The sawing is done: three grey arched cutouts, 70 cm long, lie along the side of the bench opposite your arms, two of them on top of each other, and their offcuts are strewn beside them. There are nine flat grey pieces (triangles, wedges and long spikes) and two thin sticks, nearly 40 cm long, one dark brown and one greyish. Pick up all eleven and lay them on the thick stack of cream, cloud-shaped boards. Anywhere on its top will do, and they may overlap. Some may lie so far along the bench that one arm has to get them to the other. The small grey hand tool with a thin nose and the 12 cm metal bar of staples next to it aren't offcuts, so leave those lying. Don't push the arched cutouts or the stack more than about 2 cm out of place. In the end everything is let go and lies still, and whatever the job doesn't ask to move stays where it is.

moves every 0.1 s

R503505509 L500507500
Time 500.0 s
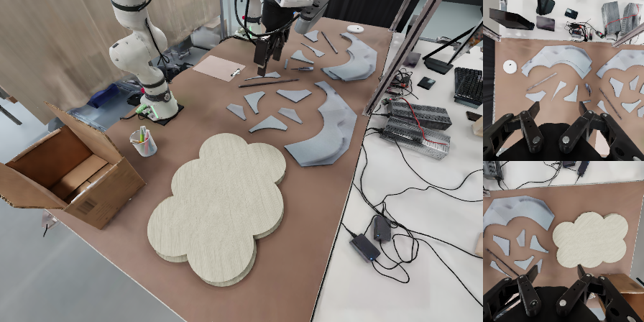C553 R519583394493600505448501414089e426533455 L642561631510599494458498409088e540525698

R506510518 L500514500501500501500
R511516529499500499500 L499524500
R513520537 L500531500501501501500
R512521542498500497500 L500535500500502501500
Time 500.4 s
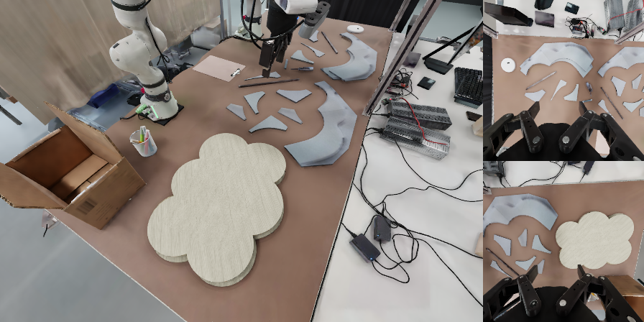C553 R524588401493600505449501414089e426533457 L642567631507600495458499409088e540525698

R509520543498501497500 L499536501500503500500
R507520542498501497500 L499535502500505500500
R505520542498501497500 L497535503500505500500
R506521541498501497500 L496534504500506500500
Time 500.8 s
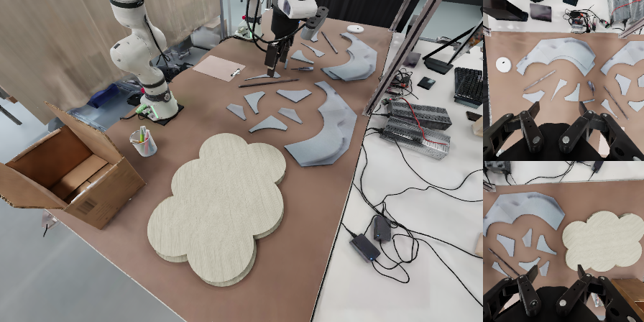C553 R528595413495600504450501413089e424530461 L643578630505600497455499411088e540525698

R506521541498501498500 L496533504500506500500
R507521541498501498500 L496533504500506500500
R507521540498501497500 L496533504499505500500
R508521539498500497500 L497533504499505500500
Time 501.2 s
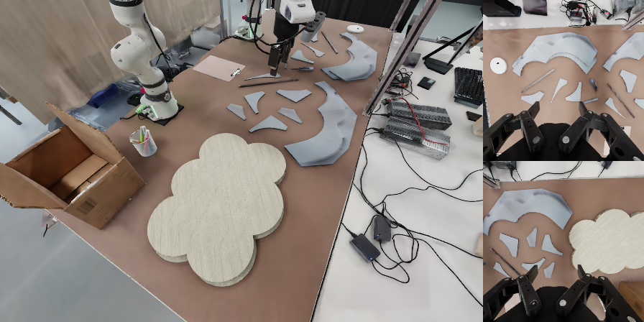C553 R532602426496600503451501413089e423529465 L642589630504600498451500413088e540525699

R507521539498500497500 L497533505499505500500
R507521538498501497500 L497533504499506500500
R507521538497501497500 L497533504499506500500
R507521538497501498500 L497534503499506500500
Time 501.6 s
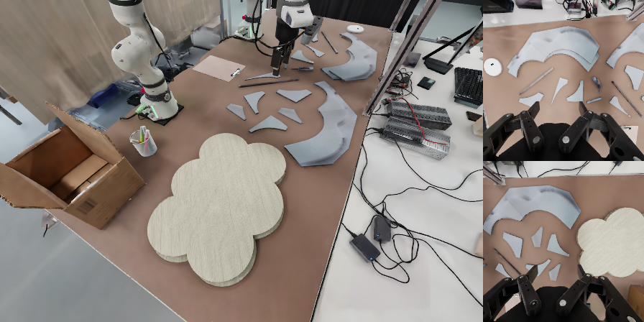C553 R536609438498600503452501413089e422529468 L642599631502600499447500415088e540525699

R508521537497500498500 L498534502499505500500
R508521536497500498500 L498534502500505500500
R509522535497500498500 L499535501500506500500
R510523534497501498500 L500535501500506500500
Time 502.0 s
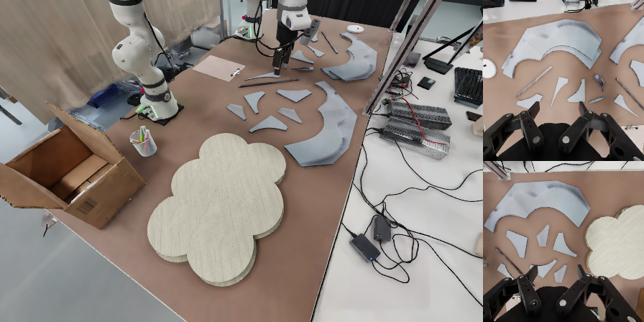C553 R539616450499600502452501412089e423529470 L640610632501600499443500418088e540525698

R512524534 L501536501500506500500
R513526534 L501536501500506500500
R514527533498500499500 L502536501500506500500
R515527533 L502535501500506499500
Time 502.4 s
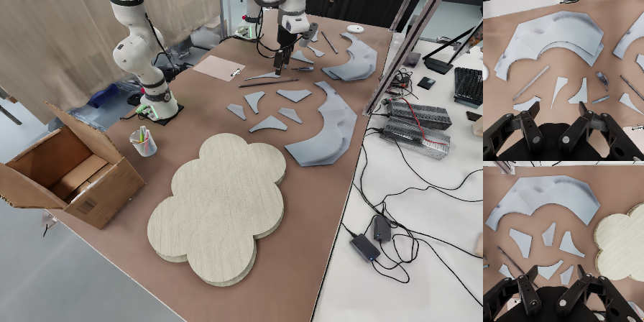C553 R542623462499600501453501412089e426530471 L640620632499600500440499420088e543525697

R516527533 L502535502500506499500
R516527533 L502535502500506499500
R516528533499500499500 L502535503500506498500
R516528533 L503535503500506498500
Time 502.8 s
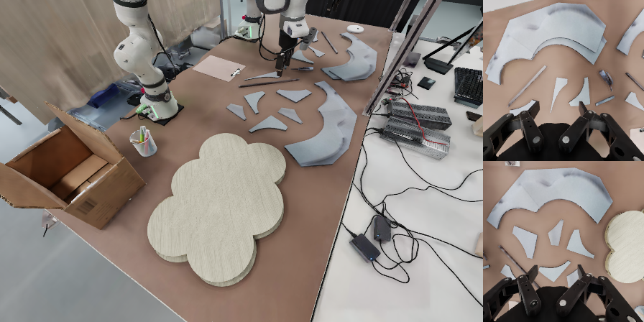C553 R546632473499600501454501411089e430532473 L640631632499600500436499423088e545526696

R517528533 L503535503500506498500
R517528533 L503535503500506498500
R518528533498500499500 L503535503500506498500
R519528533 L503535503500506498500
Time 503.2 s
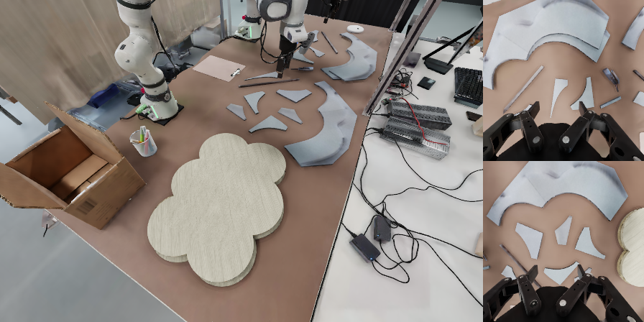C553 R549640484499600501454501411089e435535474 L639642632499600500433499426088e549528694

R521528533 L503535503500506498500
R522528533499500499500 L503535503500506498500
R522529533 L503535503500507498500
R523530532 L503535503500507498500
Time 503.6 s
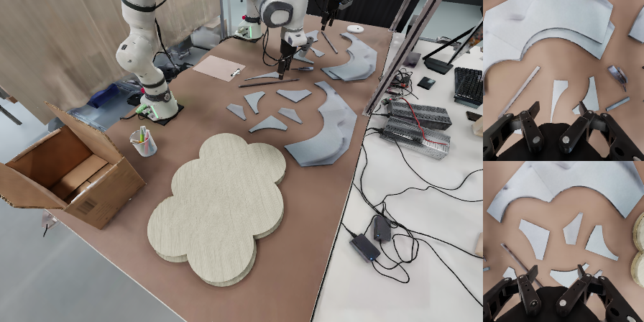C553 R552649494499600501455500411089e442539476 L639652632499600500430499429088e552530692

R523531532499500499500 L503535503500506499500
R522532531 L503535503500506499500
R522533531 L504535503500506498500
R522534530 L504536502500506498500
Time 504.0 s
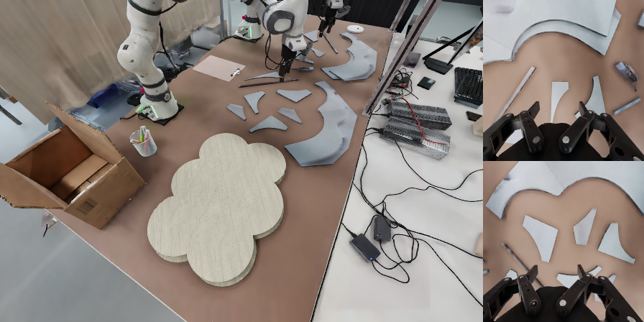C553 R555659504499600501456500410089e448545479 L639663632499600500427499432088e557532690

R522535529499500499500 L503536502500506498500
R521537527 L503536502500506498500
R521537525 L504534502500505498500
R518528517 L504525502500504499500
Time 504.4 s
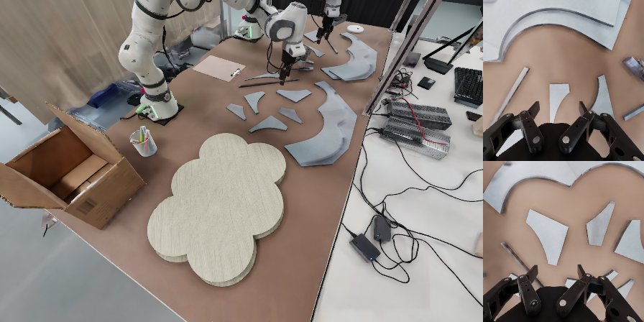C553 R558670513498600501457500410089e455552481 L639673632499600500424499435088e562536688

R517526512 L504521502500503499500
R516522507 L505517502500503498500
R515521505 L505516501500502498500
R513519505 L505515501
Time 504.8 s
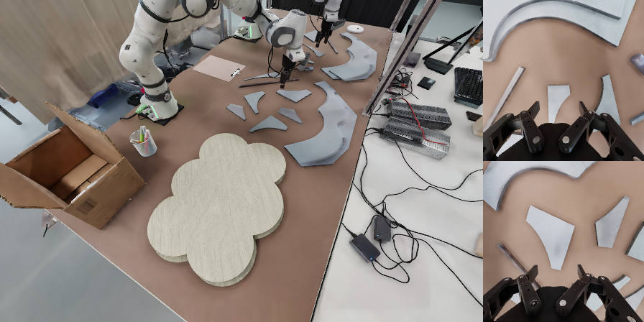C553 R560677516498600501457500410089e458556483 L639679632499600500424499436088e565538686

R512513503 L504510501
R511511502 L505508501
R510509500 L505506501
R509509499 L505506501
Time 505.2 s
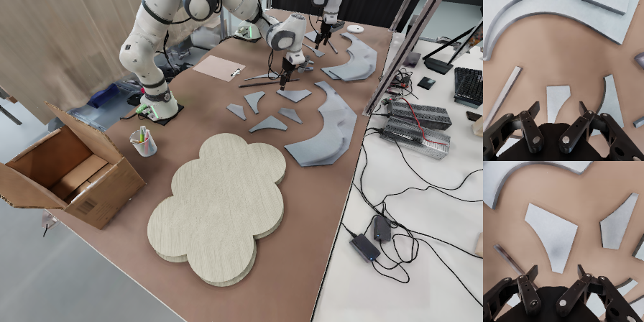C553 R561680517498600501457500410089e460559483 L639682633499600500423499436088e566539686

R509510499 L505506500
R509510499 L505507500
R509511500 L505507500
R509508500 L505505500
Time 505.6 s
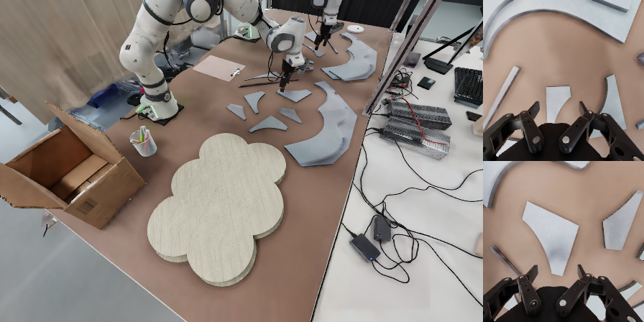C553 R561683517498600501456500410089e461560483 L638683633499600499423499436088e567540685

R509505499 L505503500
R509503499 L505501500
R508501498 L505500500
R507500499 L505500500
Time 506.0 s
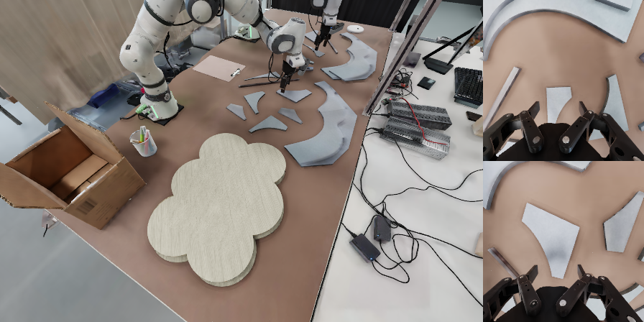C553 R562684517499600500456500410089e462561484 L639684633500600500423499436088e567540685

R504501500 L503500500
R502501500
hold
hold
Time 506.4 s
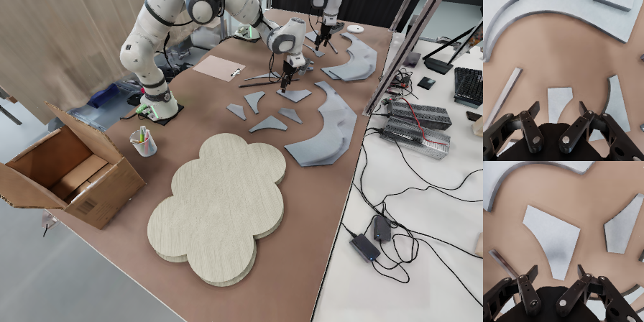C553 R563684517500600499456499410089e462562484 L640684633500600500423500437088e568540685

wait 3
R500504500 L500506499
R501509499 L500511500
R501514499 L500516500
R501517499 L501519500
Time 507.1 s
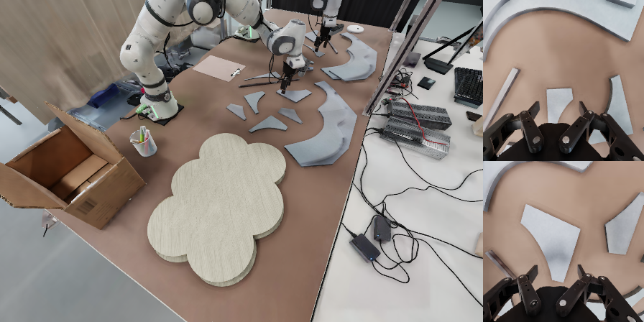C553 R563686517500600500456499410089e462563484 L640687633500600500422500437088e569541684

R502517500 L501518500
R502515500 L501516499
R502511501 L501512499
R502508501 L501508499
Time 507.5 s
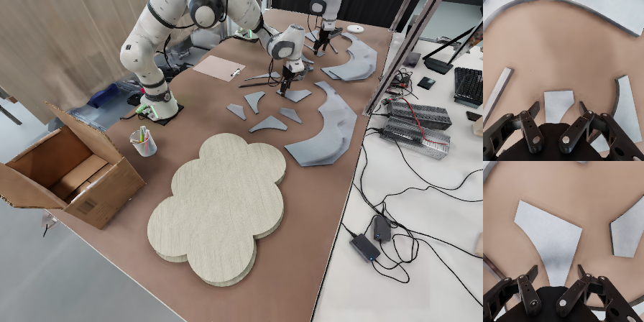C553 R563691516500600500456500410089e464566484 L640692633500600500422500437088e571544683

R501504501 L501505499
R501502500 L501502499
hold
hold
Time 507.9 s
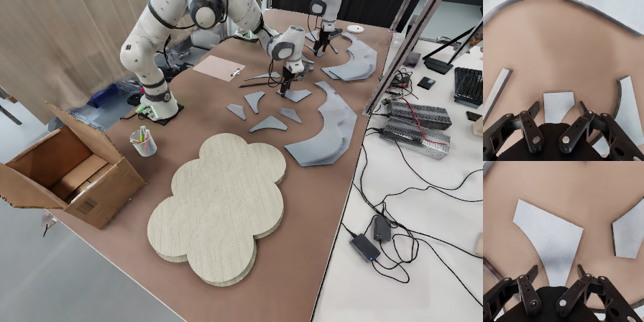C553 R563692517500600500456500410089e464566485 L640692633500600500422500437088e572545682

hold
hold
R500500501500499500460 L499500500500500500460
R500500501500499500460 L499500500500500500460
R500500500500499500460 L499500500500500500460
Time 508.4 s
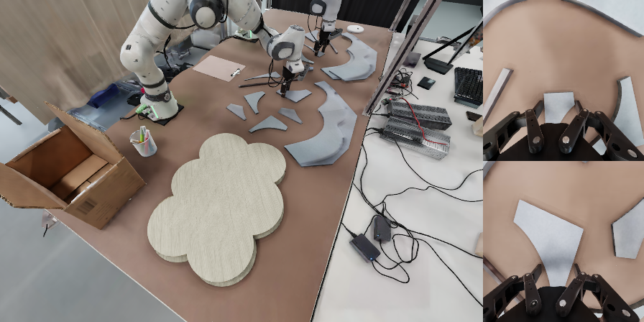C553 R563692517500600500456499410071e464566485 L640692633500600500422500437072e572545682

R500500500500499500460 L499500500500500500460
R500500500500499500460 L499500500500500500460
R500500500500500500460 L499500500500500500460
R500500500500500500460 L499500500500500500460
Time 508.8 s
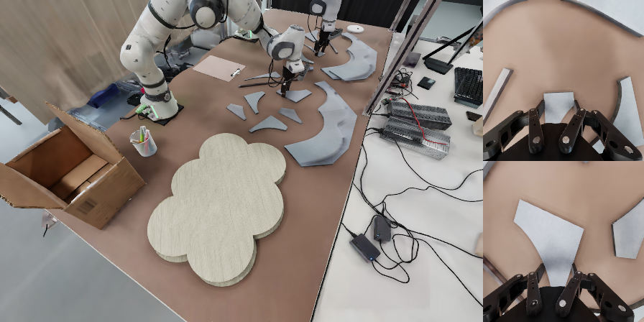C553 R563692517500600499456499410065e464566485 L640692633500600500422500437067e572545682

R500500500500500500460
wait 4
R500493500 L499492500
R500485500 L499484500
R500471500 L499471500
R499459499 L499458501
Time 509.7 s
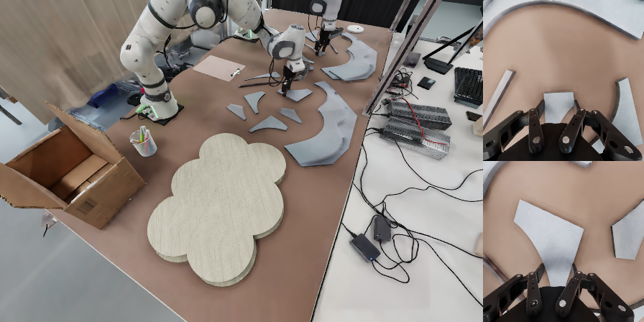C553 R565690517501600500456500410065e464565485 L641690632502600499422501437067e571543683

R495450499 L497450502
R491445499 L493446504
R489452500 L491454505
R487461501501499503490 L489463505501500503490
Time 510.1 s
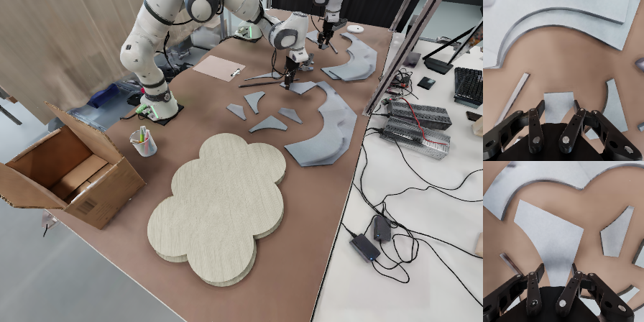C553 R567679516503600498456500410065e461561485 L643679631503600500422502437067e566539685

R486475501502500503490 L488477505500500504490
R485485501502500504490 L488487505500499504490
R484491501502500504490 L489493504500499504490
R484493501502500504490 L489495504500500504490
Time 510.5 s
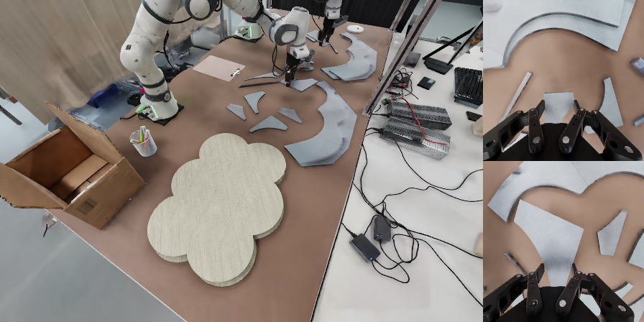C553 R567674516503600498456499410065e460559485 L642674632503600500422503437067e563537687

R485493502503500504490 L490494504500499504490
R485493502503500504490 L491494503500499504490
R487492501502500503490 L493493503
R490492499 L496494502
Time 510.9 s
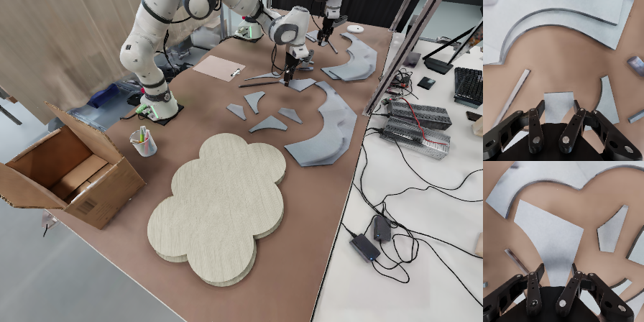C553 R565674517501600499456500410065e459558484 L640674632501600501423501436067e563536687

R493494499 L498496502
R496497500 L499499502
R499500500
R501502500
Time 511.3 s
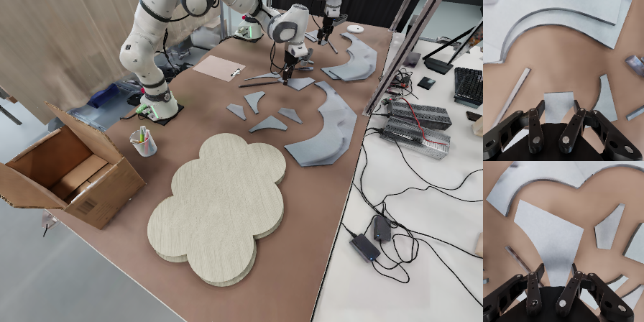C553 R563672517500600500456500410065e458556484 L640673633500600500423500436067e562536688

R502503500
R503502500
R503502500
R503502501
R503502501
R503502501
R503502501
R503502501
R503502501
R503502501
R504501501
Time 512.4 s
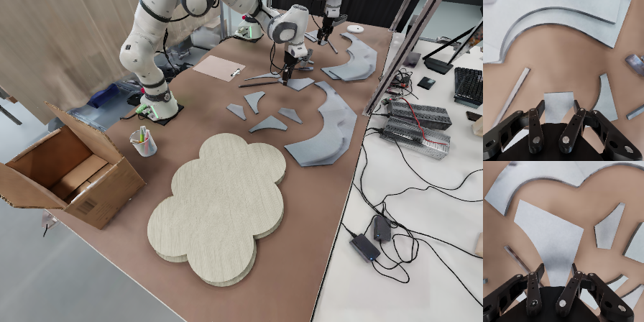C553 R562672516500600500456499410065e458556484 L640673633500600500423500437067e562536688

R504501501
R504500501
R503500501
R503500501
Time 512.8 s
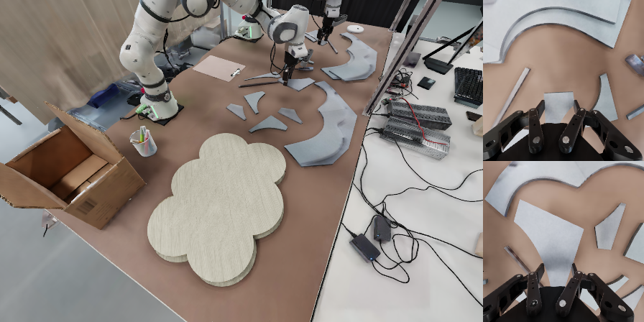C553 R563672516500600500456500410065e458556484 L640673633500600500423500437067e562536688

hold
hold
hold
hold
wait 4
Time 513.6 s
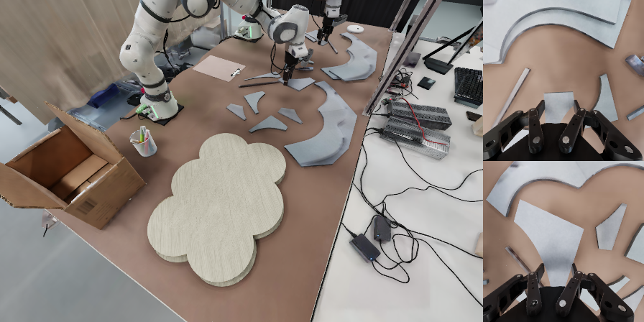C553 R563672517500600500456500410065e458556484 L640673633500600500423500437067e562536688

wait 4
R493500491 L494500493500501500490
R486500482 L488501485
R476501472 L480502476500504500490
R466500463500501500490 L474503469500506500490
R459497458500502501490 L471503466500509499490
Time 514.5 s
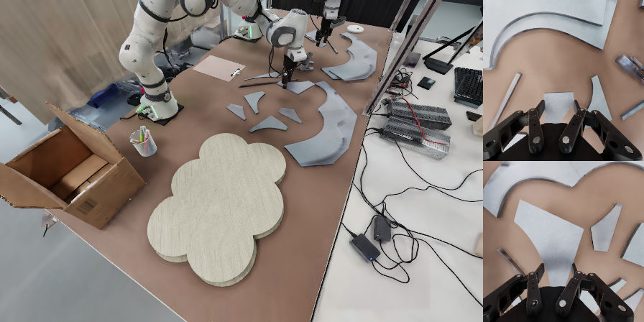C553 R561675511501600500456500410065e457554481 L635673626499600499419499441067e561536686

R454494457500503501490 L471504466500512499490
R452492459500504501490 L471504469501515499490
R450492461501504500490 L472504471501517499490
R450492462501505500490 L473504472501519499490
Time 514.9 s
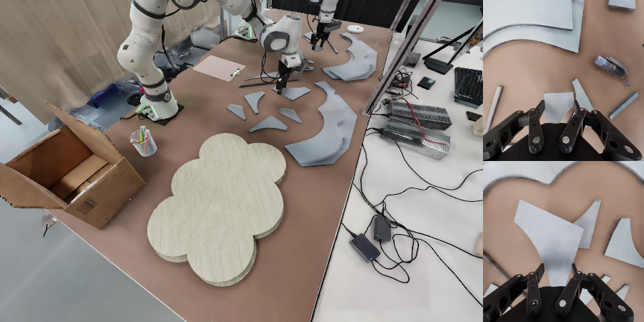C553 R552675499500600499452500412065e451548477 L626674614499600499412498453067e560536683

R449493462501505500490 L474504472501519498490
R450493461500505500490 L475504472501520498490
R450494462500505500490 L476504471501520498490
R450494463501504500490 L476504470501520499490
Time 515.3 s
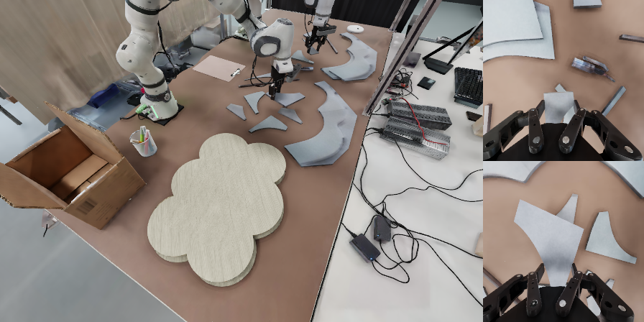C553 R543675487500600499448499415065e445542474 L617675605499600499405499470067e559537680

R451494463501504500490 L477504469501520499490
R451494463501505500490 L477504468501520498490
R452494463501505500490 L477505469502520498490
R452494464501505500490 L477505469502520498490
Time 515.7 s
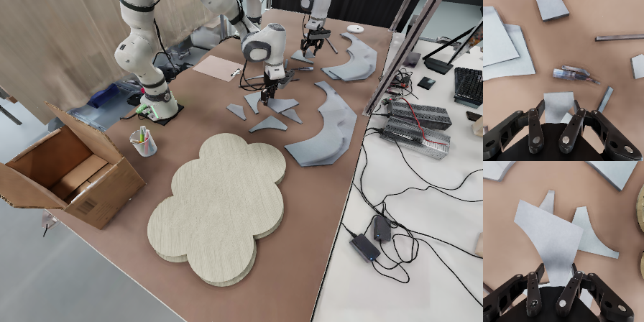C553 R533675476500600500444500417065e439537471 L609676595499600498401499488067e559539676

R452494464500505500490 L477504468502520499490
R453495464500504500490 L477504469502520499490
R453495465500504500490 L477504470502520499490
R453495465501505499490 L477504471503520499490
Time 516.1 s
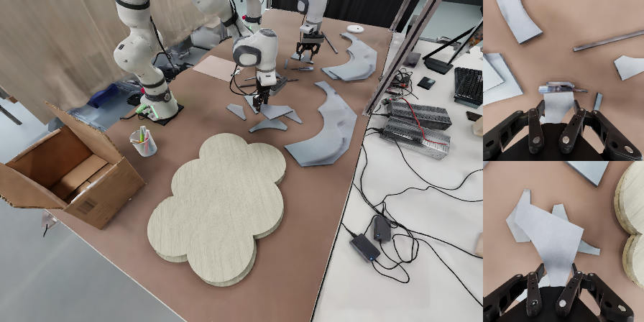C553 R523676465499600499440499420065e433534469 L601677584499600497400500507067e559541672

R454495465501505499490 L477504471503520499490
R454495465501505499490 L477504471503520499490
R454495466500505499490 L477504471504520499490
R454495467500505499490 L477505471504520499490
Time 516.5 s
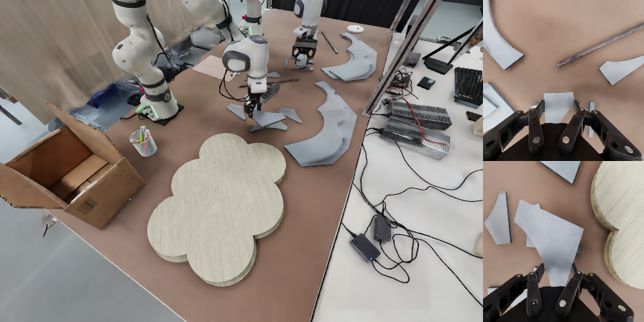C553 R513676453500600499436499423065e428531468 L593679574499600497403500526067e560544667

R454495467500504500490 L477505471504520499490
R455495467501504500490 L478505470503520499490
R455496467501505499490 L478505470503520498490
R456496467501505499490 L479505470503520498490
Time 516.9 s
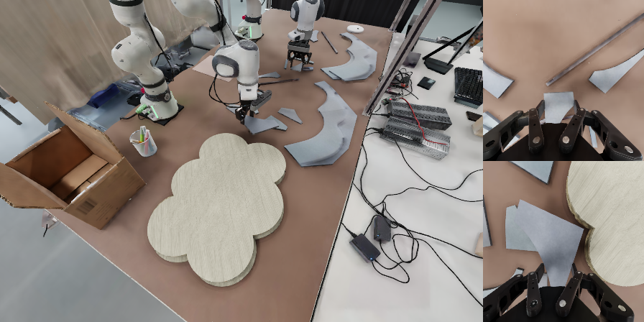C553 R504676442499600500433499426065e423529466 L584680564499600496410500544067e560548662

R456497468500505499490 L478505470504520498490
R456497468500505499490 L478505470504520498490
R457497469500505499490 L478505469504520498490
R457497469501505499490 L479505469503520498490
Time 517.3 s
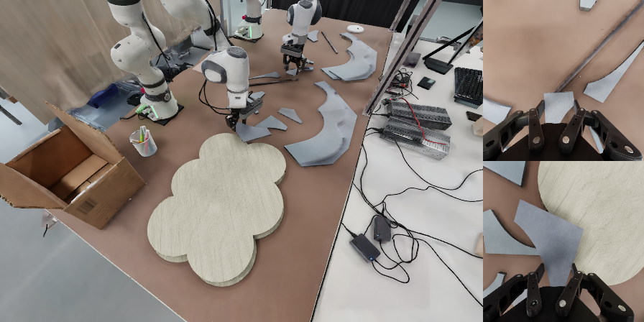C553 R494677430499600499429499429065e419528465 L576681554499600497420501560067e559553656

R457497469501504499490 L479506469503520498490
R458497469501504499490 L480506469503520498490
R458497470500505499490 L480506469503520498490
R459497470500505499490 L480507468503520498490
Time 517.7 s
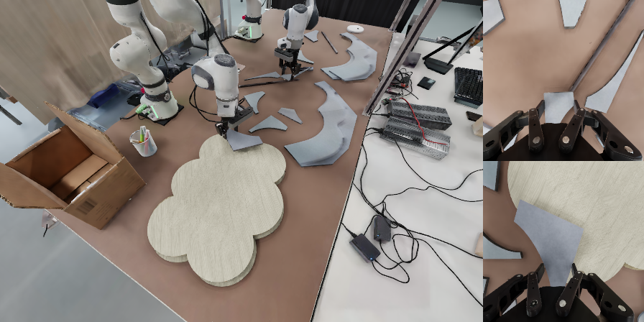C553 R484677419499600500426499433065e416527463 L567682544498600497434501575067e558559651

R459497471500505499490 L480507468503519498490
R460498471501504499490 L480508467503517498490
R461498472501503499490 L481508468503514497490
R470498482 L489506476503510497490
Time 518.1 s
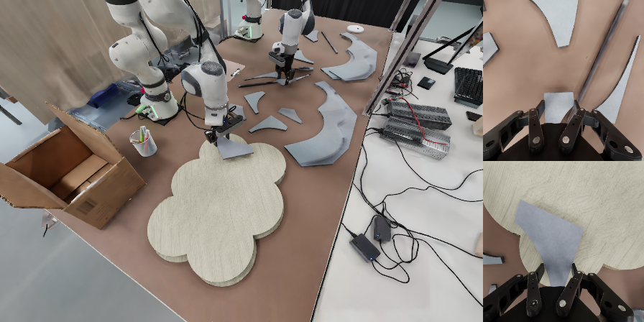C553 R474677408499600500424499436065e413527460 L559684534498600497446501584067e556566645

R473499486 L491506479503507497490
R476499489 L494506482503505497490
R477500490 L495505484503504497490
R479500491500501499490 L496504487503503497490
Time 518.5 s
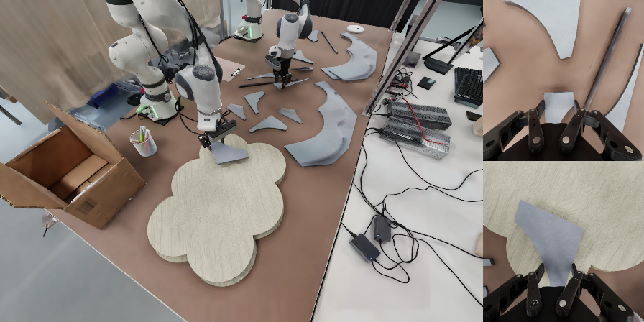C553 R469677402499600500423499436065e412527459 L555686529497600498450501586067e553572640

R482503494 L498507491503502497490
R485506498 L501509494503502497490
R487508500 L504510497503501497490
R488510501 L505510498503501497490
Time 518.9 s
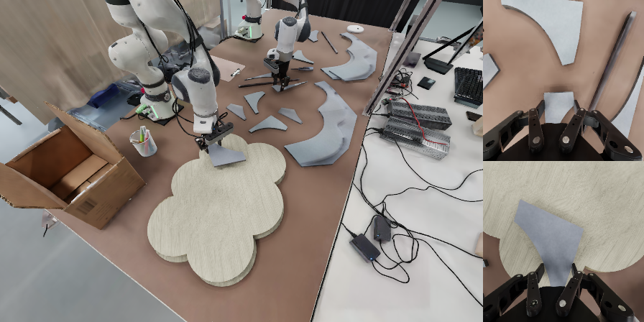C553 R467678400499600499423499436065e412527458 L553688526497600498450500587067e552576638

R489510501 L506508500503501497490
R491510502 L506507501503501496490
R492510503 L507506502503502496490
R493509504 L507505503502502496490
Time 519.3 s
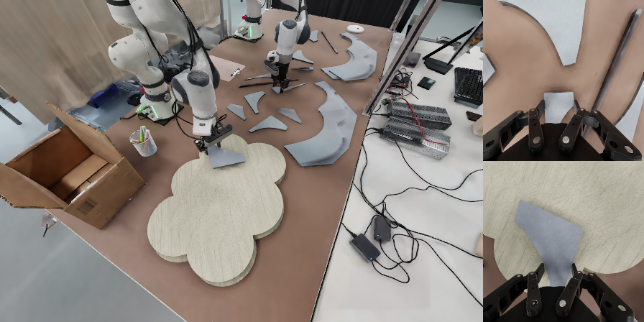C553 R466680399499600499423499436065e413528457 L553691525497600498450500587067e552578637

R493508504 L507504503502501496490
R493506504 L507504503502501496490
R494505504 L507504503502501496490
R494504504501501499515 L507504503502501497515
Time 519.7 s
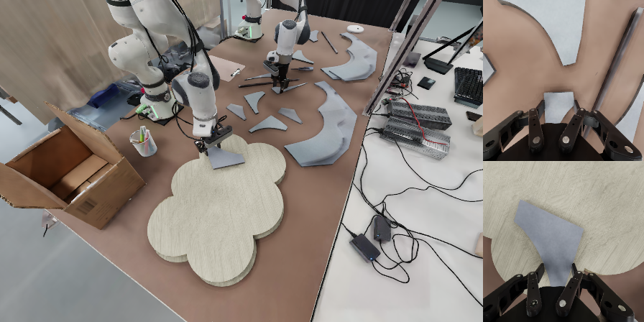C553 R466681399499600499423499436065e414528456 L553691525497600498450500587067e552578637

R494503504501501499515 L507503503502501497515
R494503504501501499515 L507503503502501497515
R494502504501501499509 L506502502502501497510
R494502504 L504500502502501497500
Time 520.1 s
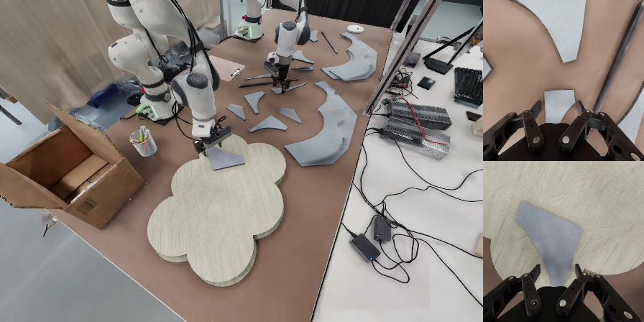C553 R465682399500600499423499437080e414528456 L554692526499600499451500587082e552579637

R495502504 L502499501
R498501504 L500498500
R500499503
R501498502
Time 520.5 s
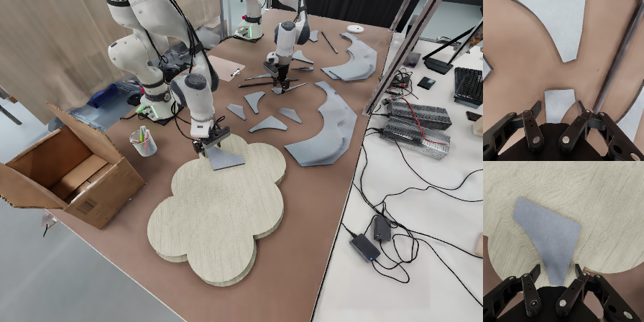C553 R464683400500600500422500437080e414528456 L554692526500600500452500588082e551579637

R501498500
R500498500
R500498500
R500498500
R500498500
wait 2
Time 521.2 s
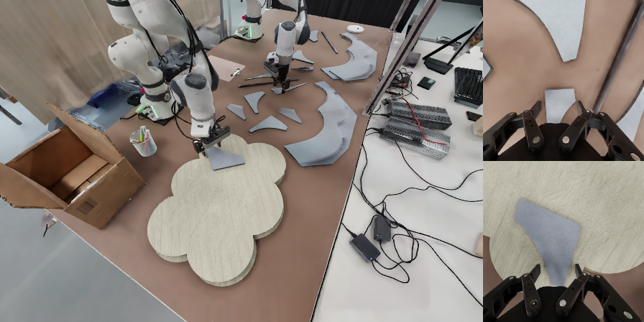C553 R464682400500600500422500437080e413528456 L555692526500600500452500588082e551579637

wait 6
R500489501 L500491501
R501479502 L500483501
R508475513500499500500 L500471502
R515475525500498501500 L501460504
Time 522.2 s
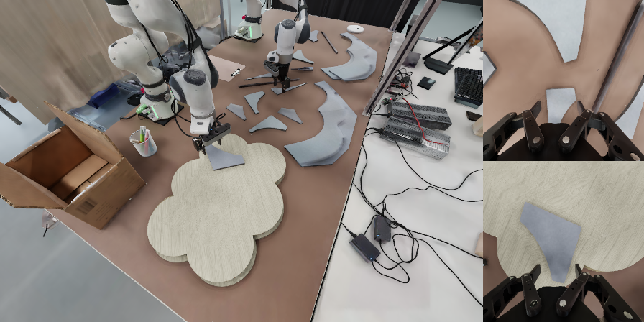C553 R466678401501600500423501437080e411527459 L555689525501600500452501588082e551577637

R522483536500496501500 L503455512500498501500
R525490543500494502500 L505454519501496501500
R526496544500491502500 L507463531501494502500
R525499543500489503500 L509472540501493502500
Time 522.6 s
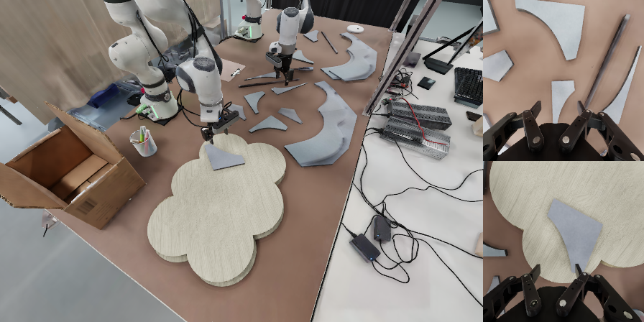C553 R474675413502600500427502431080e409525464 L558678527502600499449502586082e552570641

R524500540500487503500 L510482547501492502500
R524500539500486503500 L510489549500492502500
R525500539499486502500 L510493549499491502500
R526500539499485502500 L509494548499491502500
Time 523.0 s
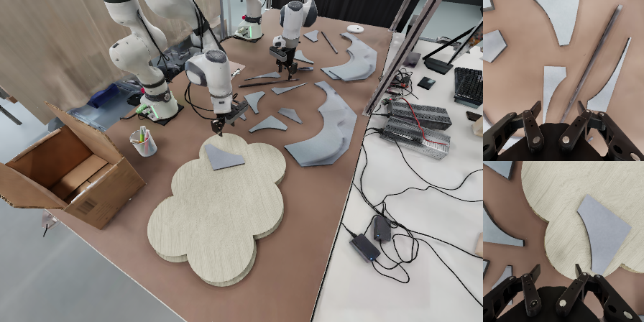C553 R482675425502600501437502422080e411525467 L563676539501600501442500582082e555561648

R527500538499485502500 L509494548498491502500
R527500538499485502500 L509493547498491502500
R529500536499485502500 L509493547498490501500
R530500536499485502500 L509492546498490501500
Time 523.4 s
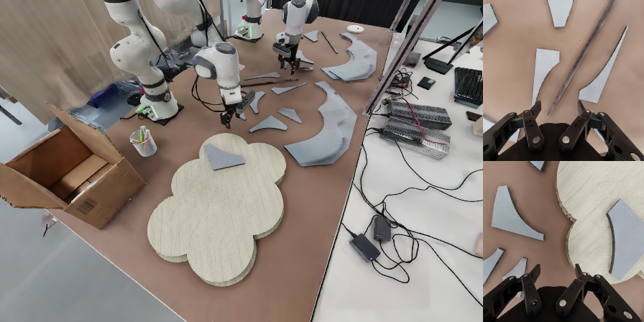C553 R489674437502600500449502414080e412525469 L568676550501600502435499576082e557554655

R531501536499485502505 L509492546498490501500
R532503536499484503505 L509492545497490501500
R533505536499484503500 L510492545497490501500
R534506537500484503500 L511493545497490501500
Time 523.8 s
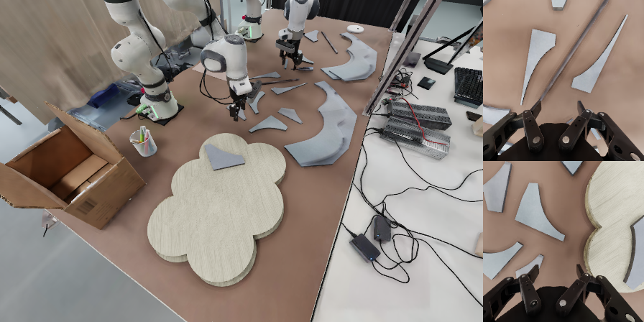C553 R497673449503600500463501407085e414525471 L572676562500600502429499570082e557547661

R534507537500485503500 L511492545497490500500
R534508537500484503500 L511492544497490500500
R534508537500484503500 L511492544497490500500
R535508537499484503500 L512492544497490500500
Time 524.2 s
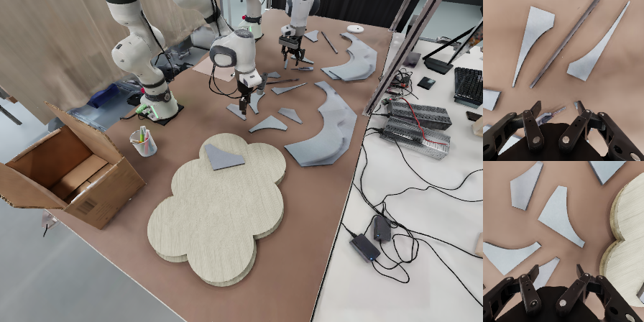C553 R505673461503600501477501403085e418527472 L577676573500600502423498563082e557542668

R535508537499484503500 L513492543497490500500
R535508537499483503500 L513493543497490499500
R535508538499484503500 L513493543497490499500
R535508538499484503500 L513493542497490499500
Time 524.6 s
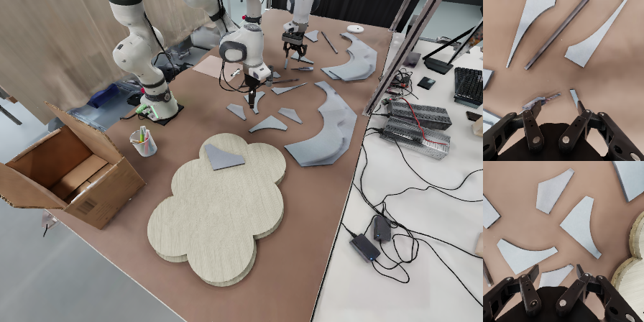C553 R514672472503600500491501400085e424529473 L582676585499600502417498556082e555538674

R536508538499484503500 L513492542497490499500
R536509538499483503500 L514492542497490499500
R536509538499483503500 L514492542497490499500
R536510538499484503500 L514492542497490499500
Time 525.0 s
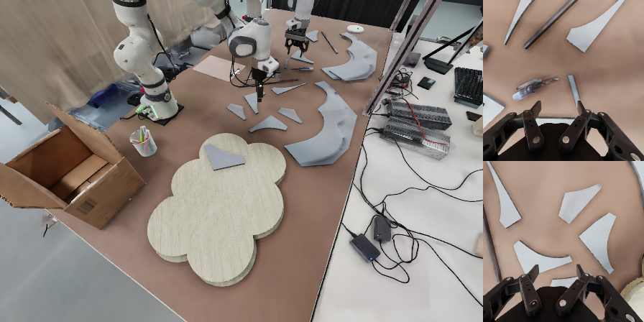C553 R522672484502600501507501400085e430531474 L586676596499600502412498548082e553534680

R536510538499484503500 L514493541497491499500
R537510539499484502500 L514493541497492499500
R537510539499484502500 L515493541497492499500
R537510539499484502500 L515493541497492498500
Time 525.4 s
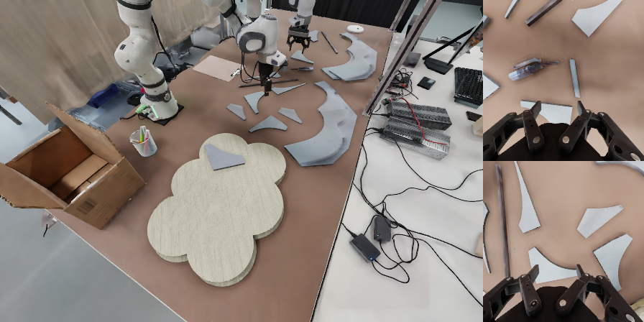C553 R530672496502600501521501402085e436535475 L591676608498600503408498538082e551531684

R537511539498484502500 L515493541497493498500
R537511538498483502500 L515493540497493498500
R537511539498484502500 L515493540497493498500
R537511539498484502500 L516493540497493498500
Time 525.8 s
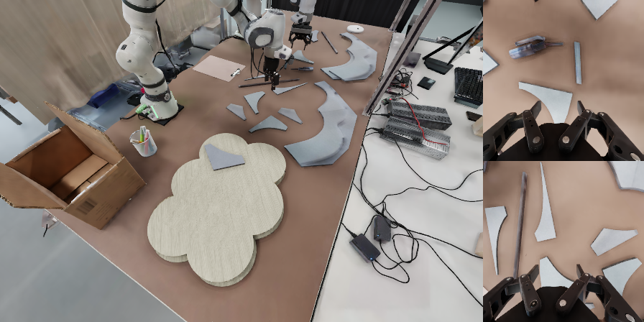C553 R538672508502600502536501407085e443540477 L596676619499600503404498530082e548529689

R538513539498486502500 L516496540497494498500
R537514537498487502500 L515497538497495498500
R530515527498491502500 L510498528497497498500
R527519523498493502500 L508502522496499498500
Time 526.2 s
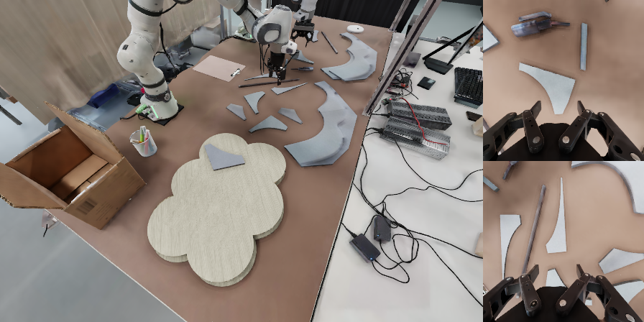C553 R546672518502600502546501411085e449545480 L600676630499600503403498523082e547528692

R523521518498495502500 L506504517496500499500
R522522517498496502500 L506506516497501499500
R520521515497497502500 L506506514497501499500
R516518511497498501500 L505504509497501498500
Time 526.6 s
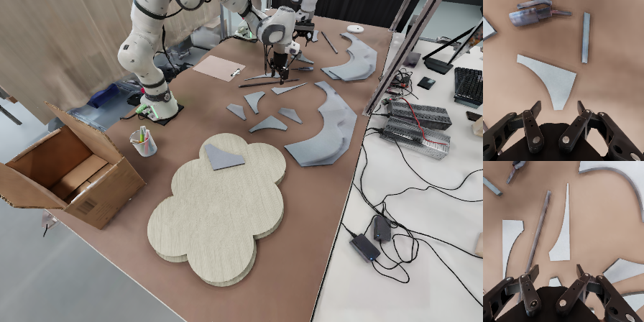C553 R550675523501600503549502413085e453550481 L601678634499600502402498522082e548528692

R513519506497498501500 L504505505497501498500
R510520503497499501500 L503506502497502498500
R508521501497499501500 L503507501498502499500
R508521501496499501500 L504509501498502499500
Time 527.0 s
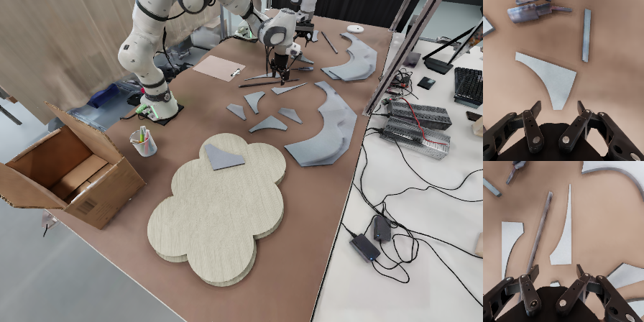C553 R551677525500600503549503413085e455552482 L601680635498600502402498522082e548528692

R508521501496499501500 L504509501498502498500
R508521501496499500500 L505509500498502498500
R508519501496500500500 L504507500498501498500
R508517500497500500500 L504504499
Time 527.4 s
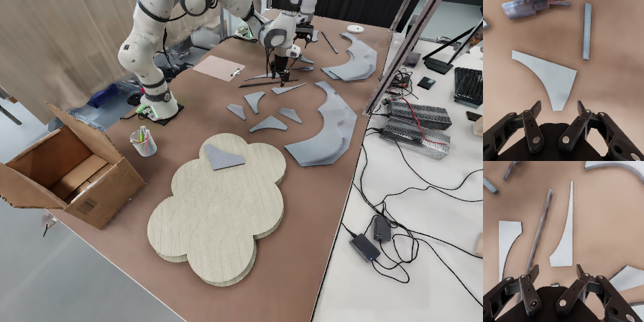C553 R551680525500600503550503413085e457554482 L601682636498600502403498523082e550529692

R508514499497500500500 L504502498498500498500
R508512499497500499500 L504500498498500498500
R508512499497500499500 L504500498498500498500
R508512499497500499500 L504499497498500498500
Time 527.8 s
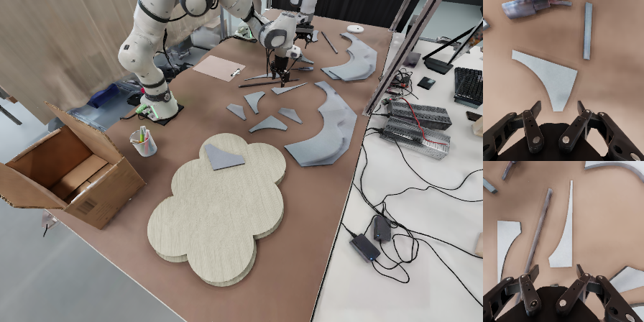C553 R552681525500600502550502414085e457555482 L602682636499600501403499523082e551529692

R507511500 L503500498
R505509501
R503505501
R502501500
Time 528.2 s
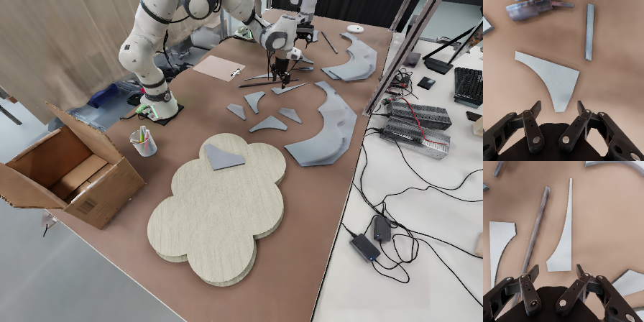C553 R553684525500600500550500413085e459557483 L603683635500600500403500523082e551529692

R501498499
R500497499
R499497499
R498498499
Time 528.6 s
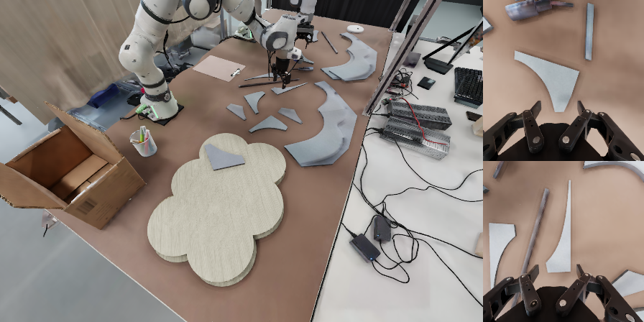C553 R554683525501600500550500413085e459557483 L602683635500600500403500523082e551529692

R497498499
R497498499
R497498499
R497498499
R497498499
R497498499
R497498499
R497499499
R497499499
R497500500
hold
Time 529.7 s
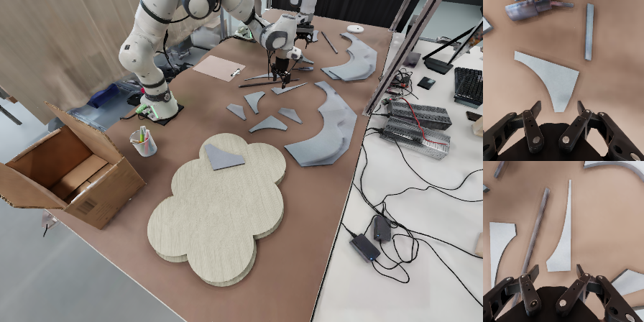C553 R553683525500600500550500413085e459557483 L602683635500600500403500523082e551529692

hold
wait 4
R501506502 L500505501
R500512502 L500511501
R500518503 L500517501
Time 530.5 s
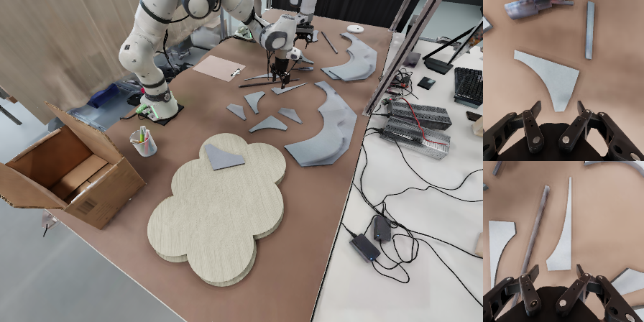C553 R552684525500600500550500413085e459557483 L603683636501600500403501523082e552529691

R502523503 L499522500
R504524503 L499524499
R506524502 L499523498
R507521502 L499519497
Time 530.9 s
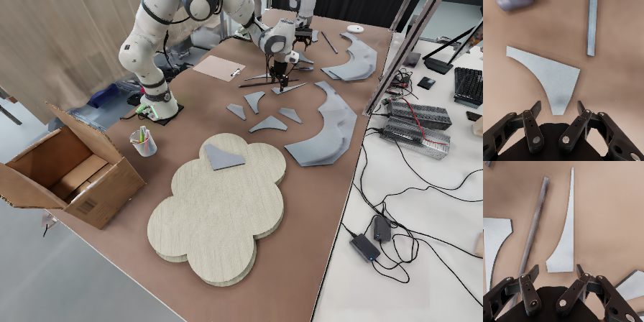C553 R551688525499600501550501413085e460558483 L602688637501600501403500523082e555531690

R508518502 L501515496
R508514502 L502511496
R508511503 L503508495
R509509503 L503506495
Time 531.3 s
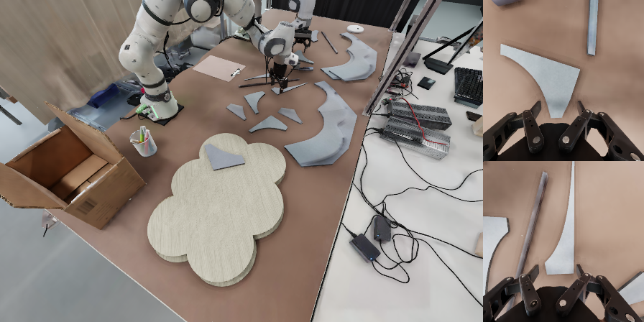C553 R551690525499600501549501413085e460559483 L602690637500600501403500523082e557532689

R509508503 L503505495
R509508503 L503504496
R509508503 L503504496
R508507503499499499460 L502504496499500501460
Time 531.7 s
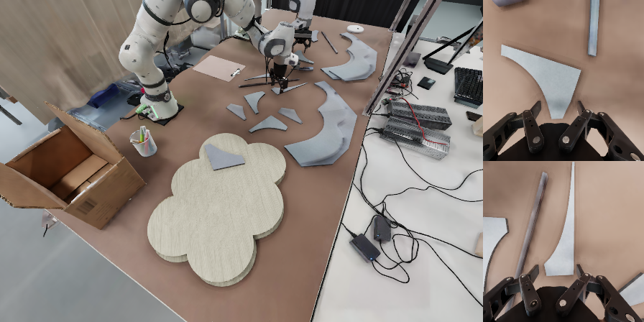C553 R552691525500600501550501413084e461560483 L602691636500600500403500523081e557533689

R507506502499500500460 L502504497499500500460
R506503502500500500460 L501503499499501500460
R503501500500500500460 L500501500500501500460
R501500499500500500460 L500500501500500500460
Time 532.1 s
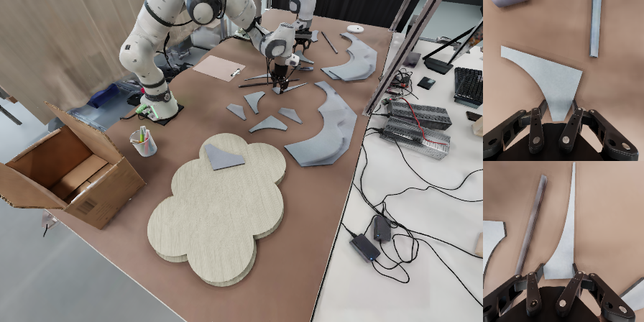C553 R553692526501600500550500413067e462562484 L602692635500600500403500523060e559534688

R499500499500500501460 L500500501500500500460
R499500499500500501460 L500500501500500500460
R498500499
R498500499
R498500499
R498500499
R498492499 L500492501
R498484499 L500484501
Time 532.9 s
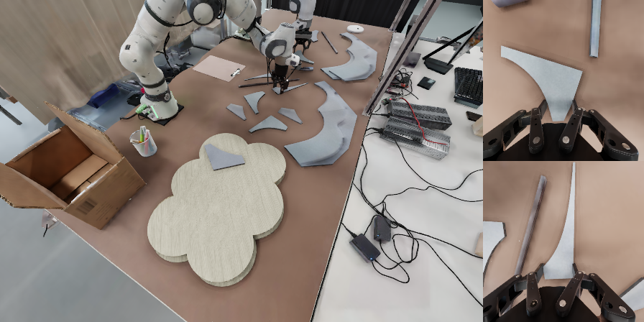C553 R554692526500600500550500413067e462562484 L602692635500600500403500523060e558533689

R498471499 L500470501
R497458500 L500457501
R496449501 L498448503
R493444502 L496444505
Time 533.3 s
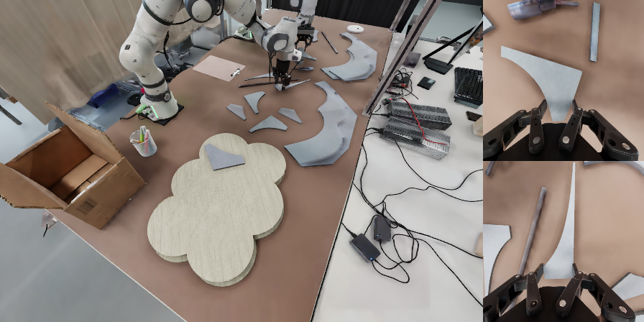C553 R555684525501600499549499413067e460559484 L604684634501600498402501522060e553530691

R492452501 L494452507
R490461501 L492461508502502501490
R489475501 L490474509502502501490
R489485501 L490485509502502502490
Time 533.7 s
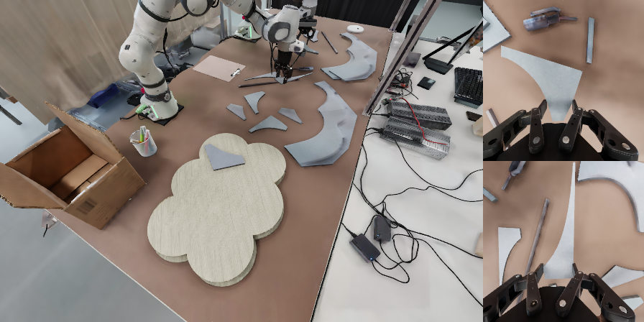C553 R556675525501600498549498413067e457555484 L605674634502600499402502522060e545527694

R489491501 L490491508501502502490
R489493502 L490494507501502502490
R489493502 L490494507501502502490
R489493502 L491493506
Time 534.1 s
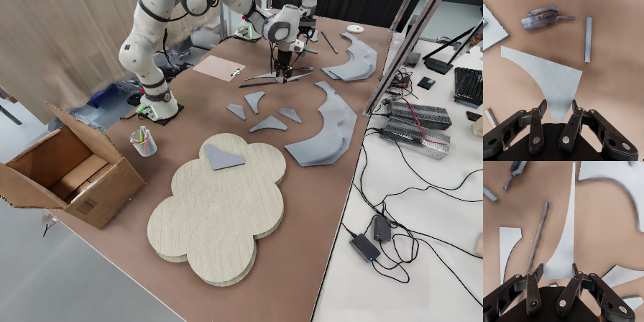C553 R555675526500600499549499413067e457554484 L604674634501600499403501523060e544526694

R490493501 L493493505
R492493499 L496493504
R494495499 L498495502
R497497499 L499498501
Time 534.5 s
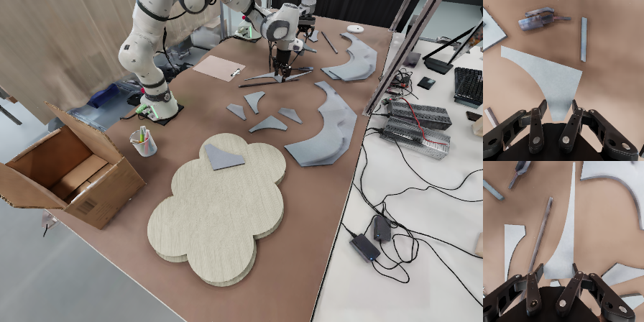C553 R553673526500600500550501413067e455552483 L602672636500600500403501524060e541525695

hold
L500502499
R502502501 L501502499
R502502501 L501502499
R503502501 L501502499
R503502501 L501502498
R503502501 L501502498
R503502501 L501502498
R503501501 L501502498
R503501501 L501502498
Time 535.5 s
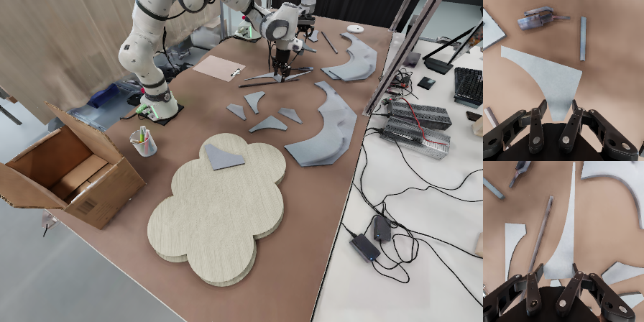C553 R552672525499600500550500413067e455552483 L602672636500600500403500524060e541525695

R503501501 L501501498
R503501501 L502500498
R503501501 L502500498
R503501501 L502499498
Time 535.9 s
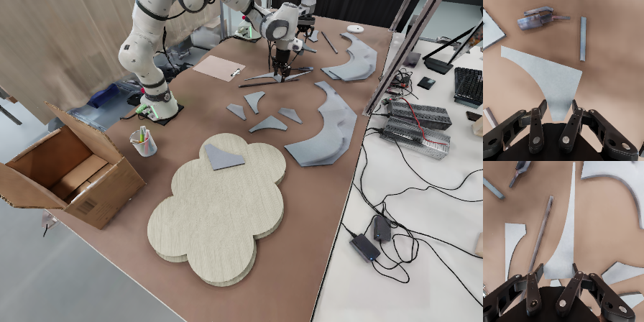C553 R553672525499600500550500413067e455552483 L602672636500600500403500524060e541525695

R503501501
R503501501
R502501501
hold
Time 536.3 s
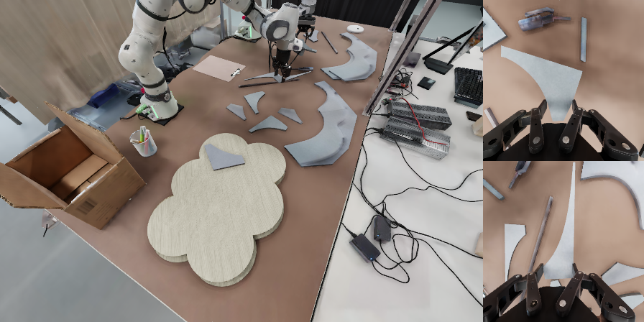C553 R553673526499600500550501413067e455552483 L602672635500600500403500524060e541525695

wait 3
R495500491 L498501496
R490500482 L497501492
R484501470499501499490 L494502485
R477500459 L492502479
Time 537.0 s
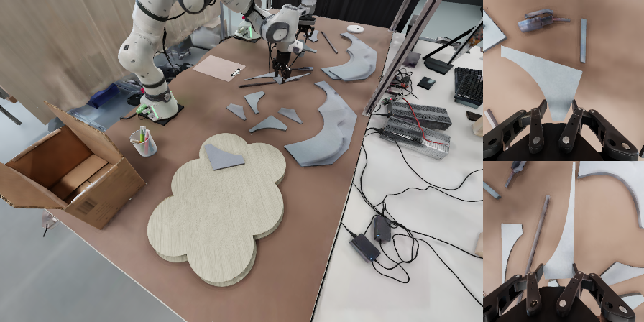C553 R553674522500600501549501413067e455552481 L602672634500600500403500525060e542526695

R470498452499502500490 L490503474
R466495449499503500490 L489503471
R465493451499504500490 L490503472
R463492452499505500490 L490503472501500500490
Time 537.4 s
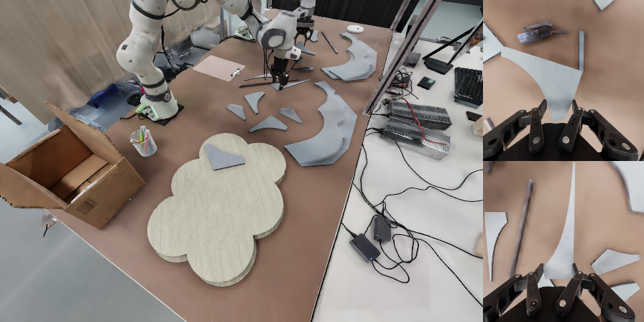C553 R548675509500600501545501411067e451547476 L599673626500600499403500525060e543527693

R462492453499506500490 L491504473
R462493455499506499490 L491504475
R462493454499506499490 L491504475
R462494454499507500490 L490503474502500500490
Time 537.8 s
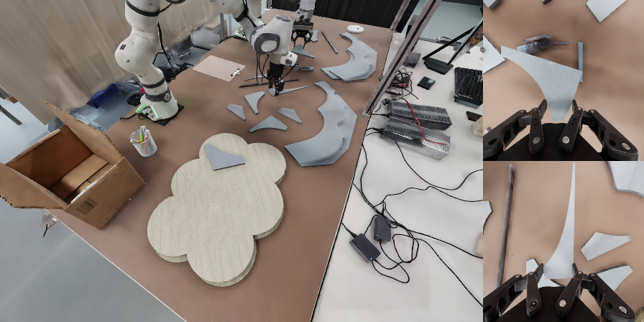C553 R541675496500600500539500408067e446542473 L597674619500600498404500526060e546528690

R463494456500507500490 L490503475
R463494455500507500490 L489502475
R463494455500507499490 L489503475502500500490
R464495456499506499490 L490503477
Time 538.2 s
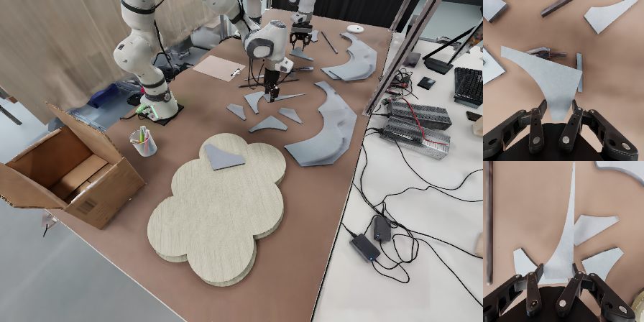C553 R535675484500600501532501405067e441539470 L594674611500600497404500528060e549529687

R463495456499506499490 L490503476
R463495456499507500490 L490503476503500499490
R464494458499507500490 L490503477
R464494457499507500490 L490503476
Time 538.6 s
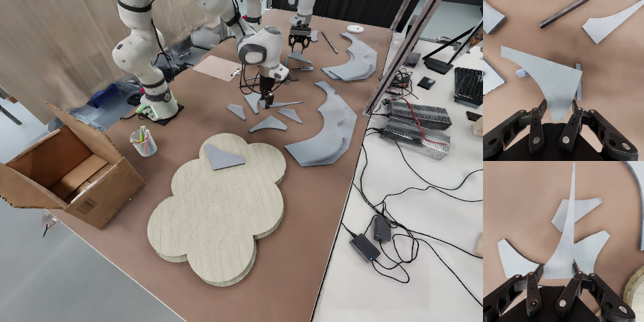C553 R528676471500600500524501403067e436536467 L591675604500600498404501529060e551531684

R464494457500506499490 L490503476
R465495459500506499490 L491503477502500500490
R464495458500507499490 L491503476
R464495458499507500490 L491503476
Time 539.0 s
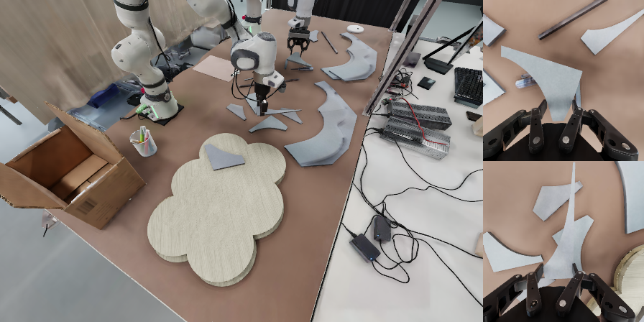C553 R522676458500600501517501402067e432533465 L588676597499600497405500530060e552533681

R465495460499507500490 L491503477503500499490
R466495460499506500490 L490503476503500499490
R466496460500507499490 L490503475503500499490
R466496461500506499490 L491503476
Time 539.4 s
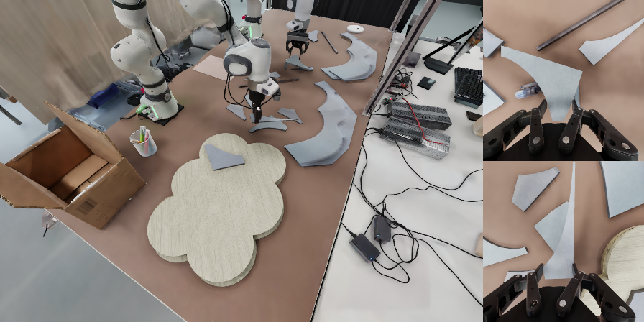C553 R515676445500600500510500400067e428532463 L585676589499600497405500531060e554536677

R466496460500507499490 L492504476
R465496460500507500490 L492504476
R467496463500507500490 L493504477503500499490
R467496462499507500490 L493505476
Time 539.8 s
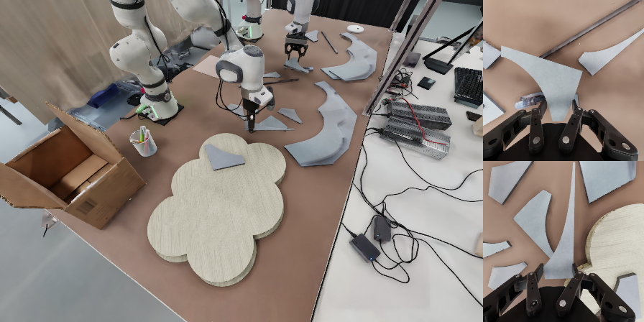C553 R508676432499600501502501400067e426531461 L582677582499600498405500532060e555538673

R467496462499507499490 L493505476
R468496464500506499490 L494505476
R467496463500506499490 L494505476502500498490
R467496462500507499490 L494504476
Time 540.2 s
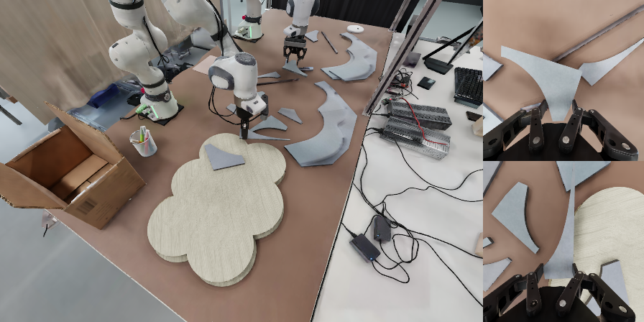C553 R502677421500600500496500400067e424531458 L580678576498600498406499533060e557541669

R468496464500507500490 L494504477503500498490
R468497464500507500490 L494505477503500498490
R469497464500507500490 L495505476503500498490
R471497465500506499490 L495505476502499498490
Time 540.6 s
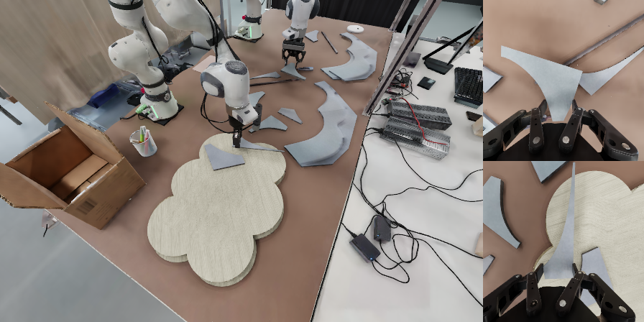C553 R494677407500600500487500401067e422531455 L576679568498600498406499535060e557545665

R472498464500506499490 L495505476502499498490
R473498462500507499490 L495506476503499498490
R475498463500507500490 L496505477503499497490
R475500461501507500490 L495506475503500497490
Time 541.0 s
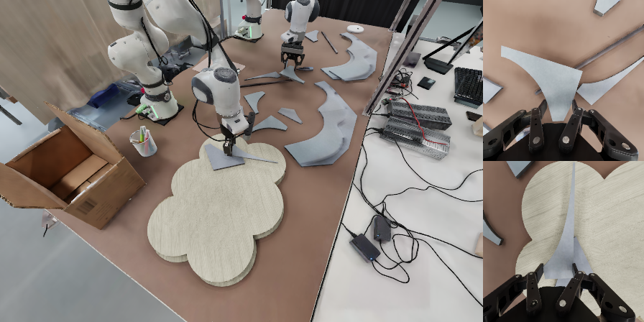C553 R487676395500600499480499402067e420531452 L574680561498600498407499536060e558548660

R476501461501507500490 L495506475502500497490
R476503462502506500490 L495506475502499498490
R476504462502507500490 L496506475502499498490
R475504461502507501490 L496506475503499497490
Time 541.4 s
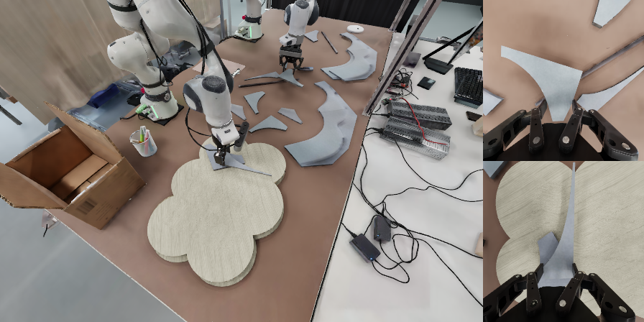C553 R481676384501600498473499404067e419532449 L571680554497600498407499537060e558552657

R476504463502507501490 L496506476503499497490
R476504462502507501490 L495506475503499497490
R476504462503507501490 L495506474502500497490
R476504464503506501490 L496506475502500497490
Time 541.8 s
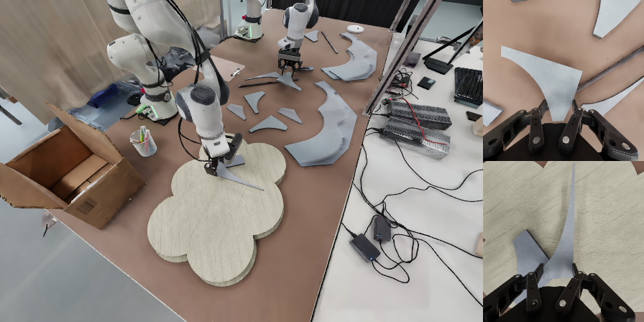C553 R474677370501600497465498406067e419534444 L568681546497600498408498538060e557557651

R476504463503506501490 L496507475502499497490
R476504462503507501490 L496507475502499497490
R477504463503507501490 L496507475502499497490
R477504463503506501490 L496507475502499497490
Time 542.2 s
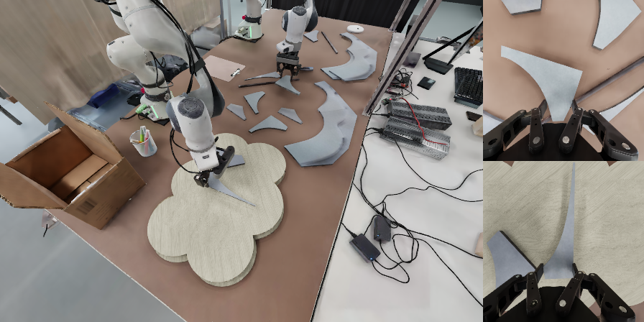C553 R467677358501600497458498409067e419537439 L566683539497600498408498539060e556562647

R477504463503505501490 L496507475502499497490
R477504463504504501490 L496508475502498497490
R478504463504503501490 L497508475502498497490
R484504474503502500490 L499507481502498497490
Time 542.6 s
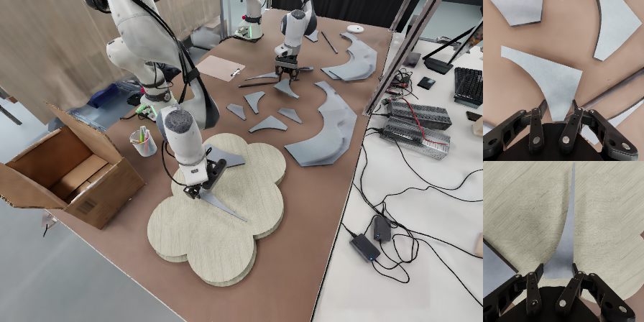C553 R461678346500600497454498411067e419541433 L563684532497600498408498540060e554568643

R486504477503501500490 L500509485502498497490
R488504481503501500490 L501509488502498497490
R488503483503500501490 L502509490502498496490
R489503485503500501490 L502508492502498496490
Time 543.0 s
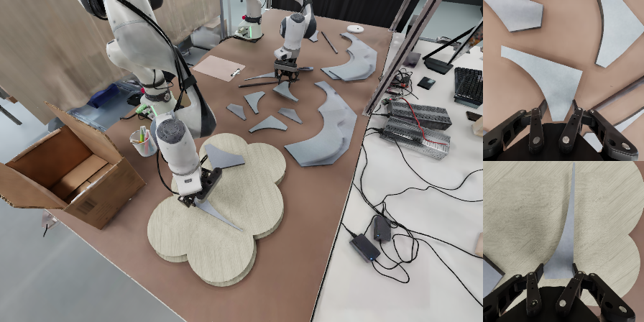C553 R458678339500600497453498412067e419543430 L562686529497600498408498540060e554572640

R490506489503500500490 L503508495503498496490
R492508493503500500490 L503507497503498497490
R493509496503500500490 L504507499502498497490
R494509497503500500490 L504507500502498497490
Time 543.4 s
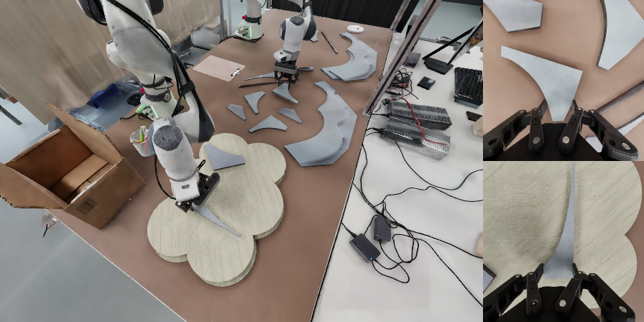C553 R456680336500600497453498412067e419546427 L562688528497600498408498539060e553575639

R495507498503500500490 L504506500502498497490
R495507499 L503506500502499496490
R496507500 L503507500502499496490
R496506502 L503507500501499496490
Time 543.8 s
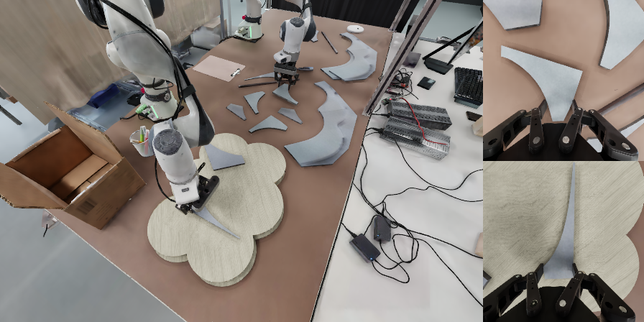C553 R456682335500600498453498412067e419547426 L562690528497600499408498540060e553576639

R497505502 L503506500501498497490
R497504502 L503505500501498497490
R497502502 L503503499501498497490
R497501502502500499515 L503502499501498497515
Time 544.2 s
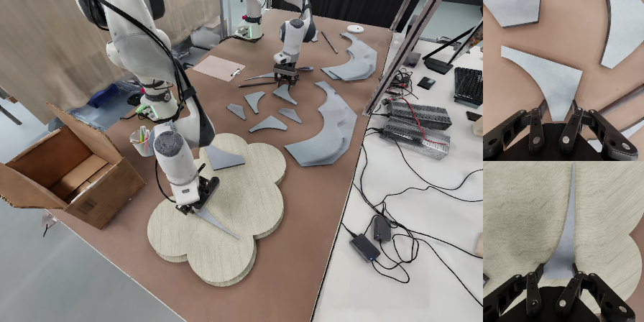C553 R455684335500600498453498412067e420548425 L562691528497600499408498540060e553576638

R497501502502500499515 L503502499501498497515
R497501502502500499515 L503502499501498497515
R497501502502500500508 L502502499501499497510
R498501502 L501502500
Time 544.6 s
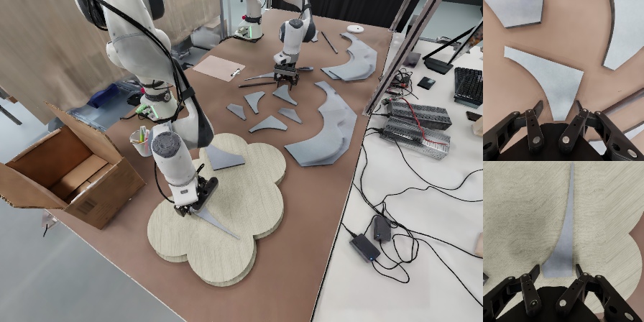C553 R454684335500600499453499412082e419548425 L563691527499600499408500538075e553577638

R500500502 L500502501
R502500502 L501501502
L501500502
hold
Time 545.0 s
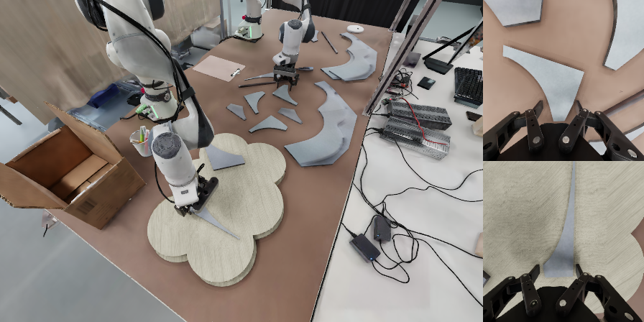C553 R455684336500600500453500412082e419548425 L563691528500600500408500538075e552577638

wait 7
R499489500 L500492501
R500478500 L500484501
R503471511 L500473502
R506465522 L500464503
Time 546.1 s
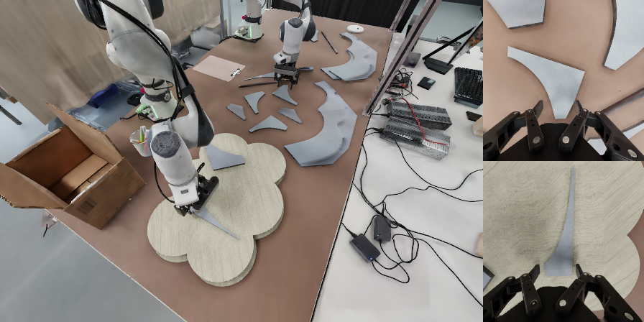C553 R456680335500600501454501411082e419547426 L564688527501600500408501538075e552576638

R510471537499499500500 L501460510
R512479550 L503460517500499501500
R512486557 L504463523
R511491559499498501500 L506473533501498502500
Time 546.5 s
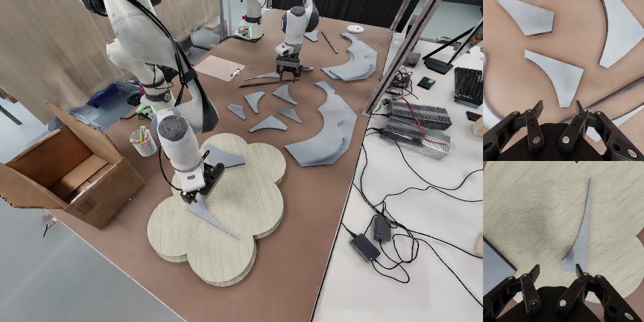C553 R461675346501600503455503411082e418541432 L566678528503600499407503538075e552569641

R510493556498498501500 L507481540501498503500
R509494553497497501500 L507488544501497503500
R508494552496497501500 L507492545500497503500
R508494552495496501495 L507495543498496503500
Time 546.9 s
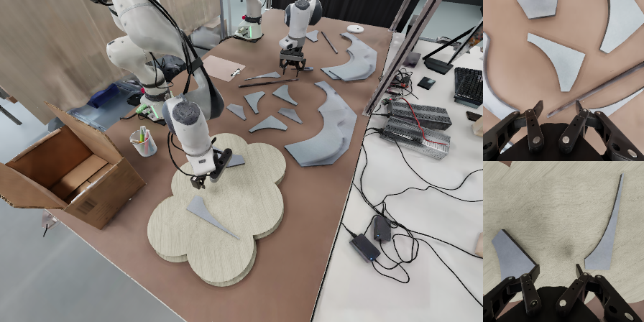C553 R466675360501600504458504409081e418537439 L571675539502600502406501535075e555561647

R508494551495496501495 L506496542497496503500
R508493552496496500500 L507496542497496502500
R508493552496496500500 L507495542497496502500
R508493550496496500500 L506495541497496502500
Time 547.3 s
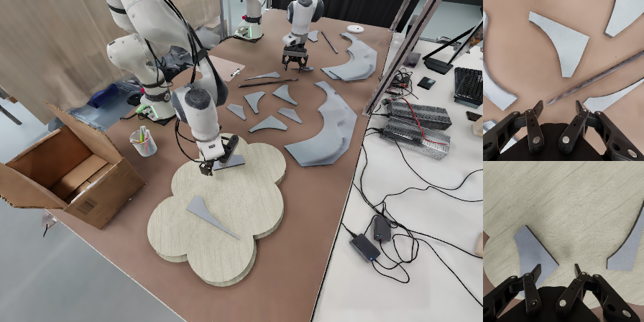C553 R471675374500600504462504408077e417533445 L576675549502600502405501532075e557555653

R508494550495496500500 L506494541497495502505
R508494550495496500500 L507494541497495502505
R508494549495496500500 L507494540497496502500
R508494550496496500500 L507494540497496502500
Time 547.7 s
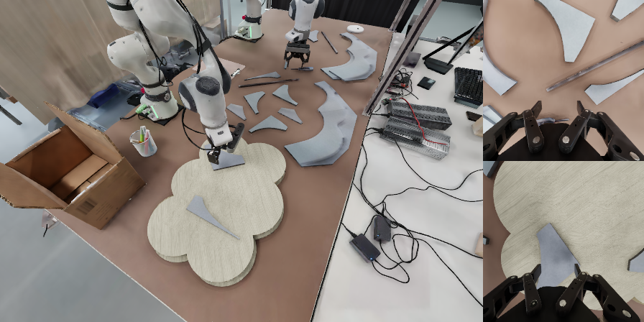C553 R476675388500600504466503406077e417531451 L581675560501600503404500527080e558549660

R508494550496496499500 L507494540497496501500
R508494548496496499500 L507494539497496501500
R508495548495496499494 L508494539496497501500
R508495548495496499494 L509494539496497501500
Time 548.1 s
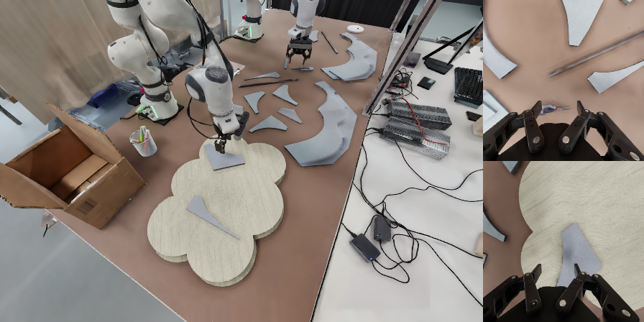C553 R481675402499600504470504405073e416529456 L585675570501600503403501522080e558544665

R508495547495496499500 L509495539496497501500
R508495548496496499500 L509495539497497501500
R508495547496495499500 L509494539497497501500
R508495546496496499500 L510494538496498501500
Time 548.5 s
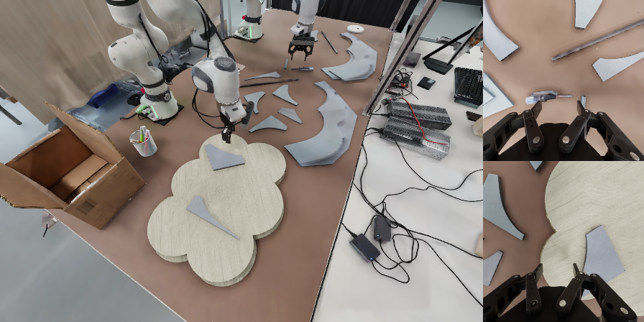C553 R486675416499600504475503403071e416527461 L590675581501600503402500518080e557540671

R508495546496496499500 L511494538496498501500
R508495546496496499500 L512494538496498501500
R508496545496496498500 L511494538496497500500
R508496545495496498500 L512494537496497500500
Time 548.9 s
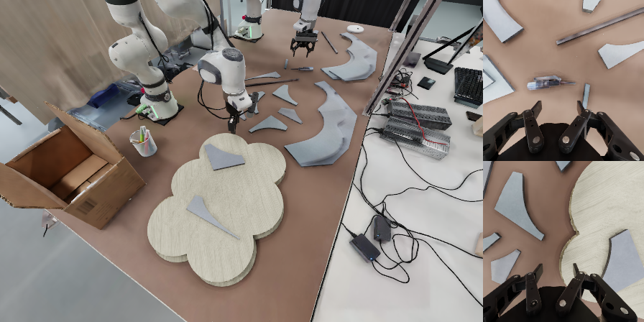C553 R491674430498600504479504402071e416527464 L594675591500600503401499514080e556537676

R508496545496496498500 L512495538496497500500
R508496544496496498500 L512495537497498500500
R508496543496495498495 L512495537497497500505
R509497543496496498495 L512494537496497499505
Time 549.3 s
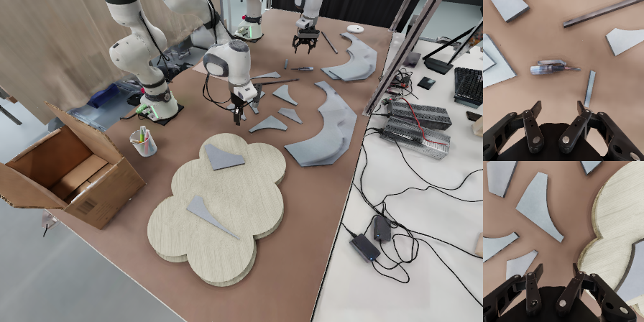C553 R496674444498600504484503401068e417526468 L599675601499600503401499510083e555534681

R509497542496496498500 L512494536496497499500
R509497543496496498500 L512494537496498499500
R510498543496496498500 L513494537496498499500
R511498541496496498500 L513494536496497499500
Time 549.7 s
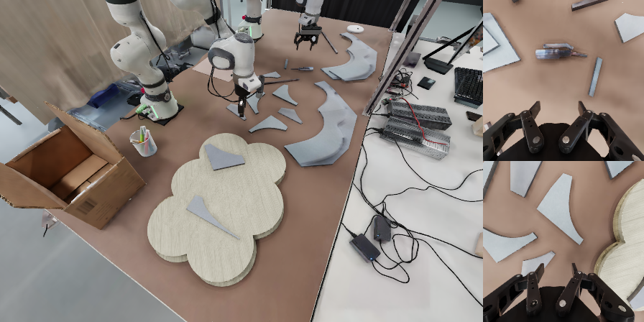C553 R500674458498600503488503401066e418526471 L604674612499600503400499506085e554532685

R513498541496495497500 L513495537496497499500
R515498541497495497500 L513495537497497499500
R516499541497496498500 L513495536497497499500
R517501542498496498500 L514495536497497499500
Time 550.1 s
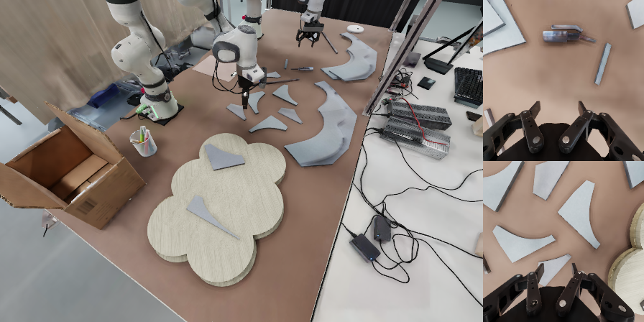C553 R504673471499600502493502400066e419527473 L609674622499600503400499502085e553531689

R517503543498496499500 L514495535496497498500
R516504543498496499500 L513495535496498498500
R516504543498496499500 L513495535496498498500
R516504543498496500500 L513495536497497498500
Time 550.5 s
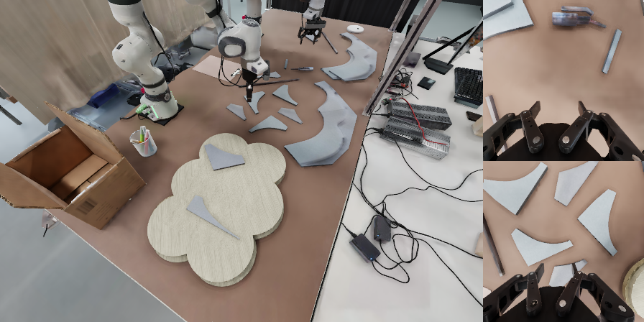C553 R509673485500600502497502400066e422528475 L613674632499600503400499498085e552529692

R516503542498496500500 L514495535497497498500
R516503543498495500500 L514495535497497498500
R516503543498495500500 L514495535496497498500
R515504543498496501500 L514495534496497498500
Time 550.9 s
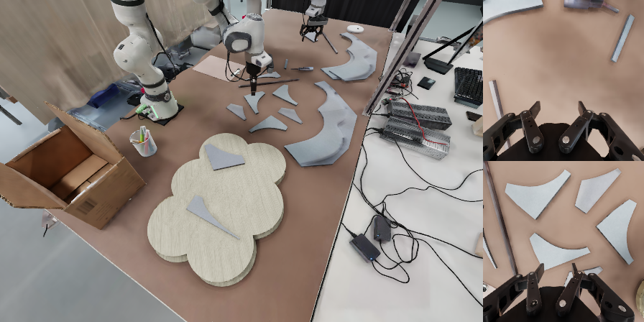C553 R514673498501600502502502400066e427530477 L618674643498600503400499494085e551529695

R515504543498496501500 L514495535496497498500
R516504543498496501500 L514495535497497498500
R516504542498496500500 L514496534497497498500
R517504543498495500500 L514496534497497498500
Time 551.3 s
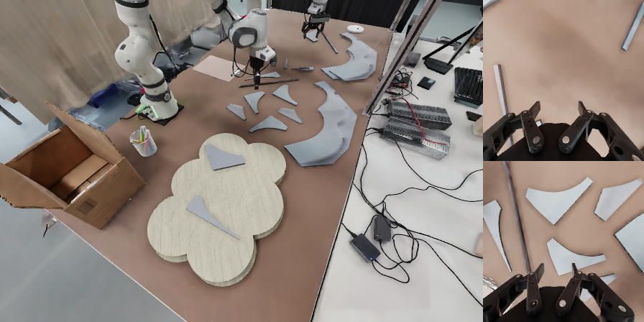C553 R519672512500600502506502400066e432532479 L623674653498600502401498490085e551528698

R517504544497495500500 L514496534497498498500
R517504543497496500500 L514496534497498498500
R517504544497496500500 L514496534497497497500
R517505544498496500500 L514496534497497497500
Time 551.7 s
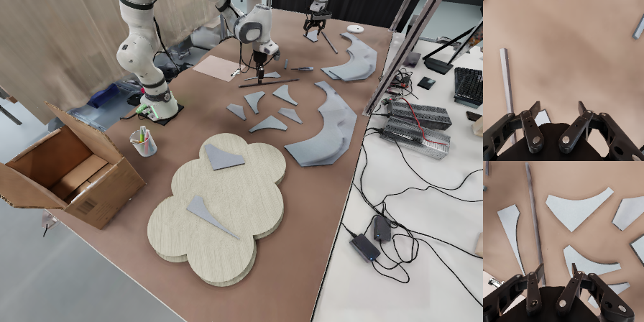C553 R524672525500600502511502401066e438536482 L628674664498600502401498486085e552528700

R517505543498495500500 L514496533497497497500
R518505544498495500500 L514496534497497498500
R518505545497496500500 L515496534497497498500
R518505544497496500500 L515496533497498498500
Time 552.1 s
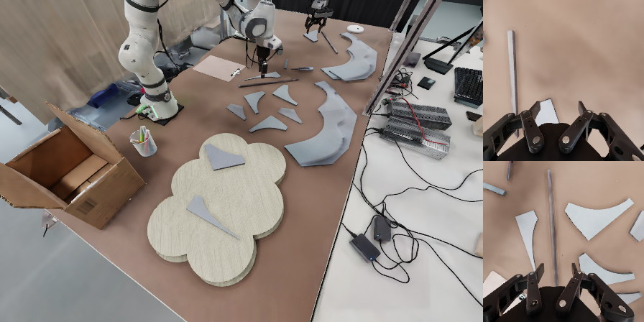C553 R528672539500600503515503401066e443541485 L632674674498600502402498482085e552528702

R519505545497496500500 L517496532497498497500
R519505544497497499500 L518497531497499497500
R520506544497497499500 L518501531498499497500
R519507543497498499500 L518505529498499498500
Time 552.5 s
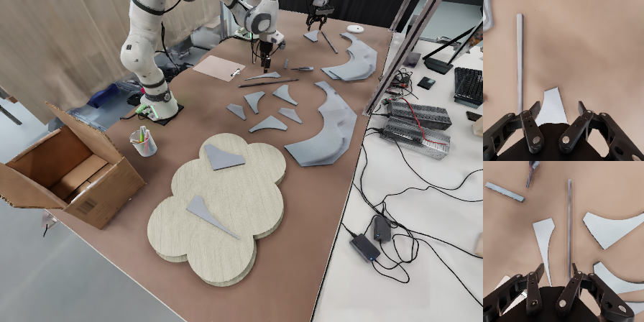C553 R533672552499600503518503402066e449546490 L636674684498600502402499479085e553528705

R515507531497499499500 L515506520498500498500
R514510526497499499500 L513512514497501498500
R513511521497499499500 L512516510497501498500
R512512519496499498500 L511517508498501498500
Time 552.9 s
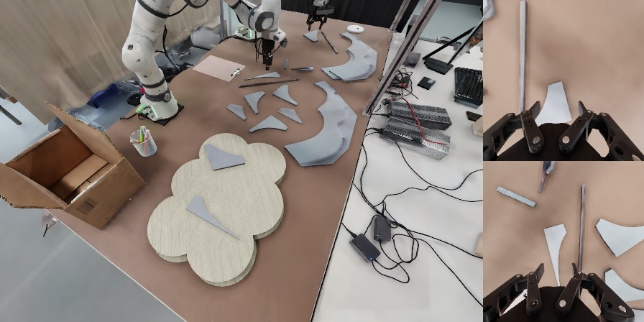C553 R536674561498600503519504402066e453552494 L638676690498600502402499479085e556529706

R511511518496500498500 L511516507498501498500
R508509513496500498500 L510512505498501498500
R506510508496500498500 L509510503498501498500
R505511504496500498500 L508508502498501497500
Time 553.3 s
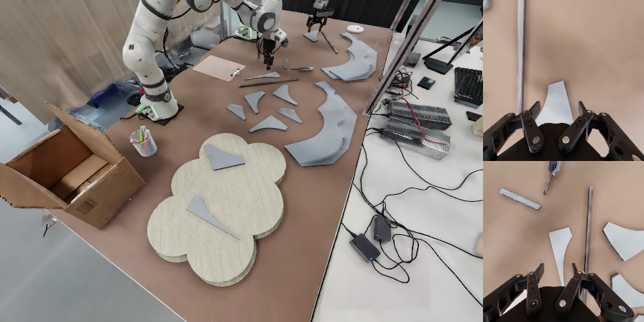C553 R538676565498600503519504402066e455555496 L639680691498600501402498478085e559531706

R504512502496500498500 L507508502498501497500
R503513502496500498500 L506508502498501497500
R503513503496499498500 L506508502498501498500
R503513503496499497500 L505509502499502498500
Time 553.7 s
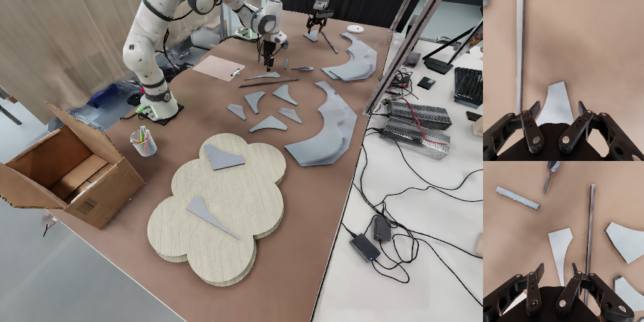C553 R538679565498600503519503402066e456557497 L639682691498600501402498478085e561532706

R503510503496499497500 L506507502499502498500
R503507502497500497500 L506505502499502497500
R503504502497500497500 L506503502499502497500
R503503501497500497500 L506502502499502497500
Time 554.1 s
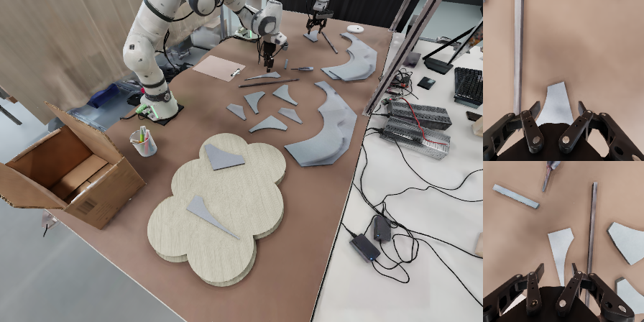C553 R538680566497600503519503402066e457558497 L639683691498600501402498478085e562532706

R503502501497500497500 L506501503499502497500
R502503501497499497500 L506501503499502497500
R501503501497499497500 L504501502
R501502502 L501501501
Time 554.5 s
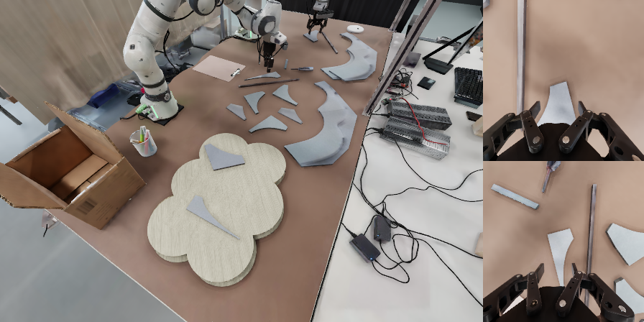C553 R539681566499600500520500402066e457559498 L641683691500600500402500480085e562533706

hold
hold
R502500499 L498500500
L498500500
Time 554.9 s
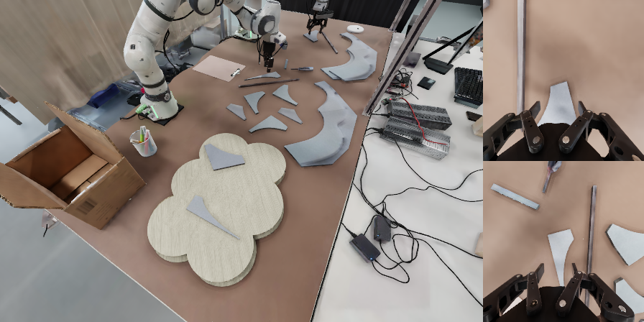C553 R539681566500600499520499402066e457559499 L641684691500600500402500480085e562533706

hold
hold
hold
hold
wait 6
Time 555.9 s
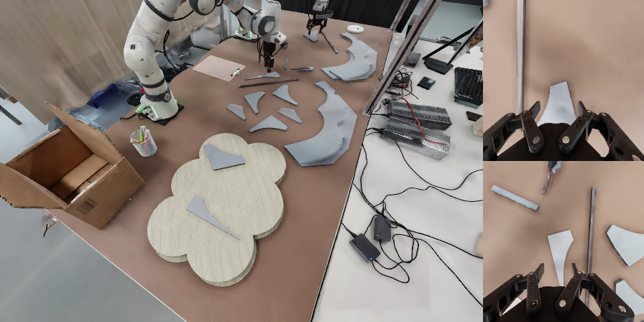C553 R539681566501600499520499402066e457559499 L641684691500600500402500480085e562533706

hold
hold
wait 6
R500506499 L500505500
R500512499 L501511500
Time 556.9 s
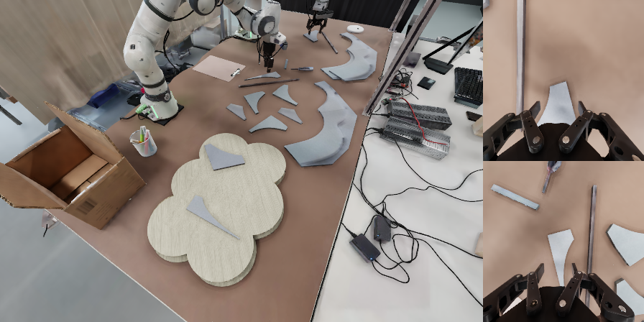C553 R539682566500600500520500402066e457559499 L641684691500600500402500480085e562533706

R501518499 L502516500500499500500
R502523499 L504521500
R503523500 L504523500
R503521499 L504524501
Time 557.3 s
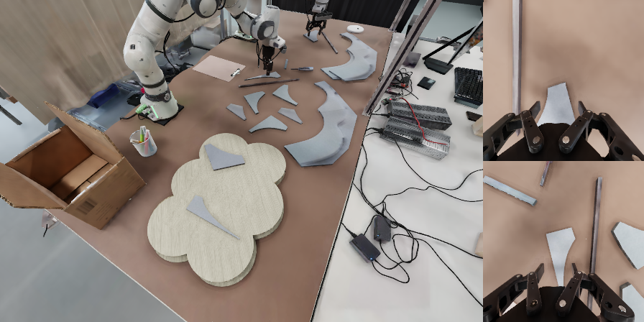C553 R538687566500600500521500402066e458561499 L640687691500600499402500480085e564534706

R504516500 L505520501
R505512500 L506517502
R505507500 L507513502
R506505500 L507510503
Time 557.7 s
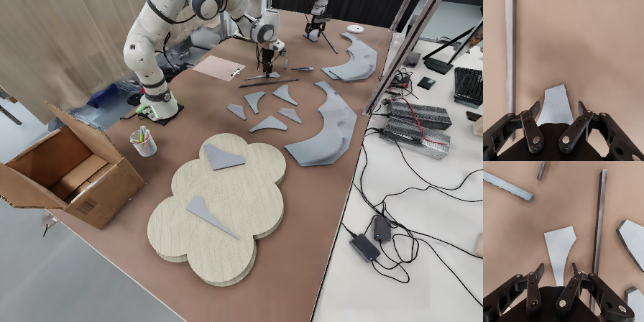C553 R538690566500600501521501402066e459563499 L639690690500600499402500480085e567535706

R506503500 L508508503
R506503501 L508507503
R506503501 L508507503
R506503501 L508507503
R505503501499502500460 L507507502501499500460
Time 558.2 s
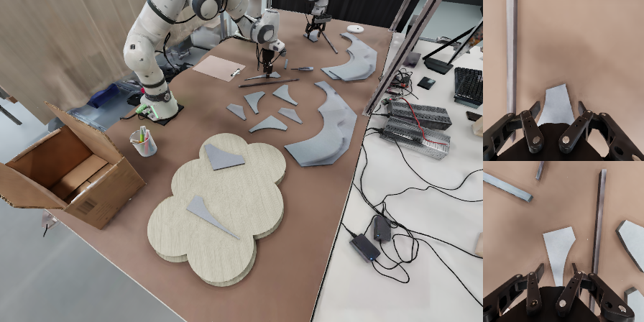C553 R538690565500600500521500402064e459563499 L640691691500600499402500479084e567536706

R504502502500501500460 L505506501501499500460
R503501502500501500460 L503504500501499500460
R501500502500501500460 L500502499501499501460
R500499501500501500460 L498501499501500501460
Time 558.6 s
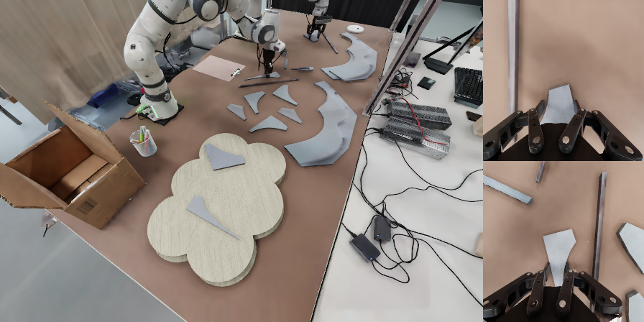C553 R539691566500600500520500402039e460564500 L642692691501600499402501479069e569537706

R499499500500501500462 L498501499500500501460
R498499499500501501462 L498501499500500501460
R499499499500501501462 L498501499
L498501499
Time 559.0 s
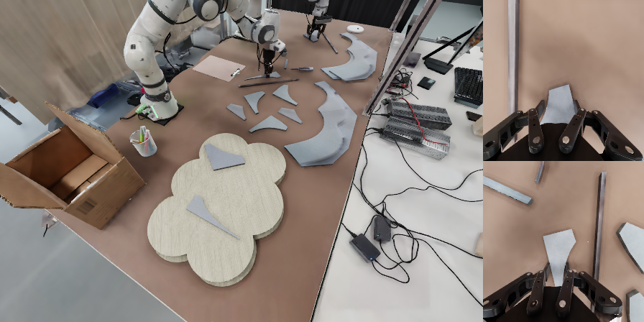C553 R540691566501600500519500402039e460564500 L642692691501600500402501479069e569537706

L498501499
R498499499 L498501499
R498499499 L498501499
R498492499 L498493499
R498484499 L498486499
R498471499 L498472499
R497458499 L498459499
R495450499 L495448499
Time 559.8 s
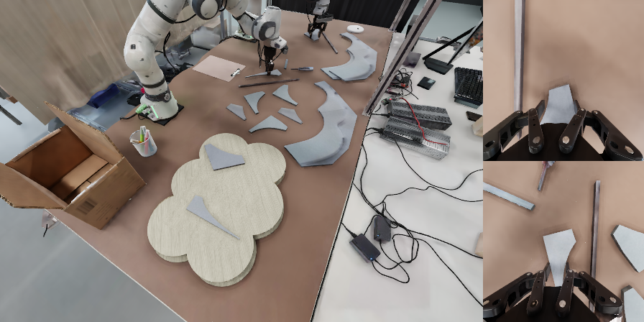C553 R541685566501600500518500402039e459562500 L643688692501600500402501479068e567535706

R494447498 L493442499
R493456497 L490449498
R492466496 L488458498
R492480495 L487472498
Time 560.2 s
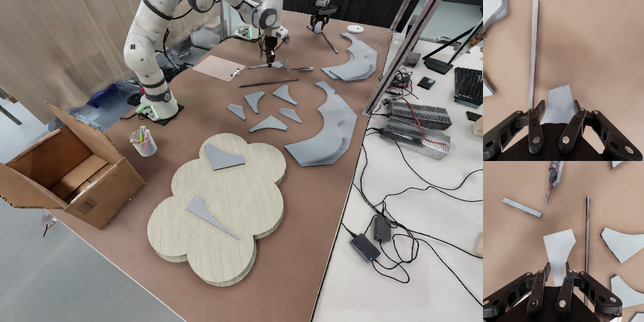C553 R541673567501600500517500401039e455557499 L645676692502600501402502478068e559531706

R491490495500497501490 L486483498
R491495495500497501490 L485489498
R491497495500497501490 L485491497498501502490
R492496495500497501490 L486491497
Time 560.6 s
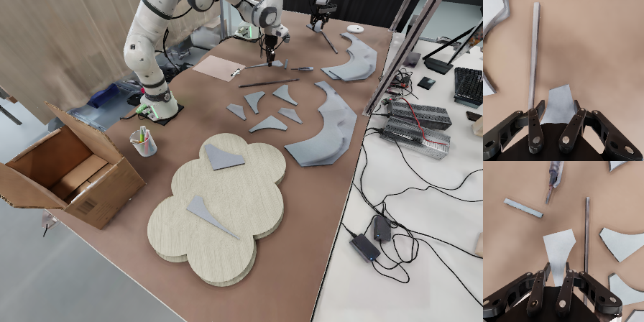C553 R541672567501600500517499402039e455556499 L644675691501600500403501478068e557530706

R492496495500497501490 L489491498
R493496496 L492492501
R494496496 L496494502
R496496497 L499498501
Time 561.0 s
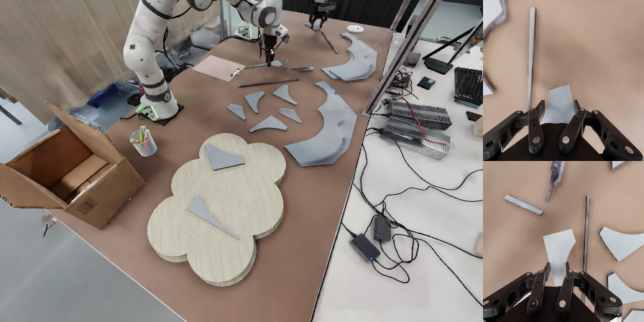C553 R540672566500600500520499402039e454555498 L641672691501600499402500479068e554528707

R497498499 L500500500
L501502499
L502503499
R501501501 L502502499
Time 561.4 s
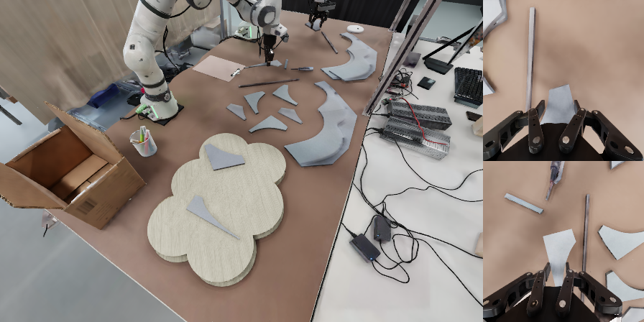C553 R539671566500600499520499402039e454554498 L641672691500600499402500479068e553528707

R502501501 L502502499
R502501501 L502502499
R502501501 L502502499
R502501501 L502502499
R502501501 L503502499
R502501501 L503502499
R502501501 L503501499
R502501501 L503501499
R502501501 L503500500
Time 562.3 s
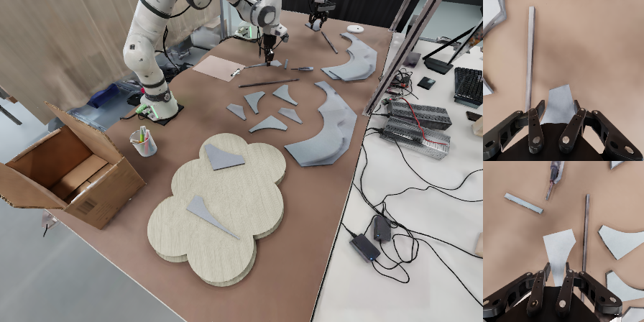C553 R539671566500600499520499402039e454554498 L641672691500600499402500479068e554528707

R502501501 L502500500
R502501501
R502501501
R502501501
R502501501
R501501491 L494501493
R500502480 L488501486
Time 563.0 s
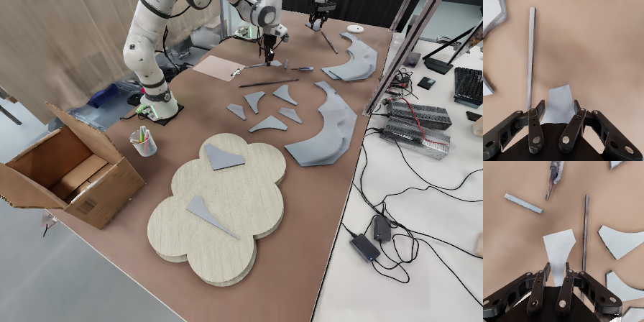C553 R539671565500600499520499402039e454554497 L641672691500600499402500479068e554528707

R497502467 L480502476500501500490
R494502456 L472502469501502500490
R490500450501500500490 L468501466501503499490
R486497447 L465500466501504499490
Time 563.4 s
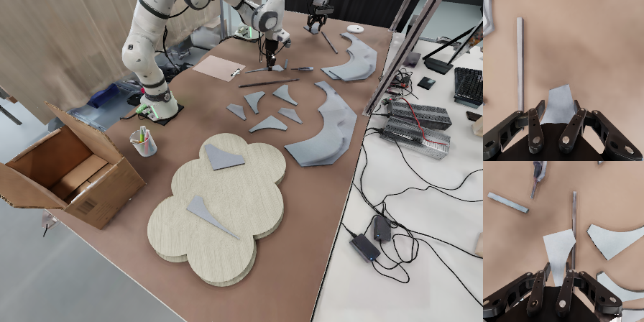C553 R540673554499600500518500402039e453552492 L635675681498600499401498483068e553528705

R484495448500501499490 L465498469501505498490
R482494448 L465497471501505498490
R481494449 L465496471501506498490
R481494450 L465496472501506498490
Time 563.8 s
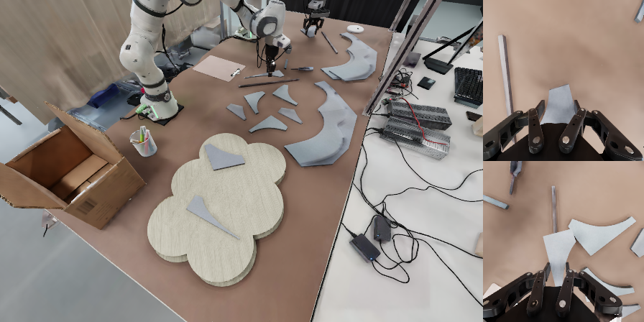C553 R539674539499600501517501401039e450547486 L627676671498600499400498490068e550527702

R482495449499500499490 L465496471501507498490
R482495448 L465497471500507498490
R483496449499501498490 L466497472500507497490
R483496449 L466497471500507497490
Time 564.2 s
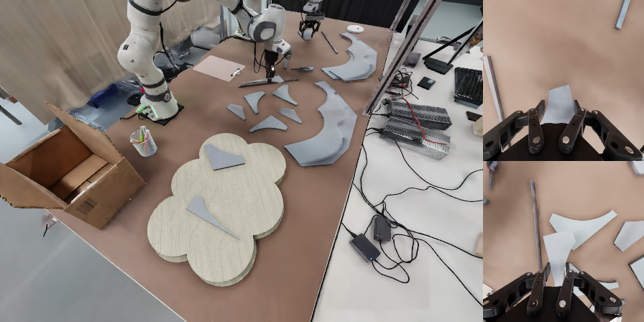C553 R537674524499600500515501401039e447543481 L618676661498600499400498499068e547526700

R483496449 L466497471500507498490
R483495450500500499490 L466497471500507498490
R483495450 L467497471500506498490
R483495450500501499490 L467498471500506498490
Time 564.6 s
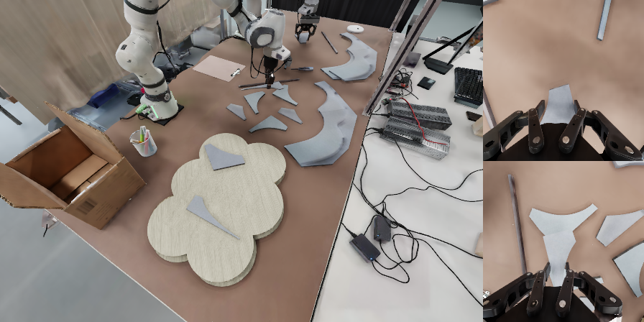C553 R535674510499600501513501401039e444540476 L609677651498600499400498508068e545526698

R484496451 L467498472500506498490
R484496451 L467498471500507498490
R484497452499500498490 L467498471500507498490
R484497453 L468498471500507497490
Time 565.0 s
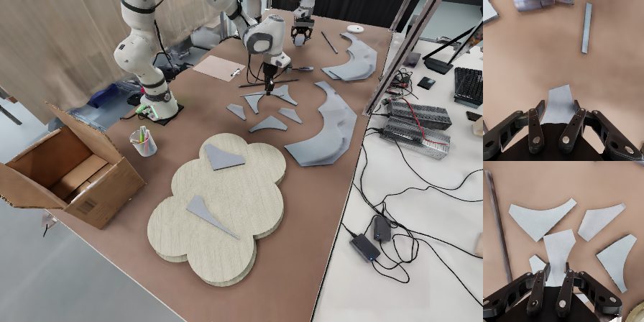C553 R534674495499600501512501401039e441538472 L600677641498600499401498517068e543526695

R484497453499501498490 L469499471500507497490
R484496452 L469500471501507497490
R485496453 L470501473501507498490
R485496453499500499490 L470502472501507498490
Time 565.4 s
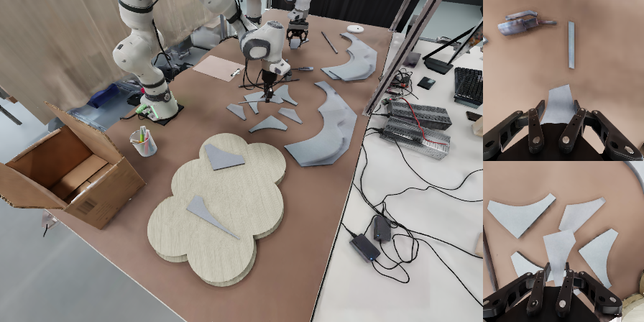C553 R532675480499600501510501401039e438537469 L591677632498600499403499525068e541526693

R485496453 L471503470500507498490
R486497454499500499490 L472503469500508498490
R486497454500501498490 L473504467500508498490
R486497454 L473504466500508499490
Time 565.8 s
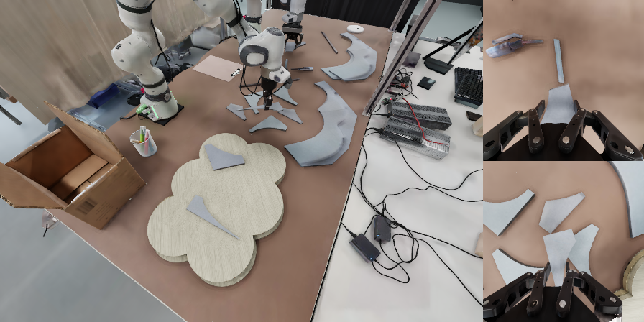C553 R530675466499600501508501400039e436536465 L582678623499600500406499534068e541526690

R486497455 L474504466500507499490
R486497455499500499490 L473504466500507499490
R487497455 L473505466500508499490
R487497456499500499490 L473505466501508499490
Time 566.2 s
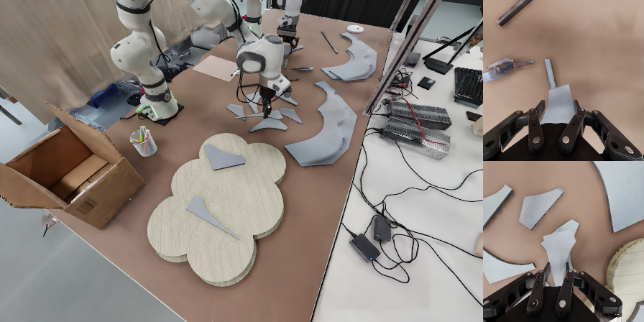C553 R527675451499600501507501400039e435536461 L574679613499600499409500542068e543528686

R488497456 L472505466501508499490
R490497455500501499490 L472505466501508499490
R491497455 L473504467501507499490
R493497455 L473504468502507499490
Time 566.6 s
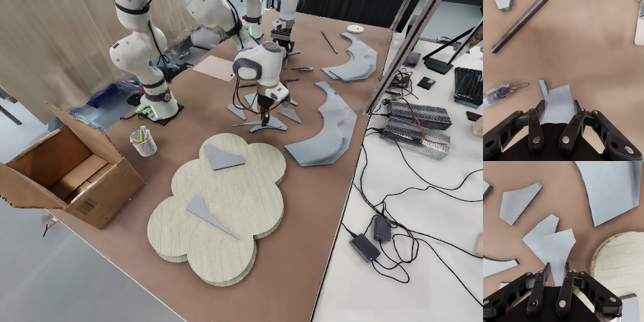C553 R524675437499600500505500400039e434536457 L565680602499600498413500550068e545530681

R494499454500500499490 L473504468502507499490
R495500456 L473505469502508499490
R495502455500501500490 L473505468502508499490
R495504455 L473505468503508499490
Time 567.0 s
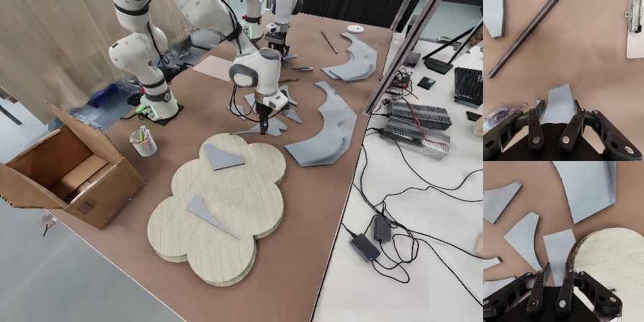C553 R523674424501600500504500400039e433537454 L557681593499600497417500556068e546532677

R495505456 L474505469503507498490
R495505456501500501490 L474506468503507498490
R495504455 L474506468502508498490
R495504456501501501490 L475506468502508498490
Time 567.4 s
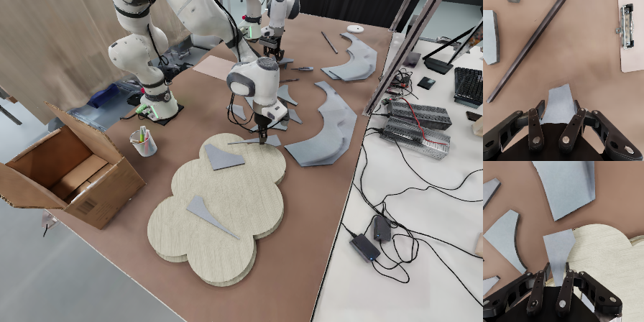C553 R521675408501600499502499400039e433539449 L547682582498600498423500564068e547536670

R496504455 L476507468502507498490
R496504456 L476507468502506498490
R496505456 L476508467502505498490
R496505457 L476508468502504498490
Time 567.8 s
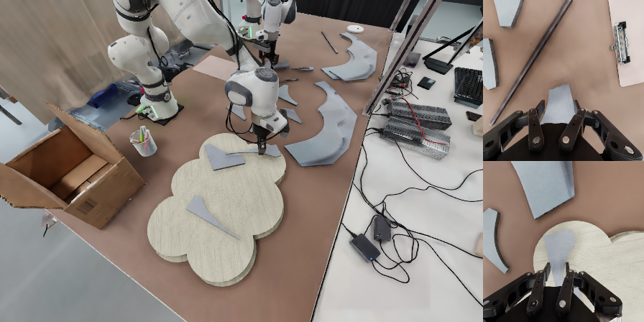C553 R519676394502600499501499400039e433542444 L539684573498600498428500570068e547541663

R498504469 L485507477503502498490
R498504473 L488507480502501497490
R499504477 L491507482502500497490
R499503478 L492506483502500497490
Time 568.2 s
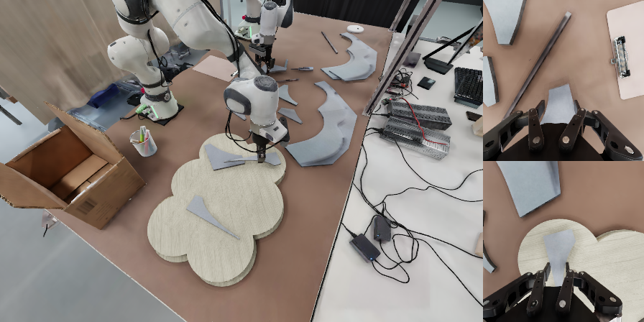C553 R518677385501600499501499400038e434545440 L533685566497600498430499571068e547545658

R498503481 L494506486502500497490
R498506485 L497508490502500496490
R499509489 L500511494502499496490
R499510492 L503512496502499496490
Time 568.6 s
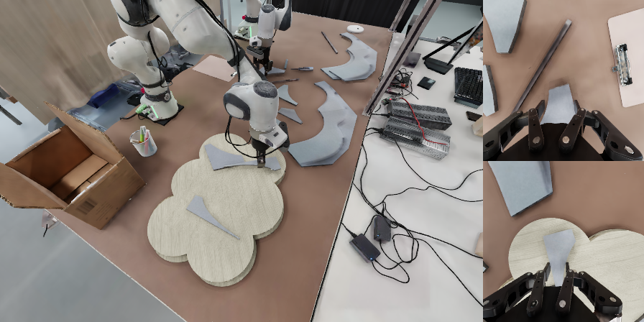C553 R518678380501600499501499400038e435547438 L530687563497600499430499572068e547547655

R499510494 L504512497502499496490
R500508495 L504509498501499496490
R500507496 L505508499501499496490
R500507498 L505508500501499497490
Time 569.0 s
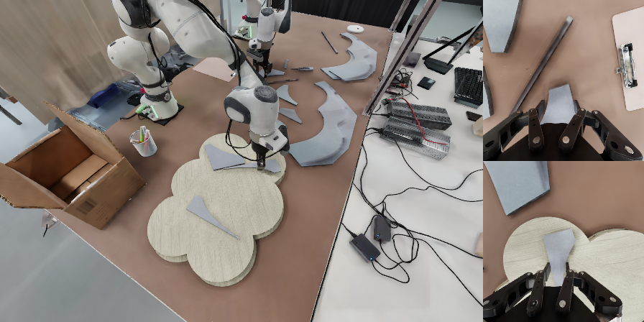C553 R518680378501600499501499400038e436549436 L529690562497600499430498571068e547549653

R500507499 L505507500501499497490
R499506499 L505506499501499497490
R500504499 L505506500501500496490
R500503498 L505506500501500496490
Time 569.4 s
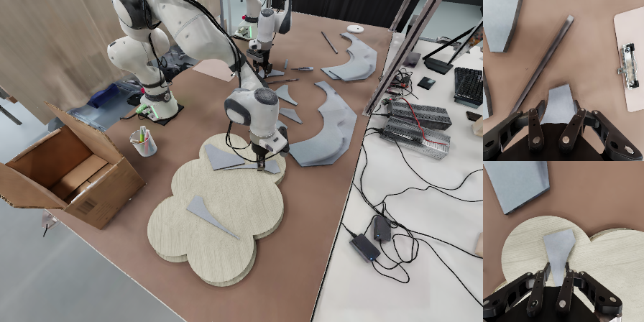C553 R518682379501600500501500400038e436549436 L529690562497600499430498571068e547550653

R500502498500500501515 L505505500501500497515
R500502498500500501515 L505504500500500497515
R500502499500500501515 L505504500500500497515
R500501499500500501509 L504504501501499497509
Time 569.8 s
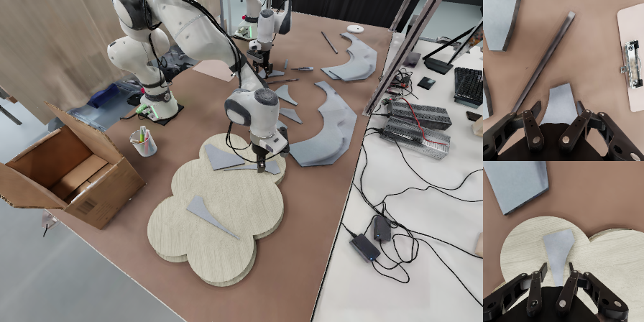C553 R518682378501600500500500400053e436550435 L530691562499600500430499571083e547550652

R499501500 L502502501
hold
hold
L501499501
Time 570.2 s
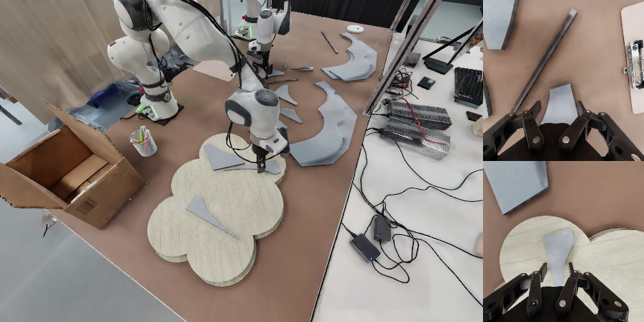C553 R518682378500600500500500400053e436550435 L530692562500600500429500571083e547551652

L501499501
hold
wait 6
R500489500 L500488501
R500478500 L500477501
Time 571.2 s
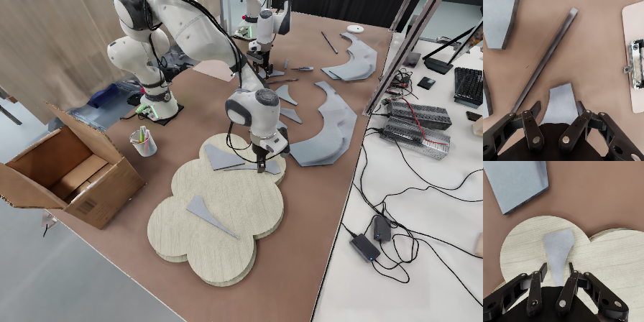C553 R518682378500600500501500400053e436550436 L531691562500600500429500571083e546550652

R500472512 L501463502
R500468525 L502452505
R500474540500499500500 L508449512500499502500
R498481551501498499500 L514450519500499502500
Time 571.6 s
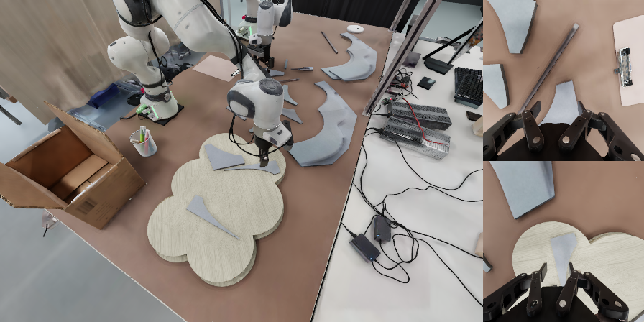C553 R520675382500600500502500400053e435547439 L532680561502600500428501569083e545545657

R495489557501497500505 L523463529500498502493
R493493557501497499505 L529474537500498502493
R493495555500497499506 L533486542500497502493
R494496554499496498500 L534493543500496502500
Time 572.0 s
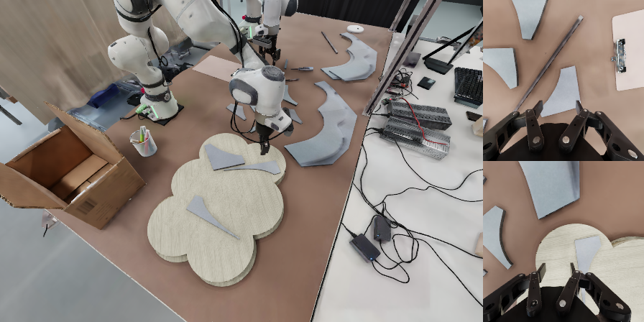C553 R521674398498600501507501400060e434542445 L542672568502600501424501566075e545538665

R495496553499496497500 L533496541499495503494
R496495552499495497500 L531497538498495503500
R496495551498495497505 L531497536497495503494
R496495550498495497505 L532497535497495502500
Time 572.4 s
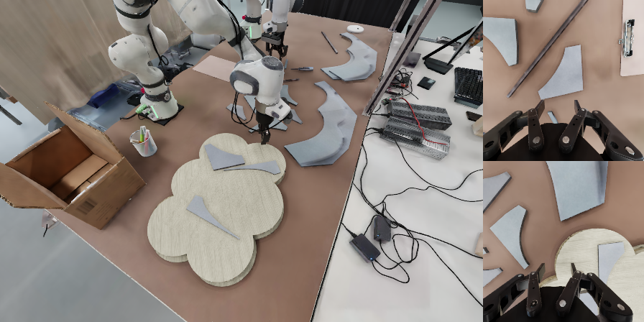C553 R522674413498600502513502401064e433539450 L553672579501600503420499560068e546535672

R496495550498495497505 L532496535497495502495
R495495550498495498500 L533496535497495501500
R495495550498495498500 L534496535496495501495
R496495549498495497500 L535497534496495501500
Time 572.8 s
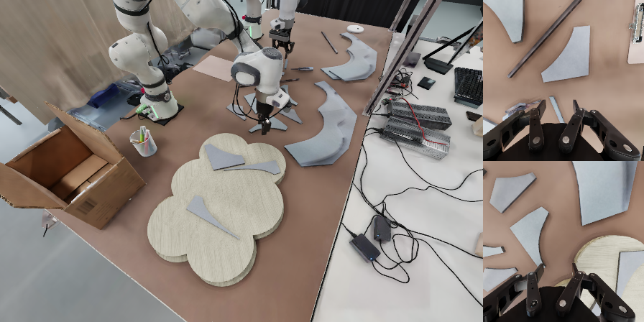C553 R522674428497600501520502402067e433537455 L564672588501600503415499553063e546532677

R496495549499494497505 L535497534496495501495
R496495548499494497505 L535497534496495501500
R496496548498495497506 L535497534496495500495
R496496548498495497500 L535497534497495500500
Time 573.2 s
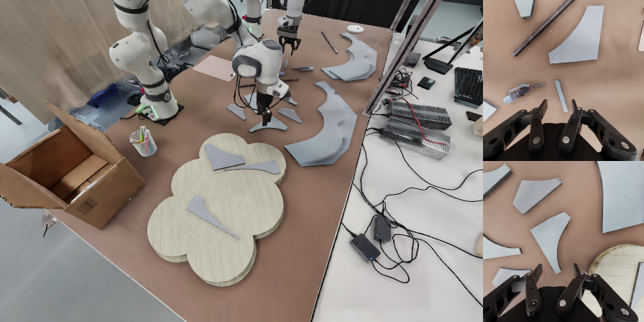C553 R523674442498600502526502404074e432535459 L575672598500600503412499547057e546530682

R496496548498495497500 L535497534497495500495
R497496548499495497500 L535497533497495500500
R497496547499495497500 L535498532496495500495
R497496546499495497500 L535498532496495500500
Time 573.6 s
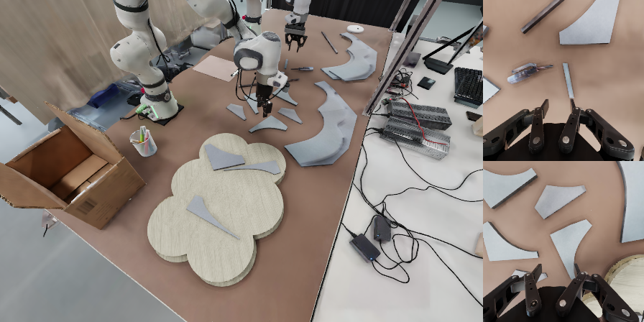C553 R524674457497600501533502406074e432534463 L586672607500600503409499540051e546529686

R497496546499495497507 L535498532496495500495
R497496546499494497507 L535498532496495500500
R497497546499494497507 L535498532496495500495
R498497546498494497500 L535498532496494500500
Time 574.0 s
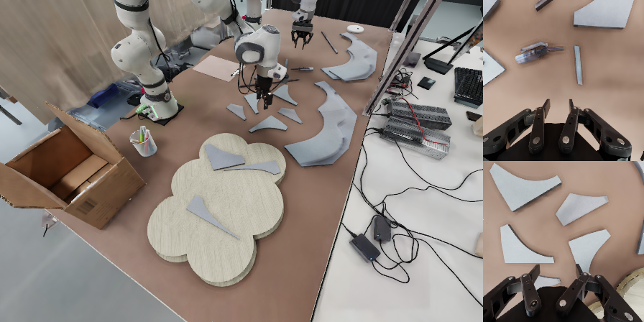C553 R525673471497600501539502408083e433534467 L598672617500600503406499533045e547529689

R498497546499495497500 L535499532496494500495
R498497547499495497500 L535499532497495499500
R498498547499495497500 L535499531497495499495
R499498546499495497500 L535499530497495499500
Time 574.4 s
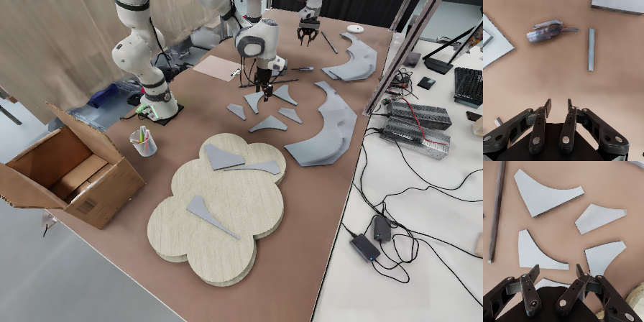C553 R525673486498600500545501411083e434534470 L608672626499600503403499526040e549529691

R500499546500495497505 L536498529496495499500
R501499547500495497505 L537498529496495499500
R503500547500495498500 L538498528496495499500
R505501548501494498500 L539499527496495500500
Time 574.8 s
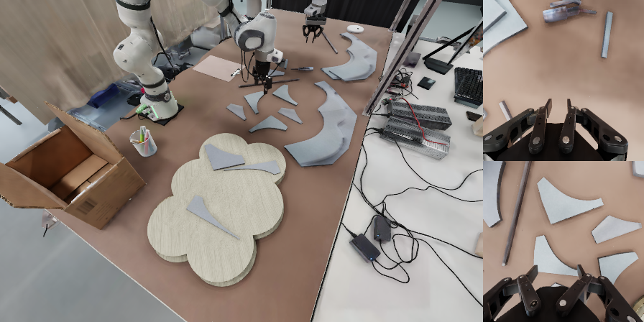C553 R525672499499600499551500414089e435534474 L619671636500600503402500518038e551529694

R506502549501494498500 L539500526497495500500
R506503549501495499500 L539502526497495500500
R505503548501495499500 L538504526497495501500
R505503549501495500500 L538505527497495501500
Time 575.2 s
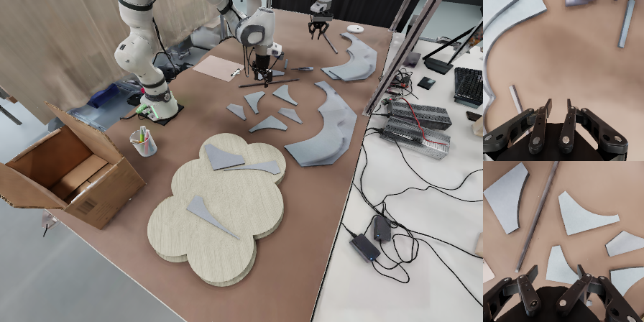C553 R526672514500600500557500418089e437536478 L630670645502600502401501511038e554529696

R504502549500495500500 L539505528498495502500
R504502549500494500500 L539505528498495502500
R504502549500494500500 L539505527498495502500
R504502549500495501500 L538505527498495502500
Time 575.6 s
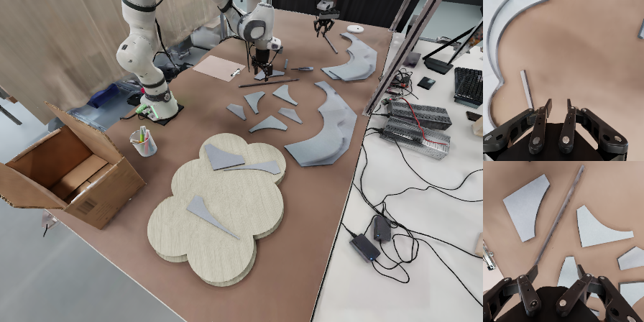C553 R527672528501600500562499422089e441538481 L642670655502600502400502503038e558531698

R505502549501495501500 L538505527498495502500
R505502549501495501500 L538505528498495502500
R505502550501495501500 L538505528497495502500
R505503550500495500500 L539505528497495503500
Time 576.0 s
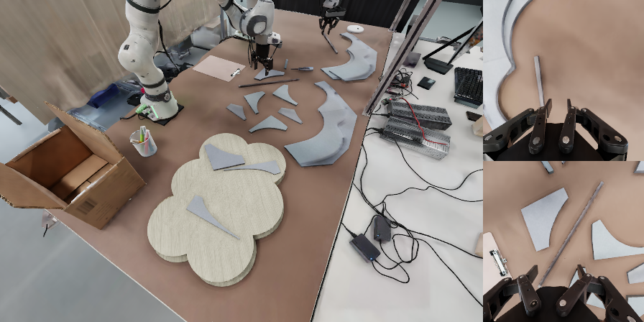C553 R527672542500600500567500426089e444542485 L653670664502600502400502496038e563534700

R505505551500496500500 L539507528497496503500
R505506549500497500500 L538508526498498502500
R504506536 L528508518498499502500
R505511529 L523512514498500502500
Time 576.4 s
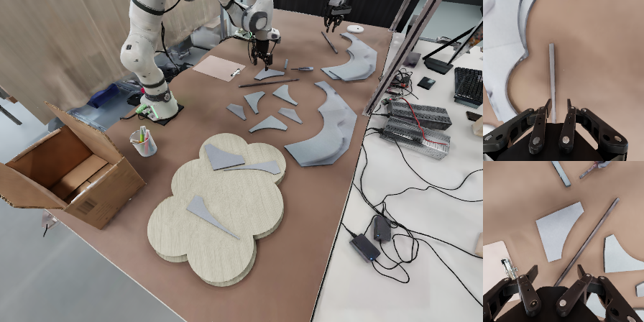C553 R528673555501600499570499429089e448546490 L663671672502600502400502491038e569537701

R505514523501500501500 L520515511497501502500
R505515520 L518516511497502502500
R504515519 L517515511497502502500
R503510514 L512512508498502502500
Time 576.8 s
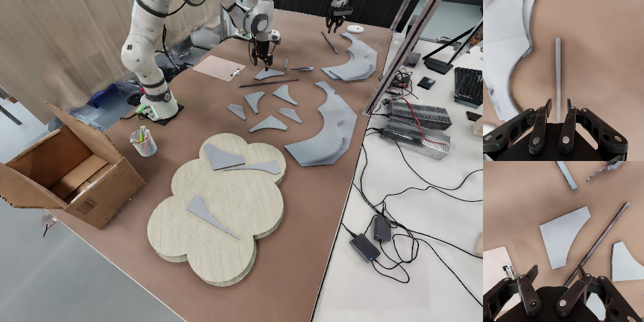C553 R529677560500600500570500429089e451550492 L668673675501600502400502490038e572540702

R502510510 L508513505498502502500
R502509506 L505513502498502502500
R502509504 L504514502498502501500
R502510504 L504514502498502501500
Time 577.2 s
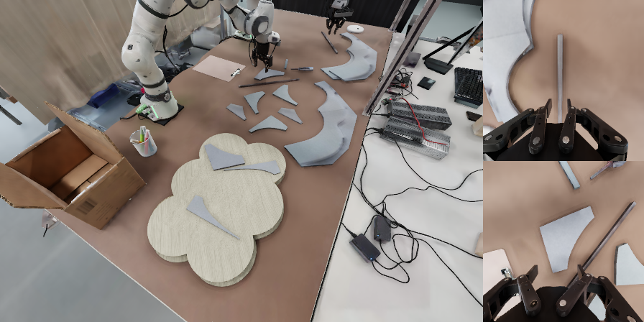C553 R529680561499600500570501429089e453552493 L669676676501600502401501490038e575542702

R502510505 L504515503498502501500
R502510506 L505515503498502500500
R502508506 L505513502498502500500
R502505506 L505510502497502500500
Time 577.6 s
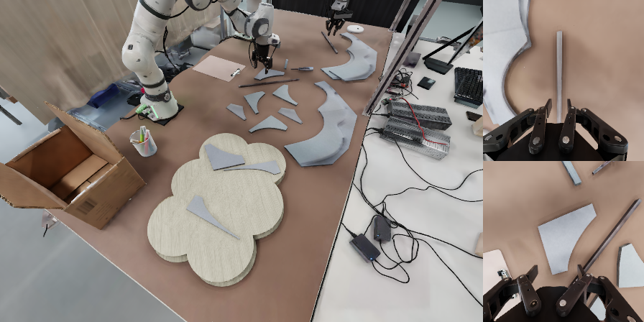C553 R529682561498600499570501429089e454553494 L668678676499600502401499490038e576543702

R502503506 L505508501497502499500
R503501506 L505506501497503499500
R502501505 L505506501497503499500
R502501505 L505505501497502499500
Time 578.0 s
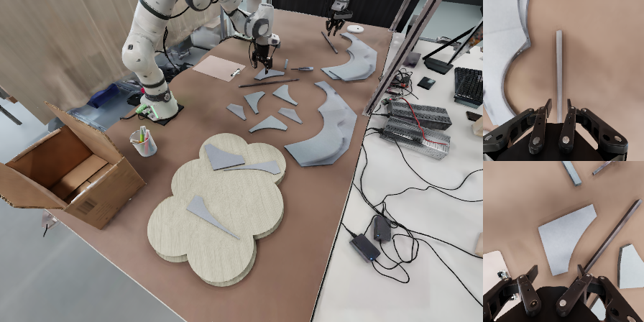C553 R529683562499600499570500429089e454553494 L669679677499600502400500491038e577543702

R502501504 L504505500497501499500
R501501502 L503504499
L501502498
L500501497
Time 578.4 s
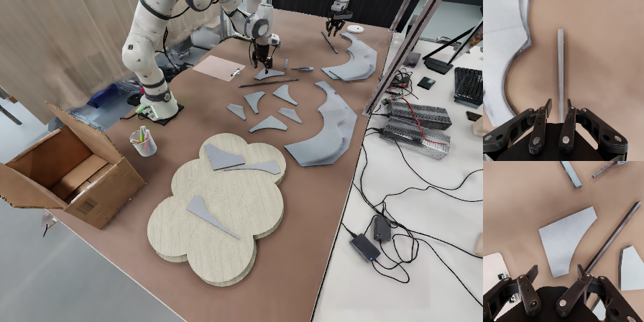C553 R529683563500600500570500429089e454554494 L670680677500600500400500491038e577544703

L500499497
L500499497
hold
hold
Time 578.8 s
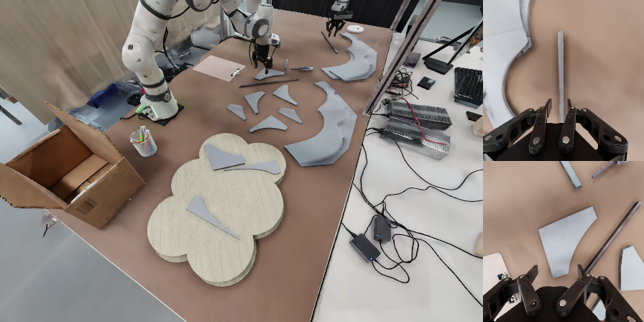C553 R529683563500600500570500429089e455554494 L670680676500600499400500492038e578544703

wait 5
R499506499 L499507500
R499511499 L498514500
R499517499 L499520501
R499521499 L500524501
R499520499 L501523501
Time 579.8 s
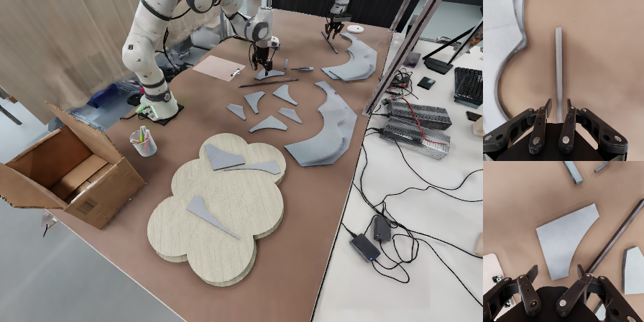C553 R529687562500600500570500429089e456555495 L669685676499600499400499492038e580546703

R500518500 L502520502
R500513501 L503515502
R501509501 L504510503
R502505502 L504506503
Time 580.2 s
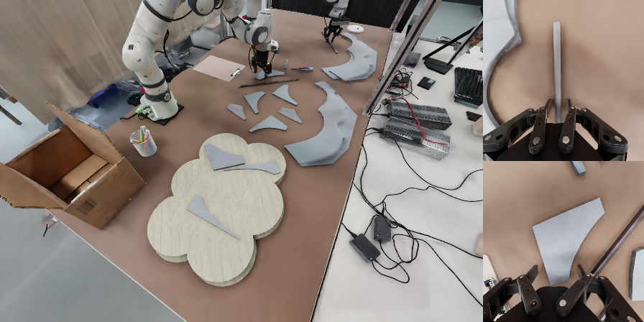C553 R529691562499600500570501429089e457557495 L669690676499600498400499492038e582548702

R502503501 L504503504
R502502501 L504502504
R502501501 L503501504
R502501501 L503501504
R502501501 L503501504
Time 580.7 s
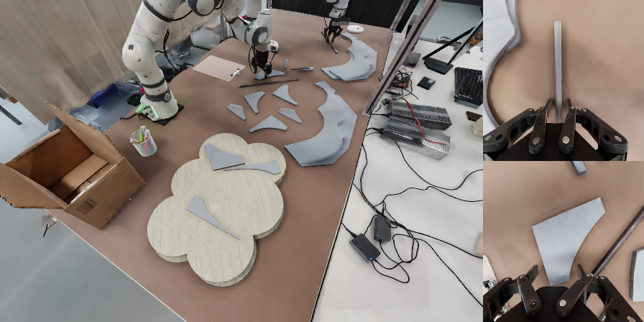C553 R529691562500600500570500429089e457558495 L669690676499600498400499492038e582549702

R502501501500500500460 L502501503502500499461
R502501501500500500460 L501501501502500500461
R502501501500500500460 L500500500501499500465
R501501501500500500460 L500500499501499500474
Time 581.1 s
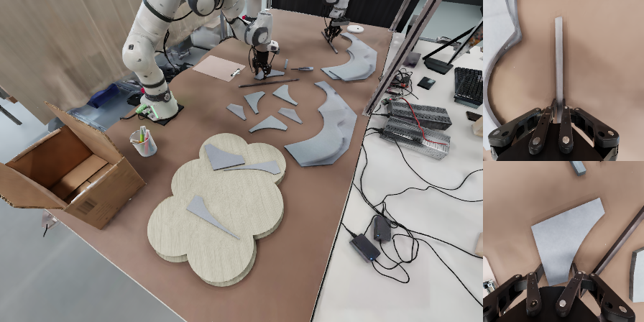C553 R529692562500600500570500429067e457558495 L670691677500600499400500492015e582549702

R501500501500500500460 L500500499501500500483
R501500501500499500460 L500500499501500500486
R500500501500499500460 L499500500500500500486
R500500500 L499500500500500500486
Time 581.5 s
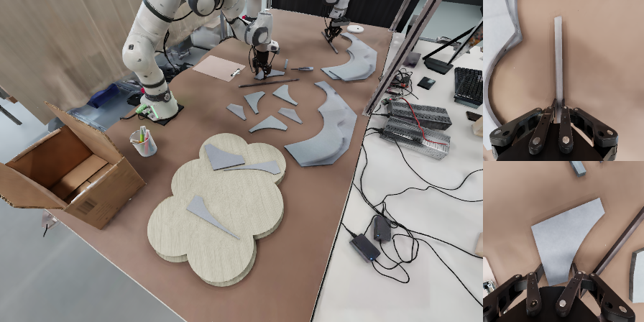C553 R529692562500600500570500429067e457558495 L670691676500600500400500491014e582549702

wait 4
R500493500 L499492501
R500485500 L499484501
R500471500 L499471501
R498459499 L498458501
R495449497 L496449501
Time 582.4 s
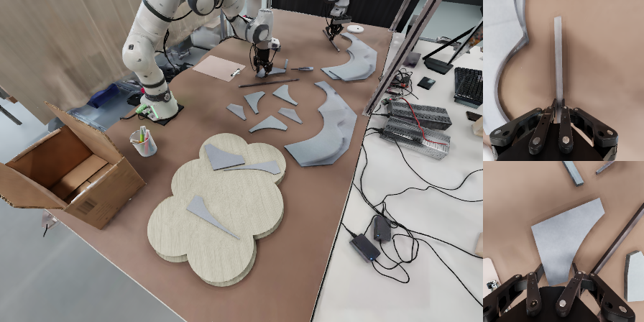C553 R531687564502600501571499429067e456557495 L672686677502600500400502491014e580547702

R493444495 L493446500
R491450493 L491454499
R489460493 L489463498499500503490
R488473493500501503490 L488477498498500503490
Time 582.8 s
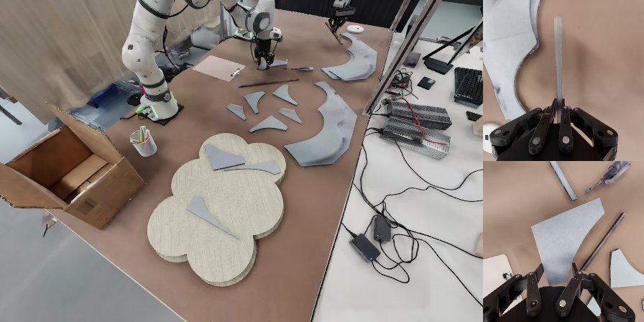C553 R533676564503600500571498429067e453552494 L673674677503600502400503491014e575542702

R487484493500500503490 L488487497498500503490
R486490493500500504490 L488493497498500503490
R486492493500500504490 L488495497498500504490
R486492494500500504490 L488495497498500504490
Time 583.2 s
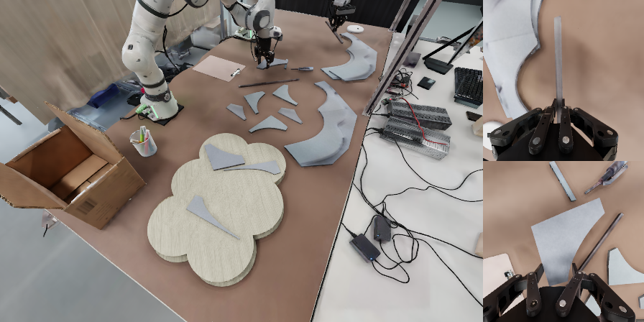C553 R532674564502600500571498429067e452551494 L672672677502600502400503491014e574541703

R487492494500500503490 L489495497498500503490
R489491494 L491494497498500502490
R492492495 L494494499
R494494496 L495496501
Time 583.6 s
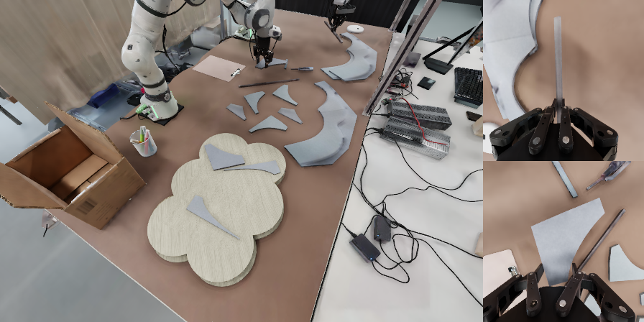C553 R530673563500600500571500429067e451549493 L670671676500600500400500490014e573540703

R497497498 L497498501
hold
R501502501
R502502501
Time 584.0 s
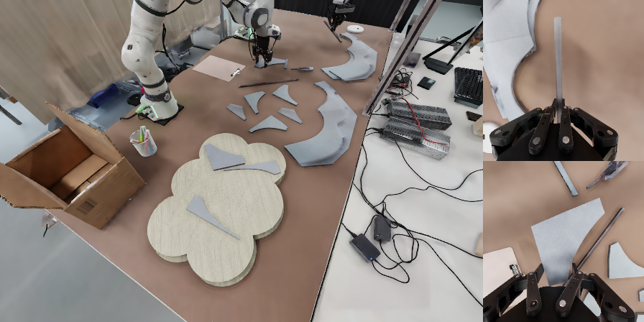C553 R529672562500600499571500429067e450548493 L669671677500600500400500491014e573540703

R502502502 L502501499
R502502502 L502501500
R502502502 L502501500
R502502502 L502501500
R502502502 L502501500
R502502502 L502501500
R502502502 L502501500
R502502502 L502501500
R502502502 L502501500
R503501502 L502501500
R503501502 L502501500
R503500502 L502501500
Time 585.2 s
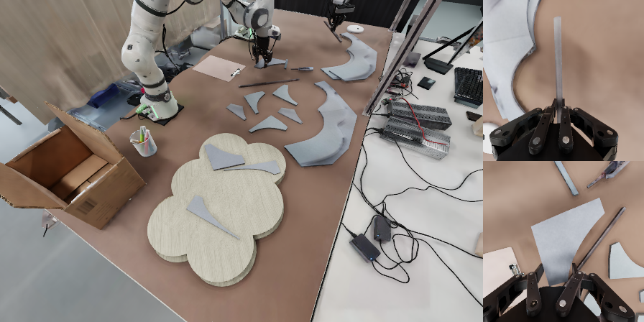C553 R529672562500600499571500429067e450548493 L669671677500600500400500491014e573540703

R503500502 L502501500
R502500501 L502501500
L502501500
L502501500
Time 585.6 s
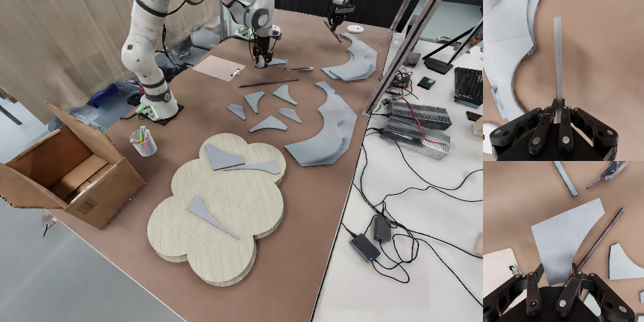C553 R529672562500600500571500429067e450548493 L669671677500600500400500491014e573540703

L502501500
R498500490 L497501495
R496500480 L491501490
R493501466500501500490 L483502484500502500490
R490501454 L475502477
R486498446 L469501473500504500490
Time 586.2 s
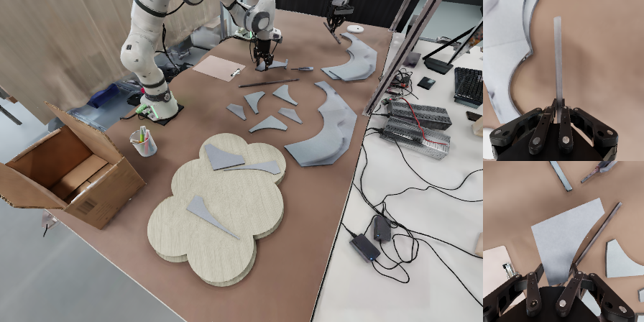C553 R530674555500600500570500428067e450548490 L667673673500600499400500494014e572540702

R482495443500501500490 L465499473500504500490
R479493446500502500490 L464496475501504500490
R477492446500503500490 L463495477501505499490
R475492446 L463494477501506499490
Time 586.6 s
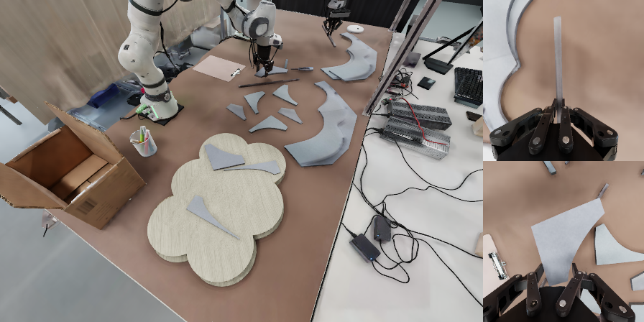C553 R528675541499600501568501426067e446543484 L659674664499600499400499500014e570538700

R476493448500503499490 L464495479501507499490
R476493447499503499490 L464495479501508499490
R476494447499503499490 L464495480502509499490
R476494449499503500490 L465496481502510498490
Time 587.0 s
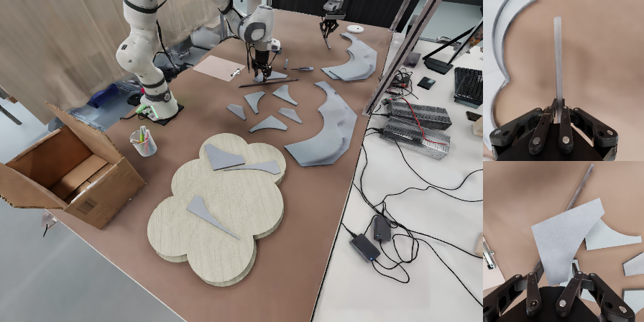C553 R525675527500600501565501424067e442539480 L651674657499600498400499508014e567536699

R477494448500503500490 L465496481502511498490
R477494446500503500490 L465496481502512498490
R478494448499503499490 L466496482502511498490
R478495447499504499490 L467495482502512498490
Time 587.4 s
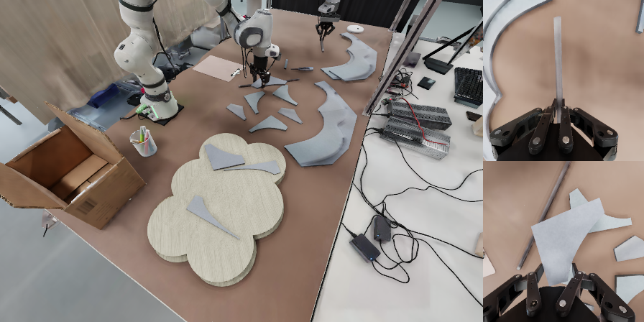C553 R522675513499600501562501422067e437536476 L642675649498600498402499518014e564534697

R477495447499504499490 L466495482502512498490
R477495449499504499490 L467496483502512498490
R478495448499503499490 L467496483502512498490
R478495448499503499490 L467496482502512498490
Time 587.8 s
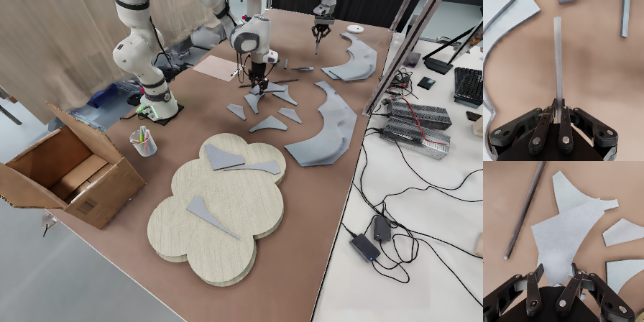C553 R520675499500600501559501419067e433533473 L634675642498600498404499528014e561533695

R478495450499503499490 L468496483502511498490
R478495449499504499490 L468496483502511498490
R478495449499504500490 L468496482502512498490
R479495451500504500490 L469496483502512498490
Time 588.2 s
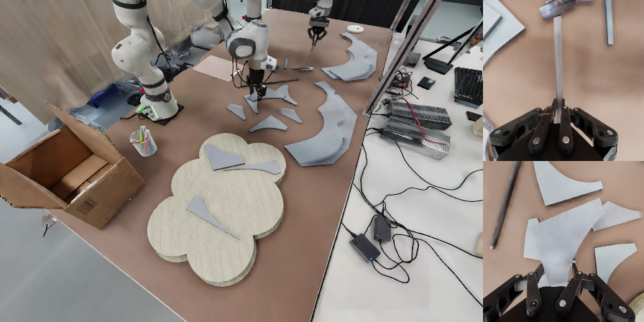C553 R517675485499600501556501417067e429531471 L626676635498600498407499538014e559533693

R479495451500503499490 L469496483502512497490
R479496450500503499490 L469497482502512497490
R478496452499503499490 L470497483502511497490
R478496452499504500490 L469497483502511498490
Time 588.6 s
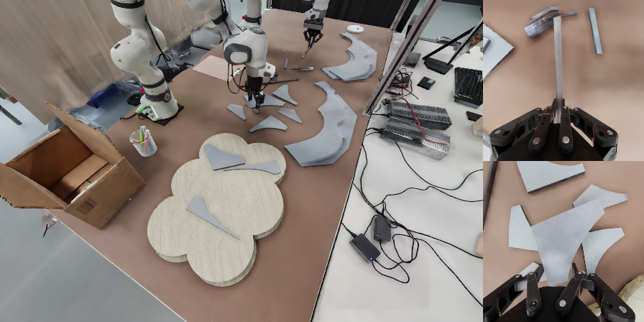C553 R514675470500600501552501415067e427530468 L617677628498600498412499547014e557532691

R478496452499504500490 L469497483501511498490
R479496454499504499490 L470496483501511497490
R479497453500504499490 L470497483501512497490
R479497453500504499490 L470497483502512497490
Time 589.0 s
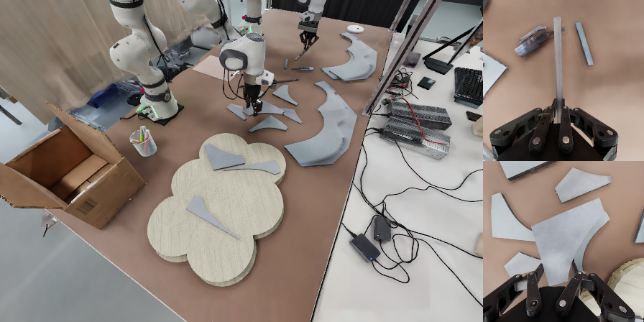C553 R511676456500600500549500413067e425530466 L609677621498600498417499556014e556532689

R480497455500503500490 L471497483502512497490
R480497455500503500490 L471497482502512497490
R481496455500503500490 L470498482501511498490
R482496456500504499490 L471499482501511498490
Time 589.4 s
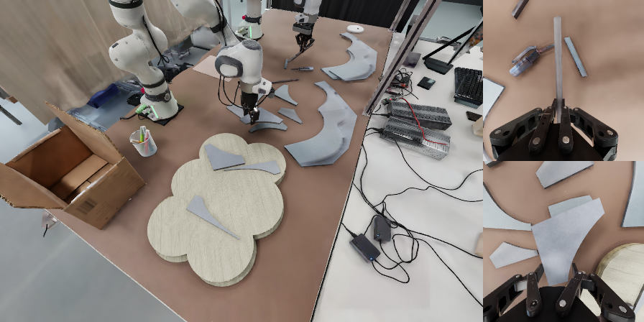C553 R507676442499600500545500411067e424530462 L601677614498600499424499565014e554532687

R483496455500504499490 L471500482501511498490
R484496454500504499490 L471501481501512498490
R485497456500503500490 L472502481501511498490
R486498456500503500490 L472503480501511498490
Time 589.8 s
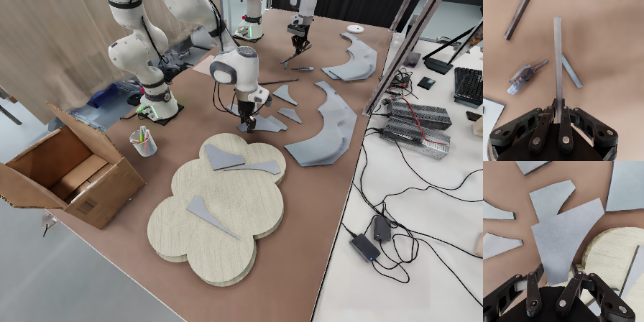C553 R503675428500600499542499409067e422530459 L593677608498600499431500572014e553532685

R487499456501504500490 L472503478501511498490
R488501457501504500490 L474503477501511498490
R488502456502504501490 L474502475501511498490
R487503455502503501490 L474502474501510498490
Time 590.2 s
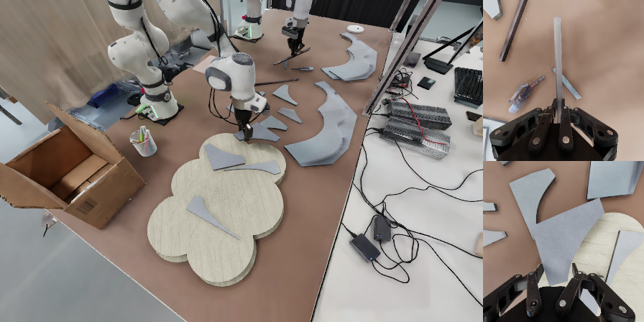C553 R501675414501600498538498407067e422531456 L584678601499600499440500580014e553533682

R488503457502503501490 L474503475501510499490
R487503457502504501490 L473503475501509499490
R487503456503504502490 L473503476501510499490
R487503458503504502490 L474503477501509498490
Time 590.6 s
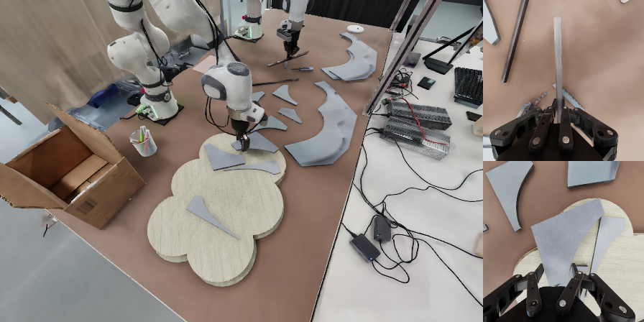C553 R498675400502600498534497406067e422533451 L576679594498600498448501586014e553534679

R487503457503503502490 L474503476502510498490
R487503457503503502490 L474503476502510498490
R488503458503503501490 L474503476502509498490
R488503457503504501490 L474503477503509498490
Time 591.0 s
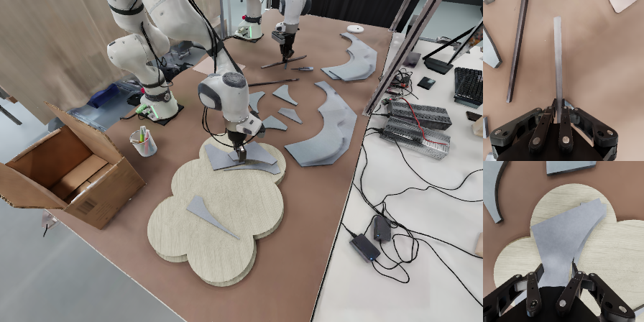C553 R495676387501600498531497405067e423535446 L568680586498600497458502591014e553536675

R488503457503504501490 L474503477503509498490
R488503458503504501490 L475503478503508498490
R489504457503504501490 L474503478503509498490
R489504457503504501490 L474503478503509498490
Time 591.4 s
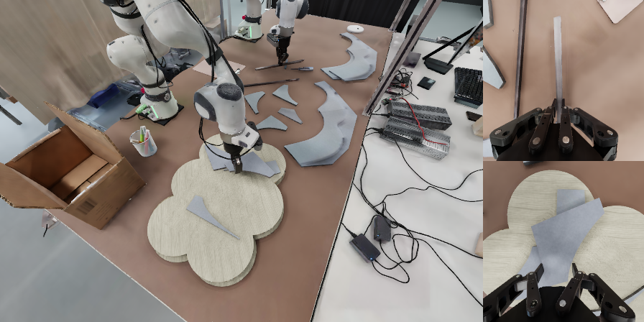C553 R492676373501600497527497404067e423538440 L560681579498600497468502595014e554539670

R490504458503504501490 L475503478503509498490
R490504457504503501490 L475503477503509498490
R490503456504503501490 L475503477503509498490
R490503457504503501490 L476504478503508497490
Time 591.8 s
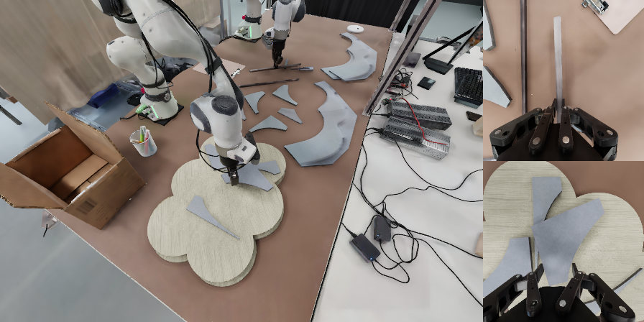C553 R489677359501600497523497403067e424543434 L552682572497600497476502597014e553542666

R490504457503503501490 L476504478503507497490
R490504457503503501490 L476504478503507497490
R491504457503502500490 L476505477503505497490
R491504457503502500490 L477505477503503497490
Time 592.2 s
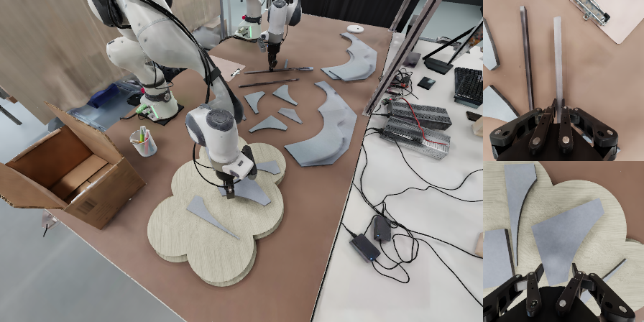C553 R486677346500600497520497402067e425548428 L544683565497600498484502599014e553545661

R493504469504501500490 L485504483503501497490
R494504472504501500490 L487505486503500497490
R495503476504500500490 L490505488503499497490
R496502477503500500490 L491505489502499496490
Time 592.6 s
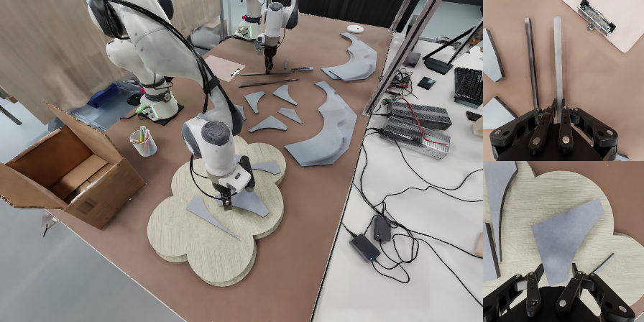C553 R484678337500600498520498402067e425552424 L539684561496600498486501599014e552548657

R496502481 L493504491502499496490
R496505486503500500490 L496506494502499496490
R496508490503500500490 L500507497503498496490
R496509493503500500490 L503508499503498496490
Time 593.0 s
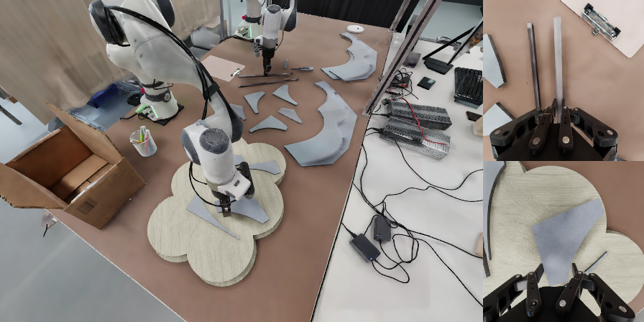C553 R484680332500600497520497402067e426556421 L536686558496600498486501599014e552550655

R496509495503500500490 L504509500503498496490
R496507496503500500490 L504507500502498495490
R496506497503500500490 L503507500502498495490
R496505499503500500490 L503506500502498495490
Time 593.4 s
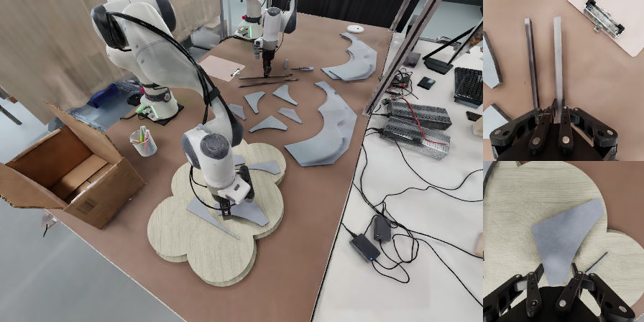C553 R484682331500600498520498402067e426558420 L536688558496600499486501599014e553552654

R497504500503500500490 L503505500502499496490
R497504501 L503505500501499496490
R497502501 L503505500501499496490
R496502501 L503505500501499496490
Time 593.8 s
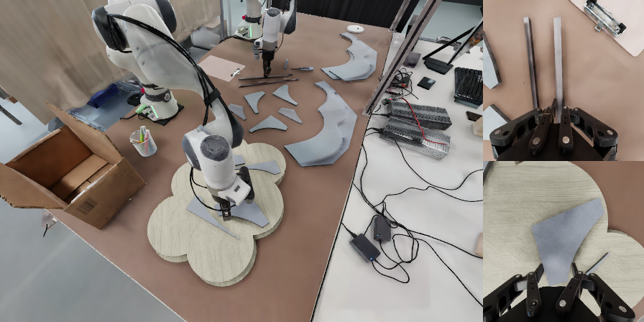C553 R484683330500600498520498402067e426559419 L536689558496600499486501599014e552552653

R496502501503501500515 L503504500501499496515
R496502502503501500515 L503504500501498496515
R496502502503501500515 L503503500501498496515
R496502502503501500509 L502502500501499497507
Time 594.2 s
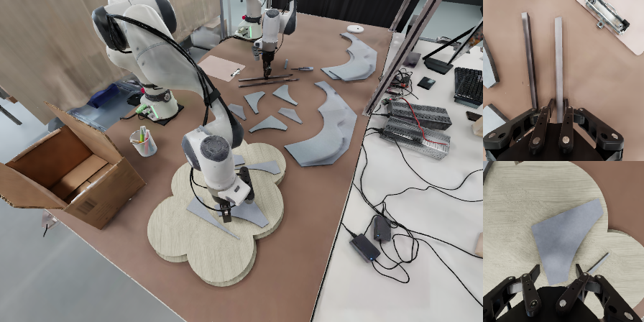C553 R484683330500600498519498402082e426559419 L537690558498600499485501599029e552553653

R496502501
R497501501
L502498501
L502498502
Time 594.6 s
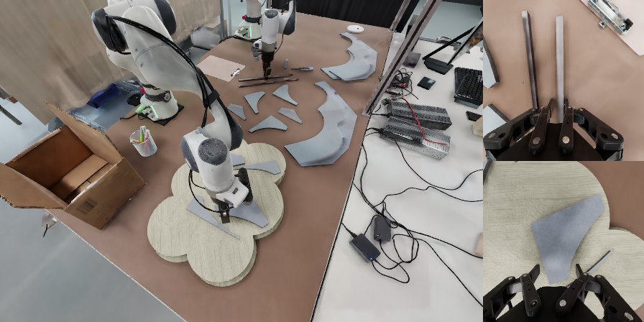C553 R483684330500600500519500402082e426559418 L537690558500600499485500599029e552553652

L501499502
hold
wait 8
R500490500 L500489501
R500480500 L500478501
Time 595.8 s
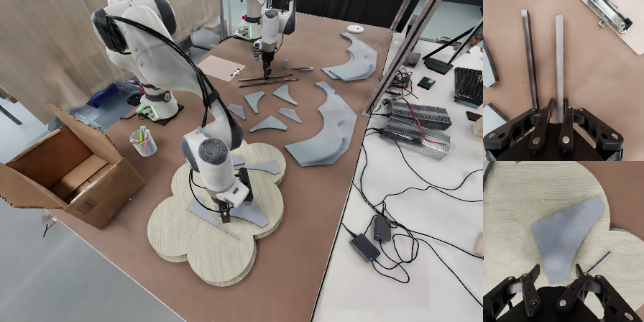C553 R483683331500600500519500402082e426559419 L537690558500600500485500599029e551552652

R503473510 L500464501
R506468520 L499453502500499501500
R508473533500499500500 L499447504500498501506
R509481544 L500446506500498502506
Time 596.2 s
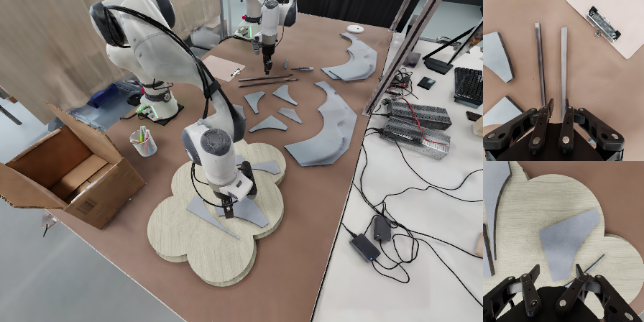C553 R487677334501600501521500402082e426556421 L537678557501600499483501599032e550548656

R508489551500500501500 L500447509501498502511
R507493552499500501500 L501449511501497502505
R507495551498500500500 L502451512501497502509
R506495548498500500500 L502451513500496502505
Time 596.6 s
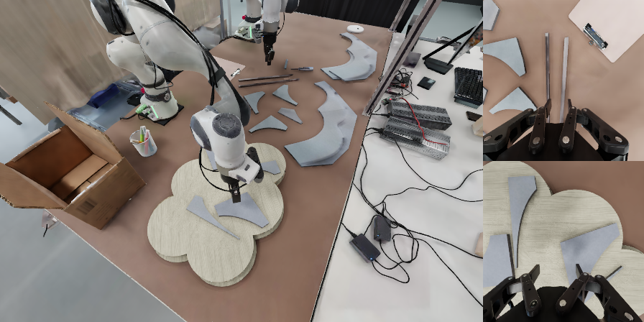C553 R491676347500600503523503403082e426550427 L538663557502600500478501598043e547541663

R506495547497499500500 L504452514500496502510
R506495546497499500500 L506452516500496502506
R506495546497499499500 L510455521500496502510
R506495546496499500500 L514458524500497502505
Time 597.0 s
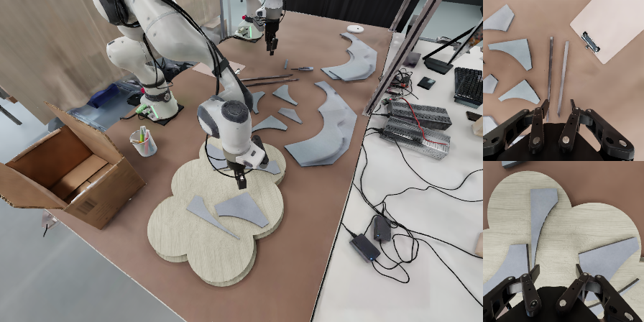C553 R496676360500600503526503404082e427546432 L541649560502600500472501596054e543535670

R505495546496500500495 L520470531500497502509
R505495545496500500495 L525481537500497502505
R505495544496499500500 L528491541500496502510
R505495543496499500500 L530497542500496502506
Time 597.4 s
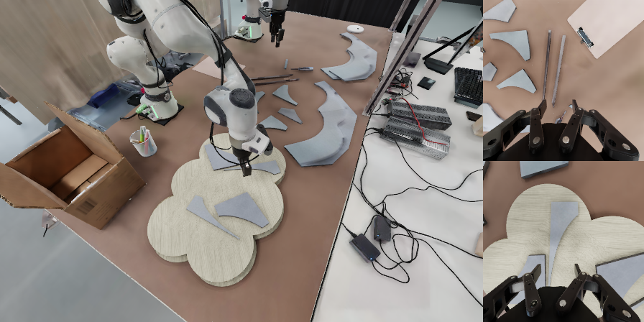C553 R500676374500600504528504404077e427542437 L549643569501600501467499594064e539530678

R505495543496499500500 L530499541499496502510
R505495543496499500500 L530499538498496501505
R505495542495498499500 L530498536497496501509
R505495542495498499500 L531498535496496500505
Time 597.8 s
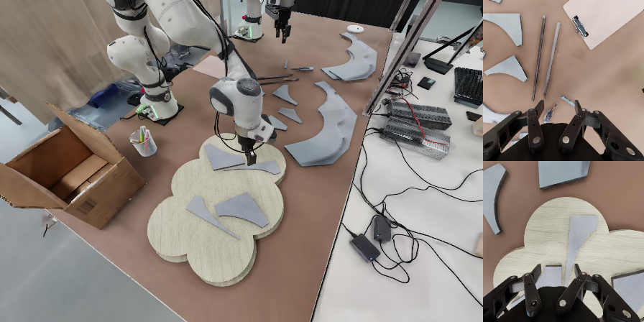C553 R504675385500600504530504405077e428540441 L557644579500600503462497592071e535527684

R505495542495498500500 L532498535496496500510
R504495542495499500500 L532498535496496500506
R505495541495499500500 L532498535496496500510
R505495540496498499500 L532498534496497500505
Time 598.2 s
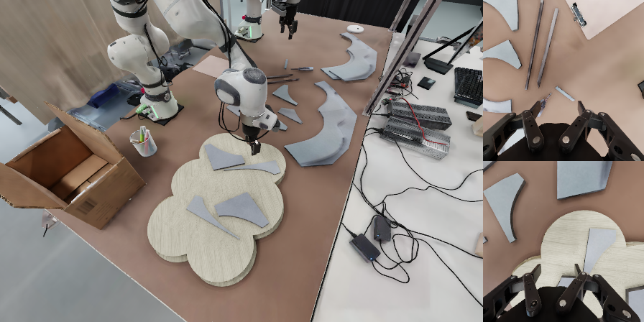C553 R509675400499600504533504406077e428538447 L567643592499600504456496590085e530524690

R505495540496498499500 L533499534495497500505
R506496539496498499500 L533499533495496500500
R506496539495499499500 L533499533496496499500
R507496540495499499500 L533499533496496499500
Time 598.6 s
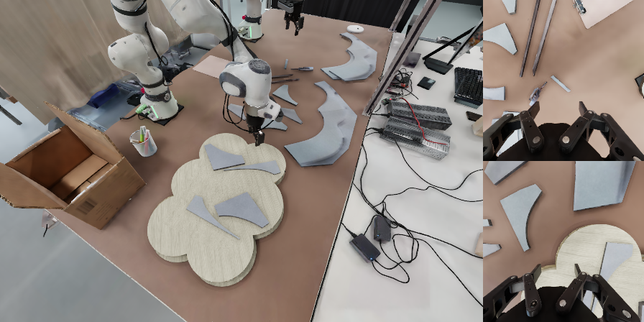C553 R513675412499600504535504407077e429536451 L577643603499600504451497587088e526523695

R507496540495498499500 L532499532496496499500
R506496540495498499500 L532499532496496500500
R506496539496498499500 L533499532496496499500
R506496538496498499500 L533500532496496499500
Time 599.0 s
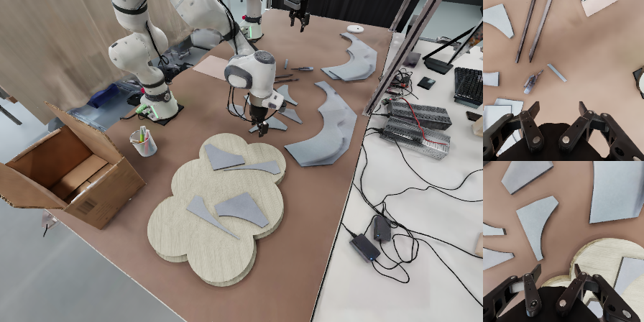C553 R517675426499600504538504408077e430536454 L587643613499600504445496584088e524523698

R507496537496499498500 L533500531495497499500
R507496537495499498500 L532500531495497499500
R507498538495499498500 L532500531496497499500
R507499536495499498500 L531500530496497499500
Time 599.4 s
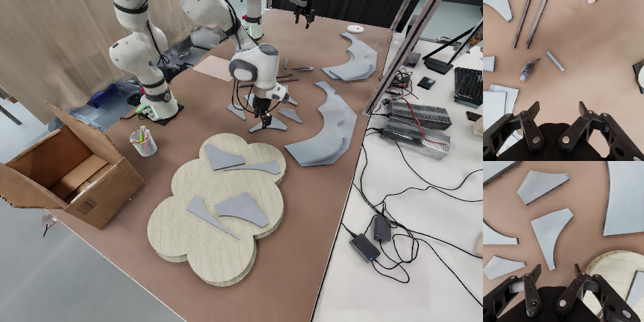C553 R521675438499600504540504408077e432535458 L596643624499600503441497581088e523522700

R503499525496499498500 L523500521496498499500
R502503520496500498500 L521500518496500499500
R501506515496500498500 L519501515496501499500
R502509513496500498500 L518501514496501499500
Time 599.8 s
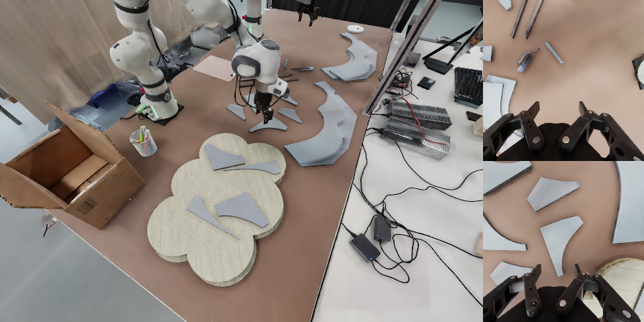C553 R523675445499600503541503409077e433535460 L602643630499600503439497579088e524522701

R502510513497500498500 L518501512497501499500
R502509509497501498500 L513501507497501499500
R501510504497501498500 L511501506497502499500
R500511501497501498500 L511501505497502499500
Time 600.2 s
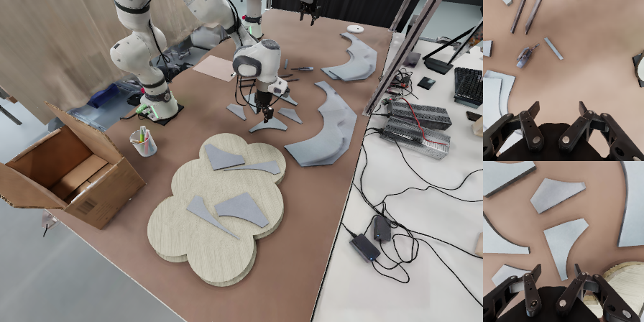C553 R524677449499600503541503409077e434536460 L605643634498600502438497578088e524522701

R500512500497501498500 L511501505497502499500
R500512500497501498500 L512501506497502498500
R500512500497500498500 L512501506497502498500
R500512500497500498500 L512501506497502498500
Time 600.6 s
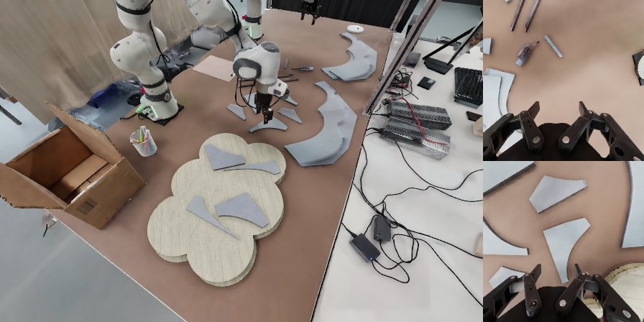C553 R524680449499600503541503409077e435537460 L607643636498600502438497578088e524522702

R501510499497500498500 L510501505497502498500
R501507498497501498500 L509501503497502498500
R501505498497501498500 L507501501498503498500
R501503497497501498500 L506501500498503498500
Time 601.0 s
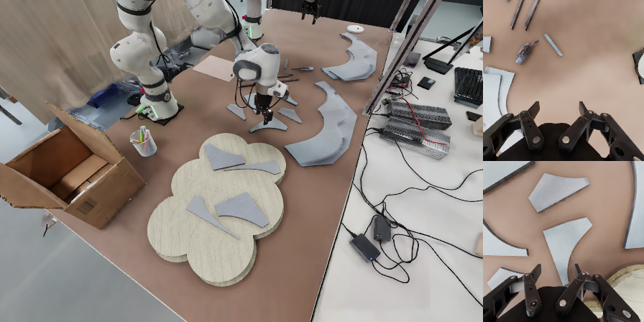C553 R524681450498600503541503409077e436538459 L608643637498600502438498578088e525522702

R501503497497501498500 L505501499498503498500
R501503497497500498500 L505501499498502498500
R500503498497500499500 L505501500
R498503499 L503501500
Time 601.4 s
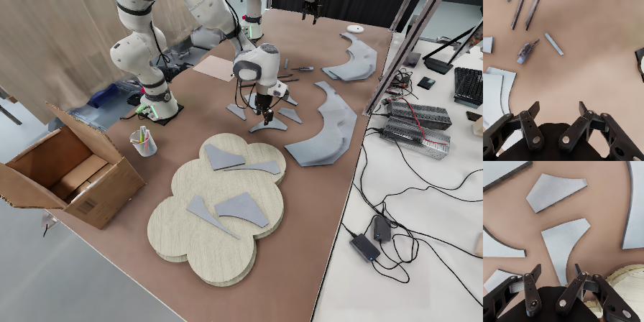C553 R524682449500600501541501409077e437538459 L609643637500600501439499579088e525522702

R498501500
hold
L498500498
L498500498
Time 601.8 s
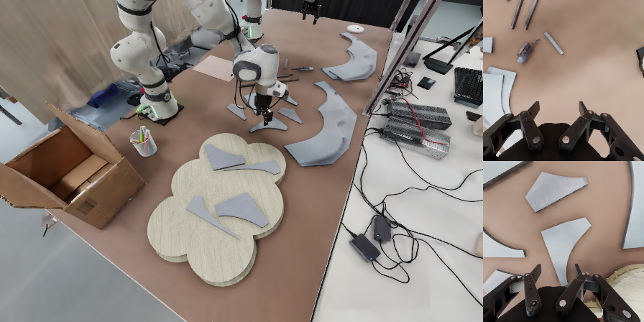C553 R524682449500600500541500409077e437538460 L609643637500600500440500580088e525522702

hold
hold
hold
hold
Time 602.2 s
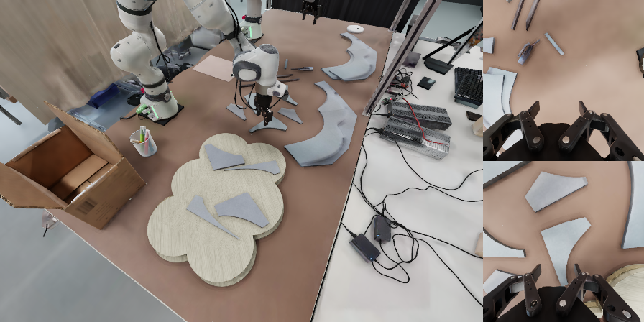C553 R524682449500600500541500409077e437538460 L609643636500600500439500580088e524522702

hold
hold
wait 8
R499507500
R500513500
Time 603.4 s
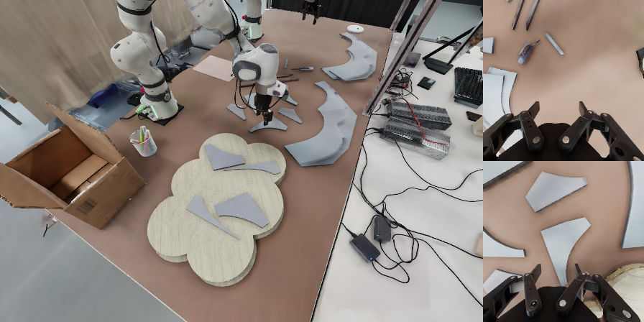C553 R524682449500600500541500409077e437538460 L609643636500600500439500579088e524522702

R501518499
R503523499
R505525499
R506525500
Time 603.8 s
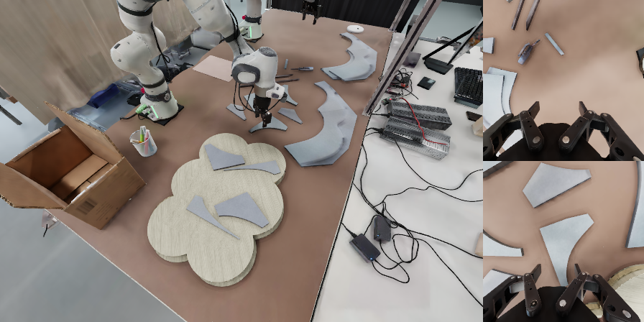C553 R523686449499600500542500409077e438539459 L609643636500600500439500579088e524522702

R507522500
R508518500
R508514500
R509511499
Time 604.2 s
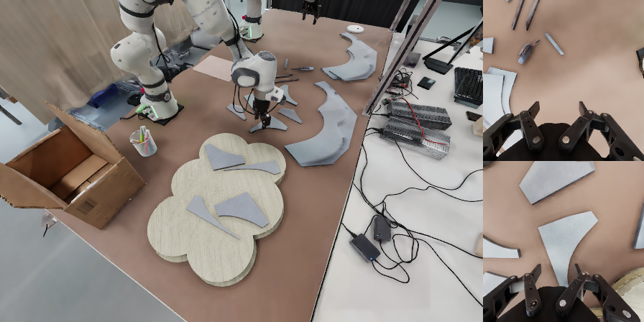C553 R522689449499600500542500409077e440541458 L609643636500600500439500579088e524522702

R509509499
R509508499
R509508499
R509508499
R508508499500501499460
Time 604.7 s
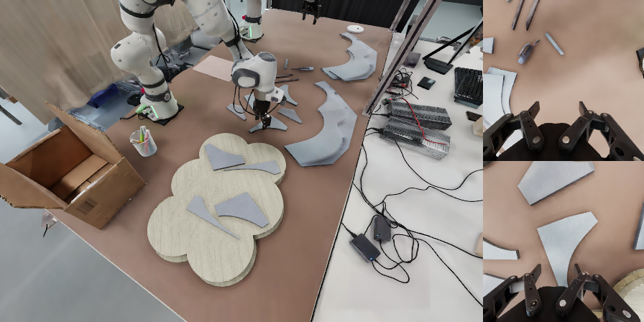C553 R523690449499600500541500409076e441541458 L609643636500600500439500579088e524522702

R507506499500501499460
R504504500500500499460
R502501500500500500460
R500499500500500500460
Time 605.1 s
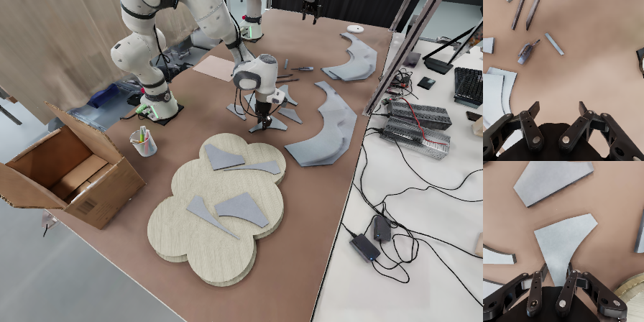C553 R525692449500600500541500409050e442543457 L609643636500600500439500579088e524522702

R500498500500500500460
R499498500500500500460
R499498500500500500460
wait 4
R499491500
R499483500
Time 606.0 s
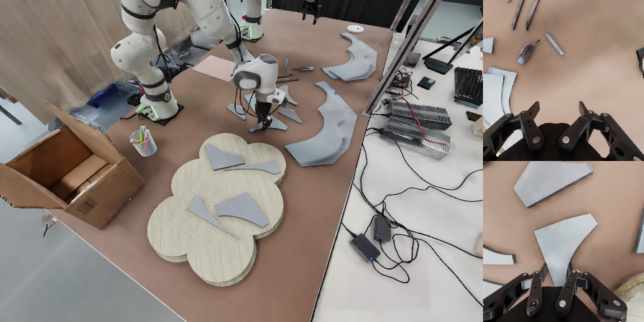C553 R525691449500600500541500409050e442542458 L609643636500600500439500579088e524522702

R499469500
R497458501
R495451502
R493448503
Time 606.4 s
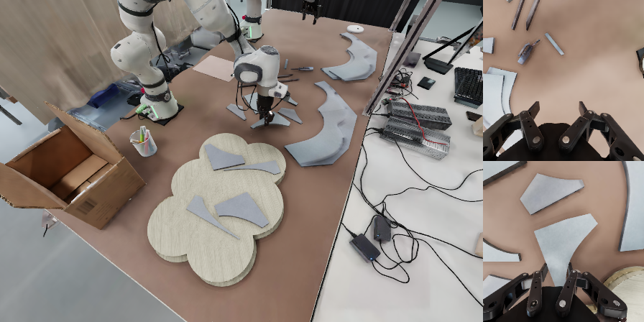C553 R527682448502600498540498409050e438539459 L609643636500600500439500579088e524522702

R491456503
R489466503503499502490
R489480504503499502490
R488490504503499502490
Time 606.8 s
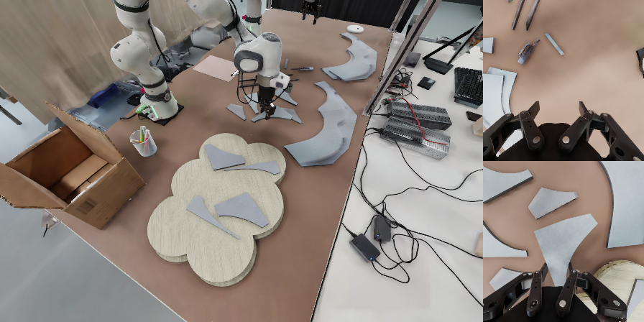C553 R527672448502600498540497408050e433535462 L609643636500600500439500579088e524522702

R489496505503499502490
R489498505503499502490
R489498505503499502490
R490497505503499502490
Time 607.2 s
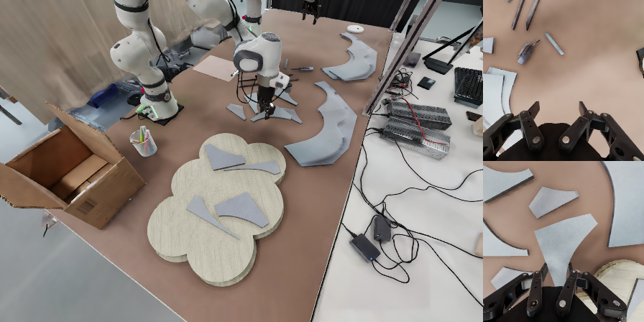C553 R526673448501600499540498408050e432534462 L609643636500600500439500579088e524522702

R491497504
R494496502
R496497501
R498498501
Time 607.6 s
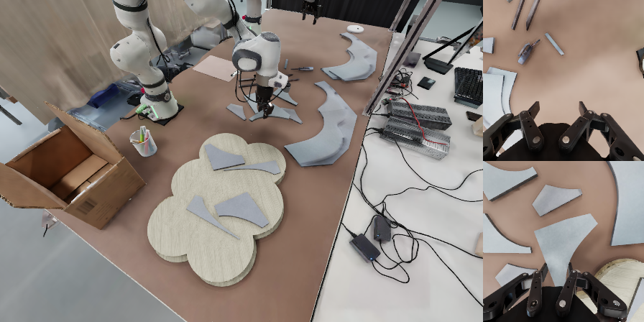C553 R524672449500600500541500409050e431534462 L609643636500600500439500579088e524522702

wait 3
R502501499
R502501499
R502501499
R502501499
R502501499
R502501499
R502501499
R502501499
R502501499
R502501499
R502501500
R502501500
R499502490
R497502480500502500490
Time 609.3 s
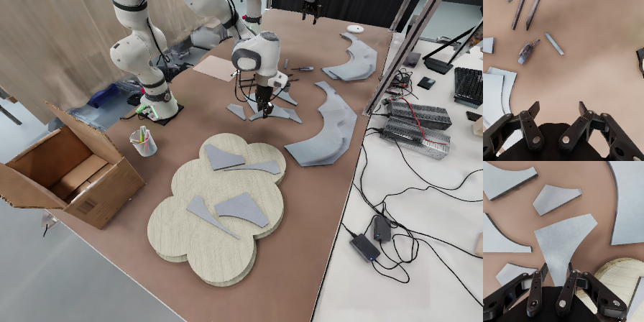C553 R524671448500600500540500409050e431533462 L609643636500600500439500579088e524522702

R494503468500505500490
R492503460500508500490
R492504457500510500490
R492504457501512500490
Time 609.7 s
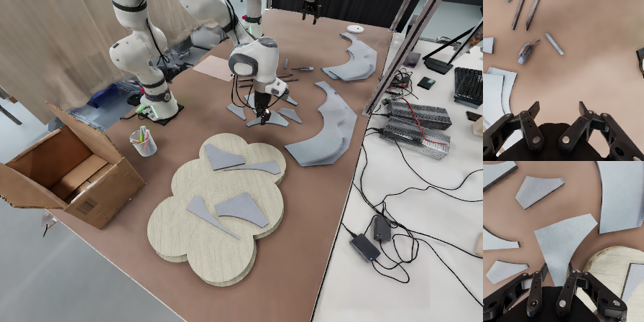C553 R521672436500600499532500405050e430534459 L609643636500600500439500579088e524522702

R493505458501513499490
R493505458501514499490
R493505459500515499490
R494505459500516500490
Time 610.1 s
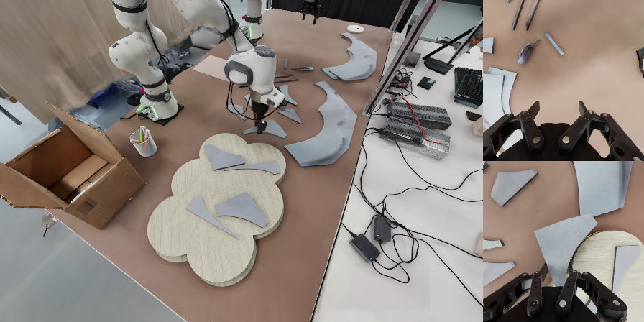C553 R517672422500600500519500402050e429535456 L609643636500600500439500579088e524522702

R494505459500516500490
R495505459500516500490
R494505459501516500490
R494505458501517500490
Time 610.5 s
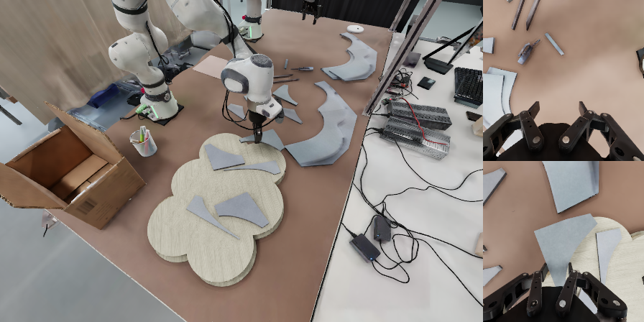C553 R515673409500600500504500400050e430536452 L609643636500600500439500579088e524522702

R493505458501517500490
R493505458501517500490
R493505459501516501490
R493505459501516501490
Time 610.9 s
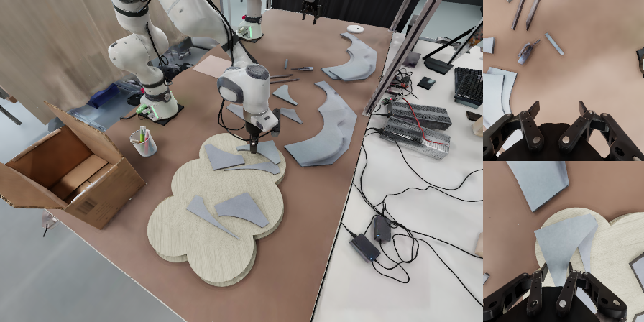C553 R512674397501600500490500400050e430538448 L609643636500600500439500579088e524522702

R494506458501516501490
R494506458500517500490
R494506457500517500490
R494507457501517501490
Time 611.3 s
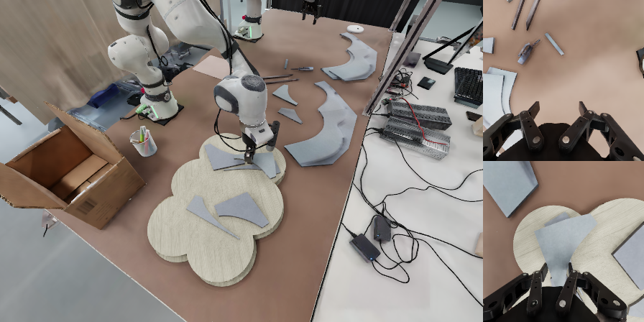C553 R508675382501600499473499404050e431541443 L609643636500600500439500579088e524522702

R494507458501516501490
R495507458501515501490
R498506470501511501490
R499506474501508500490
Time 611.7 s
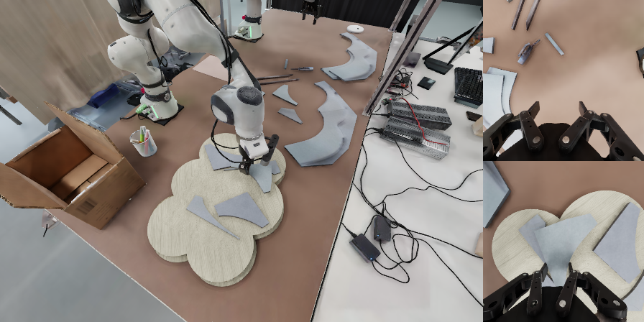C553 R506676370500600499461500408050e432544439 L609643636500600500439500579088e524522702

R500506477501506500490
R499505478501505500490
R499505481501504501490
R499508485501503501490
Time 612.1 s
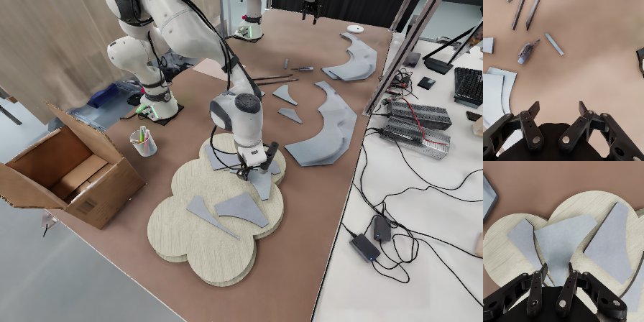C553 R504677364501600500457500410050e433547436 L609643636500600500439500579088e524522702

R501510490
R501512493
R501512494
R501509495
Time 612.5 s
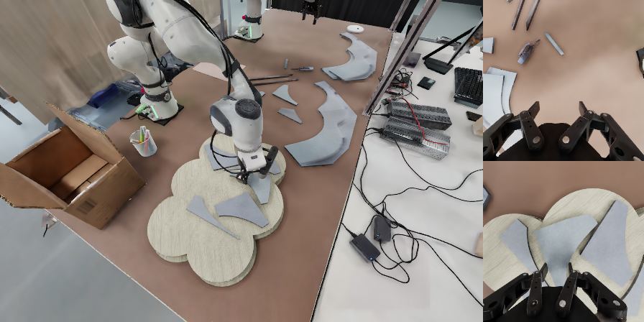C553 R504679362500600500456500410050e434549434 L609643636500600500439500579088e524522702

R502508496
R502508497
R502508498
R502507498
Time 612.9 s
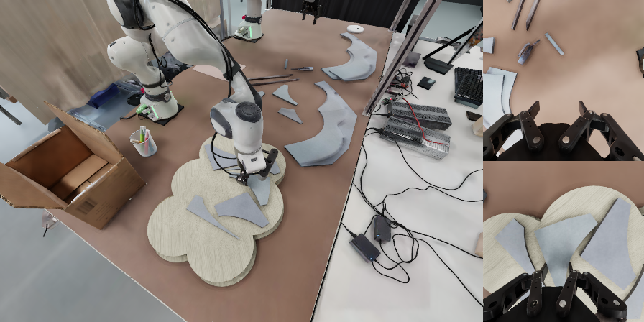C553 R504681362500600501456500410050e434550433 L609643636500600500439500579088e524522702

R502506498
R503504498
R503503498499500499515
R503503497499500499515
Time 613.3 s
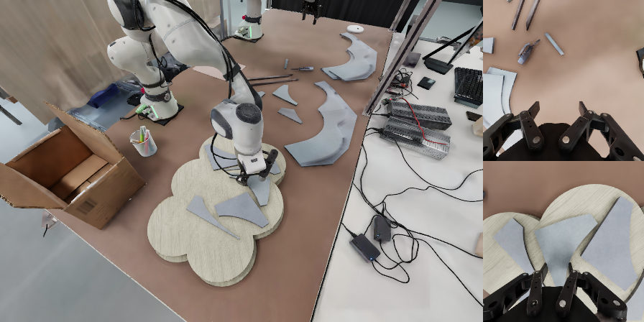C553 R504682362499600501456500410053e435550433 L609643636500600500439500579088e524522702

R503502497499500499515
R502503498499500499509
R502503498
R501503499
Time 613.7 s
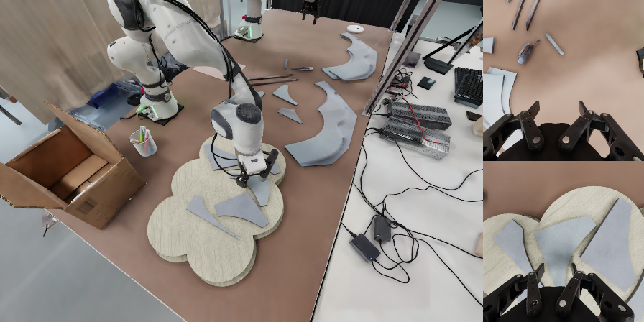C553 R504682361500600500456500410065e435551433 L609643636500600500439500579088e524522702

R500502500
hold
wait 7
R500489501
R500478501
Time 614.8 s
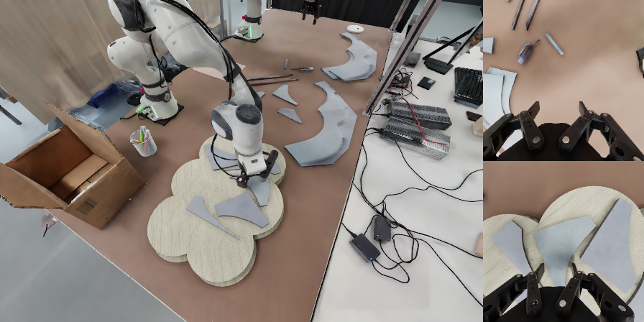C553 R505682361500600500456500410065e435551433 L609643636500600500439500579088e524522702

R506472512
R510468524
R514475538502501502500
R515483548502502502500
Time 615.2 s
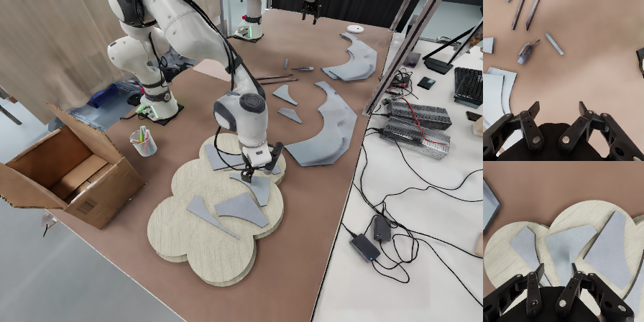C553 R510676365502600498457499410065e435548436 L609643636500600500439500579088e524522702

R515490552502504502505
R514494553502505502505
R513495551501505502506
R513495549501505502500
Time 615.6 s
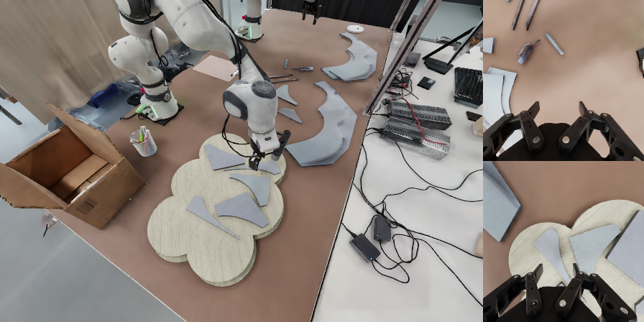C553 R517675379501600500455500411071e436546441 L609643636500600500439500579088e524522702

R513495547500505501500
R514495546500505501500
R514495546500505501500
R515495545499505501500
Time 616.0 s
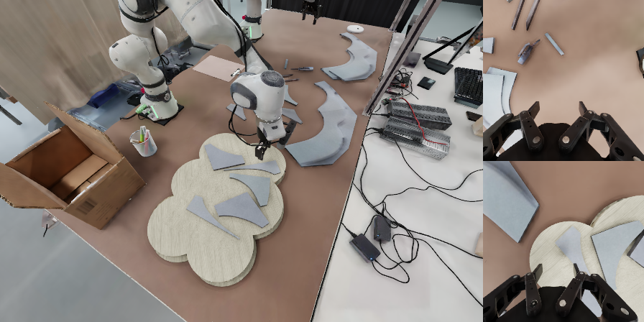C553 R524675392501600501452501412072e438545446 L609643636500600500439500579088e524522702

R515495545499505501507
R515495544499505501507
R515496544499505501507
R515496543499504501500
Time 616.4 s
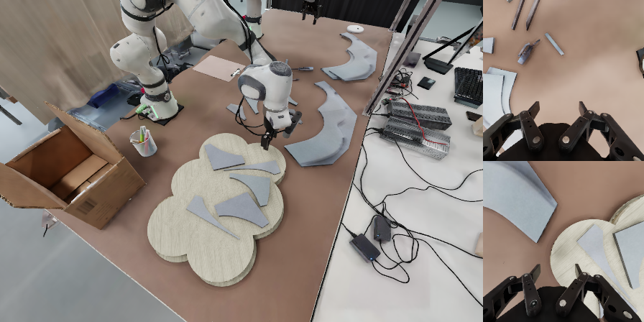C553 R531675405501600502449502414080e441544450 L609643636500600500439500579088e524522702

R515496542498504501500
R515496542498504501500
R515496541498505501500
R516496541498504501500
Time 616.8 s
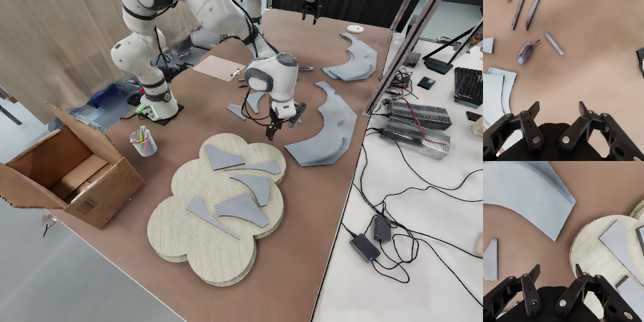C553 R537674418501600502447502416081e443544455 L609643636500600500439500579088e524522702

R516496540498504501506
R518496539498504501506
R519496538497504501506
R521497537497504501500
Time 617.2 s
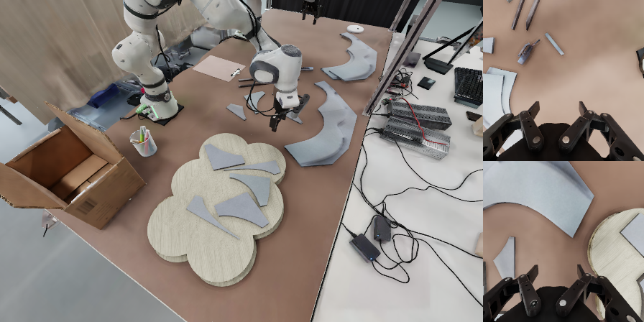C553 R543674432501600502444503417088e445544459 L609643636500600500439500579088e524522702

R522499537497504501500
R522500537498504502500
R523502536498504502500
R523503536498504503500
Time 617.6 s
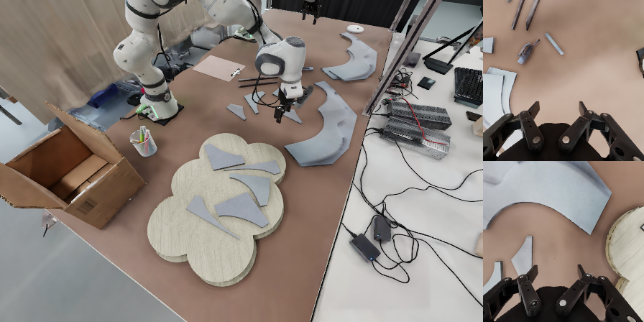C553 R549673444503600502442503419089e447545463 L609643636500600500439500579088e524522702

R522503536498505503500
R522503537498505503500
R522502537497504503500
R522502537497504504500
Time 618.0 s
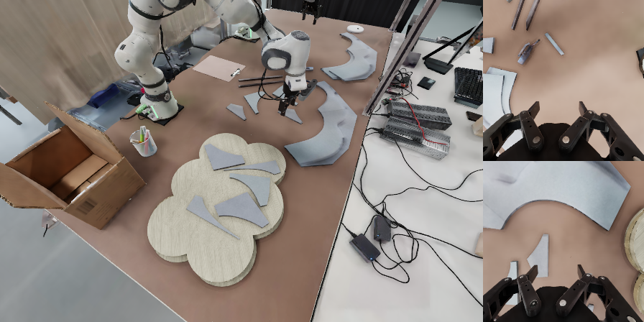C553 R556673457503600502439504421089e451548467 L609643636500600500439500579088e524522702

R522504536497504504500
R522506534498504504500
R516506523498503503500
R513511517498503503500
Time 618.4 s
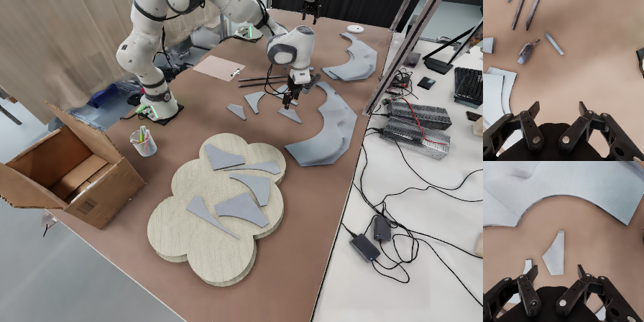C553 R562674469503600502438504422089e454552471 L609643636500600500439500579088e524522702

R510513512497502503500
R509514511497502503500
R509513510497502503500
R506509506497502503500
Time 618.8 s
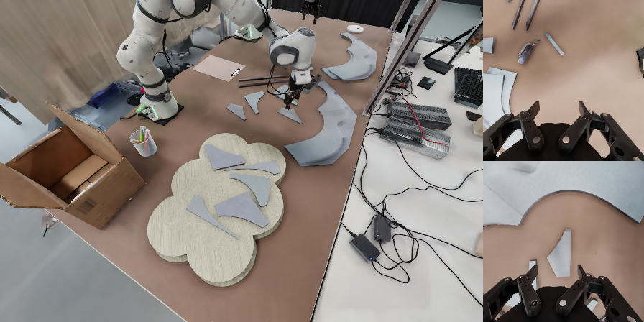C553 R565677473503600502437503422089e457555472 L609643636500600500439500579088e524522702

R504509502497502503500
R502509499497502503500
R501510497497501503500
R501511497497501503500
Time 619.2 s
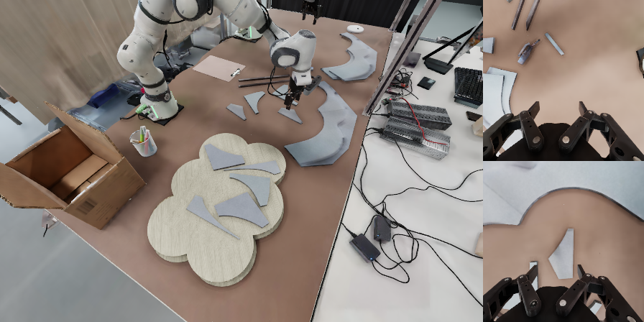C553 R566680474502600502437503423089e459557473 L609643636500600500439500579088e524522702

R501511498497501503500
R501511498497501502500
R501509498497501502500
R501506498497501502500
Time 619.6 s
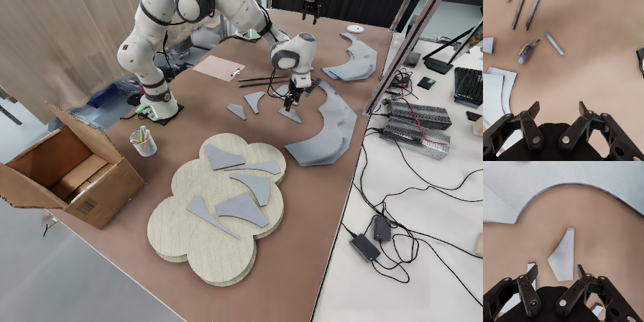C553 R565683474501600502437502422089e460558473 L609643636500600500439500579088e524522702

R502503498497501501500
R502502497497502501500
R502501497497502501500
R502501497497501501500
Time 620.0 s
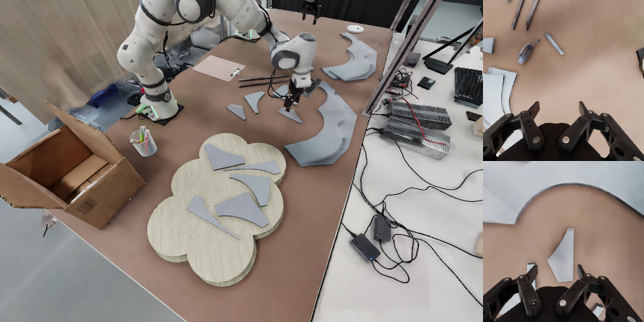C553 R566683474501600501436502423089e460559473 L609643636500600500439500579088e524522702

R501501498
hold
hold
hold
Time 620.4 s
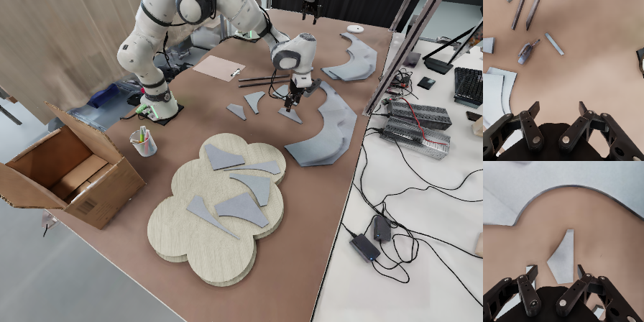C553 R566683473501600499436500423089e460559473 L609643636500600500439500579088e524522702

hold
hold
hold
hold
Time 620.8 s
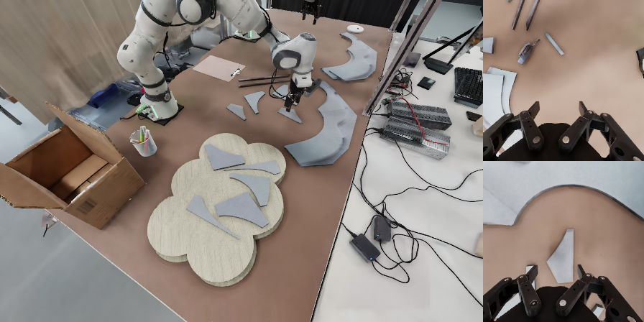C553 R566683474500600499436499423089e461560473 L609643636500600500439500579088e524522702

hold
R499506499
R499512499
R498518499
R499522499
R502521499
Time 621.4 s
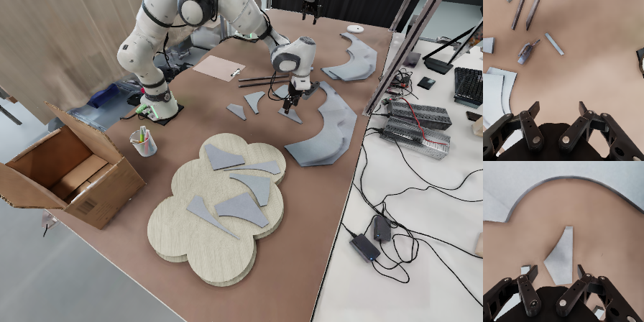C553 R564688474498600499436498423089e462561473 L609643636500600500439500579088e524522702

R505519498
R506514498
R507511498
R507507498500500497500
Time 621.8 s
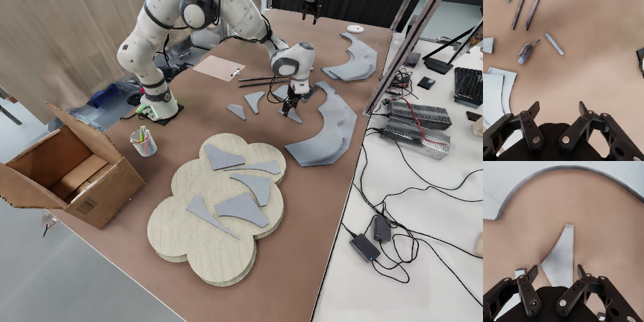C553 R564692474497600500436498423089e463564472 L609643636500600500439500579088e524522702

R507504498500500497500
R507503498500500497500
R506502498500500497500
R506502498
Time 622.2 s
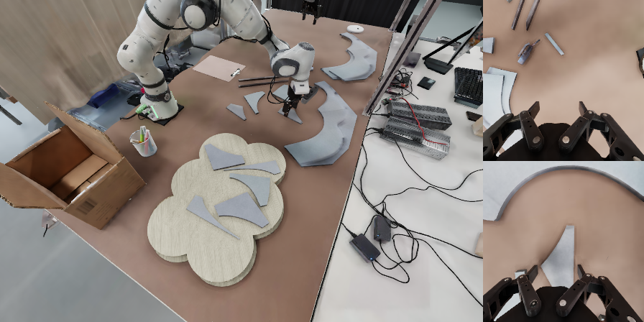C553 R564692474498600500436498423089e463564472 L609643636500600500439500579088e524522702

R505502498
R503501499500500498460
R501501499500500499460
R499500500500500500460
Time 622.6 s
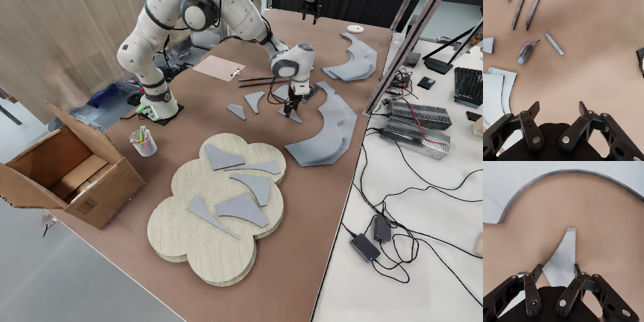C553 R566693473500600500436500423074e463564472 L609643636500600500439500579088e524522702

R498500500500500500460
R498500500500500500460
R498500500500500500460
R498500500500500500460
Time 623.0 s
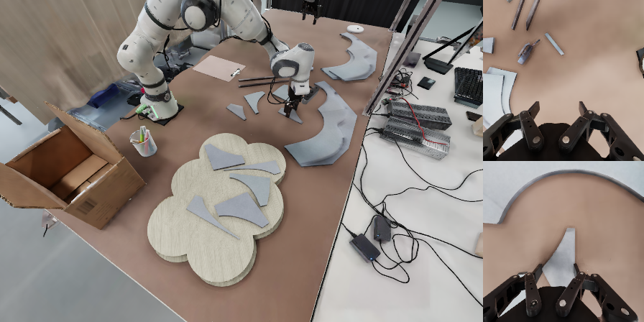C553 R566692473500600500436500423073e463564472 L609643636500600500439500579088e524522702

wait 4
R498492500
R498484500
R498471500
R498458500
R496449500
R492446501
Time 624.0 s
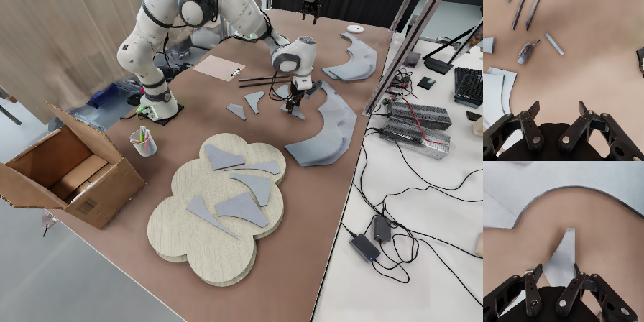C553 R568684473503600499436501423073e461561472 L609643636500600500439500579088e524522702

R490454501501500503490
R489463502501500503490
R488477503501500504490
R489487504502500504490
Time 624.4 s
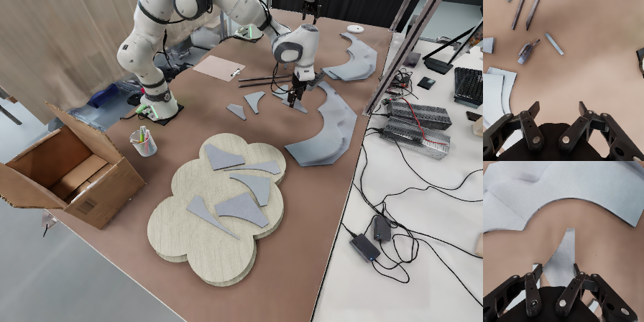C553 R568675472503600498436501423073e458556473 L609643636500600500439500579088e524522702

R490492504502500504490
R491494504502500503490
R492494504502500503490
R493493504502500503490
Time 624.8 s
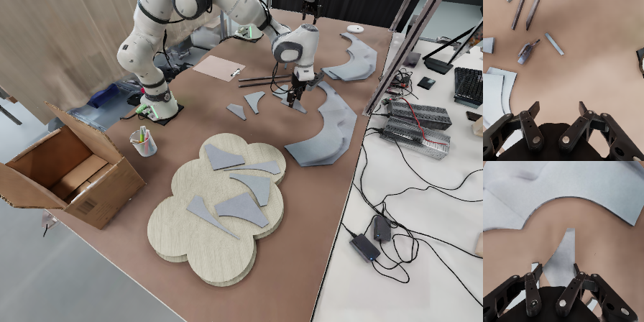C553 R567675472501600498436500423073e458556473 L609643636500600500439500579088e524522702

R494493504
R496493504
R498495503
R499498501
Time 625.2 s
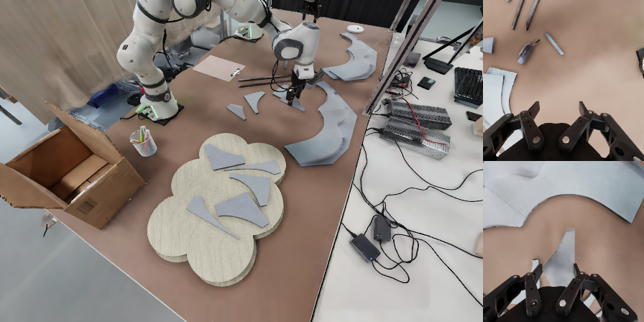C553 R566673473500600500436500423073e457555473 L609643636500600500439500579088e524522702

hold
R500502500
R500502500
R501502500
R501502500
hold
R502501500
R502501500
R502501500
R502501500
R502501500
R502501500
R502501500
R502501500
R502501500
R496502491
R491502483500499499490
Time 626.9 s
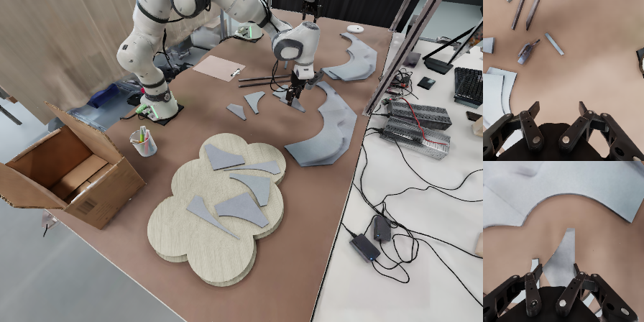C553 R565673473499600500436500423073e457554472 L609643636500600500439500579088e524522702

R484503471500496499490
R478502463500494499490
R473500459500492499490
R470497459500491499490
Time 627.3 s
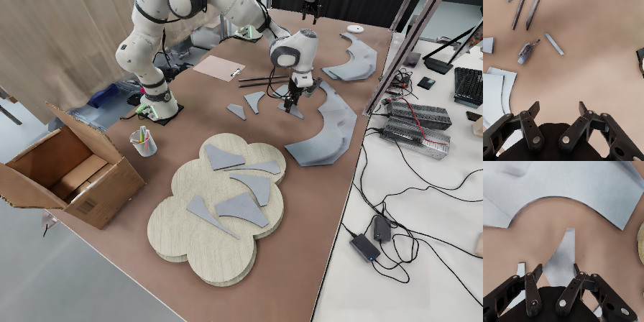C553 R561676462499600500441500419073e455553468 L609643636500600500439500579088e524522702

R468495461500490499490
R468494464500490499490
R468494465500489499490
R468495465500489498490
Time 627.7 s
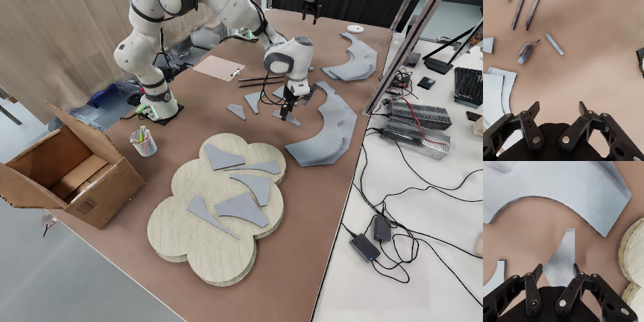C553 R553676449499600500449500414073e452550463 L609643636500600500439500579088e524522702

R469496465500489498490
R469496464500490498490
R469496464500490499490
R469496464499489499490
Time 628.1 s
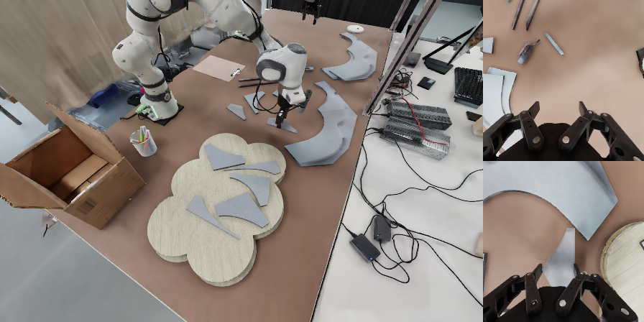C553 R546677437499600501458500409073e448547459 L609643636500600500439500579088e524522702

R470496465499489499490
R470496465499489498490
R471496464499489498490
R471497464499489498490
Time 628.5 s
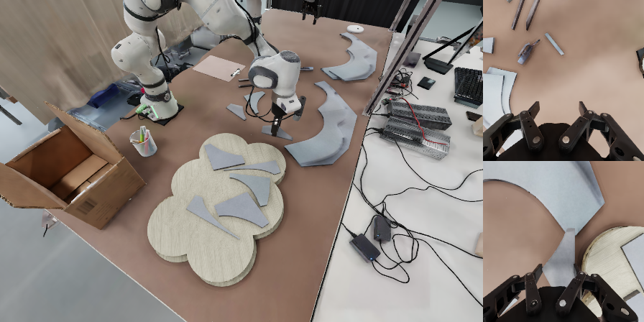C553 R538678425499600501468500405073e444545455 L609643636500600500439500579088e524522702

R471497464499489499490
R471497464499489499490
R472497464499489499490
R473497465499490498490
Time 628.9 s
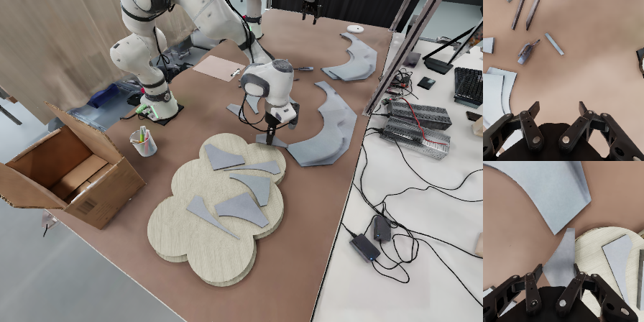C553 R530679413499600501478501402073e441545451 L609643636500600500439500579088e524522702

R480496475499492498490
R482497479499494498490
R484496483499496499490
R485497484499497499490
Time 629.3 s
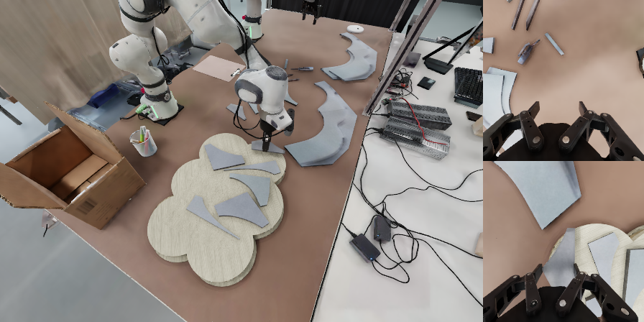C553 R525680405499600501483501401073e439544448 L609643636500600500439500579088e524522702

R487496486499498499490
R489499489
R492502492
R494504495
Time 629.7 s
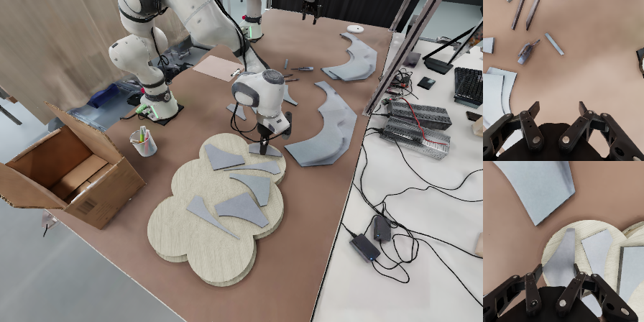C553 R523680402499600501484501401073e438545446 L609643636500600500439500579088e524522702

R495506495
R496506496
R497507496
R498507496
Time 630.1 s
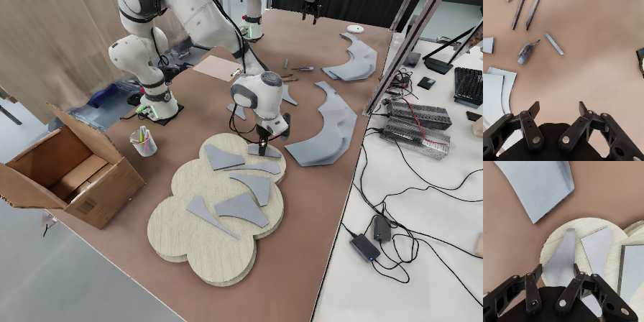C553 R522682401499600501484501401073e438545446 L609643636500600500439500579088e524522702

R499507497
R500506497
R500504497
R500503497
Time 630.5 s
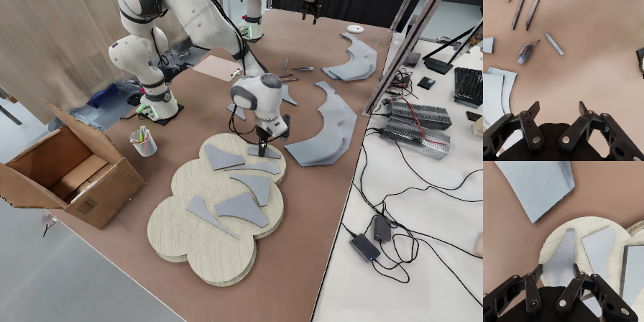C553 R522683401499600502484501401073e439545445 L609643636500600500439500579088e524522702

R500502496498499499515
R500502496498499499515
R499501497498499499515
R498501497499499499509
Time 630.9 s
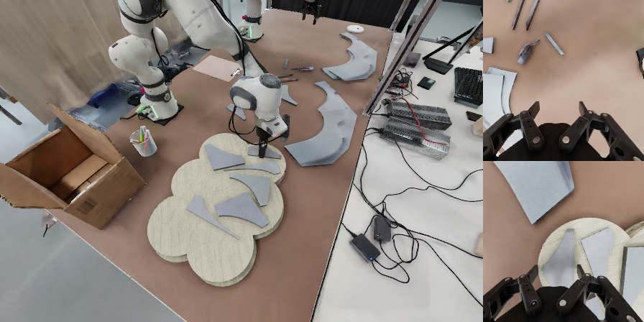C553 R522684401500600501485501401088e439545445 L609643636500600500439500579088e524522702

R498500498
R498500499
hold
hold
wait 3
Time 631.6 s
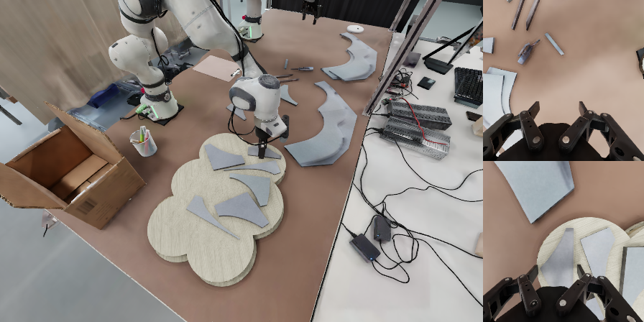C553 R522684401500600500485500401088e439545445 L609643636500600500439500579088e524522702

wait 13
R501489500
R501479500
R504472510500501501500
R506468521
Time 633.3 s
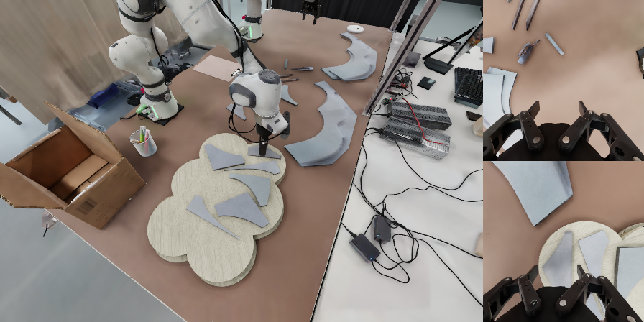C553 R523679401502600499486500401088e437543447 L609643636500600500439500579088e524522702

R509476535501505502500
R512484543501507502500
R513493548501510502500
R513498549501511503500
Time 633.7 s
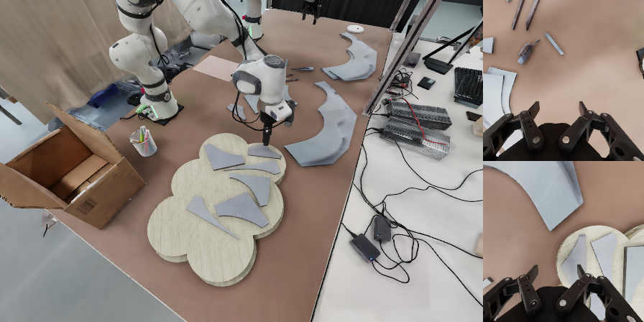C553 R528674412502600499480500402088e436540451 L609643636500600500439500579088e524522702

R513500547501513503495
R514500545501513503495
R514500544501514502495
R514499543500514502500
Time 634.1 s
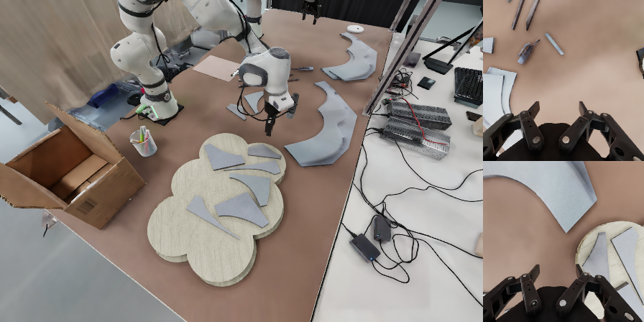C553 R533674426502600500469500405082e438540456 L609643636500600500439500579088e524522702

R515499544500514502500
R515499544500514502500
R516499543500514502500
R517499542500514502500
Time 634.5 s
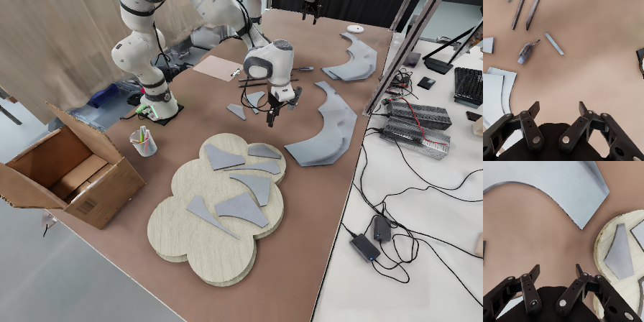C553 R537674440502600500457501410082e440540461 L609643636500600500439500579088e524522702

R518500541500514502495
R520500541500514502495
R521501541500514502495
R522502541500514503500
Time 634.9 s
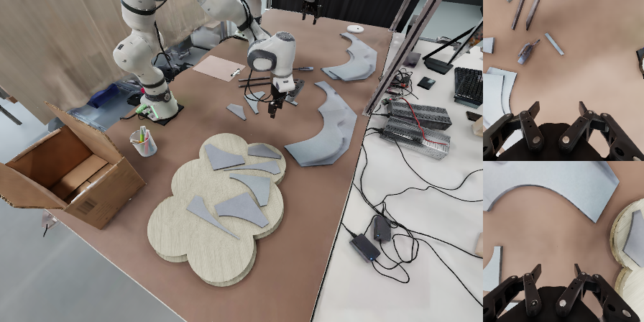C553 R542673453503600500446501416076e442540465 L609643636500600500439500579088e524522702

R523504540500513503500
R524505540500513503500
R524507540500514503500
R524507540500514503500
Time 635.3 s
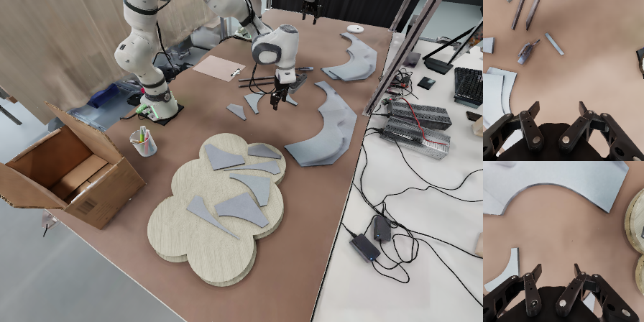C553 R546672465503600500437502422075e444541469 L609643636500600500439500579088e524522702

R524508540500514504500
R525508540500514504500
R525507541500514504500
R526508541499514503500
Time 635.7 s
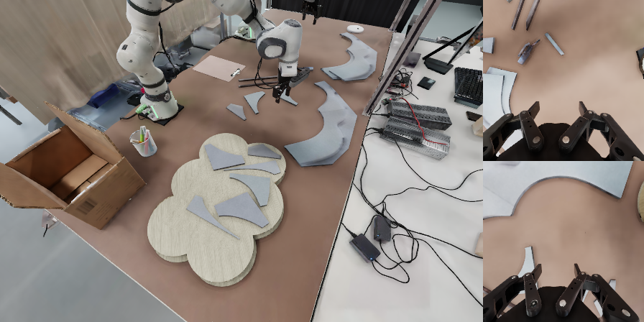C553 R552672479503600501427502432075e448544474 L609643636500600500439500579088e524522702

R525508542499514503500
R525508542499514503500
R525509542499513503500
R524510540499512503500
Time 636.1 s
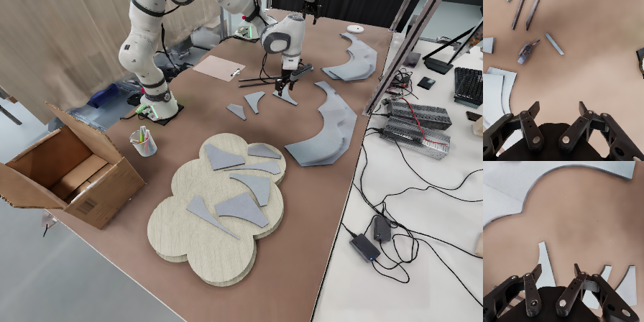C553 R558672492503600501419503441075e451548479 L609643636500600500439500579088e524522702

R520510529499509504500
R518514524499507504500
R516516520499505503500
R515517518499505503500
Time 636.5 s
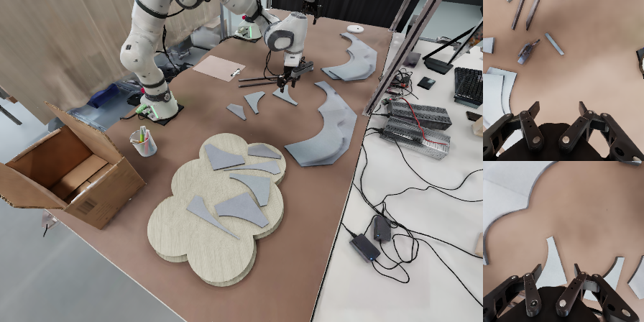C553 R561673500503600501416503446075e455551482 L609643636500600500439500579088e524522702

R513516518499504503500
R511513513499503503500
R509514509499502503500
R507515505499502503500
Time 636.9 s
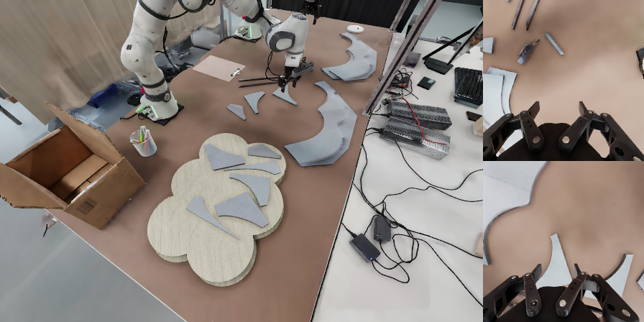C553 R563676503503600501415503447075e457554483 L609643636500600500439500579088e524522702

R506516504499502503500
R505517504499502503500
R506517505499501503500
R506517506499501502500
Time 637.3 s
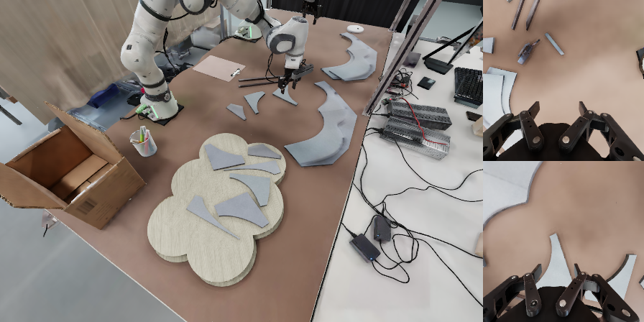C553 R563678504502600501415502448075e458556484 L609643636500600500439500579088e524522702

R506514505
R506512505
R507509504
R507508503
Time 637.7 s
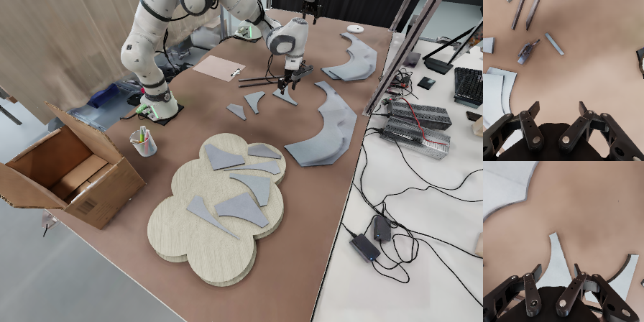C553 R563680504501600501415502447075e458557484 L609643636500600500439500579088e524522702

R507508503
R506508503
R505508503
R503506503
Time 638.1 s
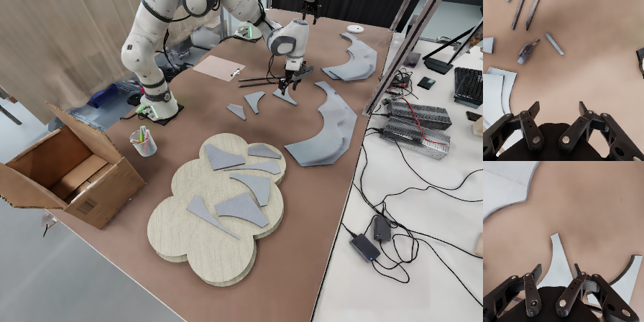C553 R565681505501600500415501448075e459558485 L609643636500600500439500579088e524522702

R501503502
hold
R499497500
R498497500
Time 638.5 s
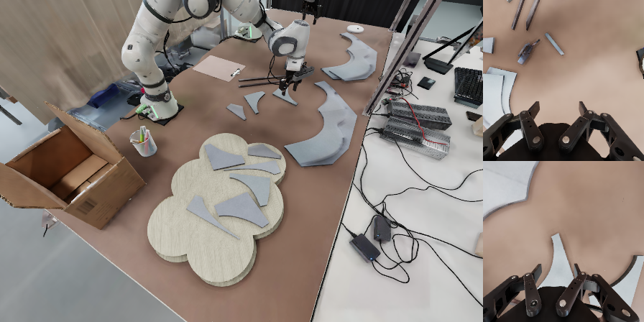C553 R565682505501600499414500448075e460560486 L609643636500600500439500579088e524522702

R498498500
R497499501
R497499500
R498499500
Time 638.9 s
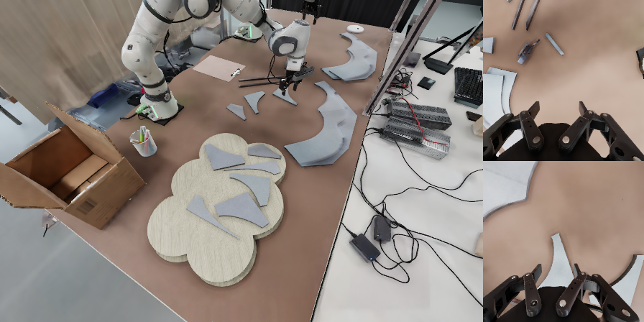C553 R565682505500600500414500449075e460560486 L609643636500600500439500579088e524522702

R498499500
R498499500
R498499499
R498499499
R498499499
R498499500
R498499499
R498499499
R498499499
R497505499
R497511499
R497516499
R500520500
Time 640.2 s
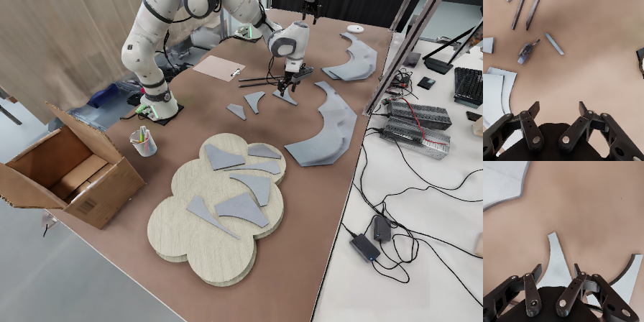C553 R563684505498600500414499448075e460560485 L609643636500600500439500579088e524522702

R503521501
R507522501
R509520501
R510518501
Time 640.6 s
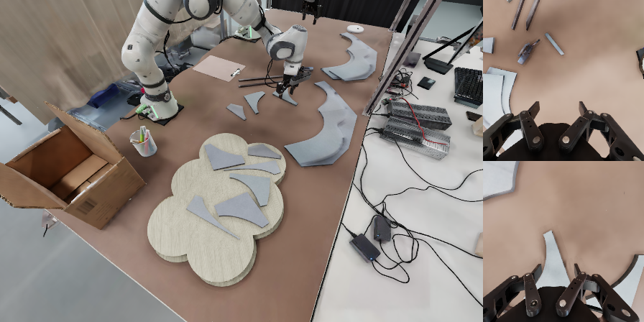C553 R561688504498600500414498448075e461561485 L609643636500600500439500579088e524522702

R510514501
R511511501
R511509501
R511508502
R511508502
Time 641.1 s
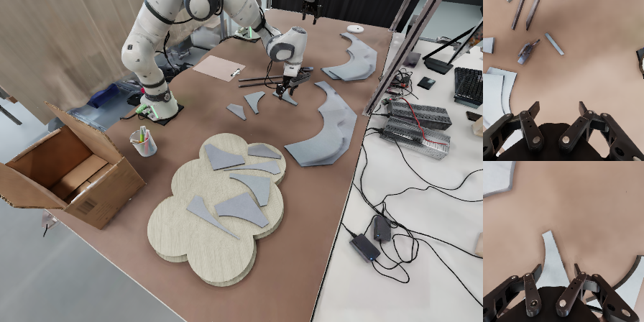C553 R562689504498600500414498448075e461562485 L609643636500600500439500579088e524522702

R511508502
R509507501500500498460
R508506501500500499460
R506503500500500499460
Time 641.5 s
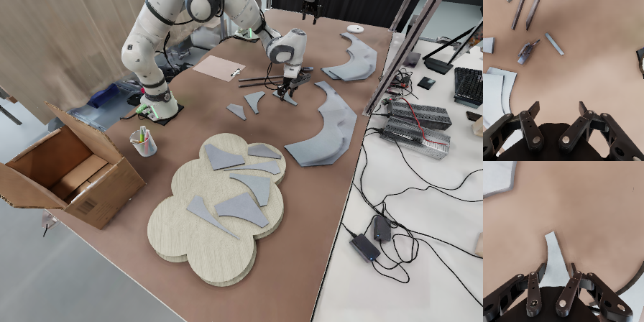C553 R563691505500600500414500448058e462563486 L609643636500600500439500579088e524522702

R505500500499500500460
R502499500499500500460
R501499500499500500460
R499499500499500501460
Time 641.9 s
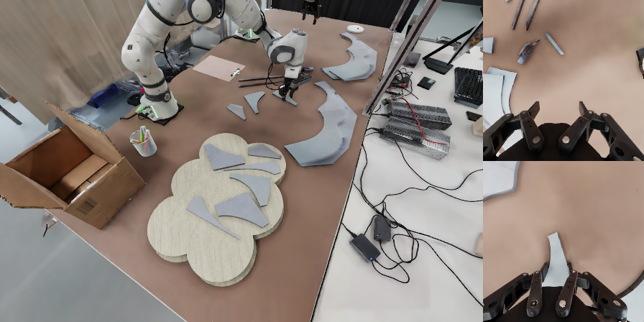C553 R564691505501600501414501449050e463564486 L609643636500600500439500579088e524522702

R499499500499500501460
hold
R498499500
R498499499
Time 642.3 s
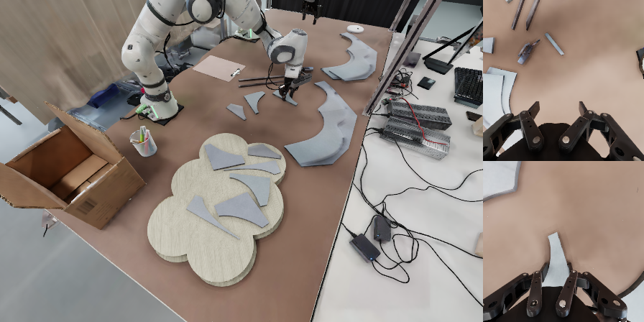C553 R565691505500600500414500448050e463564486 L609643636500600500439500579088e524522702

R498499499
R498491499
R499484499
R499471499
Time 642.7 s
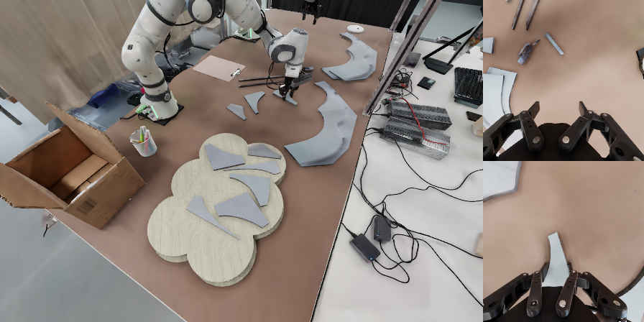C553 R565690505500600500414500448050e462563486 L609643636500600500439500579088e524522702

R498459499
R496451499
R494447499
R493455500
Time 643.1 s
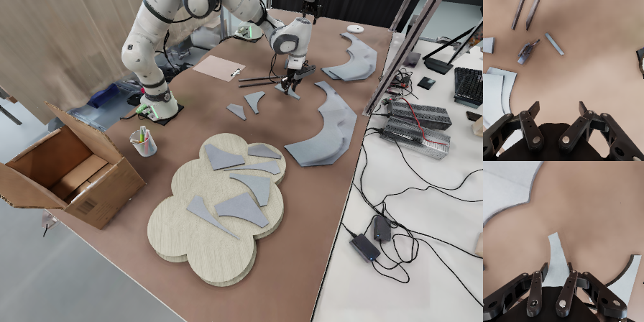C553 R566678505500600499414500448050e460559486 L609643636500600500439500579088e524522702

R492465500
R491479501
R491490501
R491495501
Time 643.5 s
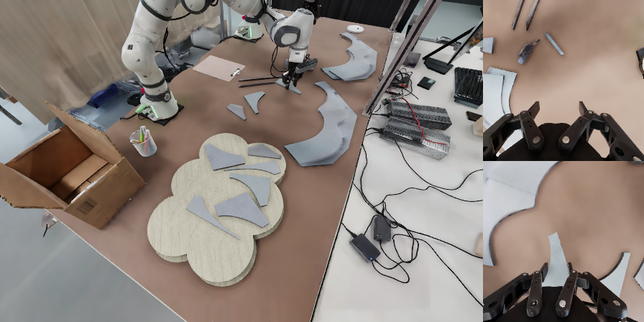C553 R566672505500600499414500448050e458556486 L609643636500600500439500579088e524522702

R491497501
R492497501
R492497501
R492496501
R493496501
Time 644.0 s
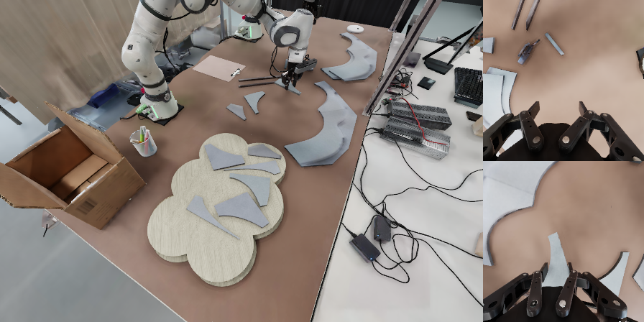C553 R565672504499600499414499448050e458556486 L609643636500600500439500579088e524522702

R495496501
R497497501
hold
hold
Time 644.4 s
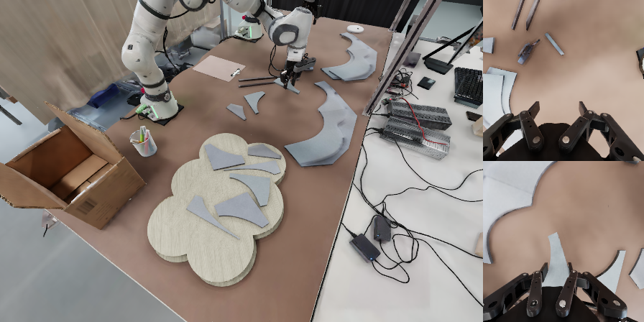C553 R563671505499600499415499448050e456554485 L609643636500600500439500579088e524522702

R502502501
R503502500
R503502500
R504501501
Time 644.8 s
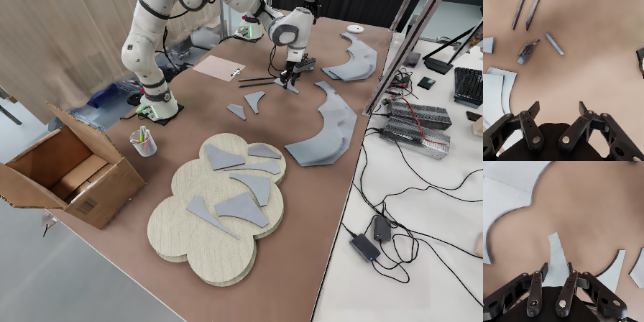C553 R563671504499600499414499449050e456554485 L609643636500600500439500579088e524522702

R503501501
R503502501
R502502501
R502502500
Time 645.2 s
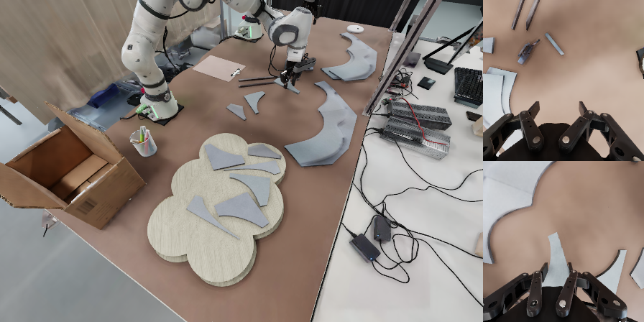C553 R564671505500600500414500449050e456554485 L609643636500600500439500579088e524522702

R502502500
R501502500
R501502500
R501502500
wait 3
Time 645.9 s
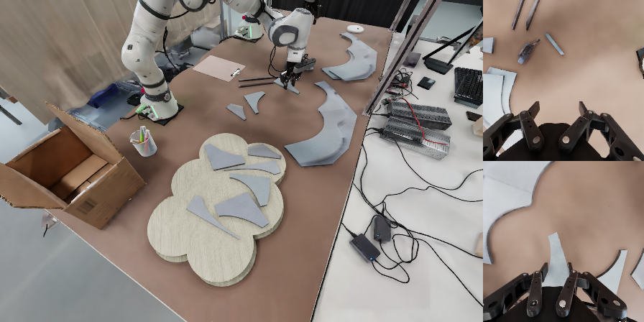C553 R564672505500600500414499449050e457554485 L609643636500600500439500579088e524522702

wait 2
R497499490
R492500481
R485500468500499500490
R478500459500497500490
R472497454500495500490
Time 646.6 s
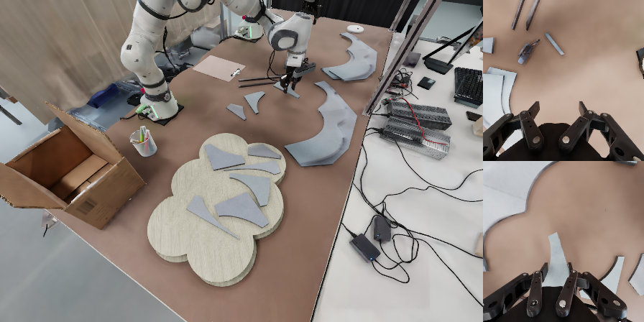C553 R563674496500600500414500449050e456553482 L609643636500600500439500579088e524522702

R469494453500494500490
R467492455500493500490
R466492456500492500490
R465492457500491500490
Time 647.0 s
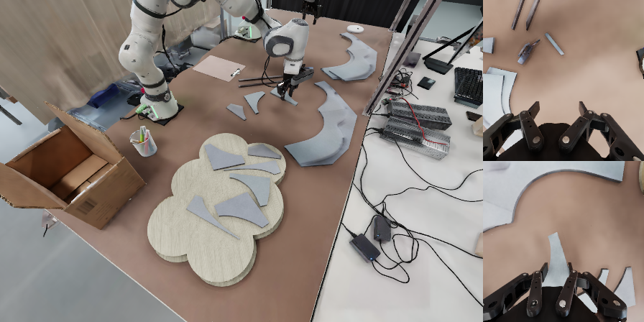C553 R557674482500600500416500445050e452549477 L609643636500600500439500579088e524522702

R465493458500491500490
R466494457500491500490
R466494457500491500490
R467494457500491500490
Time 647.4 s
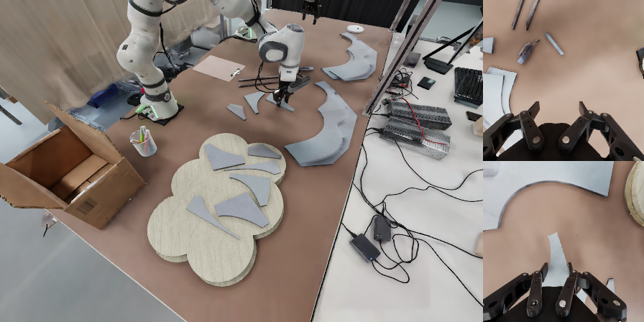C553 R550674469500600500420500440050e448545472 L609643636500600500439500579088e524522702

R467494457500491500490
R467494458500490500490
R467494459500490500490
R468494459500490500490
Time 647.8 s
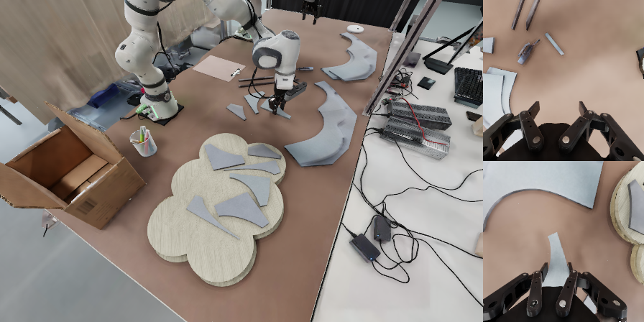C553 R543674456500600500425500434050e445542468 L609643636500600500439500579088e524522702

R468494458500491500490
R469494459500491499490
R469494459500491499490
R469494459500490499490
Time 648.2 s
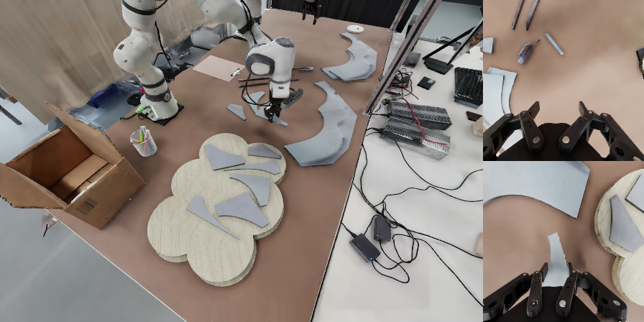C553 R537675442500600500429500429050e441540464 L609643636500600500439500579088e524522702

R469494460500490500490
R469494460500490500490
R470495459500491500490
R471495460500491500490
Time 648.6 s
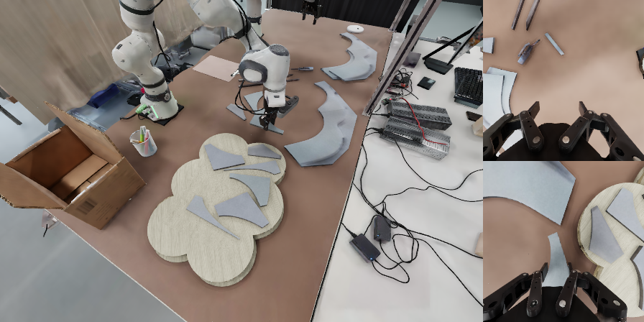C553 R530675429499600500435500424050e439539460 L609643636500600500439500579088e524522702

R471495460500491499490
R471495460500490499490
R471495461500490499490
R471495461500490500490
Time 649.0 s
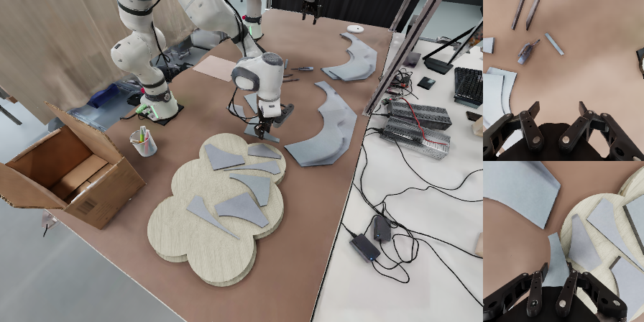C553 R523675416500600500440500420050e436539456 L609643636500600500439500579088e524522702

R471495460500490500490
R472495461500491500490
R472495461500491500490
R473495461500491500490
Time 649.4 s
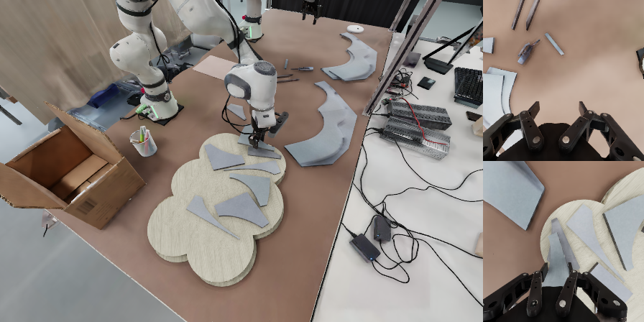C553 R516675403500600500446500416050e434539452 L609643636500600500439500579088e524522702

R474496461500490500490
R475496460501490500490
R477496459501490500490
R478497458501490500490
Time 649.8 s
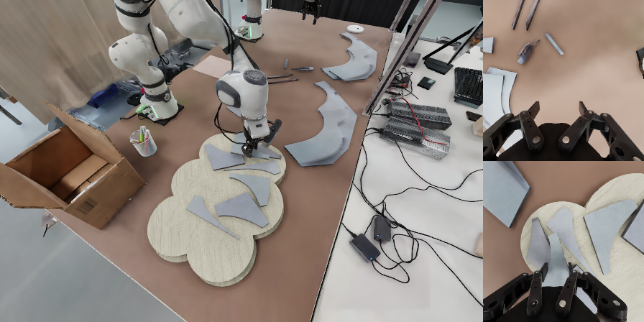C553 R509675390500600499452500412050e431539448 L609643636500600500439500579088e524522702

R479498457501491500490
R479501457501491501490
R479502458501491501490
R479502458501490501490
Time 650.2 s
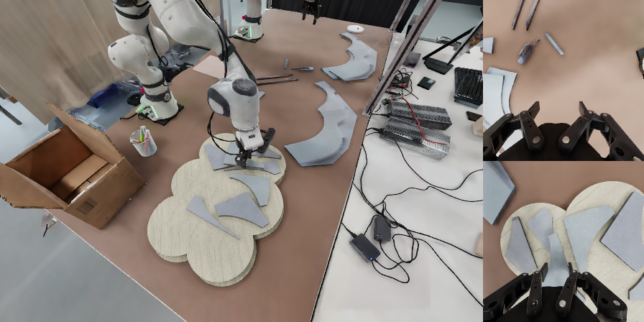C553 R502675377501600498458499409050e430540443 L609643636500600500439500579088e524522702

R479502458502490502490
R480501458502490502490
R480501457502490502490
R480501456502490501490
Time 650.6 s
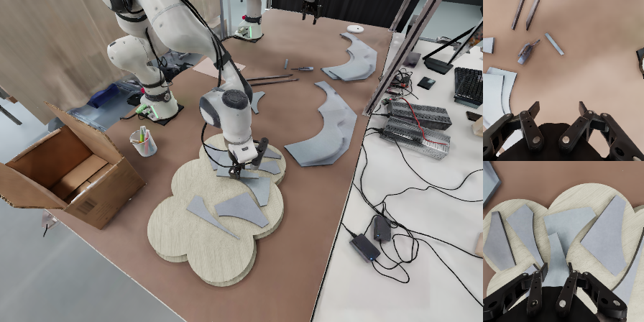C553 R496675364501600498465499406050e428543438 L609643636500600500439500579088e524522702

R480502457502491501490
R479502457502491502490
R480502457502490502490
R481502457502490502490
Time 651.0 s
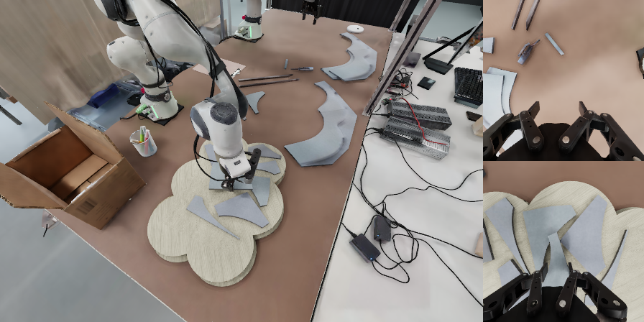C553 R489676351501600498472499404050e427546432 L609643636500600500439500579088e524522702

R481502456502490502490
R480502455502490501490
R480502455502490501490
R479502455502491501490
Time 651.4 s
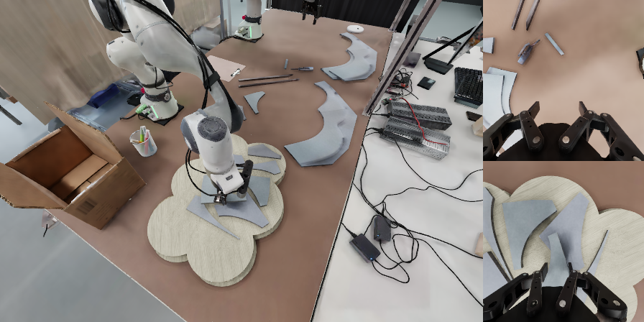C553 R483676338501600498479499402050e426550426 L609643636500600500439500579088e524522702

R480502455502491501490
R482502456502491501490
R482503455502491501490
R482503455502491501490
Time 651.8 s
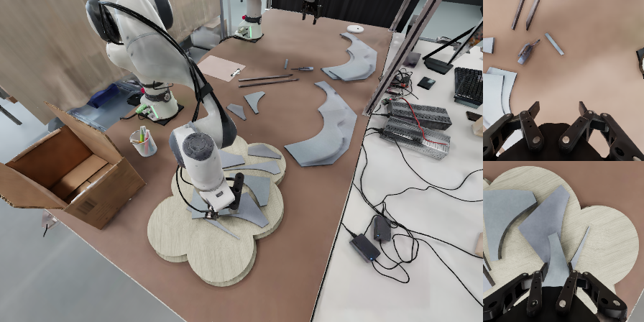C553 R476676325501600498485499401050e424556420 L609643636500600500439500579088e524522702

R482503454502492501490
R483503455502493501490
R489503467502495501490
R491503470502496501490
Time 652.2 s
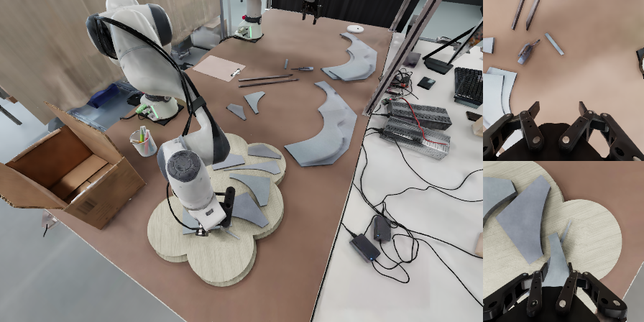C553 R470677314501600499489499401050e423563414 L609643636500600500439500579088e524522702

R492502474502496501490
R493501475501496501490
R493501478501497501490
R494504482501497501490
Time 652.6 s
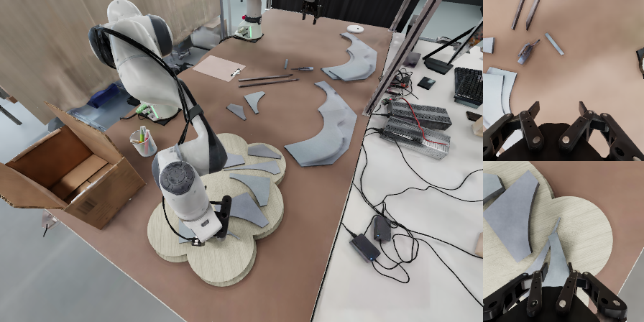C553 R468678307501600499490499401050e422568411 L609643636500600500439500579088e524522702

R495506486502497501490
R496507489502497501490
R496507491502497501490
R497505492501497501490
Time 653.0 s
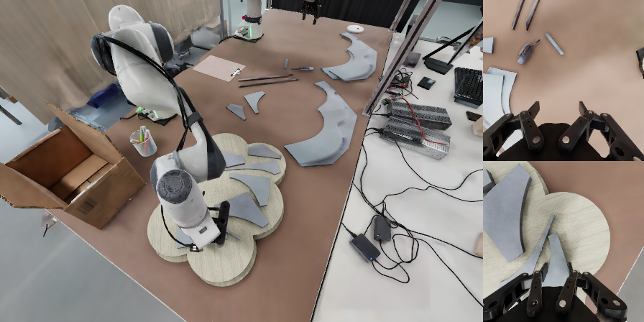C553 R467681304501600499490499401050e422572409 L609643636500600500439500579088e524522702

R498505495
R499504497
R499503498
R499503498
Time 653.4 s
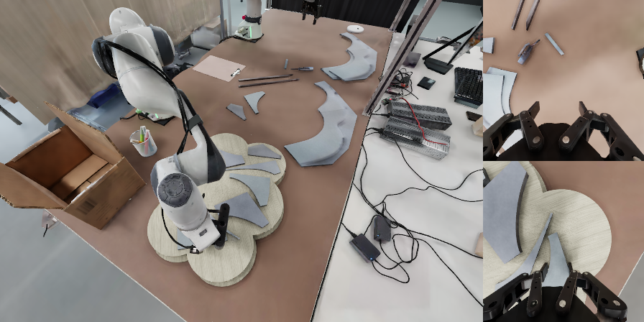C553 R467683304501600499490499400050e422574408 L609643636500600500439500579088e524522702

R499501498
R499500498
R499500498501498501515
R499500498501498501515
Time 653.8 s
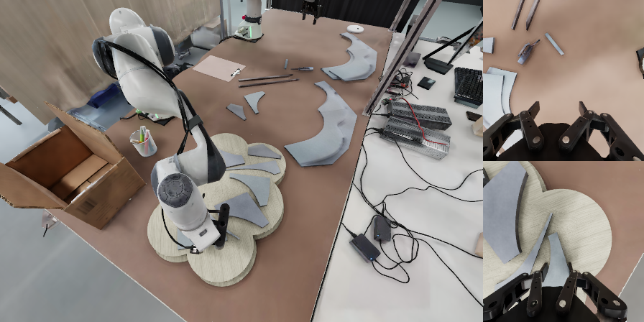C553 R467683304501600499490499400053e422574408 L609643636500600500439500579088e524522702

R499500498501498501515
R499500498501498501509
hold
hold
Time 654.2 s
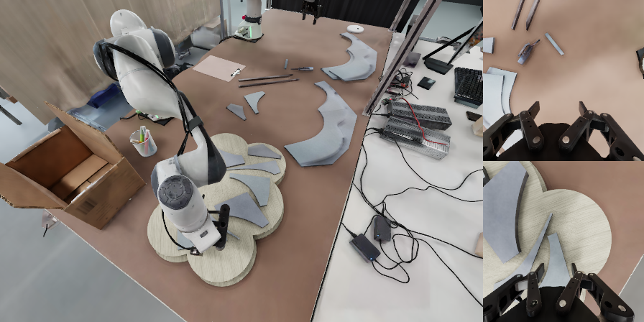C553 R467683303500600500492500400065e422576408 L609643636500600500439500579088e524522702

hold
hold
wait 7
R500489502
R500478502
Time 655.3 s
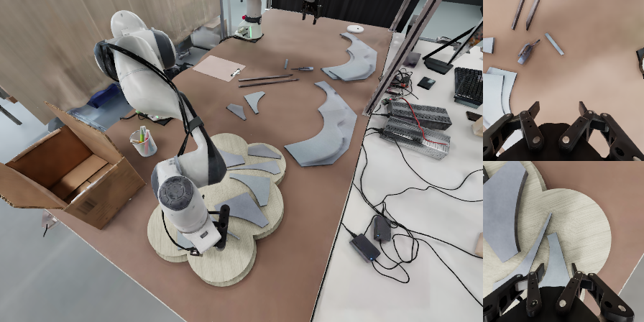C553 R467682303500600500492500400065e423575408 L609643636500600500439500579088e524522702

R501473515
R503469528
R504476543501502500500
R503483554501503500500
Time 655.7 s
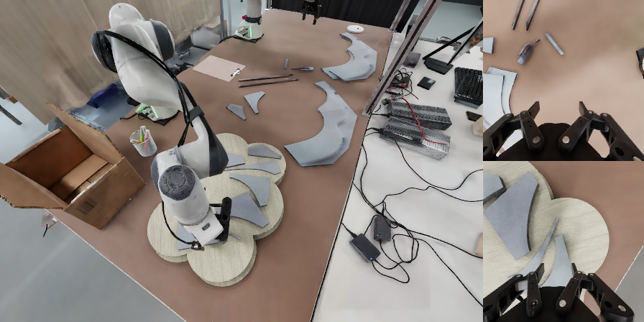C553 R469676307500600501493501400065e423569411 L609643636500600500439500579088e524522702

R502490559500505500500
R501494561499506500500
R500496562499507499505
R500496563499508499505
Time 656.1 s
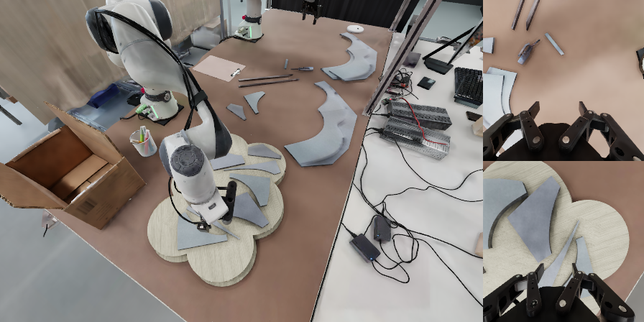C553 R472675321499600502489502401068e423559418 L609643636500600500439500579088e524522702

R499495562498508499505
R499494562498508499500
R500493562498508499500
R500493562498508499500
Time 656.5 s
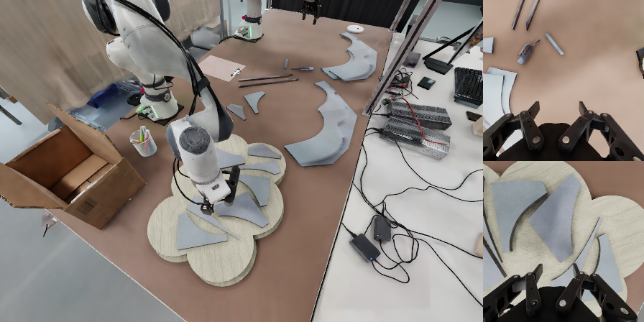C553 R473676336499600502483502402071e423550425 L609643636500600500439500579088e524522702

R500493561498508499500
R500493561498508499500
R501494560498508499505
R501494560497508499505
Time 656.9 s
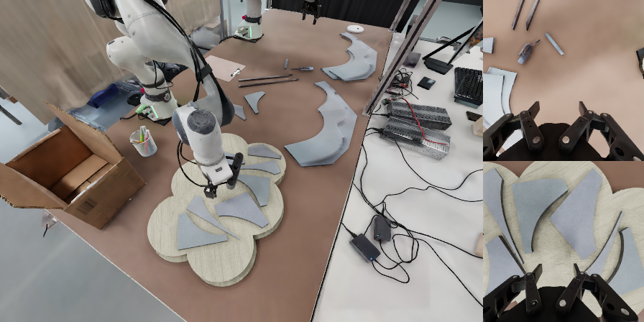C553 R475675351499600502476502403075e422543433 L609643636500600500439500579088e524522702

R501494559497508499505
R501494559497508499500
R500494559497507499500
R500494558497507499500
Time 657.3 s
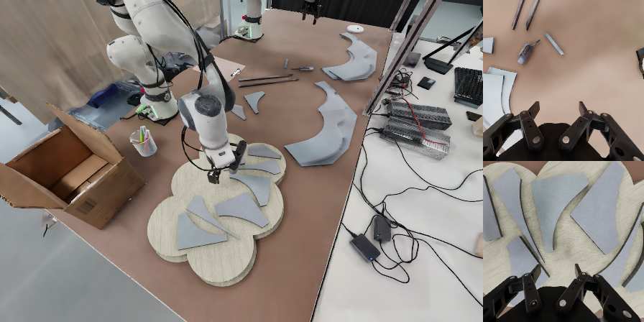C553 R478675366499600502469502405078e421538440 L609643636500600500439500579088e524522702

R500494558497507499500
R500494558497507499500
R500494558497507499500
R500494558497507499500
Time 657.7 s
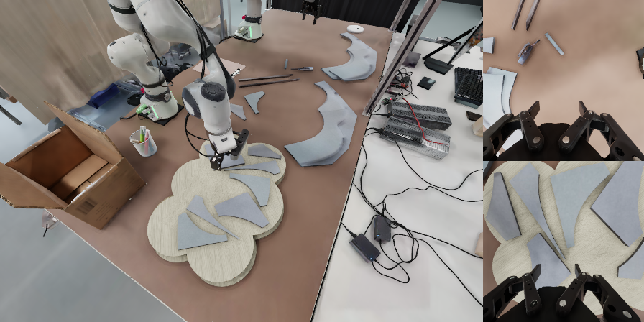C553 R479675380499600502463502407078e420533447 L609643636500600500439500579088e524522702

R501494557497507498506
R501494557497507498506
R501494557497507498506
R500494557497506499500
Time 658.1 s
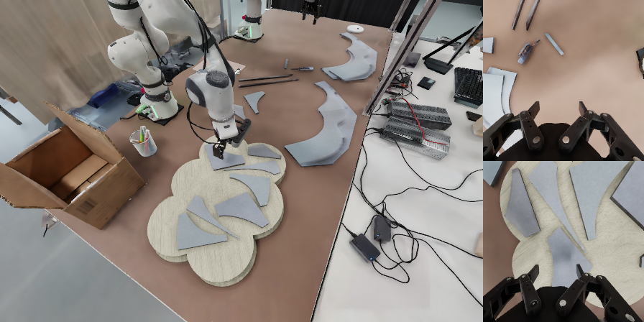C553 R482675395499600502457502410085e418530453 L609643636500600500439500579088e524522702

R500494557497506499500
R500495556497506499500
R500495555497506498500
R499495554497506498500
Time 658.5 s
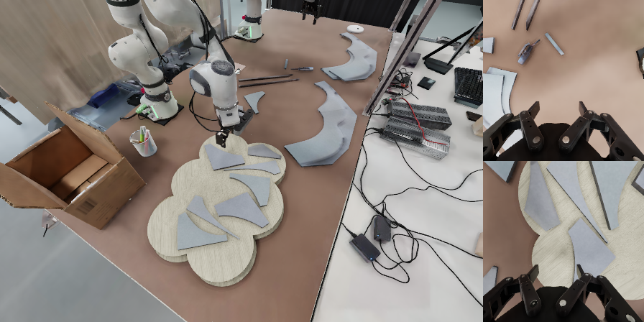C553 R484675410499600503451502413086e416528459 L609643636500600500439500579088e524522702

R499495554497507498500
R499495554497507498500
R499495554497507498500
R499496554497507498500
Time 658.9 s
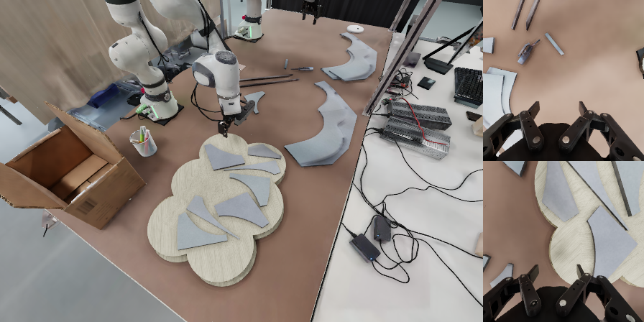C553 R486675425499600502446501416086e414526464 L609643636500600500439500579088e524522702

R499496554497507498500
R499496554497507498500
R499496553498507498500
R499496552498507498500
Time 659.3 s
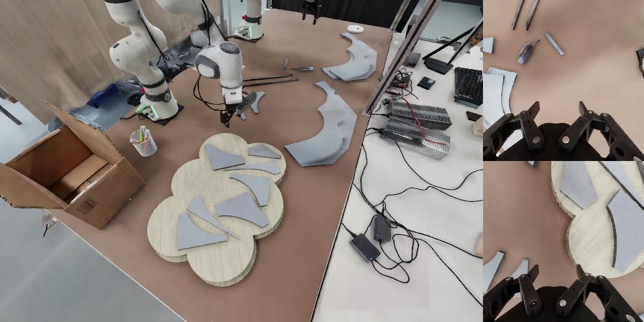C553 R488674440498600502440501420086e413525469 L609643636500600500439500579088e524522702

R499496551498507498500
R499497551497507498500
R498497551497507498500
R498498551498507498500
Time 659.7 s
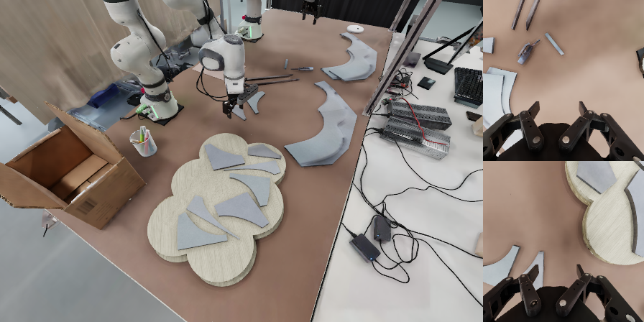C553 R491674455498600502435500424086e412525473 L609643636500600500439500579088e524522702

R498498550498507498500
R498498549498506497500
R498500548498506497500
R498501546498505498500
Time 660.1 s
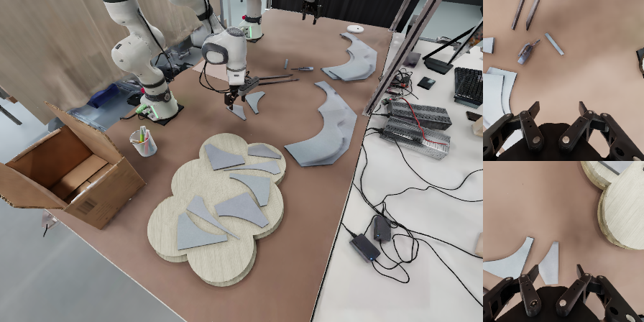C553 R492674469498600502431500427086e412524476 L609643636500600500439500579088e524522702

R496501533498504498500
R496506527498503498500
R496511521498502498500
R496514519498501498500
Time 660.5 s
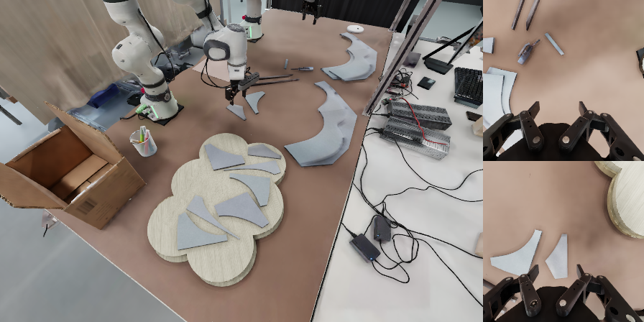C553 R493675478499600502429500430086e413525478 L609643636500600500439500579088e524522702

R496516518
R496517513
R496517509
R496516505
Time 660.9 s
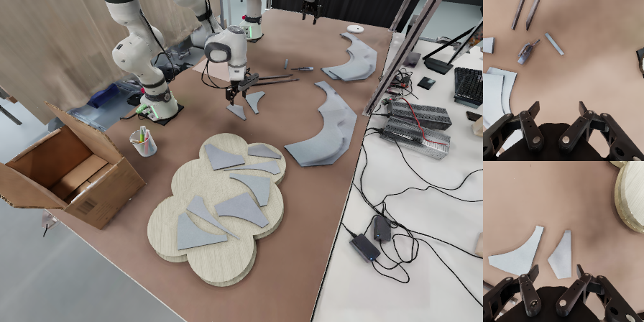C553 R493678481499600501429500430086e416526477 L609643636500600500439500579088e524522702

R496515504
R496514504
R497514503
R497511502
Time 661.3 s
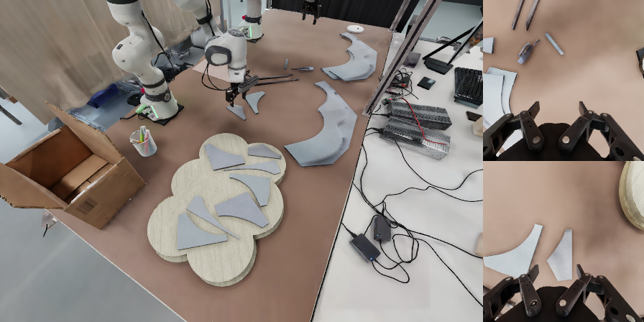C553 R493681482499600501429500430086e419527476 L609643636500600500439500579088e524522702

R497508502
R498505502
R498504502
R497503502
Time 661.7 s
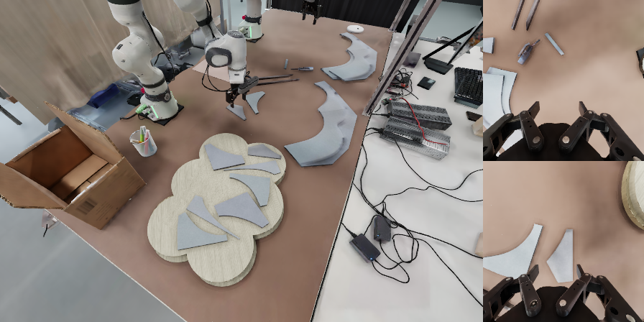C553 R493683482499600500429500430086e420527475 L609643636500600500439500579088e524522702

R496502501
R496501501
R497500501
hold
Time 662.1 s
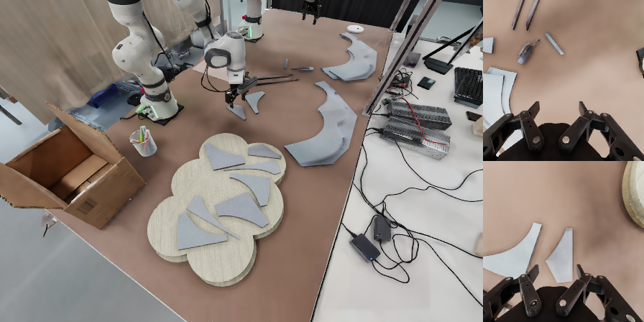C553 R492684483500600500429500430086e421527475 L609643636500600500439500579088e524522702

hold
hold
R500498500
R500498499
R500498499
R500498499
R500498499
R500498499
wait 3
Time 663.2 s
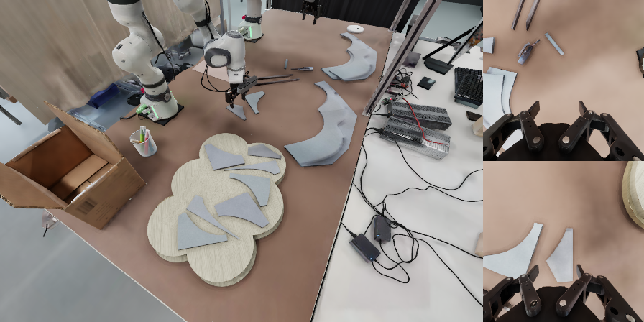C553 R492683483500600500429500429086e421527475 L609643636500600500439500579088e524522702

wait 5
R501506499
R502512499
R502519498
R503524498
R504527499
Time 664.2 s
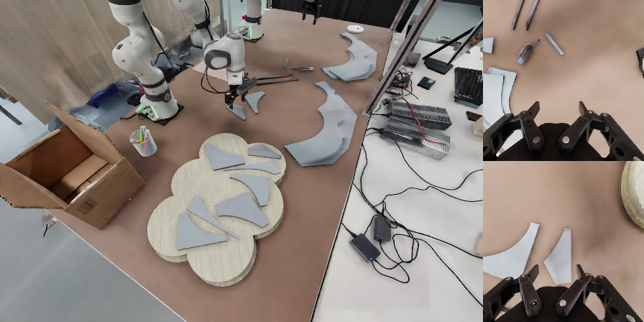C553 R492686482500600499429499430086e422528474 L609643636500600500439500579088e524522702

R505527502
R506523503
R508519504
R509514503
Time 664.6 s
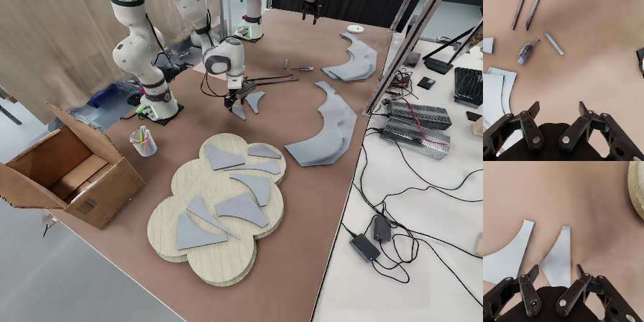C553 R491690482499600499429499430086e426530472 L609643636500600500439500579088e524522702

R509511503
R509510502
R508509502
R508508502
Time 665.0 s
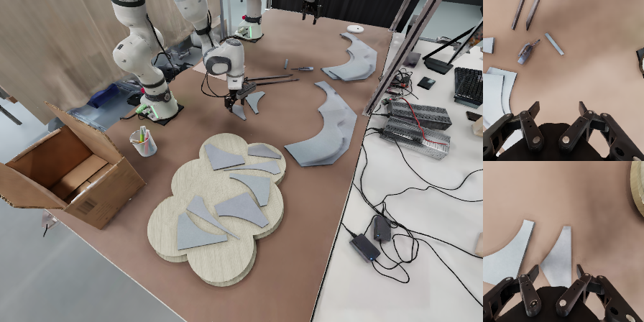C553 R491691482500600499429499430086e428530472 L609643636500600500439500579088e524522702

R508508502
R507508502501499500460
R505506501501499500460
R503504501500500500460
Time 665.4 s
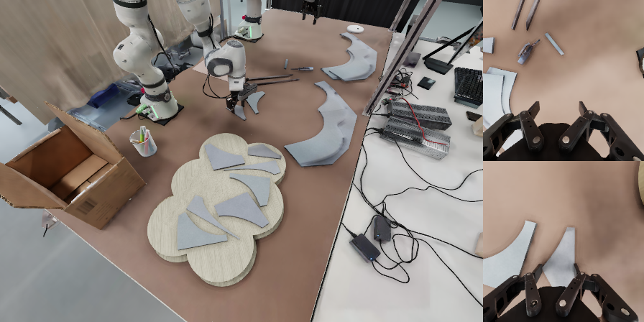C553 R493692482500600500429500429073e430532472 L609643636500600500439500579088e524522702

R501501500500500500460
R501501500500500500460
R501501500500500500460
hold
hold
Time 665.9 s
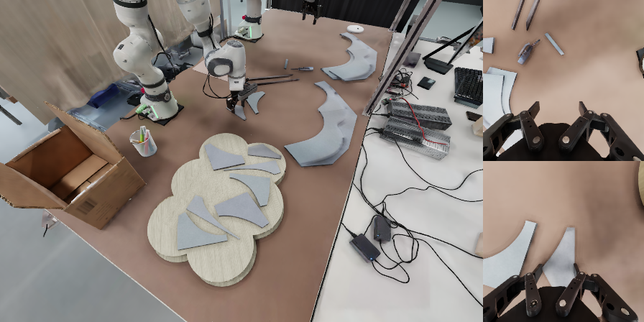C553 R493692482500600500429500429073e430532472 L609643636500600500439500579088e524522702

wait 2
R501493500
R501486500
R500472500
R498459499
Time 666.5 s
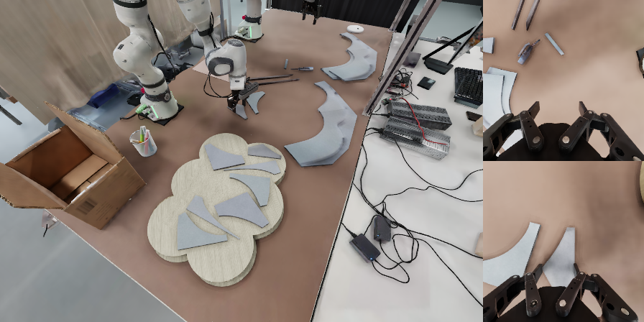C553 R495691483501600501429501430073e428531472 L609643636500600500439500579088e524522702

R495450497
R492444495
R489450494
R487459495
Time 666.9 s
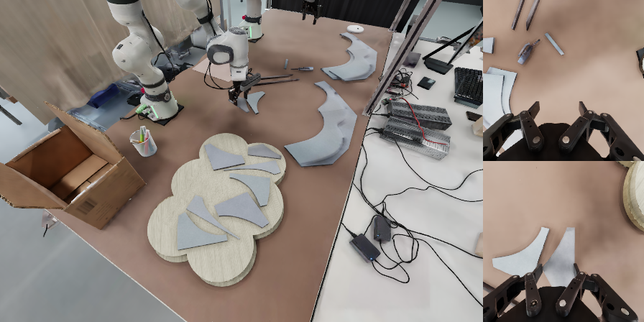C553 R497678483501600501429501430073e419526476 L609643636500600500439500579088e524522702

R485473495
R484484496
R483491496
R484494497
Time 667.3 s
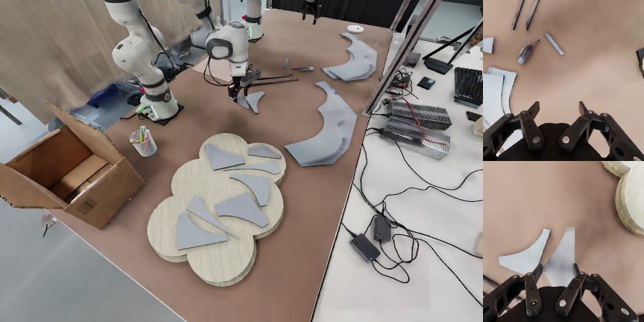C553 R497675483502600500429501430073e414525478 L609643636500600500439500579088e524522702

R485494497
R486494497
R488493497
R492494498
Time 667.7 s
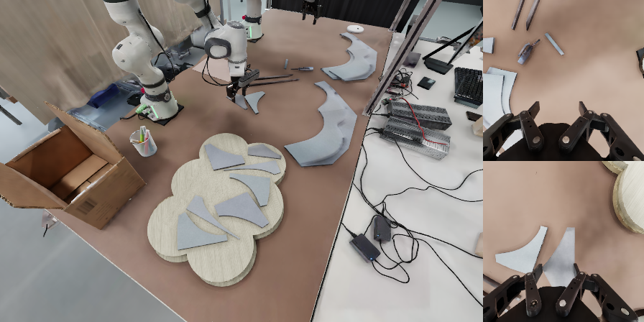C553 R494674483500600500429500430073e412525479 L609643636500600500439500579088e524522702

R495495499
R498498499
hold
R501502500
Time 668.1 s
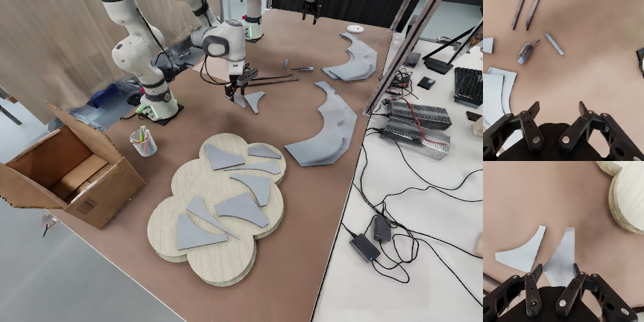C553 R492673482500600499429500429073e409524480 L609643636500600500439500579088e524522702

R502502501
R502502501
R502502501
R502502501
R502502501
R502502501
R502502501
R502502501
R503501501
R503500501
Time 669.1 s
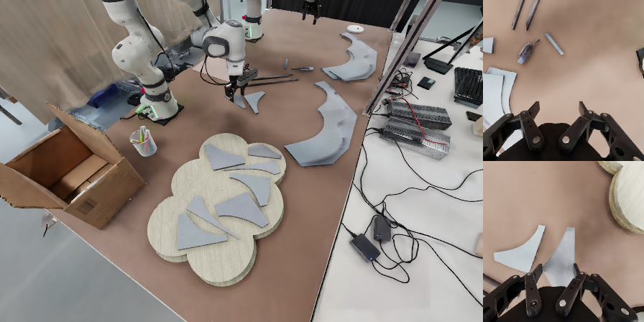C553 R492673482500600500429499429073e410524480 L609643636500600500439500579088e524522702

R503500501
R502500500
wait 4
R499500490
R498501481500499500490
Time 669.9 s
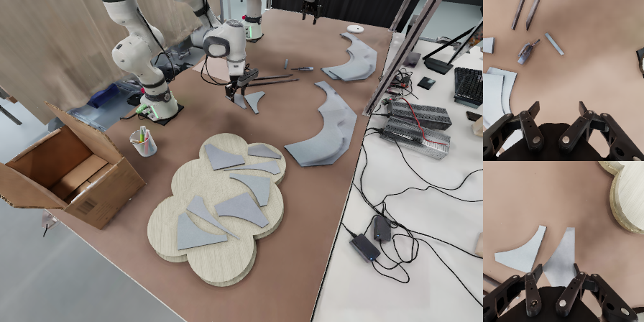C553 R493673482500600500429500429073e410524479 L609643636500600500439500579088e524522702

R496502468500497500490
R494503460500496500490
R492504456500495500490
R490505456500494500490
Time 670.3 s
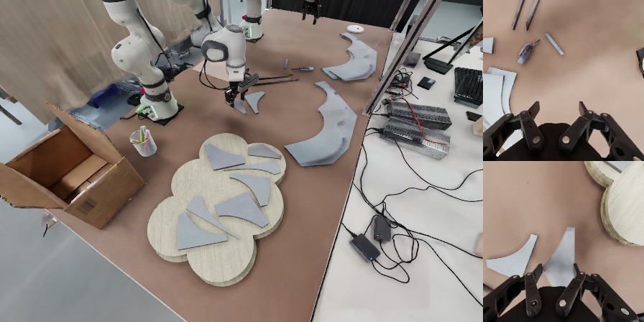C553 R492673470499600500432500427073e411524477 L609643636500600500439500579088e524522702

R489505457500493499490
R489505457500493499490
R490504458499493499490
R491504458499493499490
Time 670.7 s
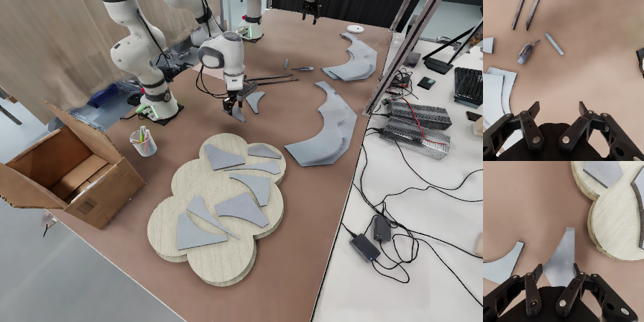C553 R490674457499600501436500423073e411524474 L609643636500600500439500579088e524522702

R492505458499493499490
R493505457499492499490
R494505456499492499490
R495505455499492499490
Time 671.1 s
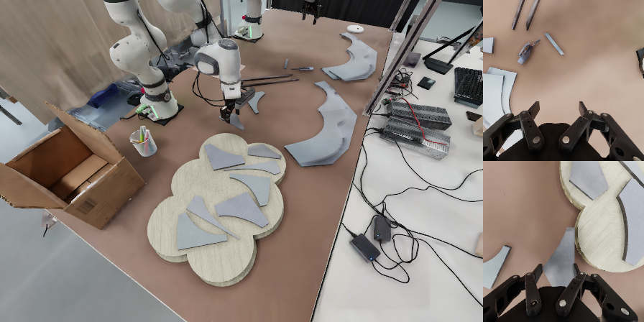C553 R487675444500600501441501419073e412525471 L609643636500600500439500579088e524522702

R496505454499492499490
R496506454499492500490
R496506454498492500490
R497506456498492500490
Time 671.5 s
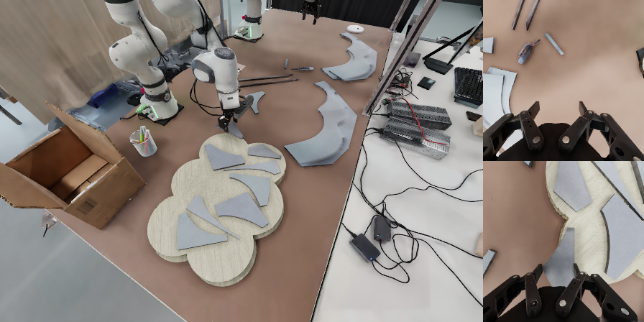C553 R485677431500600501446501416073e413526466 L609643636500600500439500579088e524522702

R498505468498494500490
R499505472499495500490
R499505475499496500490
R499504475498496500490
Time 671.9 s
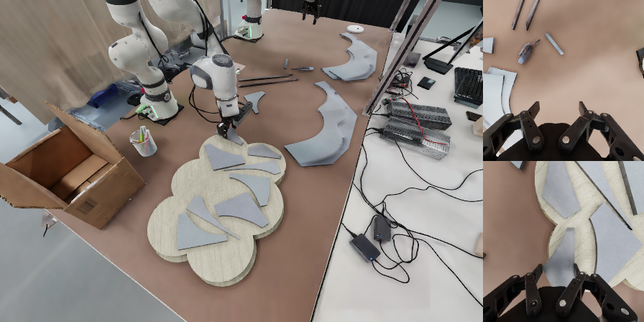C553 R484678422500600501449501414073e415527463 L609643636500600500439500579088e524522702

R499504478498497500490
R500506483498497500490
R501508488
R501510490
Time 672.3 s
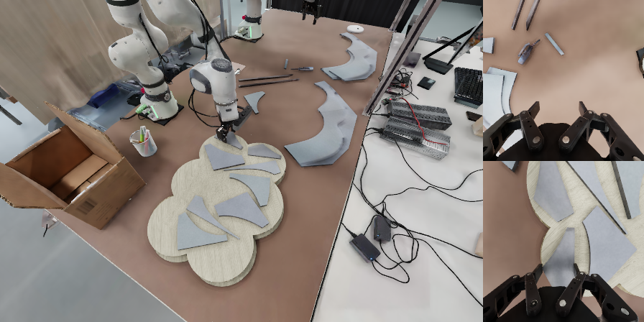C553 R484679418500600501450501413073e417528460 L609643636500600500439500579088e524522702

R501511491
R501508492
R501507494
R501507495
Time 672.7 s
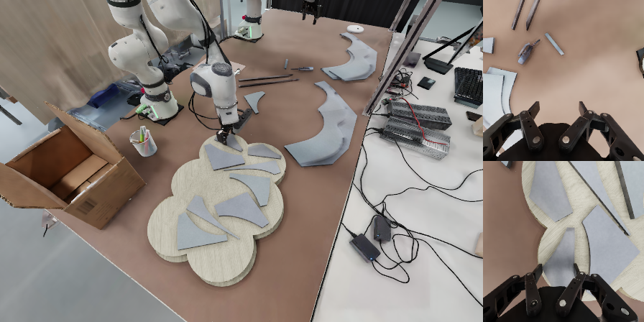C553 R483682417500600502450501413073e419529458 L609643636500600500439500579088e524522702

R501506496
R501505496
R501503496
R501502496
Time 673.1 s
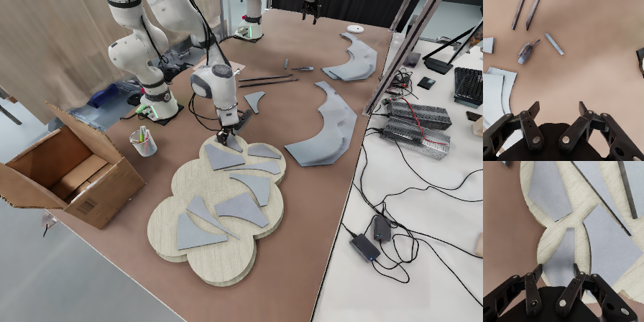C553 R483683417500600502450501413073e419529457 L609643636500600500439500579088e524522702

R501501496498499500515
R501501496498499500515
R501501497499499500515
R501501498499500500509
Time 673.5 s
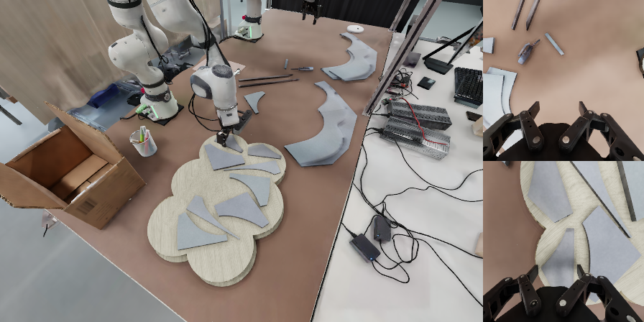C553 R484684416500600500452500412088e420530457 L609643636500600500439500579088e524522702

hold
hold
hold
hold
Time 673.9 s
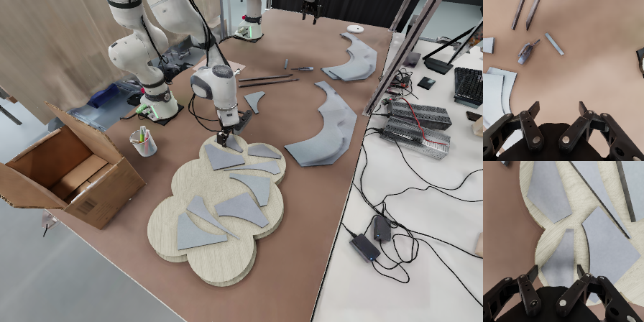C553 R484684416500600500452500412088e420530457 L609643636500600500439500579088e524522702

hold
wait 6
R500489501
R500479501
R503471510500501500500
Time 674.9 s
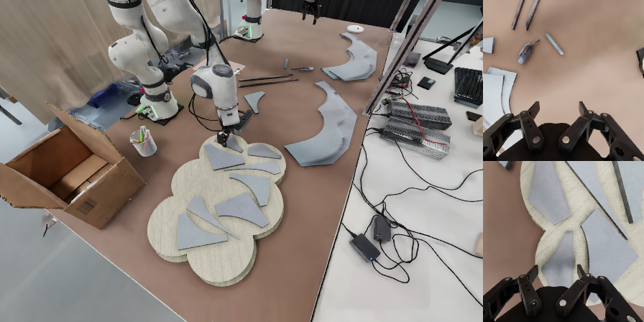C553 R485682415501600499451500413088e419529458 L609643636500600500439500579088e524522702

R505466521501502501500
R508470535501507501500
R511477545501511501500
R511486551502515501500
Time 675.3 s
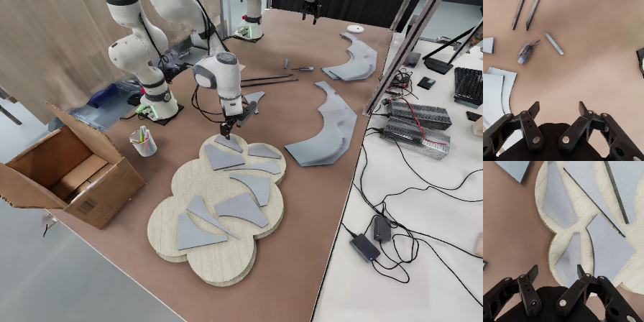C553 R490676422501600498445499416088e416527463 L609643636500600500439500579088e524522702

R508492553502516501500
R507495552502518501494
R506495550502519501494
R507495549502519501493
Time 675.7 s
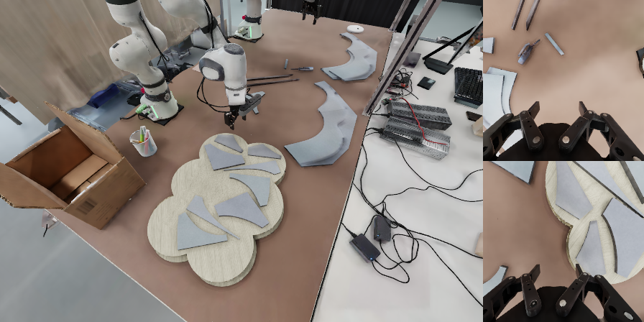C553 R495675436501600499432500427081e416527466 L609643636500600500439500579088e524522702

R508495549501519501500
R508495548501519501500
R508495548501519501500
R509495547501518501500
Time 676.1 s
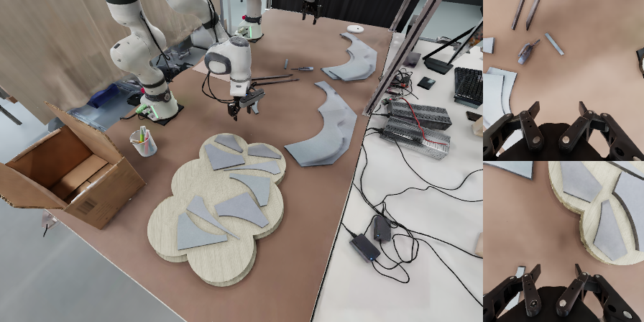C553 R499675450501600500419501441079e418527469 L609643636500600500439500579088e524522702

R510495545501518501500
R511495544500518501495
R513496544500519502495
R513497544500519502500
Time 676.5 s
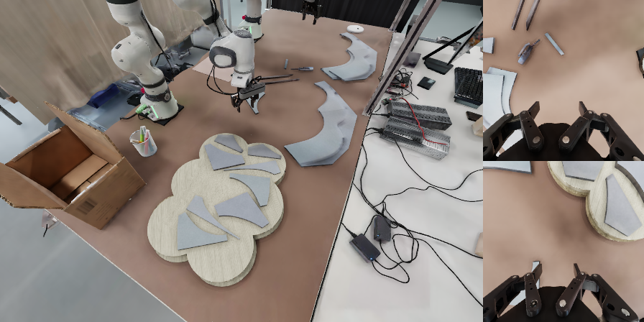C553 R504674463502600499410502457074e418527472 L609643636500600500439500579088e524522702

R513499544501518502500
R513501544501518503500
R514502544501518503500
R514504544501518504500
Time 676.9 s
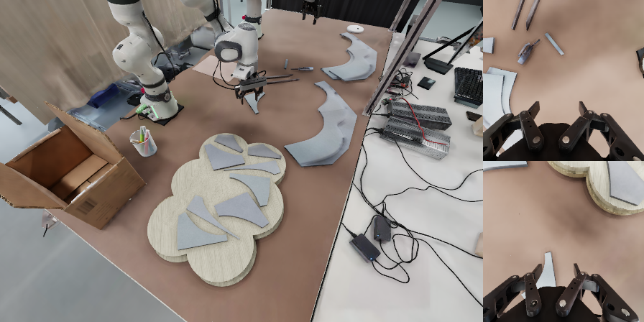C553 R509673476503600499403503475074e421527474 L609643636500600500439500579088e524522702

R514505542501517504500
R509505531501512504500
R507508526500509504500
R505510521500507503500
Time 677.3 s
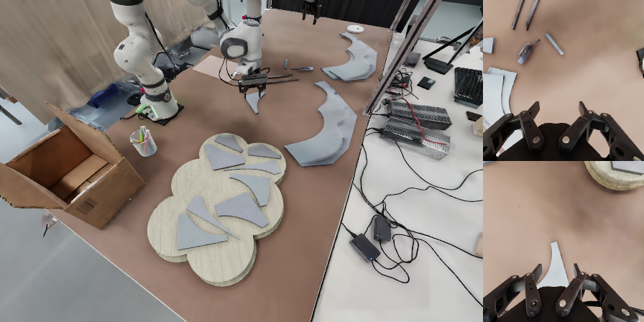C553 R513674485503600500401503487074e425529475 L609643636500600500439500579088e524522702

R504511520500505503500
R504511519500504503500
R503508514500503503500
R502509509
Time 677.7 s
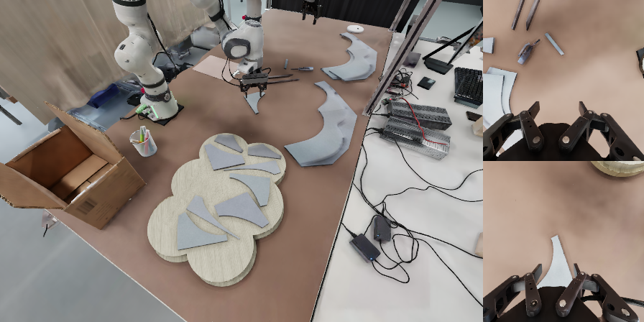C553 R514677490502600500400502492074e428530476 L609643636500600500439500579088e524522702

R501510505
R500511504
R500512503
R500512504
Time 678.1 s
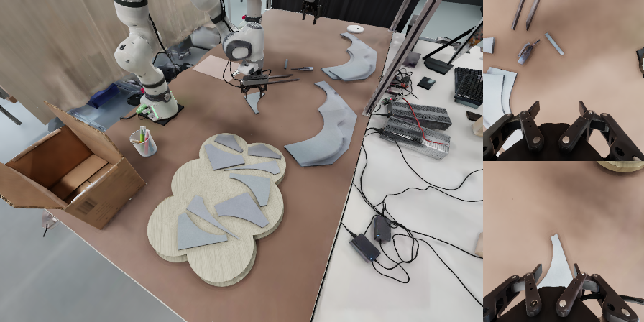C553 R514679491501600500400501492074e431532475 L609643636500600500439500579088e524522702

R501512504
R501509504
R501506503
R501504503
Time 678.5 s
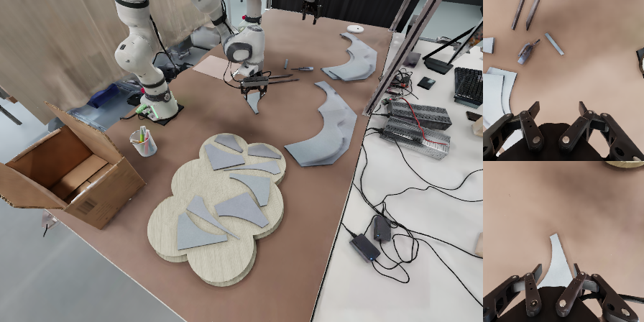C553 R514681491500600500400500492074e432533475 L609643636500600500439500579088e524522702

R501502502
R500502502
R500502502
R500502502
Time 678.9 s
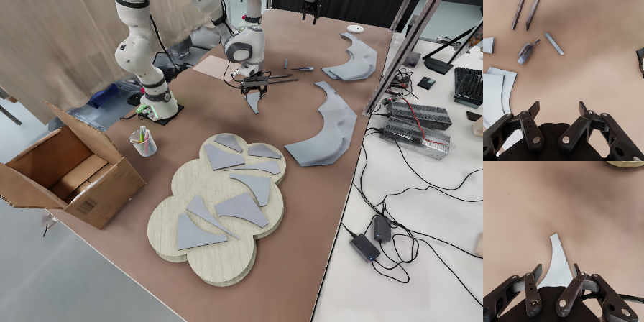C553 R514681491500600500400500492074e433533475 L609643636500600500439500579088e524522702

R500502501
hold
hold
hold
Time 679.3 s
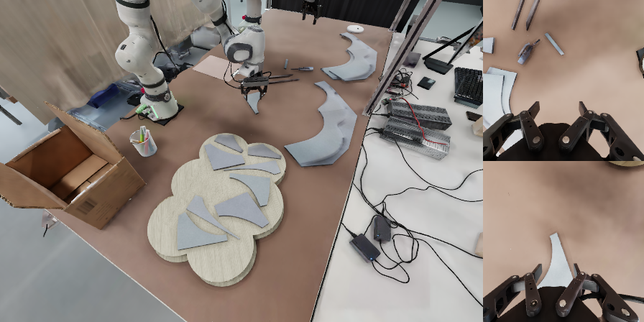C553 R514682492500600500400500492074e433533475 L609643636500600500439500579088e524522702

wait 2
R500505501
R499511501
R499517501
R499521500
R500521500
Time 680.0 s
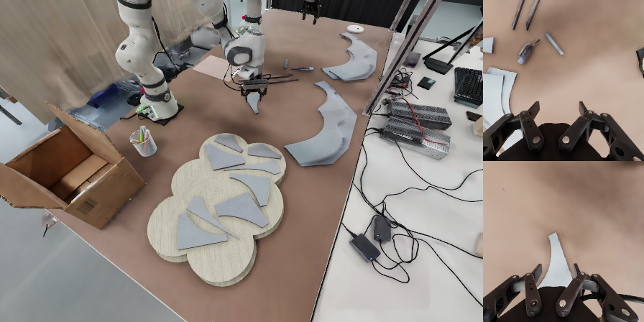C553 R514686492500600500400500492074e436535475 L609643636500600500439500579088e524522702

R500519500
R501514500
R502510500
R502505500
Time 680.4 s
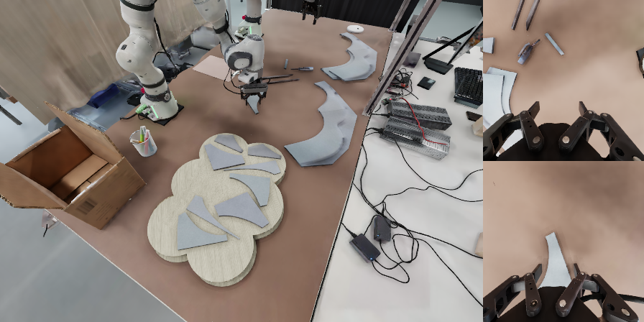C553 R514691492499600500400499492074e439537475 L609643636500600500439500579088e524522702

R502503500
hold
hold
hold
hold
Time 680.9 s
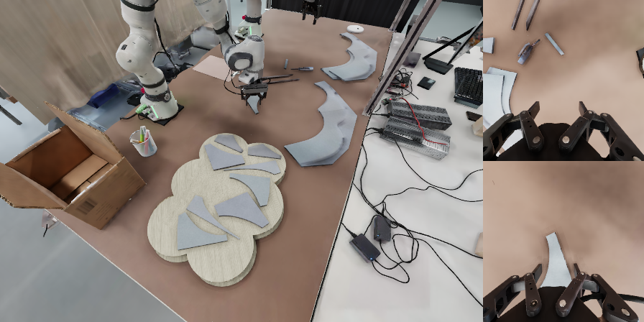C553 R514691492500600500400500492074e440538475 L609643636500600500439500579088e524522702

R500500500500499500460
R500500500500499500460
R500500500500499500460
R500500500500500500460
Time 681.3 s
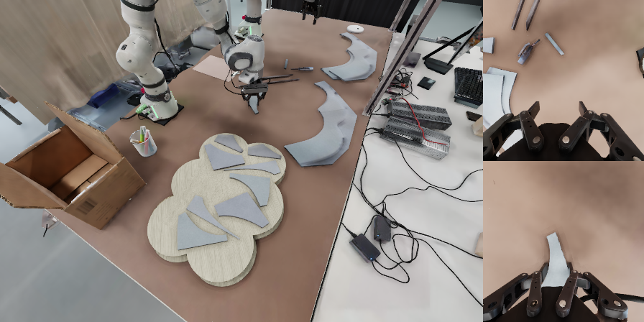C553 R514691492500600500400500492051e440538475 L609643636500600500439500579088e524522702

R500500500500500500460
R499500500500500500460
R499500500500500500460
R499500500500500500460
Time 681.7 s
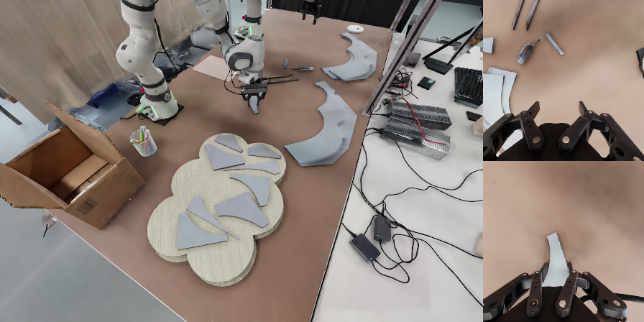C553 R514691492500600500400500492050e439537475 L609643636500600500439500579088e524522702

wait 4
R499492500
R499484500
R499471500
R499457500
R497448500
R494444499
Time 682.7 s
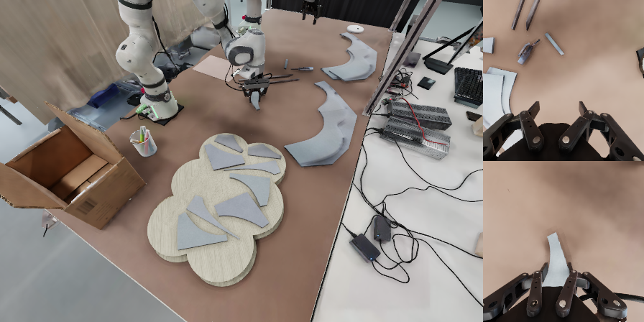C553 R517683492501600499400501492050e435534476 L609643636500600500439500579088e524522702

R492451498
R490460498
R488474498
R487485498
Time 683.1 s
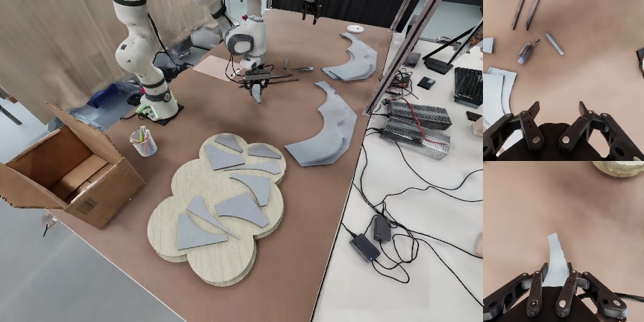C553 R517673492502600499400502492050e428530477 L609643636500600500439500579088e524522702

R487491499501499503490
R488493499502499503490
R489493500502499502490
R490493500
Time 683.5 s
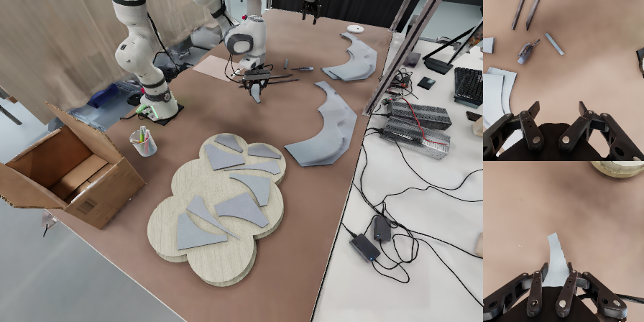C553 R516673492501600500400501492050e427530477 L609643636500600500439500579088e524522702

R491493499
R493493499
R496495500
R498498500
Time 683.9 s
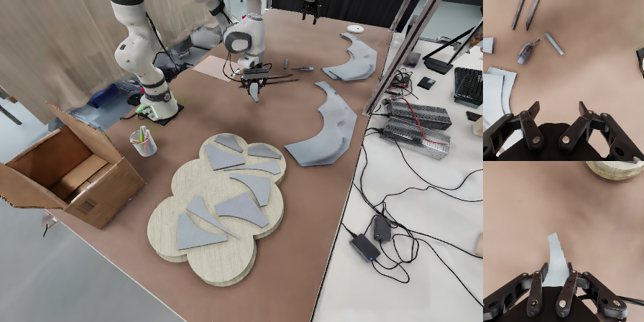C553 R514671492500600500400500491050e425529477 L609643636500600500439500579088e524522702

hold
R501502500
R502502500
R503502500
R503502500
R503502500
R503502501
R503502501
R503502501
R503502501
R503502501
R503501501
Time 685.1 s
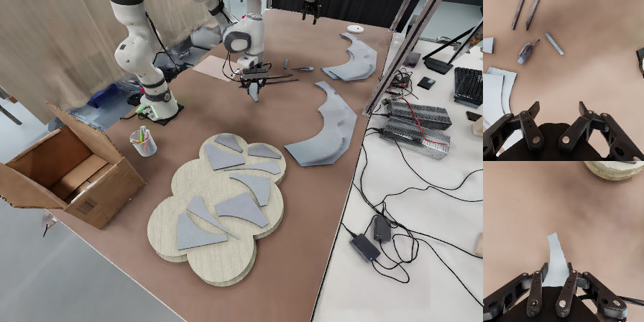C553 R514671492500600500400500491050e425529477 L609643636500600500439500579088e524522702

R503501501
R502500500
hold
hold
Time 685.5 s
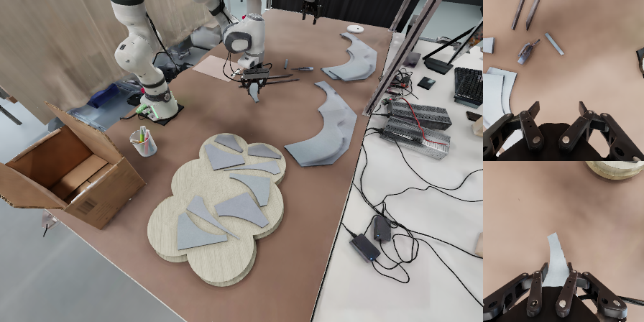C553 R514672492500600500400500491050e425529477 L609643636500600500439500579088e524522702

hold
R498500490
R495501479
R492501466500497500490
R488501457500495500490
R484501453500492500490
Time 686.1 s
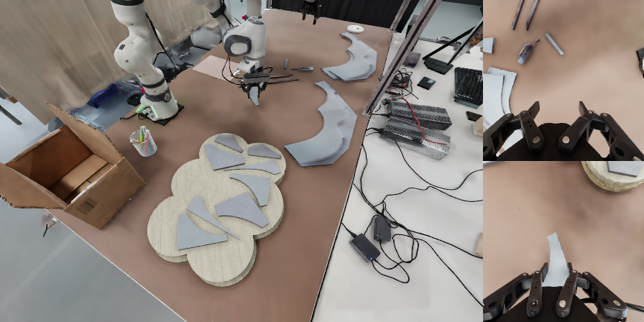C553 R514672483499600500401499488050e425529475 L609643636500600500439500579088e524522702

R482500453500490499490
R481498454500488499490
R480496455499487499490
R480495455499487499490
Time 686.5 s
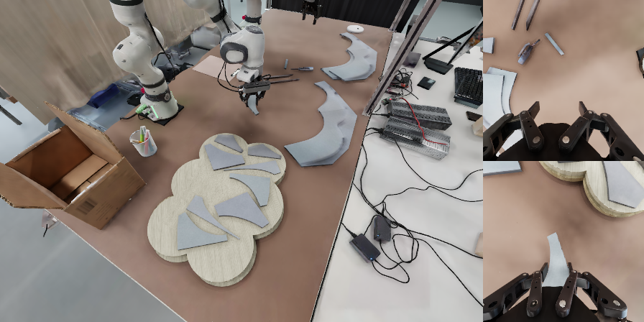C553 R511674468499600501403499477050e424529472 L609643636500600500439500579088e524522702

R480495456499486498490
R480496456500486498490
R480496456500486498490
R480496456500486499490
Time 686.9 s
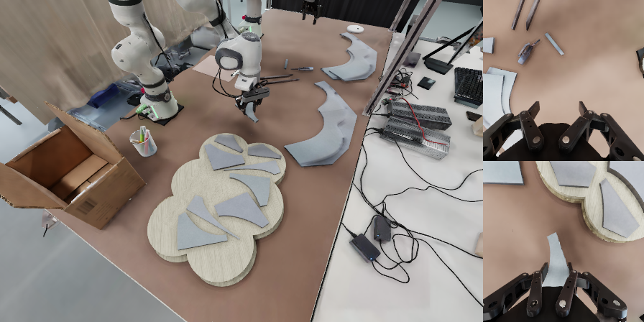C553 R507674454499600501407499464050e422528469 L609643636500600500439500579088e524522702

R480496456499486499490
R481496457499486499490
R481496457499486499490
R481497457500486499490
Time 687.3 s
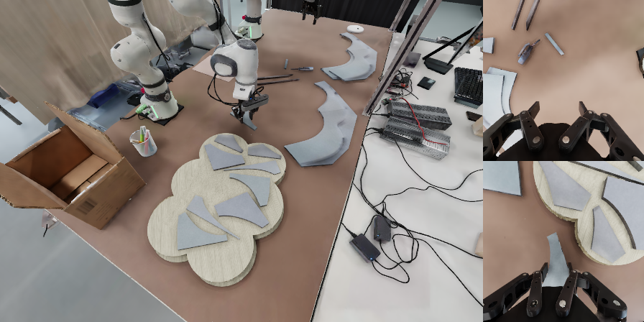C553 R503674440499600500413499451050e421528466 L609643636500600500439500579088e524522702

R482497457500486499490
R483497457500487499490
R485498457500487499490
R487498457500486499490
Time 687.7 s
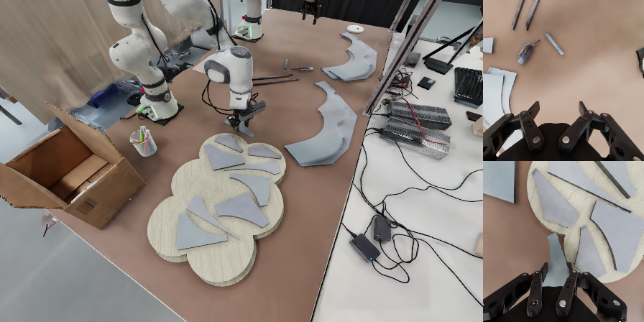C553 R498674426499600500420499440050e420528462 L609643636500600500439500579088e524522702

R489499457500486499490
R489501456500486499490
R490502456500486500490
R490503456501486500490
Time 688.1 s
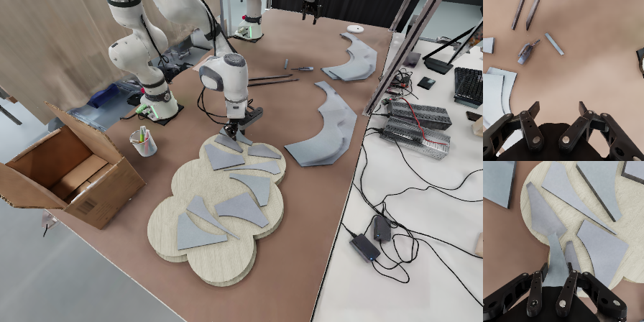C553 R494674413500600499429500429050e419529459 L609643636500600500439500579088e524522702

R490503456501486500490
R489503456501486501490
R489503456501486501490
R489503456501486501490
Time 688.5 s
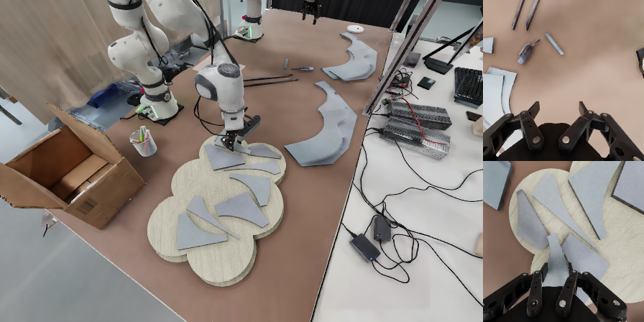C553 R491675399501600499440500420050e420531453 L609643636500600500439500579088e524522702

R489503456501486501490
R489502456502486502490
R489502456502486502490
R489502456502486502490
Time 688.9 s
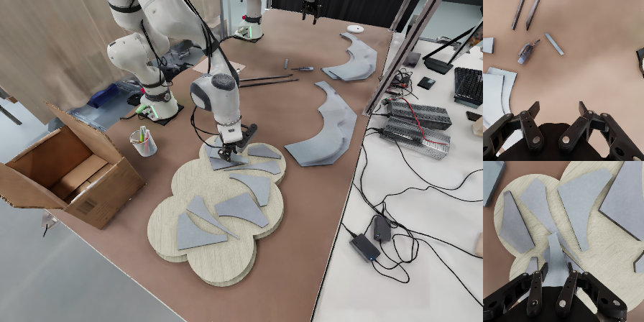C553 R487675385501600499451499413050e421534448 L609643636500600500439500579088e524522702

R490503455502486501490
R489503455501486501490
R490503455501486501490
R490503456502488501490
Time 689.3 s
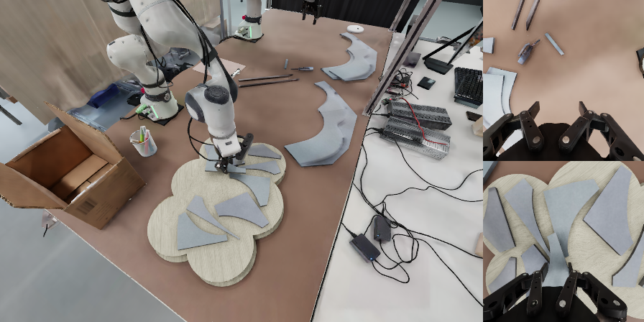C553 R484676371501600499464499407050e421537441 L609643636500600500439500579088e524522702

R490503457502489502490
R494502469502493501490
R495503472501495501490
R496502476501496501490
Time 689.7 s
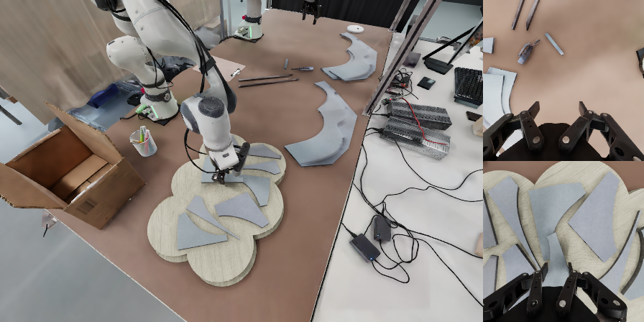C553 R481677360501600499470499405050e422540436 L609643636500600500439500579088e524522702

R496502477501497501490
R495501480502498501490
R496503484
R497506488
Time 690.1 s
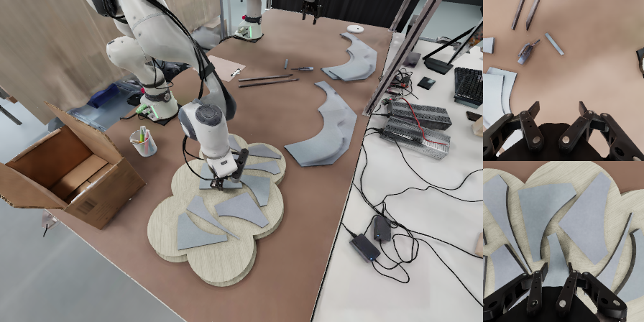C553 R480678354501600499472499404050e422543433 L609643636500600500439500579088e524522702

R498507492
R499507494
R499505496
R499505497
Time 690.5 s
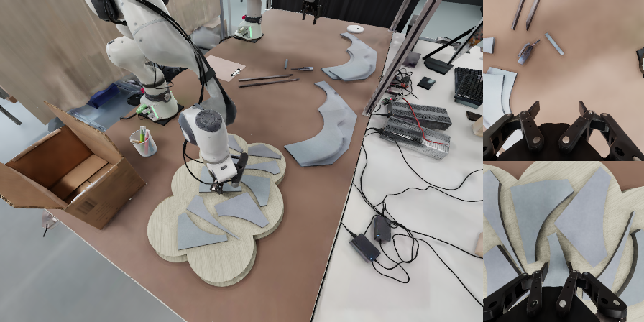C553 R480681353501600500472500404050e423545431 L609643636500600500439500579088e524522702

R499504498
R500503499
R500503499
hold
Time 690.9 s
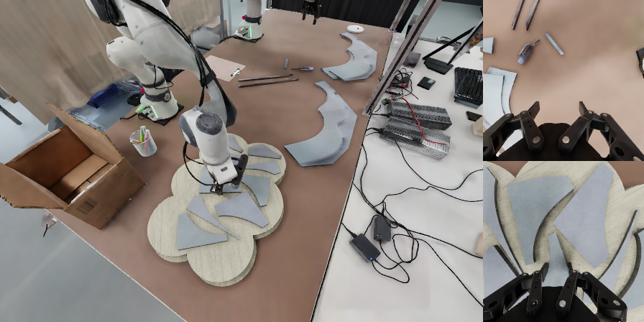C553 R479682353500600500472500404050e423545430 L609643636500600500439500579088e524522702

hold
R500500498500499500515
R500500498500499500515
R500500499500500500515
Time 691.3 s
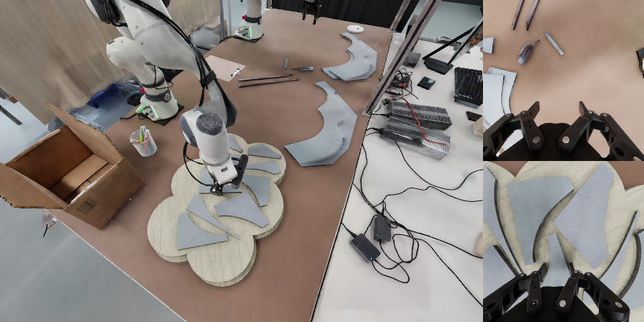C553 R480682352501600500473500404060e423546430 L609643636500600500439500579088e524522702

R500500499500500500509
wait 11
R499489501
R500478501
R502470512
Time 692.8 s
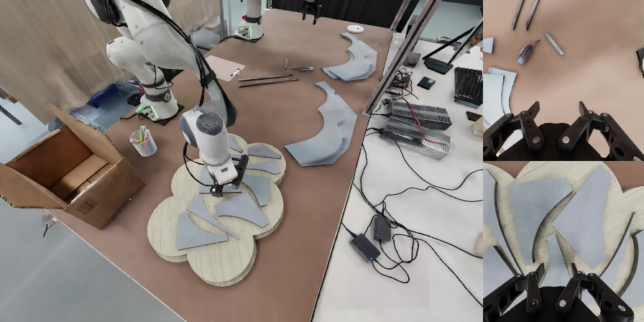C553 R480681352501600500473500404065e423545430 L609643636500600500439500579088e524522702

R505464524
R508470539
R510478552500499501500
R509486559
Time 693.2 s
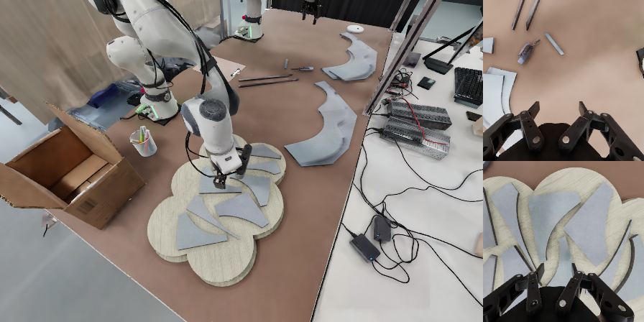C553 R484674359501600501475501403065e422541435 L609643636500600500439500579088e524522702

R508491561500500501495
R506493559499499501495
R505494555
R506494553497499499500
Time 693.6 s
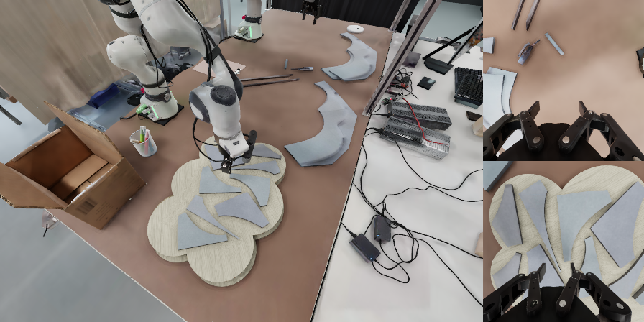C553 R488674374499600503477503403060e422537442 L609643636500600500439500579088e524522702

R506494553497499499500
R506494552497499499500
R507493552497499499500
R507493552497499499500
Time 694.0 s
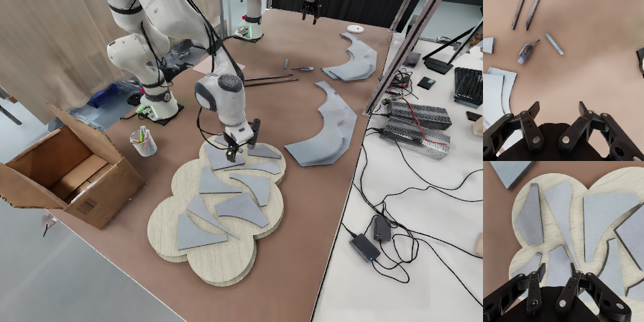C553 R492674389499600503480503402060e422534447 L609643636500600500439500579088e524522702

R507494551496499499500
R506494552496498499494
R506494552496498499494
R506494550496498499495
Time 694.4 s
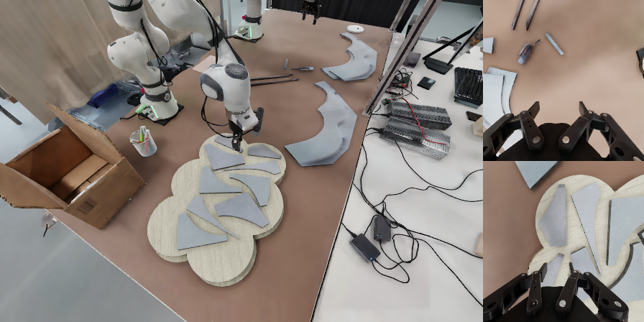C553 R496674403499600503483503401053e421532453 L609643636500600500439500579088e524522702

R506494549496498499500
R506494549496498499500
R505495548496498499500
R505495548496498499495
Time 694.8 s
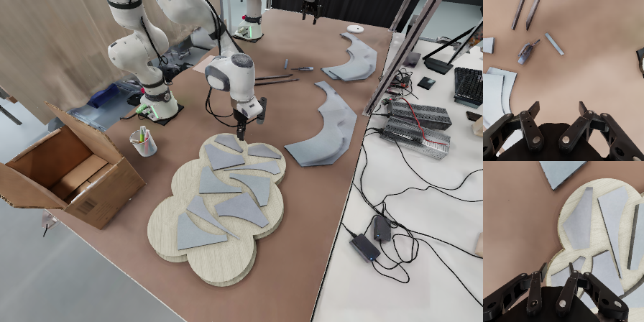C553 R500674418499600503486503401053e421530457 L609643636500600500439500579088e524522702

R505495548496498499495
R505495546496498499500
R506495546496498499500
R506495546496498498500
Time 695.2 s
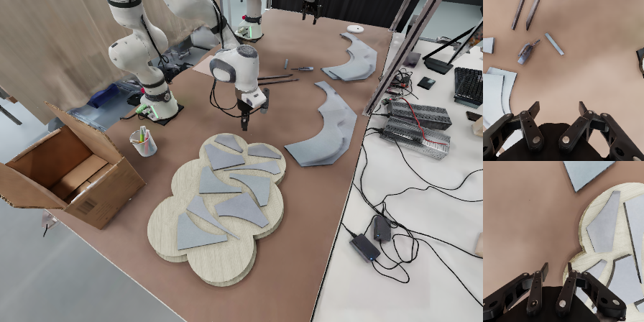C553 R503673432499600504490503401048e421529462 L609643636500600500439500579088e524522702

R506496545496498498500
R506496546496498498500
R506496546496498499500
R506496545496498499500
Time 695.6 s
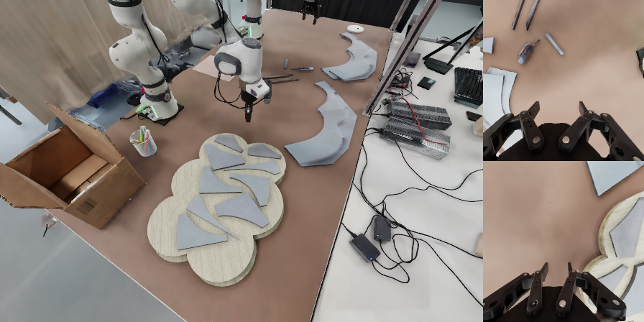C553 R507673447499600504493504400048e422529465 L609643636500600500439500579088e524522702

R506496544496498498494
R506496544496498498494
R506497543496498498495
R507497544496498498500
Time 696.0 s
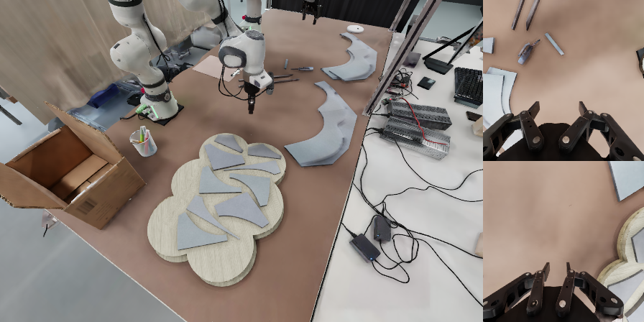C553 R510673459499600503495503400042e423529468 L609643636500600500439500579088e524522702

R508497544496498498500
R510498543496498498500
R512498544497498498500
R514499544497498498500
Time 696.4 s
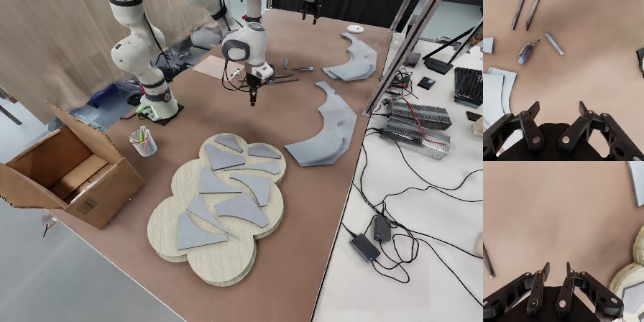C553 R513672475499600502499502400042e424529471 L609643636500600500439500579088e524522702

R514500544498498499500
R514502545498498499500
R514503545498498500500
R514503545498498500500
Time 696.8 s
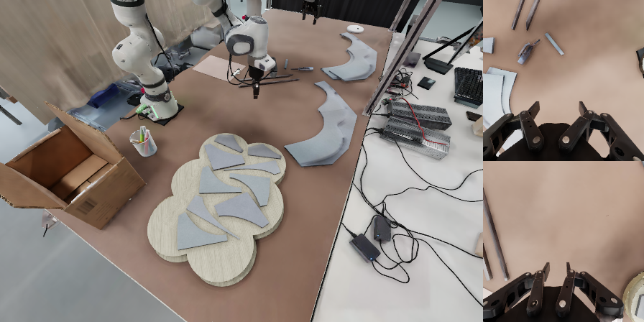C553 R517672489500600502502502400042e427530474 L609643636500600500439500579088e524522702

R514503545498498500500
R514502546498497500500
R513502545498497501500
R513502545497498501500
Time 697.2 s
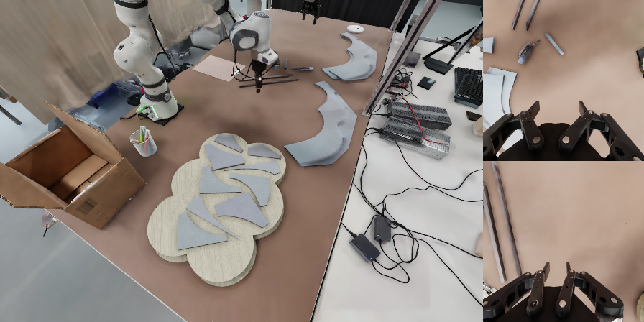C553 R521672503501600502506502400042e431532476 L609643636500600500439500579088e524522702

R514502546497498501500
R514503545497498500500
R514503546498498500500
R514503546498498500500
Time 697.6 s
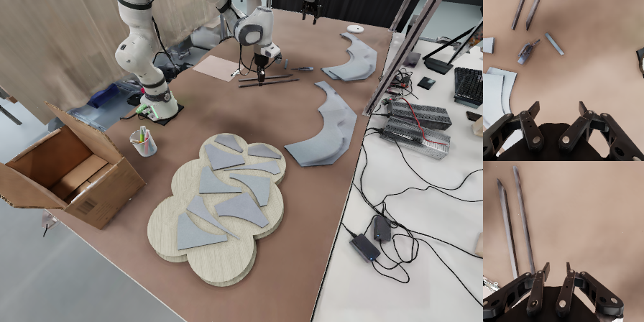C553 R525672516501600502509502400042e436535479 L609643636500600500439500579088e524522702

R514503545498498501500
R514503546497498501500
R515503547497498500500
R515503547497498500500
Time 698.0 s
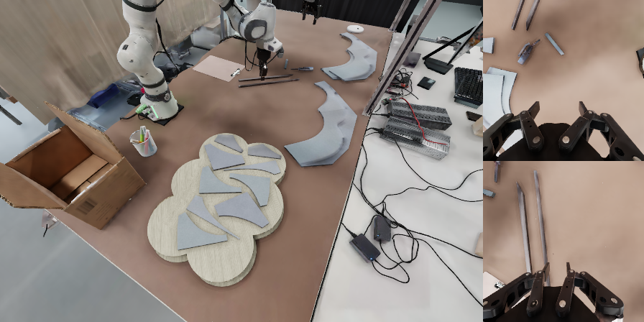C553 R528672530500600502512502401042e441539482 L609643636500600500439500579088e524522702

R515503546497498500500
R516503546497498500500
R517504546
R517504544
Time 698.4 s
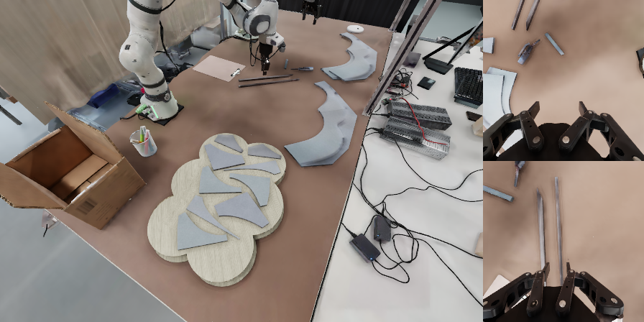C553 R532672544499600502515502401042e446543487 L609643636500600500439500579088e524522702

R513505533
R512508527498500499500
R511510522
R510510520497500499500
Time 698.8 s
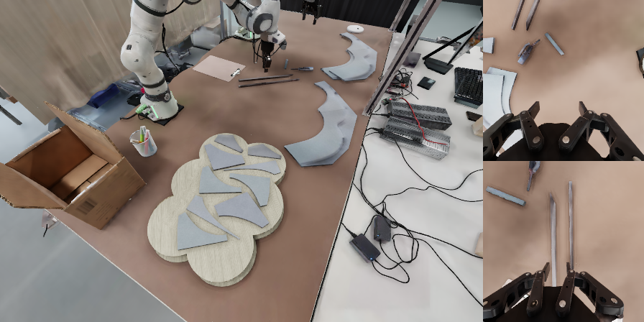C553 R534673553499600503516503401042e450548490 L609643636500600500439500579088e524522702

R509510518496501499500
R507507513496501499500
R506508509496501498500
R505509505497501498500
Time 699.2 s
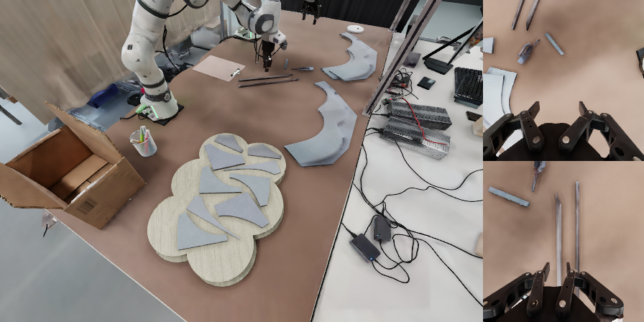C553 R536675557498600503516503401042e453551492 L609643636500600500439500579088e524522702

R504510502497501498500
R504510502497501498500
R504511503497501498500
R504511505497501498500
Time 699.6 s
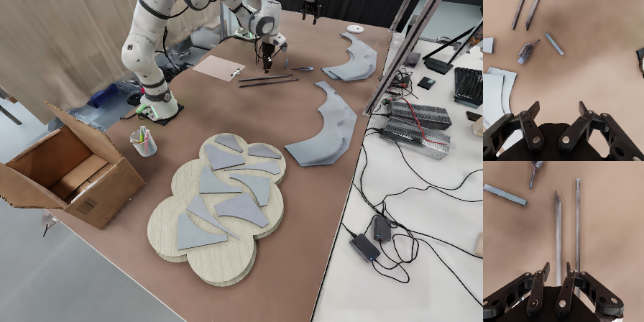C553 R536678557498600503516503401042e454553493 L609643636500600500439500579088e524522702

R504508505497501497500
R504506504497501497500
R504503503497501497500
R504501502498501497500
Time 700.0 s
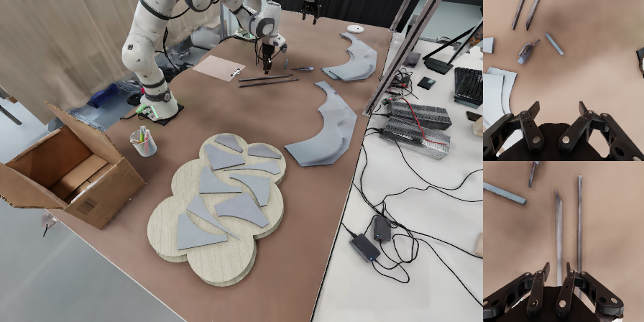C553 R536680558497600502516503401042e455554493 L609643636500600500439500579088e524522702

R504501502498501497500
R503501501498501497500
R503501502498500497500
R502501502
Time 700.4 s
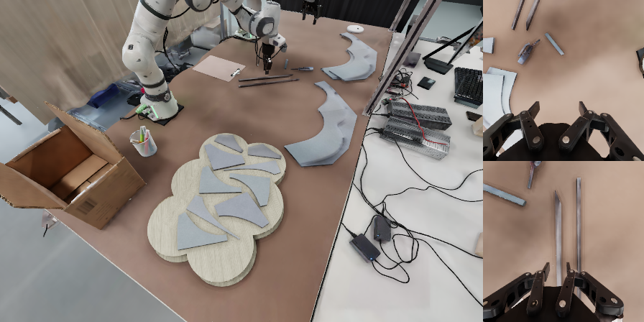C553 R536680558499600500515500401042e455554494 L609643636500600500439500579088e524522702

R502501502
hold
hold
hold
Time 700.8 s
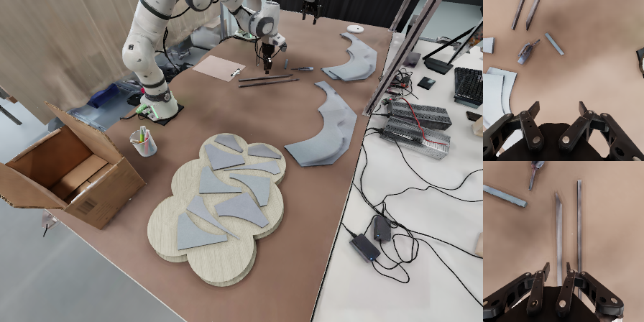C553 R537680559500600500515500401042e455554494 L609643636500600500439500579088e524522702

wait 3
R499506500
R499513500
R499520499500501501500
R499524499
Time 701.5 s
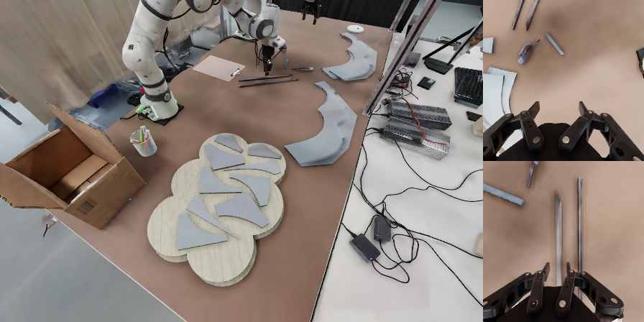C553 R537683558500600500515500401042e456556495 L609643636500600500439500579088e524522702

R500523499
R501519501
R502513502
R502509502
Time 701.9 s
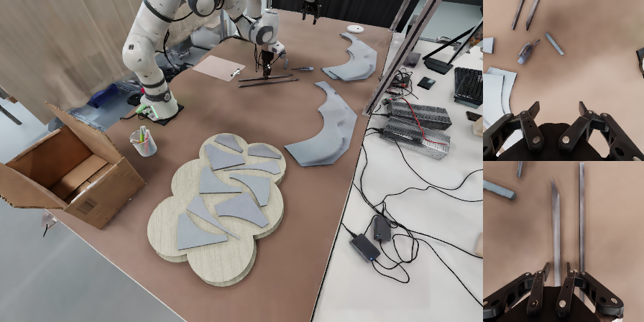C553 R536689558499600500515500401042e458559495 L609643636500600500439500579088e524522702

R502505502
R502503501
R502501501
R502500501
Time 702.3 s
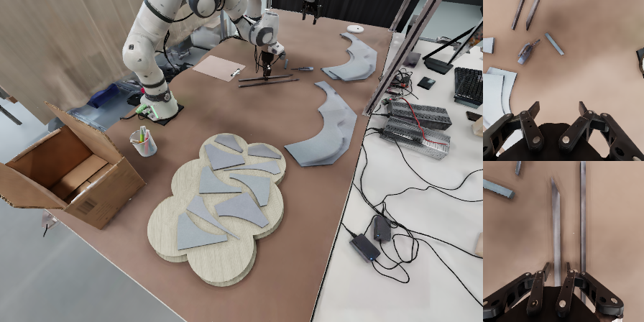C553 R536690558499600500515500401042e458559495 L609643636500600500439500579088e524522702

hold
hold
R501500501500500499460
R500500500500500499460
R500500500500500500462
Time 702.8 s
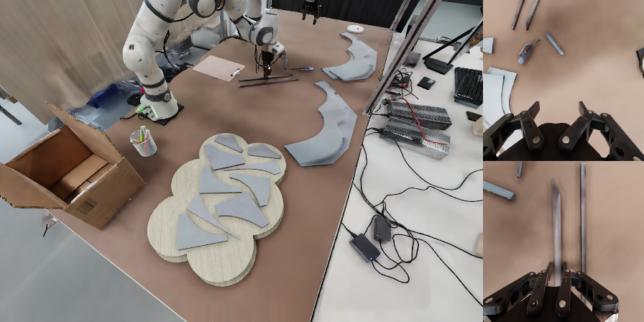C553 R537690558500600500515500401024e458560496 L609643636500600500439500579088e524522702

R499500499500500500472
R499500499500500500481
R499500499500500500487
R499500499500500500487
R499500499500500500487
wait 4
R499492500
R499484500
R499471500
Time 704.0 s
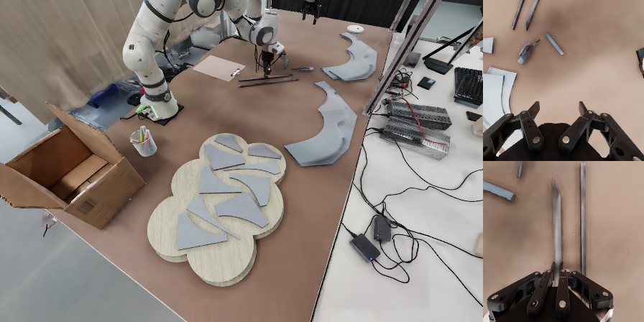C553 R537690558501600500515500401014e458559496 L609643636500600500439500579088e524522702

R499458499
R497449499
R493445498
R490453497500500503490
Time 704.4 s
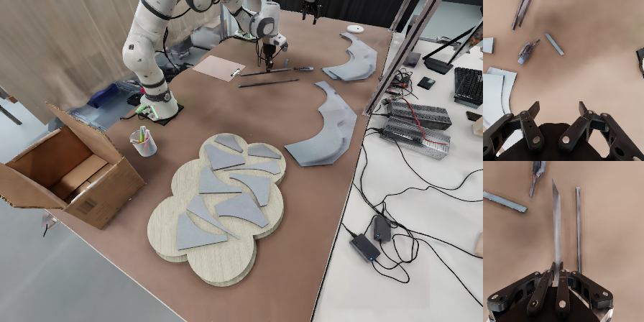C553 R540678559504600500514499401014e455555495 L609643636500600500439500579088e524522702

R488462497500500504490
R487476496500499505490
R486487497500499505490
R486492497501499505490
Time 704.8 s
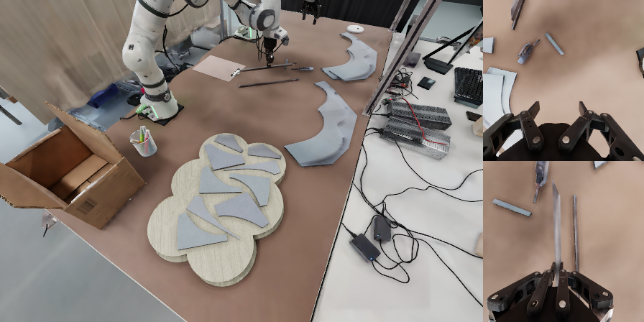C553 R540672559504600499514499401014e453551494 L609643636500600500439500579088e524522702

R487494498501499505490
R488493498501499504490
R488493498501499504490
R490493498501499503490
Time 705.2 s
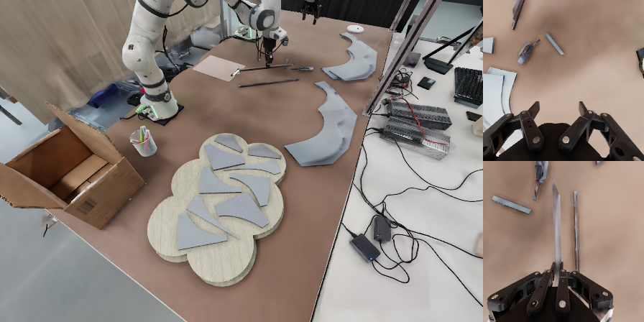C553 R538672559501600500514500401014e452551494 L609643636500600500439500579088e524522702

R493494498
R496496498
R498498499
hold
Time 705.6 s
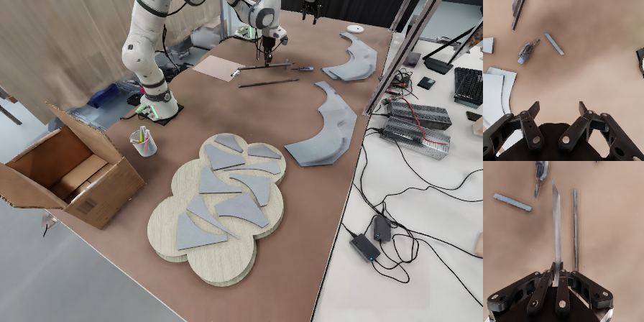C553 R537670558500600500514500401014e451550493 L609643636500600500439500579088e524522702

hold
R501501501
R502501501
R502501501
R502501501
R502501501
R502501501
R502501501
R502501501
R502501501
R502501501
R502501501
R502501501
R502501501
R499501491
R496501481
R491501468
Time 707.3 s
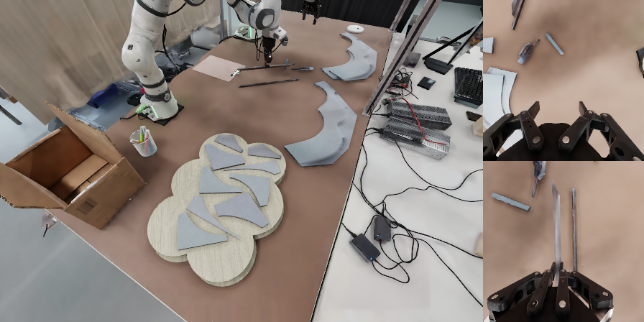C553 R537671556500600500514500401014e451549492 L609643636500600500439500579088e524522702

R486501458
R482498452
R478496450
R476494451500498499490
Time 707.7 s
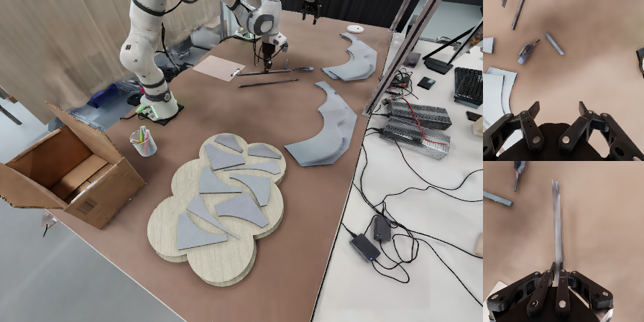C553 R535673543499600500513500401014e449546487 L609643636500600500439500579088e524522702

R475494452
R475494453
R475495453
R475495453
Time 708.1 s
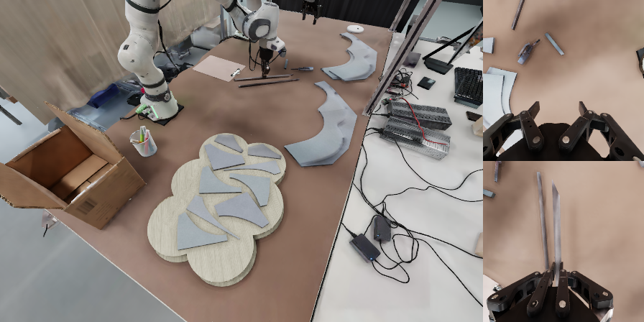C553 R530673529499600500514500401014e443540482 L609643636500600500439500579088e524522702

R475495453
R475495454
R476495454500498498490
R476495454
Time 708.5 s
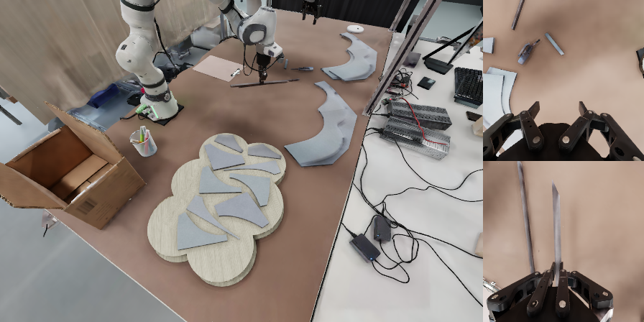C553 R526673515499600500515500401014e438536478 L609643636500600500439500579088e524522702

R477495454
R477495454
R477496454500498498490
R478496454
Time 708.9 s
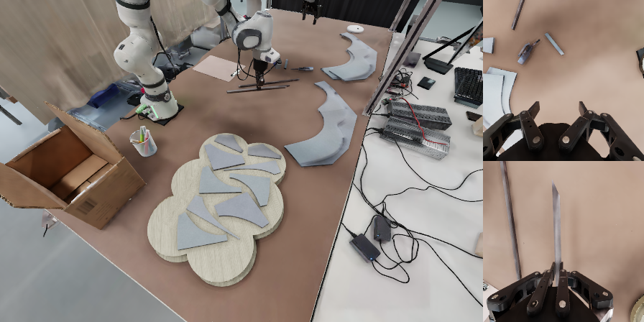C553 R521673502499600500515501401014e433533475 L609643636500600500439500579088e524522702

R478496453
R479496453
R479496453
R479496453500498498490
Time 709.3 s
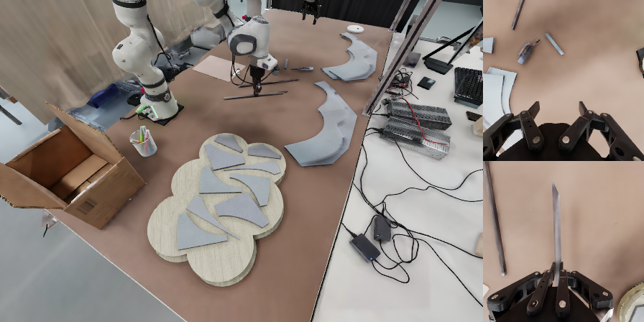C553 R517673488499600501516501401014e429531473 L609643636500600500439500579088e524522702

R479496454
R479496454
R480496454
R480496454
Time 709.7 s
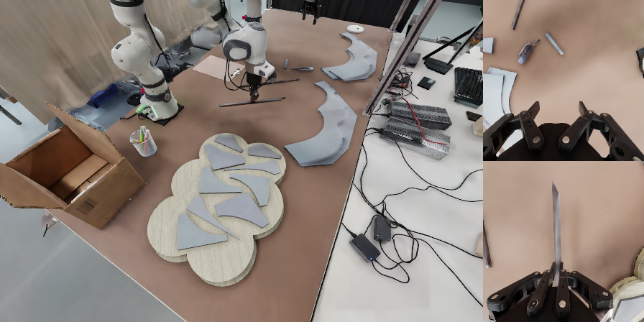C553 R512673474499600501516501401014e425529471 L609643636500600500439500579088e524522702

R480497454499498498490
R480497455
R481497455
R481497456
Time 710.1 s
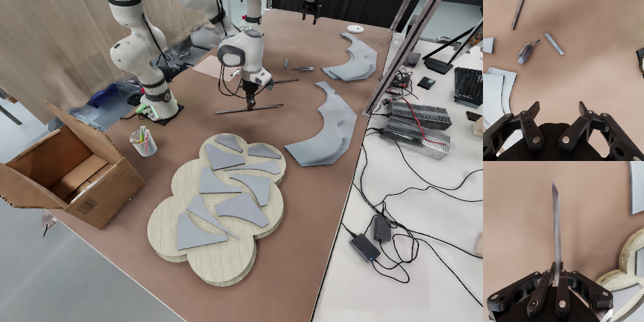C553 R508673460499600501517501401014e422528469 L609643636500600500439500579088e524522702

R481497455
R481497455
R481497456
R482497456499498498490
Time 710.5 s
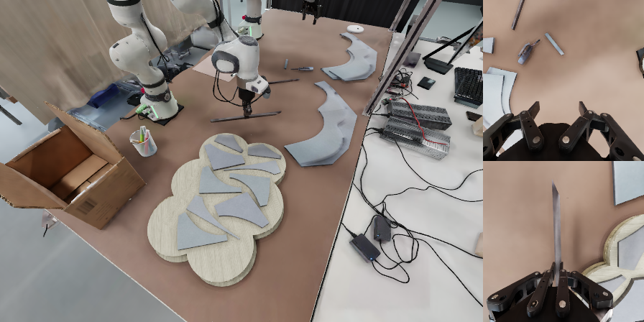C553 R503674446499600501517501402014e420528466 L609643636500600500439500579088e524522702

R482498457499498498490
R483498457
R483498457
R483498456
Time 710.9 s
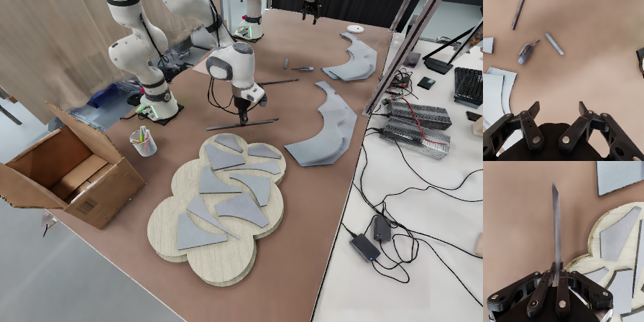C553 R499674432499600501518501402014e419528463 L609643636500600500439500579088e524522702

R484499456
R485499456499498499490
R487499456
R489500455
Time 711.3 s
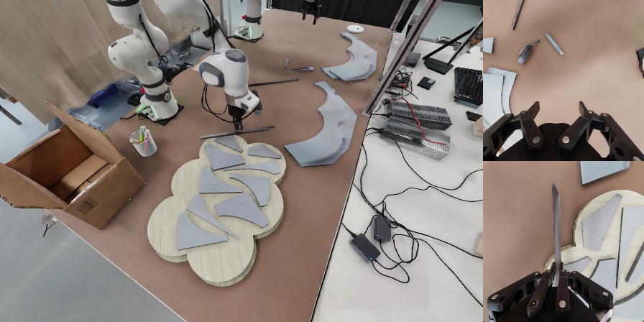C553 R493673419499600500518500402014e417528461 L609643636500600500439500579088e524522702

R489501454
R489503454500498499490
R489504453
R489505454
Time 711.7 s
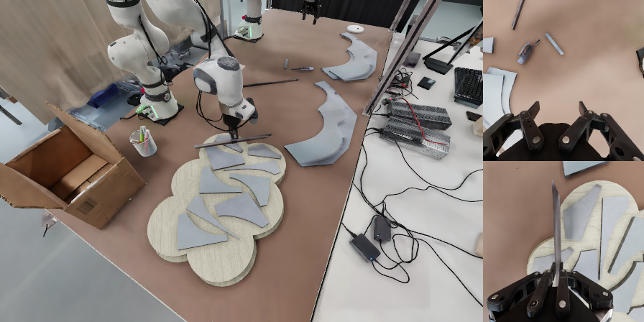C553 R489673405500600499519499402014e417529457 L609643636500600500439500579088e524522702

R490505455
R494505468
R495505472
R496504476
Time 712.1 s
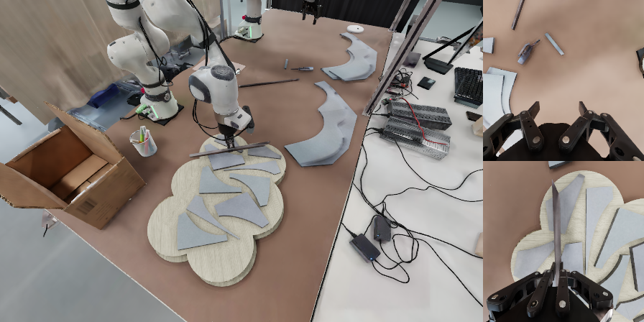C553 R486674395501600499519498402014e417530453 L609643636500600500439500579088e524522702

R496503477
R496503480
R497506484
R498509488
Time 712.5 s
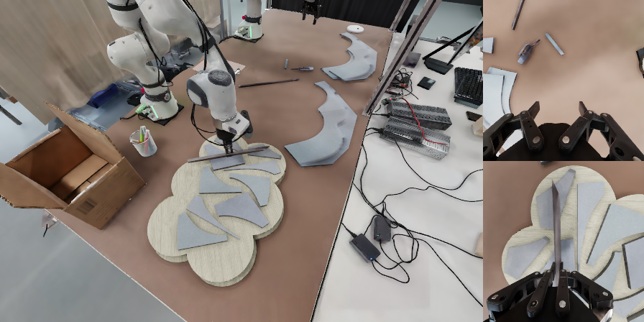C553 R485674389501600498519498402014e418531450 L609643636500600500439500579088e524522702

R498510491
R499510492
R499509493
R500508494
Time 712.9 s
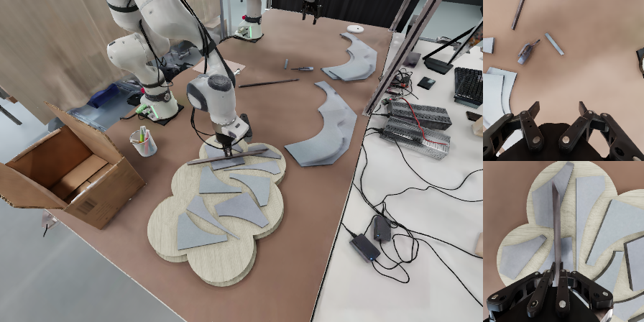C553 R484676388500600499519499402014e419532448 L609643636500600500439500579088e524522702

R501508495
R502508496
R502507497
R502506496
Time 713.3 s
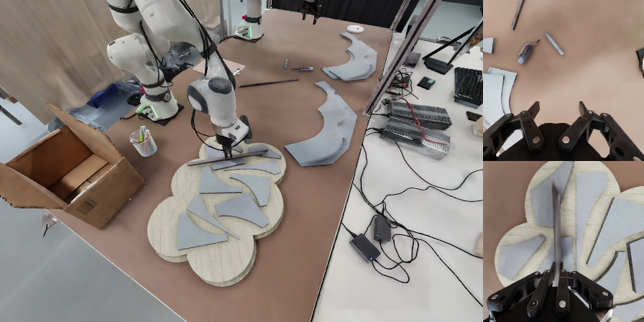C553 R484678387500600500519500402014e420533447 L609643636500600500439500579088e524522702

R502505496
R503503496500498499515
R503503496500498499515
R502502496500499499515
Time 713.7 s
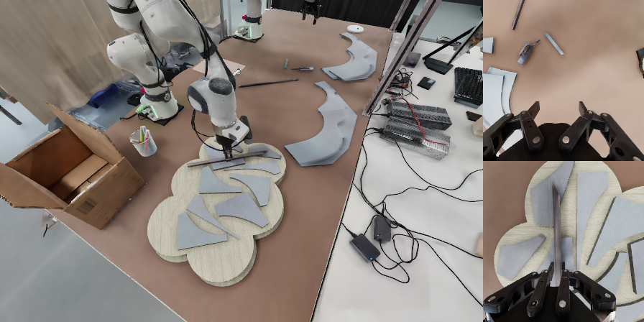C553 R484679387500600500520500402025e420534447 L609643636500600500439500579088e524522702

R502503496500499499507
R502503497
R502502498
R502502499
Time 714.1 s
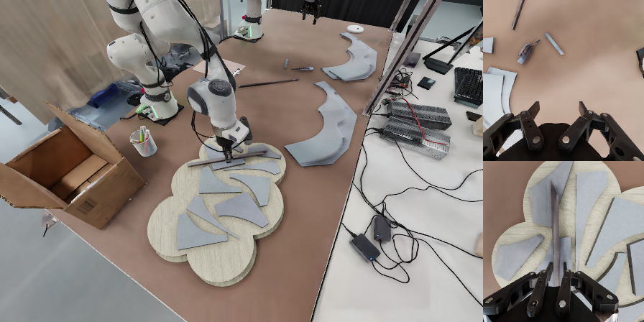C553 R484679386500600500521500402029e420534446 L609643636500600500439500579088e524522702

hold
hold
hold
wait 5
R499489500
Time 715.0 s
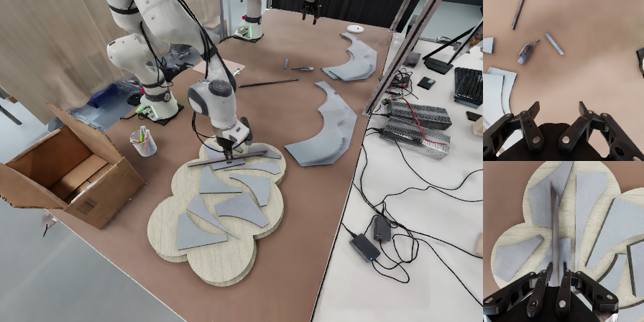C553 R484679386500600500521500402029e421534446 L609643636500600500439500579088e524522702

R500478501
R503472512
R505468525
R507473538
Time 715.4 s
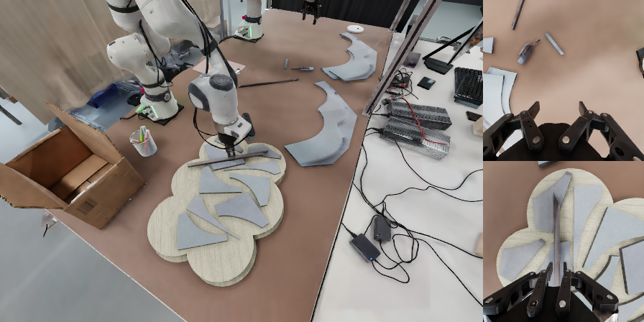C553 R488674387502600500522499402029e419533449 L609643636500600500439500579088e524522702

R507480548
R505488554501502503500
R504493556501502503500
R504494554500502503500
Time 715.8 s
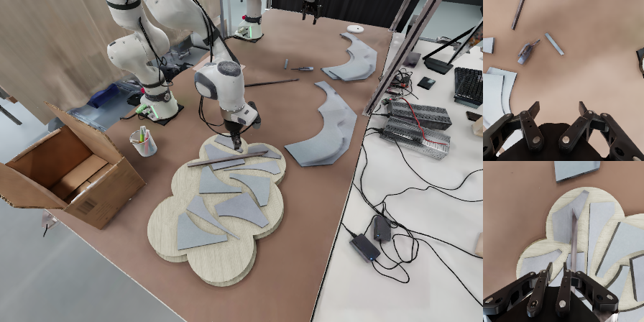C553 R493672401502600500522500403029e418530454 L609643636500600500439500579088e524522702

R504494552500502503500
R504494550500503502500
R504494549499503502500
R504494549499503502500
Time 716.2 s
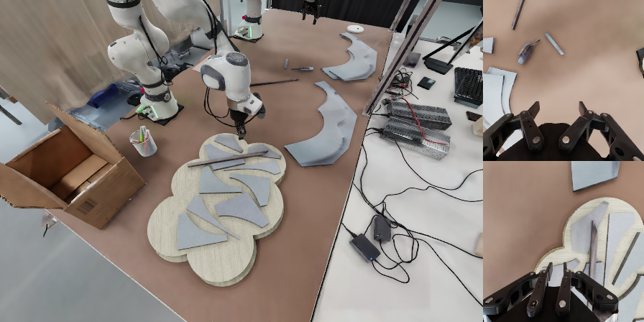C553 R497672415501600501522501402029e419529458 L609643636500600500439500579088e524522702

R505494548
R506495548
R506495547
R505495546
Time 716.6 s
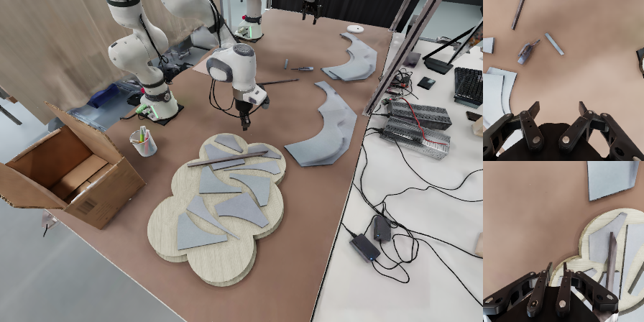C553 R502671429501600502522502402029e419528462 L609643636500600500439500579088e524522702

R505495545
R506495545498502500500
R506496545498502500500
R506496544498502500500
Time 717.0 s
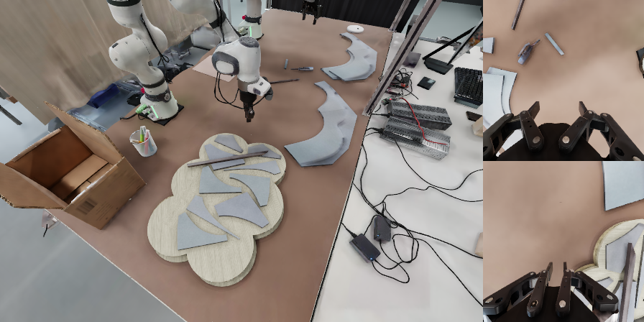C553 R507671443501600502521502402029e420528465 L609643636500600500439500579088e524522702

R506496544498502501500
R507496543497502501500
R508497543497502501500
R509497542497502501500
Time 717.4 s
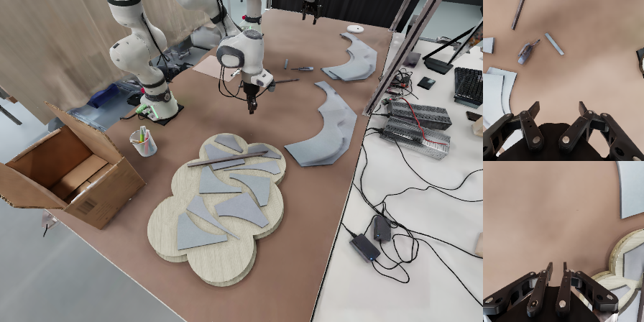C553 R510671457501600503521503402029e421528468 L609643636500600500439500579088e524522702

R511497540497502501500
R512498539497502501500
R513499539497501501500
R513501540497501501505
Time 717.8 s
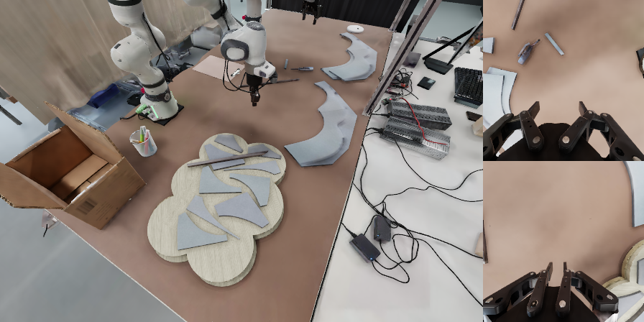C553 R515670470502600502520502402029e423528471 L609643636500600500439500579088e524522702

R514502540497501502505
R514503540497501502500
R515503540498501502500
R514503540498501503500
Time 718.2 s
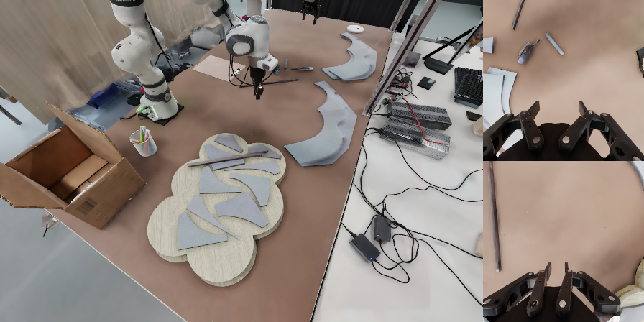C553 R519669483503600503520502402034e426530473 L609643636500600500439500579088e524522702

R514503539497502503500
R514503539497502503500
R514503540497501503500
R513503540497501503500
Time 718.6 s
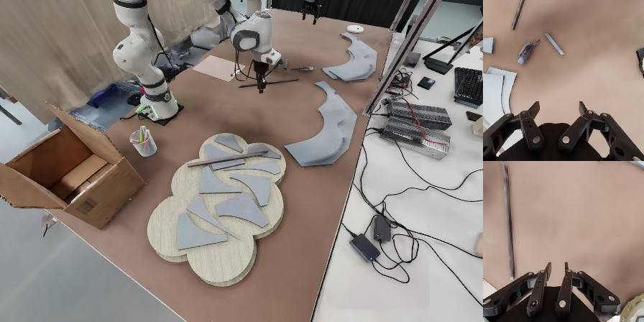C553 R524669497503600503519503402034e430532474 L609643636500600500439500579088e524522702

R513503539496501503500
R514503539496501503500
R514503539496501503500
R515503539496501503500
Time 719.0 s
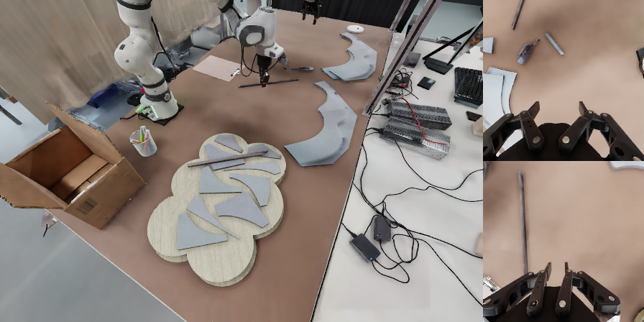C553 R529669510503600504520503402034e435534477 L609643636500600500439500579088e524522702

R515504538496502503500
R516504538496502503500
R516504538496501503500
R516504538495501502500
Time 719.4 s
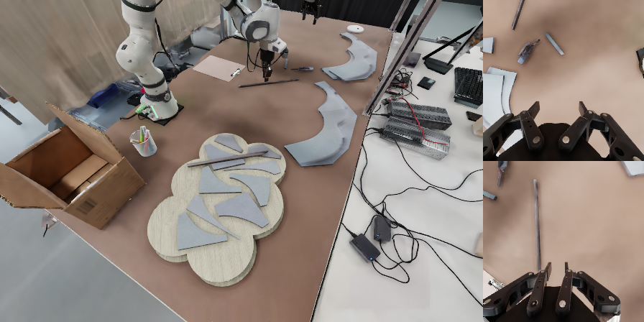C553 R533669523502600504519504402034e441538480 L609643636500600500439500579088e524522702

R517504539495501502500
R517506539495501502500
R516508536495501502500
R513508524495502502500
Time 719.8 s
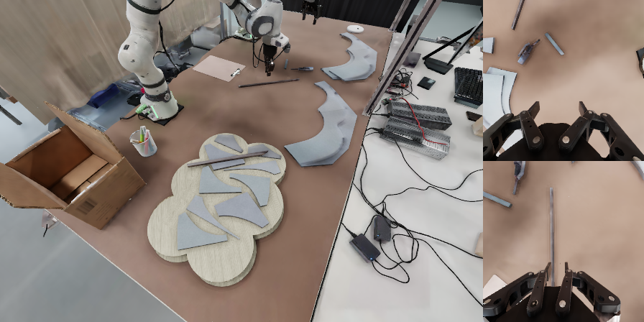C553 R537669536501600505519504402034e446542483 L609643636500600500439500579088e524522702

R511513518495502502500
R510515512494502501500
R509517510494501501500
R508516508494501501500
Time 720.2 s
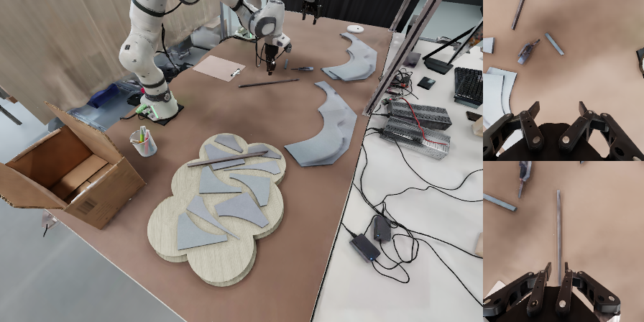C553 R540673543501600505519505402034e450547486 L609643636500600500439500579088e524522702

R505512504494501501500
R504511499494501501500
R502511496494501501500
R502512494493501500500
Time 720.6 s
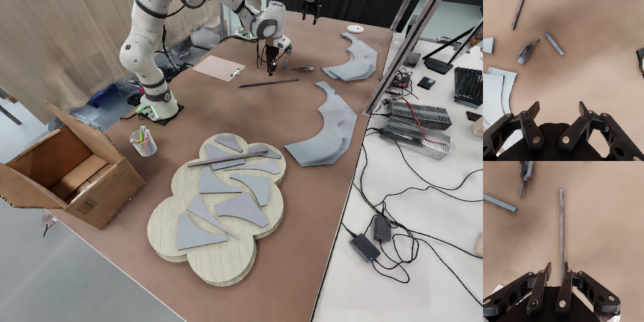C553 R541675545500600506518506402034e453550487 L609643636500600500439500579088e524522702

R501512494493501500500
R501513495494501500500
R501513496494501500500
R502510496494500500500
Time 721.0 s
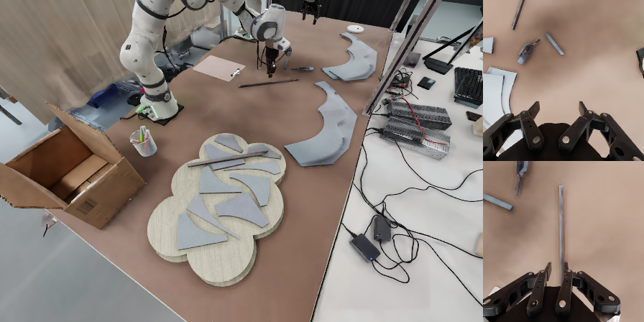C553 R541678545499600505518505402034e454551487 L609643636500600500439500579088e524522702

R502508495494500499500
R502505495494500499500
R502503495495501499500
R502503495495501499500
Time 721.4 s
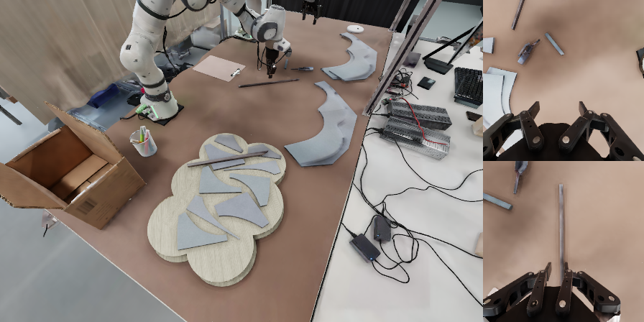C553 R541679545499600504518504402034e454552488 L609643636500600500439500579088e524522702

R502503495495501499500
R500503496495501499500
R499502498496500500500
R499501498
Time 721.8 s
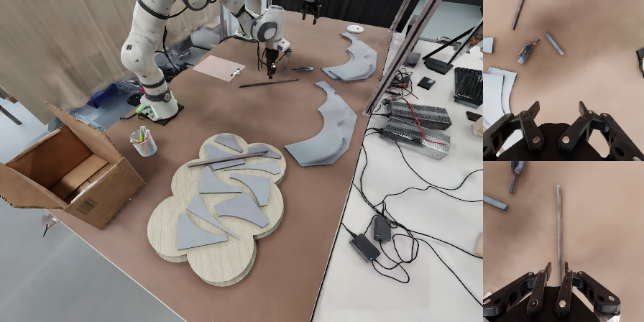C553 R541680545501600500518500402034e454552489 L609643636500600500439500579088e524522702

R499500498
R500499498
hold
hold
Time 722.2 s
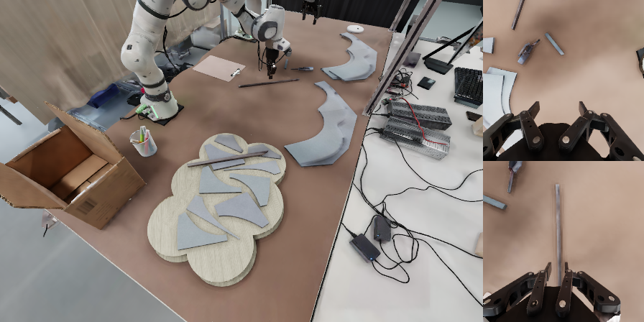C553 R541680544500600499518499402034e454552490 L609643636500600500439500579088e524522702

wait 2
R499507500
R499514500
R499521500
R501524501
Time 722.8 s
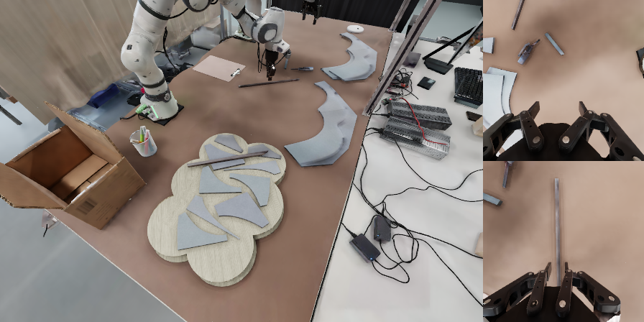C553 R540683543499600499518499402034e455554490 L609643636500600500439500579088e524522702

R503523502
R505521504
R506516505502501498500
R506511505502501497500
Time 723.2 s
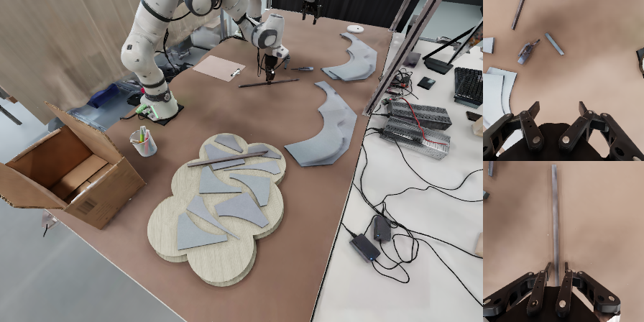C553 R540689543498600498518499402034e458557490 L609643636500600500439500579088e524522702

R506507505502501497500
R505504504502500497500
R505502504
R505501504
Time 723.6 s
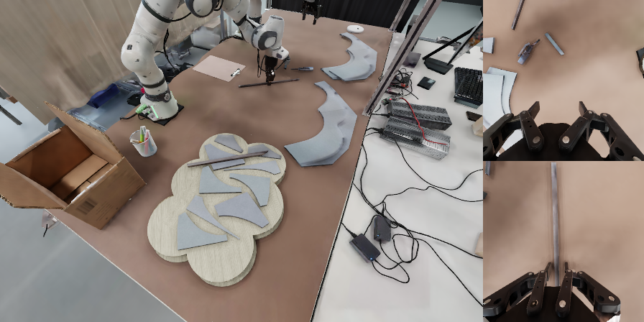C553 R540690543498600499518499402034e458557490 L609643636500600500439500579088e524522702

R505501504
R504501504
R503501503501500498466
R501501502500500499466
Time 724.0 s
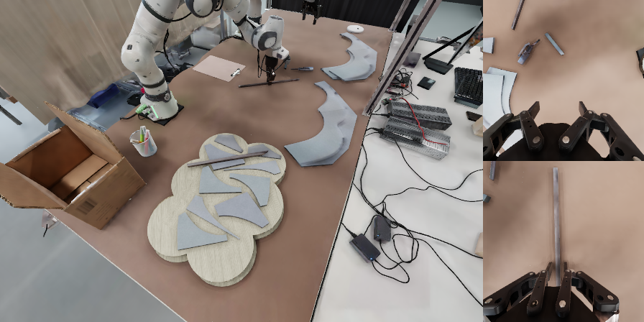C553 R541690544500600500518500402026e458558490 L609643636500600500439500579088e524522702

R500501500500500499470
R499500500500500500479
R499500499500500500489
R499500499500500500491
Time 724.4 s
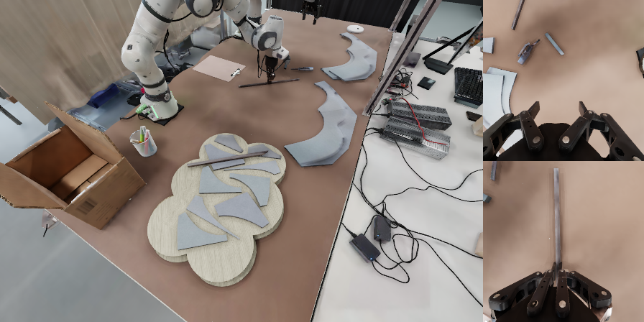C553 R541690544500600500518500402009e458558491 L609643636500600500439500579088e524522702

R499500499500500500491
R499500499500500500491
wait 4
R499491499
R499482499
R499468499
R498454499
R495445499
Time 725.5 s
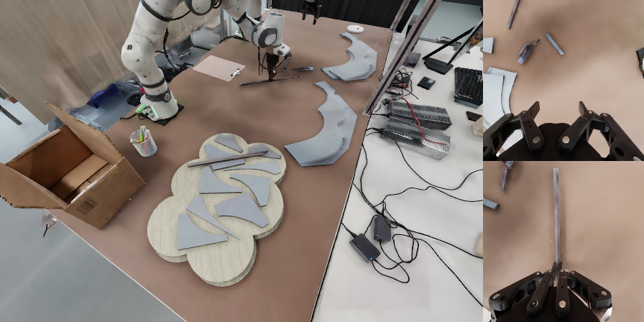C553 R544685545503600500518500402009e456555490 L609643636500600500439500579088e524522702

R491442498
R488450497500500504491
R487461497500500504491
R486475498501500504491
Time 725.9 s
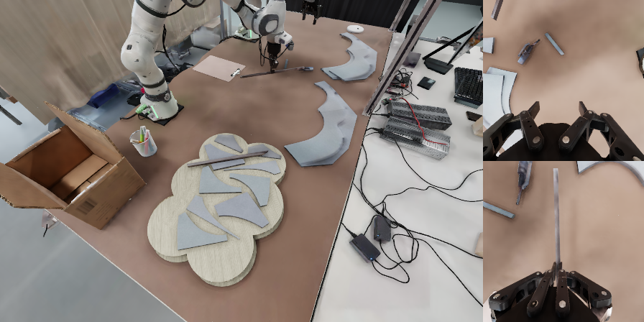C553 R545672544504600499517498401009e452550489 L609643636500600500439500579088e524522702

R486486499501499505491
R487492499501499505491
R488494499501499505491
R489493500501499505491
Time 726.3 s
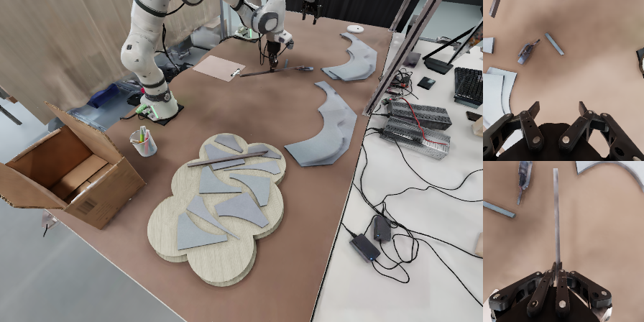C553 R544671544503600499517498401009e451549489 L609643636500600500439500579088e524522702

R489493500502499504491
R492493500501499503491
R495494499
R496496499
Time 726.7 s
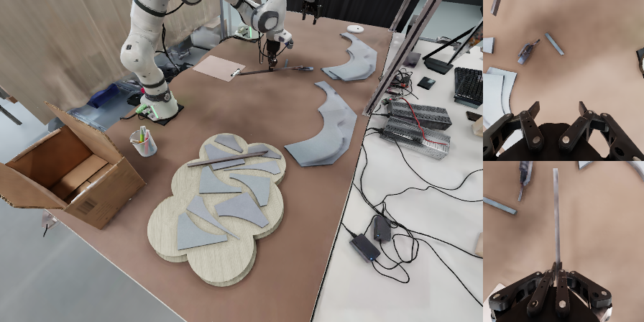C553 R542669544500600500518500402009e451548489 L609643636500600500439500579088e524522702

R498498500
hold
hold
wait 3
R498501490
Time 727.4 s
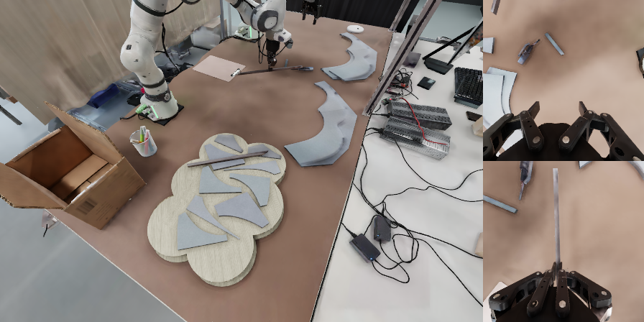C553 R541669544500600500518500402009e450547488 L609643636500600500439500579088e524522702

R495501481
R491501468
R489500461
R488499456
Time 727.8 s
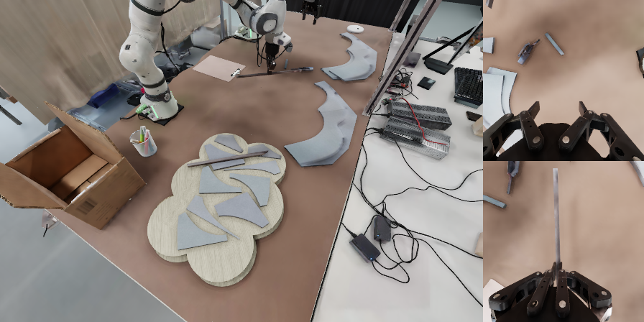C553 R539670535498600499518499402009e448545485 L609643636500600500439500579088e524522702

R486499455
R486499458502499498491
R485499458502498498491
R485498459501498497491
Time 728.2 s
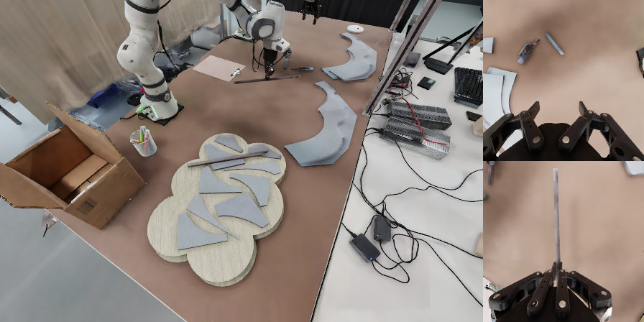C553 R534670520498600499518500402009e443540480 L609643636500600500439500579088e524522702

R486498461501498497491
R486498460501498497491
R487498459501498497491
R488498460501498497491
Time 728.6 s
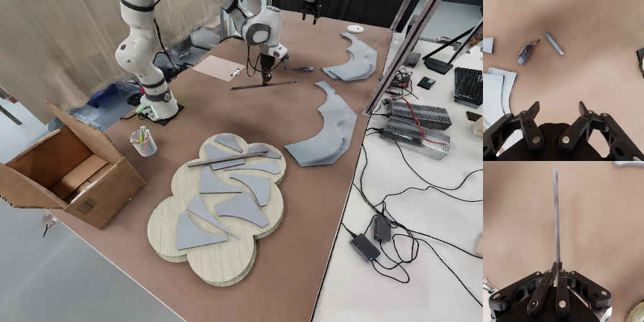C553 R530671507497600499520500402009e439537477 L609643636500600500439500579088e524522702

R489498459501499497491
R489498458501499497491
R490498460501499497491
R490498458501498497491
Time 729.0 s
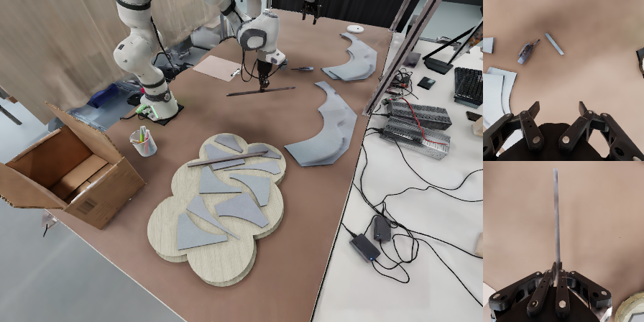C553 R525671494497600500520501402009e434534473 L609643636500600500439500579088e524522702

R490498457500498497491
R491498459500498496491
R491498458500498496491
R490498458500498496491
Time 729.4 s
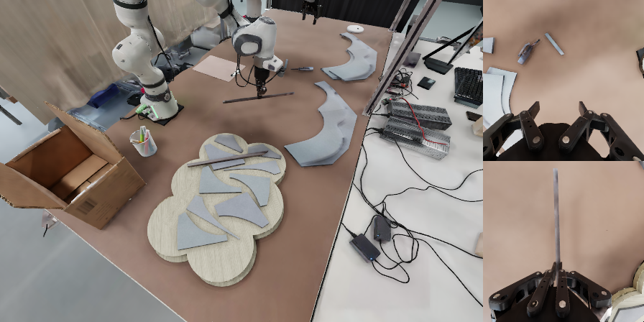C553 R522671482497600500522501402009e431532471 L609643636500600500439500579088e524522702

R491498459500498497491
R491498457500499497491
R492498457500499496491
R493498458500498496491
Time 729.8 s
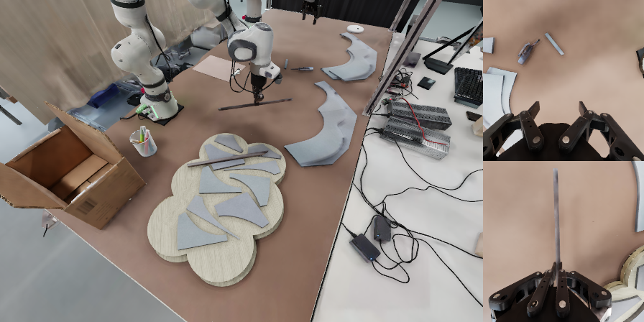C553 R517672467497600500523501403009e427530469 L609643636500600500439500579088e524522702

R493498457500498496491
R493498457500498497491
R494498458500498497491
R494498457500498497491
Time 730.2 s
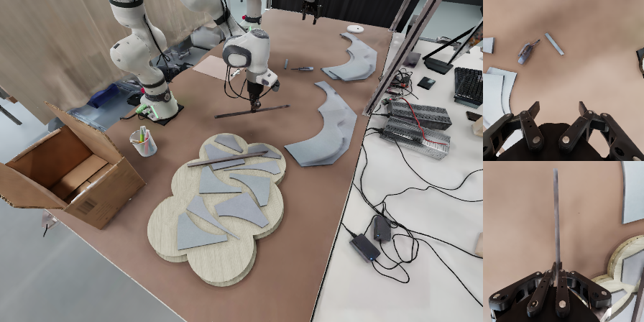C553 R513672454497600501524501403009e425530466 L609643636500600500439500579088e524522702

R494499456500498496491
R494499457500498496491
R494499456499498496491
R494499455499498497491
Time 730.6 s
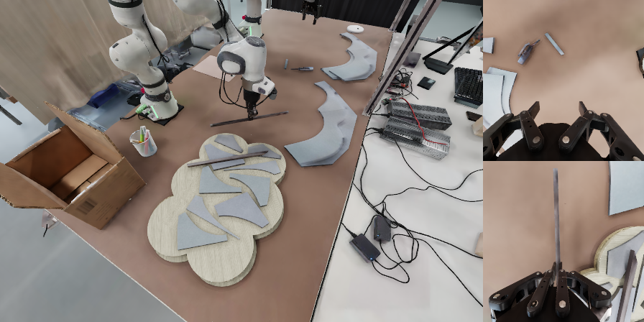C553 R508672441497600501525502403009e423529463 L609643636500600500439500579088e524522702

R495499457499499497491
R495499456499499497491
R495499455499498497491
R497499456499498497491
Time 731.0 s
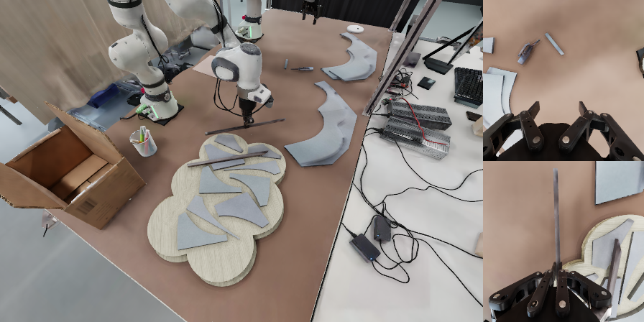C553 R503672428497600501526502404009e421529461 L609643636500600500439500579088e524522702

R498499454499498497491
R499499452499498497491
R500500453500498497491
R500502451500498497491
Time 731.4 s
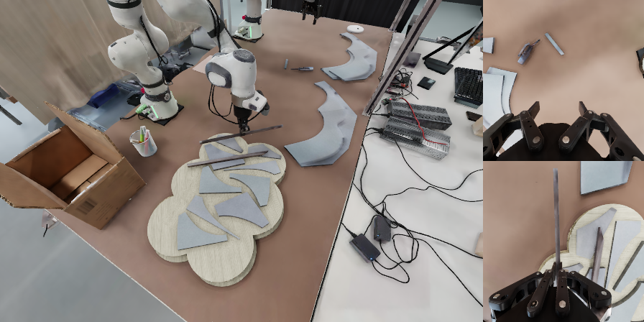C553 R499671415498600500528501404009e420530458 L609643636500600500439500579088e524522702

R500504450500498497491
R501505452
R501506451
R501507450
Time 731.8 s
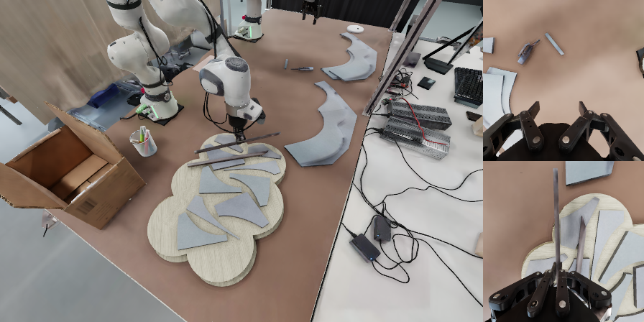C553 R495671402499600500528500404009e419531454 L609643636500600500439500579088e524522702

R501507450500498499491
R500507449
R500507448
R500507450
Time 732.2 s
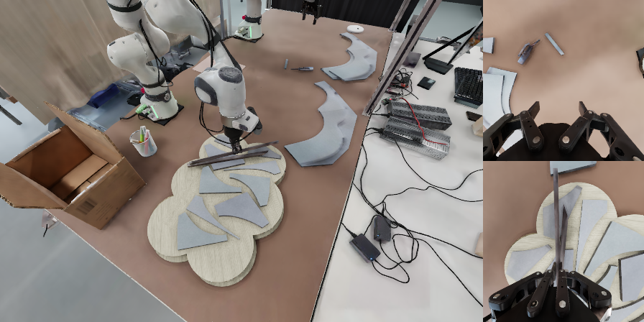C553 R491672389500600500529500404009e420533449 L609643636500600500439500579088e524522702

R499507450501498500491
R499507450
R498508449
R499508449
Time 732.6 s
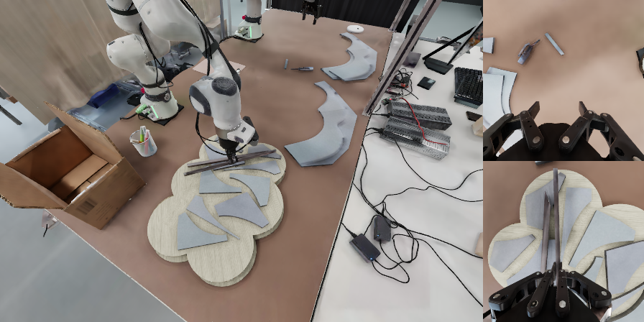C553 R487672376500600500530500405009e420535444 L609643636500600500439500579088e524522702

R502508461
R503508465
R504508469
R504507470
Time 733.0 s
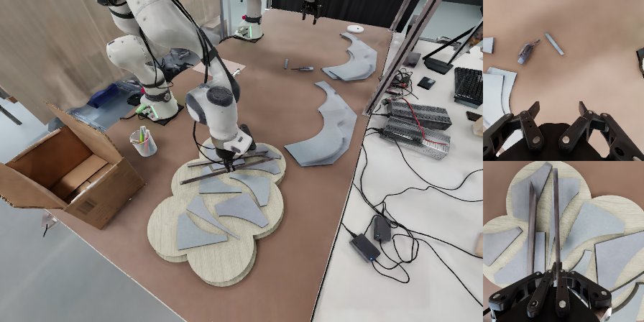C553 R485673367500600500530500405009e421538439 L609643636500600500439500579088e524522702

R504506472
R504509476
R505512480
R506514483
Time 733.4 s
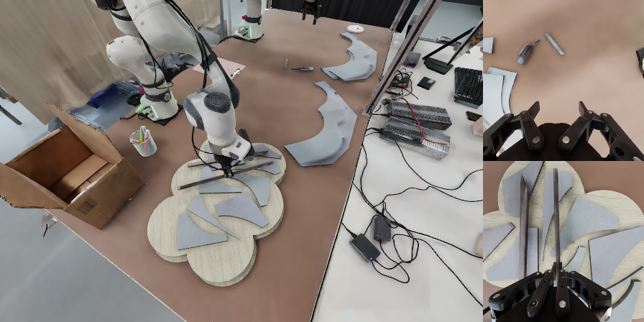C553 R484674363500600500530500405009e421539437 L609643636500600500439500579088e524522702

R507514485
R507512486
R507512487
R507512488
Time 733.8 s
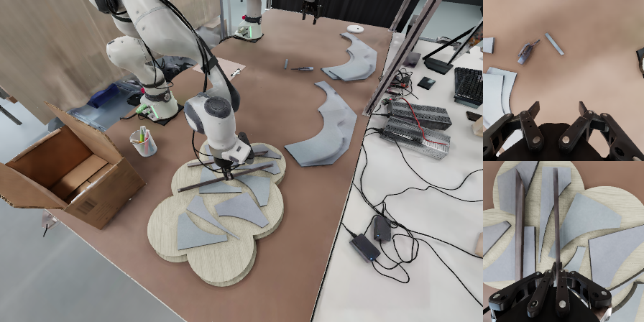C553 R484676362500600501530501405009e422541435 L609643636500600500439500579088e524522702

R508511489
R508510489
R508509489
R508508489
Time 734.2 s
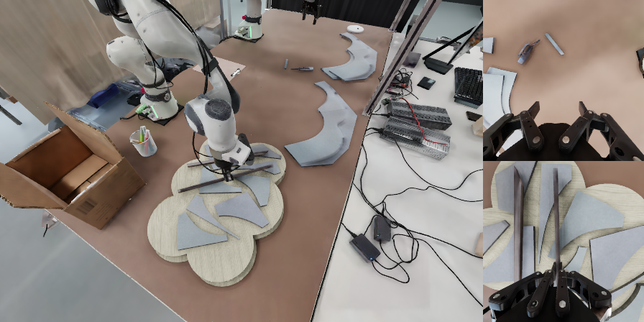C553 R484678362499600502530502405009e422542434 L609643636500600500439500579088e524522702

R508507489498499499515
R508506489498499499515
R509506488498499499515
R508506489498499499513
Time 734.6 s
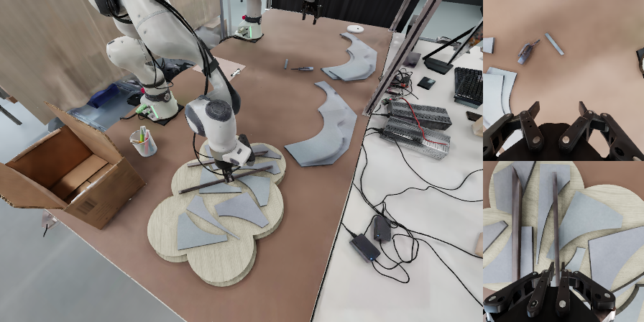C553 R485678360500600501531501405023e423542434 L609643636500600500439500579088e524522702

R506506492
R503504495
R502502498
hold
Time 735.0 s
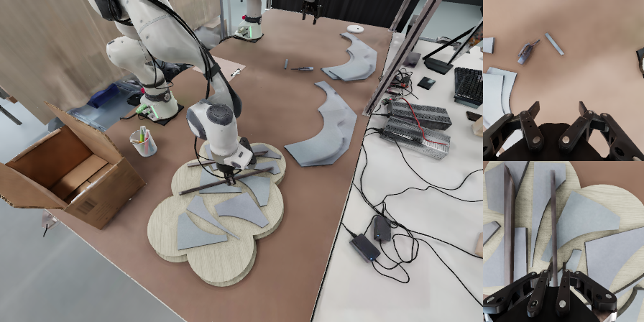C553 R486680359500600501531500405025e424544432 L609643636500600500439500579088e524522702

R500498501
R499497501
R498498501
R497498501
R497498501
R498498501
R498498501
R498498502
R498498502
R498498502
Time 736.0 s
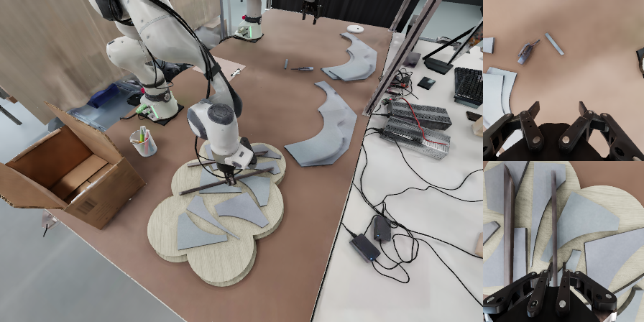C553 R486680358500600500532500405025e424544432 L609643636500600500439500579088e524522702

R498498502
R498499502
R498500503
R498500502
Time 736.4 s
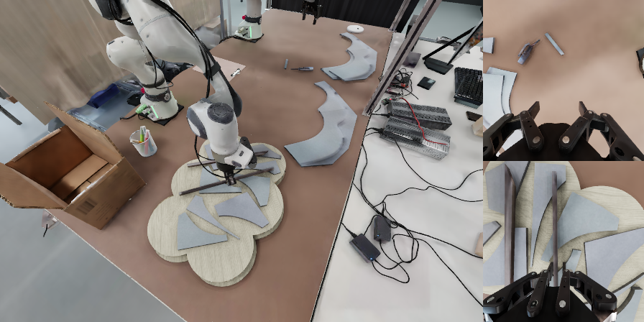C553 R486679358500600500532500405025e424544433 L609643636500600500439500579088e524522702

R499500502
hold
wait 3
R500490500
R500479500
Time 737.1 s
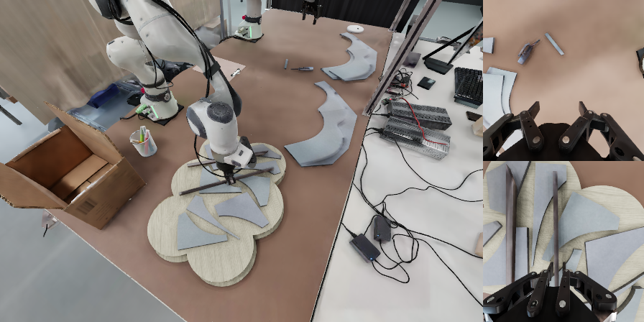C553 R486678359500600500532499405025e423543433 L609643636500600500439500579088e524522702

R500466500500500500512
R498456503501500500512
R495451507502500501530
R493450511502500501522
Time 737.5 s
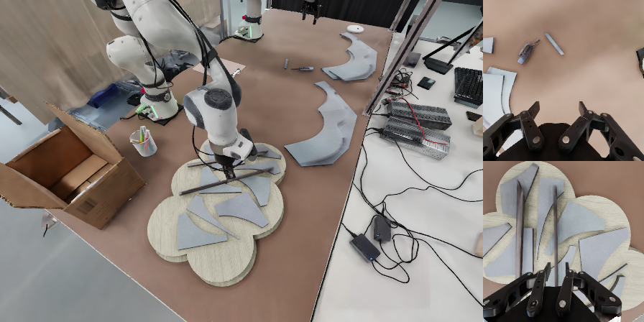C553 R486667358500600498532498405042e421539438 L609643636500600500439500579088e524522702

R491453516502500500540
R489455520503500500531
R486458525503500500534
R484460528503500499525
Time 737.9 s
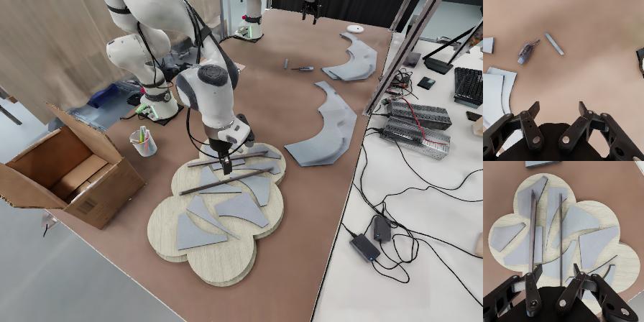C553 R482653361499600497532498405077e416533445 L609643636500600500439500579088e524522702

R483461531503500499516
R481462533504500499507
R482467532504500498500
R484471530504500498500
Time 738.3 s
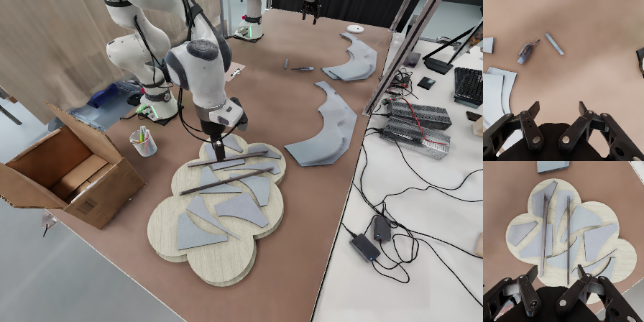C553 R477643368498600497531498405089e410527454 L609643636500600500439500579088e524522702

R490481523503499498500
R495490516503499498500
R499496511504498498500
R502500508504499498500
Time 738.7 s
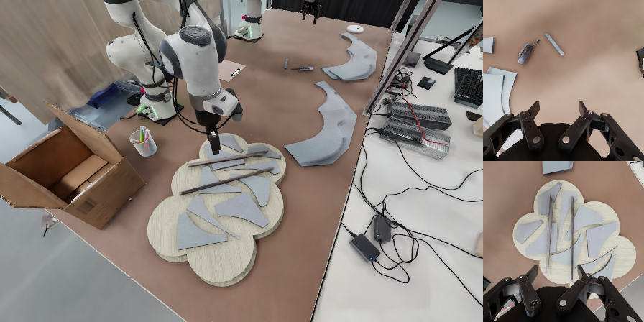C553 R474639371498600497530497405089e406525460 L609643636500600500439500579088e524522702

R503501506504499498500
R504500505504499498500
R503499503503498498500
R502499501
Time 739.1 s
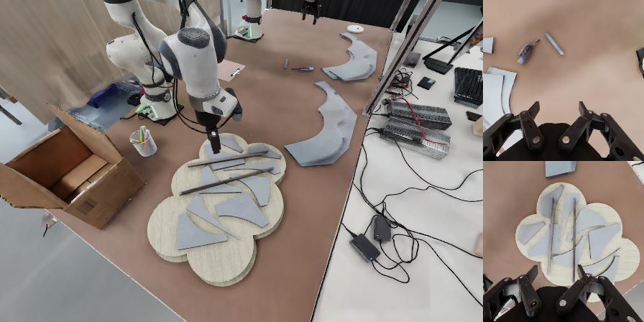C553 R475639373500600499531499405089e406525460 L609643636500600500439500579088e524522702

R502499500
R502498499
R502498499
R502498498
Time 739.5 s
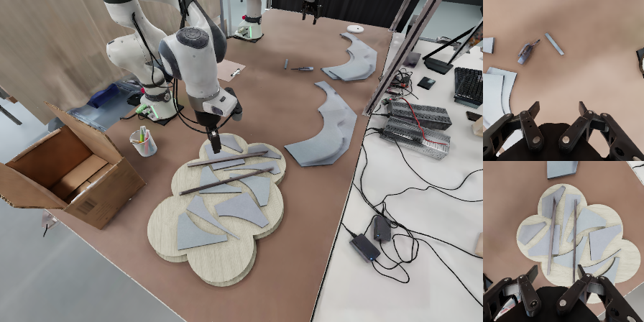C553 R475639373501600500532500405089e406525460 L609643636500600500439500579088e524522702

R501499498
hold
hold
hold
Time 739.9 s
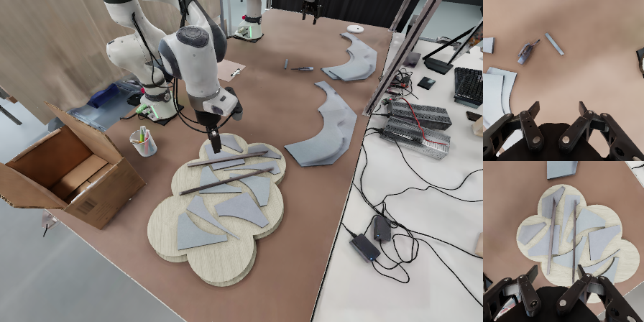C553 R475639373501600500532500405089e406525460 L609643636500600500439500579088e524522702

hold
hold
hold
hold
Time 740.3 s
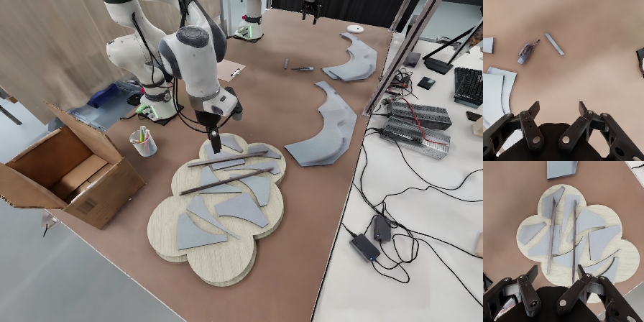C553 R475639373501600500532500405089e406525460 L609643636500600500439500579088e524522702

hold
hold
hold
hold
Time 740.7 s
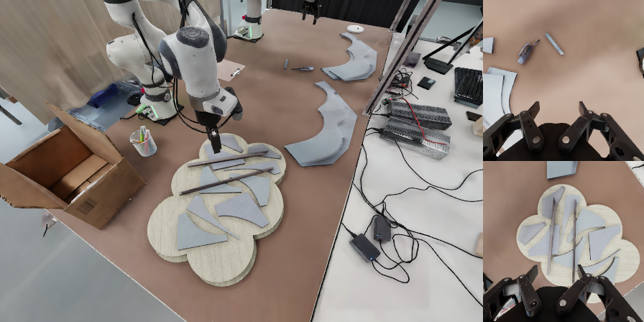C553 R475639373501600500532500405089e406525459 L609643636500600500439500579088e524522702

hold
hold
hold
hold
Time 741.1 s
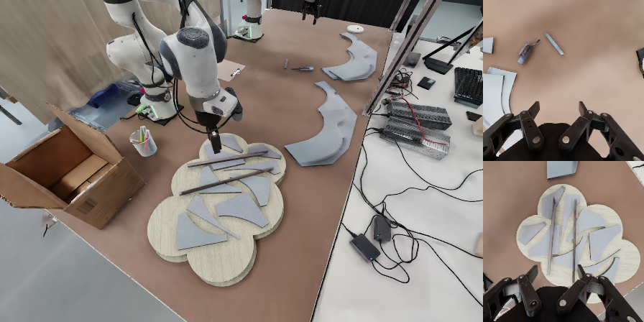C553 R475639373501600500532500405089e406525459 L609643636500600500439500579088e524522702

done
